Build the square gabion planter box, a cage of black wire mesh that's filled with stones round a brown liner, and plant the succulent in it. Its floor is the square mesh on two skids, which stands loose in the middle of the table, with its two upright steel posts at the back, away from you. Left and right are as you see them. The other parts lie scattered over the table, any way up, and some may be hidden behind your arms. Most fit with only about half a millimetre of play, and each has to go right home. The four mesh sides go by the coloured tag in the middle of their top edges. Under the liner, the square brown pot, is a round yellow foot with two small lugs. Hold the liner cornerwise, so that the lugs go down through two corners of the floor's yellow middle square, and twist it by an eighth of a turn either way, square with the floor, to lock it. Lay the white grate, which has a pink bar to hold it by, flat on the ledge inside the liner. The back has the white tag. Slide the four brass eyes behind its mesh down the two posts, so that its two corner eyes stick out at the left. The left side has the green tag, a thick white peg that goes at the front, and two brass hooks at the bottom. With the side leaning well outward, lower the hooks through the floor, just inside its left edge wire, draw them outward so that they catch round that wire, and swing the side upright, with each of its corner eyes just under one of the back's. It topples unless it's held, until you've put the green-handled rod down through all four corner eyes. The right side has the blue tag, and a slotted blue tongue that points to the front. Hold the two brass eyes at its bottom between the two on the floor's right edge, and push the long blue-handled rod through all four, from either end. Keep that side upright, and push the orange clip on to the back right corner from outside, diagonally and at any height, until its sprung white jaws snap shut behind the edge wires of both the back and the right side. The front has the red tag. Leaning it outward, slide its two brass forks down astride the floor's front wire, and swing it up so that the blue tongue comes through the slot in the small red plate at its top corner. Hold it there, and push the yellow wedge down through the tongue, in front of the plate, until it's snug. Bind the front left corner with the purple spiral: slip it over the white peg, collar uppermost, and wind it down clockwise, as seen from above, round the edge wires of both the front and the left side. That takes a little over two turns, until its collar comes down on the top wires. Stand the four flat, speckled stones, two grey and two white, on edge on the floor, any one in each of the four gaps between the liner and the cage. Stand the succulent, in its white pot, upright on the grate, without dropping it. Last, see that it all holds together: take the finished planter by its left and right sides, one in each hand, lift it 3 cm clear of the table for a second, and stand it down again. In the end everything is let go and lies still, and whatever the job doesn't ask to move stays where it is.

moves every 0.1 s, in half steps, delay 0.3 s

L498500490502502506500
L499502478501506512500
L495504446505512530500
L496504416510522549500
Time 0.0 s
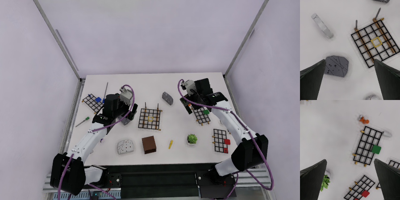C557 R559706378481581556582482554087 L469705375544551574584505446087

L494506380513530569500
L486510363514536583500
L477520361514536591500
L466530366513536597500
L463538384513538597500
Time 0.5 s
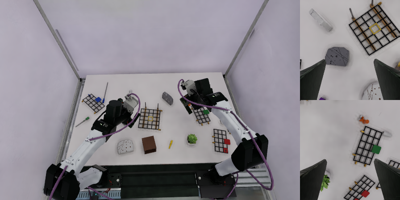C557 R559706378481581556582482554087 L471704362541556572575524439087

L463538400515540597500
L466534424516544593500
L473528441518548591500
L482524461516554585500
L493524476516562581500
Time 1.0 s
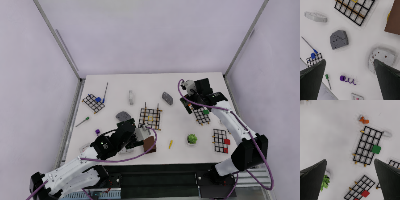C557 R559706378481581556582482554087 L473707337532567567532559426087

L501526488514568579500
L510524494512574577500
L518524495511578575500
L524524495509582574500
L528524491507584572500
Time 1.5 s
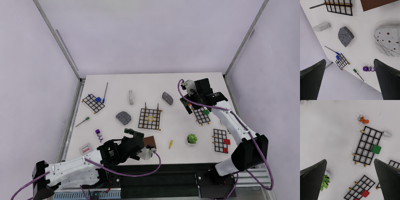C557 R559706378481581556582482554087 L474712329524574563476567430087

L531526489505586572500
L547536490503580572500
L560542493501572570500
L586556498499556564500
L606556505501542554500
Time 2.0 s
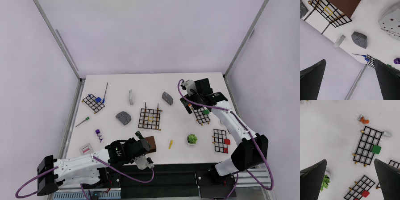C557 R559706378481581556582482554087 L478716329519580557425549456087

L598538509504528538500
L580524512507520524500
L544500510507512512500
L524486507508508504500
L514484503506506502500
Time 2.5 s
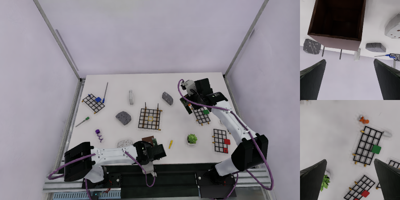C557 R559706378481581556582482554087 L493730329502587550403514480087

L510486500506506502500
L510488500504506502500
L510488500504506502500
L508490500
L506492500
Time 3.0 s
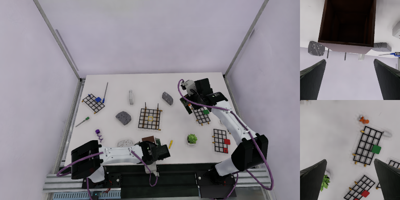C557 R559706378481581556582482554087 L496730329501586551402511483087

hold
hold
L494502500
L494504500
L496504500
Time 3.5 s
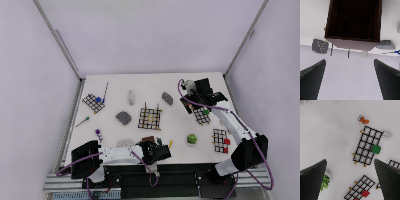C557 R559706378481581556582482554087 L498729330503585553402512486087

L496502500
L496502500
hold
hold
hold
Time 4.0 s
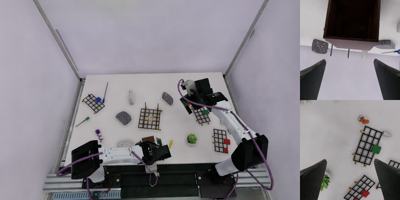C557 R559706378481581556582482555087 L497729330502585553402511486087

L500512502500498504500
L500524502500496506500
L500536502500496508500
L500540504500494508500
L502540504500492504500
L504542504500490502500
L504528504502490498500
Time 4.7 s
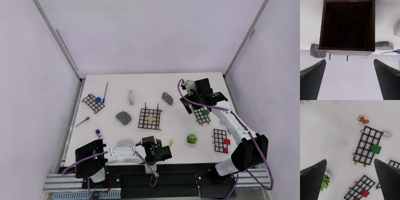C557 R559706378481581556582482555087 L497733329497586551401505486087

L504524504502490496500
L506520504502492496500
L504522504502492496500
L504520502502492496500
L504516502502492496500
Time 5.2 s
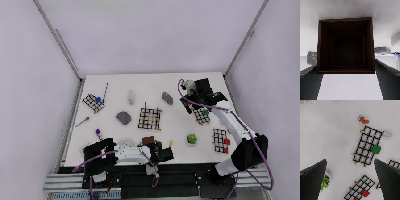C557 R559706378481581556582482555087 L496740330491586550401500483087

L504514502502494496500
L502518502502494498500
L504518502502494498500
L504516502502494496500
L504510502502494496500
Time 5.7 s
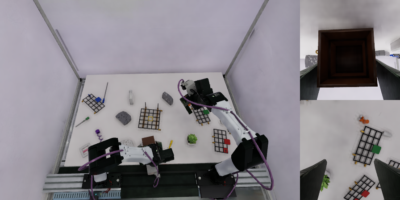C557 R559706378481581556582482555087 L496743330489586550402498481087

L506504502502496494500
L504500502502496494500
L504500502502496494500
L502500502502496496500
L502500502502496496500
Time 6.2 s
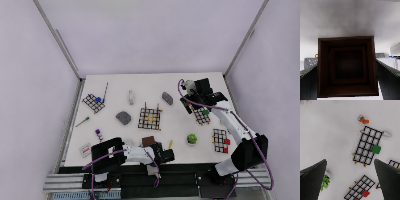C557 R559706378481581556582482555087 L496746330487586549402497480087

L502500502502496496471
L502500502502498498471
L500502500500498498479
L500502500500500500487
L500500500500500500487
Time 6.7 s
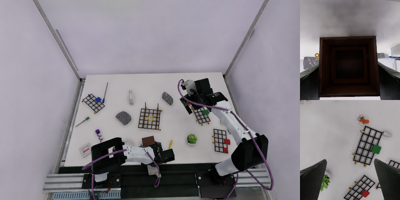C557 R559706378481581556582482555087 L497746330488586550402499479076

L500502500500500500487
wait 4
L500490500500502498490
L502478500500504496490
L502452502500504490490
L502424504501504482490
L499416516498490466490
L495420528492476454490
L488444539485460443490
L484464545479448435490
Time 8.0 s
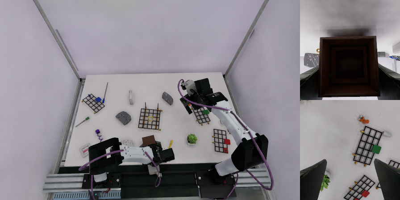C557 R559706378481581556582482555087 L498741330493586551403505478072

L494470544475442427490
L502470544476440419490
L508470542476438415490
L510468543476438413490
L514466543478438411490
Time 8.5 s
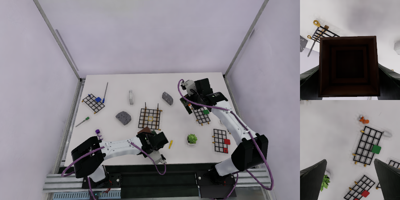C557 R559706378481581556582482555087 L495733339508589545419532451072

L516464543478438411490
L520462545480438409490
L522456547480440407490
L524452549482438405490
L526446551485440403490
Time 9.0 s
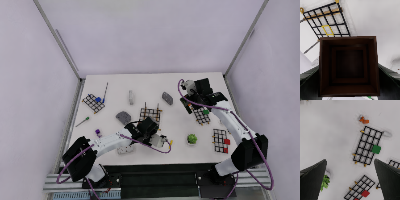C557 R559706378481581556582482555087 L492730349529586542467550420072

L530442553487438403490
L529438557489440401490
L529432559489438401490
L527428563491438401490
L537436568492450410490
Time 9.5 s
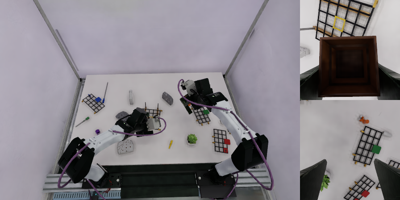C557 R559706378481581556582482555087 L489729358545575548527540412072

L547448572494462418490
L566488577493492442490
L582522580494518464490
L573522564501526476490
L562498549513524477490
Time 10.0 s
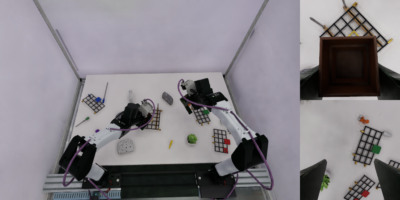C557 R559706378481581556582482555087 L490727369553559561570510429072

L541464530521518479490
L529466519517514483490
L523468513515512487490
L520470511513510489490
L518470511513510489490
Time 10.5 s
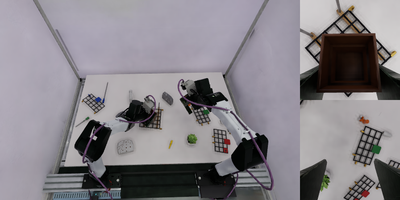C557 R559706378481581556582482555087 L497737376560559554567499426072

L518470511513510489490
L516470511512510491490
L510476508510506492490
L504482506508504496490
L502488504
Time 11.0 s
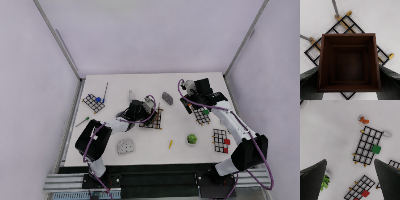C557 R559706378481581556582482555087 L499736377563556553565499424072

L498492502
L498496500
L498498500
L498496498
hold
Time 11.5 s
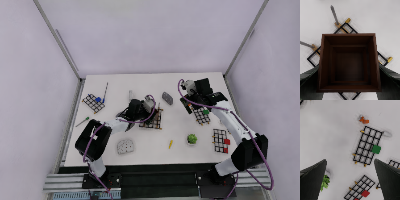C557 R559706378481581556582482555087 L500733378566552554563500422072

hold
hold
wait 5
L498506498
L498506500
L498506500
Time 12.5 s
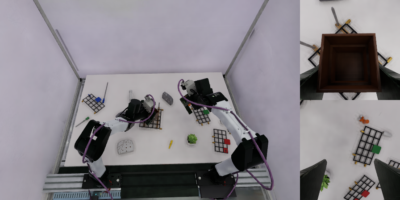C557 R559706378481581556582482555087 L500732378566552554563500422072

L498504500
hold
L504508504502500494490
L508510508505500488490
L510510508507500486490
L513508515509500482490
L517510519511502480490
L517512517509502482490
L517512513509504484490
L518506511509504484490
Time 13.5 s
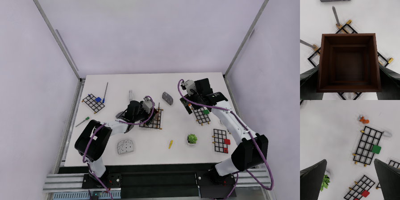C557 R559706378481581556582482555087 L500733378567548556564501423072

L516502511507504486490
L514504509505504488490
L510506506502504490490
L510508504500504492490
L508510502500504494490
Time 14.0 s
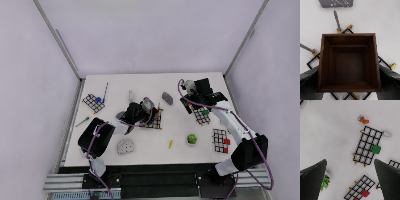C557 R559706378481581556582482555087 L502735380570541559564500423072

L508512500
L506510500
L504504500
hold
hold
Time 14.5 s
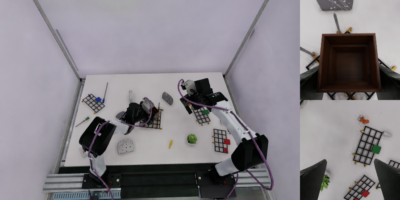C557 R559706378481581556582482555087 L502735380571539558564499423072

hold
hold
hold
hold
L498504500
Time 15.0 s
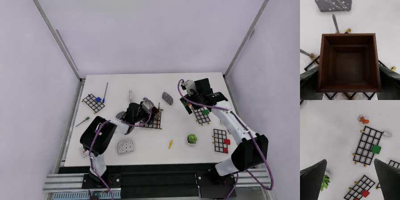C557 R559706378481581556582482555087 L503735380572538558563499422072

L498504500
L498506500
L498510500
L498514500
L500514500498500502490
L500514500
L500514500
L500518500
L498522500
L496522498496500504490
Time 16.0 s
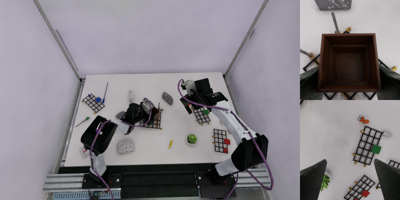C557 R559706378481581556582482555087 L503736380573538558563499422072

L496522496496500506490
L494524494494500506490
L494524494494500506490
L494522494494500506490
L494524494494500506490
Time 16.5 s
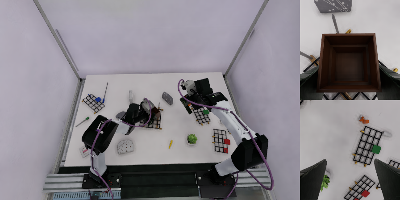C557 R559706378481581556582482555087 L504736381573536558562499422072

L494522494494500506490
L494522494494500506490
L494522494494498506490
L494522494494498506490
L494522494492498506490
L494514496494498504490
L496506496
L496498498496498502490
L498490498498498502490
L496490496
L494490494
L492494492494498504490
L490498490492498506490
L490500490492498506490
L490500490492498506490
L492500490492498506490
L492500492492498506490
L492502492492498506490
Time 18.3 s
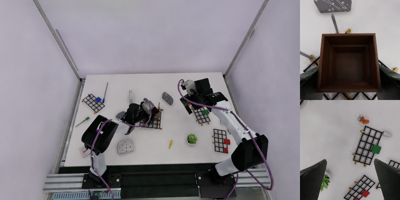C557 R559706378481581556582482555087 L503736381573536558562500421072

L492504492492498504490
L494508492494498504490
L496510496496498504490
L496512498
L496516498496498504490
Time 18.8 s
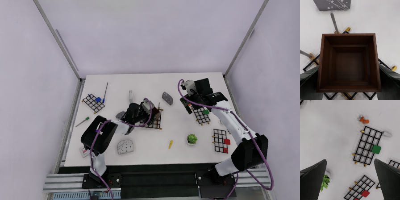C557 R559706378481581556582482555087 L503736380573538557562499421072

L496520498496498504490
L496524498494498504490
L496524498496498504490
L496524498496498504490
L496522498496498504490
L496524498494498504490
L496524498494498504490
L496522498496498504490
L496522498496498504490
L496522498496498504490
L496514498
L498506498498498502490
L496500498
L498492498
L498490498500498500490
L498488498
L498492498
L498496498498498500490
L500498498
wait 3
L498500498
L498502498
L498506498
L498508498
L500512498
L498516498496500500490
L498520500
L498524500
L500522498
L500522500
L498522500
L498522500
L500522498
L498524500
L498522500
L498522500
L498516498
L498508498
L498500500498498500490
L498494498
L498490498500498500490
L498486498
L498488500
L504480504506500496490
L506476506508500494490
L506478506508500494490
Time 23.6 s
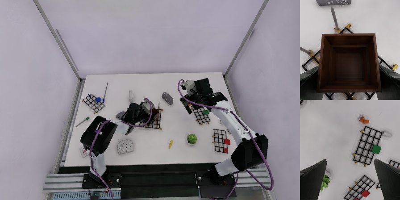C557 R559706378481581556582482555087 L502738380571541557563498422072

L506478508508500494490
L506478508508500494490
L506478508508500494490
L506478508508500494490
L506478508506500494490
L506478508506500494490
L506478508506500494490
L506480506506500496490
L506480506508502496490
L506480506508502496490
L504480508508500496490
L506480506508502496490
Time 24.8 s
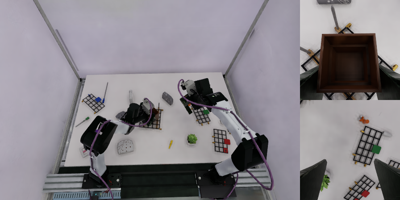C557 R559706378481581556582482555087 L502738380571542557563498423072

L504482506506502496490
L504484506506500496490
L504484504506502496490
L506484504506502496490
L504486504
L504488504
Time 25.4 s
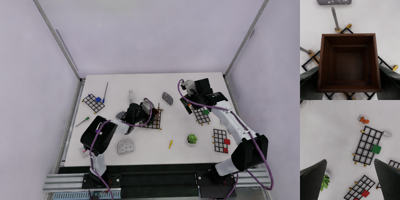C557 R559706378481581556582482555087 L502738380571541557563498423072

L504490502
L502492500
L502494500
hold
L500506496
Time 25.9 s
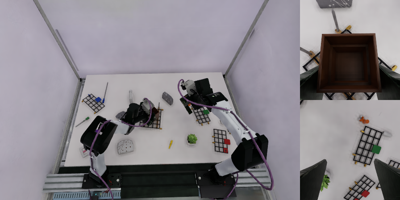C557 R559706378481581556582482555087 L502737380572539558563499423072

L498512494494500504490
L498512494494500504490
L498512496494500504490
L498512496494500504490
L498508498
L500504500
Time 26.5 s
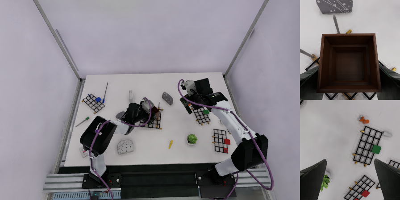C557 R559706378481581556582482555087 L503735381572537559563500422072

hold
L502496504
L502494504
L502494504
L504490506506500498490
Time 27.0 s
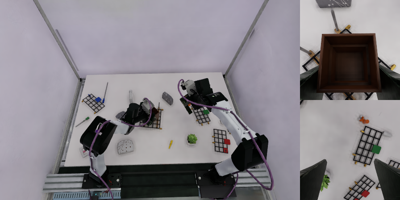C557 R559706378481581556582482555087 L502737380572540557563498422072

L506486510508502496490
L504488508508502496490
L504488508508502498490
L506488508506502498490
L504490508506500498490
L504490506506500496490
L502494504
L502494504
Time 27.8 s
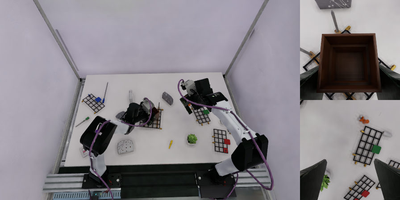C557 R559706378481581556582482555087 L503736380572539557563499422072

hold
hold
L500504498
L498508496
L498510496
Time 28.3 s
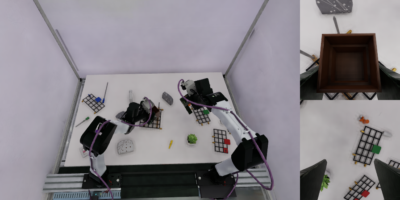C557 R559706378481581556582482555087 L503734381573537558563500422072

L498510496
L498512494
L498512494
L498512494
L496512496
L496512496
L498510496
L498508496
L500506498
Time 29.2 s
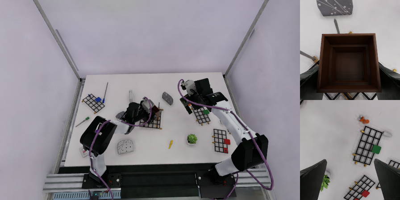C557 R559706378481581556582482555087 L503734382573536559563501422072

L498506500
L500504500
L500504500
hold
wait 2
L500504498498500504490
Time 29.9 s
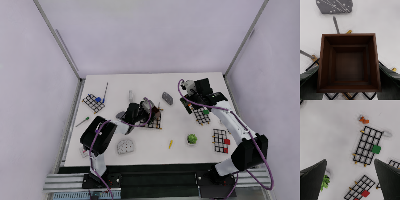C557 R559706378481581556582482555087 L503734381573536558563500422072

L498508496496500504490
L498508498496500504490
L496504500
hold
hold
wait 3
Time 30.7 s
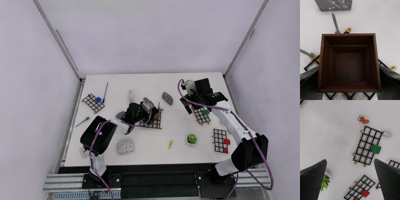C557 R559706378481581556582482555087 L503736381572538558563499422072

L502496504
L502494504
L502492506
L502492506
L502492506
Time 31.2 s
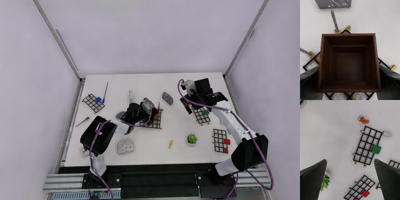C557 R559706378481581556582482555087 L503736380572540557563499422072

L502492506
L502492506
L502492506
L502494504
L500496502
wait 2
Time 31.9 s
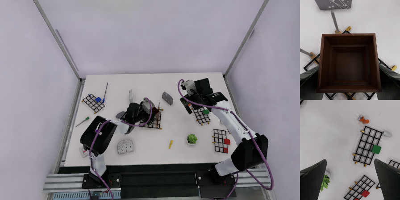C557 R559706378481581556582482555087 L503736381572539557562499422072

hold
L500498502
L502500502
hold
L502506502
L500508504
L500512504
L500516504
L502518504
L502520504500500500490
L500520502
L498520500
L498520496
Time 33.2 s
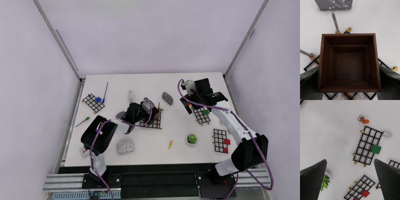C557 R559706378481581556582482555087 L503736381572538558562500422072

L498520496
L498520496
L498520496
L496520494494500504490
L496520492494500504490
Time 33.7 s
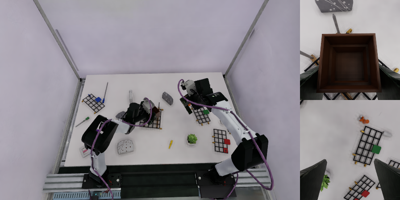C557 R559706378481581556582482555087 L503736382572537558562500422072

L494520492494500504490
L496520492494500504490
L496518492494500504490
L496518492494500504490
L494518492494500504490
L494518492494500504490
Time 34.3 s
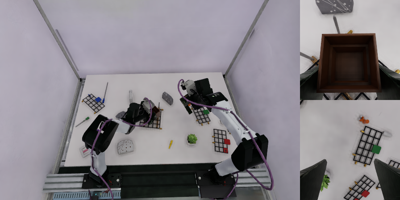C557 R559706378481581556582482555087 L504736382573536559562501422072

L496510494494500504490
L496504494496500502490
L496496496498500500490
L498488496
L498486494
L500484494500500500490
L498486492
L497488488498500502490
L495488488
L493490488496500502490
L493490488
L493490488
L495490486
L495490488
L495490488
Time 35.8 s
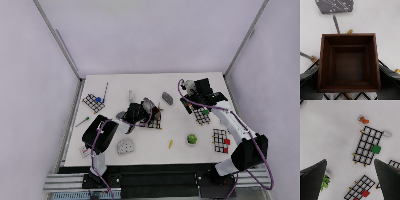C557 R559706378481581556582482555087 L504736382573537558562501422072

L495490488
L497490488
L496490492
L498490498
L502486504
L508476510508500494490
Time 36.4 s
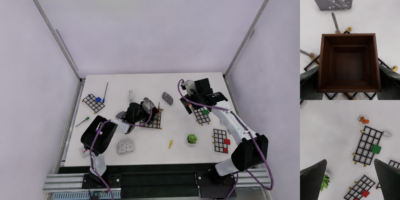C557 R559706378481581556582482555087 L503737380572540557562500422072

L508476510508500494490
L508476510508500494490
L506476510508500494490
L506478510508500496490
L506478510508500496490
L506480508506500496490
L506484508506500496490
L506486508504500496490
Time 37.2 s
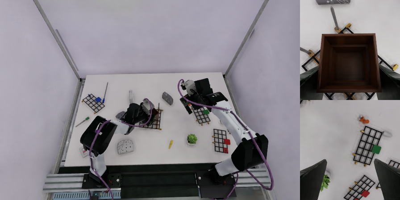C557 R559706378481581556582482555087 L502738379571542556562499422072

L506486508
L504488508
L504488506
L504490506
L504494504
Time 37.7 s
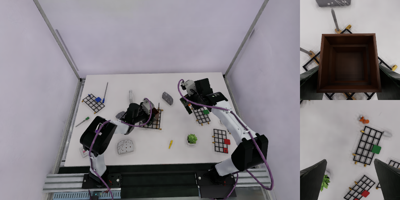C557 R559706378481581556582482555087 L502737380572541557563499422072

hold
hold
L500504498
L500504498
L500506498
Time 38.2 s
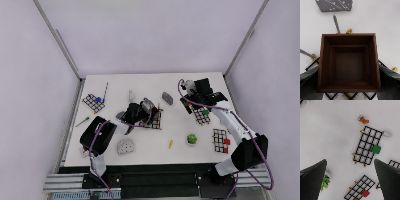C557 R559706378481581556582482555087 L503735381572538558563500422072

L498506498
L498508496
L498508496
L500506496
L500504498
hold
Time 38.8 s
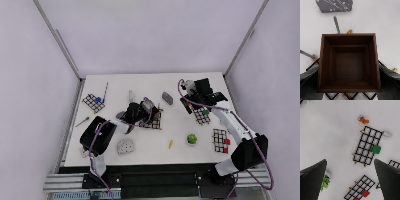C557 R559706378481581556582482555087 L503735381572538558563500422072

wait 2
L500498500
L502496500
L502496500
L502496500
L502496500
L502496500
hold
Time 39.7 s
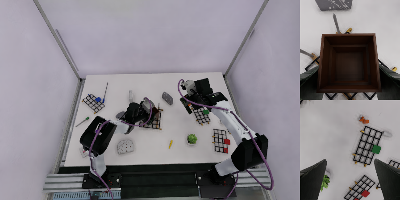C557 R559706378481581556582482555087 L503735381572539558563500422072

L502496500
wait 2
L500500498
L498502494500502500490
L498504494
L498504494
L498506496
L498506496
L498506496
L498506496
L498506496
L496506496
L496506496
L496506498
L496506498
L498504498
L498504498
hold
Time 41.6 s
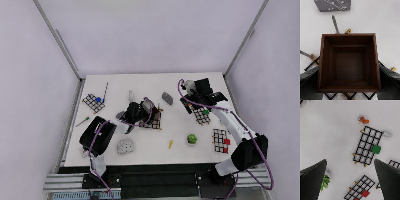C557 R559706378481581556582482555087 L503735380573539557562499421072

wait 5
L500502502
L498504502
L498508500
L500514500500502502490
L500518498
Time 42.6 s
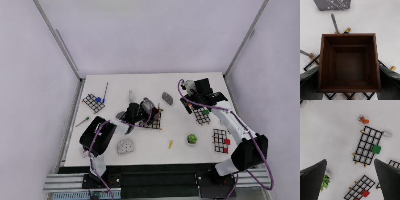C557 R559706378481581556582482555087 L503735380573539557562499421072

L500522500
L500526500
L500532500
L498534498494500504490
L498536496494500506490
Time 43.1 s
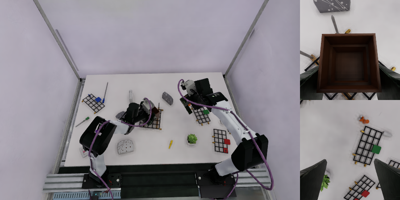C557 R559706378481581556582482555087 L503735380573537557561500421072

L498532496494500506490
L496530496494500504490
L496530498492498504490
L496530498492498504490
L498528496494500504490
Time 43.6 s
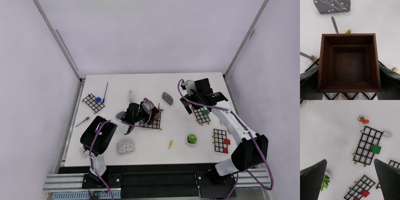C557 R559706378481581556582482555087 L503735380573537557561501421072

L498518498
L496518496494498504490
L496518496494498504490
L494518496494498504490
L494518496494498504490
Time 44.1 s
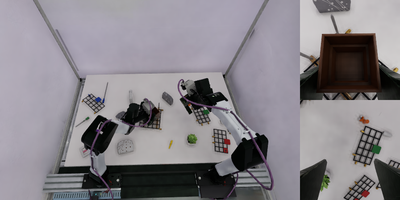C557 R559706378481581556582482555087 L503736381573537557561501421072

L494518496494498504490
L496518494494500504490
L494518496494498504490
L496510496494498502490
L496502496496500502490
L498494496496500500490
L498486498498500500490
L498488494
L498488492496500500490
L494492490492498502490
L493496488490498504490
L493498488490498504490
L493498488492498504490
L492498490492498504490
L492498490492498504490
L492500492492498504490
L494502492492498504490
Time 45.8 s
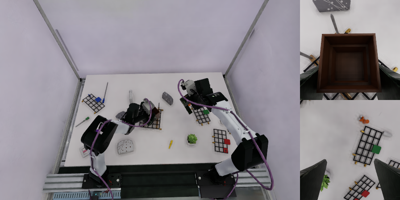C557 R559706378481581556582482555087 L503736380573537557561501421072

L494504492494498504490
L496508494
L498510498
L496514498496500502490
L498518498
L498520498
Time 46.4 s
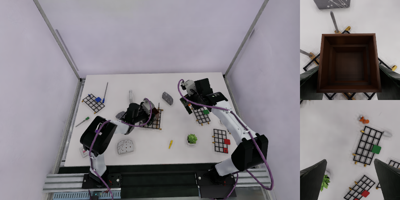C557 R559706378481581556582482555087 L503736380572539556561500421072

L500520496
L498520498
L498520498
L498520498
L500520496
L500520496
L500520496
L500520496
L500512498
L498506498
L498498498498500500490
L500490498
L500488498500500500490
L500484498
L500486498
L502486500502500498490
L506474506508500494490
L506476508508500494490
L506476508508500494490
L506476508508500494490
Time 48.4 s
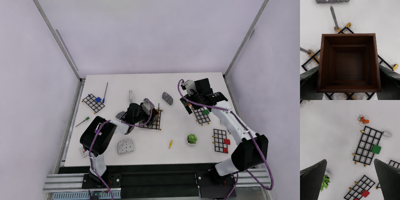C557 R559706378481581556582482555087 L502738379571543556562499422072

L506476508508500494490
L506476508508500494490
L506476508508500494490
L506476508508500494490
L506478508508500494490
L506478508508500494490
L506478508508500494490
L504480508508500494490
L504482506508500496490
L504482506506500496490
L504484506506500498490
L504484506506500498490
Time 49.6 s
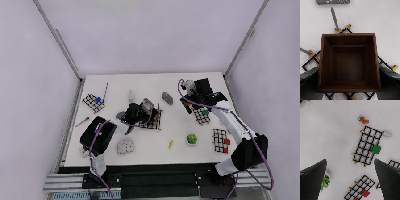C557 R559706378481581556582482555087 L502738379572542556562499422072

L504484506506500498490
L504486506
L502488504
L502490504
hold
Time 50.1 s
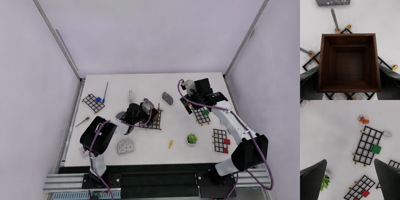C557 R559706378481581556582482555087 L502737379572541557562499422072

L498508498
L498514496
L498514496
L498514496
L498512496
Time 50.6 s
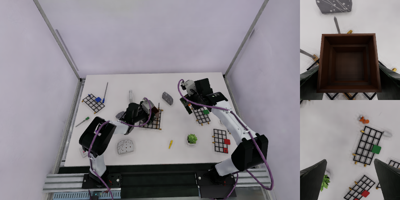C557 R559706378481581556582482555087 L503734380572537558562501422072

L498512496
L500512496
L500508498
L500506498
L502504500
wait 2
L504502500
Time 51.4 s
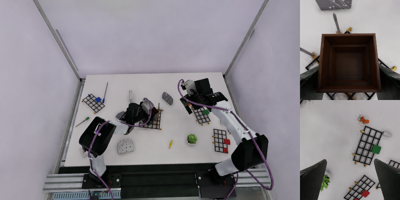C557 R559706378481581556582482555087 L502735380572539558563500422072

L504502498500502500490
L504502498
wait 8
L502500500
L502500502
L502502502
L502506500
L500510500
L500510500
L500512500500502500490
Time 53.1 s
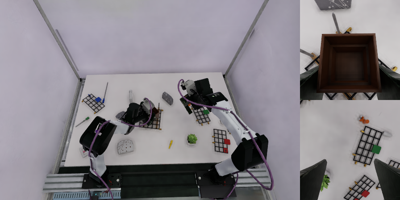C557 R559706378481581556582482555087 L503736380572539557562500422072

L498516500
L498520500
L496520498
L494520496
L492520494496498504490
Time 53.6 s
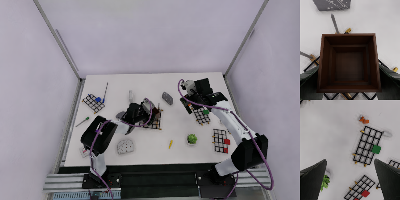C557 R559706378481581556582482555087 L503736380573538557561501421072

L492520494494498504490
L492520494494498504490
L492520494494498504490
L492520494494498504490
L492520494494498504490
L492520494494498504490
L492520494494498504490
L492520494494498504490
L492518494494498504490
L492518494494498504490
L492518494494498504490
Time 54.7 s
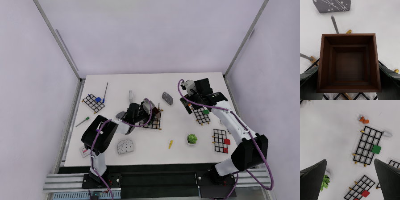C557 R559706378481581556582482555087 L504736381573537557561501421072

L492518494494498504490
L494510494496500504490
L494504494498500502490
L496496496498500500490
L498490496500500498490
L498486496
L496484496
L496486494
L494488492498498500490
L492490490
L492490490496498502490
L492490490
L491492488
L492492490
L492492490
L492492490
L492492490
L492492490
L496492494
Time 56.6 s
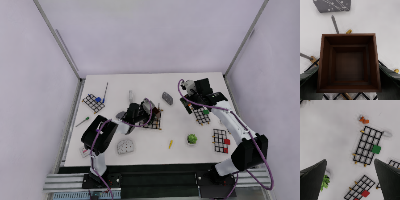C557 R559706378481581556582482555087 L504736381573537557561501421072

L500490498
L506482504504502496490
L508476508506502494490
L508476508506502494490
L510476508506502494490
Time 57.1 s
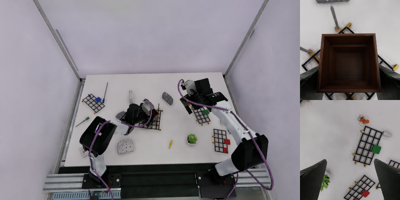C557 R559706378481581556582482555087 L501738378571543556562499422072

L508478508506502494490
L508478508506502494490
L508478508506502494490
L508478508506502494490
L508478508506502494490
L508480508506502494490
L508482508506502496490
L508484508506502496490
L508484508506502496490
L506484508506502496490
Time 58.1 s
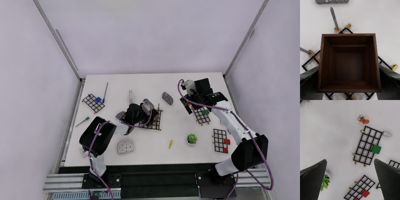C557 R559706378481581556582482555087 L502738378571542556562499422072

L506486508506500496490
L506486508506500498490
L504490508
L502492506
L498502502
L494510498
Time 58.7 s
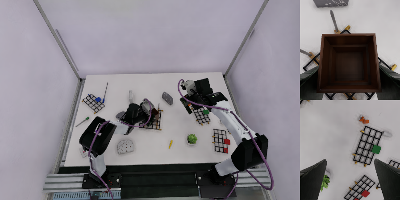C557 R559706378481581556582482555087 L503736379573540556561499421072

L494514496
L494514496
L490516492496496504490
L487518487494496506490
L487520485494496506490
L485522483494496506490
L485526479492496506490
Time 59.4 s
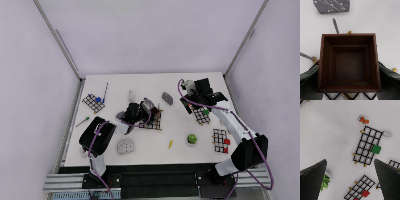C557 R559706378481581556582482555087 L503734380573537557561501421072

L485530479492496506490
L487530481492496506490
L489526483492498506490
L491524484492498506490
L491524484492498504490
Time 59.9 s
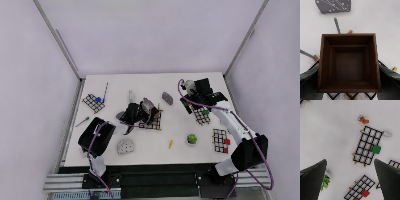C557 R559706378481581556582482555087 L502734380573537558562501422072

L491524486494498504490
L495520488494500504490
L498510494
L502504498
hold
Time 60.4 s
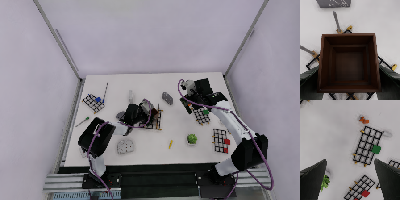C557 R559706378481581556582482555087 L501736378571540558563500422072

hold
L506498500
L510496502498502500490
L510494502
L508494504
L506496504
L506494504
L506494504
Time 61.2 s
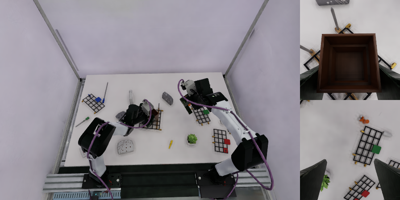C557 R559706378481581556582482555087 L501736378571541557563500422072

L506494504
L506494504
L506494502
L504494502
L504494504
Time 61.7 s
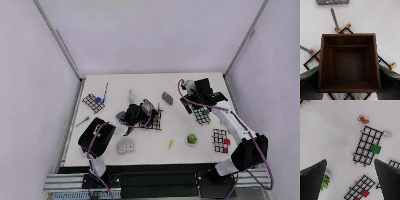C557 R559706378481581556582482555087 L501736378571541557563500422072

L502494504
L502496504
L502496504
L502496502
L502496504
L502496502
L502496502
L502496502
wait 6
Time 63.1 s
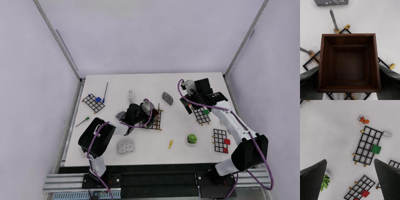C557 R559706378481581556582482555087 L502736378572541556562499422072

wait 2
L498500502500500498490
L498498502
hold
L496500502
L496502502
L496502502
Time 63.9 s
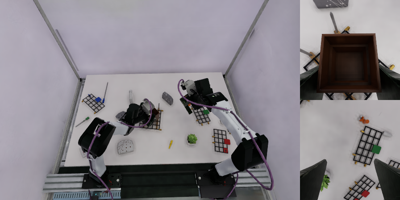C557 R559706378481581556582482555087 L503735378572540556562500421072

L496502502
L496502502
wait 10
L498504502502498500490
L498506502
L498508502
L498514502
L496520500498498504490
L496526498
L496528498496498504490
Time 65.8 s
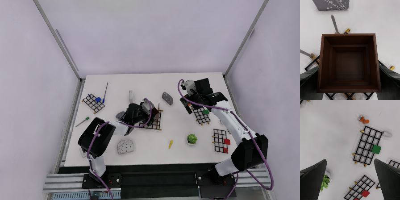C557 R559706378481581556582482555087 L503734379573538557562500421072

L496528498
L496528500
L496522500
L496520498
L496520496496498504490
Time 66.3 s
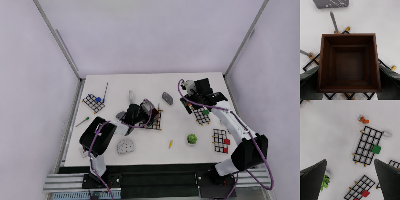C557 R559706378481581556582482555087 L503736379573539557562499421072

L494520496496498504490
L494520496496498506490
L494520496496498506490
L494520496496498504490
L494520496496498504490
L494520494496498504490
L494520494494498506490
L494520492494498506490
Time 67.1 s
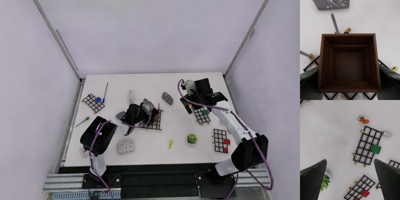C557 R559706378481581556582482555087 L503736379573538557562500421072

L492520494494498506490
L492518494494498506490
L492518494494498504490
L494518492494500504490
L494518494494500504490
L494518492494500504490
L494516492494500504490
L494516492494500504490
L494516492494500504490
L496510494496500504490
L498502494498500502490
L498494496
L498488498500498500490
L496486498
L494484498
L492486496
L490488494
L492488492498500500490
L492490490
L492490490
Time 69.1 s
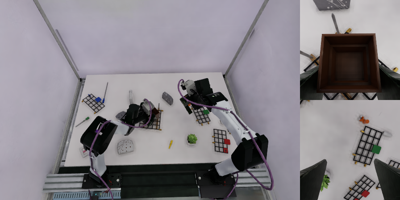C557 R559706378481581556582482555087 L503736379573538557562500422072

L492490490498500502490
L492490490
L492490490
L494490492
L496490492
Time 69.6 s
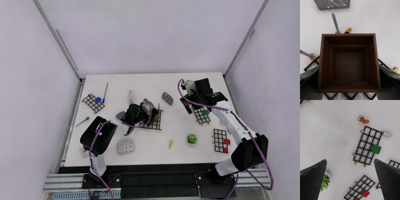C557 R559706378481581556582482555087 L503736379572538557562500422072

L496490494
L498488498
L506474504508502494490
L506474506508502494490
L506476506506502494490
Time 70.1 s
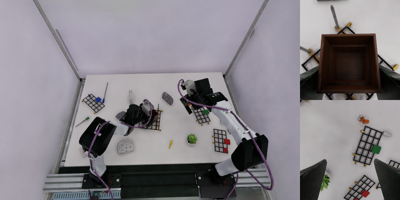C557 R559706378481581556582482555087 L501738378570543557563499422072

L508476508506502494490
L508476508508502494490
L508476508508502494490
L508478508508502494490
L508478508506502494490
L508478508506502494490
L508480508506502494490
L508484508506500494490
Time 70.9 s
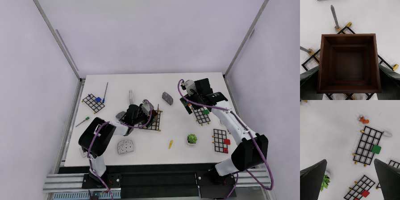C557 R559706378481581556582482555087 L501738377570543556563499422072

L508486508506500496490
L506488506506500496490
L506488506
L506488506
L504492506
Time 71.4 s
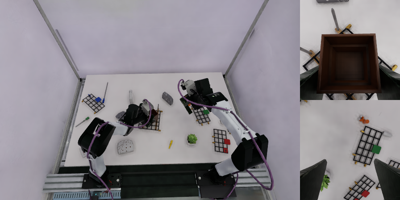C557 R559706378481581556582482555087 L501737377571542556563499422072

hold
L498508498
L498510496
L498510496
L498510496
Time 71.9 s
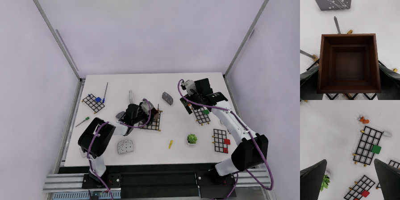C557 R559706378481581556582482555087 L502734379572538558562501422072

L496510492496500504490
L493512486494502506490
L493512488494502506490
L493510488496502506490
L495508488
L496504490
L494504490
L494506490
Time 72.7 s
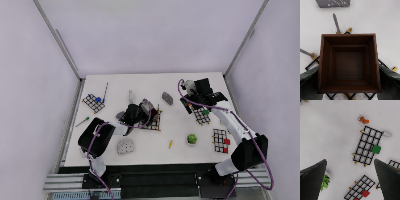C557 R559706378481581556582482555087 L501735378572539557562500422072

L494506492
L498506494
L498506496
L500504498
hold
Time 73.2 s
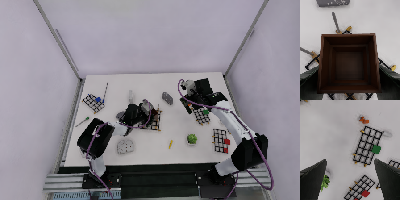C557 R559706378481581556582482555087 L501735377572540557562501422072

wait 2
L502502500
L502506500
L500508502
L500512502498498500490
L500514502
L502518502
L500520504
L500522504
L500522504
L500524504
L500522504
L500520504
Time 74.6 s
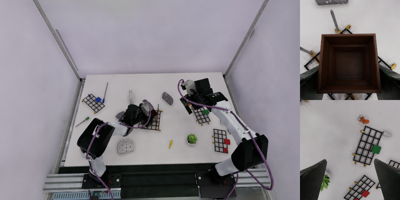C557 R559706378481581556582482555087 L501736377572541556562501421072

L500518502
L500518504
L500518502
L500512502
hold
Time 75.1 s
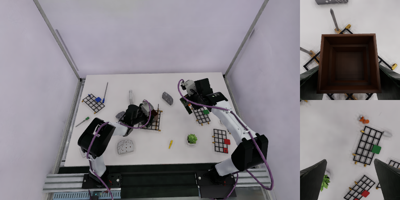C557 R559706378481581556582482555087 L501737377572541556562501421072

L498504500
hold
hold
L498502500
L498504500
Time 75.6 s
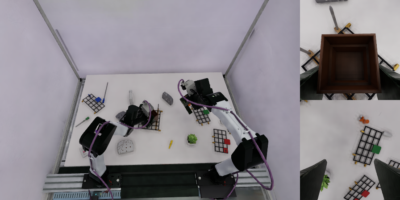C557 R559706378481581556582482555087 L501738377572541556562501421072

hold
hold
L498502500
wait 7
L498502498498512502490
L500504496498526500490
L502504494498540500490
L506504492498550500490
L506504490498554502490
L507506488498554502490
L505506488498556502490
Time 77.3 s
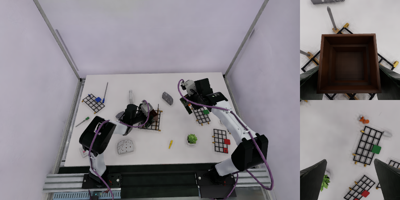C557 R559706378481581556582482555087 L501738377577540550555500416072

L505504486498556502490
L505504482498556502490
L503504478498556502490
L501506476498556500490
L499506476498558500490
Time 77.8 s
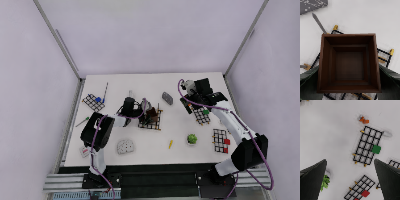C557 R559706378481581556582482555087 L502739378587541527529500404072

L497506474498556500490
L495506472498556500490
L493506470496542500490
L491506470496528498490
L492506468494516498490
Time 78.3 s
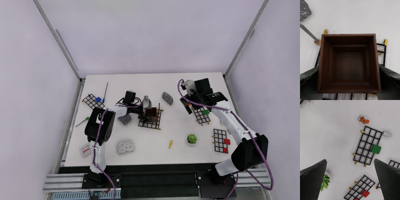C557 R559706378481581556582482555087 L503738378591541500500500400072

L491506470492510500490
L493508474490508500490
L493508476490506502490
L495508478490504500490
L495506480490504502490
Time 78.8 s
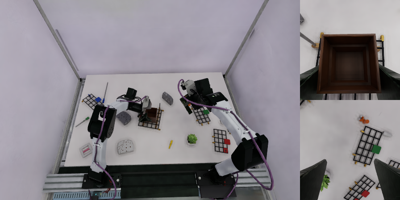C557 R559706378481581556582482555087 L503738377591541489487503401072

L497506484490502502490
L497506486492500502490
L498506490492500500490
L500506492
L500504492
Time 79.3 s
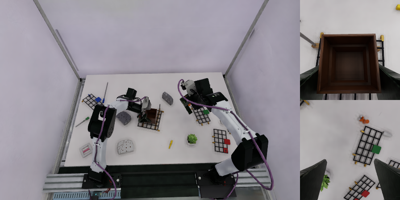C557 R559706378481581556582482555087 L502738376590541487484502401072

L500504494
L500504494
L500504494
L500504494
L500504494
L498504496
L498504496
L498504496
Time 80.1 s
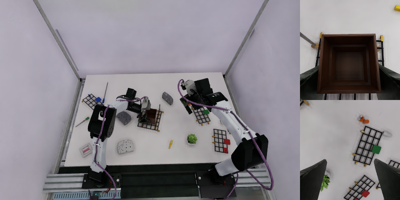C557 R559706378481581556582482555087 L502738375591540486484501401072

L498504496
L498504496
L498504496
L498504496
L500504498498506502490
L500504498498512504490
L500504498498516504490
L498504498500518504490
L498504498502514504490
L498504498504510504490
L498504498504506504490
L498504498
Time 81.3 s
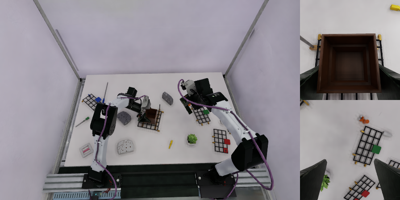C557 R559706378481581556582482555087 L502738375590539479478499402072

L498504500
L498504500
L498504500
L500504500
L500504500500500504515
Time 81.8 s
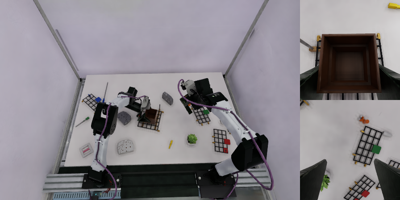C557 R559706378481581556582482555087 L502738375589539477475500403072

L498504500500500504515
L500504500500500504514
L502490508506500502500
L505480512508500498500
L505480512508500498500
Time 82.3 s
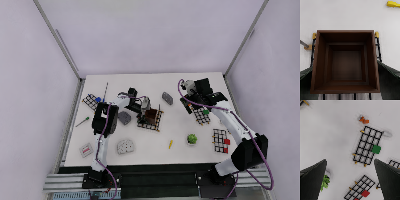C557 R559706378481581556582482555087 L501741374588540476475497403085

L505480512508500498500
L506480510508500498500
L506480510508500496500
L506480510508500496500
L506480510508502496500
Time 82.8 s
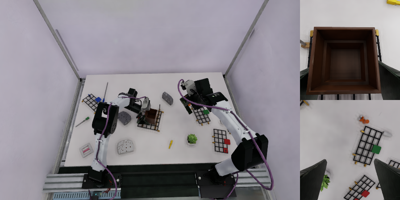C557 R559706378481581556582482555087 L501742374588541476475496403086

L506480508508502496500
L506482506506502496500
L504488502
L502496500
hold
hold
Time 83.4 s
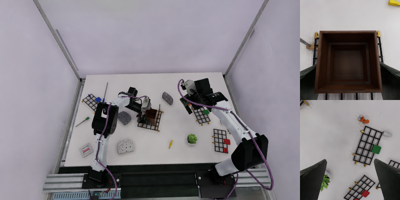C557 R559706378481581556582482555087 L501740375588542477475498403086

hold
L500494500
L500488500500498498500
L500468500500496498500
L500450498500494498500
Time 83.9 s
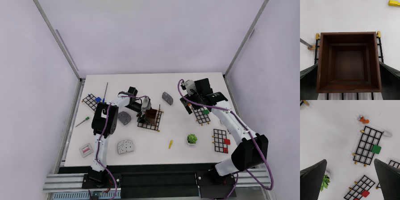C557 R559706378481581556582482555087 L502739375588542477475500403086

L498426496500492498500
L498416494500490498500
L496416492498488500500
L492424490494488500500
L459458472492482510500
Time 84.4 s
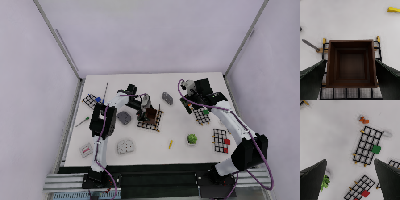C557 R559706378481581556582482555087 L502730376589541480476504403086

L426492458487474519500
L383526440485466531500
L355546441486460539500
L339556442490458544500
L337564436488458545500
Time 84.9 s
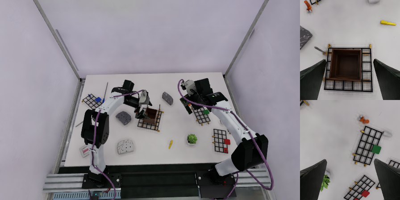C557 R559706378481581556582482555087 L498716371590543487483506402086

L337568428488460545500
L337568426488460545500
L335570422488462547500
L336568420486464547500
L336568416484464547500
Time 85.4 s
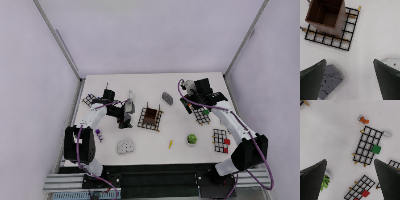C557 R559706378481581556582482555087 L470720359579561507507502400086

L338568412484466545500
L338568406482466545460
L340566404482466545460
L342564402482468543460
L344564403480470543474
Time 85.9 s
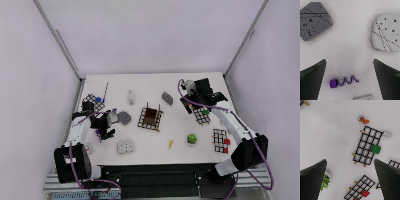C557 R559706378481581556582482555087 L440727347558578524532506405081

L356560407480472539479
L370556412480476535491
L405546429483484527500
L430538447487490521500
L462532466489496514500
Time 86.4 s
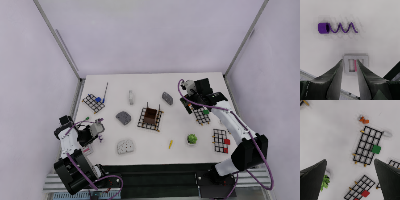C557 R559706378481581556582482555087 L411734333530590531552512415023

L479530475490498508500
L489526477490498504500
L493526480490496502500
L495526478490496502500
L495526480492496500500
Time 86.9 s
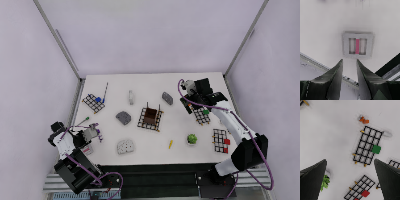C557 R559706378481581556582482555087 L401736328519593530555515418023

L497522482492496500500
L497514488494498500500
L498510494
L500508496
L502504498
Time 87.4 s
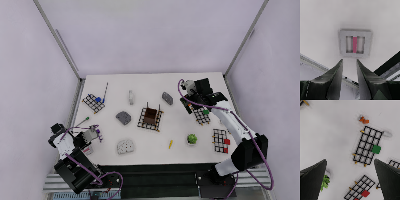C557 R559706378481581556582482555087 L400738326517594528555514418023

hold
hold
hold
L504506502498500498500
L508512502498500496500
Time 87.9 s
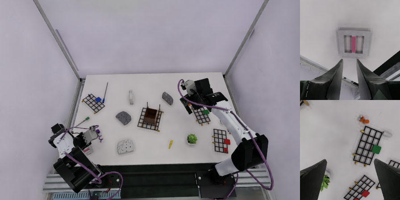C557 R559706378481581556582482555087 L400739325518595526555513418023

L510518502496498494500
L510520504496498494500
L512520507496498494500
L514520509496498494500
L514522509494498492500
L512522509494498492500
L508524508494500492500
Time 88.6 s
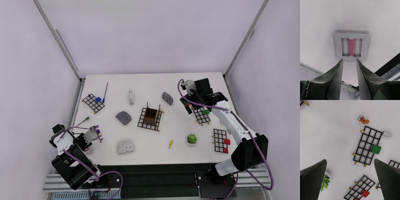C557 R559706378481581556582482555087 L401743325520595524556509418023

L508520508496500494500
L506516508
L506514508498500496500
L508516506498500494500
L508518504496502494500
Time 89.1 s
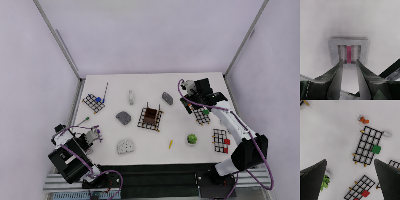C557 R559706378481581556582482555087 L402748325524595520556503417023

L508512504
L508506506
L508500506
L508500506
L510500504
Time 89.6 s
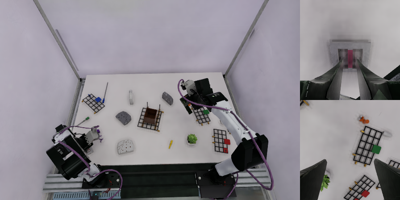C557 R559706378481581556582482555087 L401750325526595518556501417023

L510500504
L510500504
L510500504
L510500504500500496477
L510500504500500496476
L508500504500500498486
L508500506500500498493
L508500506500500498493
L508500504500500496493
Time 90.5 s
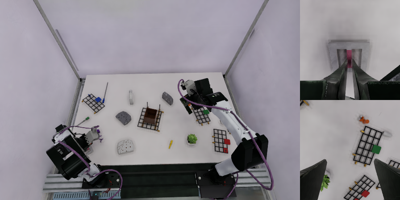C557 R559706378481581556582482555087 L401750325526595518556501417007

L506500504
L504500504
L504500504
L504500504
L504500504
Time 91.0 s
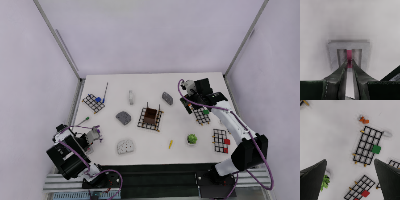C557 R559706378481581556582482555087 L402750325526595518556500417007

L504500504
L504500504
L504500504
R511506486502502506500 L504490504504500500493
R521512471502504510500 L504478504508498502493
R530518457503506516500 L506452506514498509493
R534510456507508520500 L508426508519498515493
R517498475509506518500 L525420517517506519493
R502492492509502514500 L541428522511514519493
R490492506506500510500 L567446531499522514493
R492500506504500506500 L574456538493526514493
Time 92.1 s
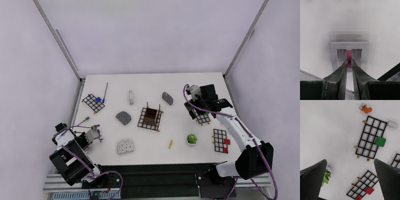C557 R565710371479581555584486552087 L401744327520595524556510417007

R494502504 L586454554490524510493
R496502504 L593448568492522508493
R496502502 L601448577490520504493
L606454577488518501493
L609454575488516499493
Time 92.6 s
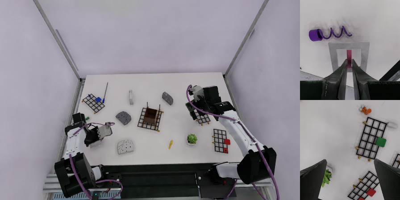C557 R565709370477578558585488551087 L419736335520596520535512407007

L609452575488518499493
L611452575488518499493
L613452575488520497493
L615452573488522497493
L617452570486524495493
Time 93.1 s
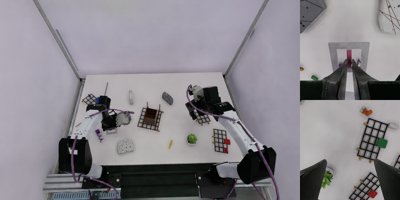C557 R564709371476577558585489551087 L444729352525596508515505401007

L621452564486526493493
L623454558486526491493
L628462538490526494493
L633470522492526494493
L632482504496522494493
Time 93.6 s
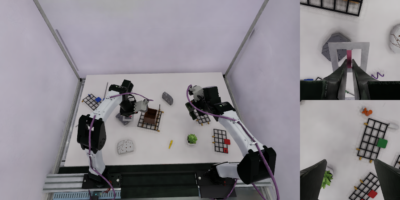C557 R564709371476577558585489551087 L469723370528596499496500400007

L630490498500520494493
L584508494500510496493
L544520496
L508512500
L496504510
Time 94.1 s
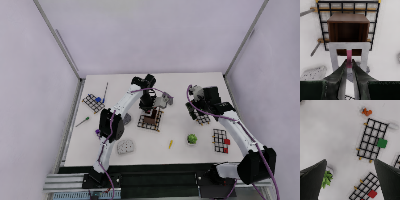C557 R564709371475577559585489551087 L497722376530595492478499402007

L497492514504496496493
L495490514504498496493
L495490512504498496493
L495490512504498496493
L495490512
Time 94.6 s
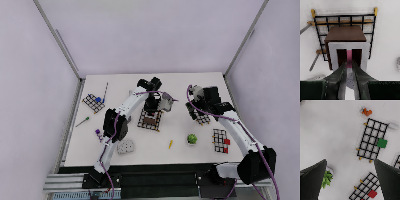C557 R564709371475577559585489551087 L501725374529595490476497403007

L496492510
L496492506
L500492502
L502492498
L502492498
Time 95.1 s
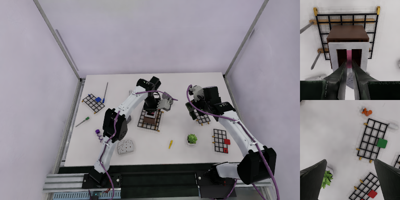C557 R564709371475577559585489551087 L501725375530595491477498403007

L502492498
L502492498
L500494498
L500494498
L500494498
L500494498
L500494500
L500494500
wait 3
L500504500502502502493
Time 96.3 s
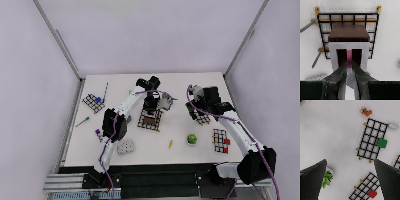C557 R564709371475577559585489551087 L500724375531595492478499403007

L502510500
L500514500504504502493
L502514502
L502512504
L504506506
L502506504
L502504502
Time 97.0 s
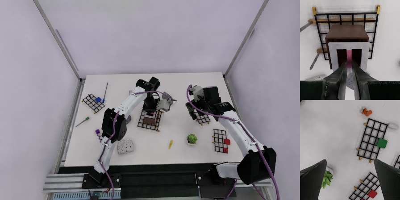C557 R564709371475577559585489551087 L500726375530595491477498403007

hold
hold
hold
hold
hold
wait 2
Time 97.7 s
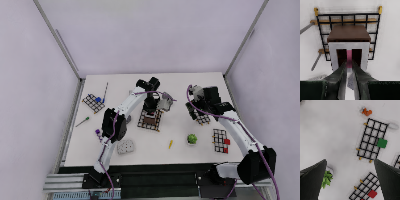C557 R564709371475577559585489551087 L500726375531595492476500403007

hold
hold
hold
hold
hold
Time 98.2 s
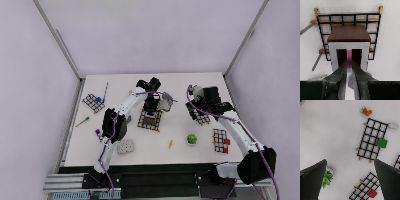C557 R564709371476577559585489551087 L501726375530595493476500403007

hold
L500502498
L500504498
L502504498
L502506500498502500493
L504508502
L504510502
L504514502496500502493
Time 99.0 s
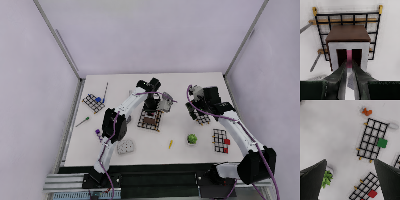C557 R564709370476577558585489551087 L500727375529595492476500403007

L504518502
L504522502
L504522502
L504522502
L504520502
L504520500
L502520500
L502520500
L502516502
L502510500
hold
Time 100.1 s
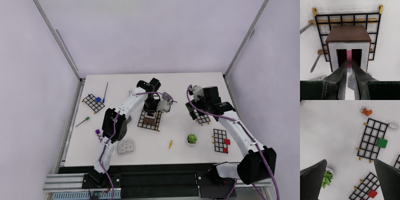C557 R564709370476577558585489551087 L500728375529595492476499403007

L502494500
L502492500
L502492500
L502492500
L500492498
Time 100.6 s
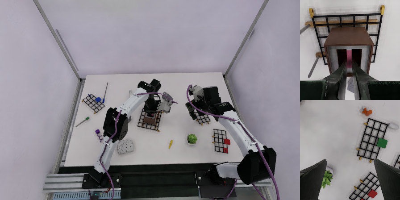C557 R564709370476577558585489551087 L501731375528596491476498403007

L500494498
L500496498
L500496498
L500496498
L500496498
L500496498
L500496498
L500496498
L500496498
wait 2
L500502500
L500508500
L500512500
L500518500
L502524500502500498493
L502522500
L502520500504500498493
L502516502
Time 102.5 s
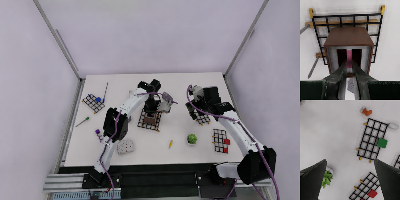C557 R564709370476577558585489551087 L500732375528596490476497403007

L502512500
L500508500
L500504500
hold
hold
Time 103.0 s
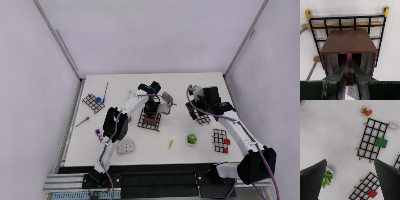C557 R564709370476577558585489551087 L501736375528595491475498403007

hold
hold
hold
hold
hold
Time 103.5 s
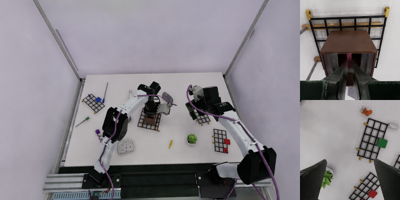C557 R564709370476577558585489551087 L501736375529595492475499403007

L500502500502500500514
L500502500502500500512
L500502500502500500511
L500496504
L498494506
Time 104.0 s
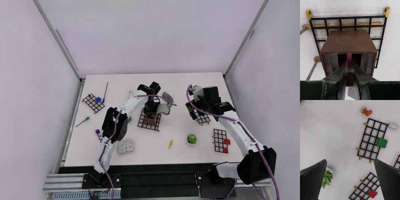C557 R564709370476577558585489551087 L501736375529595492475499403013

L496494506
L496494506
L496496504
L496496504
L496496504
L496498504
L496500504
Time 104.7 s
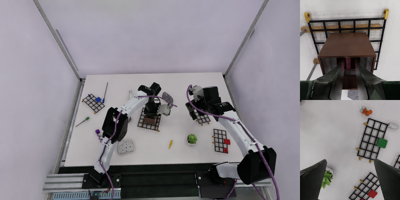C557 R564709370476577558585489551087 L501736375529595492475500403019

L498502502
hold
R508506500498494498463 L500496502
R516510501496490494463 L500488502502498500500
R540526500489476481473 L500470502504498496500
R558542499483462471500 L500452500508498494500
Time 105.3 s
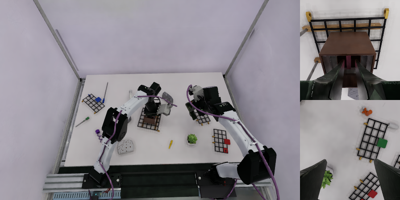C557 R564709370476577558585489551082 L501736375529595493475500403019

R580558498476444461500 L502426500512498491500
R592560498474430453500 L502412498515498489500
R598556501474420449500 L487424475519506489500
R600556499472414447500 L472440453523514489500
R602560499470412447500 L450468416529528487500
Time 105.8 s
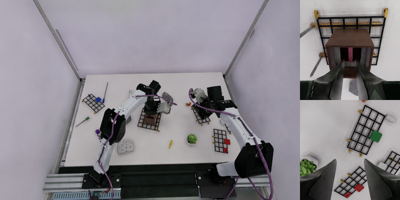C557 R576717370480586547575483563050 L501729376532595498476506403019

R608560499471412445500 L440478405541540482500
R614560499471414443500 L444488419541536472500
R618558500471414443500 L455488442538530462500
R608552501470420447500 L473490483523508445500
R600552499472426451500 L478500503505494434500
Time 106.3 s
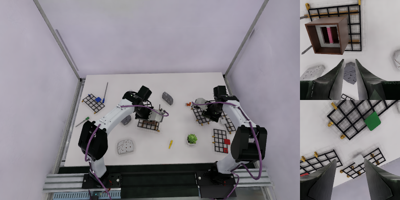C557 R596730369492597523534481592050 L490719359538592508468521408019

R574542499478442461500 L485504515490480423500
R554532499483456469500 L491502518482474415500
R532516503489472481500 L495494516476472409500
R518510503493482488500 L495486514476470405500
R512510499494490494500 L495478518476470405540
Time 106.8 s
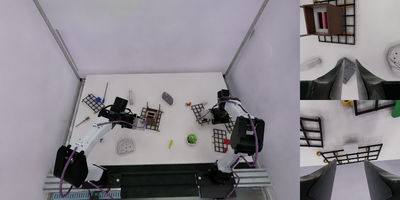C557 R613739369512599510490492599050 L477718354562576520483538409019

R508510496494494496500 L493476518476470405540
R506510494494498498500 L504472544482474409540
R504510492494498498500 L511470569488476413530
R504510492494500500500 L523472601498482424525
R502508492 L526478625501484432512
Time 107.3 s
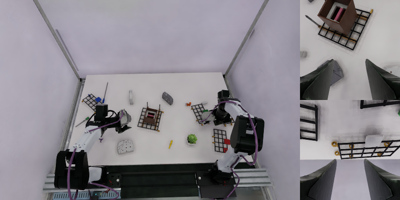C557 R616739371517598510480493598050 L469720357584542534528521406059

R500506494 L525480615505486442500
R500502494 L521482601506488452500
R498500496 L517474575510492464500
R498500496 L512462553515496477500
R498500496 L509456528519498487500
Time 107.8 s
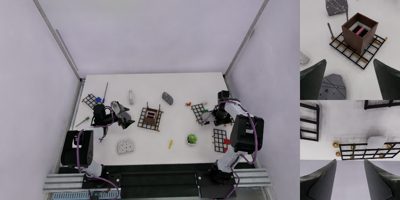C557 R617741370518598508480495598050 L471721371588515545545500411086

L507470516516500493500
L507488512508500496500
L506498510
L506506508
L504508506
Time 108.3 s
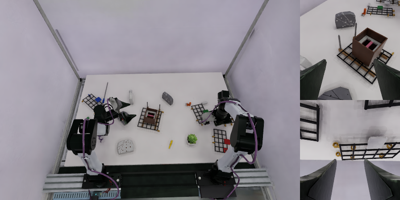C557 R617741370518598508480495598050 L472717378588502548548498412086

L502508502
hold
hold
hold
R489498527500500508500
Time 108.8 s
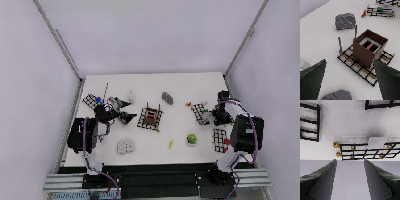C557 R617741370518598508480496598050 L473717379588501547547499412086

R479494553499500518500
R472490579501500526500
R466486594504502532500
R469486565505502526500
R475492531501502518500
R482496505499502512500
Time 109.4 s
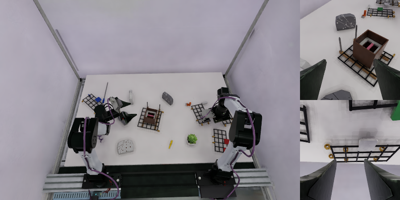C557 R615741377512599506479496598050 L473717379588501547547499412086

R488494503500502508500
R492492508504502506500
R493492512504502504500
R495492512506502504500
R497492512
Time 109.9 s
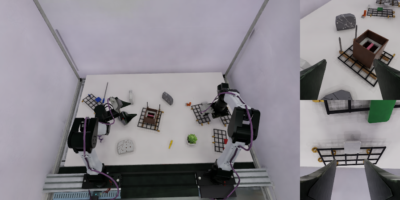C557 R613741381504600506479495598050 L473717379588501547547499412086

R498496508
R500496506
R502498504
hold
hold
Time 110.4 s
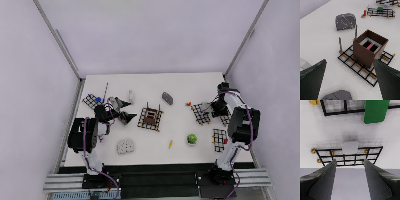C557 R612740382502600507481493598050 L473717379588501547547499412086

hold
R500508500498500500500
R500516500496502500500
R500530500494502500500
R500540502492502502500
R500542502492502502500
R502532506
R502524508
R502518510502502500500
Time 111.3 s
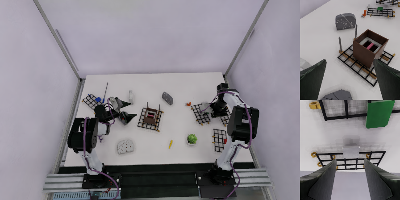C557 R612744382501600503481497598050 L473717379588501547547499412086

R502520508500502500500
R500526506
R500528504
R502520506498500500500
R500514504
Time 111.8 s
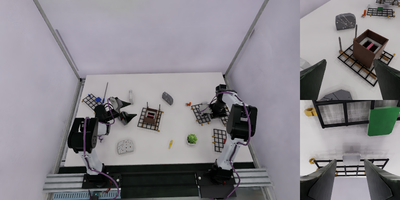C557 R612748382501600501482499598050 L473717379588501547547499412086

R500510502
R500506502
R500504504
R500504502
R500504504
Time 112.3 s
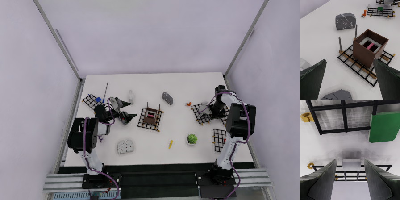C557 R612750382501600500482500598050 L473717379588501547547499412086

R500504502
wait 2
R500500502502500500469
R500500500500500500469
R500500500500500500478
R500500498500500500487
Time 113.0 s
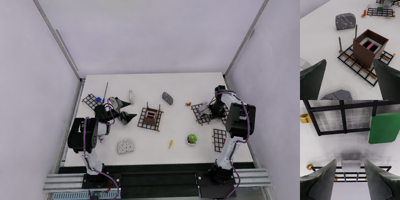C557 R612751382501600500482500598046 L473717379588501547547499412086

R500500498500500500487
R500500498500500500487
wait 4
R500488498
R500478498504500498490
R494448498510500500490
R490420500518500501490
R456392502527510513490
R424378500533518526490
R384384499536528542490
R356396495534532554490
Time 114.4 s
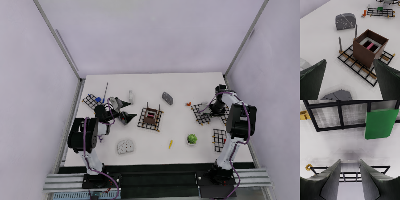C557 R611747383500600505483496598033 L473717379588501547547499412086

R342406493533536564490
R342404501537540566490
R343398511541542568490
R343392517545544568490
R343386525547544570490
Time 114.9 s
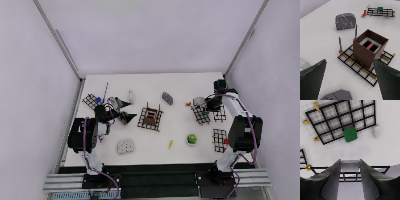C557 R591727383481594526502473596033 L473717379588501547547499412086

R344384529549544570490
R348378533549546572490
R352372535551548572490
R358366539553550573490
R362358540555552573490
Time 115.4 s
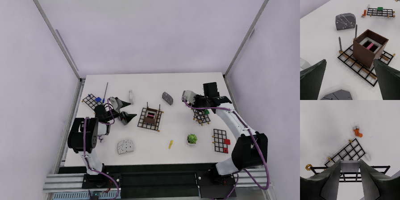C557 R562713382460575552535461585033 L473717379588501547547499412086

R368352542557554575490
R372346540556556577490
R376344540558558579490
R380352540554560579490
R382348541554560581490
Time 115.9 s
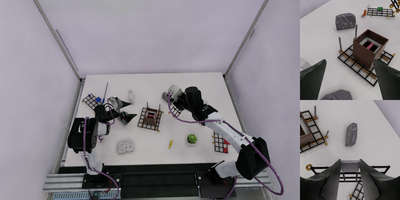C557 R532697383452546575565461566033 L473717379588501547547499412086

R386326539558560585490
R396316533560560587490
R409320528558560587490
R445366523546560576490
R477412521533558566490
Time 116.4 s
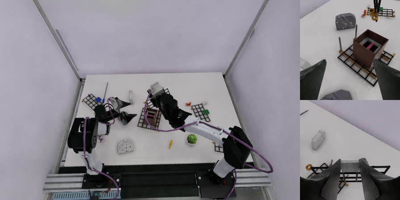C557 R502684387463512592588472539033 L473717379588501547547499412086

R529482519514556547490
R559528521500552532490
R581568522491550522490
R585596524483546515490
R585626526480542509490
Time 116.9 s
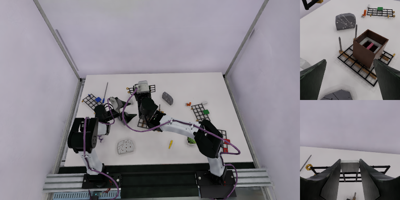C557 R488675392492486599600496508033 L473717379588501547547499412086

R583642530476540505490
R561620521482530503490
R538594510490520504490
R520552501498512506490
R512520499502508508490
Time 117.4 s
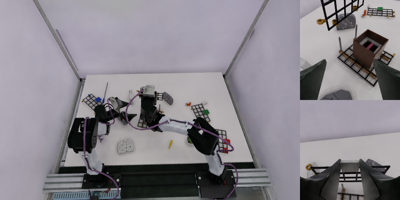C557 R501694396516497599599498484033 L473717379588501547547499412086

R508498498504506510490
R508490498506506510490
R508490498506506508490
R508490498504506506490
R508490498504506506490
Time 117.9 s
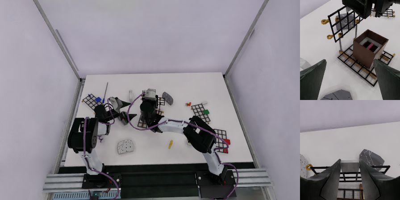C557 R503705397520502598598496480033 L473717379588501547547499412086

R506492498504504504490
R504494500
R502496500
hold
hold
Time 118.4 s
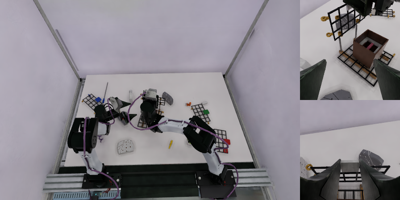C557 R504704397523501597597499477033 L473717379588501547547499412086

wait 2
R498506500
R496512500
R494512500
R496512500
R498512500
R498512502
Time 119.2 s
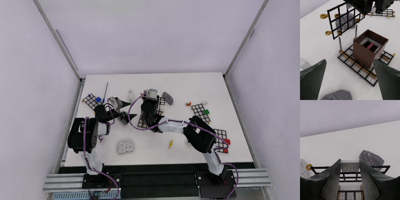C557 R504703397523500597597500477033 L473717379588501547547499412086

R498512502
R498510502
R498510502
R498504500
hold
hold
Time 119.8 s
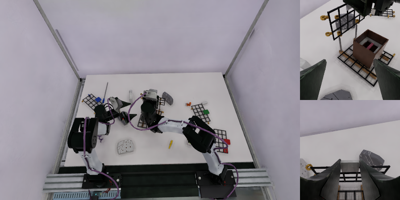C557 R504704397523500597597500477033 L473717379588501547547499412086

hold
R498498500
R494498498
R494498500
R496498500
R496498500
R496496500
R496496500
R496496500
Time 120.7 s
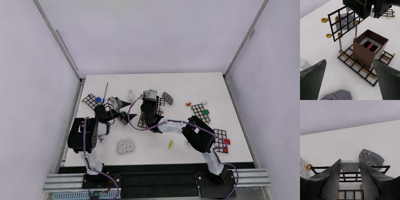C557 R504705397523500597597499477033 L473717379588501547547499412086

R496496500
R496494500
R496494500
R498496500
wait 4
R500502498
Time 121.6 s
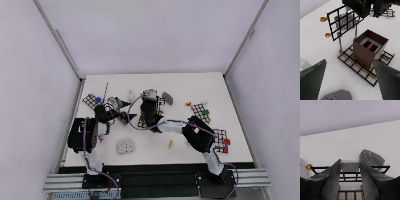C557 R504705397523500597597499477033 L473717379588501547547499412086

R500504498
R500506500
R500508500
R500512500
R500516500
R500518500
R500520500
R500518500500502502490
R502512500
R502508500
R502504500
R502504500
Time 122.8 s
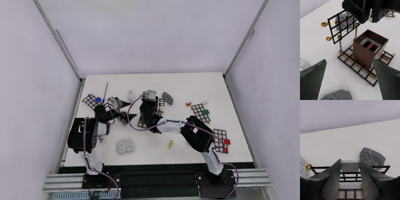C557 R503708397523501597597498477033 L473717379588501547547499412086

R502504500
R502504500
R502504500
hold
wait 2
R502506500
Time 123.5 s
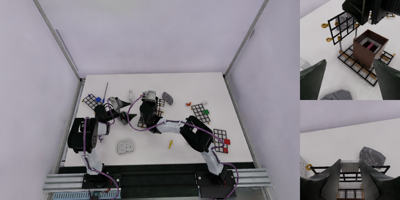C557 R504708397524501597597498476033 L473717379588501547547499412086

R502512500
R502516500
R500522500
R500526500
R500526500
R498528498
R498528498
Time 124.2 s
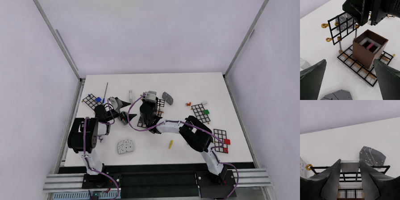C557 R504709397525500597597500475033 L473717379588501547547499412086

R498526498
R498528498
R498528498
R498526498500494496490
R498528498500494496490
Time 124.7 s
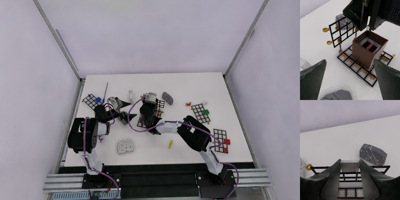C557 R504712397526500597597500474033 L473717379588501547547499412086

R498528500498494496490
R498524500498494496490
R498522500498494494490
R498524498498496496490
R498526500498496494490
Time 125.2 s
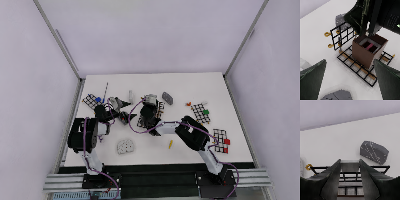C557 R504716397526500597597501474033 L473717379588501547547499412086

R498528500498496494490
R498526498498494494490
R498522498498494496490
R498522498498494496490
R498524498498494494490
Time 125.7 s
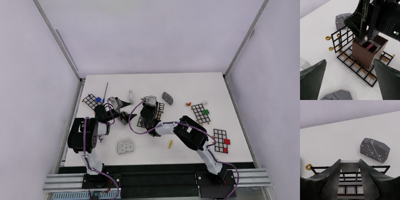C557 R504719397526500597597501474033 L473717379588501547547499412086

R498526498498494494490
R498524498498494494490
R498524498498494494490
R498524498496494494490
R498524498496494494490
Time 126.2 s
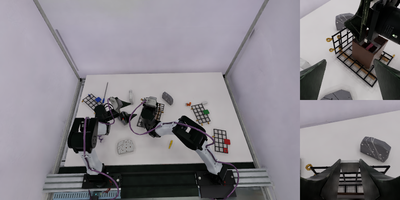C557 R504720397526499597597502474033 L473717379588501547547499412086

R498524500496494494490
R498524500496494494490
R498522500496496494490
R498522500496496496490
R498522500496496496490
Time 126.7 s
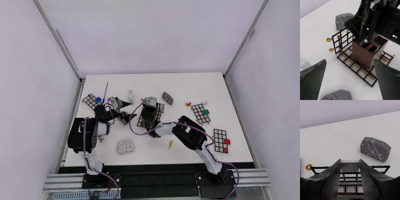C557 R504720397526498597597502474033 L473717379588501547547499412086

R498522500494496496490
R498516500496498494490
R498512500496498494490
R496508500496498494490
R496502500496500496490
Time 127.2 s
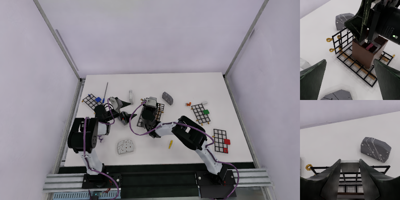C557 R504720397525498597597502475033 L473717379588501547547499412086

R496498500496500496490
R496494502496502496490
R496494502496502496490
R496494502496502496490
R496494502
R496494500
R496492500
R498492500
R498488500
R498486500
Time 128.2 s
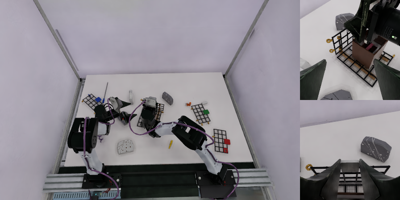C557 R504721397525499597597500475033 L473717379588501547547499412086

R498486500
R500488500
R500488498
R500488498
R500488500
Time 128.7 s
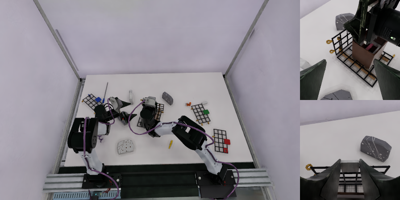C557 R504721397525500597597499475033 L473717379588501547547499412086

R500488500
R498488500
R500490500
R498490500
R498490500
R500492500
R500492500
R498492502
R500494502
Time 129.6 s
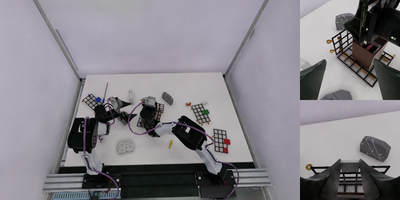C557 R504721397526500597597498474033 L473717379588501547547499412086

R498494502
R498494502
R498494502
R498500502
R500506502
R500510500
R500516500
R500524502
R500528502
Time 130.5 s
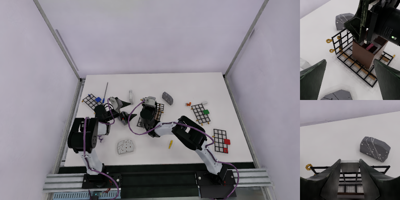C557 R504720397526499597597499474033 L473717379588501547547499412086

R500530502
R502530502
R502530502
R500530502
R502530502
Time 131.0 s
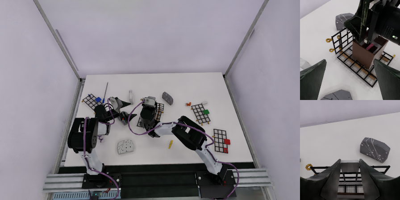C557 R503720397526499597597499474033 L473717379588501547547499412086

R502532502
R500530502
R500528502
R500522502
R500516500
R502504500
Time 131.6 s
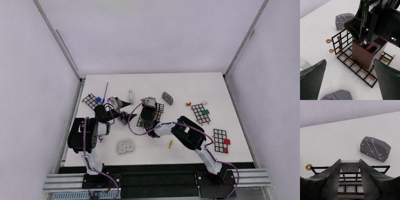C557 R503721397526498596596500474033 L473717379588501547547499412086

hold
hold
R502500500500498498518
R502500500500498498518
R502500500500498498516
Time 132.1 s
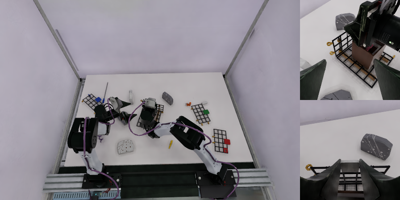C557 R503723397526499596596500474033 L473717379588501547547499412086

R506502498
R508502498
R508502498
R508502498498504494500
R506502498498504494500
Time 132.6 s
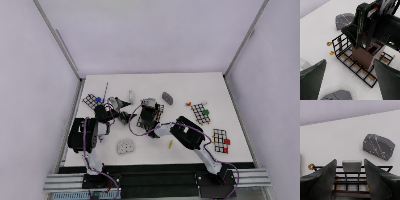C557 R502723397524499597597502476050 L473717379588501547547499412086

R506502498496502494500
R504502498
hold
hold
R502498494 L490504502498500506460
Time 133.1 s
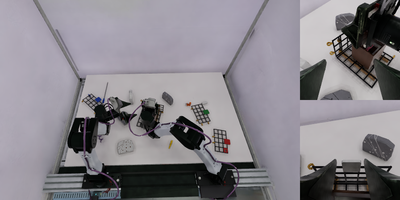C557 R503723397524498597597501476050 L473717379588501547547499412086

R501496488 L480506501494500510460
R495488472 L446514501485496525460
R492480456 L418516504480494537482
R495472438496500500500 L380526504469490553486
R497464428496496500500 L360546493457492562495
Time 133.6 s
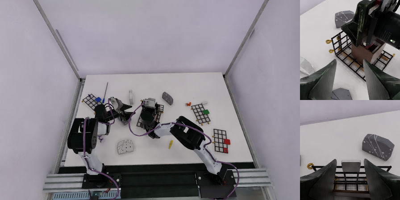C557 R503724397524499597597500476050 L472719379588505548548498412046

R537456434486488503500 L349578477441492571500
R575452443478480507500 L327590466430488579500
R608458453468470508500 L306590459426486589500
R620466460459464510500 L292592452420486592500
R622488464454460508500 L289600440413486594500
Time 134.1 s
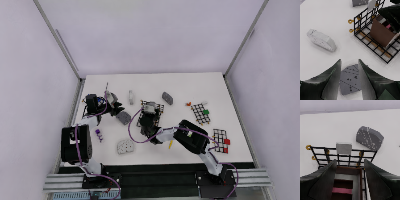C557 R506722384521504598597491479050 L454718385579530554555504417030

R616508457448456502500 L297598428412488592500
R594520454450454500500 L315590421416490584500
R578524454452456498500 L333578424422490576500
R546526462460462498537 L351562437435490567500
R525528469468468497537 L360546449443490561500
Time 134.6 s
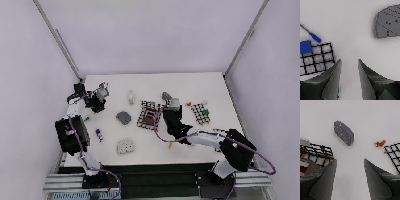C557 R534712376505526597600491498050 L420729387543579544564508423030

R501526478478476497526 L392532455456492546500
R491522486486484499500 L418520462466494532500
R488510493494490502500 L451512468477496519500
R490500502500494504500 L471508475484498509500
R492494504 L483506479488498503500
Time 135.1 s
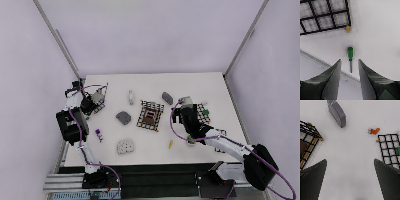C557 R545715371491545589599491515086 L396738382506598518565510425030

R492492506 L489506483490500500500
R494490508 L493508484490500498500
R496490508 L495508486490500498500
R496490508 L495508486492500496500
R496490506 L497506488494500498500
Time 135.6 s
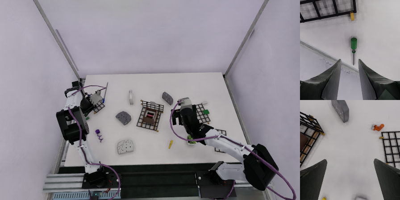C557 R544717369488547587598491518086 L392739380498599513565511425030

R496490506 L498502492
R498492504
R498496502
L504500504
L504500504
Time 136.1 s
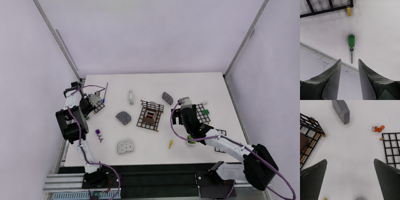C557 R544716370487546588598492519086 L391740378499600509565507425030

L502500504
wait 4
L502506504500498498500
L504512506
L506520506498498498500
L508524506
L510524508498498498500
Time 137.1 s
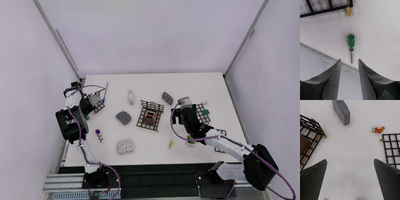C557 R543716370487546588598493518086 L391740378500600509565507424030

L510522510498498498500
L511522513
L511524513498498498500
L512524511
L510524508
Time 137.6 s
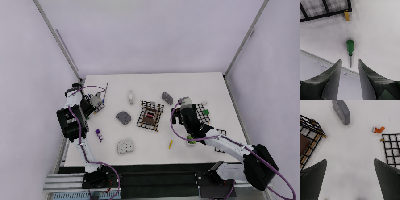C557 R543716370487546588598493518086 L391744378501600505565504424030

L508520508500498498500
L508520506
L510524504498498498500
L510524504
L510518504
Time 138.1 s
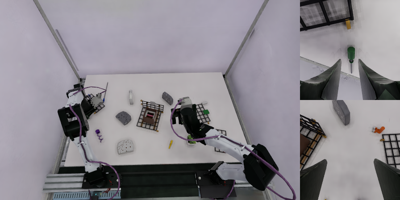C557 R543716370487546588598493518086 L391748379501600504566502425030

L510512504
L510506504
L510504504
L510504502
L510504502
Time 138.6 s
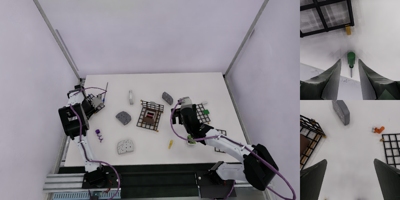C557 R543716370487546588598493518086 L391750379502600503566501425030

L510504502
L508504500
L504504498
L502504496
L502504496
L502504494
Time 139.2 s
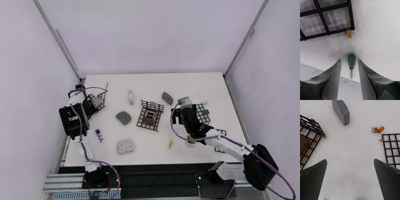C557 R543716370487546588598493518086 L392750380501600504566502425030

L502504494
L502504494
L500502496
hold
L500500498498500500470
L500500498498500500470
L500500498498500500481
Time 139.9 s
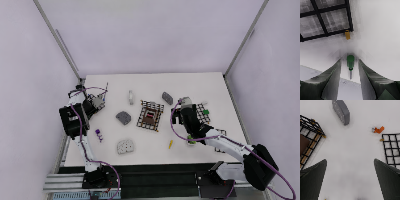C557 R543716370487546588598493518086 L392751380502600503566501425030

L498500498498500500488
L498500500498500500488
L498500500498500500488
hold
hold
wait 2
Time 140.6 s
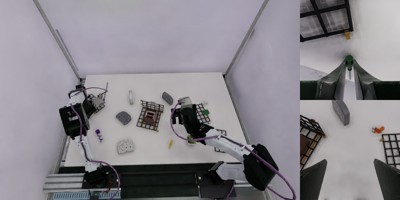C557 R543716370487546588598493518086 L392751380502600503566501425012

hold
hold
R512498497496496500500 L498488500504500500490
R524498493492494498500 L500478500
R557494481482484497500 L504452496508500502490
R582492468472474497500 L508426492512500505490
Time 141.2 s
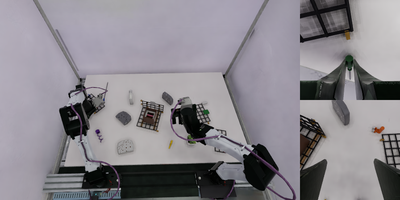C557 R543716370487546588598493518086 L392751380502600503566500425012

R598492457464466496500 L531412469516494507490
R593496448460456496500 L559400443518490507490
R558504451464456496500 L594410422516484507490
R528510455468458498500 L612426423516480507490
R496514462478464499500 L627450440514478507490
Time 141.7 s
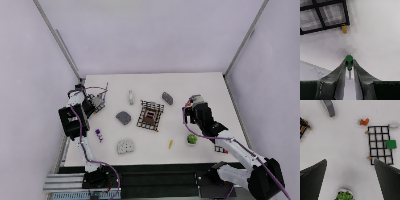C557 R561713368486555582598494521086 L394747377502600504567501426012

R481508473486470501500 L634468450510474504490
R481500485494480504500 L640476467508472504490
R486494495498488504500 L645480473508470502490
R488490501500492504500 L647480473508468502490
R490490504502492504500 L648480471508466500490
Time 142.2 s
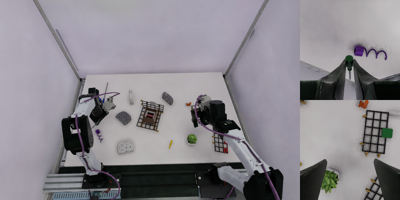C557 R568715362476567570593496536086 L419737362501600506572503430012

R492490504502494504500 L646478469508466500490
R494496502 L646478467508466500490
L646476469506466500490
L647474475506464498490
L649478481506464498490
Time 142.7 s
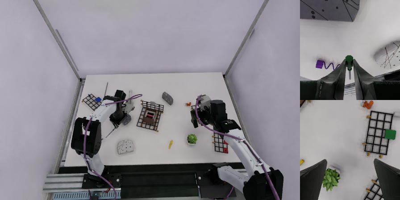C557 R567714362472567569592498540086 L450737357501600505578503438012

L647484477504464498490
L647486473502466500490
L647484473502466500490
L647486485502468498490
L643492491502468498490
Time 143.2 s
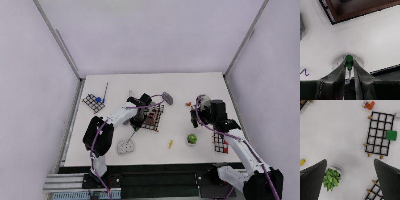C557 R567714362471567568592498540086 L481735351502600506585501448012

L635504514504470496490
L629514530504472494490
L604520537502476496490
L581524534502480498490
L543524518500488504490
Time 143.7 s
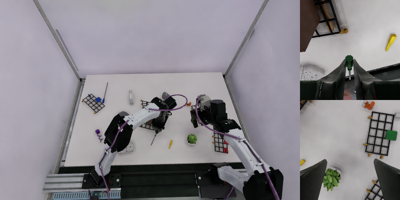C557 R567714362471567568592498540086 L512736350505600506591498459012

L518524505498492506490
L502522496498496508490
L500520498500498508490
L502518500
L506516502502500502490
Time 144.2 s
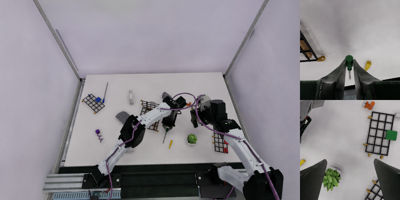C557 R567714362471567568592498540086 L525745356504600505595498468012

L506514502
L506514504
L508510504506500498490
L506504504506500498490
L504502502
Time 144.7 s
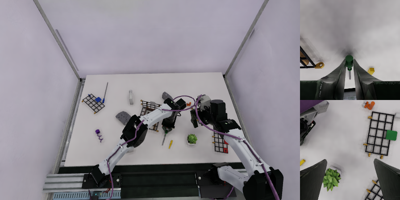C557 R567714362471567568592498540086 L525750355500600501595500468012

hold
hold
L502500502506500500518
L502500502504500500518
L504500500504500500517
L506496500
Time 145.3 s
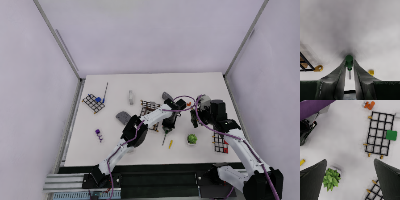C557 R567714362471567568592498540086 L525751355501600502595500468012

L504496500
L504496500
L504496500
L506496500
L506496500
L506496500
L504496500
L506496500
L506496500
L504496500
L506496500
R504508510498502500460 L504486500
R507518518498504498460 L504478500504500496500
R518540545496508496469 L504454500506500494500
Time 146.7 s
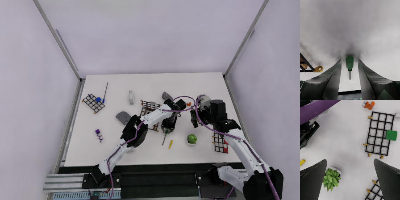C557 R567714362471567568592498540086 L525751355501600502595500468029

R529556567496514494495 L504430500508500492500
R542576596494520492500 L498390502510500490500
R549586612494524490500 L490352504513500489500
R547574616500524490500 L462332506519500489500
R545560614504522492500 L442326509523500487500
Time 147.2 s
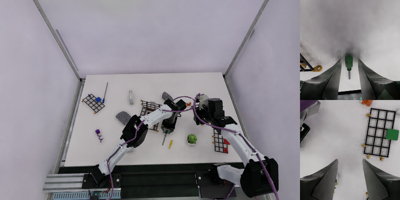C557 R569722367475572565593499537044 L525750355501600502595500468029

R534532592510518494500 L397360511531502487500
R525514573510514496500 L363402512535504490500
R516498545510510498500 L341440523541504488500
R509490528508506500500 L348454541547504484500
R507488516506506500500 L363454552553508478500
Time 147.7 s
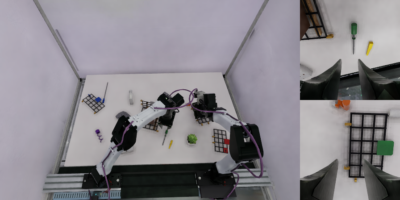C557 R576740383487579561596495526044 L517729351506599510594497467029

R508492510506506500500 L369452554555510479500
R508494508504506500500 L369452552557512481540
R506494506 L368450548555512483540
R506496504 L380454544551512484540
R504498502 L394456539547514486520
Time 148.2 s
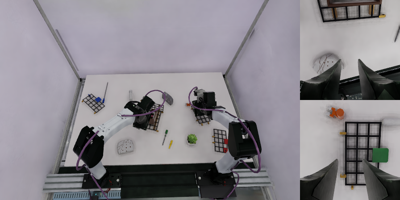C557 R577740387489577563597494524044 L484725350512595529595498468035

R504498502 L430462535537516490515
L457468530528516491505
L485472527522516493500
L499478522516514495500
L503478518512510497500
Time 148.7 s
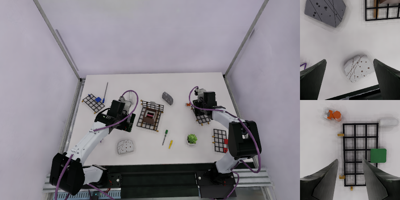C557 R578739388491576564597494522044 L459721353517585549595499468086

L503476518512506497500
L501476516512504497500
L501476518512504497500
L501478516510504496500
L501484512506502496500
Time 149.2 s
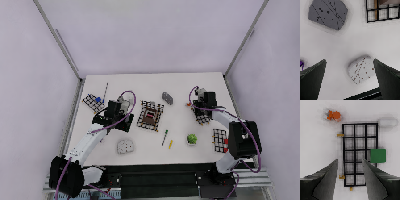C557 R578739388491576564597494522044 L458720354521583551593499464086

L502490508
L502490506
L502492504
L502492504
L502492504
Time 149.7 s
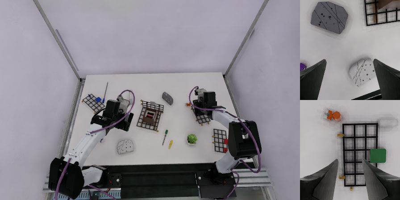C557 R578739388491576564597494522044 L458719356523581554592499462086

L502492504
L500494502
hold
hold
hold
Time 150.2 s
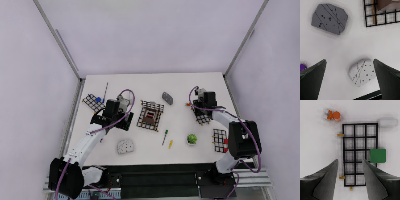C557 R578739388491576564597494522044 L459718356523581554592499462086

R500506500504498502500
R500510500508498502500
R500516500514498505500
R500524496514498505500
R498524496516496505500
R496516504518496505500
R496516506516496505500
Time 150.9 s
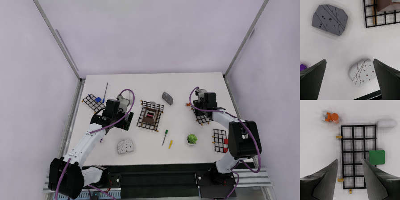C557 R579741388491574567598493521044 L459717356523580555592499462086

R494518506512496505500
R494522504508496504500
R494530500502496502500
R496536494
R496536492494498502500
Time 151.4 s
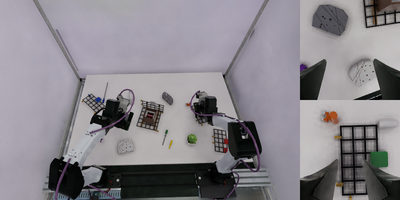C557 R579743389489568573598493521044 L459717356523580555592499462086

R497538488492498502500
R497538488492498502500
R496532490494496502500
R496524490
R496518490
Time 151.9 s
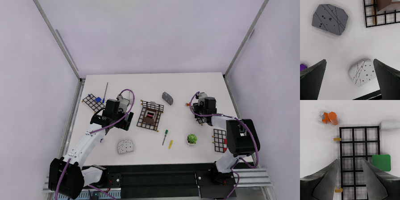C557 R579746390489568573598494521044 L459717356523581555592499462086

R496516490
R495518488
R495518488
R497518488
R498514492
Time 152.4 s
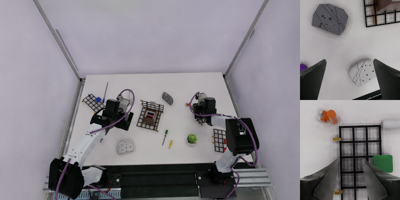C557 R579748390489568572598494521044 L459717356523581554592499462086

R498508496
R500506496
R500506496
R500506494
R500506494
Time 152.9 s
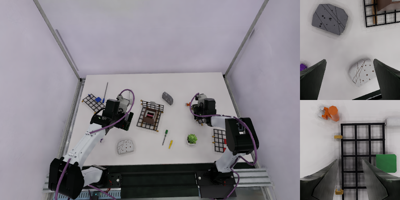C557 R578749389487568572597495522044 L459717356523581554592499462086

R500504494
R500506494
R500506494
R500504494
R500506494
R500504494
R500504496
R500504496
R500504496
R500504496
R500504496
R502504496
R500504496496500498472
R500504496498500498472
R502504496498502498480
R506504496498502498487
R506504496498502498487
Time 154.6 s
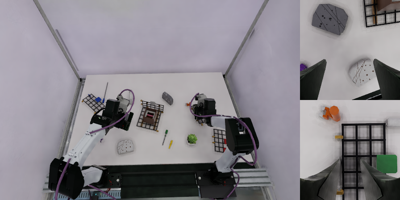C557 R578749389486568572597495523032 L459717356523581554592499462086

R506504496498502498487
R504504498
R504504496
R504504496
R504504496
R504504496
R506504496
R506504498
R506504498
R504492496500502498490 L504498500498502496460
R504480496502502498490 L508496498496504490460
R502452494508500498490 L520486495493512474460
R500424490514496499490 L532478492488518459484
R483398475524476499490 L549466488483528441489
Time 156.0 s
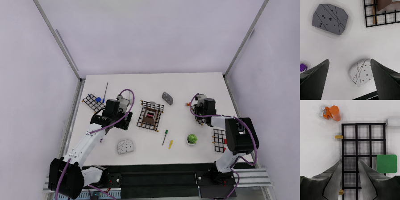C557 R578749389486568572597496523029 L458717356523581554592499462062

R465376470538458498490 L565454485481536427500
R444368457546432496490 L577448484480544417500
R428370447550416494490 L583448478478548411500
R417380438548404494490 L585444472478550407500
R411388430548400492490 L585436472480550405500
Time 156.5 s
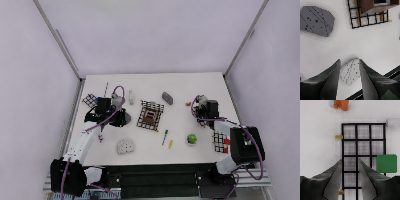C557 R577741380481567572594492533029 L461714356547575546586471459033

R401406425546400492490 L585440472486546413500
R392422419546400492490 L583444476490540421500
R374444416542402494490 L581462478497528442500
R358460415542402494490 L579488474498522460500
R348474417542406496490 L569502473497516474500
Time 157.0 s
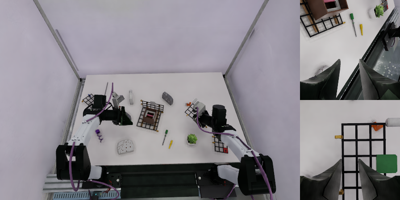C557 R564725367446553565565477572029 L473709353585548523553430452033

R346482421542410498490 L555496483503512482500
R345482427544416500490 L532488494505508486500
R345480435546418504490 L520486495506508490500
R356476447546426508490 L514486493504508492500
R366470458544434510490 L513490489502508494500
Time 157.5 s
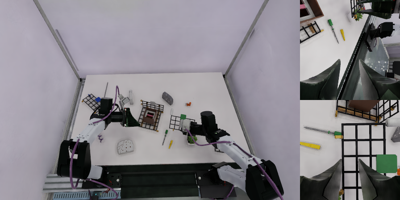C557 R539727348420551532513463592029 L483709350593532516536420452033

R393458479539450516490 L513492487502510494500
R412442498535462520490 L513492487502510494500
R435428519531478523490 L511494486502508494500
R449424526527486525490 L506496490502506496500
R457426524523492525490 L502498494
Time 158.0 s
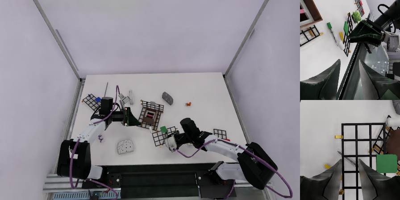C557 R519735332417556500470455584029 L485708351594531516535420451033

R461432520519492523490 L500500496
R461434518517494523490
R463434518517494523490
R465438516515494521490
R473450513511496517490
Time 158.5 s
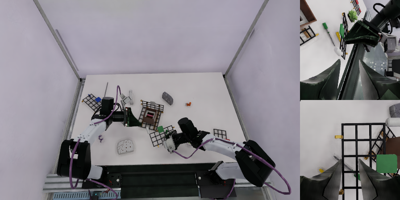C557 R516734333416555500467450580029 L486707349595528514531420449033

R486466507508498510490
R494482504504500506490
R500496500
hold
R504506498
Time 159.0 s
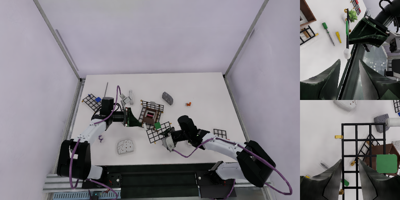C557 R511726335412547501470441575029 L486707349595528513531420449033

R504508498
R504508498
R504508498
R504508498
R504508498
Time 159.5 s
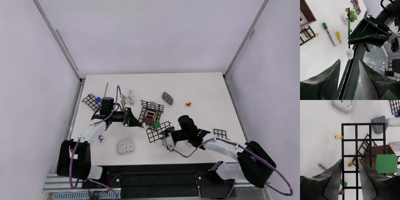C557 R511725336411545501470440575029 L486707349595528513531420449033

R504508498
R504506498
R504506498
R504506498
R504508498
R504506498
R504506498
R504506498 L510506496500502502500
R502506500 L518512493502502504500
R502504500 L518512493
L518514499
L514508509504496502500
L516504511506496500500
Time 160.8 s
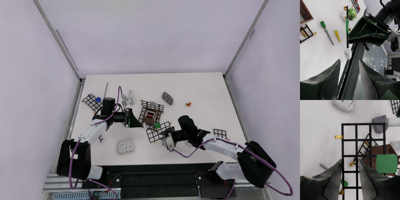C557 R511725335411546501470441575029 L487709347595529511530420449033

L511500513506496500500
L511502513504494500500
L511504513504494500500
L516506511504494500500
L513504513504494500500
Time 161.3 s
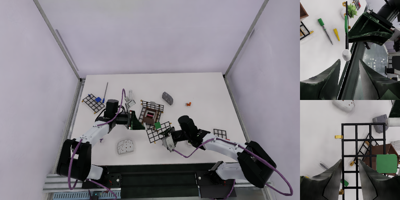C557 R511726335411546501470441575029 L490711345595530509530420448033

L509500516504494498500
L505496518504494498500
L503496516504494500500
L501498516
L501498514
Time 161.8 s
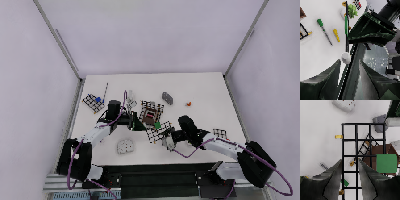C557 R511726335411546501470441575029 L492712345595530510530420448033

L501498512
L502498510
L500500506
hold
hold
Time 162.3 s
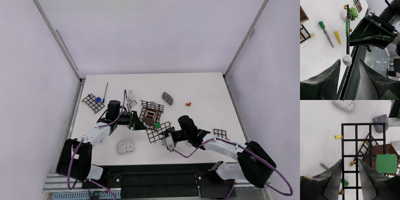C557 R511726335411546501470441575029 L493712346595530512532421448033

L500500500500502500473
L500500502500500500473
L500500502500500500482
L500500500500502498491
L500500500500502498491
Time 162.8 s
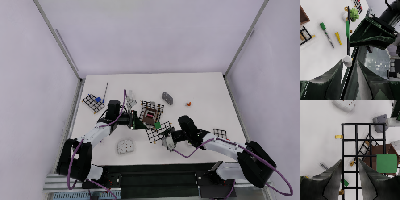C557 R511726335411546501470441575029 L493712347595530513532421448020

L500500500500502498491
hold
hold
hold
hold
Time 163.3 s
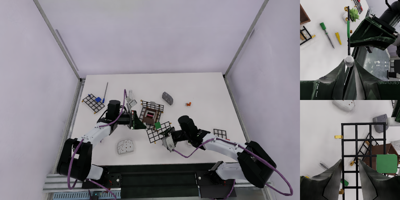C557 R511726335411546501470441575029 L493712347595530513532421448015

R498500500500498500515
R498500500500498500515
R498500500500498500514
hold
L500496498
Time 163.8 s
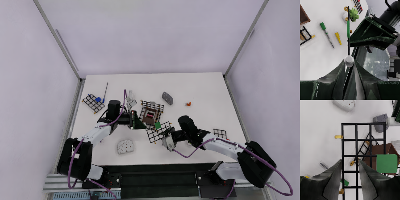C557 R511726335412547501470441575036 L493712347595530513532421448015

L500496498
L500496498
hold
R500496500
R500496502
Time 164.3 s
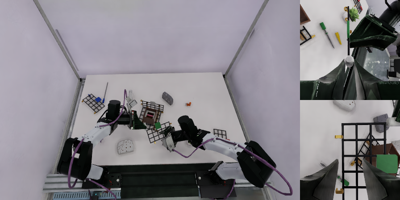C557 R511726335412547501470442576043 L493712347595530512531421448015

R500496502
hold
hold
hold
hold
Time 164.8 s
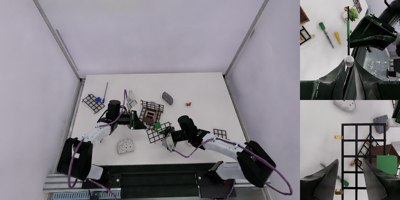C557 R511726335411546500470441575043 L493712347595529512531421448015

hold
hold
hold
R504494498
R508490496
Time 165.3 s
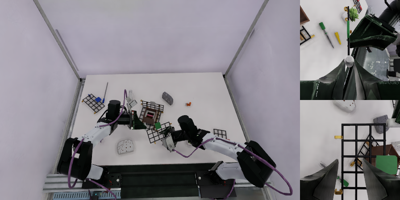C557 R511726335412547500469442575043 L493712347595529512531421448015

R523476489
R533460486 L498498500
R541444488500506504500 L484490503502490498490
R543442490496510506500 L472484505502484494490
R524450509479528511500 L445472509502468490490
R505456530463546516500 L427466513501456484490
R486460551451564522500 L403454517499442478490
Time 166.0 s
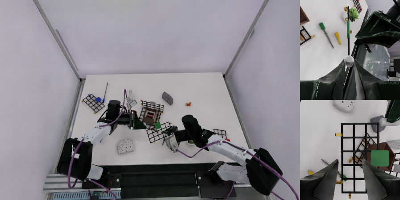C557 R515719334411545502471440574043 L492711347595529513531421447015

R475450573449578526500 L387440525501432474490
R468440585450586532500 L372430530501422470490
R466434588450590534500 L366424532502418466490
R468432593452592536500 L362426534500414464490
R471432597452594538500 L360430537500412462490
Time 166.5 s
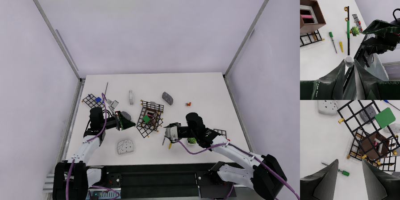C557 R515712339410540517497456590043 L474702349588517544538419455015

R476438589456590536500 L368440540498416464490
R482446581460584534500 L376452540498422466490
R491458562471568529540 L394472543495434470490
R500472548477552521540 L404490544495440474490
R509490530485536513532 L426512545493452482490
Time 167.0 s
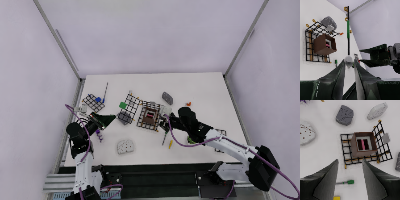C557 R508702352420537547544484588043 L449687352558500581542415470015

R509496520492526508505 L442526543492460490490
R507500514496518504500 L466548544492474500490
R504498510498514504500 L484566545490484508490
R502496510500510504500 L508580544491496516490
R502494510500510504500 L520584543493502522490
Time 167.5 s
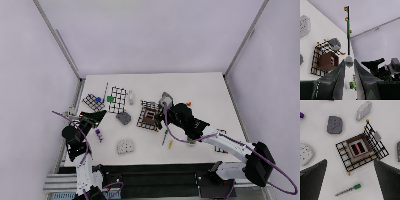C557 R507698358429536560564498577086 L438685357536497593540410481015

R500494510502508504500 L524584541495504526490
R500492508502506502500 L524582541497504528490
R498492506 L526582541499506530490
R498490504 L526582539499506530490
R498492502 L526582539499508530490
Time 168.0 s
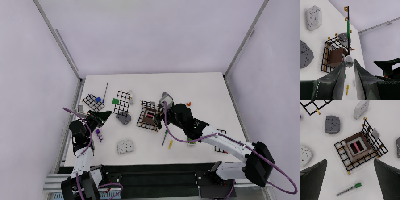C557 R507698359431537563567500574086 L442699363542508591545412487015

R498496500 L526578541501508530490
R498496500 L528572537503506528490
R498496500 L530564535507504524490
L525542531513498519490
L517530527515494515490
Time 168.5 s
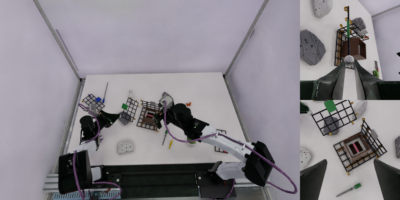C557 R507698359432536564569499573086 L451717367551522583554417488015

L503514522514490511490
L493504518512488509490
L487500517510488506490
L487500515510488506490
L487500515510488506490
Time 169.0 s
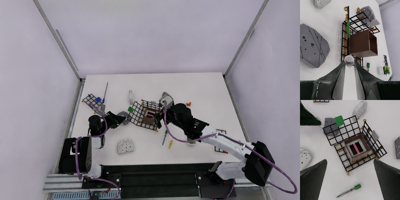C557 R507697360432536564569499573086 L457726369555525580559421485015

L487500515510488506490
L489498516508488506490
L487498515506490504490
L487498511504490504490
L490500508502494502490
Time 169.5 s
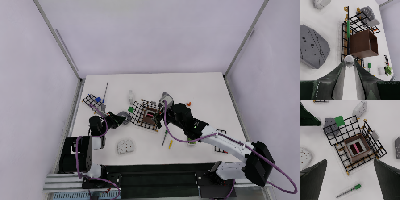C557 R507697360432536564569499573086 L458726369554524581560422483015

L496502502
L504506494
L506506492494504498490
L506508492494504498490
L506508492494504498490
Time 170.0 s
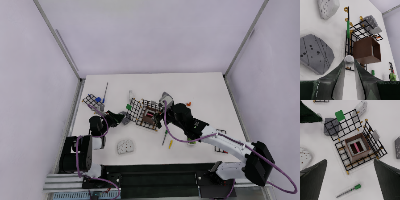C557 R507697360432536564569499573086 L455725372547522585564424484015

L506506492494504498490
L506506492494504498490
L504504494
L504500496
hold
L500494502
L500494502
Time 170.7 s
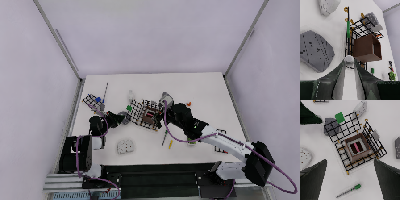C557 R507697360432536564569499573086 L456726371549524584563424485015

L500494502
L500494502
L498494502
L500496508504504500490
L501500512504508500490
L503504516504512500490
L501506522506512500490
L499502524508512500490
L499496520510508502490
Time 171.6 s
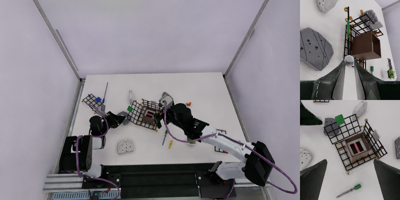C557 R507697360432536564569499573086 L457727370551525582562423485015

L499492516510506502490
L497488514512504505490
L497490516510502504490
L495492516510502504490
L495492516508500504490
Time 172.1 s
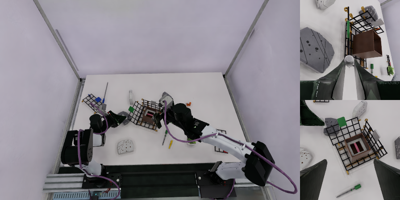C557 R507697360432536564569499573086 L457729372556525579559421483015

L495492514508500502490
L495492512506498502490
L494492510506498502490
L494492510504496502490
L494496506
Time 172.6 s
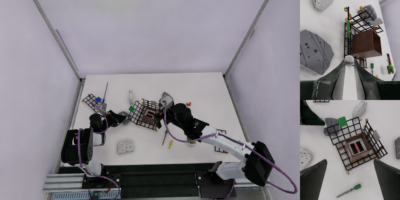C557 R507697360432536564569499573086 L458729372557524578560422480015

L496502500
hold
hold
L500502496
L502502496
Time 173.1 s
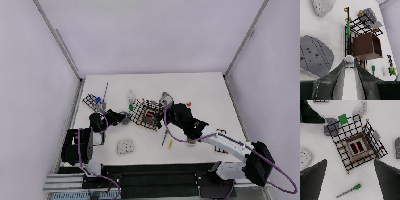C557 R507697360432536564568499573086 L457728374556522580561424478015

L502502496
L502502496
L502502496
L502502496
L502502496
L502502496
L502502496
L502502496
L502502496
L502502496
L500504496
L500504498
L500504498
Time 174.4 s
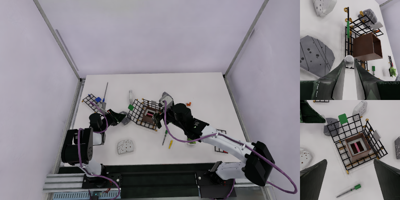C557 R507697360432536564568499573086 L457728374556522580561424479015

L500504502500502500490
L498502506
L498502506
L500502506
L500502504
L500502506
L500502506
L500502504
L500502504
L500502504
L500502504
L500500504
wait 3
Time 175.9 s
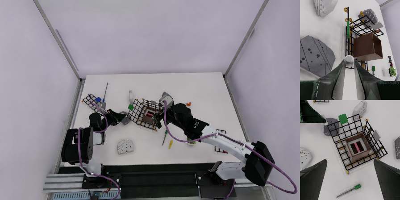C557 R507697360432536564568499573086 L457728374556523580561423479015

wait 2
L500502502
L498506502502500502490
L498508502
L498508504504502504490
L498506502
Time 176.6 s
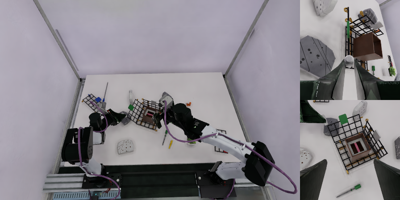C557 R507697360432536564568499573086 L457728374557523579560423479015

hold
hold
hold
hold
L494506502
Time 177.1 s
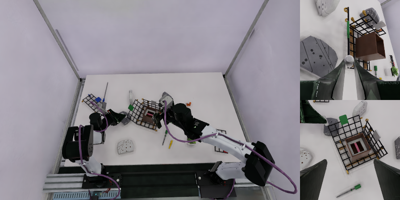C557 R507697360432536564568499573086 L456730375557523579561424478015

L488512503500498498490
L498504500504498510490
L510492496509498522490
L522480493514498535490
L524476491516496543490
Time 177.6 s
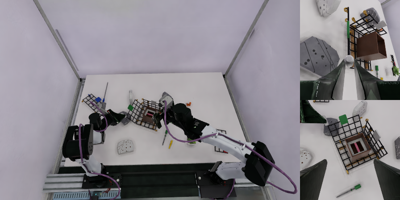C557 R507697360432536564568499573086 L455731375557523579562424478015

L525480487514494545490
L521486485512492545490
L521492485510492545490
L521494485510492543490
L513500489508492534490
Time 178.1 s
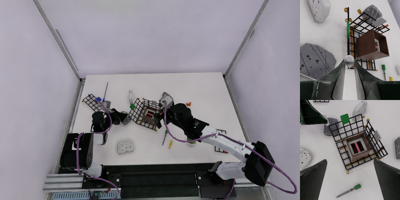C557 R507697360432536564568499573086 L460725374554525580574440469015

L508502490507492530490
L506502492505492526490
L506500490505492524490
L506500490505492524490
L506500492505492522490
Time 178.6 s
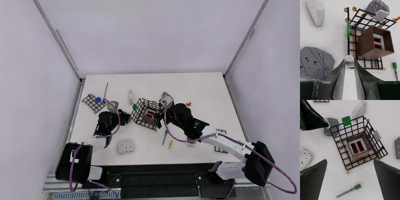C557 R507697360432536564568499573086 L465723372548529583585459465015

L506500492503492522490
L502502494501492518490
L496504496499492514490
L494504496498494508490
L492504496498494506490
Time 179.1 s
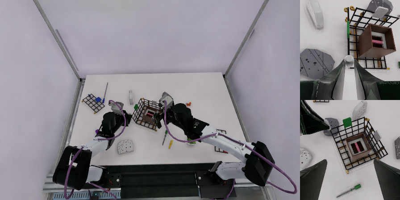C557 R507697360432536564568499573086 L468722371544531584589471464015

L494504496498494506490
L494504496498494506490
L494504498498494504490
L492506498498496504490
L494506500
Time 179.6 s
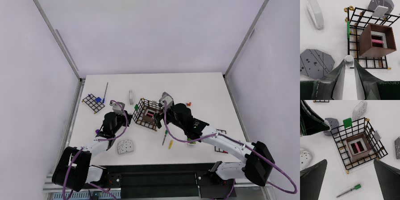C557 R507697360432536564568499573086 L469722371543531585590474464015

L496504500
hold
L498504498
L498504498
L498504498
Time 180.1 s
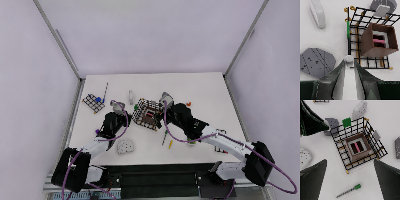C557 R507697360432536564568499573086 L468722371541532585591475466015

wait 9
L506502496502500506490
L512502495503500512490
L518502495505498520490
L520500495507498522490
L514500497503500516490
L512502499503500516490
L514502499503500516490
L514502497503500516490
L514502497503498516490
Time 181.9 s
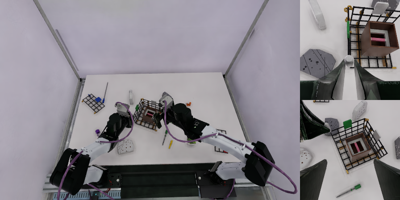C557 R507697360432536564568499573086 L471722370537533587593486465015

L516502497503498516490
L514502497503498514490
L508504500502498510490
L504504502
L502504502
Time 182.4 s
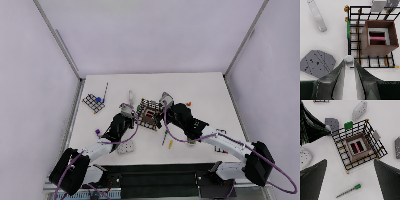C557 R507697360432536564568499573086 L473721369534533588593497465015

L502504502
L502504502
L502504502
L502504502
L502504502
L500504502
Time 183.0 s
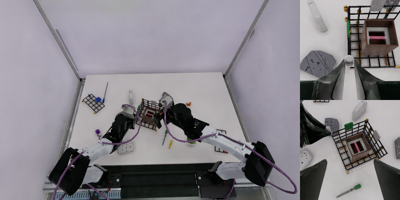C557 R507697360432536564568499573086 L474721368533534588594500465015

hold
hold
hold
hold
hold
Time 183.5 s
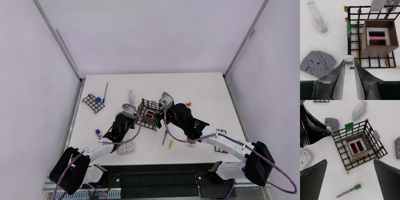C557 R507697360432536564568499573086 L474721369533534588594500465015

R504506496494502500460
R510514492490506500460
R525534481474516495460
R537550472460526494482
R554572460440540489487
R566586453429548487500
R570592457421556484500
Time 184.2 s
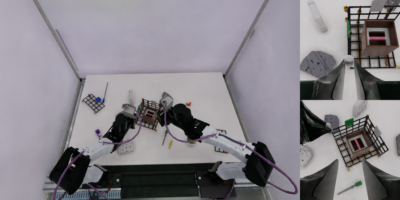C557 R509700358434540563570502572039 L474721369533534588594500465015

R568586461419560486500
R557584479419564484500
R553592486417566482500
R542592498417566480500
R532588503417566480500
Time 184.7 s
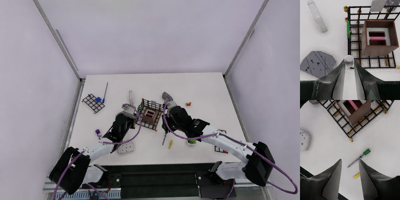C557 R519714349453570555585520548031 L474721369533534588594500465015

R520580511419566482500
R513576515421566482500
R514566509427560483500
R514558505431554483500
R512540495445542487500
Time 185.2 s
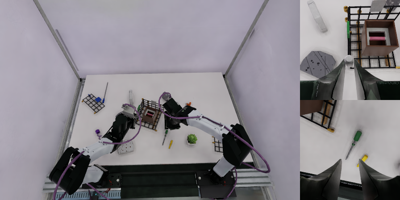C557 R524731352480594528598520503031 L474721369533534588594500465015

R512526491456532490500
R513512483470522493500
R511502484480514493500
R508500490486510493500
R508500494490508494500
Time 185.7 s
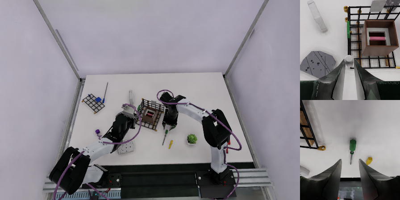C557 R525741355490600500596510473031 L474721369533534588594500465015

R508502496490508496500
R508504494490506496500
R508504496492506496500
R508504498494504496500
R504500498
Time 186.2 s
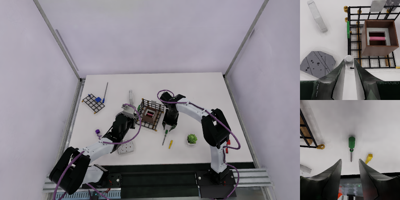C557 R525741354491600497595508469031 L474721369533534588594500465015

hold
hold
hold
hold
R498506502
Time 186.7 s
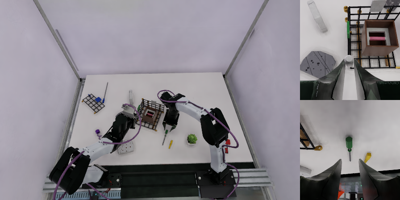C557 R526741354493600494594505467031 L474721369533534588594500465015

R498510500
R496524500496500500500
R496536498494500498500
R496536498494500498500
R494534500496500500500
R492526504498500502500
R490526506
R492526504
R492524504500500502500
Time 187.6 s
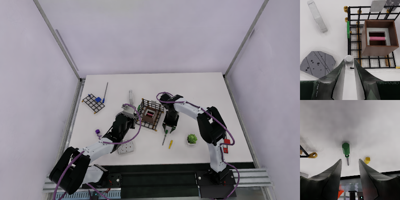C557 R526746353495599489594501467031 L474721369533534588594500465015

R494522504
R496524502498500500500
R496528502
R496522502
R494514504
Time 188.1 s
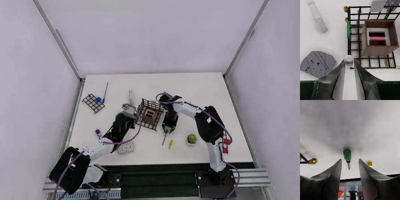C557 R526749353496599488594500467031 L474721369533534588594500465015

R494506504
R494506504
R494504504
R496504502
R498504500
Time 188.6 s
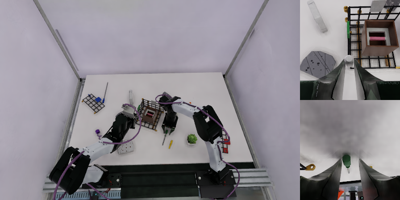C557 R526752353497599486594499467031 L474721369533534588594500465015

R500504498
R502504496
R502504494
R504504494
R504504494
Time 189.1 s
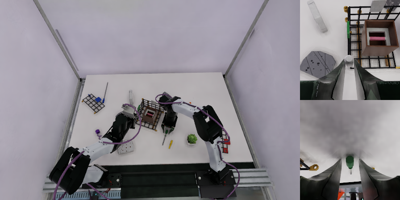C557 R525752354495599488594501466031 L474721369533534588594500465015

R504504494
R504504494
R504504494498498498469
R504504494498498498469
R502502496498498500481
R502502498500500500488
R502502498500498500488
R502502498500498500488
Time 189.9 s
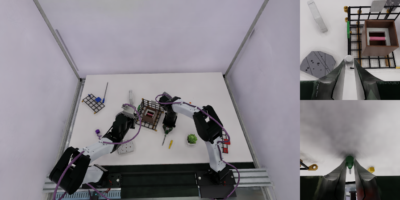C557 R525752354495599487594500466012 L474721369533534588594500465015

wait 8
R502492500
R502480500504500500490
R500452500508500504490
R500424502514500507490
R494396510525496513490
R485372519537490518490
R481368523545484518490
R477376525551478516490
R477386525553472515490
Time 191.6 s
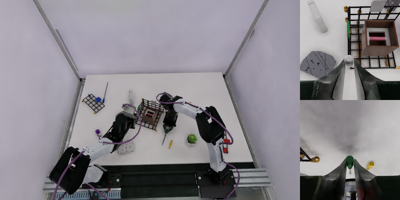C557 R524746354491599492594505466013 L474721369533534588594500465015

R477390531557470513490
R484382541566472511490
R488374547574472509490
R495364554584474506490
R501356558590476502490
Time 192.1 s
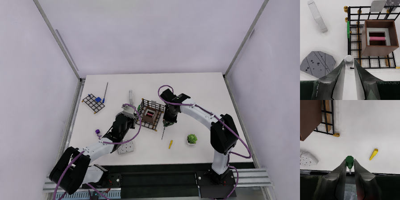C557 R521727357481597515596522481013 L474721369533534588594500465015

R509346566598480499490
R517340573604484495490
R522332577610488493490
R528322579617490491490
R520324583614492493490
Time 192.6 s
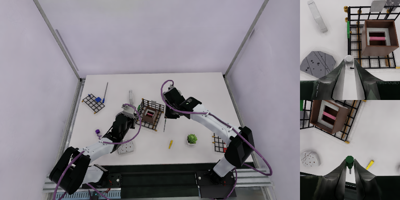C557 R521708362474583550596526506013 L474721369533534588594500465015

R514324585612492495490
R488348590598492497490
R468370589586492498490
R438408593566494503490
R413446596550494504490
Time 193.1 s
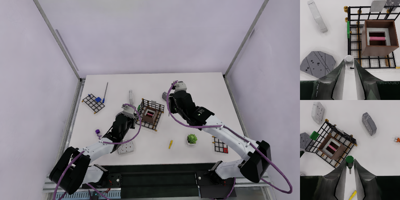C557 R525689373471547583596510527013 L474721369533534588594500465015

R393482599534494506490
R377486596526492507490
R369468596525490515490
R367458594525490519490
R370462590523490519490
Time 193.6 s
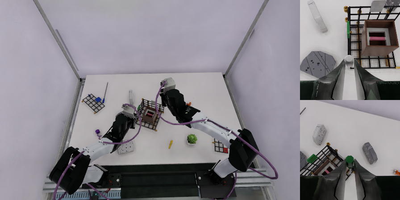C557 R513692389468531589594497535013 L474721369533534588594500465015

R370474584521488517490
R397488561519490515490
R424498540517492513490
R455486520517494513490
R469464515519496515490
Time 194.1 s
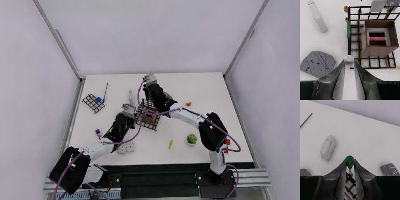C557 R490703406463529588592498539013 L474721369533534588594500465015

R475440513521498517490
R478436509521498515490
R480440509519498515490
R480444507517498515490
R482448505515498513490
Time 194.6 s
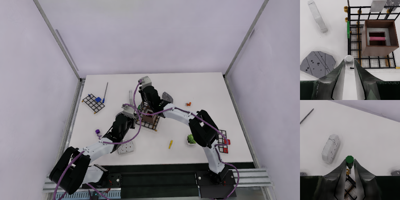C557 R486711408461529587591497541013 L474721369533534588594500465015

R482450505515498513490
R482452503513498513490
R484458503512498511490
R490468502508498506490
R498478504
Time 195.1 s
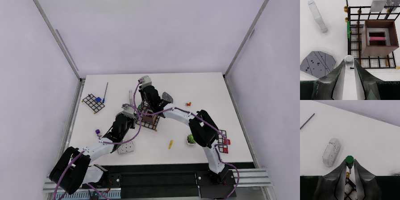C557 R485709409461525588591498541013 L474721369533534588594500465015

R504486506
R504488506
R504488504
R504490504
R504496502
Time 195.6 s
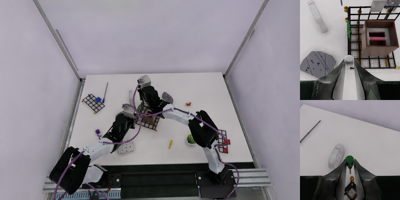C557 R482706409458520589590500543013 L474721369533534588594500465015

R506500502
hold
R506502494
R508506490
R513508487
R513508487
R517508483502500500490
R517498483
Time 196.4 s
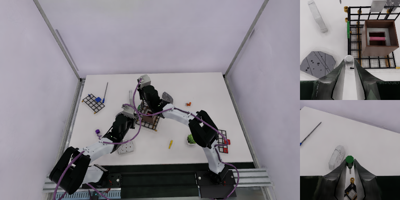C557 R482704409458519589590500543013 L474721369533533588594500465015

R517492485
R513490489
R510492490
R510496490
R510496490
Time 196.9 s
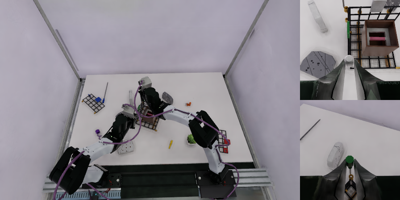C557 R483707408458519589590500543013 L474721369533533588594500465015

R510496490
R510496492
R508500494
R504502498
R502504500
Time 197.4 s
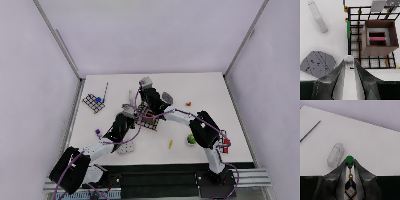C557 R484706407458518589590500543013 L474721369533533588594500465015

R500504500
hold
hold
R502504502
R502504502
R500504500
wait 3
R502504502
R502504502
hold
hold
R500502498
R500504498
R500506500498500500490
R500510500
R500512500
R498516500496500500490
R498520502
R496522502
R496526502496500498490
R494528502
R496532502
R496532502
R496532504
R496532504
R496532504
R496532502
R496532502
R496530502
R498522502
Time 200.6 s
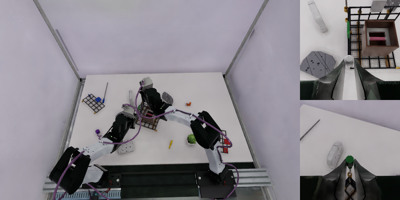C557 R485706406458519589591499542013 L474721369533534588594500465015

R498514502
hold
hold
hold
hold
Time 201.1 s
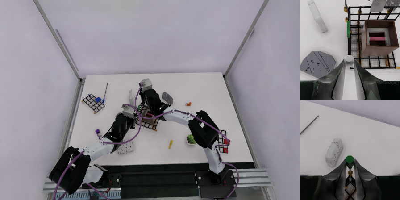C557 R484710407459521589590499543013 L474721369533534588594500465015

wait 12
R500504500
R500510500
R500512500
R500518500 L500500500500500500534
R500522500 L500500500500500500534
R500526500 L502498502500500500529
R500528500 L509464516512500493500
R500528500 L515444525519500489500
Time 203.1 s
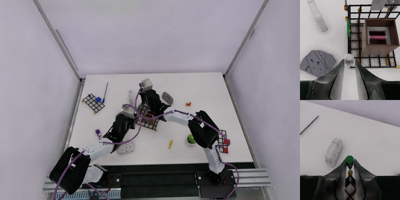C557 R485711407459520589591500542013 L474724367532537587594501465032

R500526498 L515444527521500489500
R498526498 L515444525519500489500
R498526498 L513448525518500491500
R500526500 L511456521514500493500
R500528500500500500490 L505470512510500494500
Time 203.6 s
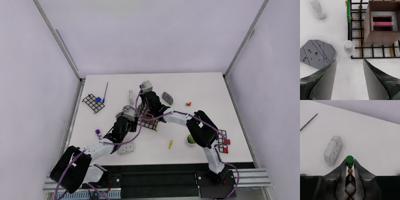C557 R485714406459520589591500542013 L473728366531542585594501465047

R500528500 L502486504
R500526498
R500526500 L500504496
R500524500 L498508496
R500524500 L498508496
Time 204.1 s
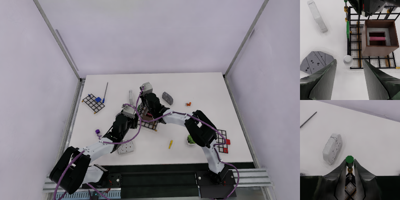C557 R485718406459520589591500542013 L474721369533534588594500465047

R500528498 L498508498
R500528498502500500490 L498508496
R500526498 L498508498
R500522500 L498508498
R500514500 L498508498
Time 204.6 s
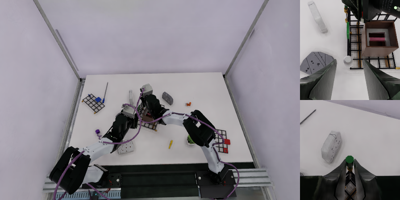C557 R485721406459519589591500542013 L474721369533533588594500465047

R500516500 L498508496
R500516500 L498508496
R502516500 L498506498
R502514500 L498506498
R500516498 L498506498
R500514498 L500506496
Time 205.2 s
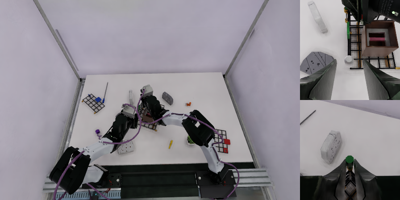C557 R485722406459518589591501542013 L474721369533533588594500465047

R500514498 L498506496
R502514498496498496490 L498506498
R502514498496498496490 L498504498
R500514498496498496490 L500504498
R500514496496498496490
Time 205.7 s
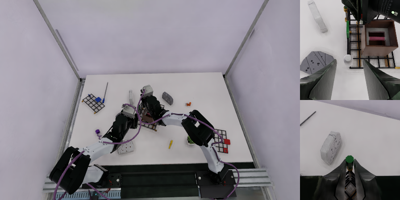C557 R485722407459516590591501542013 L474721369533534588594500465047

R498514496
R500512496
R500512496
R500512498
R500512496
R500512498
R502512498
R502512498
R502512498
R502512498
R502512498
R502512498
R500506498
R502502500
R502502500496500498516
R502500500496500498516
R500500500498500498515
R496480502
R496480502
R498480502
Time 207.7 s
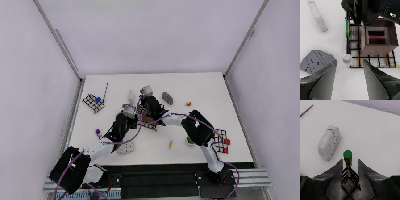C557 R485725406459521589591499542027 L474722369533534588594500465047

R496480502
R498480502
R498480502
R498480504
R498480502
R498482502
R498482502
R498482502
R498482502
R498482502
R498482502
R498484502
R498484502
R498484502
R498484502
R498484502
R498484502
R500484504
R498484502
R498486502
R498486502
R500486502
R498486502
R498486502
R498488502
R500488502
R498490502
R498492502
R498494502
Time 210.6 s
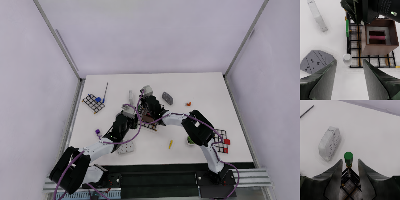C557 R485724406459520589591499542027 L474722369533534588594500465047

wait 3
R500490500 L498494496
R500480500504500504500 L496490492
R502456498508498506500 L491476478
R506434496510498506500 L486462463
R539440478504498502500 L474454453498498500500
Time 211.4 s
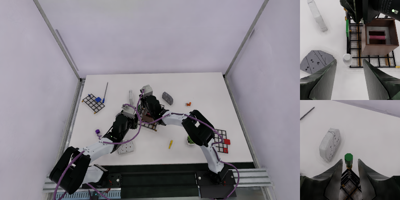C557 R485723406459520589591499542027 L474722369533534588594500465047

R572456459494498498500 L464458446494496502500
R613494439481498487500 L430500465484486503500
R639524432471500481500 L397538485476478507500
R650552427463500476500 L380566530472476507500
R650568419457498474500 L387576559472482507500
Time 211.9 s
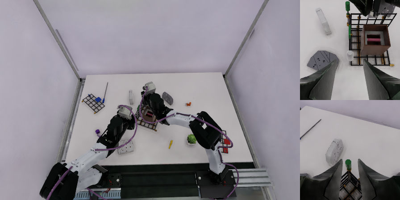C557 R489709403456513589590502544027 L471711363533529590594499466047

R646578413453496474500 L408568582476492505500
R644580411451496474500 L421538600486500503500
R640582410451496474540 L428498621502502500500
R632586412451494474540 L428478635510502500500
R587588430459494476540 L424486633508502502500
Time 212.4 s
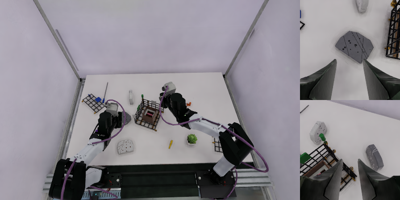C557 R518703391459527587591500542027 L446728370512550586599499487047

R546590448465492480521 L420496626504500502500
R514592465471492483516 L420500626502500504474
R505590472473494485506 L420502626500498504474
R505582478477496487500 L432502633500500504481
R507576482479498487500 L442506633496500502500
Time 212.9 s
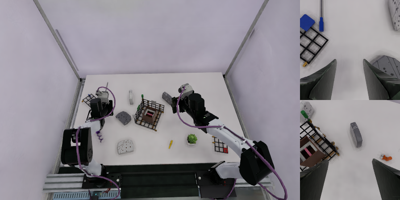C557 R537702382461539584591501542083 L428733392505554584600499494044

R507568484482498489500 L460506626494500502500
R504548490486498491500 L472504619492500502500
R502520496494500496500 L484502587492502500500
L489500560492502500500
R498490504 L495500526492502500500
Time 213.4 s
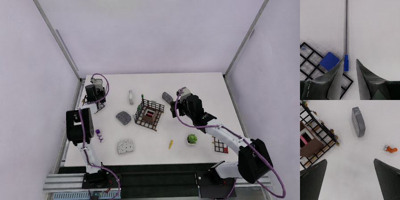C557 R538712379462549578590500544086 L414736419500553585600501499022

R498488506 L500498508494502500500
R498490506 L500494502
R498490504 L500490504
R498490504 L500490504
R498490504 L500490504
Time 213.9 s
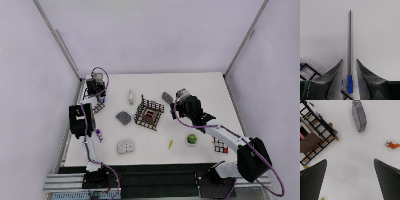C557 R538714378463552577590500544086 L412738429501555583600500499022

R498490504 L500490504
R498490504 L500492504
R498490504 L500496502
R498490504
R498490504
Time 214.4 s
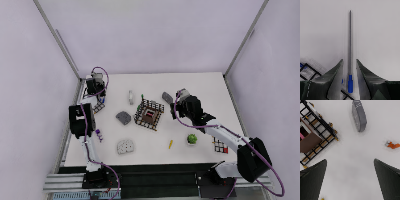C557 R538714378463552577590500544086 L412737429501556583600500499022

R498490504
R498490504
R498492504
R498494504
R500496502
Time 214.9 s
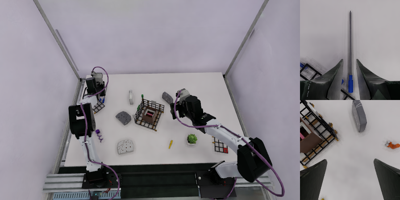C557 R538714378462552577590500544086 L412737429501556583600501498022

hold
hold
hold
L499500478492498502505
L498500454484498501505
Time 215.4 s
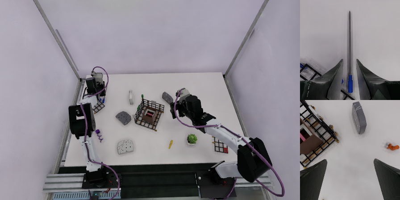C557 R538713379462551577590500544086 L412737429501556583600500498022

L500506422474498503505
L497506396466498502500
L498506410472498503500
L497506440480498503500
L498516466488498503500
L499530472488498503500
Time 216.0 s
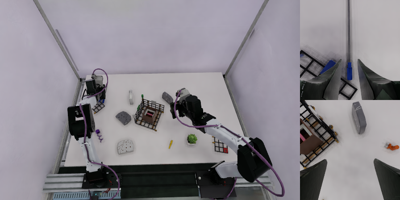C557 R538713379462551577590500544086 L412740421502566576600500498027

L499538476488498501500
L499546476488498501500
L499556476486498501500
L499560476486498501500
L499550478488498501500
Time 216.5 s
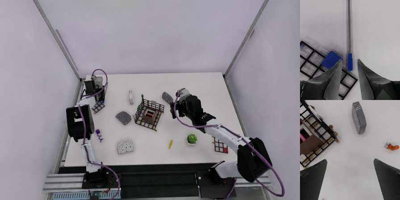C557 R538713379462551578590500544086 L412740418502568573600500497027

L499534482492498502500
L497524482494498502500
L499520484496498502500
L499520484496498504500
L499520484496498502500
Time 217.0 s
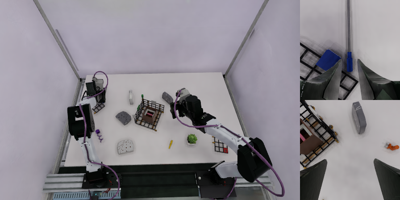C557 R538713379462551578590500544086 L412746417503571570600499497027

L499518486
L498508492
hold
hold
L498498498500500502472
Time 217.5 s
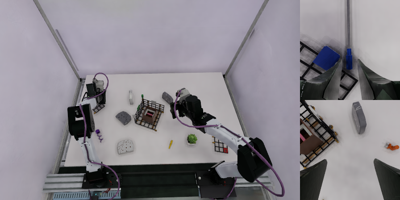C557 R538713379462551578590500544086 L412748415502573569600499497027

L500498500498500502472
L500498500500500500483
L500498500500500500490
L500498500500500500490
L502498500500500500490
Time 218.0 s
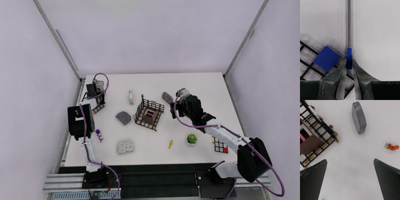C557 R538713379462551578590500544086 L412749415501573569600500498010

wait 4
L500486500
L500476500502500500490
L502448496506500502490
L506420492510500502490
L529396469516504507490
L548380450524508509490
L577380428527514511490
L600384425531520515490
L606390423533520516490
L602392423535520518490
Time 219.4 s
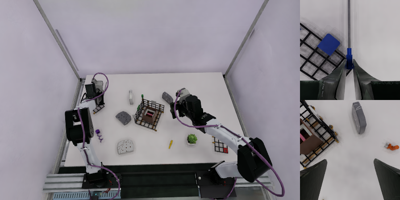C557 R538713379462551578590500544086 L414739407499571571600503498010

L596394422535518518490
L592396420535516518490
L592400418533516518490
L592404414531516515490
L590420410525516515490
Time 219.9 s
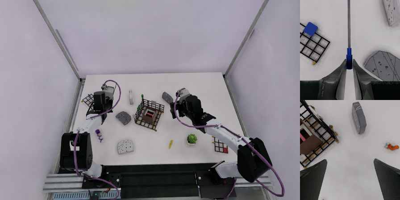C557 R538713379462551578590500544086 L435722388504560580598514485010

L587440404519514513490
L587480402506516510490
L585510404496516508490
L586548408484520501490
L590574410474522497490
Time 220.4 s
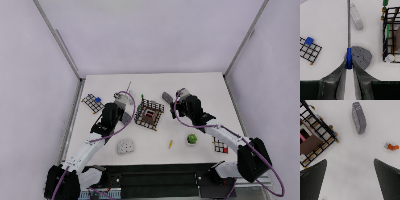C557 R538713379462551578590500544086 L457704370514543589593526473010

L592590410470526493490
L598592411469528489490
L604594411467528486490
L610594411467530484490
L614584417469530483490
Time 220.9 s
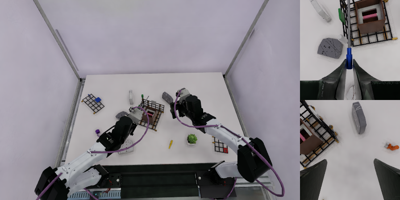C557 R538713379462551578590500544086 L476712352530551581585524453010

L616576421469530479490
L603564435473524479490
L591558444477520481490
L568548461481512487490
L551542474484508491490
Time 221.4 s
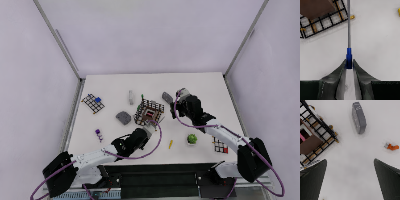C557 R538713379462551578590500544086 L494731336545566561574512433010

L537536488488502493490
L528530493490500496490
L526526495492500496490
L526522495494500494490
L526518497496502492490
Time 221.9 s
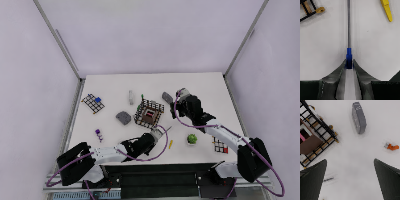C557 R538713379462551578590500544086 L501743330548572550570504428010

L526516497498502490490
L522510495498502490490
L518508493498502492490
L514504491496502494490
L514504491496502494490
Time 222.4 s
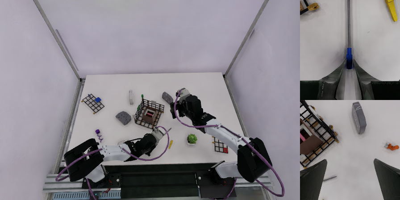C557 R538713379462551578590500544086 L502748331547574549570503429010

L512504491496502496490
L512504491496502496490
L510502492
L508502494
L504502496
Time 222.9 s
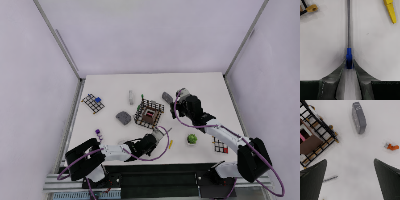C557 R538713379462551578590500544086 L503748330548573549570503429010

hold
hold
hold
L498500500500500500518
L498500500500500500518
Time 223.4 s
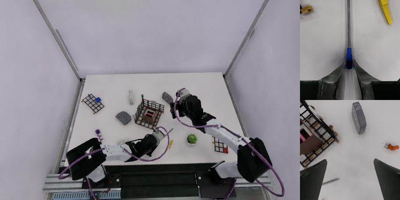C557 R538713379462551578590500544086 L504748330549572548570500428011

L498500500500500500516
hold
hold
hold
hold
hold
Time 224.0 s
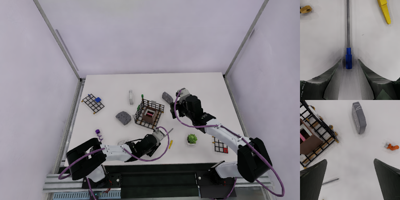C557 R538713379462551578590500544086 L504748329550573548569500428027

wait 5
L500490502
L500480502504500496500
L498456502506502492500
L496434504509502488500
L463434520508500490500
L428452539508500496500
L385482559506498506500
L363502568501498514500
L361508566501504516500
L365508562499508516500
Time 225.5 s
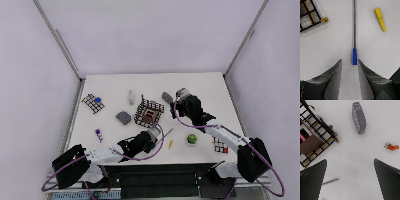C557 R538713379462551578590500544086 L499737334554565554571498430027

L369506558501514514500
L373504556499516512500
L383500563502518510500
L392494573502518508500
L405484594506520506522
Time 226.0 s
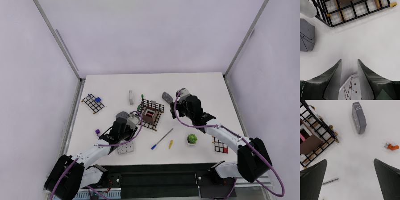C557 R538713379462551578590500544086 L469738350543568560578505438027

L411480606508518504523
L416480616510516504516
L418482620508516504500
L420482622508514502500
L418482626506512502500
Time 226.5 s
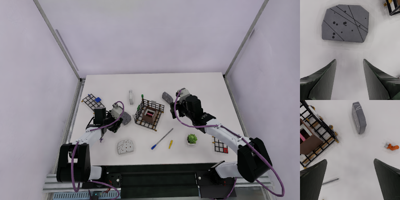C557 R538713379462551578590500544086 L444739367537571560579510439049

L416484622506508502500
L416486620504508502500
L414490616502506502500
L412492616500506502500
L421494602500504500500
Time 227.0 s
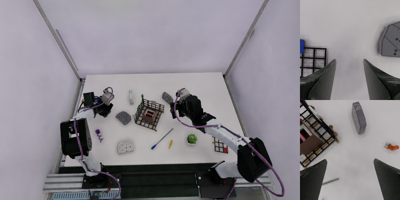C557 R538713379462551578590500544086 L426737393534570563578516439049

L430496589
L453498558496504496500
L470498537496506496500
L489500512494506496500
L500498500496506494500
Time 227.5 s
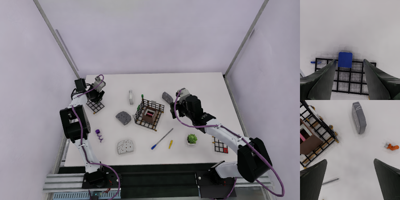C557 R538713379462551578590500544086 L408736416530569566578522441049

L502498498496506494500
L502498498498506494500
L502496500498506494500
L500496502500506494500
L500496502500504494500
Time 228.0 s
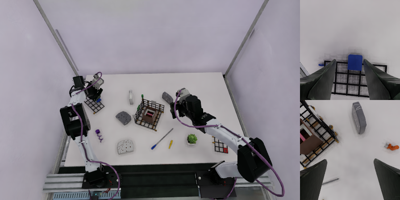C557 R538713379462551578590500544086 L406736419530570564578521441049

hold
hold
hold
hold
hold
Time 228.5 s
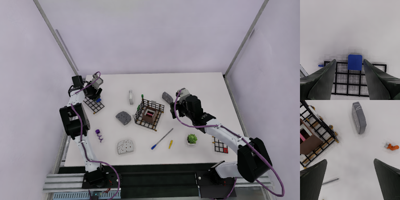C557 R538713379462551578590500544086 L405736419533570564577519439049

hold
L500510500500500502500
L500520500498502502500
L500534500498504502500
L500542500496504502500
L500540502
L500526504500504502500
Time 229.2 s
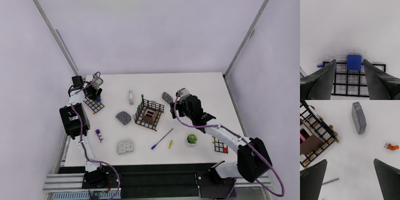C557 R538713379462551578590500544086 L406737419534570563577518438049

L500516506
L500512506
L500514508504502502500
L500518506
L500524504500502502500
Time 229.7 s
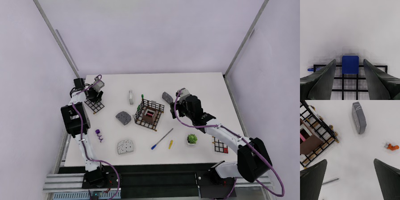C557 R538713379462551578590500544086 L406744418535572559575516436049

L500520504
L500514504
L500504504
L500496506
L500496506
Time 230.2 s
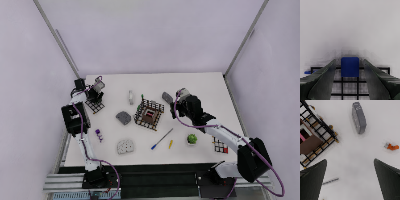C557 R538713379462551578590500544086 L406747419535573559575516435049

L500496506
L500496506
L500496506
L500498504
hold
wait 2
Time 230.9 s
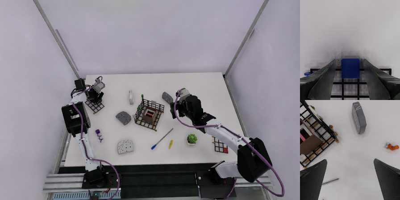C557 R538713379462551578590500544086 L406747419535572559575516435049

hold
hold
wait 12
L500502498500500500470
L498500498500500500470
L500500498500500500478
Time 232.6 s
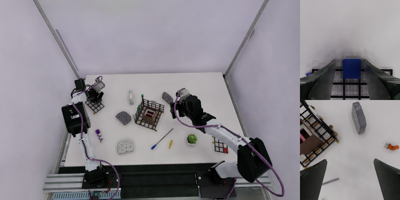C557 R538713379462551578590500544086 L405747419535572560575517436049

L500500498500500500487
L502500498500500500487
L500500498500500500487
hold
hold
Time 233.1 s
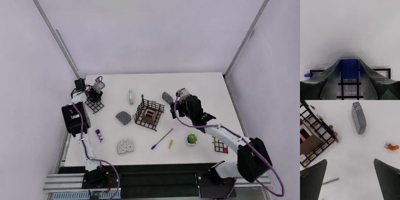C557 R538713379462551578590500544086 L405747419535572560574517436032

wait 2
R494496496504494500460 L500490498
R488490489508488498460 L500480498500498500490
R473474475518472493460 L504454496504498500490
R456452464531456489476 L508428494
R434428451545438486480 L537416480502510498490
R425418442553426484491 L565408471500520496490
R419416436557418481500 L604412455492530490490
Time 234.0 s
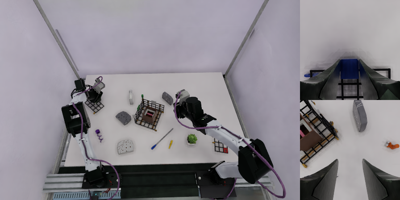C557 R538714376460551576588496548038 L406747419535572560575517436032

R417418434559416479500 L639424438485538483490
R415420430559414479500 L656426427477534475490
R415424426559412477500 L656420419473528471490
R415420424561412477500 L648410415469520469490
R415414424561410477500 L644402415470514467490
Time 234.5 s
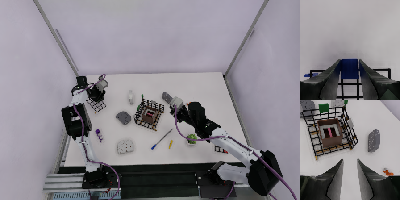C557 R525700365433535565559472576024 L417736412542574552568513428032

R416408420561410479500 L644398413468512464490
R420410418559410479500 L646394417468510462490
R421436424553418478500 L646388419468510462490
R423462434545426476500 L646382421468508462490
R428502461529446479500 L644378421468508462490
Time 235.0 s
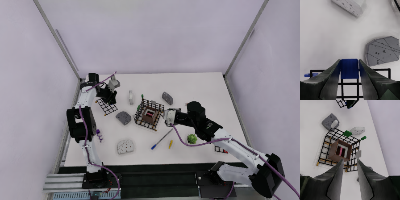C557 R511686352411527536513439578024 L443726398557575532558490419032

R431526483517462485500 L644378417466508462490
R446532497506478490500 L642380415466508462490
R458524502502486496500 L642384413464510462490
R470500501502490500500 L640394408464514462490
R478482499504492504500 L641400406462520462490
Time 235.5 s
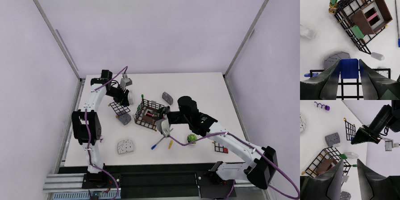C557 R498681345406532510481423561024 L467712385570570515550467420032

R482476499506492506500 L614414419468518466490
R482478497504492506500 L589424436473514471490
R484480497504492506500 L552442460481508477490
R484482497502494504500 L529454477487504483490
R486484497502494504500 L519458485491502486490
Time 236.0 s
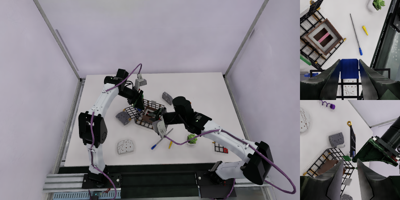C557 R496685346407535508477424561024 L491702371580560495536446424032

R490488498 L517460489495502488490
R494496498 L516462491495502488490
L514464491495502488490
L514468491496502490490
L510480490496502492490
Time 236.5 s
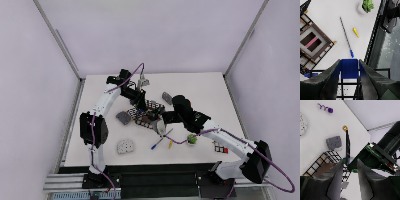C557 R494683345406532506477423559024 L494700369582556491533440427032

L506492492
L502496496
hold
hold
hold
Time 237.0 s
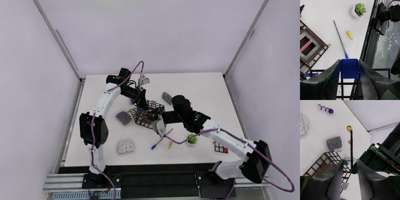C557 R493683345406532505477423559024 L496695368585552489529437428032

hold
R492504508
R481508511498500502500
R481508513
R481512511
R484508509
R484504509
R488502507
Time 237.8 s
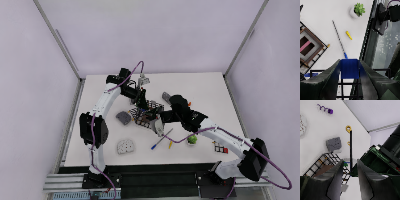C557 R491684347406533505476423559024 L496695367585551489529437428032

R490504508
R490504508
R486506509
R488508509
R492506508
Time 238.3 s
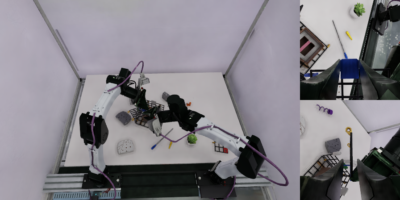C557 R489686348405532504476423559024 L496695367585551489529437428032

R498502506
R500500506
R500500506
R502500506
R502502504
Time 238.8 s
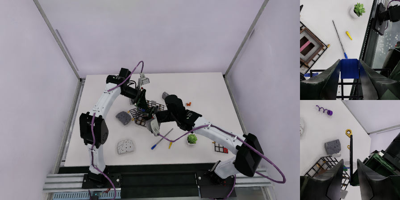C557 R487687348405532503476422558024 L496695367585551489529437428032

R502502504
hold
hold
R500502502500500500476
R500502500500500500476
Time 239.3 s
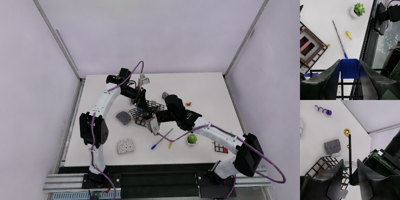C557 R487686349405532505477423560024 L496695367585551489529437428032

R500502500500500500485
hold
hold
hold
hold
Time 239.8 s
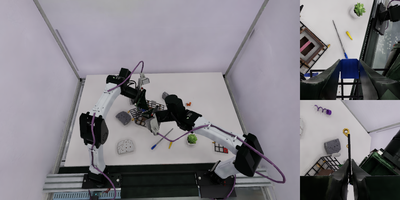C557 R487686349405532505478423560004 L496695367585551489529437428032

hold
hold
hold
L500500500500500502518
L500500500500500502518
L500500500500500502516
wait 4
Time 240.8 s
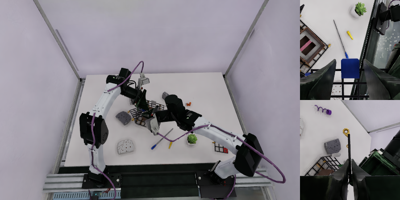C557 R487686349405532505478423560004 L496695368585552489529437428049

hold
hold
hold
hold
hold
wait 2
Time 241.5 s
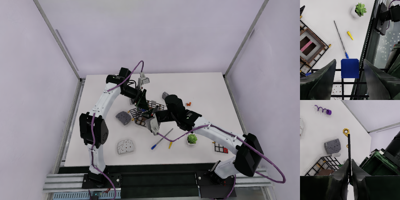C557 R487686349405532505478423560004 L496695368585552490529438427049

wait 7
R502498500
R504498498
R518496491494504500496
R535492486488506499496
R563484471480514501496
R590468460474518505496
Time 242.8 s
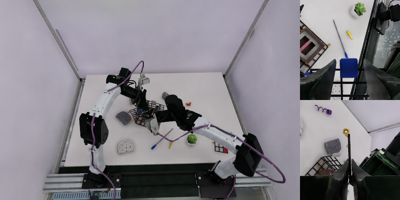C557 R487687349405532505477423560004 L496695367584552489529437428049

R621460448462526504496
R639462446452532504496
R638480450442538501496
R630502452432540499496
R612530469420542498496
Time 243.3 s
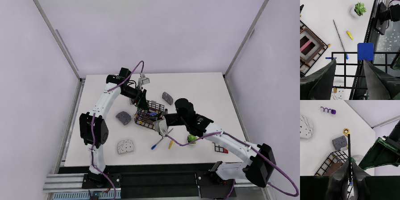C557 R499683343405530509485430570004 L496695367584552489529437428049

R597546483412546498496
R578562504406550498496
R561568513404554499496
R551566524404558501496
R546562536404562503496
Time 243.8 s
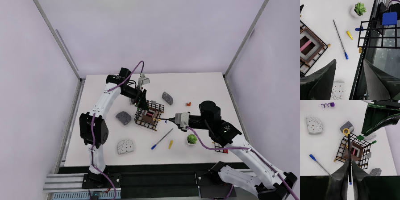C557 R521679339408531525510456589004 L496695367584552489529437428049

R544556544406564504496
R544544546410566506496
R542534546414568508496
R542532544414568508496
R542534544414568506496
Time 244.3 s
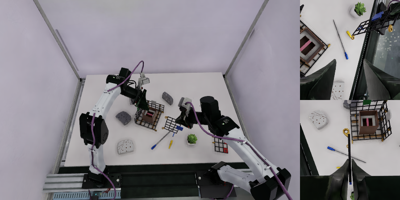C557 R531692346419548534543508590004 L496695367584552489529437428049

R542536542412568506496
R542536540412568506496
R542536536412568506496
R538536542414570502496
R532534548416572500496
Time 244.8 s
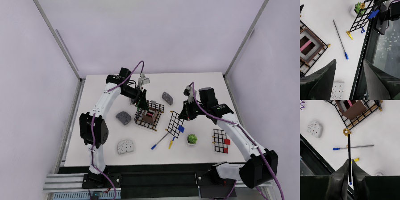C557 R538701357433565536572546551004 L496695367584552489529437428049

R519532563422574490496
R510528577429576481496
R505520564443564479496
R508514544455552480496
R508506504467534484496 L496496504
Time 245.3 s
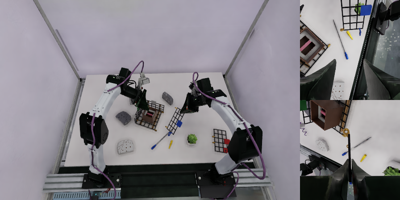C557 R542710371447580527582557493004 L496695367584552489529437428049

R509496484476520489496 L492490506
R507494478484510493496 L492490506
R507492478488506495496 L492496502
R505492482490504498496 L492502500
R505490482490502498496 L492504500
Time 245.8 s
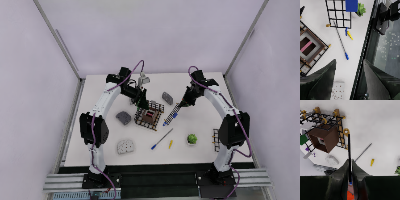C557 R543714381461589523581545463004 L496694368585552489529438427049

R503490484492502498496 L492504502
R503492488 L492502502
R502500492 L494502500
R502502494 L496500500
L496498502
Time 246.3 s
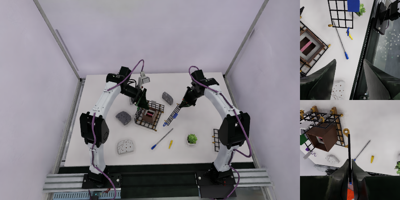C557 R543713379462590521581543460004 L496694368584552489529438427049

L496498502
hold
hold
hold
hold
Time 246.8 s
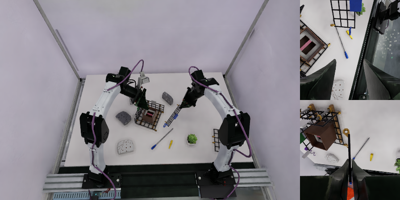C557 R544713378463591519581541458004 L495694368584553489529437428049

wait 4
L488484507
L475468517
L473460519508506498500
L476462509510512498500
L511484480528530499500
L544502464544546500500
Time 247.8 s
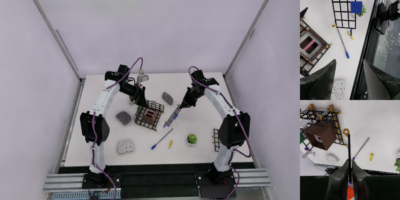C557 R544713378463591519581541458004 L494691371584553490529439426049

L570518451560558499500
L587522448570564499500
L586520454582564500500
L580510468592562496500
L575504476598560495500
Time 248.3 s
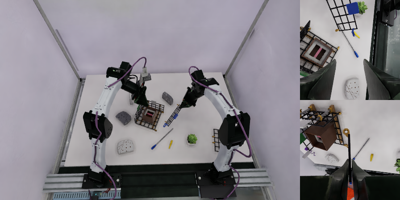C557 R543713378463591519581542459004 L498690369583553483511455411049

L577504480600560495500
L579508482598560495500
L581510484598560495500
L577516490592554496500
L570520493584548496500
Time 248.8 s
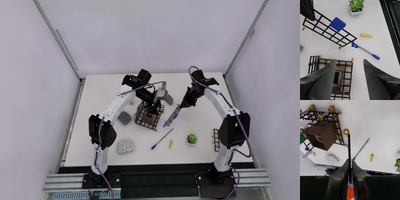C557 R543713379463591519581542459004 L515694360577560476472499404049

L560528507566532497500
L551536518550520496500
L535530524534508498500
L527528523524502497500
L517520517516498501500
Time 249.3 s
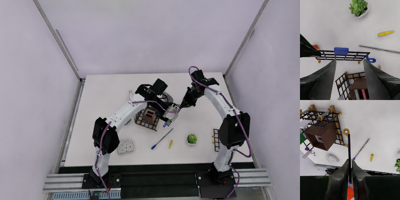C557 R543713379463591519581542459004 L530701355571567478443536426049

L510520508510498502500
L506518504508498504500
L504518502506498504500
L504520500504498504500
L504520500504498504500
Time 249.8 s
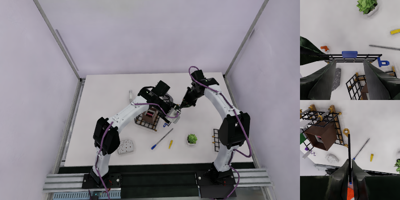C557 R543713379463591519581542459004 L533703358573566483442545432049

L502516498504498504500
L502508500
hold
L498496502
L498494500
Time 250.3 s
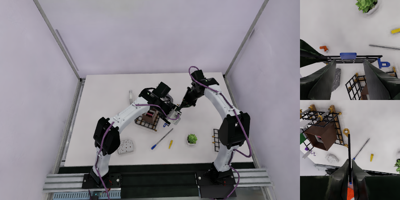C557 R543713379463591519581542459004 L534705357572568484442546433049

L498496498
L498494498
L498494498
L498494498
L498494498
L498494498
L498494498
L498494498
L498494498
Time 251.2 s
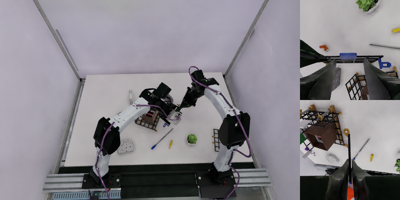C557 R543713379463591519581542459004 L534706358571568485442546433049

L498494498
L498494498
L498494498
L498496500
L498496500
L500500500
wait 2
L506508500
L514516503
L518520503
L520522505500502498500
L522526505
L524532505
L524538503
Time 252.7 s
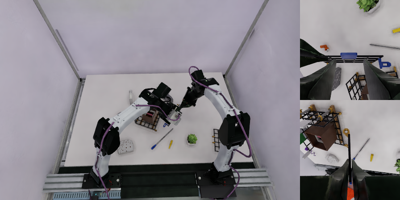C557 R543713379463591519581542459004 L534705358572568486442547433049

L526542503
L524544503
L522542503
L520540503
L518538501
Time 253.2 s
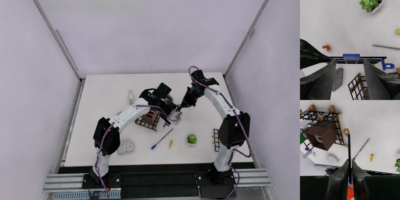C557 R543713379463591519581542459004 L535705358573567487443549434049

L516536501
L514532501
L508520500
L504506500
hold
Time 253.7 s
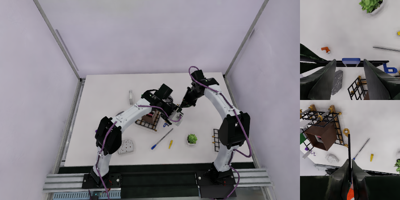C557 R543713379463591519581542459004 L537709359572567485442548434049

hold
hold
hold
hold
hold
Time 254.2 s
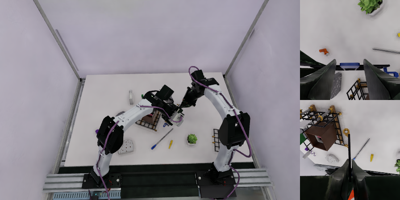C557 R543713379463591519581542459004 L538711359572567485442547434049

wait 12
L498498500500500502470
L498498500500500502470
L498498502500500502478
L498498502500500500487
L498498502500500500487
L498498502500500500487
hold
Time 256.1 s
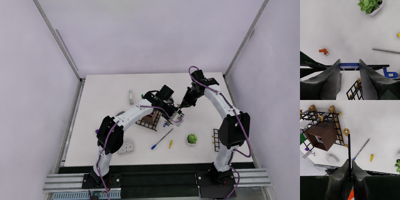C557 R543713379463591520581542459004 L538711358572567485442547433033

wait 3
R500500498500500500520
R498500500500500500520
R498500500500500500518
L506494504
L508492506504500496490
L508492506504500496490
L508492508504500496490
L508492508
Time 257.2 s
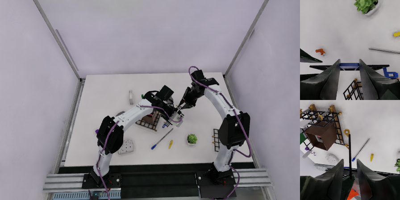C557 R543713378463591519581542459023 L537712357571569483441544433033

L508492508
L506494506
L504498504
hold
hold
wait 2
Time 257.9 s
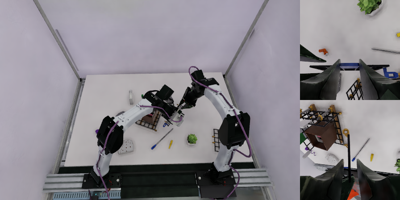C557 R543713378463591519581542459023 L538710358572568484442547433033

R504494502
R508488504
R520470507
R532456509 L498502498
R536458506504492500500 L492498496490500498490
R540466500508486500500 L486494493480498493490
R523496483524470501500 L477486485463498488490
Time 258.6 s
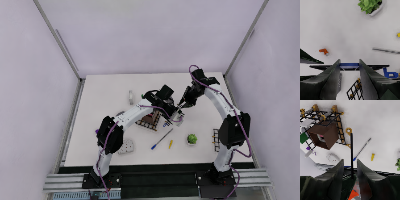C557 R543710380462590521581543459023 L538710358572568484442547433033

R503512474542454502500 L467480476445498483490
R488524467560442505500 L456472466425498476490
R479518479578434508500 L452468454409498472490
R466512494590428510500 L452470450405500470490
R460514500596426510500 L456472452405500472490
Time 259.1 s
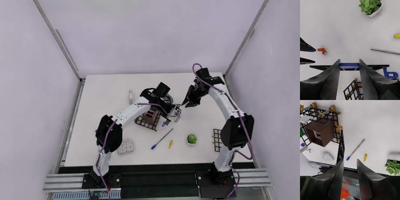C557 R548710377461589523585545472023 L535708360576562479446542427033

R458516504598424511500 L468488462417502478490
R458516504598424513500 L475498477429502485490
R458512504600424513500 L488512499450502494490
R456508502600424513500 L493518518466502498490
R454508496600424513540 L497530530480502505490
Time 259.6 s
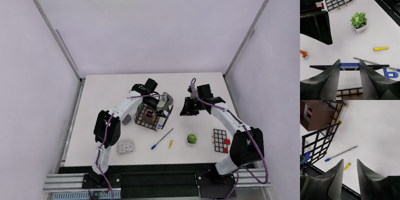C557 R545719369445575537584549524023 L526706360584538462454515412033

R454504494602422513540 L496540534488502507490
R456500494596426512540 L485552523488502509490
R460496492592432512526 L471564513490502510490
R468490497574446511521 L466558500488500509490
R474494495558458509509 L466548494490500508490
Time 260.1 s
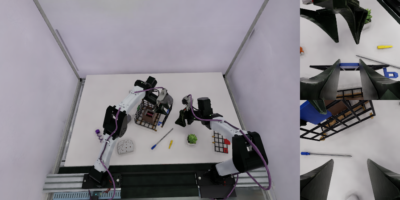C557 R540729365425554539561531573064 L527713369584534459454506411033

R482492497538472508500 L476528489490500504490
R488490497526482505500 L483520481488502503490
R492494496516488505500 L487518477486502505490
R496498492510490504500 L487516477486502505490
R496500490508492504500 L489514477486500505490
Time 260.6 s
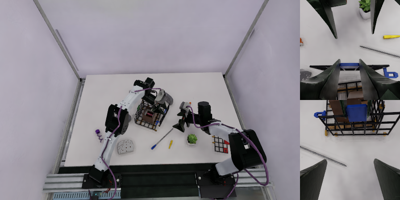C557 R535729365414539534539506592086 L524720373584536460454507411033

R496502490506492504500 L489510479486500505490
R498504492504494502500 L491510482488500503490
R500502496 L493504486490500504490
L494502490494500502490
L496500496
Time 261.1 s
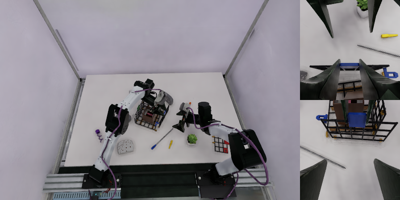C557 R535729364412536532535502594086 L523722372583536458454504412033

hold
L500496502
L502496502
L504496500
L504496500
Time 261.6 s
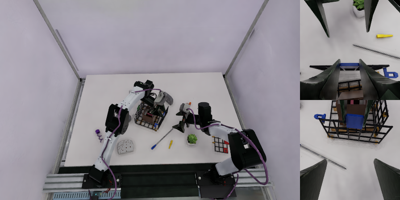C557 R534728364411535531533500594086 L522723370582536457453500411033

L504496500
L504496500
L504496500
L504496500
L502496500
hold
hold
L502496500
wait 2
L496498500
L492498500
L488500495
L488500495
L486498493
L488490493504500496490
L490490494
L492490498
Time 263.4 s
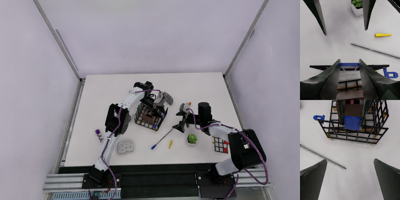C557 R534729364411535531533500594086 L521725369582535456453498412033

L494488498
L494488498
L494488498
L494488498
L494488500
L494490500
L494490500
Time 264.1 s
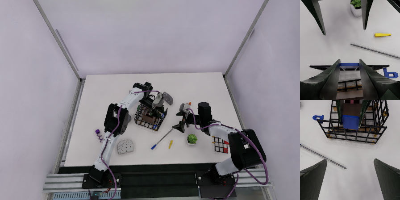C557 R534729364412535531533501594086 L521725369583534456453500412033

L496492500
L498496498
hold
hold
L498504500
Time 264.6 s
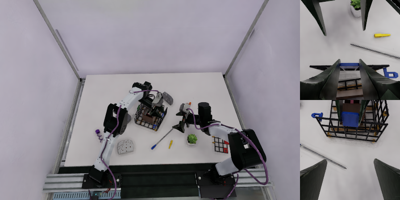C557 R534729364412535531533501594086 L520723369583534457454501411033

L498504500
L498504500
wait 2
L496502502500496500490
L494502504500490500490
L492502506498486500490
L492500510498482500490
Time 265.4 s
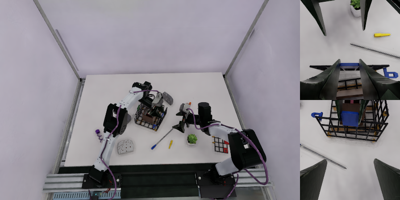C557 R534729364412535531533501594086 L520723369583535457453501412033

L495502516498482500490
L499506516498484500490
L503506516498486500490
L503506514498490498490
L505504512500494498490
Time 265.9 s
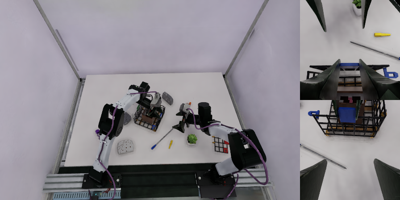C557 R534729364412535531533501594086 L518723368586536463460501408033

L506502510
L504502508
L504502506
L504502506
L502502504
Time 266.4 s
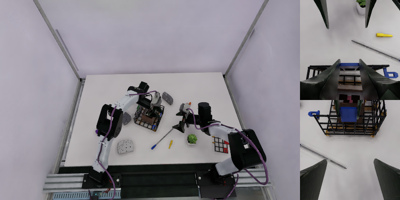C557 R534729364412535531533501594086 L517723369587536466464498407033

L502500504
hold
hold
hold
hold
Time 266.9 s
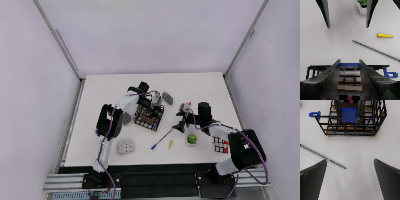C557 R534729364412535531533501594086 L518724370587536467465498406033

L498500500502504496490
L496500498502506496490
L496500498502506498490
L496500498500506498490
hold
L500504500
L502508500
L502508500
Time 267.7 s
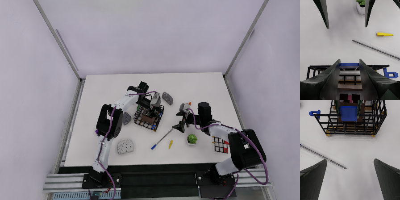C557 R534729364412535531533501594086 L517723369587536466463501407033

L502510500
L502508500
L500504498
hold
hold
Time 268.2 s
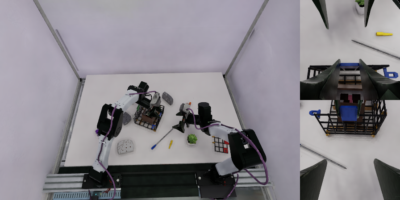C557 R534729364412535531533501594086 L517723370586536465462501408033

hold
R498502492502498494460
R497504484503494488460
R492508462507484472460
R487508441512474459480
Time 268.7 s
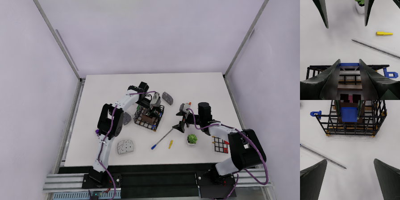C557 R534729364412535531533501594081 L517724370586535464462500408033

R482504421521462441484
R484504413525456429494
R484516407526454419500
R488528407524454413500
R486532417524454411500
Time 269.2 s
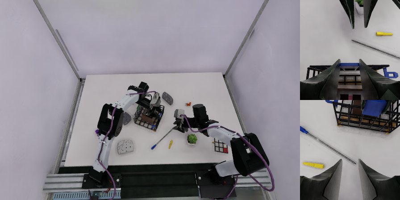C557 R531731354417551521519492598028 L517724370587535464462500408033

R481528431526456411500
R470528451526458409500
R462530460528460409500
R453526474528460409500
R449520482530460411500
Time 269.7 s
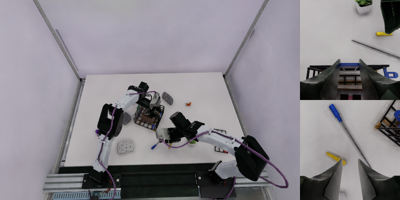C557 R521735335444583506476478595028 L517724370587535464462500408033

R455510488528462417500
R462506490528464423500
R490498494521474439500
R506490498516480451500
R524484503512490467500
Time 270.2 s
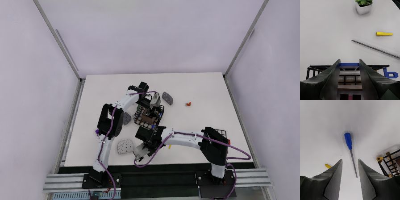C557 R504742328488599509440485579028 L517724370587535464462500408033

R526480505507494478500
R524482505505496484500
R518484503503496488500
R512486505502498492500
R510486504504498494500
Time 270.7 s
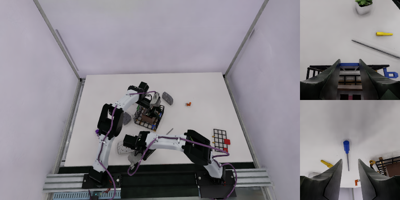C557 R501743327507598516431493572028 L517724370587535464462500408033

R508490502502498494500
R506494502
R502494500
hold
hold
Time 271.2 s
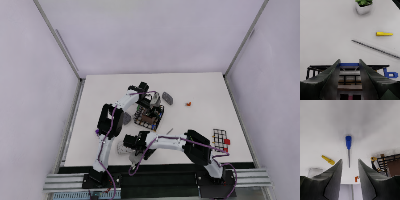C557 R503742328511598517430495571028 L517724370587535464462500408033

hold
R500504498
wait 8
R500508500
R502512500
R502526500500502496500
R502536500498502494500
R500532500
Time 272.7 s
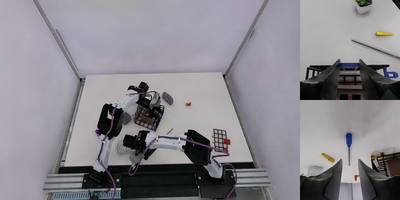C557 R503741328512598518429496571028 L517724369587535464462500408033

R500530500500502496500
R498524502500502498500
R498522502
R498522502
R500520502502504498500
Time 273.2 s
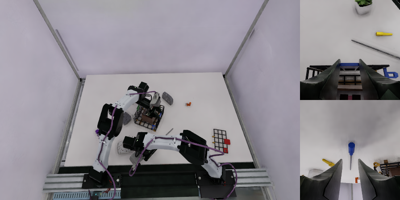C557 R503747328516597516429500571028 L517724369587535464462500408033

R500518502
R500520502
R500520502502504498500
R500514502
R502510502
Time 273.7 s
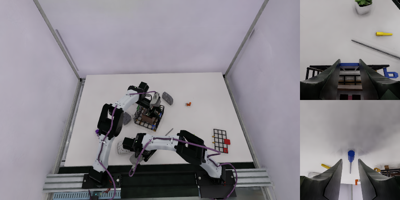C557 R503751328517597516429501571028 L517724369587535464462500408033

R500504500
R500504500
R502504500
R502504500
R502504500
R502504500
R502504500
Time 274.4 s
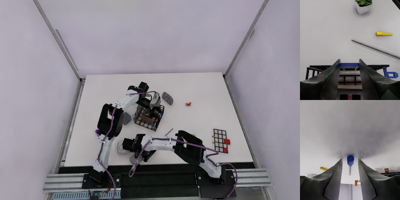C557 R503752328518597517429501571028 L517724369587535464462500408033

hold
hold
hold
hold
hold
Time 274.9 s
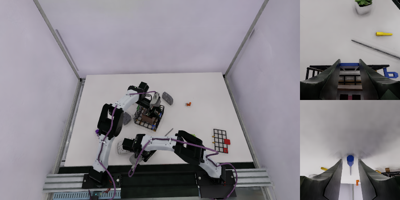C557 R503752328518597517430500572028 L517724369587535464462500408033

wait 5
R502502500498500500472
R502502500498500500472
R502502498498500500483
R502502494496500498490
R502502494496500498490
R504502496496500498490
R502502496
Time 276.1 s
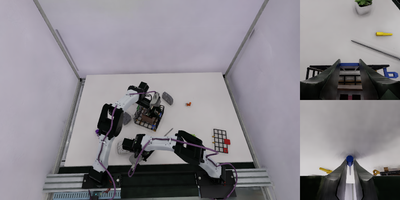C557 R503752329517597518430499572010 L517724369587535464462500408033

R502502496
R502502494
R502502496
R502502496
R502502496
R502502496
R502502496
R502494496496500500490
R502486494496498502490
R504466490498496504490
R507446486498494506490
R522428457498484506490
R531410431500474506490
R518404409502462504490
R497406402504454506490
R452442420506454504490
R427476436506458500490
R414496464506464498490
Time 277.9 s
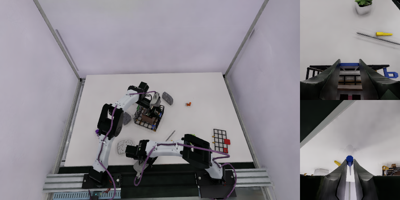C557 R507747318517597518423501563011 L517724369587535464462500408033

R405506482506470500490
R436502499508478500490
R458494508508484502490
R477486515508488504490
R479484517508490506490
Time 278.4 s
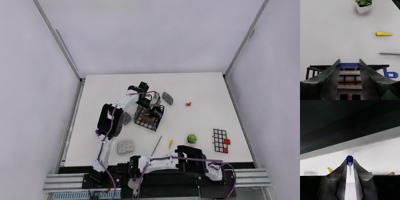C557 R495750305514597521410503544011 L517724369587535464462500408033

R479482517508492508490
R481482515506494508490
R485480513506496506490
R485480511506496506490
R486480509506496506490
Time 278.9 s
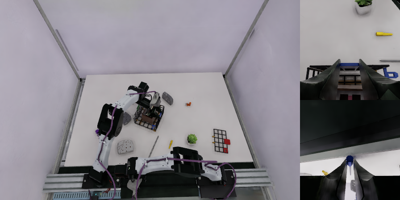C557 R493752306514596522409505540011 L517724369587535464462500408033

R486480509506496506490
R488482509506496506490
R490482508504498504490
R494482506
R494484504
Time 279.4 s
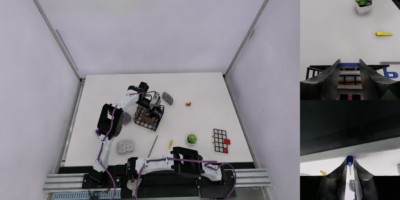C557 R492752306513596523408503539011 L517724369587535464462500408033

R494484500
R494484500
R496486500
R502490500
R504492498
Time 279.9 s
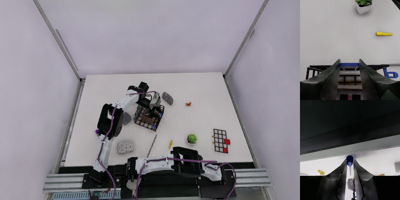C557 R491752307512596525408502538011 L517724369587535464462500408033

R504492498
R502492500
R500494500
hold
hold
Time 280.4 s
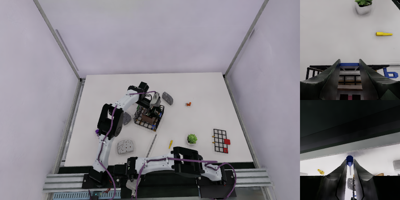C557 R491751307512596525408501538011 L517724369587535464462500408033

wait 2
R494502504
R490502508
R488504509
R489508514
R493516516
R497520514498498494490
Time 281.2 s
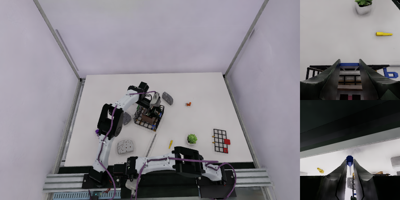C557 R489749307510596525408500538011 L517724369587535464462500408033

R499524512498498492490
R502530508498498490490
R504530506498498490490
R504534504498498490490
R508536504498498490490
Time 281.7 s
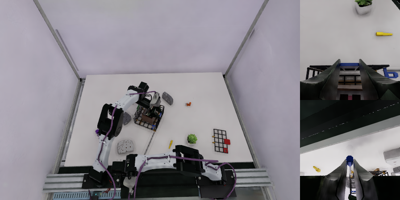C557 R487746309507597525408497539011 L517724369587535464462500408033

R510536504498498490490
R508536504498500490490
R508536504498500490490
R508532502498500492490
R506520500
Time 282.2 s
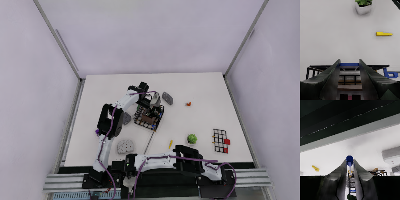C557 R486746309507597525408497538011 L517724369587535464462500408033

R500506498
hold
hold
R500500500
hold
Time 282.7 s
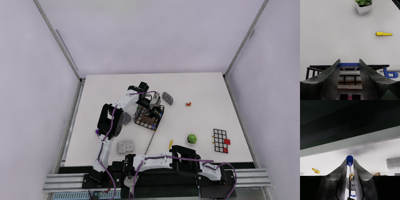C557 R488751310511596524407501538011 L517724369587535464462500408033

R500500502
R502500504
R504500508
R506498510
R506498510
R506496510
R504494510
R504492510
R502490510
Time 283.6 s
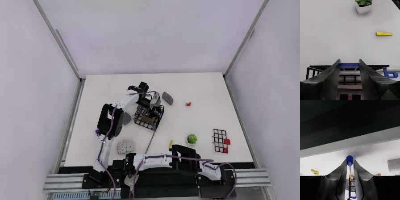C557 R488752311512596524407502538011 L517724369587535464462500408033

R504490510
R503488512
R503488512
R505488514
R507488514
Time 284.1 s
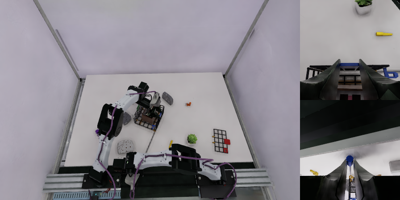C557 R489752312512596523407502538011 L517724369587535464462500408033

R505488512
R506488510
R504488508
R504488506
R504488504
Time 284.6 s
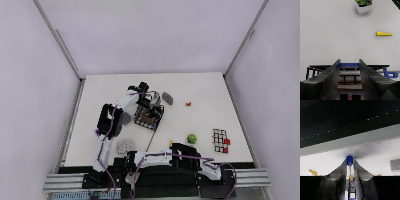C557 R489752313512597523407502538011 L517724369587535464462500408033

R504488504
R502488504
R500488504
R498488502
R498488500
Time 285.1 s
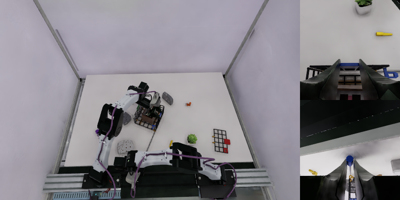C557 R490752314512597523407502538011 L517724369587535464462500408033

R498490500
R498492502
R498494502
R500496502
R500496502
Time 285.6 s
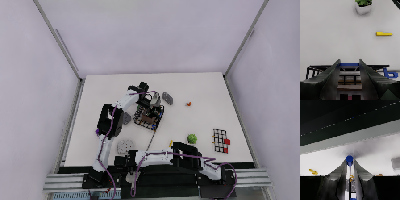C557 R490752314511597523408502538011 L517724369587535464462500408033

R500496502
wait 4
R498498496
R497498488504498500490
R495498482
R495498480
R495498480
R495500478500498502490
R497500478
R497502482
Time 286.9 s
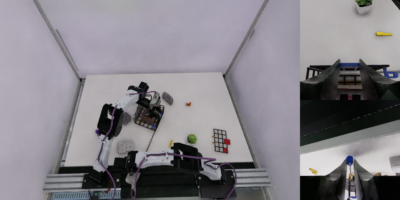C557 R489751313510596524407501537011 L517724369587535464462500408033

R499504484
R501508486496504498490
R499512488496506496490
R496512490498508496490
R494512490496508496490
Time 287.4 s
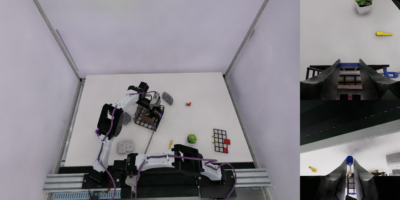C557 R488749312509596527406499535011 L517724369587535464462500408033

R496520490496506496490
R503528486494504494490
R505532486494504492490
R505534484492504492490
R503534484492504492490
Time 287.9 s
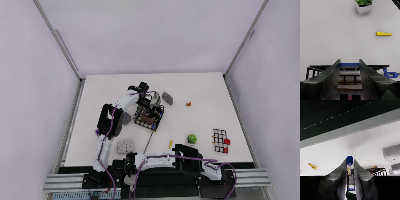C557 R487746312508595529407497537011 L517724369587535464462500408033

R503532484492502494490
R503526486492502496490
R503514488494500498490
R500506492
R500502496
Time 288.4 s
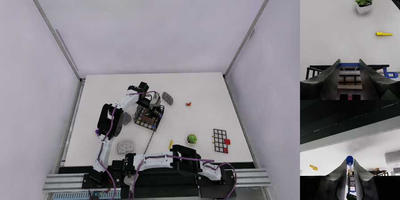C557 R488749312511595528408500538011 L517724369587535464462500408033

hold
hold
hold
hold
hold
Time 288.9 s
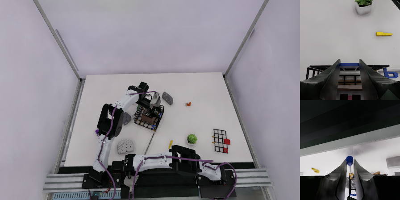C557 R488750310512596525408501538011 L517724369587535464462500408033

R500502502504500498490
hold
R500502504
R500498504
R498494506
R498494506
R498496504
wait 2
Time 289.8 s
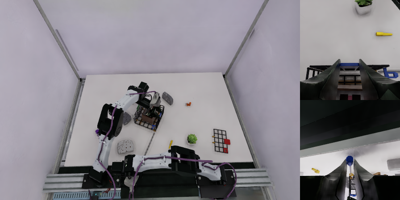C557 R488751310513596526408502538011 L517724369587535464462500408033

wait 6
R500500502
R502500506
R502500508500502500490
R503500512
R503500512
R503500512
R503500516
R503500518500502498490
R505500520
R505500520
R505500518
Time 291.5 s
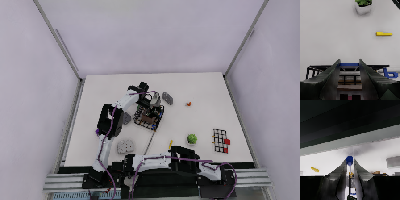C557 R488751311513595527408501539011 L517724369587535464462500408033

R505500518
R503500516
R503500514
R504500510
R504500510
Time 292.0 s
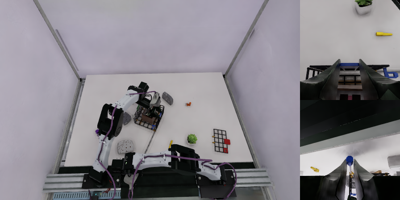C557 R488751313513595527408501540011 L517724369587535464462500408033

R502500510
R504500510
R504500508
R502500506
hold
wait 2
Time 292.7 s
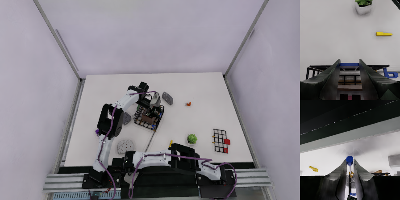C557 R488751314514595527408502540011 L517724369587535464462500408033

R504500504
R506500510
R507500514
R505498516
R503496516500502506490
R501494514500502508490
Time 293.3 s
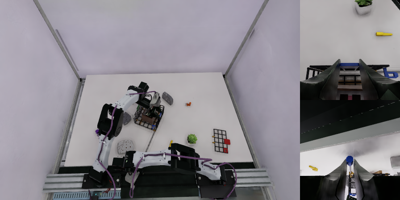C557 R489751315515595527408503539011 L517724369587535464462500408033

R499492512500504510490
R499488512498504510490
R499490514498504510490
R501490514498504510490
R501490514498504510490
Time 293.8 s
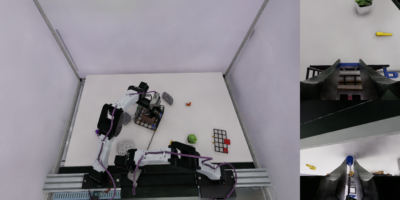C557 R492752319517594529407505537011 L517724369587535464462500408033

R501490512498504510490
R498490508498504510490
R498490508498504510490
R500490510498504510490
R500490508496504510490
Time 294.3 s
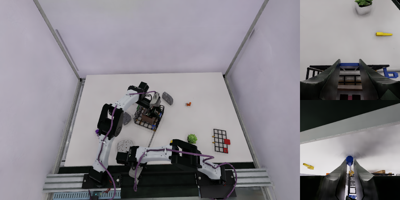C557 R493752322517594530407505537011 L517724369587535464462500408033

R500490510496504510490
R498490510496504510490
R498490506496504510490
R498490508496504510490
R500490508496504510490
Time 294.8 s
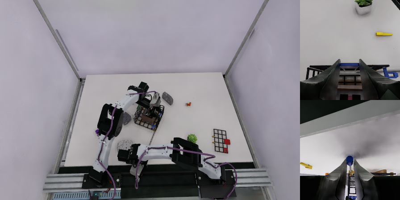C557 R494752325516594530407504537011 L517724369587535464462500408033

R500490508496504510490
R500490510496504510490
R498490510496506510490
R498490508496506510490
R498490508495506512490
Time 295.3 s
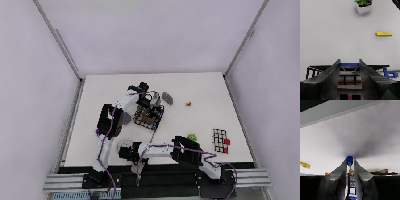C557 R496752328517594530407505536011 L517724369587535464462500408033

R500490508495504512490
R500490508495504512490
R500490508496504510490
R500490510496506510490
R498490508496506510490
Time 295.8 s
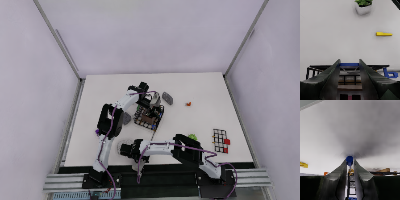C557 R497752331516594530407504536011 L517724369587535464462500408033

R500490508496504510490
R500490508496504510490
R500490506496504510490
R500490508496506510490
R500490510496506510490
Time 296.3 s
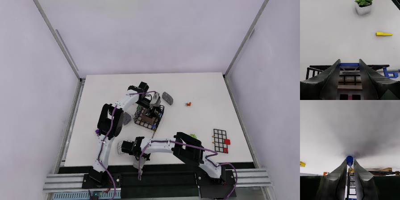C557 R498752334517594531407504537011 L517724369587535464462500408033

R500490508495506512490
R500490510495504512490
R500492508496504510490
R500492508496504510490
R500492508496506510490
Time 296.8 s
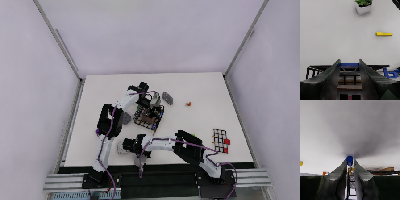C557 R499752337516594531407504537011 L517724369587535464462500408033

R502492508496506510490
R502492506496506510490
R502492506496504510490
R500492506496504510490
R500492504494504510490
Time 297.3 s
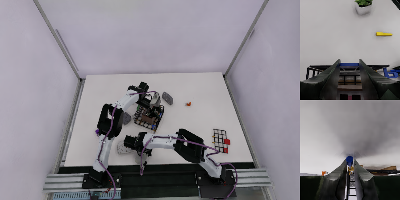C557 R500752340516594531407504537011 L517724369587535464462500408033

R498492504496506510490
R498492500496506510490
R496492496496506510490
R496494494496504510490
R496494494494506510490
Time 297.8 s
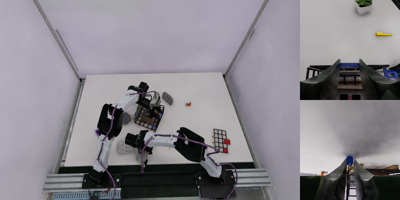C557 R501752342516594531407504536011 L517724369587535464462500408033

R496494494496506510490
R494492494496506508490
R496494494498504506490
R496494496
R498496496
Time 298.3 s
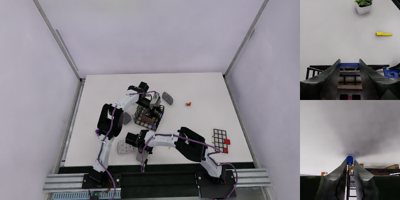C557 R501752342515594530407503537011 L517724369587535464462500408033

R498496498
hold
hold
hold
R502498502
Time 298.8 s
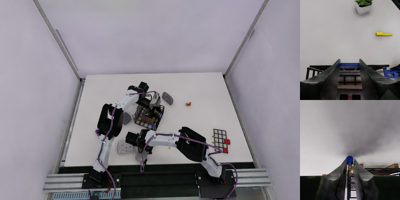C557 R501751341513595528408501538011 L517724369587535464462500408033

R504498504
R504498508
R504498508
R506498510
R505498512
R507498514
R507498516
R507498516
R507498516
R509498516
R509498518
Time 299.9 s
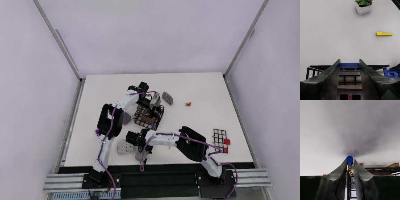C557 R501751342512595528408500539011 L517724369587535464462500408033

R511498521
R511498523
R513498525
R513498527
R513498527
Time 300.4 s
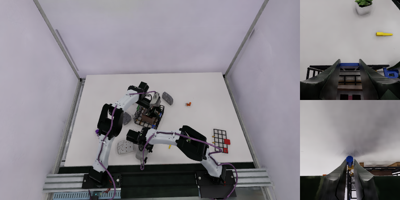C557 R501751344512595528408500540011 L517724370587535464462500408033

R513498527
R511498521
R509498516
R507500514
R507500512
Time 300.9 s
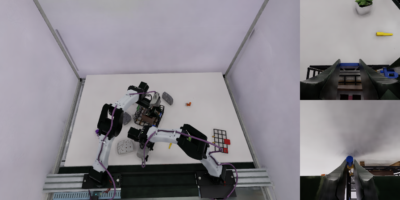C557 R503751347512595527408501539011 L517724370587535464462500408033

R507498512
R506500510
R504498506
R502500504
R502500502
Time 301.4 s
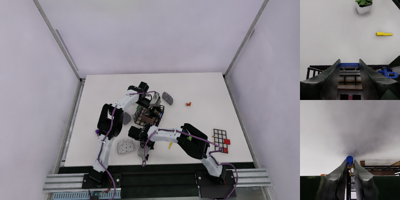C557 R503751348512595528408501539011 L517724370587535464462500408033

hold
R502498502500500498518
R502498502500500498518
R502498502500500498516
hold
R494502494
R494502494
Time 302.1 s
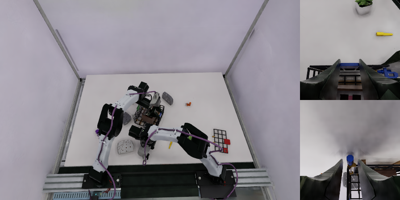C557 R504751349513595529408501539027 L517724370587535464462500408033

R494502494
R492502496
R492502496
R494502498
R494502498
R494502500
R496502500
hold
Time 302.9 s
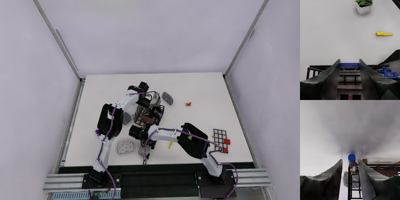C557 R505751349514595528408502539028 L517724370587535464462500408033

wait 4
R498498494
R497494488
R491482470
R486470453
R495454436500510504500
R509442426502520506500
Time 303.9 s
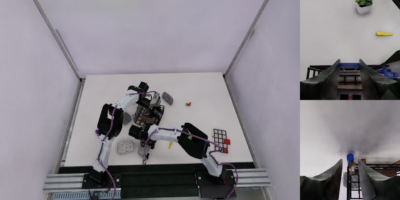C557 R504750349513595528408501539028 L517724370587535464462500408033

R556426423501546514500
R592414418501566518500
R624418420499584520500
R632426422499592520500
R625446440497598520500
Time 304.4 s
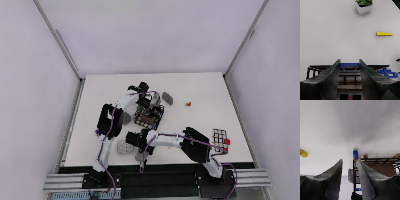C557 R504743338513595527411499546028 L517724370587535464462500408033

R618462454495600518500
R605478481493604518500
R596488505493606518500
R585498526493608518500
R575504534495606516500
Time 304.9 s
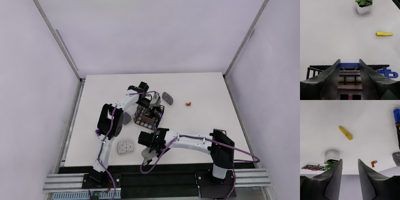C557 R524729327511597521446488583028 L517724370587535464462500408033

R568506537495604518500
R564506539495602518500
R560504541495602520500
R556500543497600520500
R552498544499600520500
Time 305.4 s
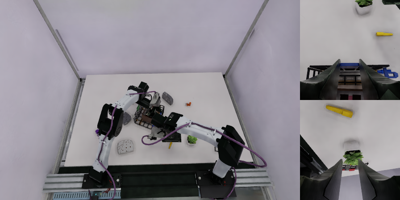C557 R539728335511599511509488599028 L517724370587535464462500408033

R546496548501600520500
R542494554501600520500
R539496558501600520500
R539500558499600520500
R541506556497600520500
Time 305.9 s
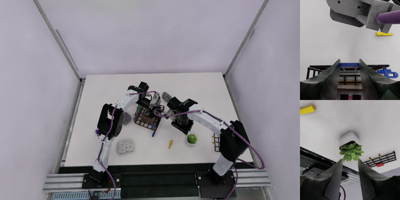C557 R552728345507600503566493574028 L517724370587535464462500408033

R539508558497600520500
R539506562497600520500
R537504566499600520500
R539504568499600520500
R539506568499600522500
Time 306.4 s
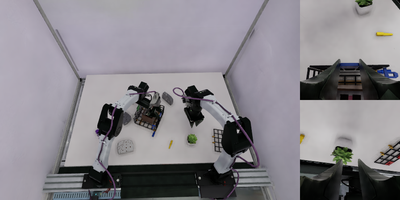C557 R563727355498600502598501522028 L517724370587535464462500408033

R541506570501600522500
R541506574501600522500
R540504576501600522500
R538504582501600522500
R538506584501602522500
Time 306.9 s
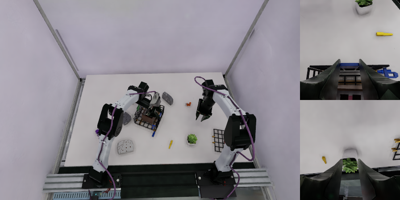C557 R574727365490599503592511462028 L517724370587535464462500408033

R520512593497600520500
R503518602495598518500
R472532619489592516500
R450542626485590513500
R436546623481582511500
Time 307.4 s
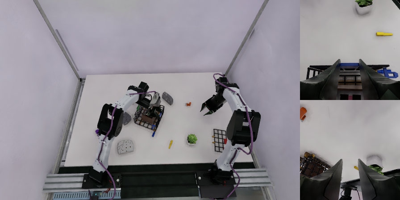C557 R582728378484598509553516417028 L517724370587535464462500408033

R427546609479576511500
R444536575482560507500
R464526548482548505500
R485516519486532503500
R494510506490522502500
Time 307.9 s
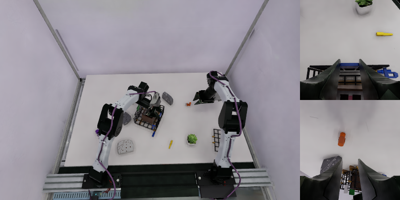C557 R573735401483598510509512401028 L517724370587535464462500408033

R496510496492512502500
R496510496494508500500
R496510496494506500500
R496510496496504500500
R496510496
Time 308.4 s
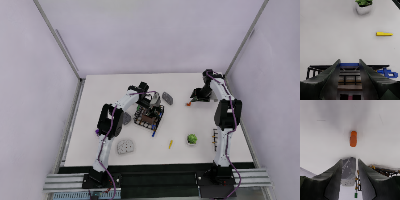C557 R570737406482598508493507401028 L517724370587535464462500408033

R496510498
R496510498
R498510496
R500508498
R502504498
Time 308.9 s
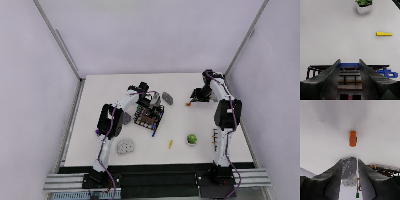C557 R570737406482598508490506401028 L517724370587535464462500408033

R502504496
R502504496
R502504496
hold
hold
hold
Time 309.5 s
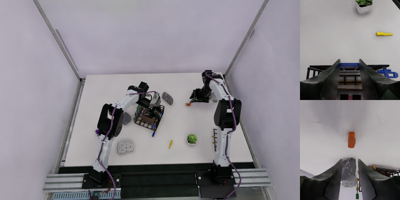C557 R570738405482598506491505401028 L517724370587535464462500408033

R500508500498500502500
R498518502
R496532502494500504500
R496540502494498504500
R496538504496498504500
R496524508
R496514510502498502500
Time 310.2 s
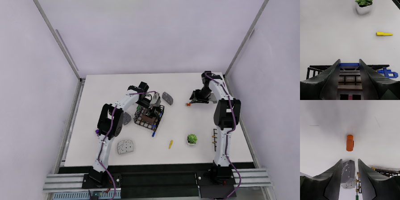C557 R570741404482598504491502400028 L517724370587535464462500408033

R497512512
R498518510
R497520512502498502500
R498520510
R498514510
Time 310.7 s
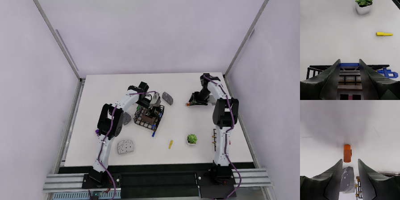C557 R569746404482598500491498400028 L517724370587535464462500408033

R497506512
R498500510
R498500510
R498500510
R498500508
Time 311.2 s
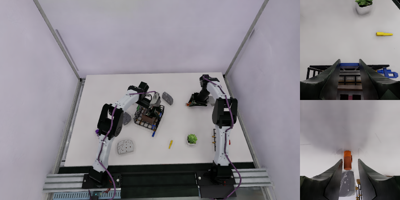C557 R569749404482598499491497400028 L517724370587535464462500408033

R498500508
R498500506
hold
hold
hold
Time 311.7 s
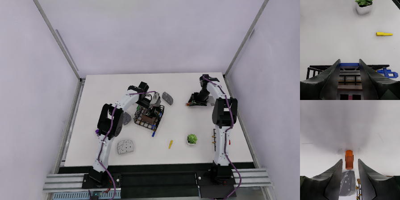C557 R569749405481598500491499400028 L517724370587535464462500408033

hold
R500498500498500500472
R502498500498500500472
R500498500500500500483
R502496502500500500488
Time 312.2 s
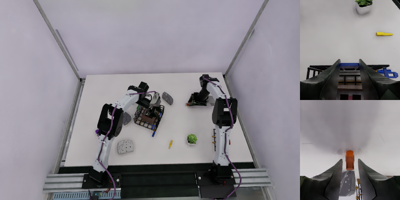C557 R569749405481598501492499400022 L517724370587535464462500408033

R502496500500500500488
R502496500500500500488
hold
hold
hold
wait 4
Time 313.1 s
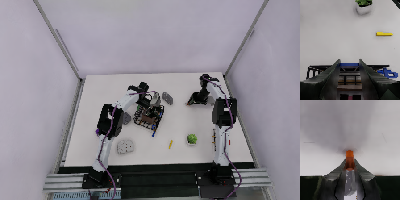C557 R569749406480598501492500400012 L517724370587535464462500408033

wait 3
R500488500
R500478500502502500490
R502448500508500498490
R504422500512500499490
R520380501522488491490
R536340506533474486490
R546318508541460480490
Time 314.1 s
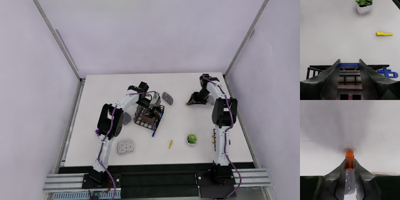C557 R569748405480598500492499400012 L517724370587535464462500408033

R554320505543452474490
R529368485527452477490
R497414472513456479490
R444472457495464488490
R402512451484470495490
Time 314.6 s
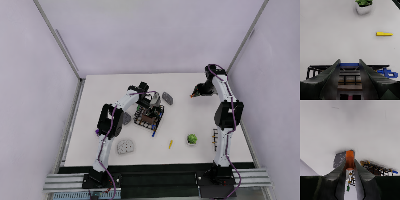C557 R573724408485598515510517402012 L517724370587535464462500408033

R366542448474474503490
R352560451470480507490
R356568455468486508490
R364568458468494508490
R386558463478500507490
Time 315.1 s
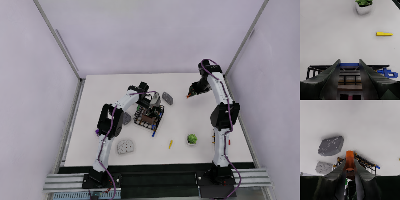C557 R560719401487599509533513407013 L517724370587535464462500408033

R405552468484504505490
R437540475490506504490
R458532490498508504490
R476522503502508504490
R486512505504508502490
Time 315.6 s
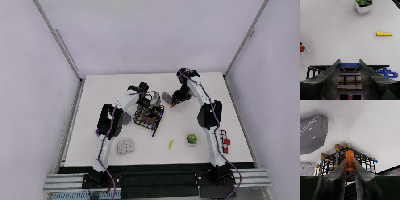C557 R536732392484598491541498409013 L517724370587535464462500408033

R487494511506506504490
R490492508506506502490
R490492504504506502490
R492492504504506502490
R492490504504504502490
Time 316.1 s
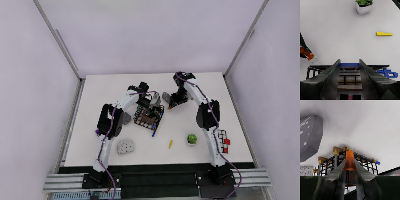C557 R533737391484598489540496408013 L517724370587535464462500408033

R494486502
R496482504
R498484502
R500488500
R500494500
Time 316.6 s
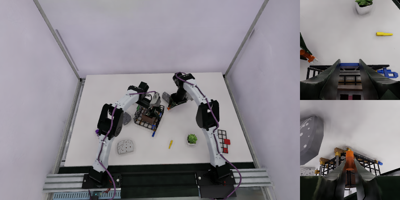C557 R532738392483598490538497408013 L517724370587535464462500408033

hold
R500504498
R500504498
R500504498
R500504498
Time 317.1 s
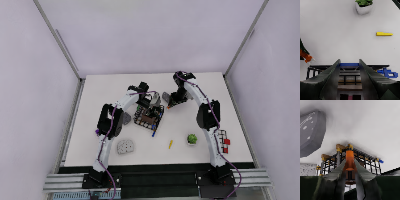C557 R532735392482598492538499407013 L517724370587535464462500408033

R500504498
R500504498
R500504498
R500504500
R502504500
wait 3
R494504500
R490504498
R488504497
R486504495
R486504495500500500490
R490504498
R492504500
R496504500
R498504502
R498504502
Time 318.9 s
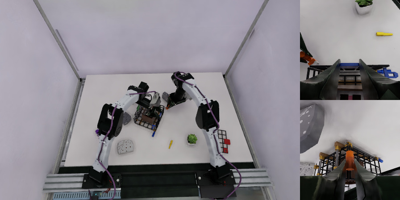C557 R530735391482598492539499408013 L517724370587535464462500408033

R498504502
R498504502
R498504502
R500504500
R500504500
R500504500
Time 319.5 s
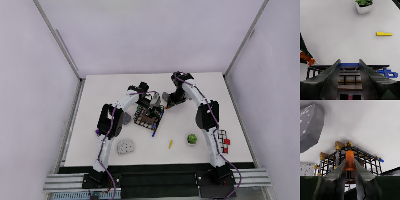C557 R529735391482598492538499408013 L517724370587535464462500408033

R500504498
R500504498
R500504498
R502504498
R502504498
R502504498
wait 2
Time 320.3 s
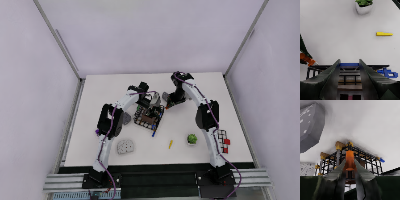C557 R529736391482598492538499408013 L517724370587535464462500408033

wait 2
R498500502
R494500502
R494500502
R494500502
R496500502
R496500504
R498498504
R498498504
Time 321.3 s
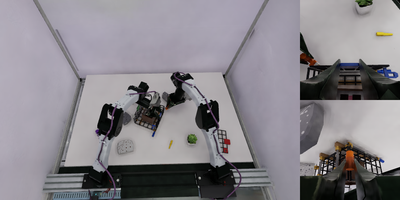C557 R529736391483598492538499408013 L517724370587535464462500408033

hold
hold
hold
hold
hold
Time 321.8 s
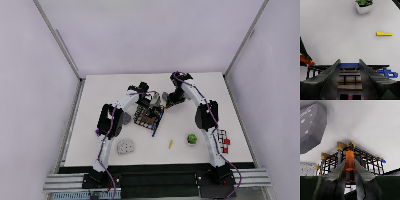C557 R528736392482598493538500408013 L517724370587535464462500408033

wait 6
R498500498
R494500496502498500490
R492500496
R492500494
R492500494502496500490
R490500492
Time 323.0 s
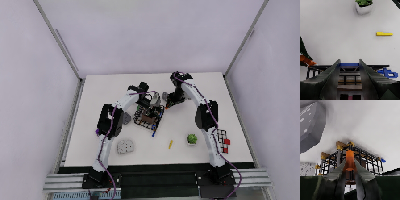C557 R528736391482598492539500408013 L517724370587535464462500408033

R488498491
R488498491
R488498491502496500490
R488496493
R486496493
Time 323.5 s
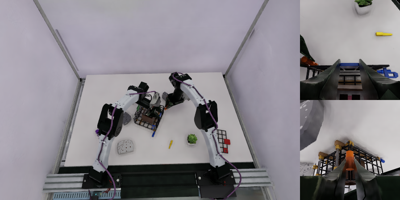C557 R527736390483598491540499408013 L517724369587535464462500408033

R486496493502496502490
R490496496
R492496498
R492494498
R492496498
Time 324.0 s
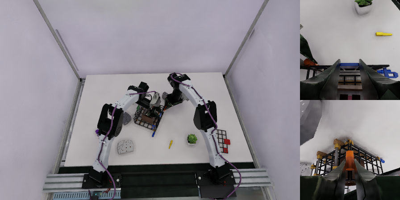C557 R525737390484598492541499409013 L517724369587535464462500408033

R492496498
R492494498
R494496496
R494496496
R494496496
R494490496
R494490496
R494490496
R494490496
R494490496
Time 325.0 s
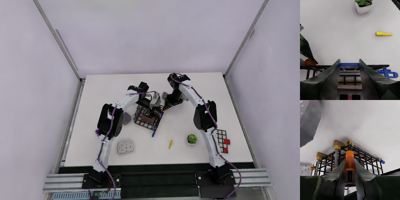C557 R525737390484598492541499409013 L517724369587535464462500408033

R494490498
R496490498
R496490500
R496490500
R496492500
R496492500
R496492500
R496494500
R496496500
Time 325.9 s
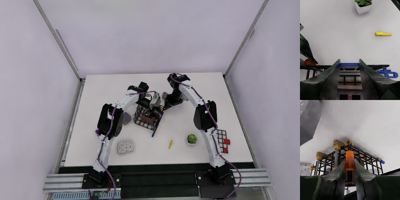C557 R525737389483598492541499409013 L517724369586535464462499408033

hold
hold
R498498500500500502516 L502500502500500500516
R498498500500500502516 L502500502500500500516
R498498500500500502515 L502500502502500500514
R516506509
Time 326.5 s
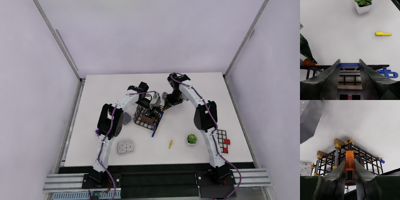C557 R525737390483598492541500409013 L517724369586535464462499408033

R527512515500504492500
R529514515502504490500
R525514513500504490500
R524516509500502492500
R520516507498502492500
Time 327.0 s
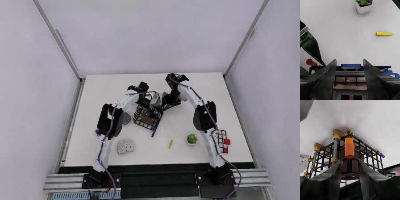C557 R521734387479597491543501410028 L517724370587535464462500408047

R512514505
R504514500
R498516498
R498520494
R498518494
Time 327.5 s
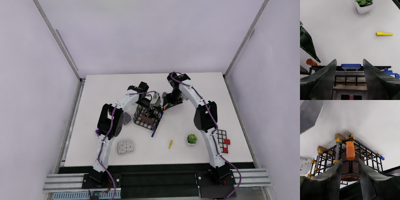C557 R524734389481598493542502409028 L517724370587535464462500408047

R496510496
hold
hold
hold
R504494500502500502500 L496496502
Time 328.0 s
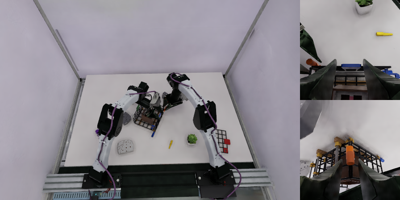C557 R524736389483598492542500409028 L517724370587535464462500408047

R508488502 L492490502
R520470505506500504500 L484474505
R528452507510500506500 L476460509
R548440504514498507500 L463442514
R562422501518494507500 L453438512
R583430476526480501500 L434444499494494502500
R598448457532466498500 L421458484488490505500
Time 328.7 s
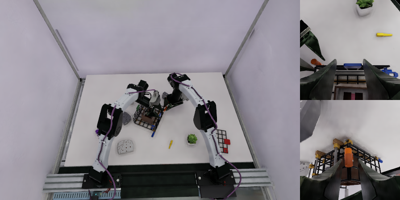C557 R526737389483598490543499410028 L516719371587535465462503408047

R615476433535454490500 L392468465484476505500
R619490440539448488500 L372452454490468504500
R622502450543444488500 L360436447498460502500
R624508452543442486500 L362426461506456502500
R626510450543442484500 L371448468504454504500
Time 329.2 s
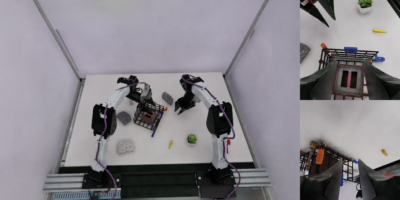C557 R545731376487599492555500416028 L502710372589535472470499405047

R628510450545440482500 L377470468498452506500
R628510450545440482500 L391498473489448512500
R630512450543438480500 L403512475485444513500
R630514450541438478516 L421528484483438519500
R631516448541438476516 L432542493481430523500
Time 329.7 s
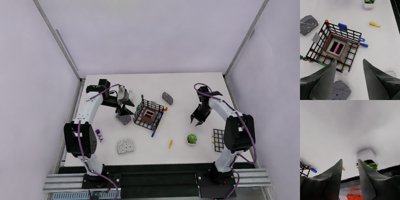C557 R569735359494600503578507438028 L475696364593537501501502400047

R620514454537440478511 L448560506477422527539
R610512461535444478500 L453572518475414529539
R581506484531452483500 L459574526475414529528
R554506497525460487500 L465572530477418527500
R527500511520470493500 L471556531483434521500
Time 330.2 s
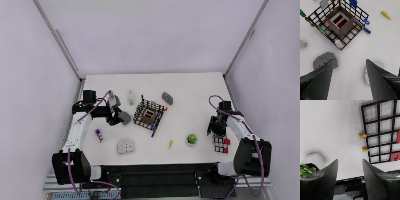C557 R593739342500598518593507464044 L461700357581549532539496408071

R511500521518480495500 L471544529489448518500
R503498520516488499500 L477528525493466512500
R501496520514494499500 L483518521498478508500
R501496520514496501500 L491514516502488506500
R501496520514498501500 L495512512502494504500
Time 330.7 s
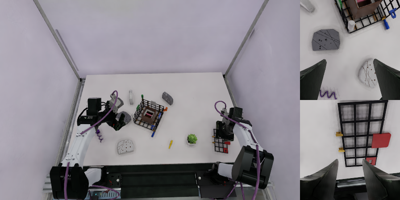C557 R602740338502597524598503481044 L457709358557564551571492430086

R499496516512498501500 L498512510
R499496512508500500500 L500512508
R500498508 L500510508
L500508506
L500506504
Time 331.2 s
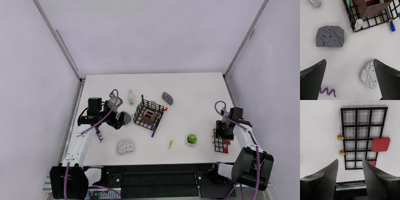C557 R602740340501596529599504484044 L455710359553566554576493435086

L500506502
L500506500
L500506500
hold
hold
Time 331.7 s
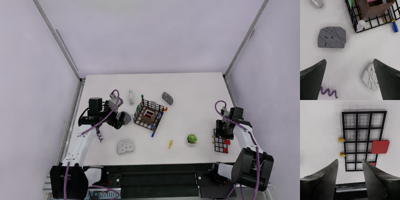C557 R602740341501595531599504484044 L455711360551565556576495435086

hold
hold
hold
hold
hold
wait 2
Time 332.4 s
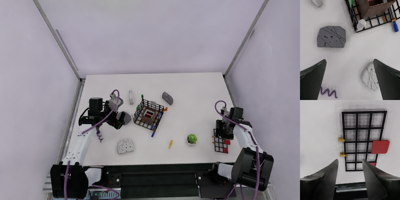C557 R602740341501595531599504484044 L455711360551566555576495435086

R500506500504500500500
R500512500508500498500
R500516502510500498500
R502516506516500499500
R503510516520500497500
R505508520524500497500
R503510520520500499500
R503514520516500499500
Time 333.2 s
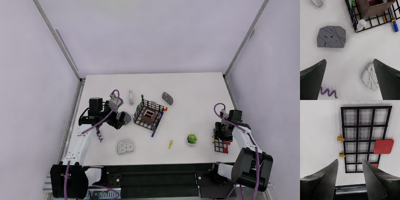C557 R602743339501595531599504484044 L455711360551566555576495435086

R503514518510498500500
R501516518506498500500
R501518514502498502500
R502520510500498502500
R500518508500498502500
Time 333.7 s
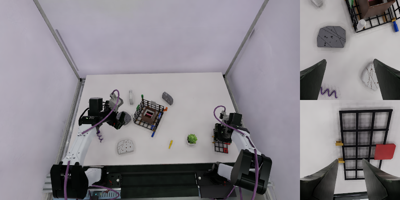C557 R602746340501593536598505483044 L455711360551566555576495435086

R500518508500498502500
R500512508
R500508506
R500502506
R500502506
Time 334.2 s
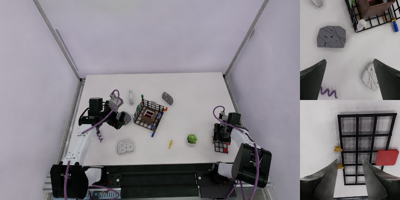C557 R602750341500594533598506483044 L455711360551566555576495435086

R500502506
R500500506
R500502504
hold
R500502504502498500472
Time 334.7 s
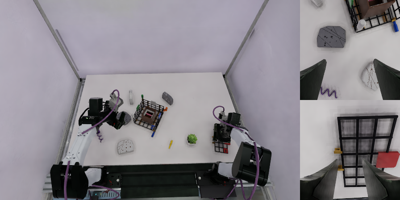C557 R602750341500594533598506483044 L455711360552566555576494435086

R500502504502498500472
R500500502500498500480
R500500500500498500487
R498500500500498500487
R500500500500498500487
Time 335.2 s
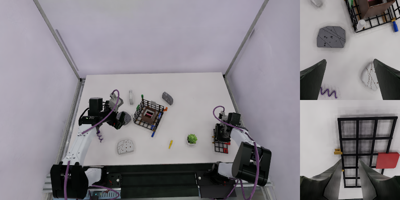C557 R602750341500594534598506483029 L455711360552566555576494435086

hold
hold
hold
hold
R500490500504500498490 L504486500500504498460
R500478500508502496490 L508472502498508494460
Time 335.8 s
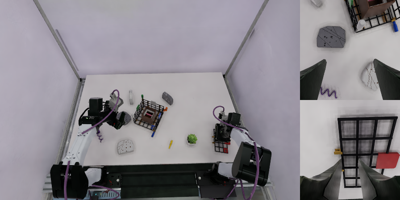C557 R602750341499594534599506484029 L455711360552566555576494435086

R504450502518500493490 L522434507499520486460
R508422506529498489490 L533396516499532478477
R529402517539482482490 L543360516497544470482
R547400524539468476490 L550346508494554466492
R537410532538448468490 L558360495488556463500
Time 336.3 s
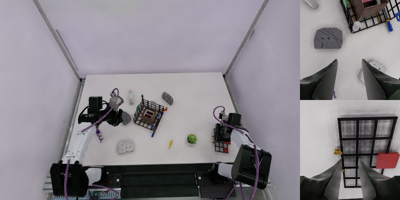C557 R602748342501592539599506485029 L457707361556565551572491432038

R514412541538432458490 L563380483484556463500
R450414546540422448490 L564442469481544471500
R400414545545420442490 L564488465483530479500
R360422539545420438490 L554520464487518487500
R359436527541432438490 L547524474492512492500
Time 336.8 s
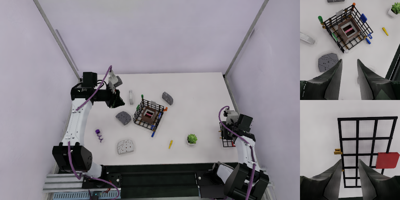C557 R608734346503580560600492505029 L465680369579552533548481414026

R373442524539444436490 L529512485496506494500
R382440531543452436490 L516496493502502494500
R386438533547456438490 L512488495504502494500
R388432537551458440490 L512488493504502494500
R382426539555456443490 L512488491
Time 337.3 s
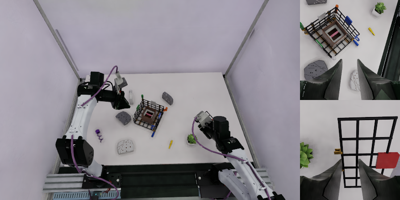C557 R576722350484564575571454554029 L472684365584550521538472412026

R376414542557452445490 L511486488
R366400546560448449490 L511486488
R356386549560446453490 L506490492
R346380547562444461490 L504498496
R340388543558444465490
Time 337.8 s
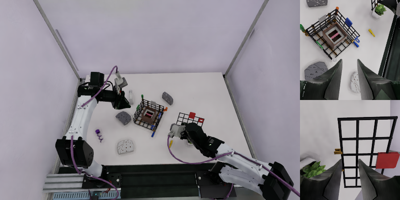C557 R550721352474558577518425563029 L473683365585549521538473412026

R336408534551448472490 L500506502
R334422528545452478490 L500504502
R327434524541454488490
R323444520536456494490
R333446516530462501490
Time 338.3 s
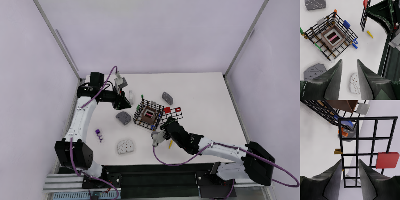C557 R522714358459550576471414541029 L473682364586547521537473411026

R345448511528466505490
R381442508524474509490
R410440506520480511490
R444440503515490513490
R462440502511496515490
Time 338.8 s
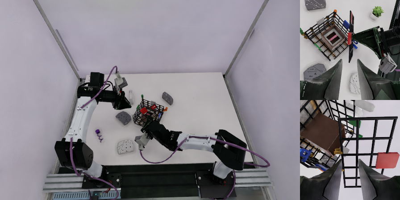C557 R493716361445547569452415520029 L473682364586547521537473411026

R474444501509498514490
R478448501507500514490
R478448501507500514490
R480448501507500514490
R482454501507502514490
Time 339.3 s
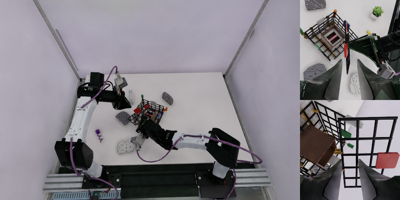C557 R487715361441545567450415514029 L473682364586547521537473411026

R490466502506502510490
R498480502504502506490
R504488504
R506492502
R506494502
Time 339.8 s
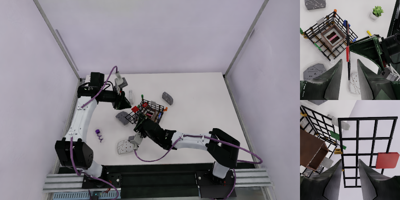C557 R484710361438540567454412511029 L473682364586547521537472411026

R504496502
R504496500
R504496500
R502496500
R502496500
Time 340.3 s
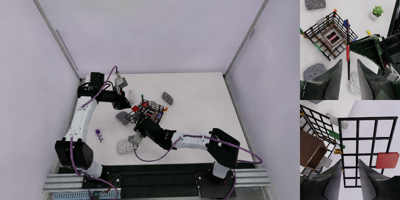C557 R484709362438539568455411510029 L473682364586547521537472411026

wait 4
R502504500
R502504500
R500504500 L504510502500498500500
R500504498 L512522505500496500500
R500504498 L518530505
R500504498 L520536503
R500504500 L512520503504496500500
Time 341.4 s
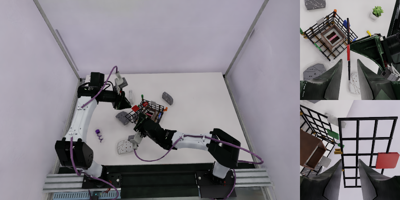C557 R484708362438539568456411510029 L474682365586547521537472411026

R502504500 L510512504508496500500
R502504500 L508508504508496500500
R500504498 L510510500508496500500
R500504498 L508506498508498500500
R500504498 L506506498508498502500
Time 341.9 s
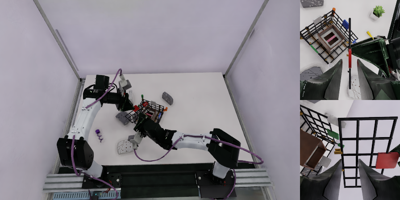C557 R484708362438539568456411510029 L477688365586548520537470412026

L506504500508498500500
L506508500506496500500
R502504500 L506510498506496500500
L502506498506496502500
L500500498508498502500
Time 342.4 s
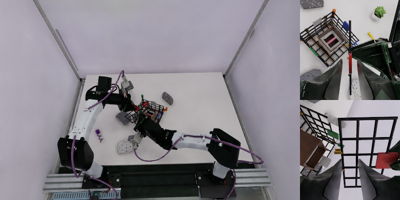C557 R484708362438539568456411510029 L480690366586547520537470412026

L498496498508498500500
L496496498506498500500
R500504498 L496496496506498500500
L496496496
L496496496
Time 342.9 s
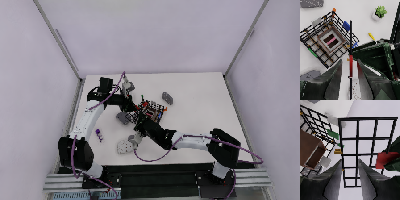C557 R484708361438539568456411510029 L481692366585548521538470412026

L498496500
hold
L498504502
L500506500
L500504500
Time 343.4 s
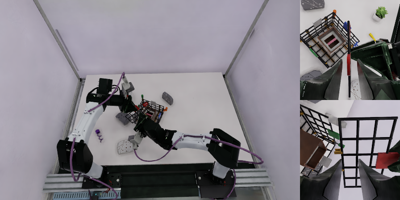C557 R484709361438539568456411510029 L480691365585547522538473412026

hold
hold
hold
L500500500500500500474
L500500500500500500474
L500500500500500500484
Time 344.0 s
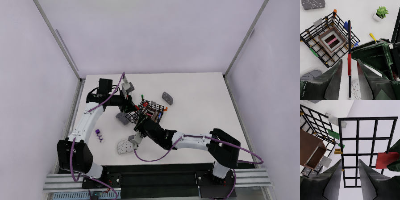C557 R484709361438539568456411510029 L480691365585547523538473412026

hold
L500500502500500500496
L500500502500500500495
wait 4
R500500500500500500515
R500500500500500500515
R500500500500500500514
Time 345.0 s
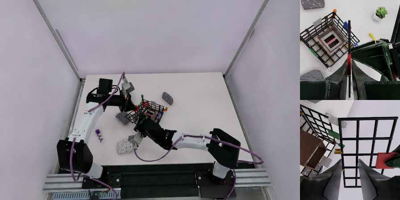C557 R484709361438539568456411510029 L480691365585547522539472412005

hold
hold
hold
hold
hold
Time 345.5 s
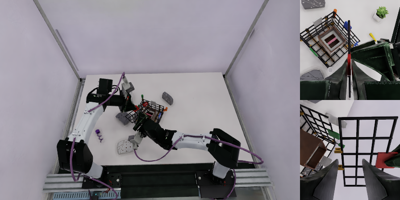C557 R484709361438539568456411510043 L480691365585547523539472412005

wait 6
R502498494
R505496486
R512492465
R519484445
R527480435488502503500 L500498498
R535482440474504505500 L498500496
R550494462448506508500 L490510465508506506496
R559512477428506507500 L479522437516510511496
R561526485407504510500 L476542407527522517496
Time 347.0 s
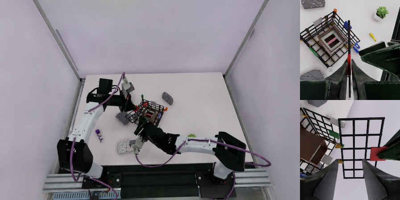C557 R486705354435538566458410511043 L480691365585548523539472412005

R560526491397502513500 L473556389535532524496
R562536491393498519500 L485568403547544528496
R563546485389492523500 L496584418553554533496
R563556485388488531500 L503596426556562537496
R559554489390486537500 L503600432558566539496
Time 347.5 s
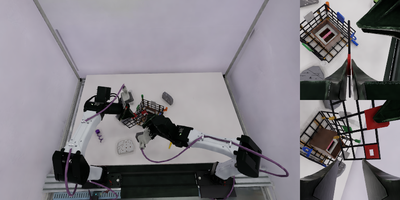C557 R496702353433554551470418548043 L478695354584549520530487406005

R554550493394484547500 L504590448558562537496
R548554496393480551500 L506580464558558535496
R542556496399480551540 L514570497551550530496
R536548494406480550540 L523562527547542528495
R519522483428480545532 L526562549537530522495
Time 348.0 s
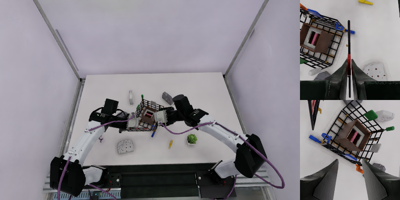C557 R513710360421558520488453588043 L481710342580560507492522403005

R505500480446482538505 L523568557527520519495
R495486474465484526500 L516554551521510513495
R491484476475486519500 L510540543516504507495
R491490478481488513500 L507520528512502505495
R493496480484490509500 L501512514508500502495
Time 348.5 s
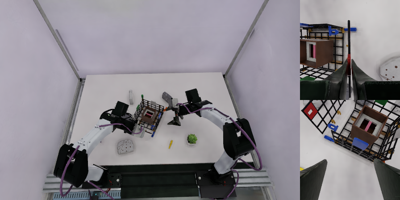C557 R522719364409542497493492599086 L486722345573569502466538414005

R493500484486492505500 L498508506504500504495
R495502486486494503500 L498506502
R497504488488494503500 L496508498
R498502490492496502500 L496508498
R498500492 L496506498
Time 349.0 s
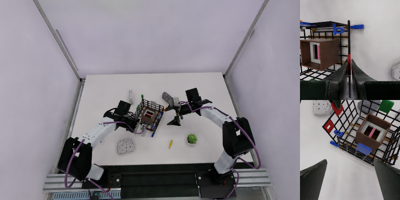C557 R521717363407536492490497599086 L487725350572569504465542416005

L498506498
L498504496
L498504496
L498504496
L498504496
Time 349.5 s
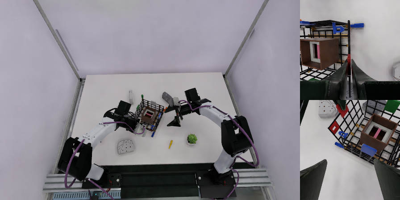C557 R520718361407535488488502599086 L487725350571570505464542417005

L498504496
L498504496
L498504496
L498502496
L500504496
L500502498
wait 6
L502502498
L506502498
L506502498
L504502500
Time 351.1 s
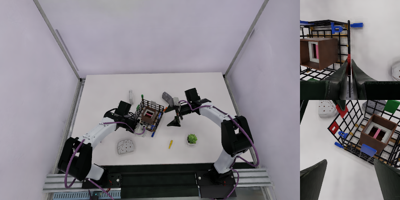C557 R520718361407535488488502599086 L487726350571571505464542417005

hold
hold
hold
hold
hold
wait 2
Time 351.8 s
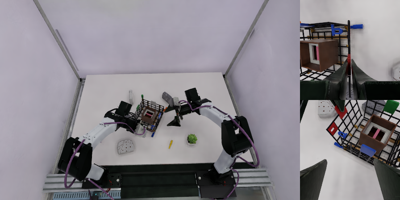C557 R520718361407535488488501599086 L488725349571570504463542417005

L500502500500498500495
hold
hold
L500500502500498500495
L500500504
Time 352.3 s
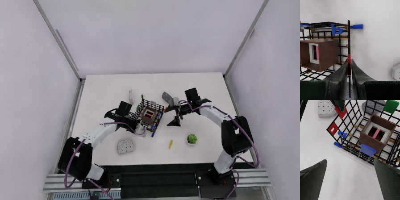C557 R520718361407535488488501599086 L488726349571570505464542417005

L502504504
L502506504
L502510504
L502512504
L502512504
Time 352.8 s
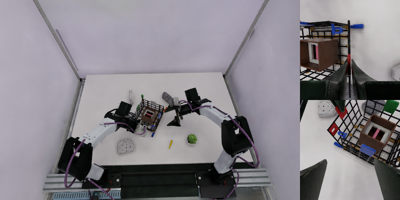C557 R520718361407535488488501599086 L488726350571570505465542416005

L502508504
L502506502
hold
hold
hold
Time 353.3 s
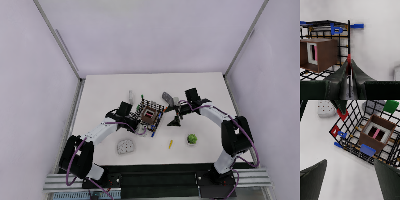C557 R520718361407535488488501599086 L488728351571570505465542416005

hold
L502498506492500504495
L503496512484500507495
L505490516477500511495
L507490518473502513495
L505490518473502513495
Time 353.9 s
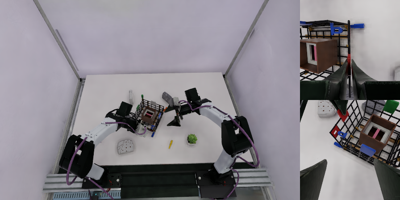C557 R520718361407535488488501599086 L488728351571571505465541416005

L505492518473502513495
L505494518473502513495
L503494518473502513495
L500496510479500511495
L498496508482500509495
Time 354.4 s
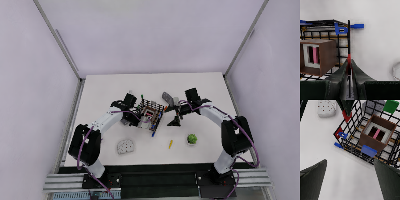C557 R520718361407535488488501599086 L490727355566575492463524410005

L498498508482502509495
L498496508482502509495
L500498510479502511495
L500498510479502511495
L498498508482502509495
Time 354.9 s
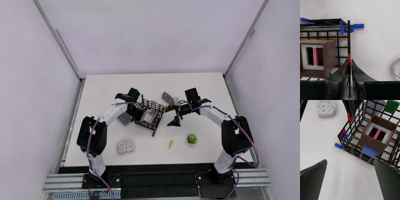C557 R520718361407535488488501599086 L492726358562577483462510408005

L496498504488502505495
L494498498494502504495
L494498498
L494498498
L494498498
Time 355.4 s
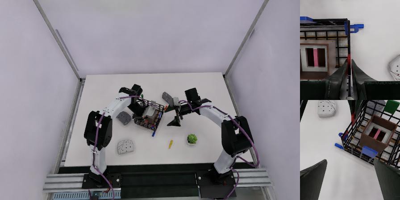C557 R520718361407535488488501599086 L493726360558577475462499408005

L494498498
L494498500
L494498500
L494498500
L496498498
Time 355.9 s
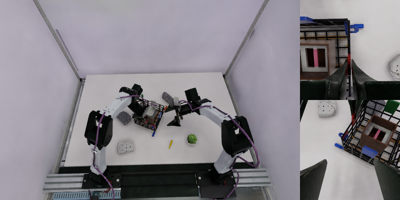C557 R520718361407535488488501599086 L493726360558577474461498408005

L496498498
L498498498
L496498498
hold
hold
hold
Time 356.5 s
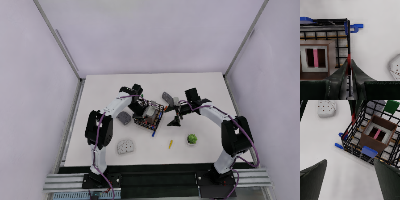C557 R520718361407535488488501599086 L493726360558578474461498408005

R504512490482522489460
R509522482465544480460
R513532473451564470460
R511534473442574465478
R511538480440580463483
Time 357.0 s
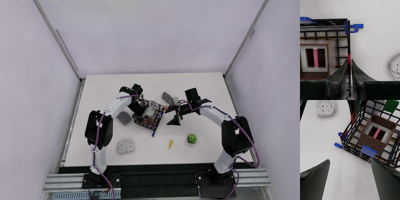C557 R521718361407536491492504600061 L492726360557578474460498408005

R517548483436584461493
R521558479432588461500
R525560475432590459500
R528560467430590459500
R532562463430590457500
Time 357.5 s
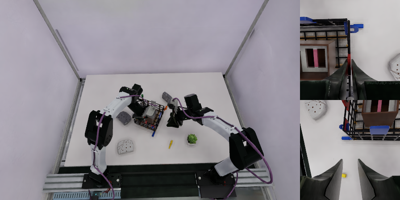C557 R522722355417555511533530590027 L492726360557578474460498408005

R534560462430590455500
R534554464432590455500
R532550467434590455500
R532556465432590453500
R534560460430590451500
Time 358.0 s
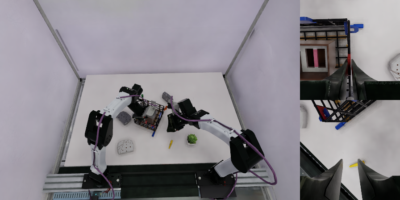C557 R525729348441578520575545548027 L492726360557578474460498408005

R534558456430588451500
R536554452432588451500
R536552450432586451500
R532540459450564460500
R525528469467540470500
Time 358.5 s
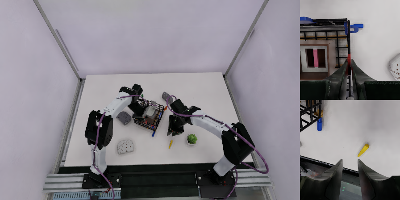C557 R528736343469595508594532491027 L492726360557578474460498408005

R521518479483522479500
R517512487491512486500
R514512491493508488500
R514512491495504488500
R512512493494502490500
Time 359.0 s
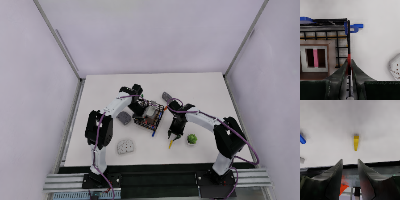C557 R530740339483598493590513458027 L492726360557578474460498408005

R508510492496500492500
R504508496496500494500
R502502498
hold
hold
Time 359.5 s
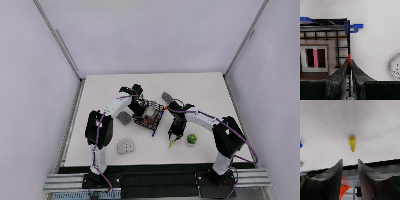C557 R532741338487599491589508456027 L492726360557578474460498408005

hold
R498504500
R498510500500498500500
R500522502498494500500
R500536502496492498500
R500532502496492498500
R498532504498492500500
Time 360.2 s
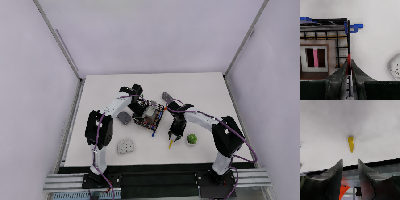C557 R532741338489599490589506455027 L492726360557578474460498408005

R496526506500492502500
R496526508502492502500
R496524508502492502500
R496522506502492502500
R496522506502492502500
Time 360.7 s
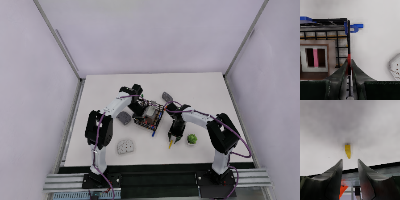C557 R532747337492599485590501457027 L492726360557578474460498408005

R498524506500494502500
R498524506500494502500
R498520504
R496512506502494502500
R496506506504496502500
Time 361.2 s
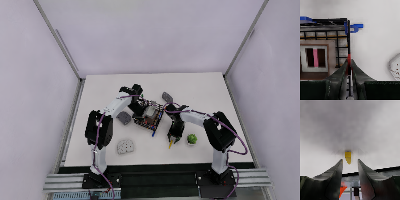C557 R532750337493598484591499458026 L492726360557578474460498408005

R498506504504496502500
R498504506504496504500
R498504504504496504500
R498504502
hold
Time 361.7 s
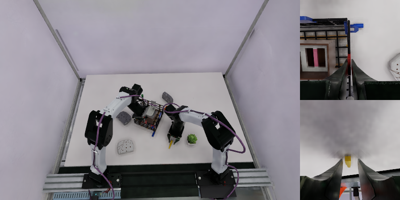C557 R532752337494598483591499459026 L492726360557578474460498408005

R502502496
R504502494
R504502494
R504502494
R504502494
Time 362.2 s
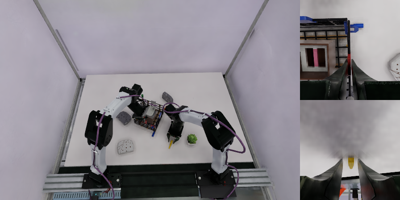C557 R532752338492599485592501460026 L492726360557578474460498408005

R504502494498500498473
R504502496498500498473
R502502498498500498484
R500502502500500500490
R500502502500500500490
R500502502500500500490
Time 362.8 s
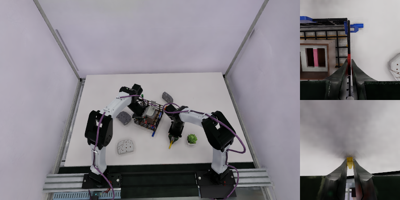C557 R532752338492598484592501461010 L492726360557578474460498408005

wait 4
R500490502502502500490
R500478500504502502490
R498450502512502507490
R496422502518502511490
R486406507537488518490
R473402513553474523490
R464418508565458523490
R455432516573448523490
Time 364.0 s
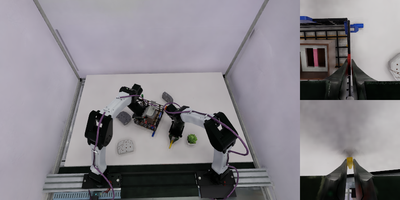C557 R532748338490599488592505461010 L492726360557578474460498408005

R451438526581444526490
R446434536585442528490
R442428543589440530490
R436420547593438532490
R434416547594438534490
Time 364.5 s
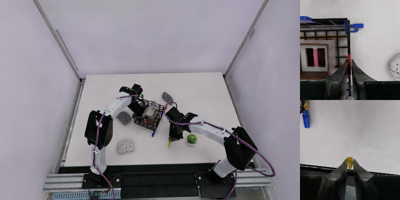C557 R527737336476595518596525492010 L492726360557578474460498408005

R432412545596438537490
R428404545596436539490
R424396544598436541490
R420388540598434541490
R418382532598430543490
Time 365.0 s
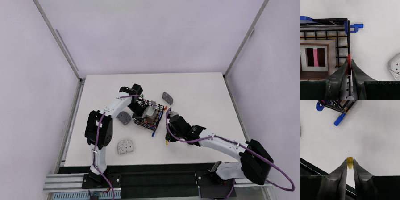C557 R521731339451576543586531541010 L492726360557578474460498408005

R418378530598432545490
R421376528596432545490
R426398543578448540490
R431420553563460533490
R444436551545474526490
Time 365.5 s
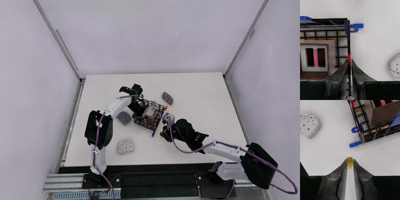C557 R511724343424545547558514581010 L492726360557578474460498408005

R452436546533482524490
R460418534529488523490
R465412528527490523490
R473420519523492521490
R479430517519494519490
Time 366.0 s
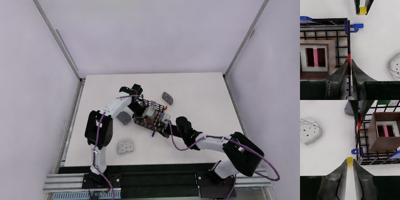C557 R504725349413531539541501591010 L492726360557578474460498408005

R481434517517496517490
R481438517515496517490
R483442515515496515490
R488458509511498513490
R496478502506498506490
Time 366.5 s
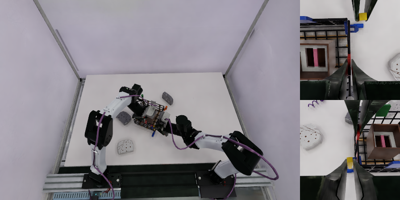C557 R502720351411525538539498592010 L492726360557578474460498408005

R500492498
hold
hold
hold
hold
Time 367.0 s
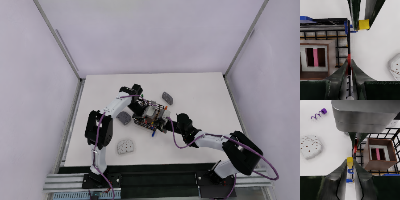C557 R500714352409517538538494592010 L492726360557578474460498408005

R504506502496502496490
R504514506496504492490
R504516506494504492490
R504518508494504490490
R504520508494504490490
R504520506494504490490
R504520504496504492490
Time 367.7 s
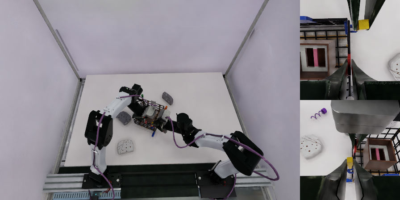C557 R500714352409518538538494593010 L492726360557578474460498408005

R504518504496504492490
R504518504496504494490
R504516504496502494490
R504516504496502494490
R502514504496502494490
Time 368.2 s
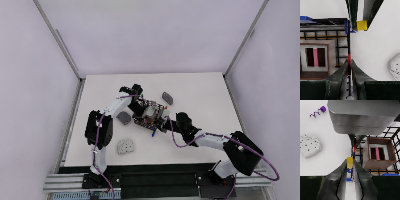C557 R500714353410520538538494592010 L492726360557578474460498408005

R502512504
R502510502
R500508500
R500508500
R500506500
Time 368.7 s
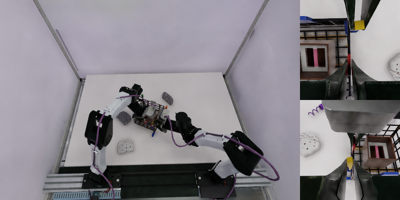C557 R500715353410522539538494592010 L492726360557578474460498408005

hold
hold
hold
hold
R498500500
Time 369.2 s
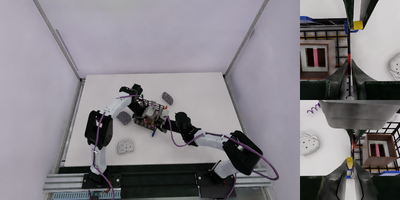C557 R501717353411524539539495592010 L492726360557578474460498408005

R498502502
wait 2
R498496502
R498494502
R498494502
R498494502
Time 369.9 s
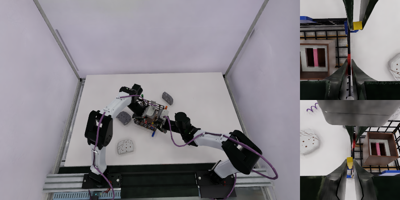C557 R500718353411524539539495592010 L492726360557578474460498408005

R498494502
R498494502
R498496502
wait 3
R500502500
R500504500
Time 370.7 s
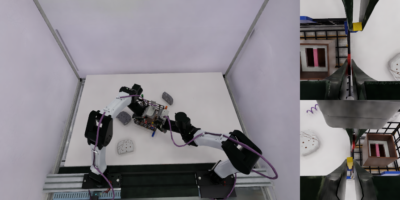C557 R500717354411523539539495592010 L492726360557578474460498408005

R500508500498502498491
R500512500
R500516500
R500518498498500496491
R500518498
R500518498
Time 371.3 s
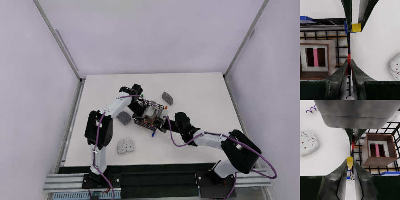C557 R500718354411523539539495592010 L492726360557578474460498408005

R500514498
R500512498
R502508496
R502506496
R502506496
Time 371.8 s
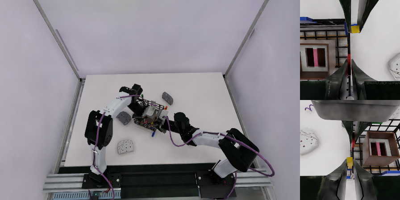C557 R500720354411525539539495592010 L492726360557578474460498408005

R502506496
R502506496
R502506496
R502506498
R504506498
R504506498
R502506498
R502506498
R502506500
R504506500
R502506500
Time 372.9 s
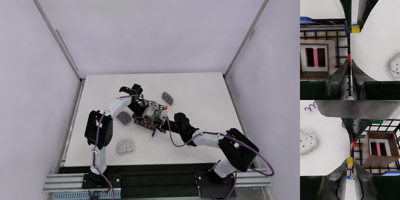C557 R500720354411524539539494592010 L492726360557578474460498408005

R502504500
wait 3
R502508500
R502514500
R504518500
R504524498500500502491
R504524498
R504524498
R502516498
R502510498
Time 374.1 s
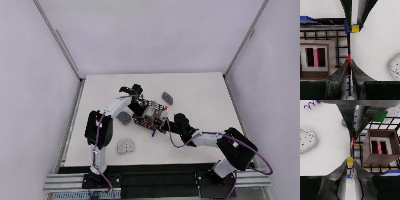C557 R500722354411524539539494592010 L492726360557578474460498408005

R502510498
R502510498
R502510498
R502510498
R502510498
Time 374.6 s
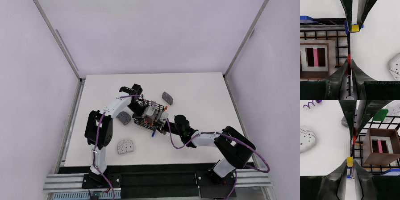C557 R500723354411523539539493592010 L492726360557578474461498408005

R502510498
R504510498
R504508498
R504508498
R504508498
R504508498
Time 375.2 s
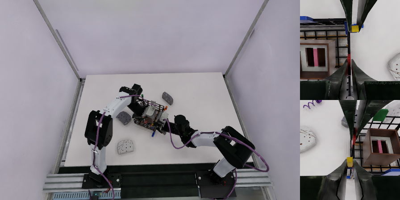C557 R500723354411522539539493592010 L492726360557578474461498408005

R502508498
R502508498
R502508498
R502508498
R502506498
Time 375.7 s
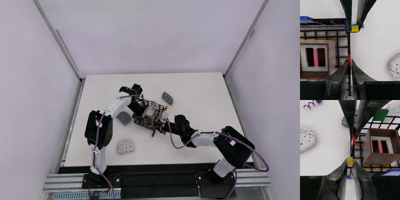C557 R500724354411522539538494592010 L492726360557578474461498408005

R502506498
R502506498
R502506498
R502506498
R502506498
R502506498
R502506498
R502512498
R502516500
R502516500
R502516498
R502514498
R502514498
R502514498
R502514498
R502514500
R502514500
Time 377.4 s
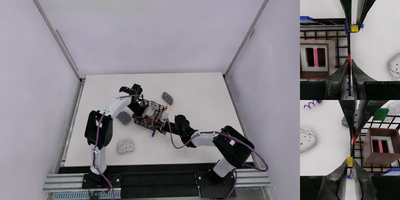C557 R500724354410522539538494592009 L492726360557578474461498408005

R502508500
R500502500
R500500500
R500502500498502496516 L500500500500500500528
R500502500498502496516 L500500500500500500528
R500500500498500496514 L502502502502500500524
R498492500 L507502514508500496500
R496490500 L507502518508500496500
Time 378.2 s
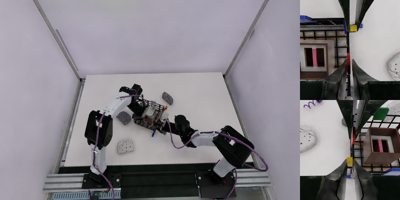C557 R501725354411523539539494592017 L492726359557578472461496408019

R496492500 L507500520510500496500
R496490502 L509500518508500496500
R496490502 L507500514508500496500
R496492502 L504498510
R496492500 L502498506
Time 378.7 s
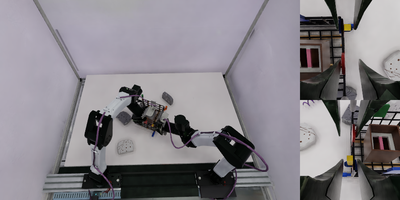C557 R501725354411524539539495592024 L491726358556578471461494408031

R496490502
R496490502
R496492502
R496490502
R496490500
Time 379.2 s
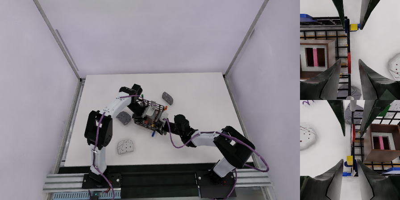C557 R501725354411526538539495592024 L492726360557578474461498408031

R498492500
R498492502
R498492502
R498492502
R498492502
R498492502
R498492502
R498492502
R500492502
R498492502
R498492502
R498492502
R500492502
R498492502
R498492502
R498494502
R498494502
R504490498 L498494500
R508486494 L498488502
R523474487 L494468504
R535466478 L492446506
R547462472 L488420509
R551462470496498498500 L483406513
R516454491490492502500 L457430484496486502500
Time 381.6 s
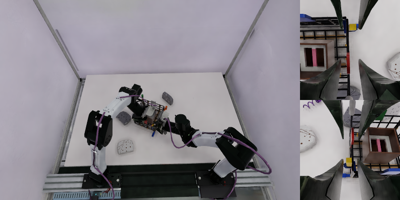C557 R502721354411523540539493592024 L492725359557578473461497408031

R484452509484488503500 L434462453490470504500
R459462522482486505540 L405500425484448507500
R453464524482486507540 L395518425484430509500
R470492509482488503540 L400528463485418511500
R484510499482492499524 L404536497483410515500
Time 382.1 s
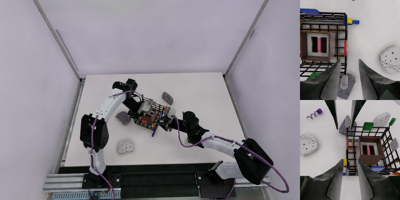C557 R506707354410517541540492591030 L485713357559578477468497405031

R494518494484494497520 L407542528481404519500
R494514496488494497509 L402548533477402521500
R494512496490494500500 L400546533477400523500
R494508498490496500500 L398540531477400523500
R496508498492496500500 L397540529477398525500
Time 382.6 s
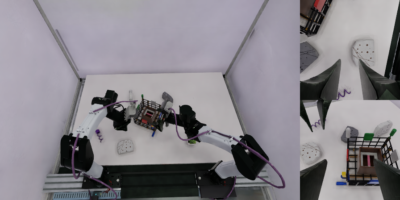C557 R502703357409517538537496593086 L465718347560580498518484403031

R498506498494498500500 L395540529477398525500
L391542527475398525512
L389542527477398525512
L387542525477398525509
L387548523475398525500
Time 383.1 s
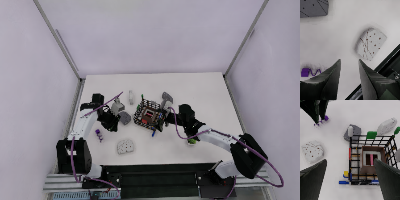C557 R501704357408518535536500593086 L447724349545588516572475435033

L387552521471398525500
L385556519469396525500
L389554521469396527500
L393546529471396527500
L414536540477410527500
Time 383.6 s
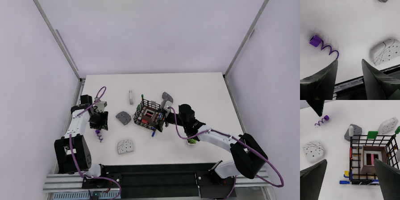C557 R501704356408518535535501594086 L427730351522595522597479491043

L434530545481422523500
L456520534487448519500
L467512526491466514500
L475508517495482512500
L479506515498490510500
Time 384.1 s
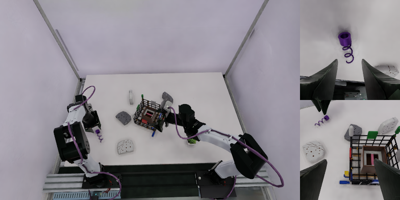C557 R501704356408518535535501594086 L414738353503599510589492545043

L481508511496494510500
L481508511496496508500
L484506509498496508500
L488504505
L494502502
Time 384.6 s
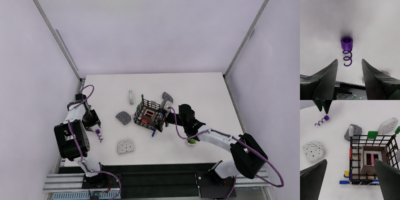C557 R501704356408518535535501594086 L413739355500600509584495554043

L498500504
L500500504
L500500504
hold
hold
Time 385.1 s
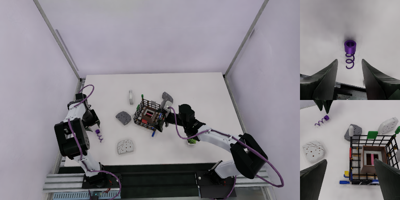C557 R501704356408518535535501594086 L411739355497600507583499555043

L500500504
hold
hold
hold
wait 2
L502506498496502498500
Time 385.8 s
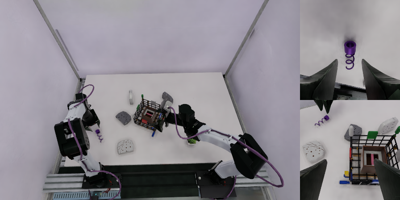C557 R501704356408518535535501594086 L411739356496600508583499555043

L504512496494502496500
L506526490490504494500
L509536486486506491500
L509530486488506493500
L508528490490506494500
L506522494494504494500
L506522496496504494500
L506518496496504494500
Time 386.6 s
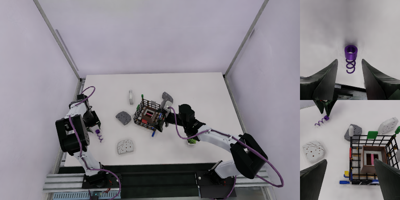C557 R501704356408518535535501594086 L411744355499600502584500554043

L506516496496504496500
L506516496496502496500
L506518496496502496500
L506520496496502494500
L506514494496502496500
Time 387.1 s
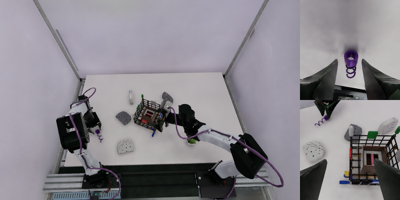C557 R501704356408518535535501594086 L411748355500600499584501554043

L506508494
L506504494
L506502494
L506502494
L506502494
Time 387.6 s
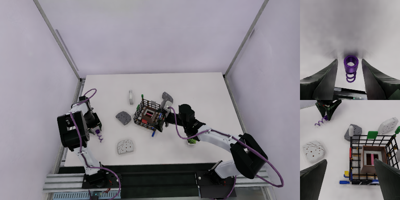C557 R501704356408518535535501594086 L411751355500600498584501554043

L504502494
L504502494
L504502494
L502502494
L502502494
L500500494
L502500494
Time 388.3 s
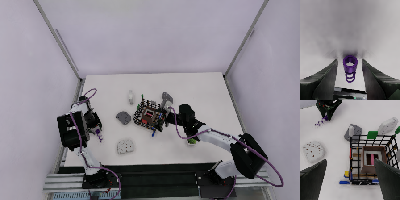C557 R501704356408518535535500594086 L411751355501600498585500553043

L500500494
L502500494
L500500496
L500500496
hold
L500502498500500500469
L500502498500500500469
L502502498500500500477
L502500498500500500488
L500500498500500500488
L500500496500500500488
hold
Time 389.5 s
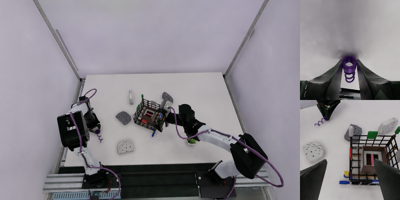C557 R501704356408518535535500594086 L412751355502600498585500553025

hold
hold
L502500496
L502500496
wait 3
L500490496
L500478496504500500490
L502448500514500503490
L504420504524502505490
L511390523546506502490
L518374537566512501490
L530374545582520496490
L537376558592524492490
L539376572603528489490
L540372582607530489490
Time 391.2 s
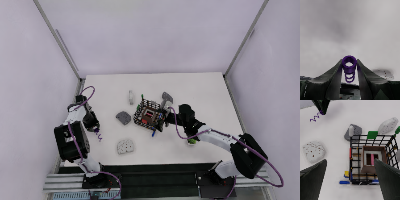C557 R501704356408518535535500594086 L414737353502599515586491550025

L540366584611530489490
L544356586615532491490
L544346586617532491490
L544338584619534492490
L548330580619534492490
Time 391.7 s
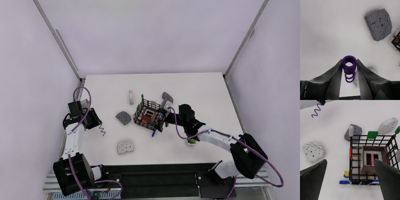C557 R501704356408518535535500594086 L423720358513578562590464526025

L553326575619536492490
L569334561612542497490
L586338548606546503490
L615360531593556514490
L635384514581560524490
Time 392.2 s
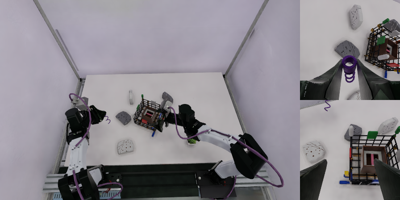C557 R501704356408518535535500594086 L431704368530532590587453488025

L650414499566564535490
L659440489556564543490
L647468489546558544490
L630478494542552542490
L578490504535532530490
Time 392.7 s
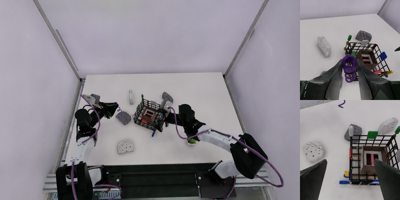C557 R501704356408518535535500594086 L454692371560502580577471443025

L538502510527516519490
L509492514524506509490
L505482512520502505490
L503482512516500503490
L501482514516498503490
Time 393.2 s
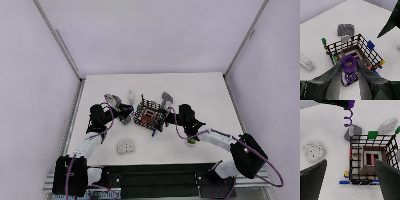C557 R501704356408518535535500594086 L473695368579506561561492422025

L501482514514498503490
L501482514514498501490
L501482512512498501490
L502482508508498498490
L502482504506498498490
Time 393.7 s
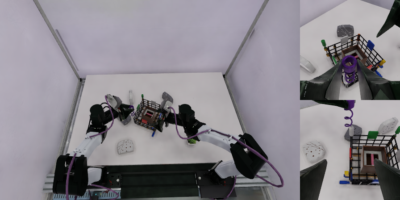C557 R501704356408518535535500594086 L474695369580505560560496420025

L502482502
L502486500
L500488500
L500490498
L500490498
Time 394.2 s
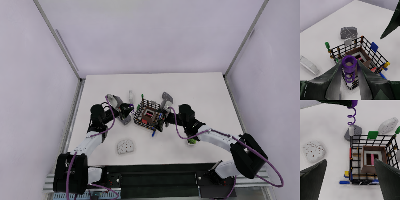C557 R501704356408518535535500594086 L474694370579504562562499421025

L500492498
L500492498
L500492498
L500494500
L500496500
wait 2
L498502498506498498490
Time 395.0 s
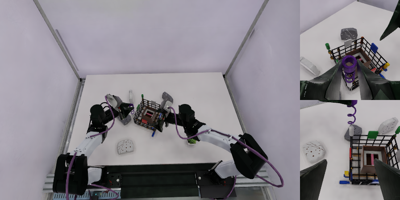C557 R501704356408518535535500594086 L474693370579503562562499421025

L496504494510496498490
L494508492512496497490
L494520492506496498490
L494522494
L494518496
L496524496496496500490
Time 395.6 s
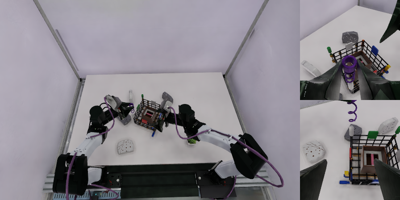C557 R501704356408518535535500594086 L474692370579498562562503421025

L496528496494496500490
L494528496492496500490
L496524498492496500490
L496514500
L498510502
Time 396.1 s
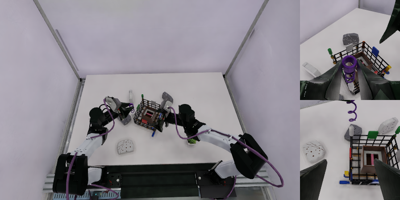C557 R501704356408518535535500594086 L474692369578496562562505422025

L498508500
L500506500
hold
hold
hold
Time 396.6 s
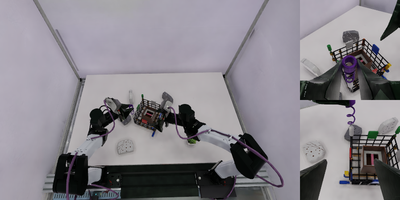C557 R501704356408518535535500594086 L473694369577498563563503423025

L500508502
L500514504496500502490
L500514504
L500516504496500502490
L502518504496502502490
L502520504494502502490
L502522504496502504490
L502520504496502504490
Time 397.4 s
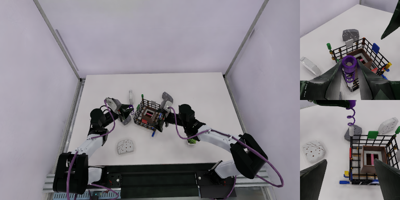C557 R501704356408518535535500594086 L473695369577499563563501423025

L502518502
L502520504498504504490
L502522502498504506490
L502520502498504506490
L502518500500504506490
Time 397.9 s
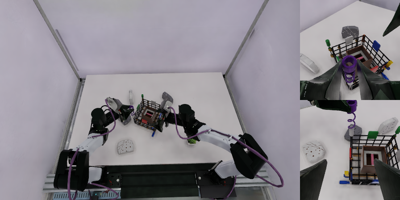C557 R501704356408518535535500594086 L473698370577501563563499423025

L504520500500506506490
L504522500500506506490
L504524500500506506490
L504522500500506506490
L504518498502506506490
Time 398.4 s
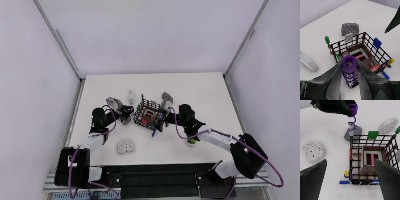C557 R501704356408518535535500594086 L473701371577504563563498423025

L504520498502506506490
L504520498502508508490
L504520498502508506490
L504518500502506506490
L502518500500504506490
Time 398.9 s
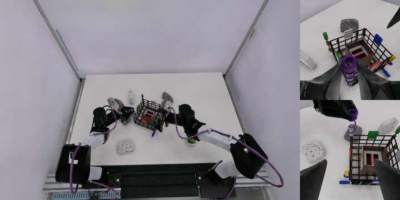C557 R501704356408518535535500594086 L473705371578506562562497422025

L500518502500502506490
L500518502500502506490
L498518502500500506490
L498516502
L498516504
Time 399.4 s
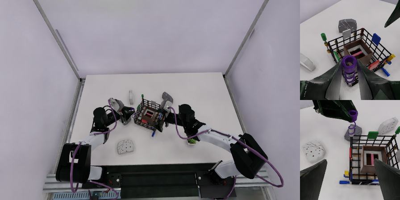C557 R501704356408518535535500594086 L474705370580506560560498420025

L498516504
L498508502
L500500500496498504490
L500500500496498504520
L500500500496498504520
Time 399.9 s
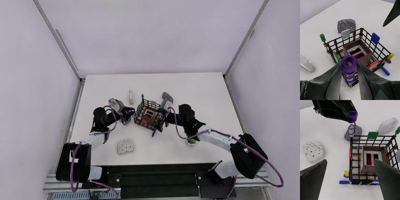C557 R501704356408518535535500594086 L475705370581505559559500419025

L502494500496498502517
L504482500
L506476500
L506470502506502496500
L506468502508502496500
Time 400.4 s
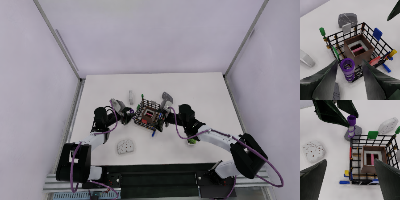C557 R501704356408518535535500594086 L474708370579511560561498421043

L504468504508502496500
L504472504508502496500
L502482502
L502492500
L502496498
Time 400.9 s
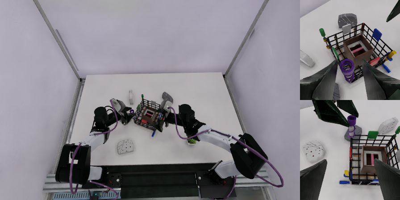C557 R501704356408518535535500594086 L474707370579510560561499420043

hold
hold
hold
hold
L500504498
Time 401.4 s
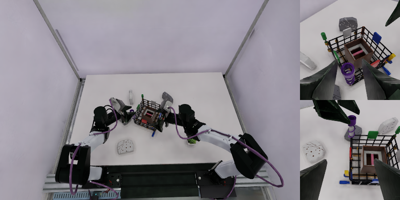C557 R501704356408518535535500594086 L474705371579508560560499420043

L498506500
L498506500
L498506500
L498506500
L498506500
L498506500
L498506500
L498506500
L498506500
L498506500
L498506500
L500506500
L500504500
L500504500
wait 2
R510502500498502498500 L494500496
R520502503496506496500 L488496491
R548506502490514492500 L473484481
R578510504487522485500 L461474468
R614514503481532479500 L458468460490496498500
R634520502475540473500 L464472456480494495500
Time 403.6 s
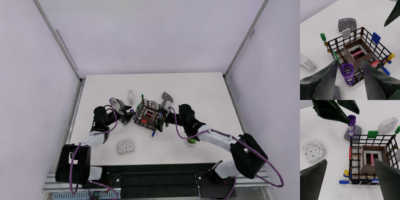C557 R502704357408519535536501593086 L474705370580508560560500420043

R648534501469542469500 L482492465455484488500
R652548497466544464500 L491510476435474481500
R641556493464540466500 L500516490417464474500
R625554488465534468500 L504510500411456472500
R591542484471524475500 L506508502407452470500
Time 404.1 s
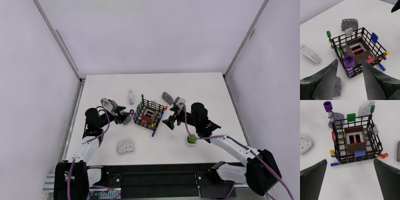C557 R523702360420530552556503583086 L467698365577509564564493424043

R565524487479516481500 L504510502405448470500
R535506490489508487500 L502512500405446472500
R516492495496502494500 L502516498403444471500
R508484498 L502520496403444471500
R506482500 L502522494403444473500
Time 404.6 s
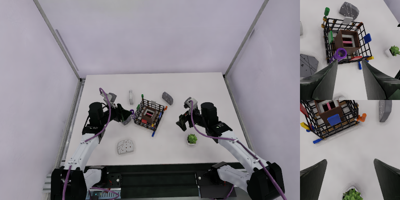C557 R542711359438551559572507569086 L468700365565531570574451454043

R504480502 L502518492407442474508
R504478502 L504516492411438476508
R502480500 L502512490417434482506
R500486500 L502510492419430486500
R500496498 L500510494422426492500
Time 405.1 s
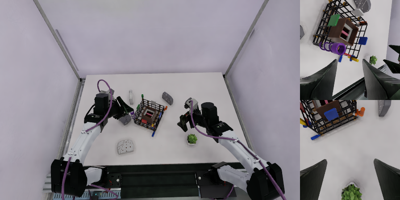C557 R544712358439553559572507569086 L469703367551558563569428511048

L496510494424422496500
L492514492428418503500
L488512491430414509500
L486512489429412513500
L485512487429410515500
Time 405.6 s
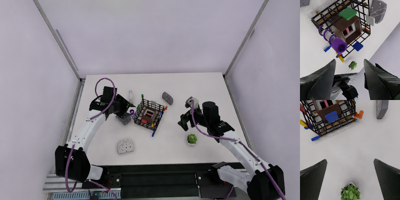C557 R544710359439552560572506569086 L472704368535580549547440565050

L479514483429410517500
L477514477429412519500
L477510469445436515500
L478506463463458514500
L478502455477478513500
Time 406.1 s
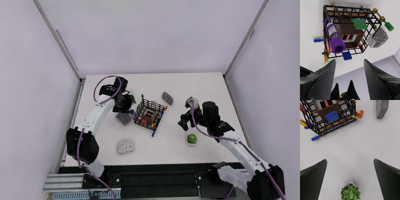C557 R544710358439552560572506569086 L473706372515595526508472596050

L484494463485488511500
L489492473492494510500
L491490476494498508500
L493490482496500506500
L493490486
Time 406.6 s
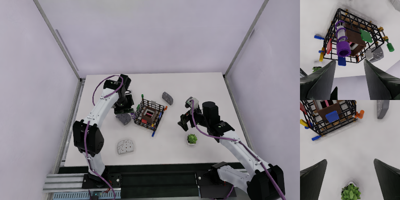C557 R544710358439553559572506569086 L471708371507599512487489599050

L494492492
L496494496
L500494498
L500494500
L502494500
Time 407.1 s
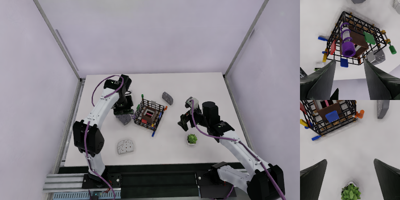C557 R544710358439553559572506569086 L470707368504600509486492599050

L502494502
L502494502
L502498502
hold
hold
L502510500496502500500
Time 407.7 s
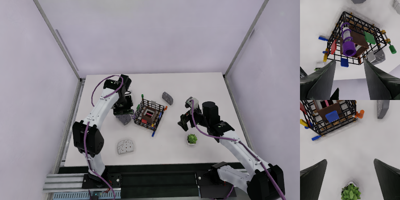C557 R544710358439553559572506569086 L470707368504599509486491599050

L502520498492502502500
L502528498490502504500
L502532498488502503500
L504538498488502503500
L504544498486502505500
L504546498484504505500
L502548498484502505500
L500544498484502505500
L500536496488502503500
L500530496490502504500
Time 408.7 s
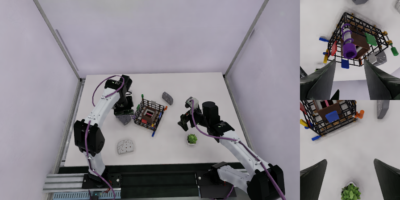C557 R544710358439553559572506569086 L471709368503600507487494599050

L500526496490502504500
L500526496490502504500
L500526496490502504500
L500524496492502504500
L500516496494502502500
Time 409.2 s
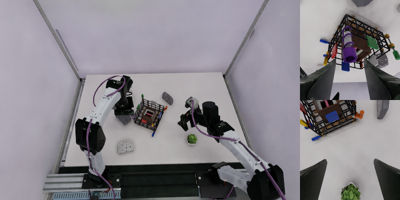C557 R544710359439552559572506569086 L471711368503600505487496599050

L500506498
hold
hold
L498500498500500500461
L500500500500500500461
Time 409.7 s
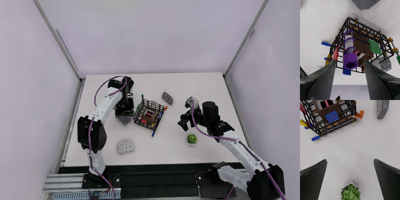C557 R544710359439552559572506569086 L471714368501600501488499599050

L500500500500500500472
L500500500500500500488
L500500500500500500488
L500500500500500500488
L500498502500540500490
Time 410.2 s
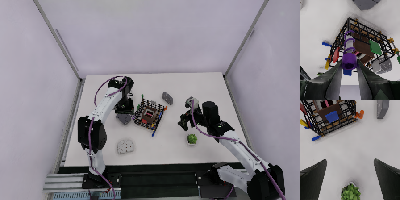C557 R544710359439552559572506569086 L471714368501600501488499599025

L500496502500582500490
L500496504500618502490
L498496504502638502490
L496496504502646500490
L494498502504652500490
L496500502504654500490
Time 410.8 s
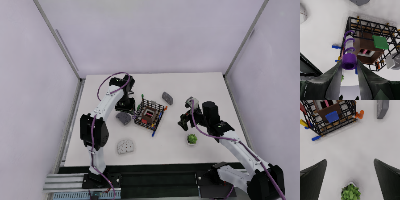C557 R544710359439552559572506569086 L472714368501600499523501597025

L498502500502656500490
L502500502504656500490
L500500502504656500490
L500502500502656500490
L500502502502656500490
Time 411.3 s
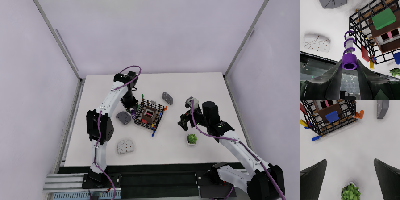C557 R544710359439552559572506569086 L472714369500600499590501545025

L500502504502656500490
L498502504502656500490
L498502504502654500490
L498504502502654500490
L498502500502654500490
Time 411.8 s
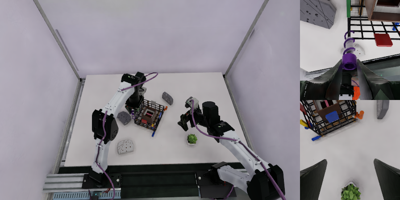C557 R544710359439552559572506569086 L473715369499600500590501456025

L498502500502656500490
L500502502502656498490
L500502500502656498490
L500500502502614498490
L500498502500572498490
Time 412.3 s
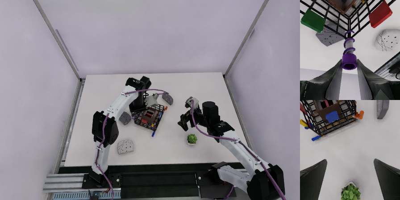C557 R544710359439552559572506569086 L474716368498600500521501402025

L502496502500538498490
L502496500500520498490
L502496498502510498528
L500496498502506496528
L500496498502502496523
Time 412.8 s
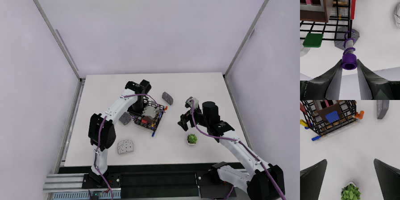C557 R544710359439552559572506569086 L473716368498600500466500406025

L502492498
L504488502504498496500
L504490502504498496500
L502494500
L502500502500452498500
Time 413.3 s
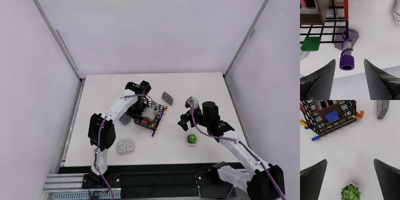C557 R544710359439552559572506569086 L473717367497600499462498408051

L502504502500404498500
L502504504498364498500
L502510506496342498500
L498522500490332498500
L490524496488326497500
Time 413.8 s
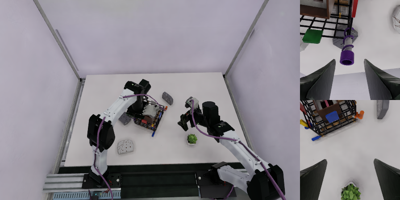C557 R544710359439552559572506569086 L474714368500600503481503402051

L490520494488322497500
L494516496490322498500
L500516498490322498500
L502518500490322498500
L502520502492322498500
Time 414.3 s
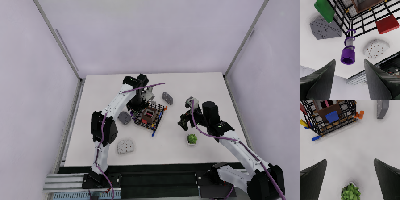C557 R544710359439552559572506569086 L473714369500600503569502427051

L502520504492322498500
L500520502492322498500
L500506506498322498500
L502496510504322498500
L501492514506322498500
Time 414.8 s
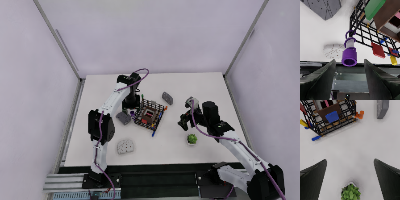C557 R544710359439552559572506569086 L471717367499600498598501520051

L501496516504320498500
L499502518502320498500
L495506520502366500500
L493508522500412500500
L493506520500452502500
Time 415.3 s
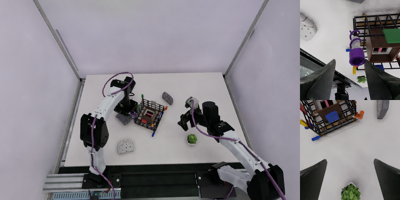C557 R544710359439552559572506569086 L472717365501600499536501593051

L493510516500472502500
L494510510498484504500
L492510508498490504500
L492510504498494504500
L494508502
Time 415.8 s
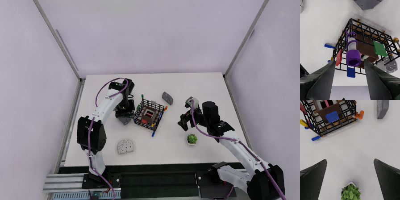C557 R544710359439552559572506569086 L472716367502600501492499600051

L496508500
L496508500
L496508500
L496508500
L498508502
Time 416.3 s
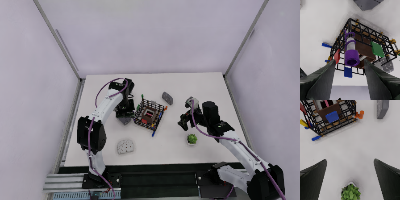C557 R544710359439552559572506569086 L472716367502600501488499599051

L498506502
L498502502
hold
hold
hold
L500498502500500498460
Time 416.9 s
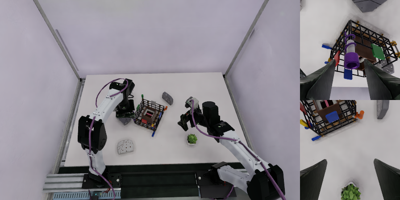C557 R544710359439552559572506569086 L471718367501600500488500599051

L500498502500500498460
L500498500500500498472
L502498498500502500488
L502498498500502500488
L502498498500500500487
L500498500500546500490
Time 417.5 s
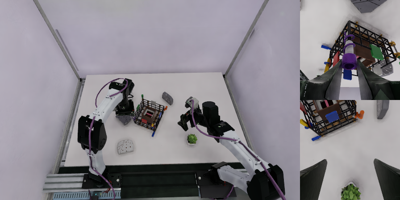C557 R544710359439552559572506569086 L471718368501600501488499599025

L498496502500590500490
L498496504500630500490
L498496502500650502490
L500498498500662502490
L500496496502666500490
L500498498502668500490
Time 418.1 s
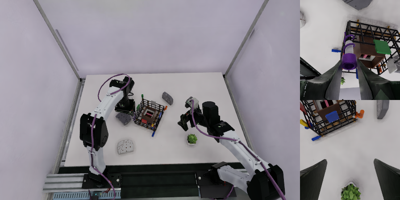C557 R544710359439552559572506569086 L471718368501600500526500597025

L500498498504670500490
L502500496504672502490
L502500496504672502490
L504500496504672502490
L504500498502672502490
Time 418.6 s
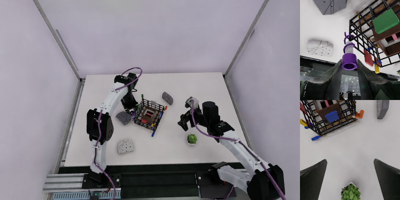C557 R544710359439552559572506569086 L471718369501600498593500536025

L504500500502672502490
L504502500502670502490
L504504498502670502490
L502506496502672502490
L502504496502672502490
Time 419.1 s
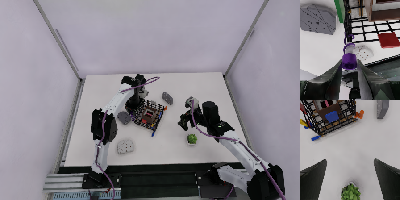C557 R544710359439552559572506569086 L472719369499600500581500441025

L502496498504672500490
L506494498502626500490
L506492498502580500490
L506492498502542500490
L504492494502522500490
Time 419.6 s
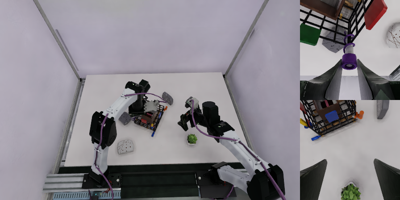C557 R544710359439552559572506569086 L472721369499600500497500400025

L502492492502514500527
L502492490502508500527
L504490492502504498524
L506486496
L506486498
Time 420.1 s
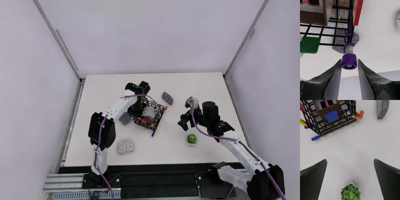C557 R544710359439552559572506569086 L472721368497600499472499404038

L504492498
hold
L504506500498454498500
L504508502498408498500
L504508504498368498500
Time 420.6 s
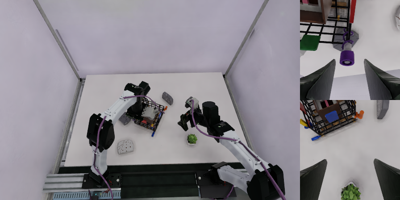C557 R544710359439552559572506569086 L472719368498600502470501405051

L502512508496346498500
L496518502492334498500
L488518497490328498500
L488516497490324498500
L492514500492324498500
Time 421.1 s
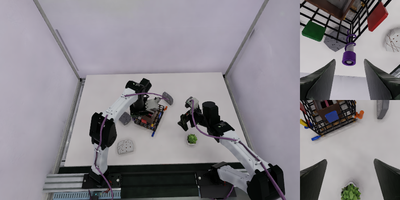C557 R544710359439552559572506569086 L474718369500600505522505402051

L496514500492324496500
L498514502492326496500
L500516504492326496500
L500516502492324496500
L500514502494324496500
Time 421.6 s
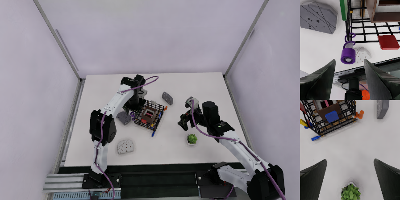C557 R544710359439552559572506569086 L471719369499600502593502464051

L500502506500324496500
L501492512506324496500
L501490516506324498500
L499494518504324498500
L497500520502324498500
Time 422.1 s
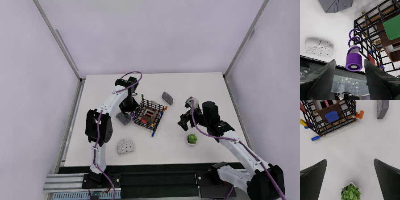C557 R544710359439552559572506569086 L470722366499600497581503558051

L495504520502368498500
L493502520502412498500
L493502520502452498500
L491504516500472500500
L492504510498482500500
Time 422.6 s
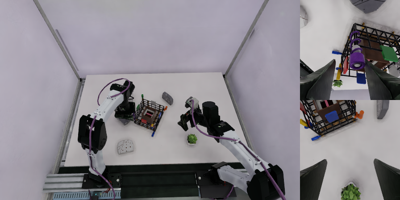C557 R544710359439552559572506569086 L471721365500600499505501600051

L492504506498488500500
L494504504498492500500
L494504502
L494504502
L496504500
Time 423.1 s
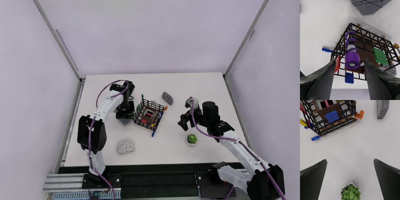C557 R544710359439552559572506569086 L471721367501600501490499599051

L498504500
L500504498
L502504498
hold
hold
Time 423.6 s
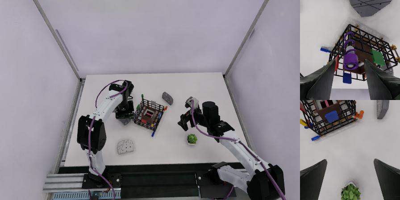C557 R544710359439552559572506569086 L470721367501600501487499599051

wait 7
L500502500500502502460
L498502500500502502460
L498502500500500502472
L498502502500500500487
L500502502500500500487
L500502500500500500487
L502500502500546502490
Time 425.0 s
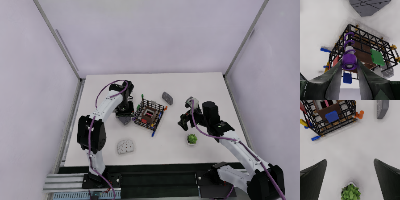C557 R544710359439552559572506569086 L470721368501600501488499599025

L502498504500590502490
L502496508500630502490
L504496506500650502490
L502496500500660502490
L500496500502664500490
L502496498502668500490
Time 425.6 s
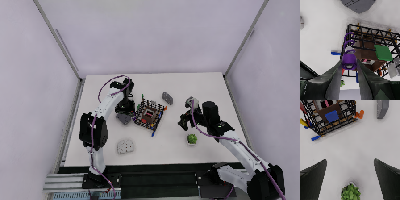C557 R544710359439552559572506569086 L471721369501600500525500597025

L504494498504670502490
L506496498504672502490
L504496498504672502490
L502496498502670502490
L502496500502670502490
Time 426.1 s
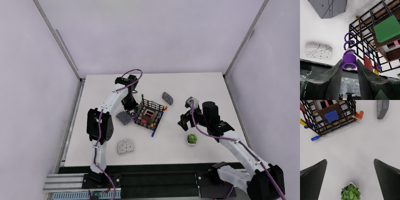C557 R544710359439552559572506569086 L471722370501600498593500536025

L502496500502670502490
L502498500502670502490
L500500500502670502490
L498498498502670502490
L496496498502670502490
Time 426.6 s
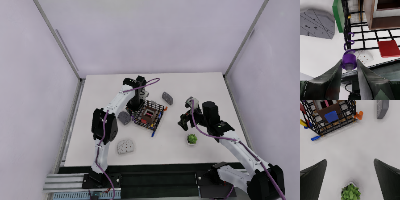C557 R544710359439552559572506569086 L473723369499600500581500442025

L498496500504670502490
L498496500502624502490
L500494502502578502490
L500492502502540502490
L498492500502520500490
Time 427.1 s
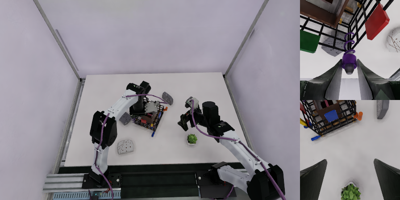C557 R544710359439552559572506569086 L473724368499600500497500400025

L498492498502512500527
L498490498502508500527
L498490500504506500523
L502486502
L502486502
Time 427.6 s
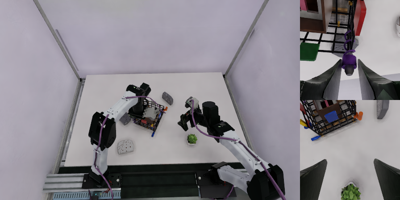C557 R544710359439552559572506569086 L473725368498600499473499404039

L504484502
L504484502
L504488502504454496500
L504494504502408498500
L504500506500368498500
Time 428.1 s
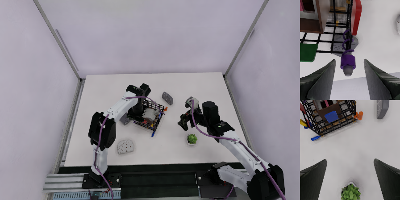C557 R544710359439552559572506569086 L473724368498600499471499404051

L504504510498346498500
L496520500492334498500
L488526495488328499500
L488524495488326497500
L494518500490326498500
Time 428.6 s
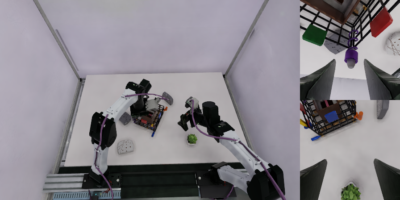C557 R544710359439552559572506569086 L475720370501600505523505403051

L498518502492326498500
L502518502492324498500
L502518504492324498500
L502520502492324498500
L500518500492326496500
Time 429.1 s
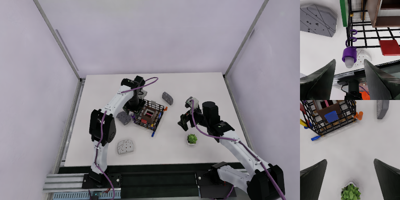C557 R544710359439552559572506569086 L471722369500600502594501465051

L500510504498324496500
L503498512504324496500
L503494516506324496500
L503496518504324496500
L501504518502324496500
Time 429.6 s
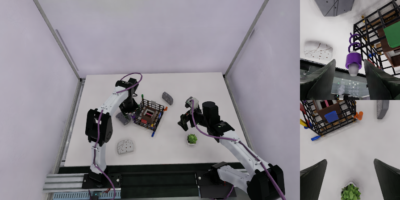C557 R544710359439552559572506569086 L470725366498600497581503558051

L499506518500368496500
L499506518500412498500
L497504520500452498500
L497506514498472498500
L496506508498482498500
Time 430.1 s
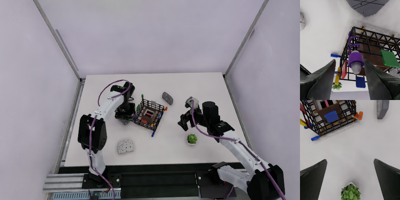C557 R544710359439552559572506569086 L471724366500600500505500600051

L498506506498488500500
L498506504498492500500
L498508502
L498506500
L498506500
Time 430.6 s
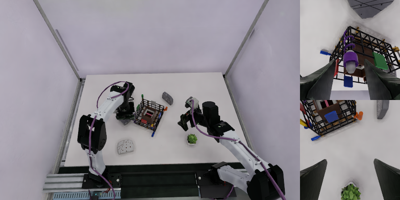C557 R544710359439552559572506569086 L471724368500600501489499599051

L498506500
L498506500
L498506500
L500506500
L500506500
L500506498
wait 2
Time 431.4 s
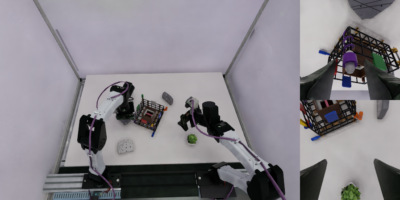C557 R544710359439552559572506569086 L471724368500600501488499599051

hold
L500500500500502500461
L500500500500502500461
L500500500500502500472
L500500500500502500487
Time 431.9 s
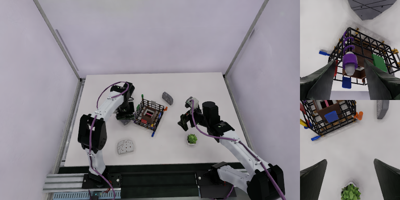C557 R544710359439552559572506569086 L471724368500600500488500599045

L500500500500500500487
L500500500500500500487
L500498502500544500490
L500496502500586500490
L500494506500624502490
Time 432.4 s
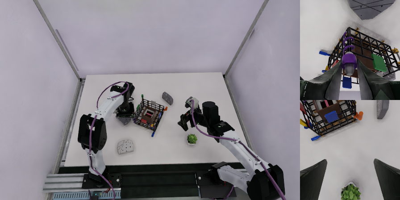C557 R544710359439552559572506569086 L471724368500600501488499599025

L500492504500644502490
L500492502502654502490
L502494500504658500490
L502496500504660500490
L504496500504662500490
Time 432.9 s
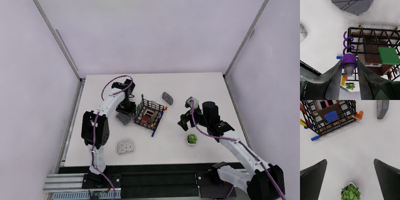C557 R544710359439552559572506569086 L471725369500600498540501591025

L504496500504664502490
L506498498504664502490
L506498498504664502490
L506498498504664504490
L504498500504664504490
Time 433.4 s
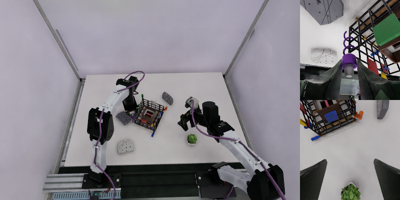C557 R544710359439552559572506569086 L471725370501600499597500524025

L504500502504664504490
L502500502502664504490
L500502500502662504490
L500498498504662502490
L502494498504662500490
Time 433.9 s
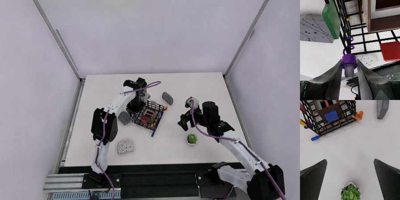C557 R544710359439552559572506569086 L473726369500600499576500435025

L504494500504620500490
L504494502504578500490
L504492502502540500490
L502492498502522500490
L502492498502512500527
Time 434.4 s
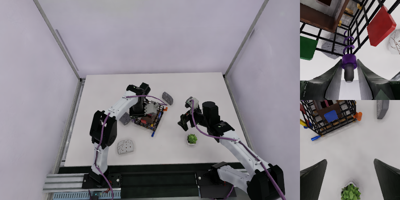C557 R544710359439552559572506569086 L473727369499600500501500400025

L502492498504508500527
L502492498504504500524
L504488500
L506484502
L506486502
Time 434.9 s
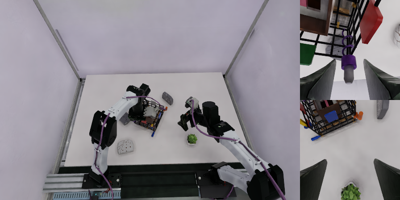C557 R544710359439552559572506569086 L472728368498600498487498401050

L504488500
L502494502
hold
hold
hold
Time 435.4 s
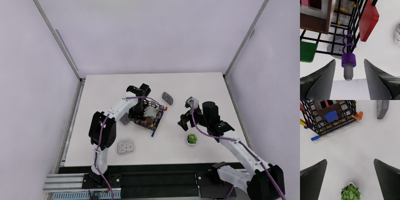C557 R544710359439552559572506569086 L473726368499600501486500401051

L502494500
L502488500504498498500
L502466502510500494500
L502444502514502491500
L500422502521504487500
L500412502525504485500
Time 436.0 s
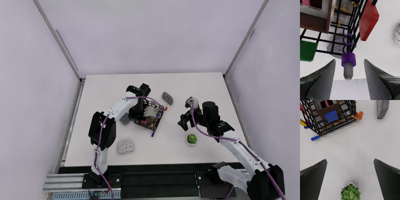C557 R544710359439552559572506569086 L473726368499600501487501401051

L471426523531490481500
L442446543535478476500
L433482567529454471500
L432508589523432469500
L463526602518418465500
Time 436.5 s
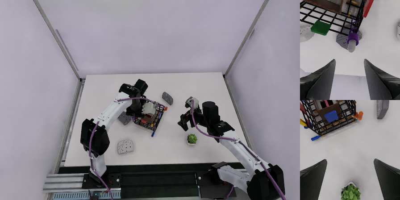C557 R544710359439552559572506569086 L472711369507598517489518402051

L485540601512410463500
L495550602506406460500
L495546606506400460500
L487534612508396460500
L483528611510392460500
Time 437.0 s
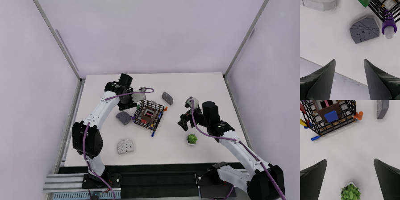C557 R544710359439552559572506569086 L460710382510593534533529410051

L479528609510392462500
L477534605510392462500
L489538600512392463492
L504540594514394461492
L533538574520408463494
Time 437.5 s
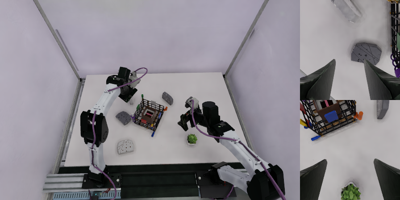C557 R544710359439552559572506569086 L458716398506590542582519446051

L555534559526422465500
L546522542523446477500
L537520530517468485500
L515508527512482493500
L495506526510486496500
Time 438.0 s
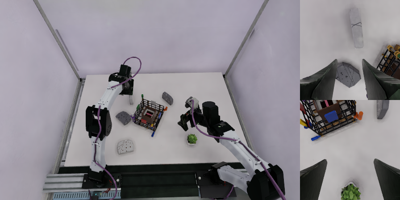C557 R544710359439552559572506569086 L460722409499587550600502498044

L489508522508490500500
L489510518506492500500
L491510514504496500500
L494510510
L496508506
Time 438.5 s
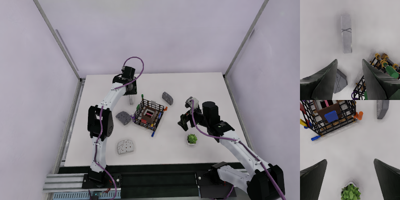C557 R544710359439552559572506569086 L465722411498584554600497507044

L496508502
L496510500
L496510498
L496510498
L498510498
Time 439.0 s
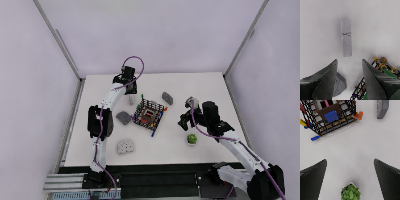C557 R544710359439552559572506569086 L465722413498583556600497508044

L500508498
L500506498
hold
hold
hold
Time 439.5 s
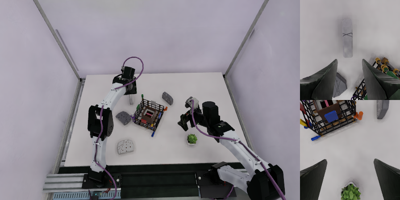C557 R544710359439552559572506569086 L464723413498583556600497509044

L500506500
L498512504496500502500
L498518508
L497522512
L495514516498500502500
L497502520500500500500
L499496520
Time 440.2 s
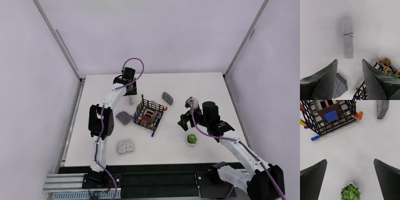C557 R544710359439552559572506569086 L464727413497585553600498509044

L499498518500500500500
L502502510
L502502510498502500500
L502502506
L502500506
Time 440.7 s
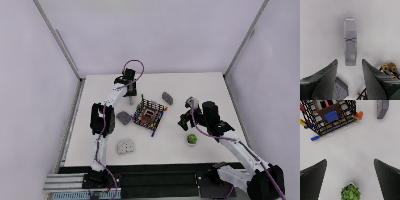C557 R544710359439552559572506569086 L463732414496586551599499510044

L504500506500502500500
L504500508
L504500508
L504496508
L504488508
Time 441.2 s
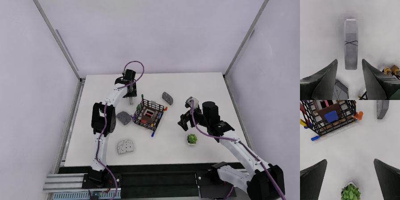C557 R544710359439552559572506569086 L463735415495587549600500510044

L504484508
L504484508
L506484510
L506484508
L504484508
L504488506
L504492504
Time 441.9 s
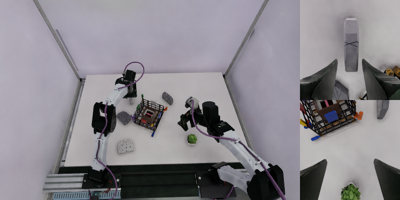C557 R544710359439552559572506569086 L463737414495588548600501510044

L504494502
L502496502
hold
L500500498498500500465
L500500498498500500465
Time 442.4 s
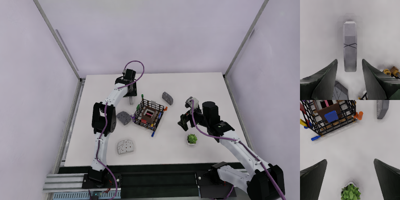C557 R544710359439552559572506569086 L463735416495587550600500509044

L500500498498500500475
L500504498498498500488
L500504498498498500488
L500502500500498500488
hold
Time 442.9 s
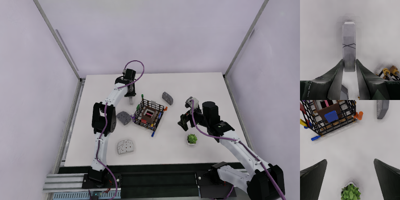C557 R544710359439552559572506569086 L463735416496587549600500509022

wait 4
L500492500
L500484500502500500490
L498456498508502498490
L496428496512502499490
L485392485512506497490
L471356473514508497490
L464326456514514497490
L460312446514518499490
L489330425510526500490
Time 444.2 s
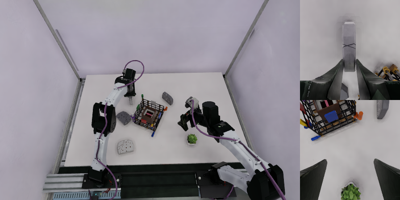C557 R544710359439552559572506569086 L463733414496587549600500509022

L522356411504532502490
L561386393500538504490
L592404380496542504490
L610410375496546504490
L610412371496544504490
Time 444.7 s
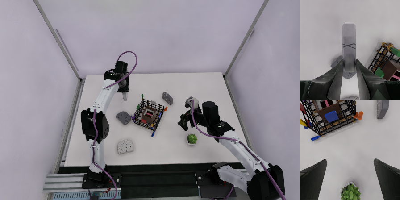C557 R544710359439552559572506569086 L457708405499585552600500502022

L600422377498540504490
L594426382500536502490
L597450394502530500490
L603470405504524496490
L606502423506516492490
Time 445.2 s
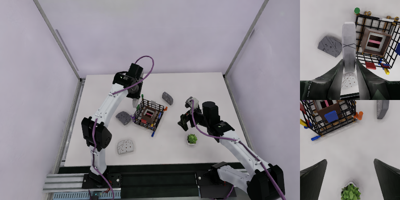C557 R544710359439552559572506569086 L479697385509588546597502476022

L603530435506510492490
L578548458506504492490
L559550481510500490490
L532534502513498489490
L516518511515496489490
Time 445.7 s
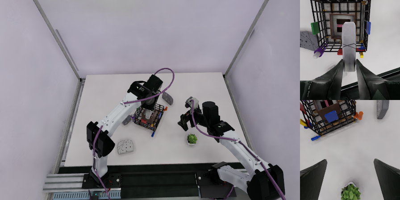C557 R544710359439552559572506569086 L500700367516590541592502460022

L510494508514498491490
L508478506514498491490
L506470504512500493490
L504472500510500492490
L502472498510500494490
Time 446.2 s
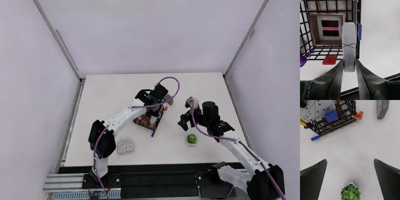C557 R544710359439552559572506569086 L505711366517590541592500460022

L502472498510500494490
L502474498508500494490
L502480498506500496490
L502492498
L502504498
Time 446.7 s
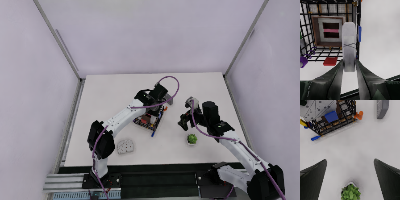C557 R544710359439552559572506569086 L505709367518588543592500461022

L500510498
L500508498
L500506500
L500506500
L500506500
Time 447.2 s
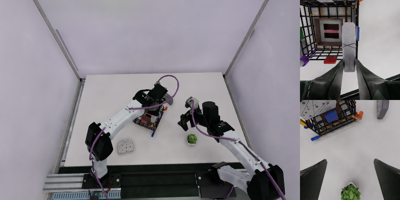C557 R544710359439552559572506569086 L505707366520587546592500461022

L500506500
L500506500
L500506500
L500506500
L500506500
L500506500
L500506500
L500504500
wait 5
L500500502
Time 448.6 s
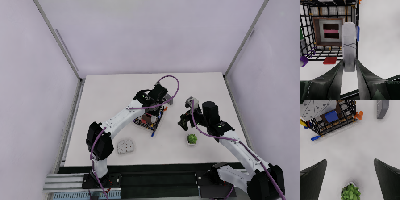C557 R544710359439552559572506569086 L505708366519587545592500461022

L502502506
L502506508
L502510510500502498490
L504512510
L503514512
L503518512
L504524510
L502528508
L500530506
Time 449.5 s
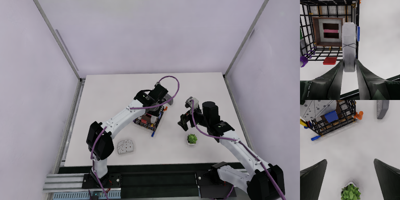C557 R544710359439552559572506569086 L506709367519587545592500461022

L500530508
L502528508
L502524508
L504524508
L502524510
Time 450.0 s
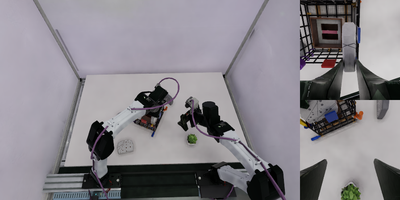C557 R544710359439552559572506569086 L506712367519588544592500461022

L502524508
L502522508
L500524506
L500524506
L500526506
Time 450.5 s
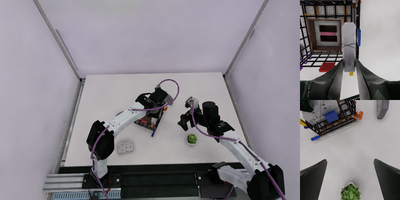C557 R544710359439552559572506569086 L506716367519587545592500461022

L500522506
L500522508
L500524508
L500528506
L500526506
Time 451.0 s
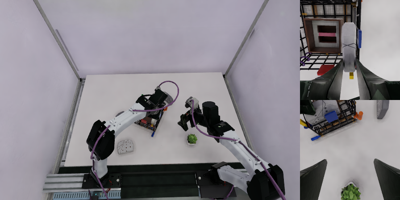C557 R544710359439552559572506569086 L506718367519587545592500461022

L500526506
L500526508
L500530506
L500526506
L500526506
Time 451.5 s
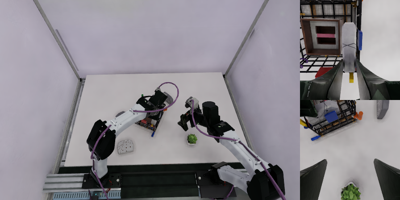C557 R544710359439552559572506569086 L506721367519587545592500461022

L500526506
L500528506
L500526506
L500526506
L500526506
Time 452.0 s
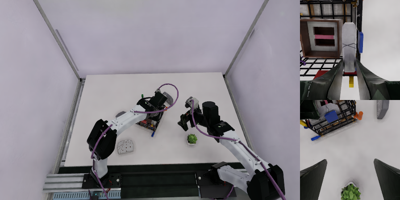C557 R544710359439552559572506569086 L506724367519587545592500461022

L498530506
L498526506
L500520506
L500514506
L500510506
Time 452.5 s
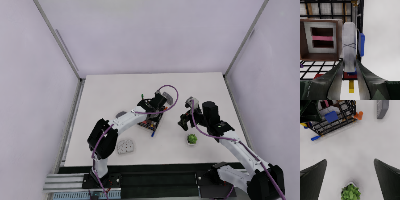C557 R544710359439552559572506569086 L506727367519587545592500461022

L498510504
L498510504
L498510502
L500504502
hold
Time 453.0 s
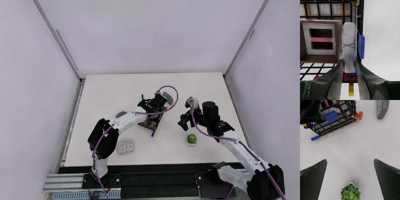C557 R544710359439552559572506569086 L506729367519587545592500461022

hold
hold
hold
hold
hold
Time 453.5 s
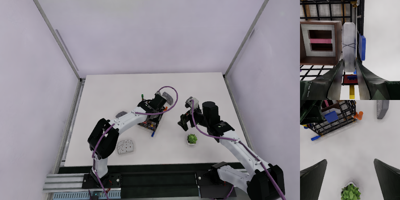C557 R544710359439552559572506569086 L506729368520587545592500460022

L498500500500500500514
hold
hold
L500500496500500500492
L500502496500500500491
L500500496500500500493
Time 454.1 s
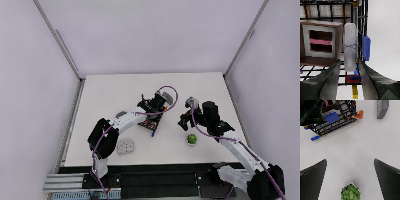C557 R544710359439552559572506569086 L506729368520587545592500460033

hold
hold
hold
hold
hold
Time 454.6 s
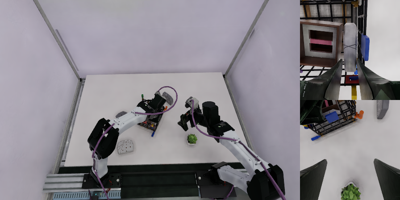C557 R544710359439552559572506569086 L506730368520587545592500460025

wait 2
R498502510500500498460 L498492500
R495506520498502498460 L498486500502500498500
R488512549496502494469 L498466500506500496500
R480512579496502492500 L500448498510500492500
R470508617501504488500 L500424500515502489500
R466510637503504486500 L498410500517502487500
R463512648503504484500 L480418489517502487500
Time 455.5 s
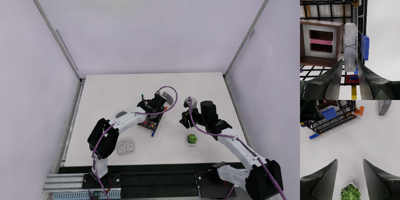C557 R543714361440557557573508568045 L506729368521586546592499460025

R465514653503504482500 L459434480514500491500
R467516649501502482500 L418462460510498496500
R469520641497502480500 L392480451510496498500
R474524617495502480500 L370492446510494500500
R479528599491502480500 L368494446512496499500
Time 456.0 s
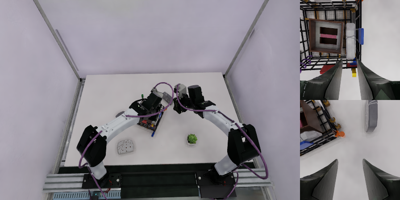C557 R537720387447564555575505566045 L503715365527580553591496459025

R489524562491502484500 L374490462514498499500
R492518538491500486500 L377490476514502499500
R498512510492500490500 L381488510512508501500
R500506498494498492500 L386490533512514501500
R498502494496498494500 L416492540508518500540
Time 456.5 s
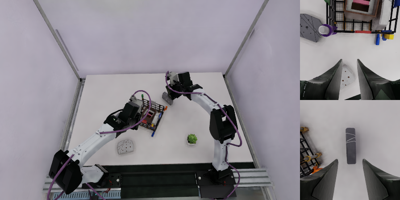C557 R531724411454569555576500564045 L475714353524577559594497466025

R498502494 L446500532506522502540
R496500498 L487498517504524500540
R496498498 L510500510504522500523
R496498500 L514500509502516498518
R496502498 L510500510502510498508
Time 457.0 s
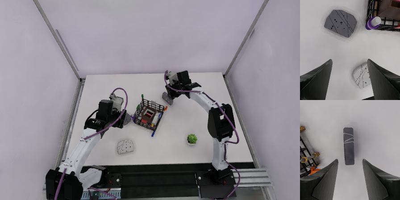C557 R532725412456572553577499564045 L453712357522574564595500468066

R498504498 L510500510502506498500
R500504498 L508500510
L506502510
L504500508
L502500504
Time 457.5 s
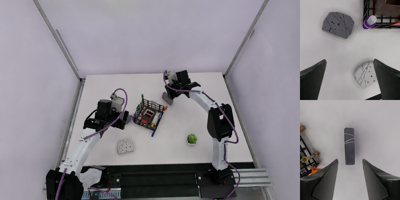C557 R531725411456573553576498565045 L454712358526573563592500462086

hold
hold
hold
hold
R500504502
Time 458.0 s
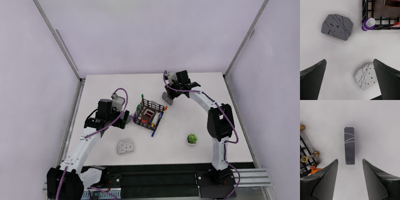C557 R532725411457573553576498565045 L455712359528573562592499460086

R498508502
R498522504498500500500
R498534504496498500500
R498534504
R498534506
R498528506500498500500
R496526506
R496526506500498500500
R498528504
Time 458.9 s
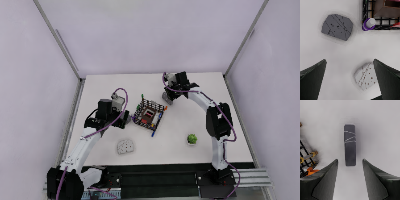C557 R532730411457575550576499565045 L455712359528573563592499460086

R498530502496498500500
R498528502
R498528502498498500500
R498520502
R498512502
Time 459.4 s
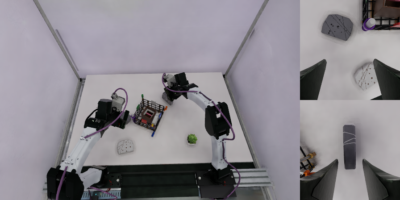C557 R531733412458576549575499566045 L455712359528573563592499460086

R498508504
R498508504
R498508502
R498508502
R498510502
R498510498
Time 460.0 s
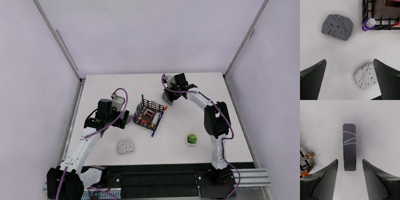C557 R531735412458577548575500566045 L455712359528573563592499460086

R500512496
R500510494
R500504496
hold
hold
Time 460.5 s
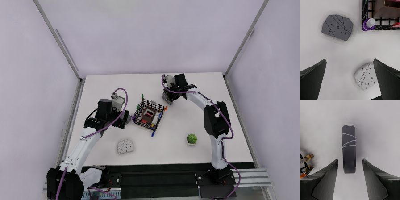C557 R531736412458576549575499566045 L455712359528573563592499460086

hold
R502498500500500500465
R502498500500500500465
R502498500500500500475
R500500500500500500488
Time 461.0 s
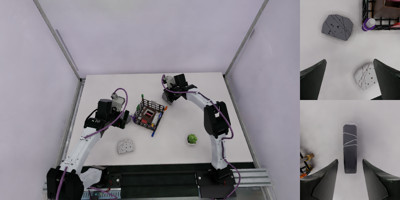C557 R531736412457576548575500566039 L455712359528573563592499460086

R500500498500500500488
R500500500500500500488
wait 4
R500488500 L480500497
R500476500504500500490 L458500492
R506448496508500502490 L462500492
R512420495510500504490 L484502489500506500500
R549404482508496506490 L509508488498512500500
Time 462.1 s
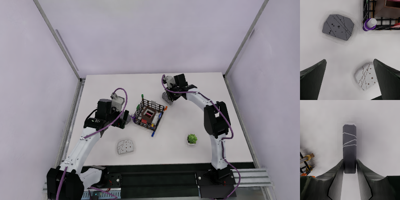C557 R531736412457576548575500566022 L453712359526573563592500462086

R580388470506490506490 L517512489498512498500
R602378455502484506490 L515512489496510498500
R605380443500478504490 L515512489496510498500
R548388414500470502490 L512506493498508498500
R491398387498464502490 L510504496500506498500
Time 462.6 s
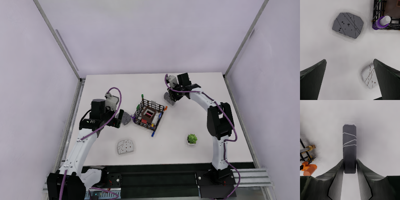C557 R537731409455576546573502568022 L448711359524572565594501465086

R436398367500460502490 L508504496
R406392359500458502490 L504500498
R394392363502462502490 L502496502
R398398369502466502490 L500496504
R395416387502472502490 L500496504
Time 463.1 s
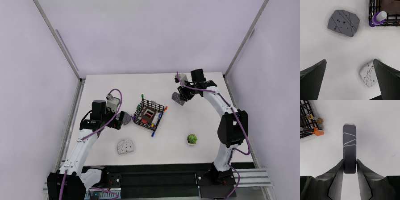C557 R545715396450577539563502577022 L449712358527573563592499461086

R390428405502480500490 L500498504
R375446432502488502490 L500498504
R364458454504496502490 L498498504
R355478473 L500498504
R353502485500506500490 L500498504
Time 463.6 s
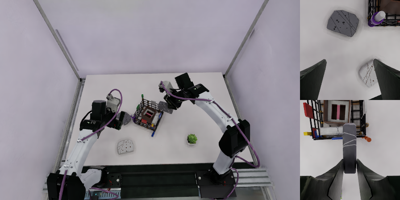C557 R521704373442577525542502591022 L449712357527573563592499461086

R382522496500510502490 L498498504
R414526506504512504490 L498498504
R457518514506514506490 L498498502
R479510521508514508490
R489504520508510506490
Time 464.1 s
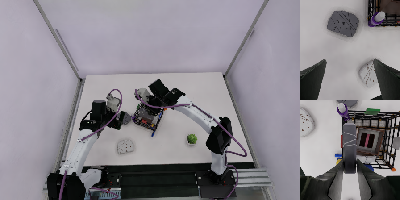C557 R494707364442579519534503594022 L449712358528572563592499461086

R491496516506510506490
R489482518508508508490
R491478516508508508490
R493480514506508506490
R495480512506506506490
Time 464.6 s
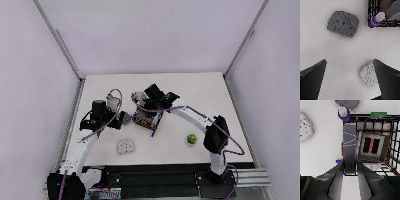C557 R491712364442579521537502593022 L449712358528572563592500461086

R495478512506506504490
R496480510504504504490
R498482506
R498482504
R496482504
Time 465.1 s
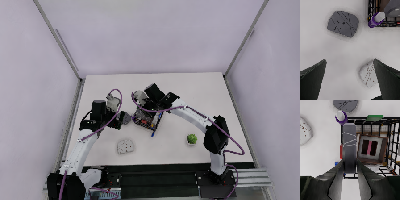C557 R491712366442578523539501592022 L449712358528572563592500461086

R496482502
R498484502
R500492500
hold
hold
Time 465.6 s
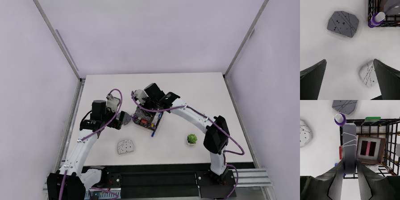C557 R490710366441577525540501592022 L449712358528572563592500461086

hold
hold
hold
R502500496
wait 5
R502502496
R502502496
R502504494
R502506494
R502510494502500500490
R504516494
R502524494
R496526500
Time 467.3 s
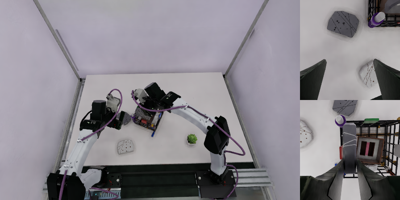C557 R490709366441576525540501592022 L449712358528572563592500461086

R494526504
R492528504
R492522506
R492522506
R492522506
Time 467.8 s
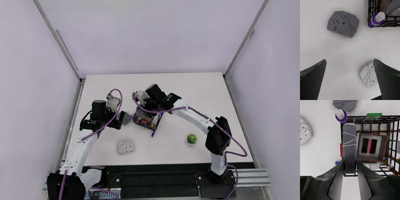C557 R492711365441577525540501592022 L449712358528572563592500461086

R492526506
R494528504
R494528506
R492528506
R494526506
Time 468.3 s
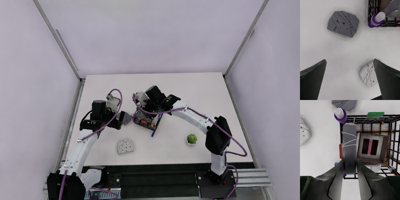C557 R491714365441577525540501592022 L449712358527572564592500461086

R494524508
R494526508
R496526508
R498526510
R499526512
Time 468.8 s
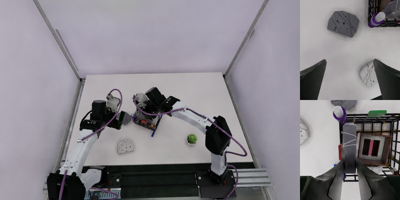C557 R491717365441577525540501592022 L449712358527572564592500461086

R499522516
R497522514
R499524512
R499524514
R499524512
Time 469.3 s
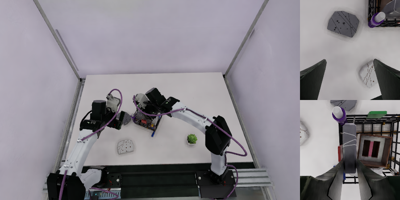C557 R491718365441576525540501592022 L449712358527572564592500461086

R499526512
R498526510
R498526510
R498526508
R500524506
R500522504
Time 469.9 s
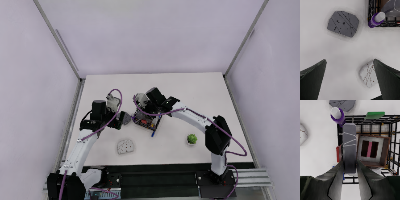C557 R491718366440576526540500592022 L449712358527572564592500461086

R500518504
R502514502
R502506500
hold
hold
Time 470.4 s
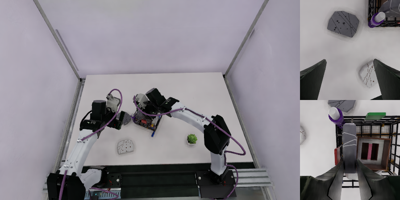C557 R491721367440576525539500592022 L449712358527572564592500461086

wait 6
R504498502
R506500506
R506500506
R506500506
R506500504
R504500502
hold
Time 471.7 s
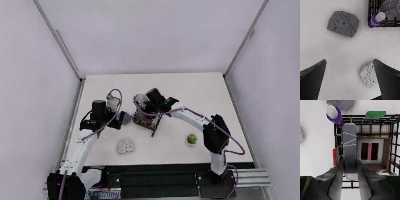C557 R491721368441576525540500592022 L449712358527572564592500461086

R502500500
R500502498
R498502494
R496502492
R492500490
R490496492
R490494492
R490496494
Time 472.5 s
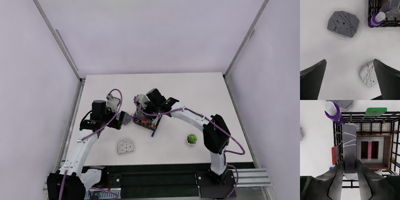C557 R492723367441577525540501592022 L449712358527572564592500461086

R490500494
R488504493
R488504495
R486504495
R486506495
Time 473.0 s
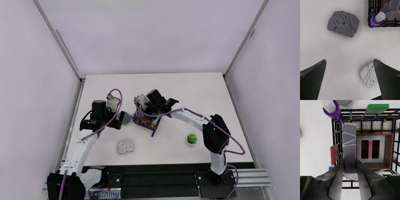C557 R493724367442578525540501592022 L449712358527572564592500461086

R486508495
R486508495
R484510495
R486516495
R486518495
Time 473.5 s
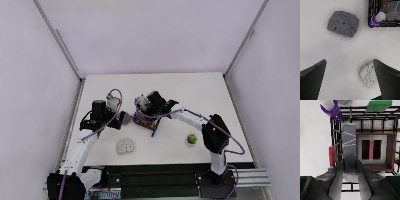C557 R493727367442577525540500592022 L449712358527572564592500461086

R490518494
R492518492
R494518490
R496518490
R496518490
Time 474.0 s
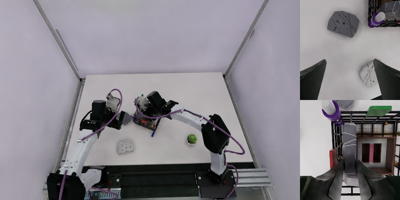C557 R491727367439575526539500592022 L449712358527572564592500461086

R498518492496502496490
R500518492496502496490
R500518492496502496490
R502518494496502496490
R502512494496502496490
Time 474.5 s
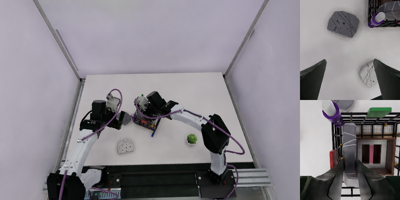C557 R491727368439575526539500592022 L449712358527572564592500461086

R504506494496502496490
R504500496496502496490
R502496494494502496490
R502490494494502494490
R502492492494502494490
R501492488496502496490
R501492488
R500492490
R500496490
R500498490
R500504490
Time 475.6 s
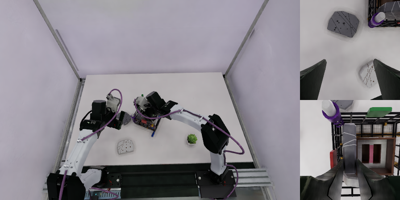C557 R491727368440576527540499592022 L449712358527572564592500461086

R500508490
R500514490
R500518490
R503518488494500498490
R505518488494500496490
R507518488494500496490
R507518486494500496490
R507518486492500496490
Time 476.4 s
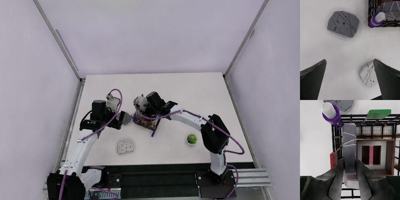C557 R490727368439574528540499592022 L449712358527572564592500461086

R507518486492500494490
R507518486492500494490
R507518486492500494490
R507514488492500494490
R508510490492500494490
R508508492492500494490
R508504494492500494490
R508502494492500494490
R508502494492498494490
R506502492492498494490
R506502490494498496490
R506502490494498496490
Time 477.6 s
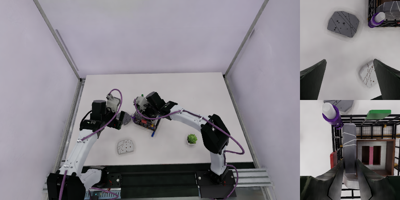C557 R490727368439574528540499591022 L449712358527572564592500461086

R506502490494498496490
R506502490494498496490
R504502492494498496490
R502502494
hold
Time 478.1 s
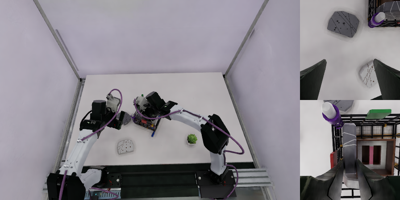C557 R490727368440575527540499591022 L449712358527572564592500461086

hold
hold
R500502498498500500514
hold
hold
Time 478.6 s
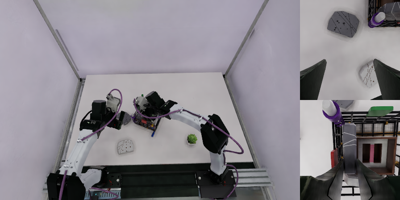C557 R491727367441577526540500592022 L449712358527572564592500461086

R500502500500500500492
R496496502502500502491
R494490502504500504493
R492490502
R494490504
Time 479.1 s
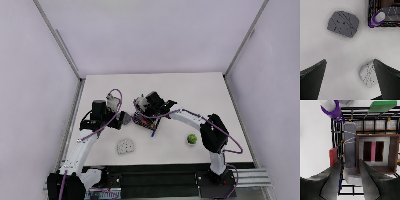C557 R492728367443578525540501592030 L449712358527572564592500461086

R494490504
R494490504
R494490504
R494490504
R496492502
R496492502
R500494500
R502496498
R502498498
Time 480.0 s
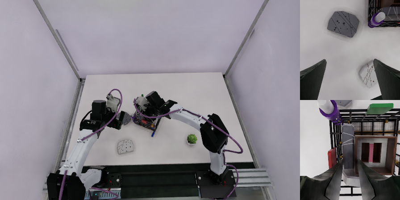C557 R491728368442577526540500592026 L449712358527572564592500461086

R502496498
R502494498
R500494498
R500494498
R500494498
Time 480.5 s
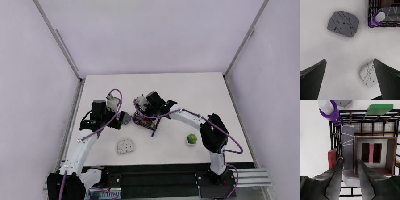C557 R491728368441577526540500591026 L449712358527572564592500461086

R500496498
hold
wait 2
R502504498
R502504498
R502504500
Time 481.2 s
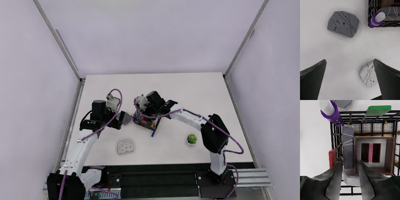C557 R491727368441576526541500591026 L449712358527572564592500461086

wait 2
R500494500 L498504504496496500500
R500486500502500502500 L494508506492490498500
R500464500506500506500 L483520515480476495500
R500444500508502510500 L473536523470462493500
R502420500511502515500 L461552530459444488500
R502408500513504517500 L450564532451432486500
R538428496509512514500 L454566534447424485500
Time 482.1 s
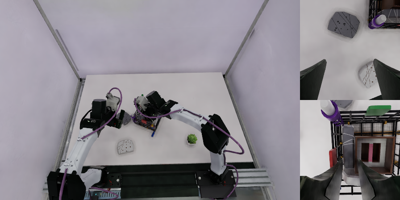C557 R491725368440576527541500591026 L449712359526574563594497465086

R574452493506520510500 L460566536445420485500
R623484492500532504500 L480568535445418485500
R648496503500540502500 L496570534443416485500
R662500512500546502500 L518574535443412487500
R664502512502546500500 L534576536443412487500
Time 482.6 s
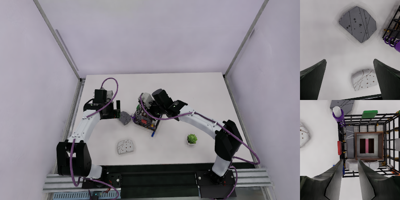C557 R497712364436569533544498590026 L442722369511588547599485505086

R648502511502542500500 L545570528446418491500
R636506508500538498500 L549564516450426494500
R602508509498530498540 L538548500460442496500
R576514506496522496540 L525536489466456498500
R542520502494514496540 L511524476474472501500
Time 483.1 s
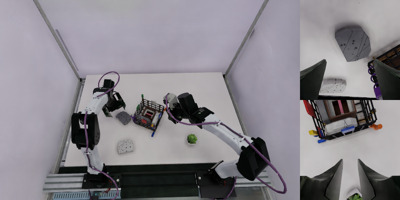C557 R528711362445569548565499576026 L446734382504597522582484554086

R524522501494508496522 L505518476480484503500
R514520503494506496518 L503516472484492503500
R512516505494504496507 L503516474486496503500
R512512505496504496500 L503518478488498503500
R512514505496504496500 L503518478488500503500
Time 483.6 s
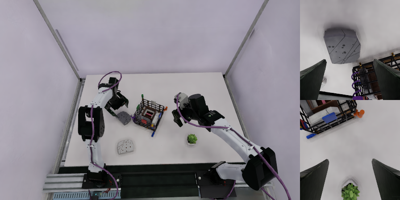C557 R538710362450568554573499569082 L450737384503599512568489572086

R510512504496504496500 L501516480490500504500
R508512504496504496500 L501514484492500504500
R504510502 L498508490
R502508502 L496504494
R500504502 L498504496
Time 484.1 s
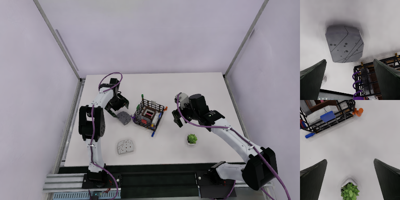C557 R539711362451568554573500568086 L450739382502600508567493574086

L498504496
R498496502 L498504498
R498496502 L498504498
R498496502 L500504498
R498496502 L500504498
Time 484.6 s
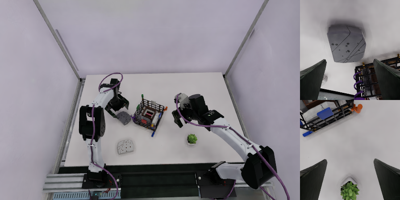C557 R540713362452570553574500567086 L450739382501600507567494574086

R498496502 L500504498
R498496502 L500502498
R498496502
R498496502
R498496502
R498496502
R498496502
R498496502
R498496502
R498496502 L498510502
R498496502 L498520502498500502500
R498496502 L498534504496502502500
L498538508
L498536510498502502500
L497524512
L499516512
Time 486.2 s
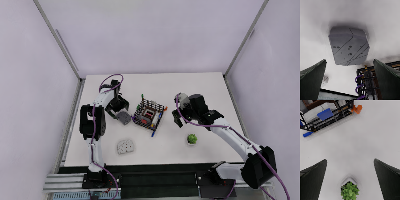C557 R540712363452570553574499567086 L450743380501600503567497574086

L499514512502502500500
L499514512
L500518510
L500518510500502500500
L500510510
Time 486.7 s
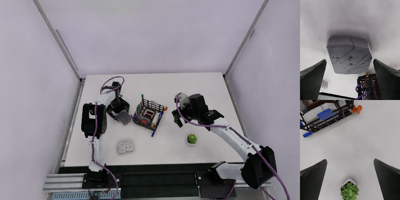C557 R540712363452570553574499567086 L450748381500600501567499574086

L500506510
L499498512
L499494512
L499494512
L499494512
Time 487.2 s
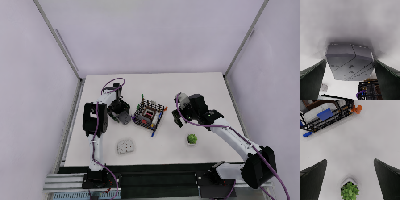C557 R540712363452570553574499567086 L450751380500600498567501574086

L499494512
L499494512
L500494510
L500494508
L500494506
L500494506
L500496504
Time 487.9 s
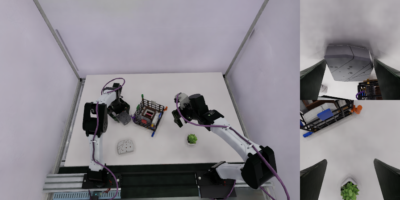C557 R540712363452570553574499567086 L450751381500600499568500573086

L500496502
hold
hold
hold
L498498498500500500474
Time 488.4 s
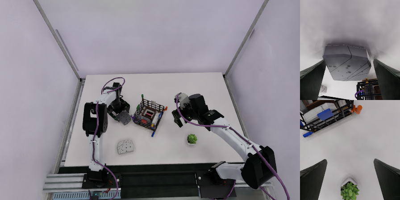C557 R540712363452570553574499567086 L450751382500600500568500573086

L498498498500500500474
L500498500500500500481
L500500498500500500488
L500500498500500500487
L498498500500500500487
L500498500
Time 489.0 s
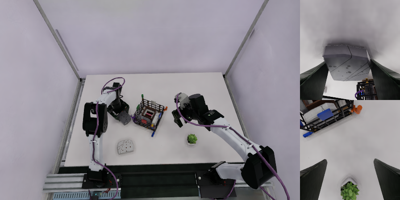C557 R540712363452570553574499567086 L450751382500600500568500573073

L500500500
L500500498
hold
R500494498494500504460 L500488500502500500490
R500488496490500508460 L500476500
R501470488473500517469 L494448498508498498490
R503460474457498524500 L488418499514498499490
R498448468436498533500 L454394498518498495490
R490444459422496540500 L422382492516500491490
R469446471414494544500 L397388483513500487490
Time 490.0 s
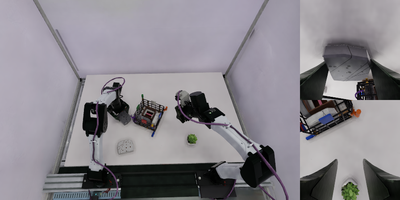C557 R540708365450569552575504566045 L450750382500600501568499573073

R455448480410492546500 L391402473507502482490
R434448501410490546500 L445404469507506474490
R423444518410492546500 L501394474513510469490
R423452510418492542500 L571380475520512459490
R428464497426494537500 L621370476524512453490
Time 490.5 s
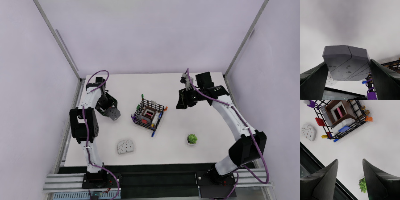C557 R536694371435570529571543556044 L432733381503600509565491576073

R440490459441496527500 L649368477526510449490
R445502441457496518500 L667372474525508445490
R455508438469496513500 L672390470519504445490
R460502446484494509500 L670406470513502447490
R476480461493496512500 L671432480510500452490
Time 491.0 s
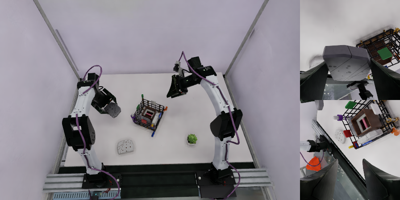C557 R523690381422562506559572536044 L442714378522595521565470569073

R489468471499498512500 L677446492510498458490
R495464474502496510500 L680468500510496464490
R497468474500496510500 L684478507507496470490
R497474472498496508500 L668484512509494474490
R497474472498496508500 L653488517509492478490
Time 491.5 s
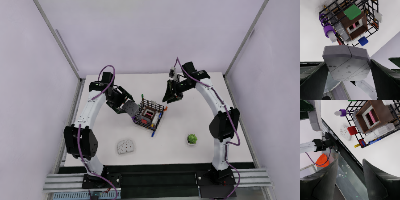C557 R518695377421561500559576529044 L472702372542587526560452564073

R497476474498496508500 L613498525507488482490
R497482482498496506500 L583504530505488486490
R497494488 L549498530505490488490
R498506494 L529492527504492490490
R500510496 L521488521506494490490
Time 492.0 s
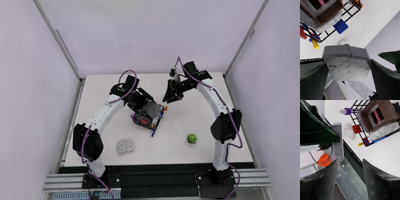C557 R518691375419558500556577530044 L500701370551582527556445562073

R500510498 L521486519506496490490
R500510498 L521486517506498490490
R500508500 L521488515504500492490
R502508500 L519490513504500492490
R502508500 L516492509502502494490
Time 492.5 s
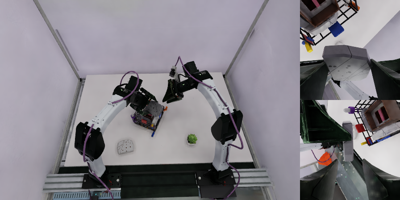C557 R518690374418557499554578530044 L502702372550581529553444564073

R502508502 L512490505502502494490
R502506504 L508490500
R500506504 L506492498
R500506504 L504494496
R500506504 L502496496
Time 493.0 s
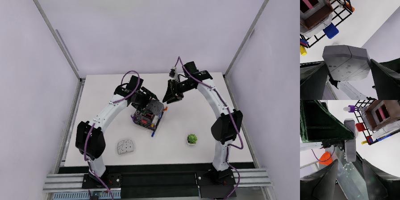C557 R518690373418557499554579529044 L504701374552580531551442563073

R500506504
R500506504
R500504504 L498502498
R500502504 L498502498
L498502498
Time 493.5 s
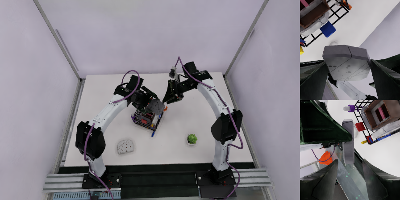C557 R518690373418557498555579529044 L505700374554578531550441563073

L498502498
L498502498
L498502498
L498502498
L498502498
L498502498
L498502498
R494500498504500500500
R486502493506498500500
R482504489506498502500
R483502487
R487498487
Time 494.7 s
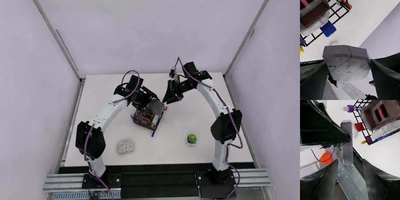C557 R517691374418558498555578529044 L505700374553579531550441563073

R488488489506502502500
R489488487506502502500
R489486483506502502500
R493482486506502504500
R496478490506502504500
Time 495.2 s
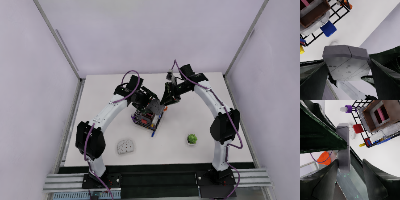C557 R514695373419558497555578529044 L505700373553579531551441563073

R500474492508502504500
R500474492506502504500
R502474490506502502500
R502474490
R502476490
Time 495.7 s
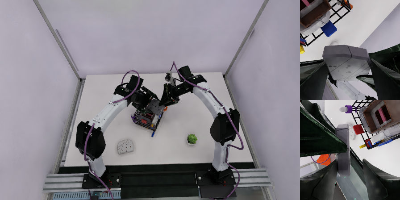C557 R513697372419558497555578530044 L505701373553579531551441563073

R500484494
R500496498
R498506500
R500510502
R500510502
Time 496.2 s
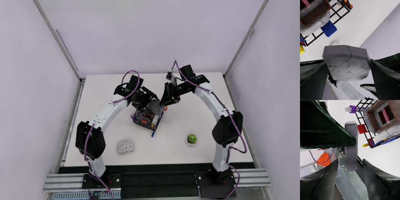C557 R513692371418557500554578532044 L505701373553579531551441563073

R500510502
R500510502
R500510502
R500508502
R500508502
R500508502
R500508502
R500508502
R500504502
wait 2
R500498500500500500465
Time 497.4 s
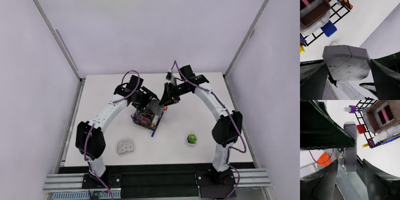C557 R513693371418557499554578531044 L505701373553579531551441563073

R500498500500500500465
R500498500500500500475
R500498500500498500488
R500498500500500500488
R500498500500500500488
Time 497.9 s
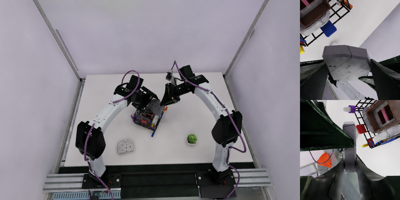C557 R513693371418557499554578531022 L505700373553579531551441563073

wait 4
L500500500500500500514
L500500500500500500514
L498502500500500500513
R500492498 L498502498
R498486498504498504490 L496504496
R498486498504498504490 L496504496
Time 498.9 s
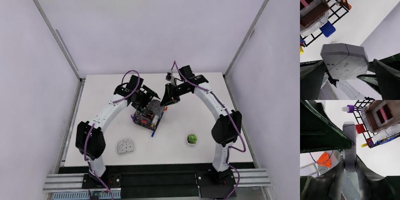C557 R513695371419558499555578530022 L505700374554578532550440563085

R498486498504498504490 L496504496
R498486498504498504490 L498504496
R498486498504498504490 L498504496
R498486498504498504490 L498504496
R498488498 L496504496
R498488498 L498504496
R498488498 L498504496
R498490498 L498504496
R500490500 L498504498
R500492500
R500492500
R500494500
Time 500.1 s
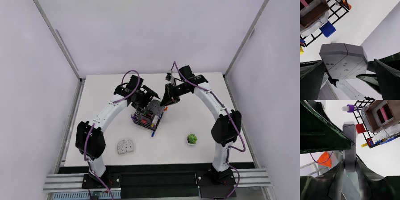C557 R513695371418558498555578530022 L505700374554578531550441563086

hold
hold
hold
R500504502
R500504502
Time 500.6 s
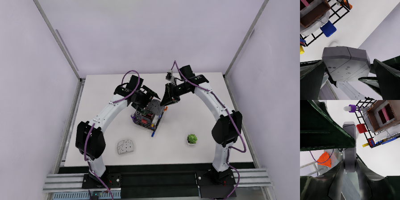C557 R513693371418557498554578531022 L505700374553579531551441563086

hold
hold
R500504502
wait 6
L494494500
L488490499
L470474499
L454460500
R504504500504498496490 L430452499510506506500
R506506498508496494490 L416446494517512513500
R516512495525488487490 L395468477535528530500
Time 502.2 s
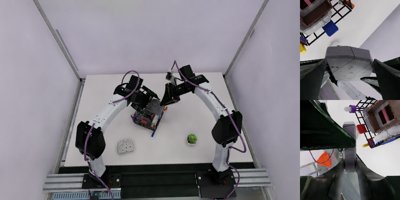C557 R513693371418557499554578532022 L503701373553579529551442564086

R527518489537482478490 L384494464548544544500
R532522492556474469490 L374518458559556555500
R537522488570466461490 L366540458561562563500
R520518509580462456490 L361546467565564567500
R506520532584460454490 L363542480571564567500
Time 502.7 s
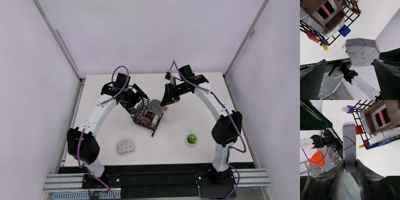C557 R514695371420559500554573543022 L487697370548581534564441549086

R483528569584460450490 L374534490571562563500
R467534603584462450490 L384524499569558559500
R471560603568472455490 L413512512556546547500
R484590583550482460490 L435506519544536538500
R506592552529492469490 L463498526531524525500
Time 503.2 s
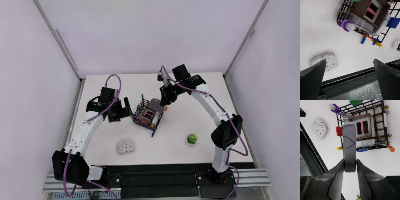C557 R512694375430570514548532582022 L462707358535583545591460504086

R512576537519498479490 L479494527521514515500
R511552529513500487490 L487492525516506509500
R507536520508502490490 L491490522512500507500
R507526516508502492490 L493492520510498504500
R507526514506504492490 L493492518510498502500
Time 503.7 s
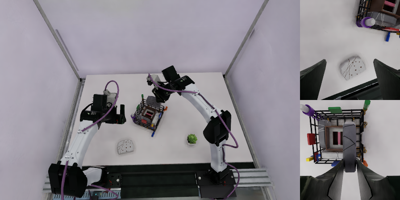C557 R508704385439576522540505592022 L453709357531579553595477479086

R510528510504504490490 L495492516508498502500
R510524508502504490490 L495494512506498502500
R508520508502504492490 L496496506
R506514504 L498498502
R502512502
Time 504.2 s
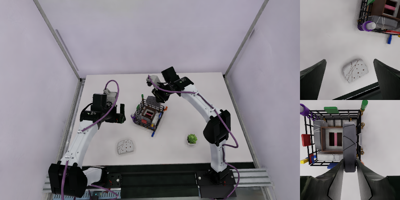C557 R508706387439576524539502592022 L453708359530577556595479477086

R500508500
R498504500
R496502498
hold
hold
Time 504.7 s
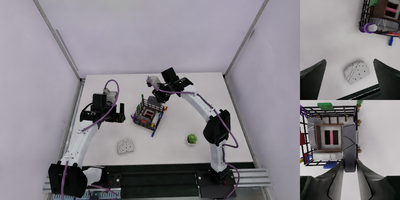C557 R509708388442577526541499591022 L452708360529577557596480478086

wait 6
R500500500
R500502500
R500506500
R500508500
R500512498498498500490
R502512498
R500516498
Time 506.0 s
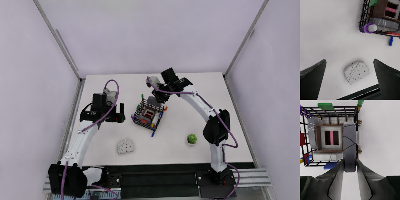C557 R508708387442577526541499591022 L452708360529577557596481478086

R500520500
R500524500
R500522500
R500522502
R500522500
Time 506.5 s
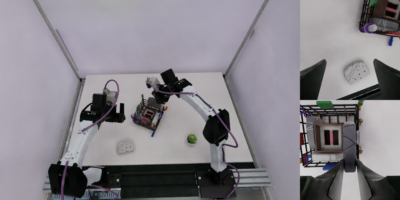C557 R509711387443578525541500591022 L452708360529577557596481478086

R500516502
R500514502
R498512502
R500514502
R500510502
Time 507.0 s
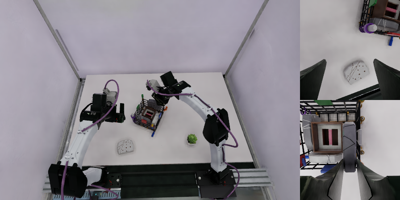C557 R509715387443579525541501591022 L452708360529577557596481478086

R500510502
R500508502
R500512502
R500510500
R500510502
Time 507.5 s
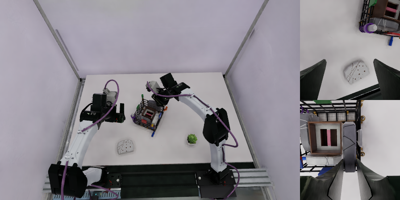C557 R509719387443578525541500591022 L452708360529577557596480478086

R500512502
R500516500
R502514500
R500512500
R500512502
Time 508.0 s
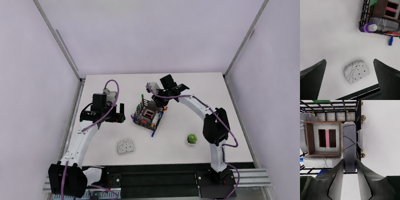C557 R508721387443578525541500591022 L452708360529577557596480478086

R500514502
R500514500
R502514500
R500516502
R500520500
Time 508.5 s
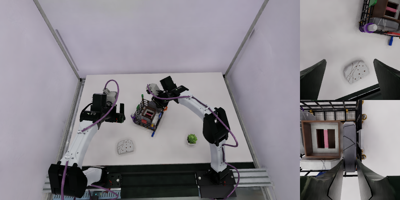C557 R509724387443578525541500591022 L452708360529577557596480478086

R500518500
R502512500
R500506500
R502504500
R502504500
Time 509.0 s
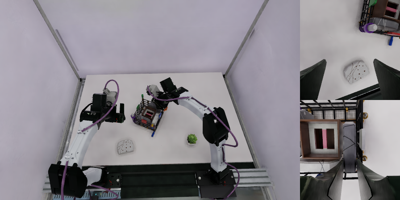C557 R509727387443578525541500591022 L452708360529577557596480478086

R502504500
R502504498
hold
hold
hold
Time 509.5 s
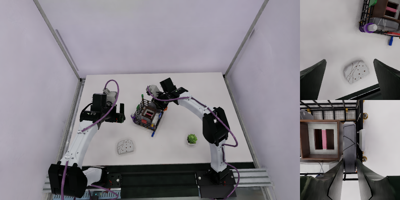C557 R508727387442578525540500592022 L452708360529577557596480478086

hold
hold
R500498502502500500514
hold
hold
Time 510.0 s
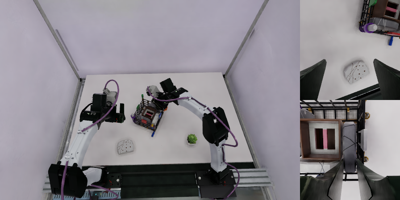C557 R508728387442578525539500592022 L452708360529577557596480478086

R504502500500502498491
R504502500500502496490
R504502500500502496493
R506502500
R506502500
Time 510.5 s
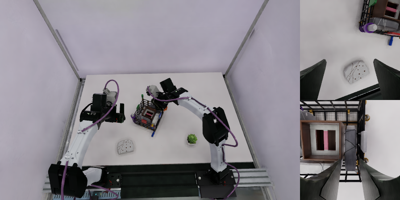C557 R508727387441577525539500592029 L452708360529577557596480478086

R506502500
R504502498
R504500498
R502500496
R502500496
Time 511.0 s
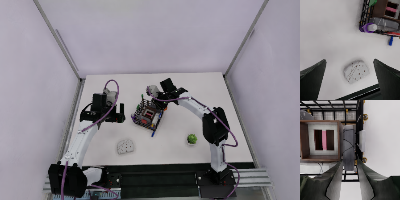C557 R508727388442577526540499592025 L452708360529577557596480478086

R502500496
hold
hold
hold
hold
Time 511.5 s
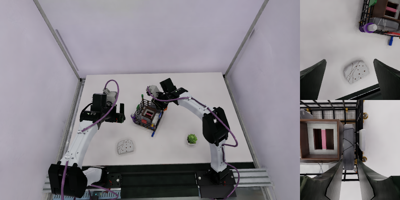C557 R508727387442578526540499592025 L452708360529577557596480478086

hold
R498490500 L482506495508508506500
R498484500502500504500 L464512490515514515500
R498464500506502506500 L468510493515514515500
R498444502510502510500 L480498505516512511500
R496416502515504515500 L495490516512510507500
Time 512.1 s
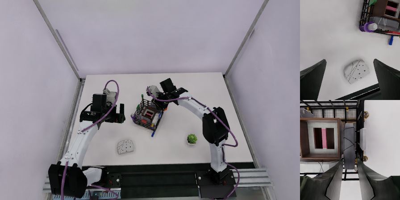C557 R509728387443578525540500592025 L452709359529577557596481477086

R498392502519506517500 L497492518510508504500
R511392476529502523500 L499494516508506502500
R528406453535500528500 L499494516508504502500
R544440414542492534500 L499496514506502502500
R543450400550486540500 L498498510
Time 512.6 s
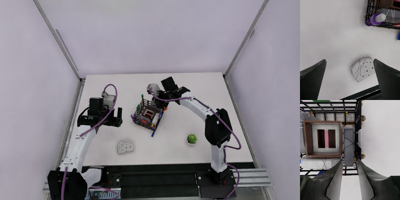C557 R509720387440575529540496592025 L448710357528576558595486472086

R515464391544480542500 L498500506
R487466391534476544500
R457474388522474541500
R446490371510470539500
R443502357500470536500
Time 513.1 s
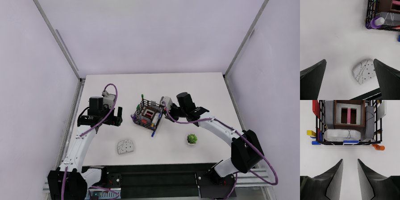C557 R520716364430561537538487592025 L448709358528575560595488470086

R449502355494472536500
R451502356492476536500
R453504354490476534500
R453504358488478533540
R454506366488482533540
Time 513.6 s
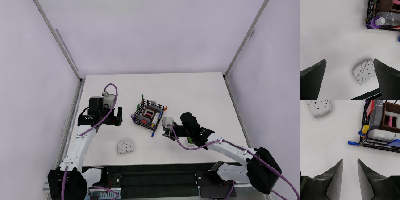C557 R514720337416548524522490597025 L448709358528575560595488470086

R445508399491486530540
R433506429491488528523
R406504488495492524518
R389504523497492522508
R369502558501490520500
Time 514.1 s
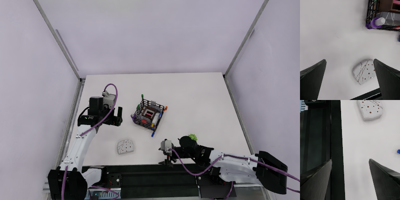C557 R507727307408539503502499600073 L448709358528575560595488470086

R350482577505486524500
R342462589509482528500
R348474589511480525500
R368490574509478516500
R387504561508478510500
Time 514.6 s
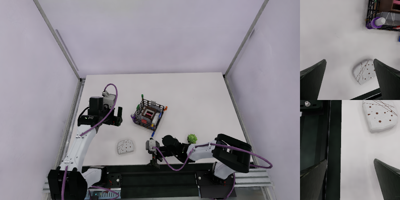C557 R488737313408540496498505600086 L448709358528575560595488470086

R422506542504482506500
R449508528502486502500
R478508509500490500500
R490504502500492500500
R496502500
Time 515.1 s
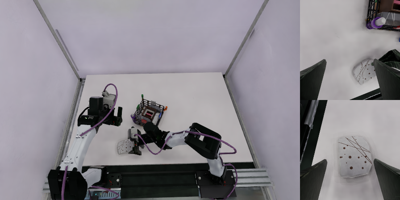C557 R464737327406533489489500599086 L448709358528575560595488471086

R496500502
R494498504
R494496504
R494498504
hold
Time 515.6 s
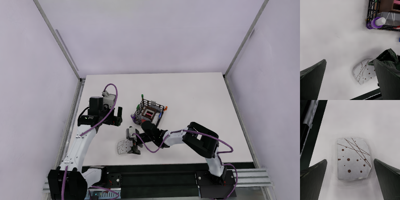C557 R463738327407534486486501599086 L448709358528575560595488471086

hold
hold
R498496502
R498494502
R498494502
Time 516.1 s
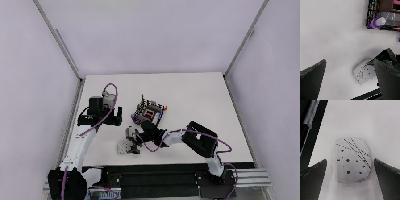C557 R462739328407533485484501599086 L448709358528575560595488471086

R498496502
R498496502
R498496502
R498496502
R498496502
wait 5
R502506502
R502510504500498500500
R502516504500496498500
R502522502500492498500
R502522500500490496500
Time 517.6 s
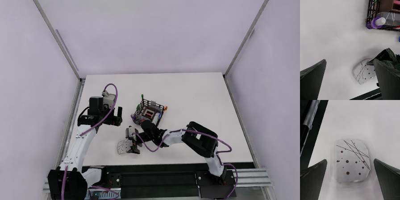C557 R462738328407532485484500599086 L448709358528575560595488471086

R504522498498490496500
R504526496498492496500
R506534494496492494500
R506540490496494494500
R506536490496496494500
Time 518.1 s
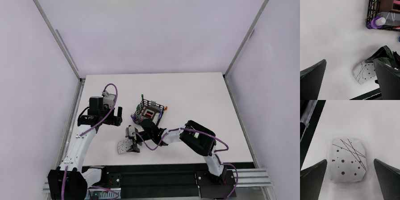C557 R461740330407532483482499598086 L448709358528575560595488471086

R504528492498496496500
R502522494
R502524494
R502524494
R502518494
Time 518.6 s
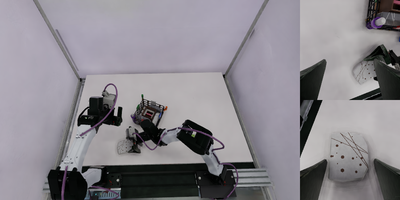C557 R462745330408534481480500598086 L448709358528575560595488471086

R502512494
R502506494
R502506494
R504508494
R504508494
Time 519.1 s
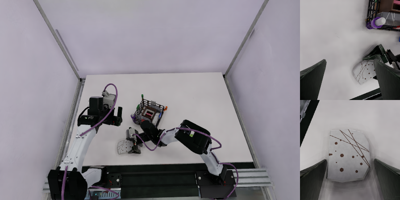C557 R462748330408534481479500598086 L448709358528575560595488471086

R504508494
R504508494
R504506496
R504506496
R504504496
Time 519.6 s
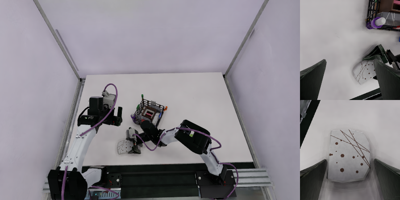C557 R462748330408534480479500598086 L448709358528575560595488471086

R504504498
R504504498
R504504498
R504504498
R504504498
R502504498
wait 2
R500502500500500498474
R500500500500500498474
R500502500500500498480
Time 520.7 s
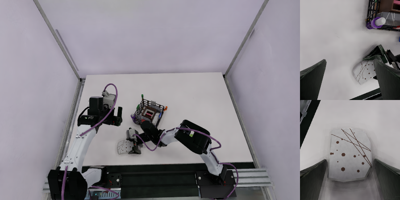C557 R462748329408534480478500598086 L448709358528575560595488471086

R500502500498500498487
R500500500498500498487
R500502500498500498487
R500502500
R500502498
R500500498
R500500500
R500490500 L506492502496494496460
R500480498500502500490 L512484507492488494460
R504452498502504500490 L527462515481472487469
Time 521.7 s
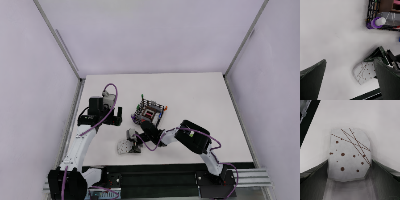C557 R462748329408534480478500598073 L448709358528575560595488471086

R508424496506506502490 L539446522471458481495
R530400491522516497490 L559428525459444472500
R549382488542526496490 L565422521449430468500
R569374483567536489490 L565424513440420465500
R577374480581540486490 L566426507434416463500
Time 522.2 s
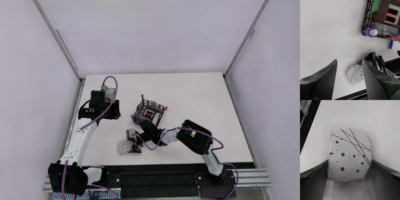C557 R464747329410538480480503598073 L452702363526577559597480483044

R587390486589546480490 L560448495433420467500
R600406497591554474490 L559466487435426471500
R604420511591560470490 L551514472443446485500
R605424517592564468490 L546546468450464494500
R591432528590566464490 L530560465460480502500
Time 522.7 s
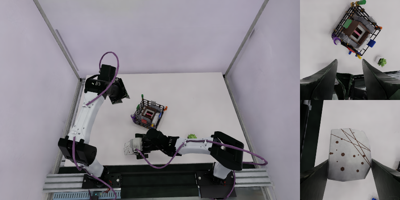C557 R477727320413549509492469595073 L465682374523585548586459531044

R581440534590570462490 L519552473472488505500
R554448545586572460490 L509534480484494505500
R528446551584572460490 L505524482490496506500
R511440571576564462490 L503520482492500506500
R508434582572556459490 L503520482492500506500
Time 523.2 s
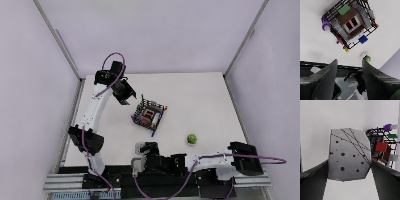C557 R491720316435553554498427569073 L473686373521592532575463555044

R505420608564540459490 L503520482492502506500
R498408630558528457490 L503520482492502506500
R493402654550520454490 L503516484494502506500
R481396659548512454490 L499508488496500504500
R469396641542506460490 L496502494
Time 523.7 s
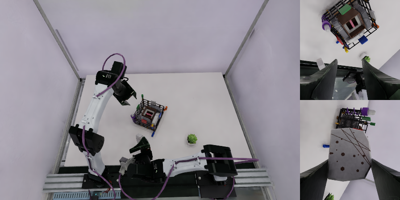C557 R489717327466542584484409538073 L473688373520593531575465556044

R466402623540502464490 L496500496
R470416587531502473490 L498498498
R473430561525500483490
R483444531518502495490 L498496500
R489454514514502505490 L500496500
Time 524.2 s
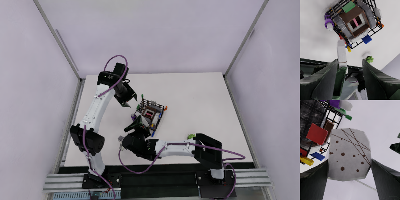C557 R486707356481532593456413521073 L473690371519594529576468557044

R492458506512504511490 L500496500
R494462506511504515490 L500496500
R496462506511506517490 L500496500
R496464504511506519490 L500496500
R498468504509506516490 L500496500
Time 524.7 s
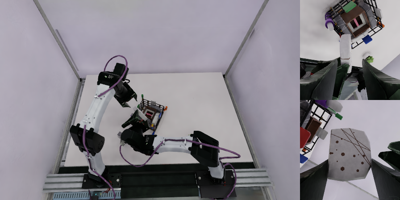C557 R484703361482530594445418516073 L473690371518594528576468557044

R500472504507506514490 L500496500
R504478502506506510490 L500496500
R504488500504504506490 L500496500
R504496500 L500496500
L500496500
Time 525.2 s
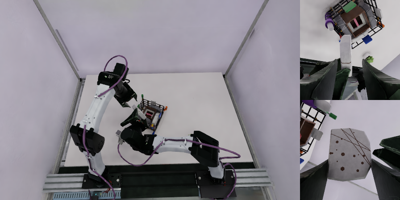C557 R483700361481526595450414513073 L473690371518594528576468557044

hold
R502504498
R502504498
R502504498
R502504498
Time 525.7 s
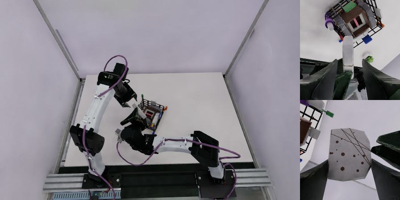C557 R483698361482523596453413513073 L473690371518594529576468557044

R502504498
R502504498
R502504498
R502504498
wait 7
L502510500502500502500
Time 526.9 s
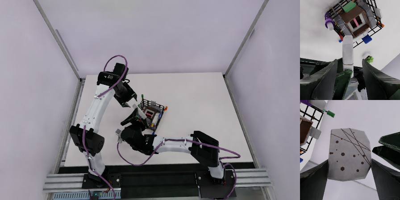C557 R483699361482524596452413513073 L473689371519594529576468557044

L502520498504498502500
L504528498
L506524500
L512518509506500500500
L514518511506500500500
L514522509
L514522507
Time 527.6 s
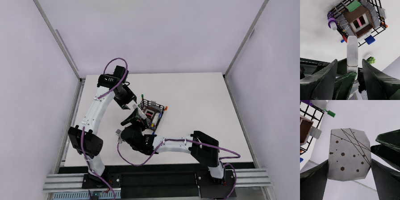C557 R483699361483524595451414513073 L473692369518594528575468558044

L514520507
L512514507
L508510504
L506506504
L504506504
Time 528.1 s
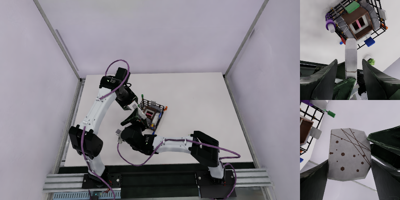C557 R483699361482524595451414513073 L474695370518594529575468558044

L504506504
L504508502
L504506502
L504504502
hold
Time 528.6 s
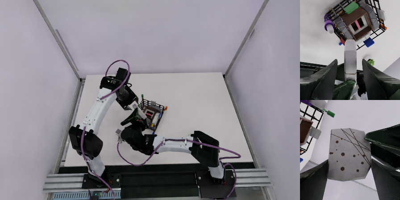C557 R483699361482524595452413513073 L475696370518594530575467558044

hold
hold
L500500500500500500465
L500500500500500500465
L500500498500500500475
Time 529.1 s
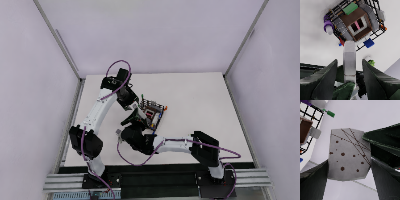C557 R483699361482524595452413513073 L475696370517594531575467557044

L500500498500500500488
L500500498500500502488
L500500498500500502488
hold
hold
hold
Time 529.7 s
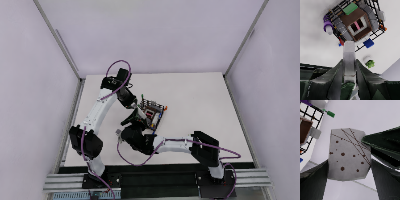C557 R483699361482524595452413513073 L475696370517594531575467557022

hold
R500500500500500498514
R500500502500500498514
R500500502500500498513
R500500500
hold
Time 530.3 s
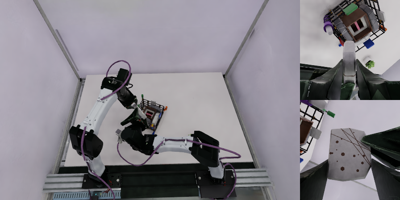C557 R483699361482524595452413513079 L475696370516594531575468558022

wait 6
R498500494
R497500488
R493498472 L500500502
R490498455 L500500504
R493496438498504506500 L504500510504510502490
R499496430495506514500 L507500518508518506490
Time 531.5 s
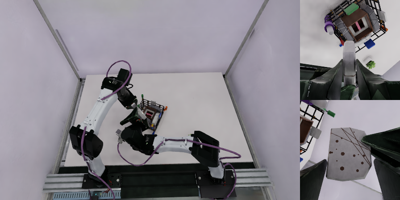C557 R483699361482525595451414513086 L475696370516594531575468558022

R544500454486518533500 L517502531513534513490
R587506480478528549500 L524502547517546519490
R628512504469538565500 L533510562523564527490
R654526513461542572500 L539518570526576533490
R659544519456542574500 L539520574530586537490
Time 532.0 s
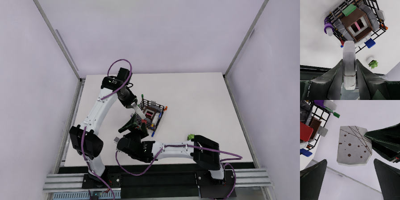C557 R483700351482527594454413517086 L476695372517593533580468550022

R651558515452540576500 L538516582534590540490
R642564511450538576500 L540510588538592540490
R634566506450536578500 L542510590538594542490
R618562504453532572500 L534528576532578536490
R600560501457528564500 L527546561527562529490
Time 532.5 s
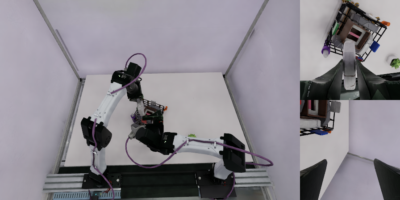C557 R512698354491540591501408540086 L483697383517591538598479505022

R560554495464518548500 L514556537517540521490
R532552492470510535500 L509558528511522513490
R506548490477502519500 L511536525512512507490
R496544490484500509500 L513510523514508501490
R494536492488500505500 L513490523516504499490
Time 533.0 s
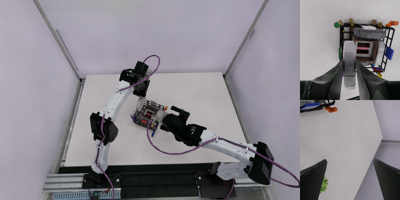C557 R536702357490553584546428552086 L487703392519589542594497465022

R494532494490500502500 L511486519514504499490
R496530496492500502500 L509486512510502498490
R496528496492500502500 L510486510510502498490
R498524498492500500500 L508488508508502500490
R498516500 L506490504506502500490
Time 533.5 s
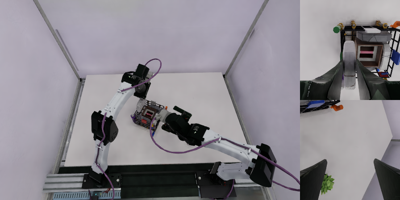C557 R537704356487557581550433555086 L487707394519589542592499462022

R498510502 L502492502
R498508502 L500492500
R498504502 L498494500
hold
hold
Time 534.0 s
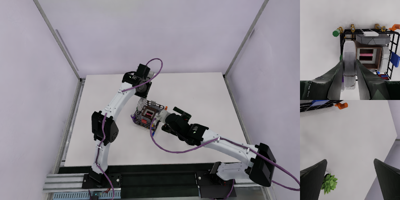C557 R536707355486560579550436558086 L489706395519587545592500461022

R500496500
R500496500
R500496502
R500496502
R500496502
R500496502
R500496502
R500496502
R500496502
R500496500
R500496500
R500496500
R500496500 L498506500
R500496500 L500510500
R500496500 L500514498
R500496500 L498520498
R500496500 L498524498
R500496500 L502520500
R500496500 L504514504504500496490
R500496500 L504512506506500496490
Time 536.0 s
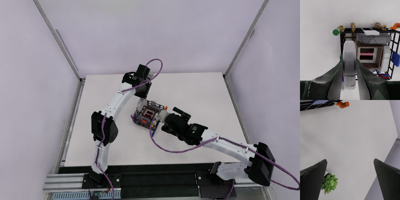C557 R536708355487561578550436558086 L488708394518588544592500461022

R500496500 L504508506506500496490
L504510506506500496490
L504512508504500496490
L502510506
L502512506
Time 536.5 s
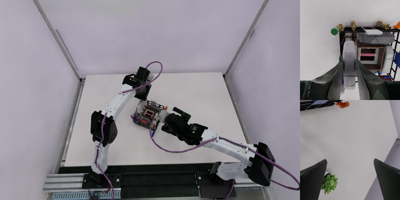C557 R536708355487561578550436558086 L488711393518588544592500461022

L502518506
L500522504
L502516504
L502514506
L502512506506500496490
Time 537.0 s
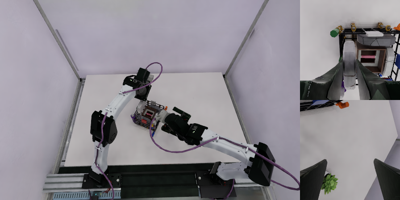C557 R536708355487561578550436558086 L488713394518588544592500461022

L502518506
L500516504
L502514506
L502514508
L502516506
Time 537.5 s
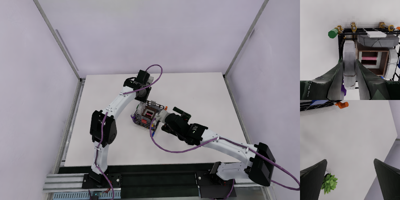C557 R536708355487560579550436558086 L488717393518588544592500461022

L502514506
L502514506
L502516504
L500520504
L500518504
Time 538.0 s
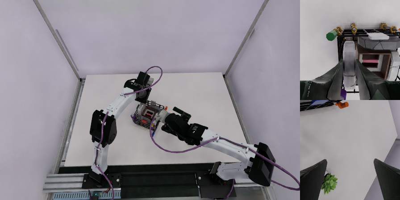C557 R536708355487560579550436558086 L488720394519588544592500461022

L502516504
L502514506
L502518504
L500518504
L500518504
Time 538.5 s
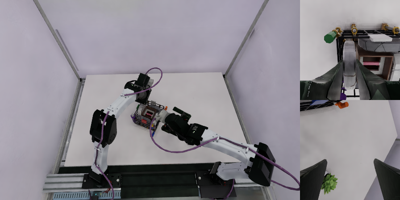C557 R536708355487560579550436558086 L488723394519588544592500461022

L500518504
L500522504
L500518504
L500512504
L500508504
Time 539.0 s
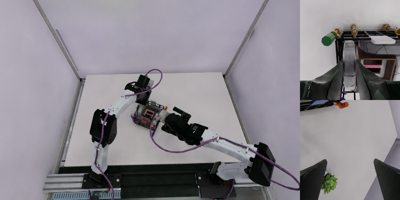C557 R536708355487560579550436558086 L488725394519588545592500461022

L500508504
L500508502
L500508502
L500506502
hold
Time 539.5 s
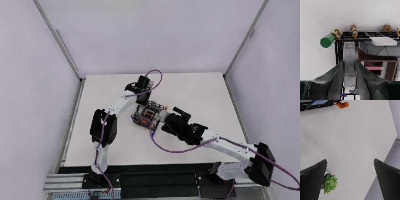C557 R536708355487560579550436558086 L488727394519587545592500461022

hold
hold
hold
hold
hold
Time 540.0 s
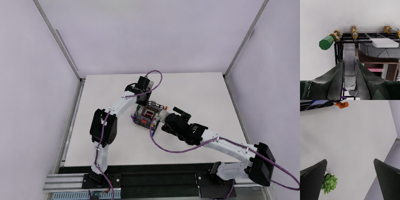C557 R536708355487560579550436558086 L488728394519587546592500461022

L500500498498500500514
hold
hold
L500502496498500500492
L498504498498500502491
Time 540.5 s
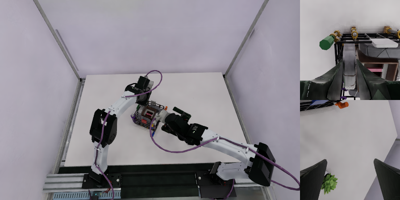C557 R536708355487560579550436558086 L489727395520586546592500461028

L498504498498500502493
L498504498
L498504498
L498504498
L498504498
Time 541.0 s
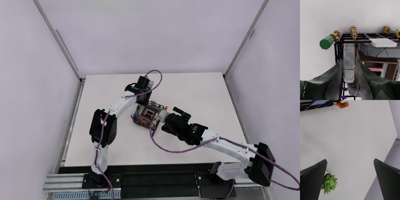C557 R536708355487560579550436558086 L489727395520586546592500460026

L498504498
hold
hold
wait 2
R516506497502504510489 L500494502502498500500
R532512494503508520489 L500488502502500498500
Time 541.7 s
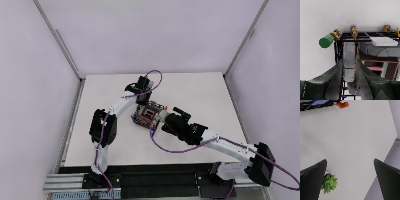C557 R536708355487560579550436558086 L488727394520587546592500460026

R557524483500522542492 L500468502506500496500
R569538473497534560500 L500450502510498494500
R568546465492546578500 L502424502516500491500
R560550461490552588500 L502400502523500489500
R548570456476554585500 L476404497520498491500
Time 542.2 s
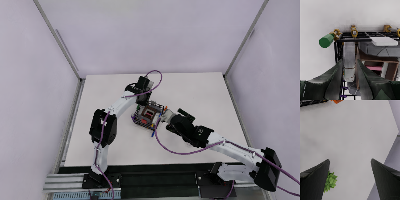C557 R543708354487558581559439553076 L488727394519587546592500460026

R540590450462554582500 L452420490518498493500
R520608449442550573500 L407454476510496500500
R509624442427544567500 L368488464502496504500
R494600452440528549500 L352504461500496506500
R486576459456514532500 L356506459500498506500
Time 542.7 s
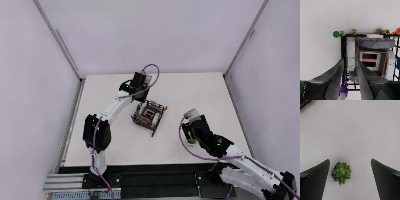C557 R558714348488556582593478529076 L485711393523580555592500461026

R482552465471502519500 L387506439506504502500
R485538473481498511500 L416506420510510496500
R491532480486498507500 L453512396514514491500
R493530482488498503500 L481508391521516485500
R497526484490498502500 L502506418521516485540
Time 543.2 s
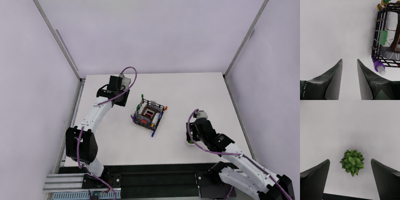C557 R560725343486571569599506514076 L456710383515581556595504468026

R498518490494498500500 L509506444517514485540
R500510496 L509506484513510489540
R500504500 L508514500504506492523
L508516506502506496518
L508514506500504496508
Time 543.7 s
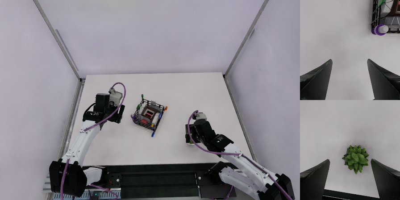C557 R559728341484574565599509515076 L450709364523575562593502463066

R500496502 L508516506
R500496502 L508516506
R502496502 L506516504
R500496502 L504514502
R500496502 L502510502
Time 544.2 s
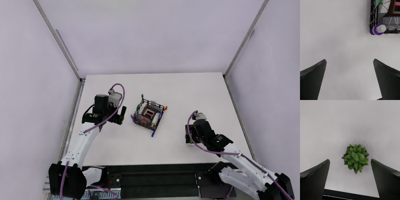C557 R559729340484575564599509515076 L451709363525573563592501462086

R500496502 L500506502
R502496502
hold
hold
hold
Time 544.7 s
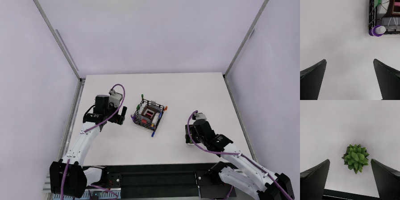C557 R559729340484575564599509515076 L451711364527573563592500461086

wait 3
R504506500496510500500
R510514498492518502500
R512528499486526499500
R514540495482532499500
R512550495478528495500
R508550496480520495500
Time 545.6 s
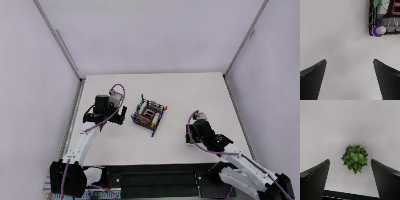C557 R559729341486575565599509511076 L451711364527573563592500461086

R504534496486512497500
R502526498490510498500
R500524500492508498500
R500530502490508496500
R500522504494506498500
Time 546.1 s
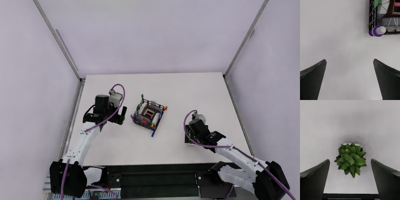C557 R561737340496583556600505499076 L451711364527573563592500461086

R498516506496506500500
R498514508498506500500
R498518506496506500500
R498522506494506498500
R498518506496506500500
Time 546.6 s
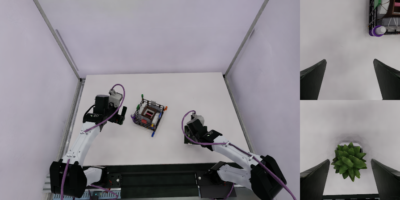C557 R562741339500586552600502497076 L451711364527573563592500461086

R498512506
R496504506
R496502506
R498502504
R500502506
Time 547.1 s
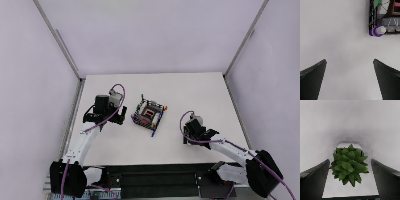C557 R562744339502587548600500496076 L451711364527573563592500461086

R500502504
R498502504
hold
R500502502500502500461
R500500500500500500461
R500500500500500498472
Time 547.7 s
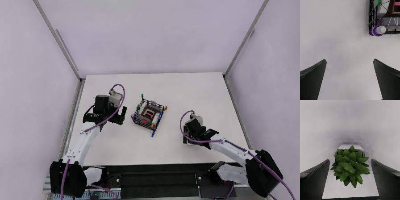C557 R561744339502587549600501495076 L451711364527573562592500461086

R500500500500500498488
R500500500500500498488
R502500500500500498488
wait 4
R502488500504498502490
R502476500508498504490
R502446500518496509490
R500420500525492515490
R494414500513478513490
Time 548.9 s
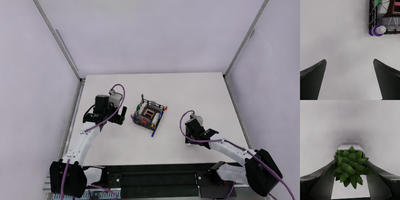C557 R561744340502587549600501494049 L451711364527573562592500461086

R488422497496464506490
R443432515486442497490
R404434532486426495490
R370438538490412494490
R356434541494404496490
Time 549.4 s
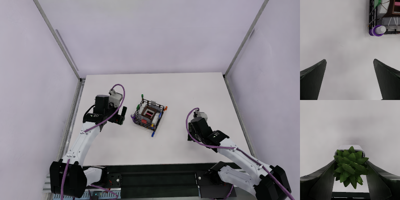C557 R560730342493580559600508501049 L451711364527573562592500461086

R352424543500404498490
R354418547502404500490
R356422543500404498490
R360426537498402496490
R364438538496408496490
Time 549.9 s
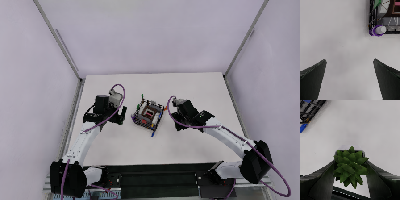C557 R537719354474584547590502544049 L451711364527573562592500461086

R370450536496412496490
R380484542494430496490
R388510549492444494490
R412538538490460496490
R435554525488470495490
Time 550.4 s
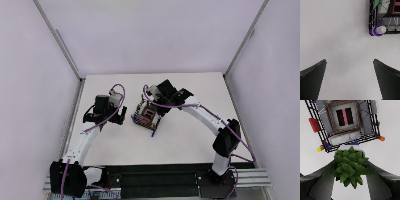C557 R510707370458585533559497581049 L451711364527573562592500461086

R468550497488478499490
R481530483492484504490
R485502479496486510490
R485488481497488512490
R481470487501488514490
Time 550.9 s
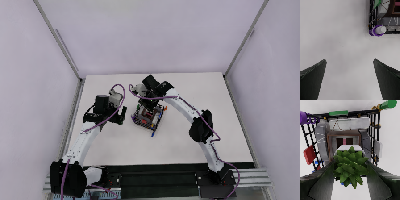C557 R497719381460589523545497589049 L451711364527573562592500461086

R478464489501488516490
R479464487501488516490
R479464487501488516490
R483466487501490514490
R486468489501492512490
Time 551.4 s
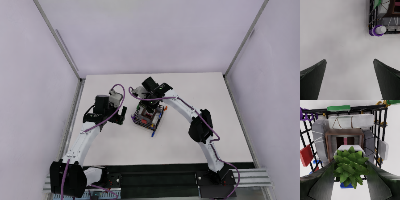C557 R497723380462590521544498590049 L451711364527573562592500461086

R492472492502496508490
R496482496
R498496498
R500508500
R502510500
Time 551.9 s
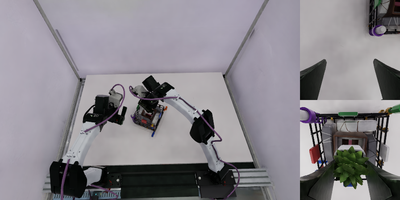C557 R495718379455587520540500592049 L451711364527573562592500461086

R502510500
R502510500
R502510500
R502510500
R502510502
R504510502
R504510502
R502508502
R502510500
R502508502
R502508500
R502508500
R500514500
R500520500496500498490
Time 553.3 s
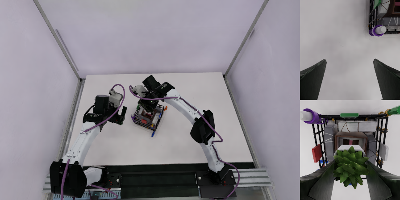C557 R494717379454587520540500592049 L451711364527573562592500461086

R500524502
R498524502496498496490
R498522502
R498520504
R498516504498498498490
R496512504
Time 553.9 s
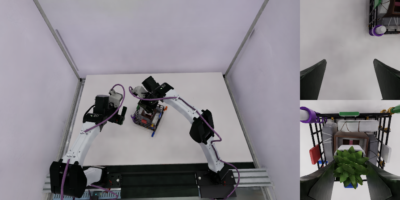C557 R495720379456588518540501592049 L451711364527573562592500461086

R496516504
R496514504
R496512506500498500490
R496508506
R496512506
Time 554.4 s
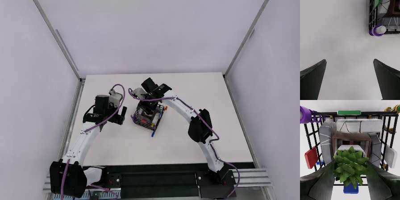C557 R495724378458589516540502592049 L451711364527573562592500461086

R496512506500498500490
R496506506
R496510506
R496512506500498500490
R496510506
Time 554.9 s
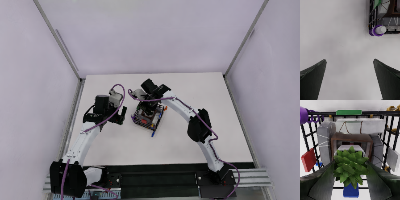C557 R495727378459590515540503592049 L451711364527573562592500461086

R496508506
R496502506
R496500506
R496500506
R496500506
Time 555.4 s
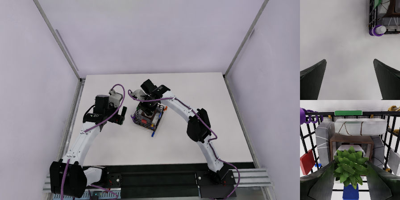C557 R495728378459590515540503592050 L451711364527573562592500461086

R496500506
R498500504
hold
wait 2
R500500500500500500514
R500500500500500500508
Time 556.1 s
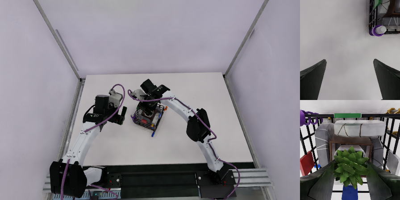C557 R494729379459590515539503592050 L451711364527573562592500461086

R500500500500500500507
hold
hold
hold
hold
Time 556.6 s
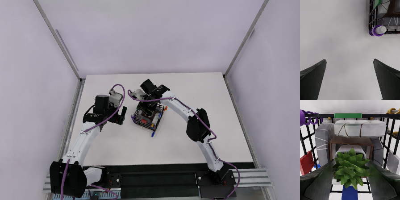C557 R494729379459590515539503592056 L451711364527573562592500461086

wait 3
R500492500502500502500
R500484500
R500464500506502506500
R500442500510502510500
R502416498513502515500 L514480511502500500460
R502390498517504519500 L525462521502500500460
R531388477521504523500 L554456547502500500460
R558402455521504525500 L581452570504500498478
R594436426517504525500 L600470583506498496482
R604450423521504529500 L604490587506494496493
R569468479524504537493 L600506591508492494500
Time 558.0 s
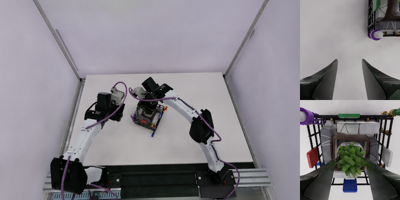C557 R496721377455587519539500592057 L455709368527574562592501460038

R528478533528502543493 L598510597512492495500
R489480558526500537494 L576514584514492493500
R482490541519498527500 L561518569516492493500
R483490513511494515500 L538500548516494491500
R486490501506494510500 L528482537516494491500
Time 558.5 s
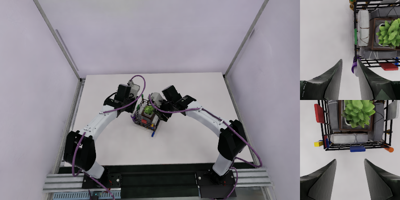C557 R513717368444578528543498590050 L473715381526577559591501458026

R492492498504496506500 L521474525512496493500
R494496494502496506500 L517478519510498494500
R498498494 L515480515508498494500
R500498494 L517480513508498494500
R500490496 L516482511506498496500
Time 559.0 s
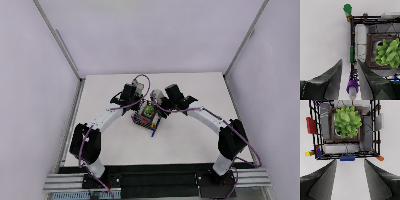C557 R511716373439572532543496590050 L477718386526574562592501460026

R500488498 L512486509504500496500
R502488500 L506488508
R502490500 L502490508
R502494500 L500496504
hold
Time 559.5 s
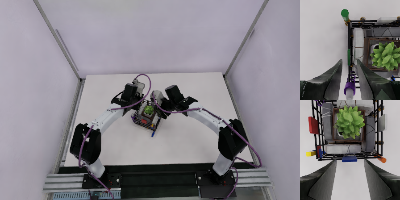C557 R511717372437571531541497591050 L479717387527572564592500461026

L496504500
L496502500
L496502500
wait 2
R502514500496500496500 L498516498496500504500
R504528498494500492500 L498532500494498506500
R504538498492498490500 L498544500490498506500
R504546498490498490500 L494546500490498506500
R504546500490500490500 L496530500494498504500
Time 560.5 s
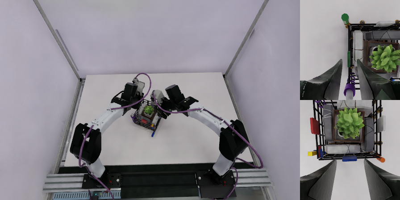C557 R511715372437571532541496591050 L480717388527572564592500461026

R504550498488500489500 L496522498496500504500
R504548498488500489500 L498520498496500504500
R506546498490500490500 L496524500
R504544498490500490500 L496522500
R504544496490500490500 L496514500
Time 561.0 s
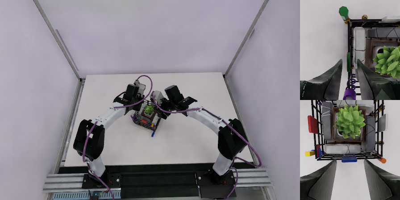C557 R511718372438572530540496592050 L480723388526576560592500461026

R506546498488500489500 L498506500
R506550498488500489500 L496506498
R506546498490500490500 L496506498
R504538496490500492500 L494506498
R504530496492500492500 L496508496
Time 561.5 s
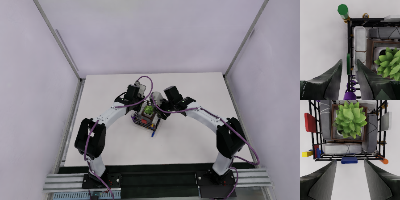C557 R511721372439574529540497592050 L480725388525577559592500461026

R506530496492502492500 L496508496
R506528496492502494500 L496508494
R506530496492502494500 L496508494
R506528496492502494500 L496508494
R504520496494502494500 L498504496
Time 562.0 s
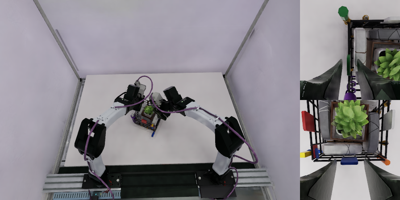C557 R511722372439575528539498592050 L480725389525576560592500461026

R504510498
hold
hold
hold
R502502500500500498467 L500500498498500500474
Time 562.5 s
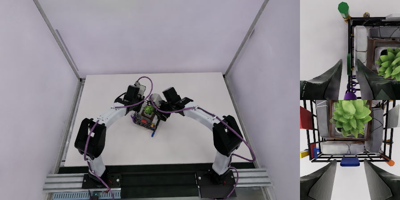C557 R511726371441577526539499592050 L479726388525577559592500461026

R502502500498500498467 L500500500498500500474
R502502498498500500477 L500498500498500500483
R500500500500500500485 L498498500498500502495
R500500498500500500485 L500498498498500502495
R500500498500500500485 L500498500498500502495
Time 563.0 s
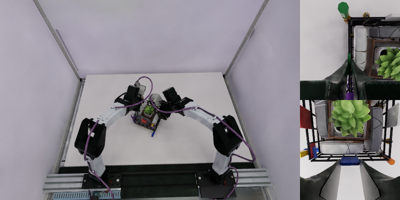C557 R512726372442577526540499592033 L480726388525577559592500461005

L498498500
hold
hold
hold
hold
hold
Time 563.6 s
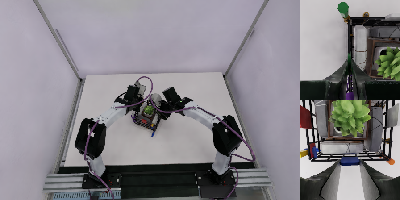C557 R512726372442577526540499592033 L480726388525577559592500461005

hold
R500484500 L498484498
R500468498 L498468498
R500452498 L498454498
R500438500 L500438500
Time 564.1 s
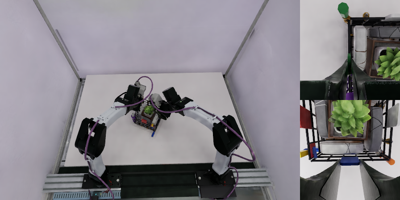C557 R512726372442577526540499592033 L480726388525577558592500461005

R498424506 L500426508508500498495
R495410514508500506490 L501412516514500499495
R493414522512500509490 L503416526518498497495
R491420530518500511490 L502420534522498495495
R491428532519500513490 L502430536524498495495
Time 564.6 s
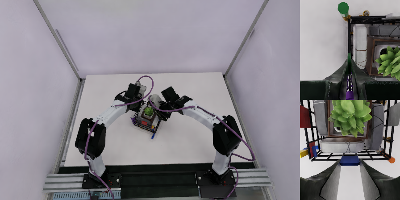C557 R512725367445581519539504592033 L479725384523583551592498460005

R491436532519500513490 L502436536526498495495
R490434534519500513490 L502436536526498495495
R490434534521502513490 L502436536526498495495
R488436533521502513490 L502438536526498495495
R489442531519500513490 L502442534524498495495
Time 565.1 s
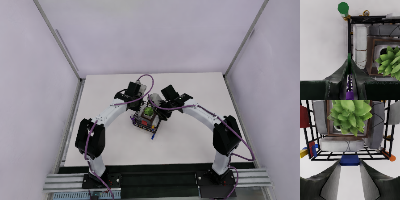C557 R512722366446582517539506592033 L479722383523584549592498460005

R489448526517500513490 L503450528522500495495
R489454520513500513490 L503458522518500495495
R491464512510502510490 L505470518512502495495
R492472508506502510490 L507482512508502494495
R492482506504502508490 L508494510
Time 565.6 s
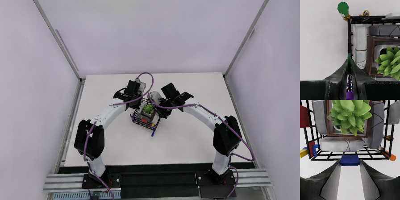C557 R512719369446581521538501592033 L479718385522581554592501461005

R490490504502500506490 L506502506
R490494500 L504504502
R490494498 L504506500
R490496496 L504506498
R490496496 L504508498
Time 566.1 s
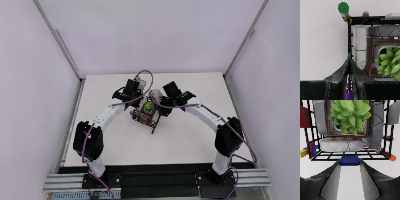C557 R512715371444579525539499592033 L479714387524577559592502461005

R492498496 L504508498
R492498496 L504506498
R492498496 L504506496
R492500496 L504506496
R494500496 L504508498
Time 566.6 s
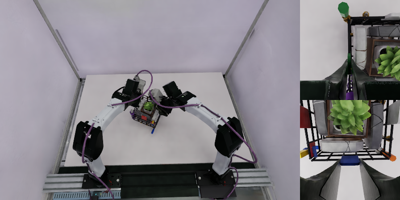C557 R512715371443578526540499592033 L479714388524577559592501461005

R496500498 L504506498
L502506498
L502506498
R496500498 L502506498
L502506498
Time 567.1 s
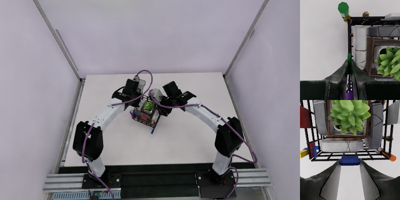C557 R512715371443578526540499592033 L479714388524577559592501461005

R496512498 L502518498
R498524500 L502530498
R498536500 L502542498
R500550498 L502548498
R500548496 L500540496
R500548496 L500540496
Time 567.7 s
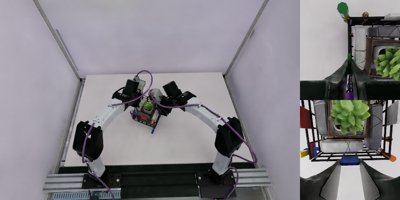C557 R512715372443578526540499592033 L479715388524577559592501462005

R502546496 L500538498
R502544496 L500536498
R502546496 L502536498
R502546496 L502536498496502504495
R504544496 L502536500496502504495
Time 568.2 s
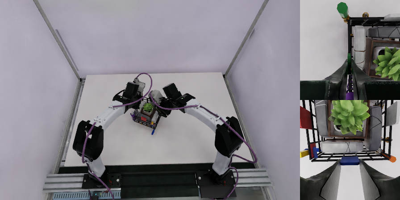C557 R511718372442577526540499592033 L479719388524576560593500462005

R504548496 L502540498496504504495
R504552494 L502544498496504504495
R504550494 L502542498494504504495
R504548494496498496490 L502538496494504504495
R504542494496498496490 L502534496494502504495
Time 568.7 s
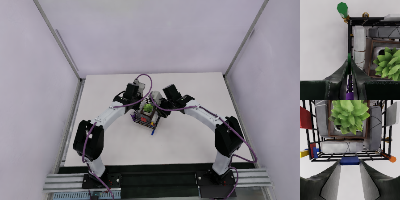C557 R511720372441576527540499592033 L479721388524576561593500463005

R504540494496498496490 L500530496494502504495
R504538494496498496490 L500530496494502504495
R504538494496498496490 L500530496494502504495
R504536494496498496490 L500528494494502504495
R502530494496498496490 L498520494496502504495
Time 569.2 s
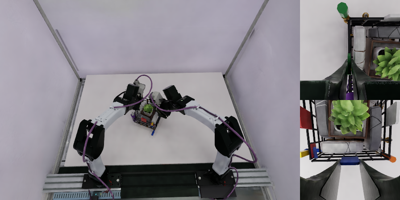C557 R511722372441576527540499592033 L479723388524576560593500462005

R500522496496498496490 L496512494
R500516498 L494506496
R502514498 L496504496
R502512498 L496504496
R502512496 L496504496
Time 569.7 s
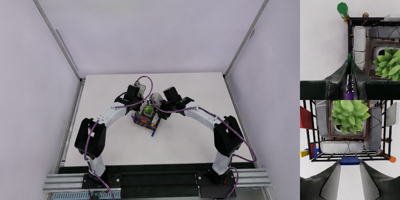C557 R512725372441576527541500591033 L480726388525577559592499461005

R502510496 L494504496
R502508496 L494504496
R502506496 L496504496
R502506496 L496504494
R502506496 L496504494
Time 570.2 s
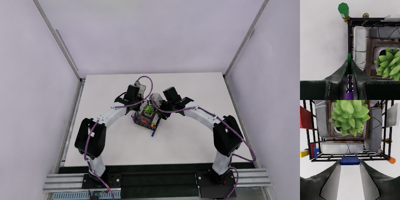C557 R512725372441577526540500591033 L480726388525577559592500461005

R502506496 L496504496
R502506496 L496504496
R502506496 L494504496
R502506496 L496504496
R502504496 L496504496
R504504498 L496504496
R504504498 L496504496
R504504498 L496504496
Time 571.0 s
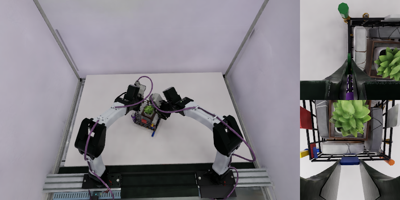C557 R511726372441577526540499592033 L480726388525577559592500461005

R504504498 L496504496
R504504498498500498517 L496504496498500502521
R504504498498500498517 L496504496498500502521
R504504498498502498516 L498504494498500500519
R512514497496504494500 L504504490
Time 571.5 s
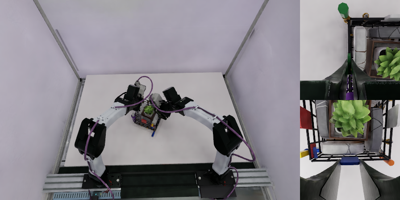C557 R511725372441577526540500592033 L480726388525577559592500461005

R518518497496506494500 L506504490494502496500
R518518497496506494500 L506506490494502496500
R516518497496506494500 L504504490494500498500
R516518497496504494500 L504504490494500498500
R514518495496504494500 L504504490
R512514495496502496500 L502504492
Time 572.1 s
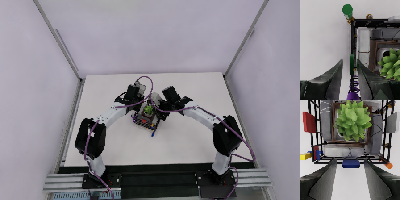C557 R510724372439575526538499593049 L479726389523576561592503462025

R508510494 L502502494
R504504496
hold
hold
hold
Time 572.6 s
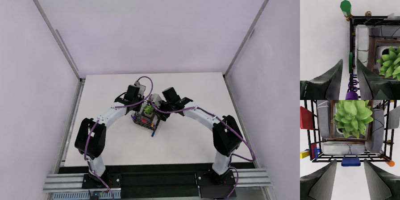C557 R511726371441577526539499592049 L479726388523577559592501462025

L500498504
L500498504
L500498504
L500498504
L502498504
L502498504
L502498504
L500498504
L500498504
L502498504
L502498502
L502498502
hold
L502498504
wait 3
R496496506
R494494508
R494492510
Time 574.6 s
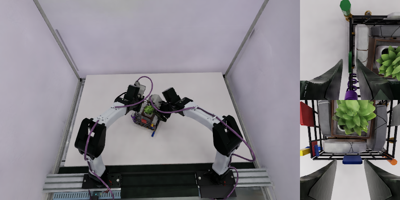C557 R512727370443578524539500592049 L479726388523578559592501462025

R494486510506502504500 L500494500502500498500
R494480510506502506500 L500488500
R494462510510502508500 L500470500508500496500
R494444510513504513500 L500452500512500495500
R498418510517504517500 L496428498516502493500
R500396508521506519500 L492406498522500491500
R536392508517504515500 L456408494514502493500
R572404505512502509500 L422422488506502498500
R614422501502500500500 L381444482494502504500
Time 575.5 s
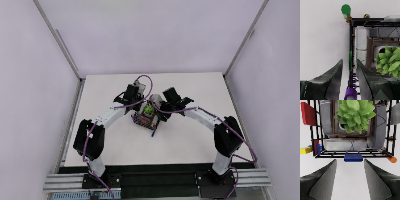C557 R512723370441577526540500592049 L479721388525575562592501462025

R638438494496496494500 L357460473486502509500
R631446484492490492500 L370470462482506509500
R613446479494486492500 L388474457480510509500
R577450478496484494500 L426484456482514505500
R551458474498484496500 L454490462484514503500
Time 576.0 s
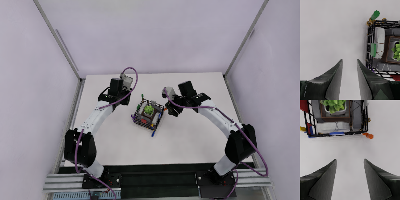C557 R530711372441575531545499589049 L461707390523571567594501466025

R523466477500484500500 L482500465488514501500
R507470482504488502500 L497502470490512502500
R500470490506490502500 L503502476492508500500
R496468496508492504500 L503500480494506500500
R496468496508494504500 L503498482496506500500
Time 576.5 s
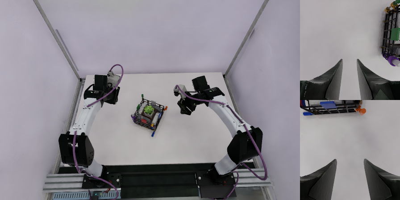C557 R544707370444579525543502590049 L446704387522576561593502465025

R496466498508494504500 L503500484496504500500
R496470500508496504500 L503498486
R498476502506496502500 L501496488
R500492500 L500496492
L500496496
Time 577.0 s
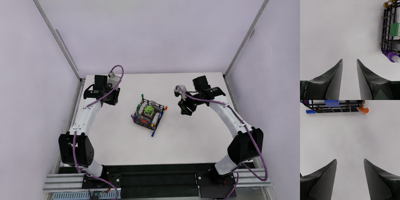C557 R544705369443578524540502592049 L447704386523577559593501462025

R502508500
R502508500 L500504500
R500508500 L500504502
R500506500 L500504502
R500508500 L500504502
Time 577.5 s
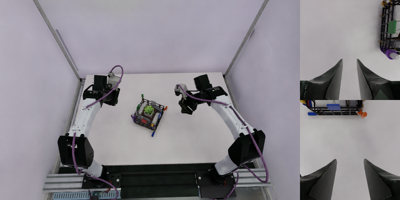C557 R543702370441577525538500592049 L447703384524577559592501461025

R500506500 L500504502
R500506500 L500504502
R500506502 L500504502
R500506500 L500504502
R500506500 L500504502
R500506500 L500504502
R500506500 L500504500
R500506500 L500504500
R500506500 L500504500
R500504500 L500504500
L500504502
L500504502
L500504500
hold
L498504502
L498504502
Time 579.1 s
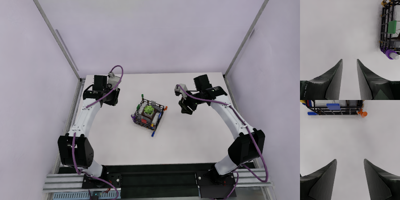C557 R544703370441577525539500592049 L447703384524577559592501461025

L498504500
hold
hold
hold
hold
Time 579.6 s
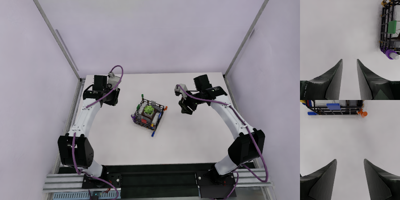C557 R544703370441577524539500592049 L447703384524577559592501461025

hold
hold
hold
hold
hold
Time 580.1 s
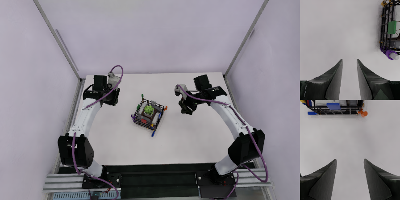C557 R544703369441577524539500592049 L447703384524577559592501461025

done
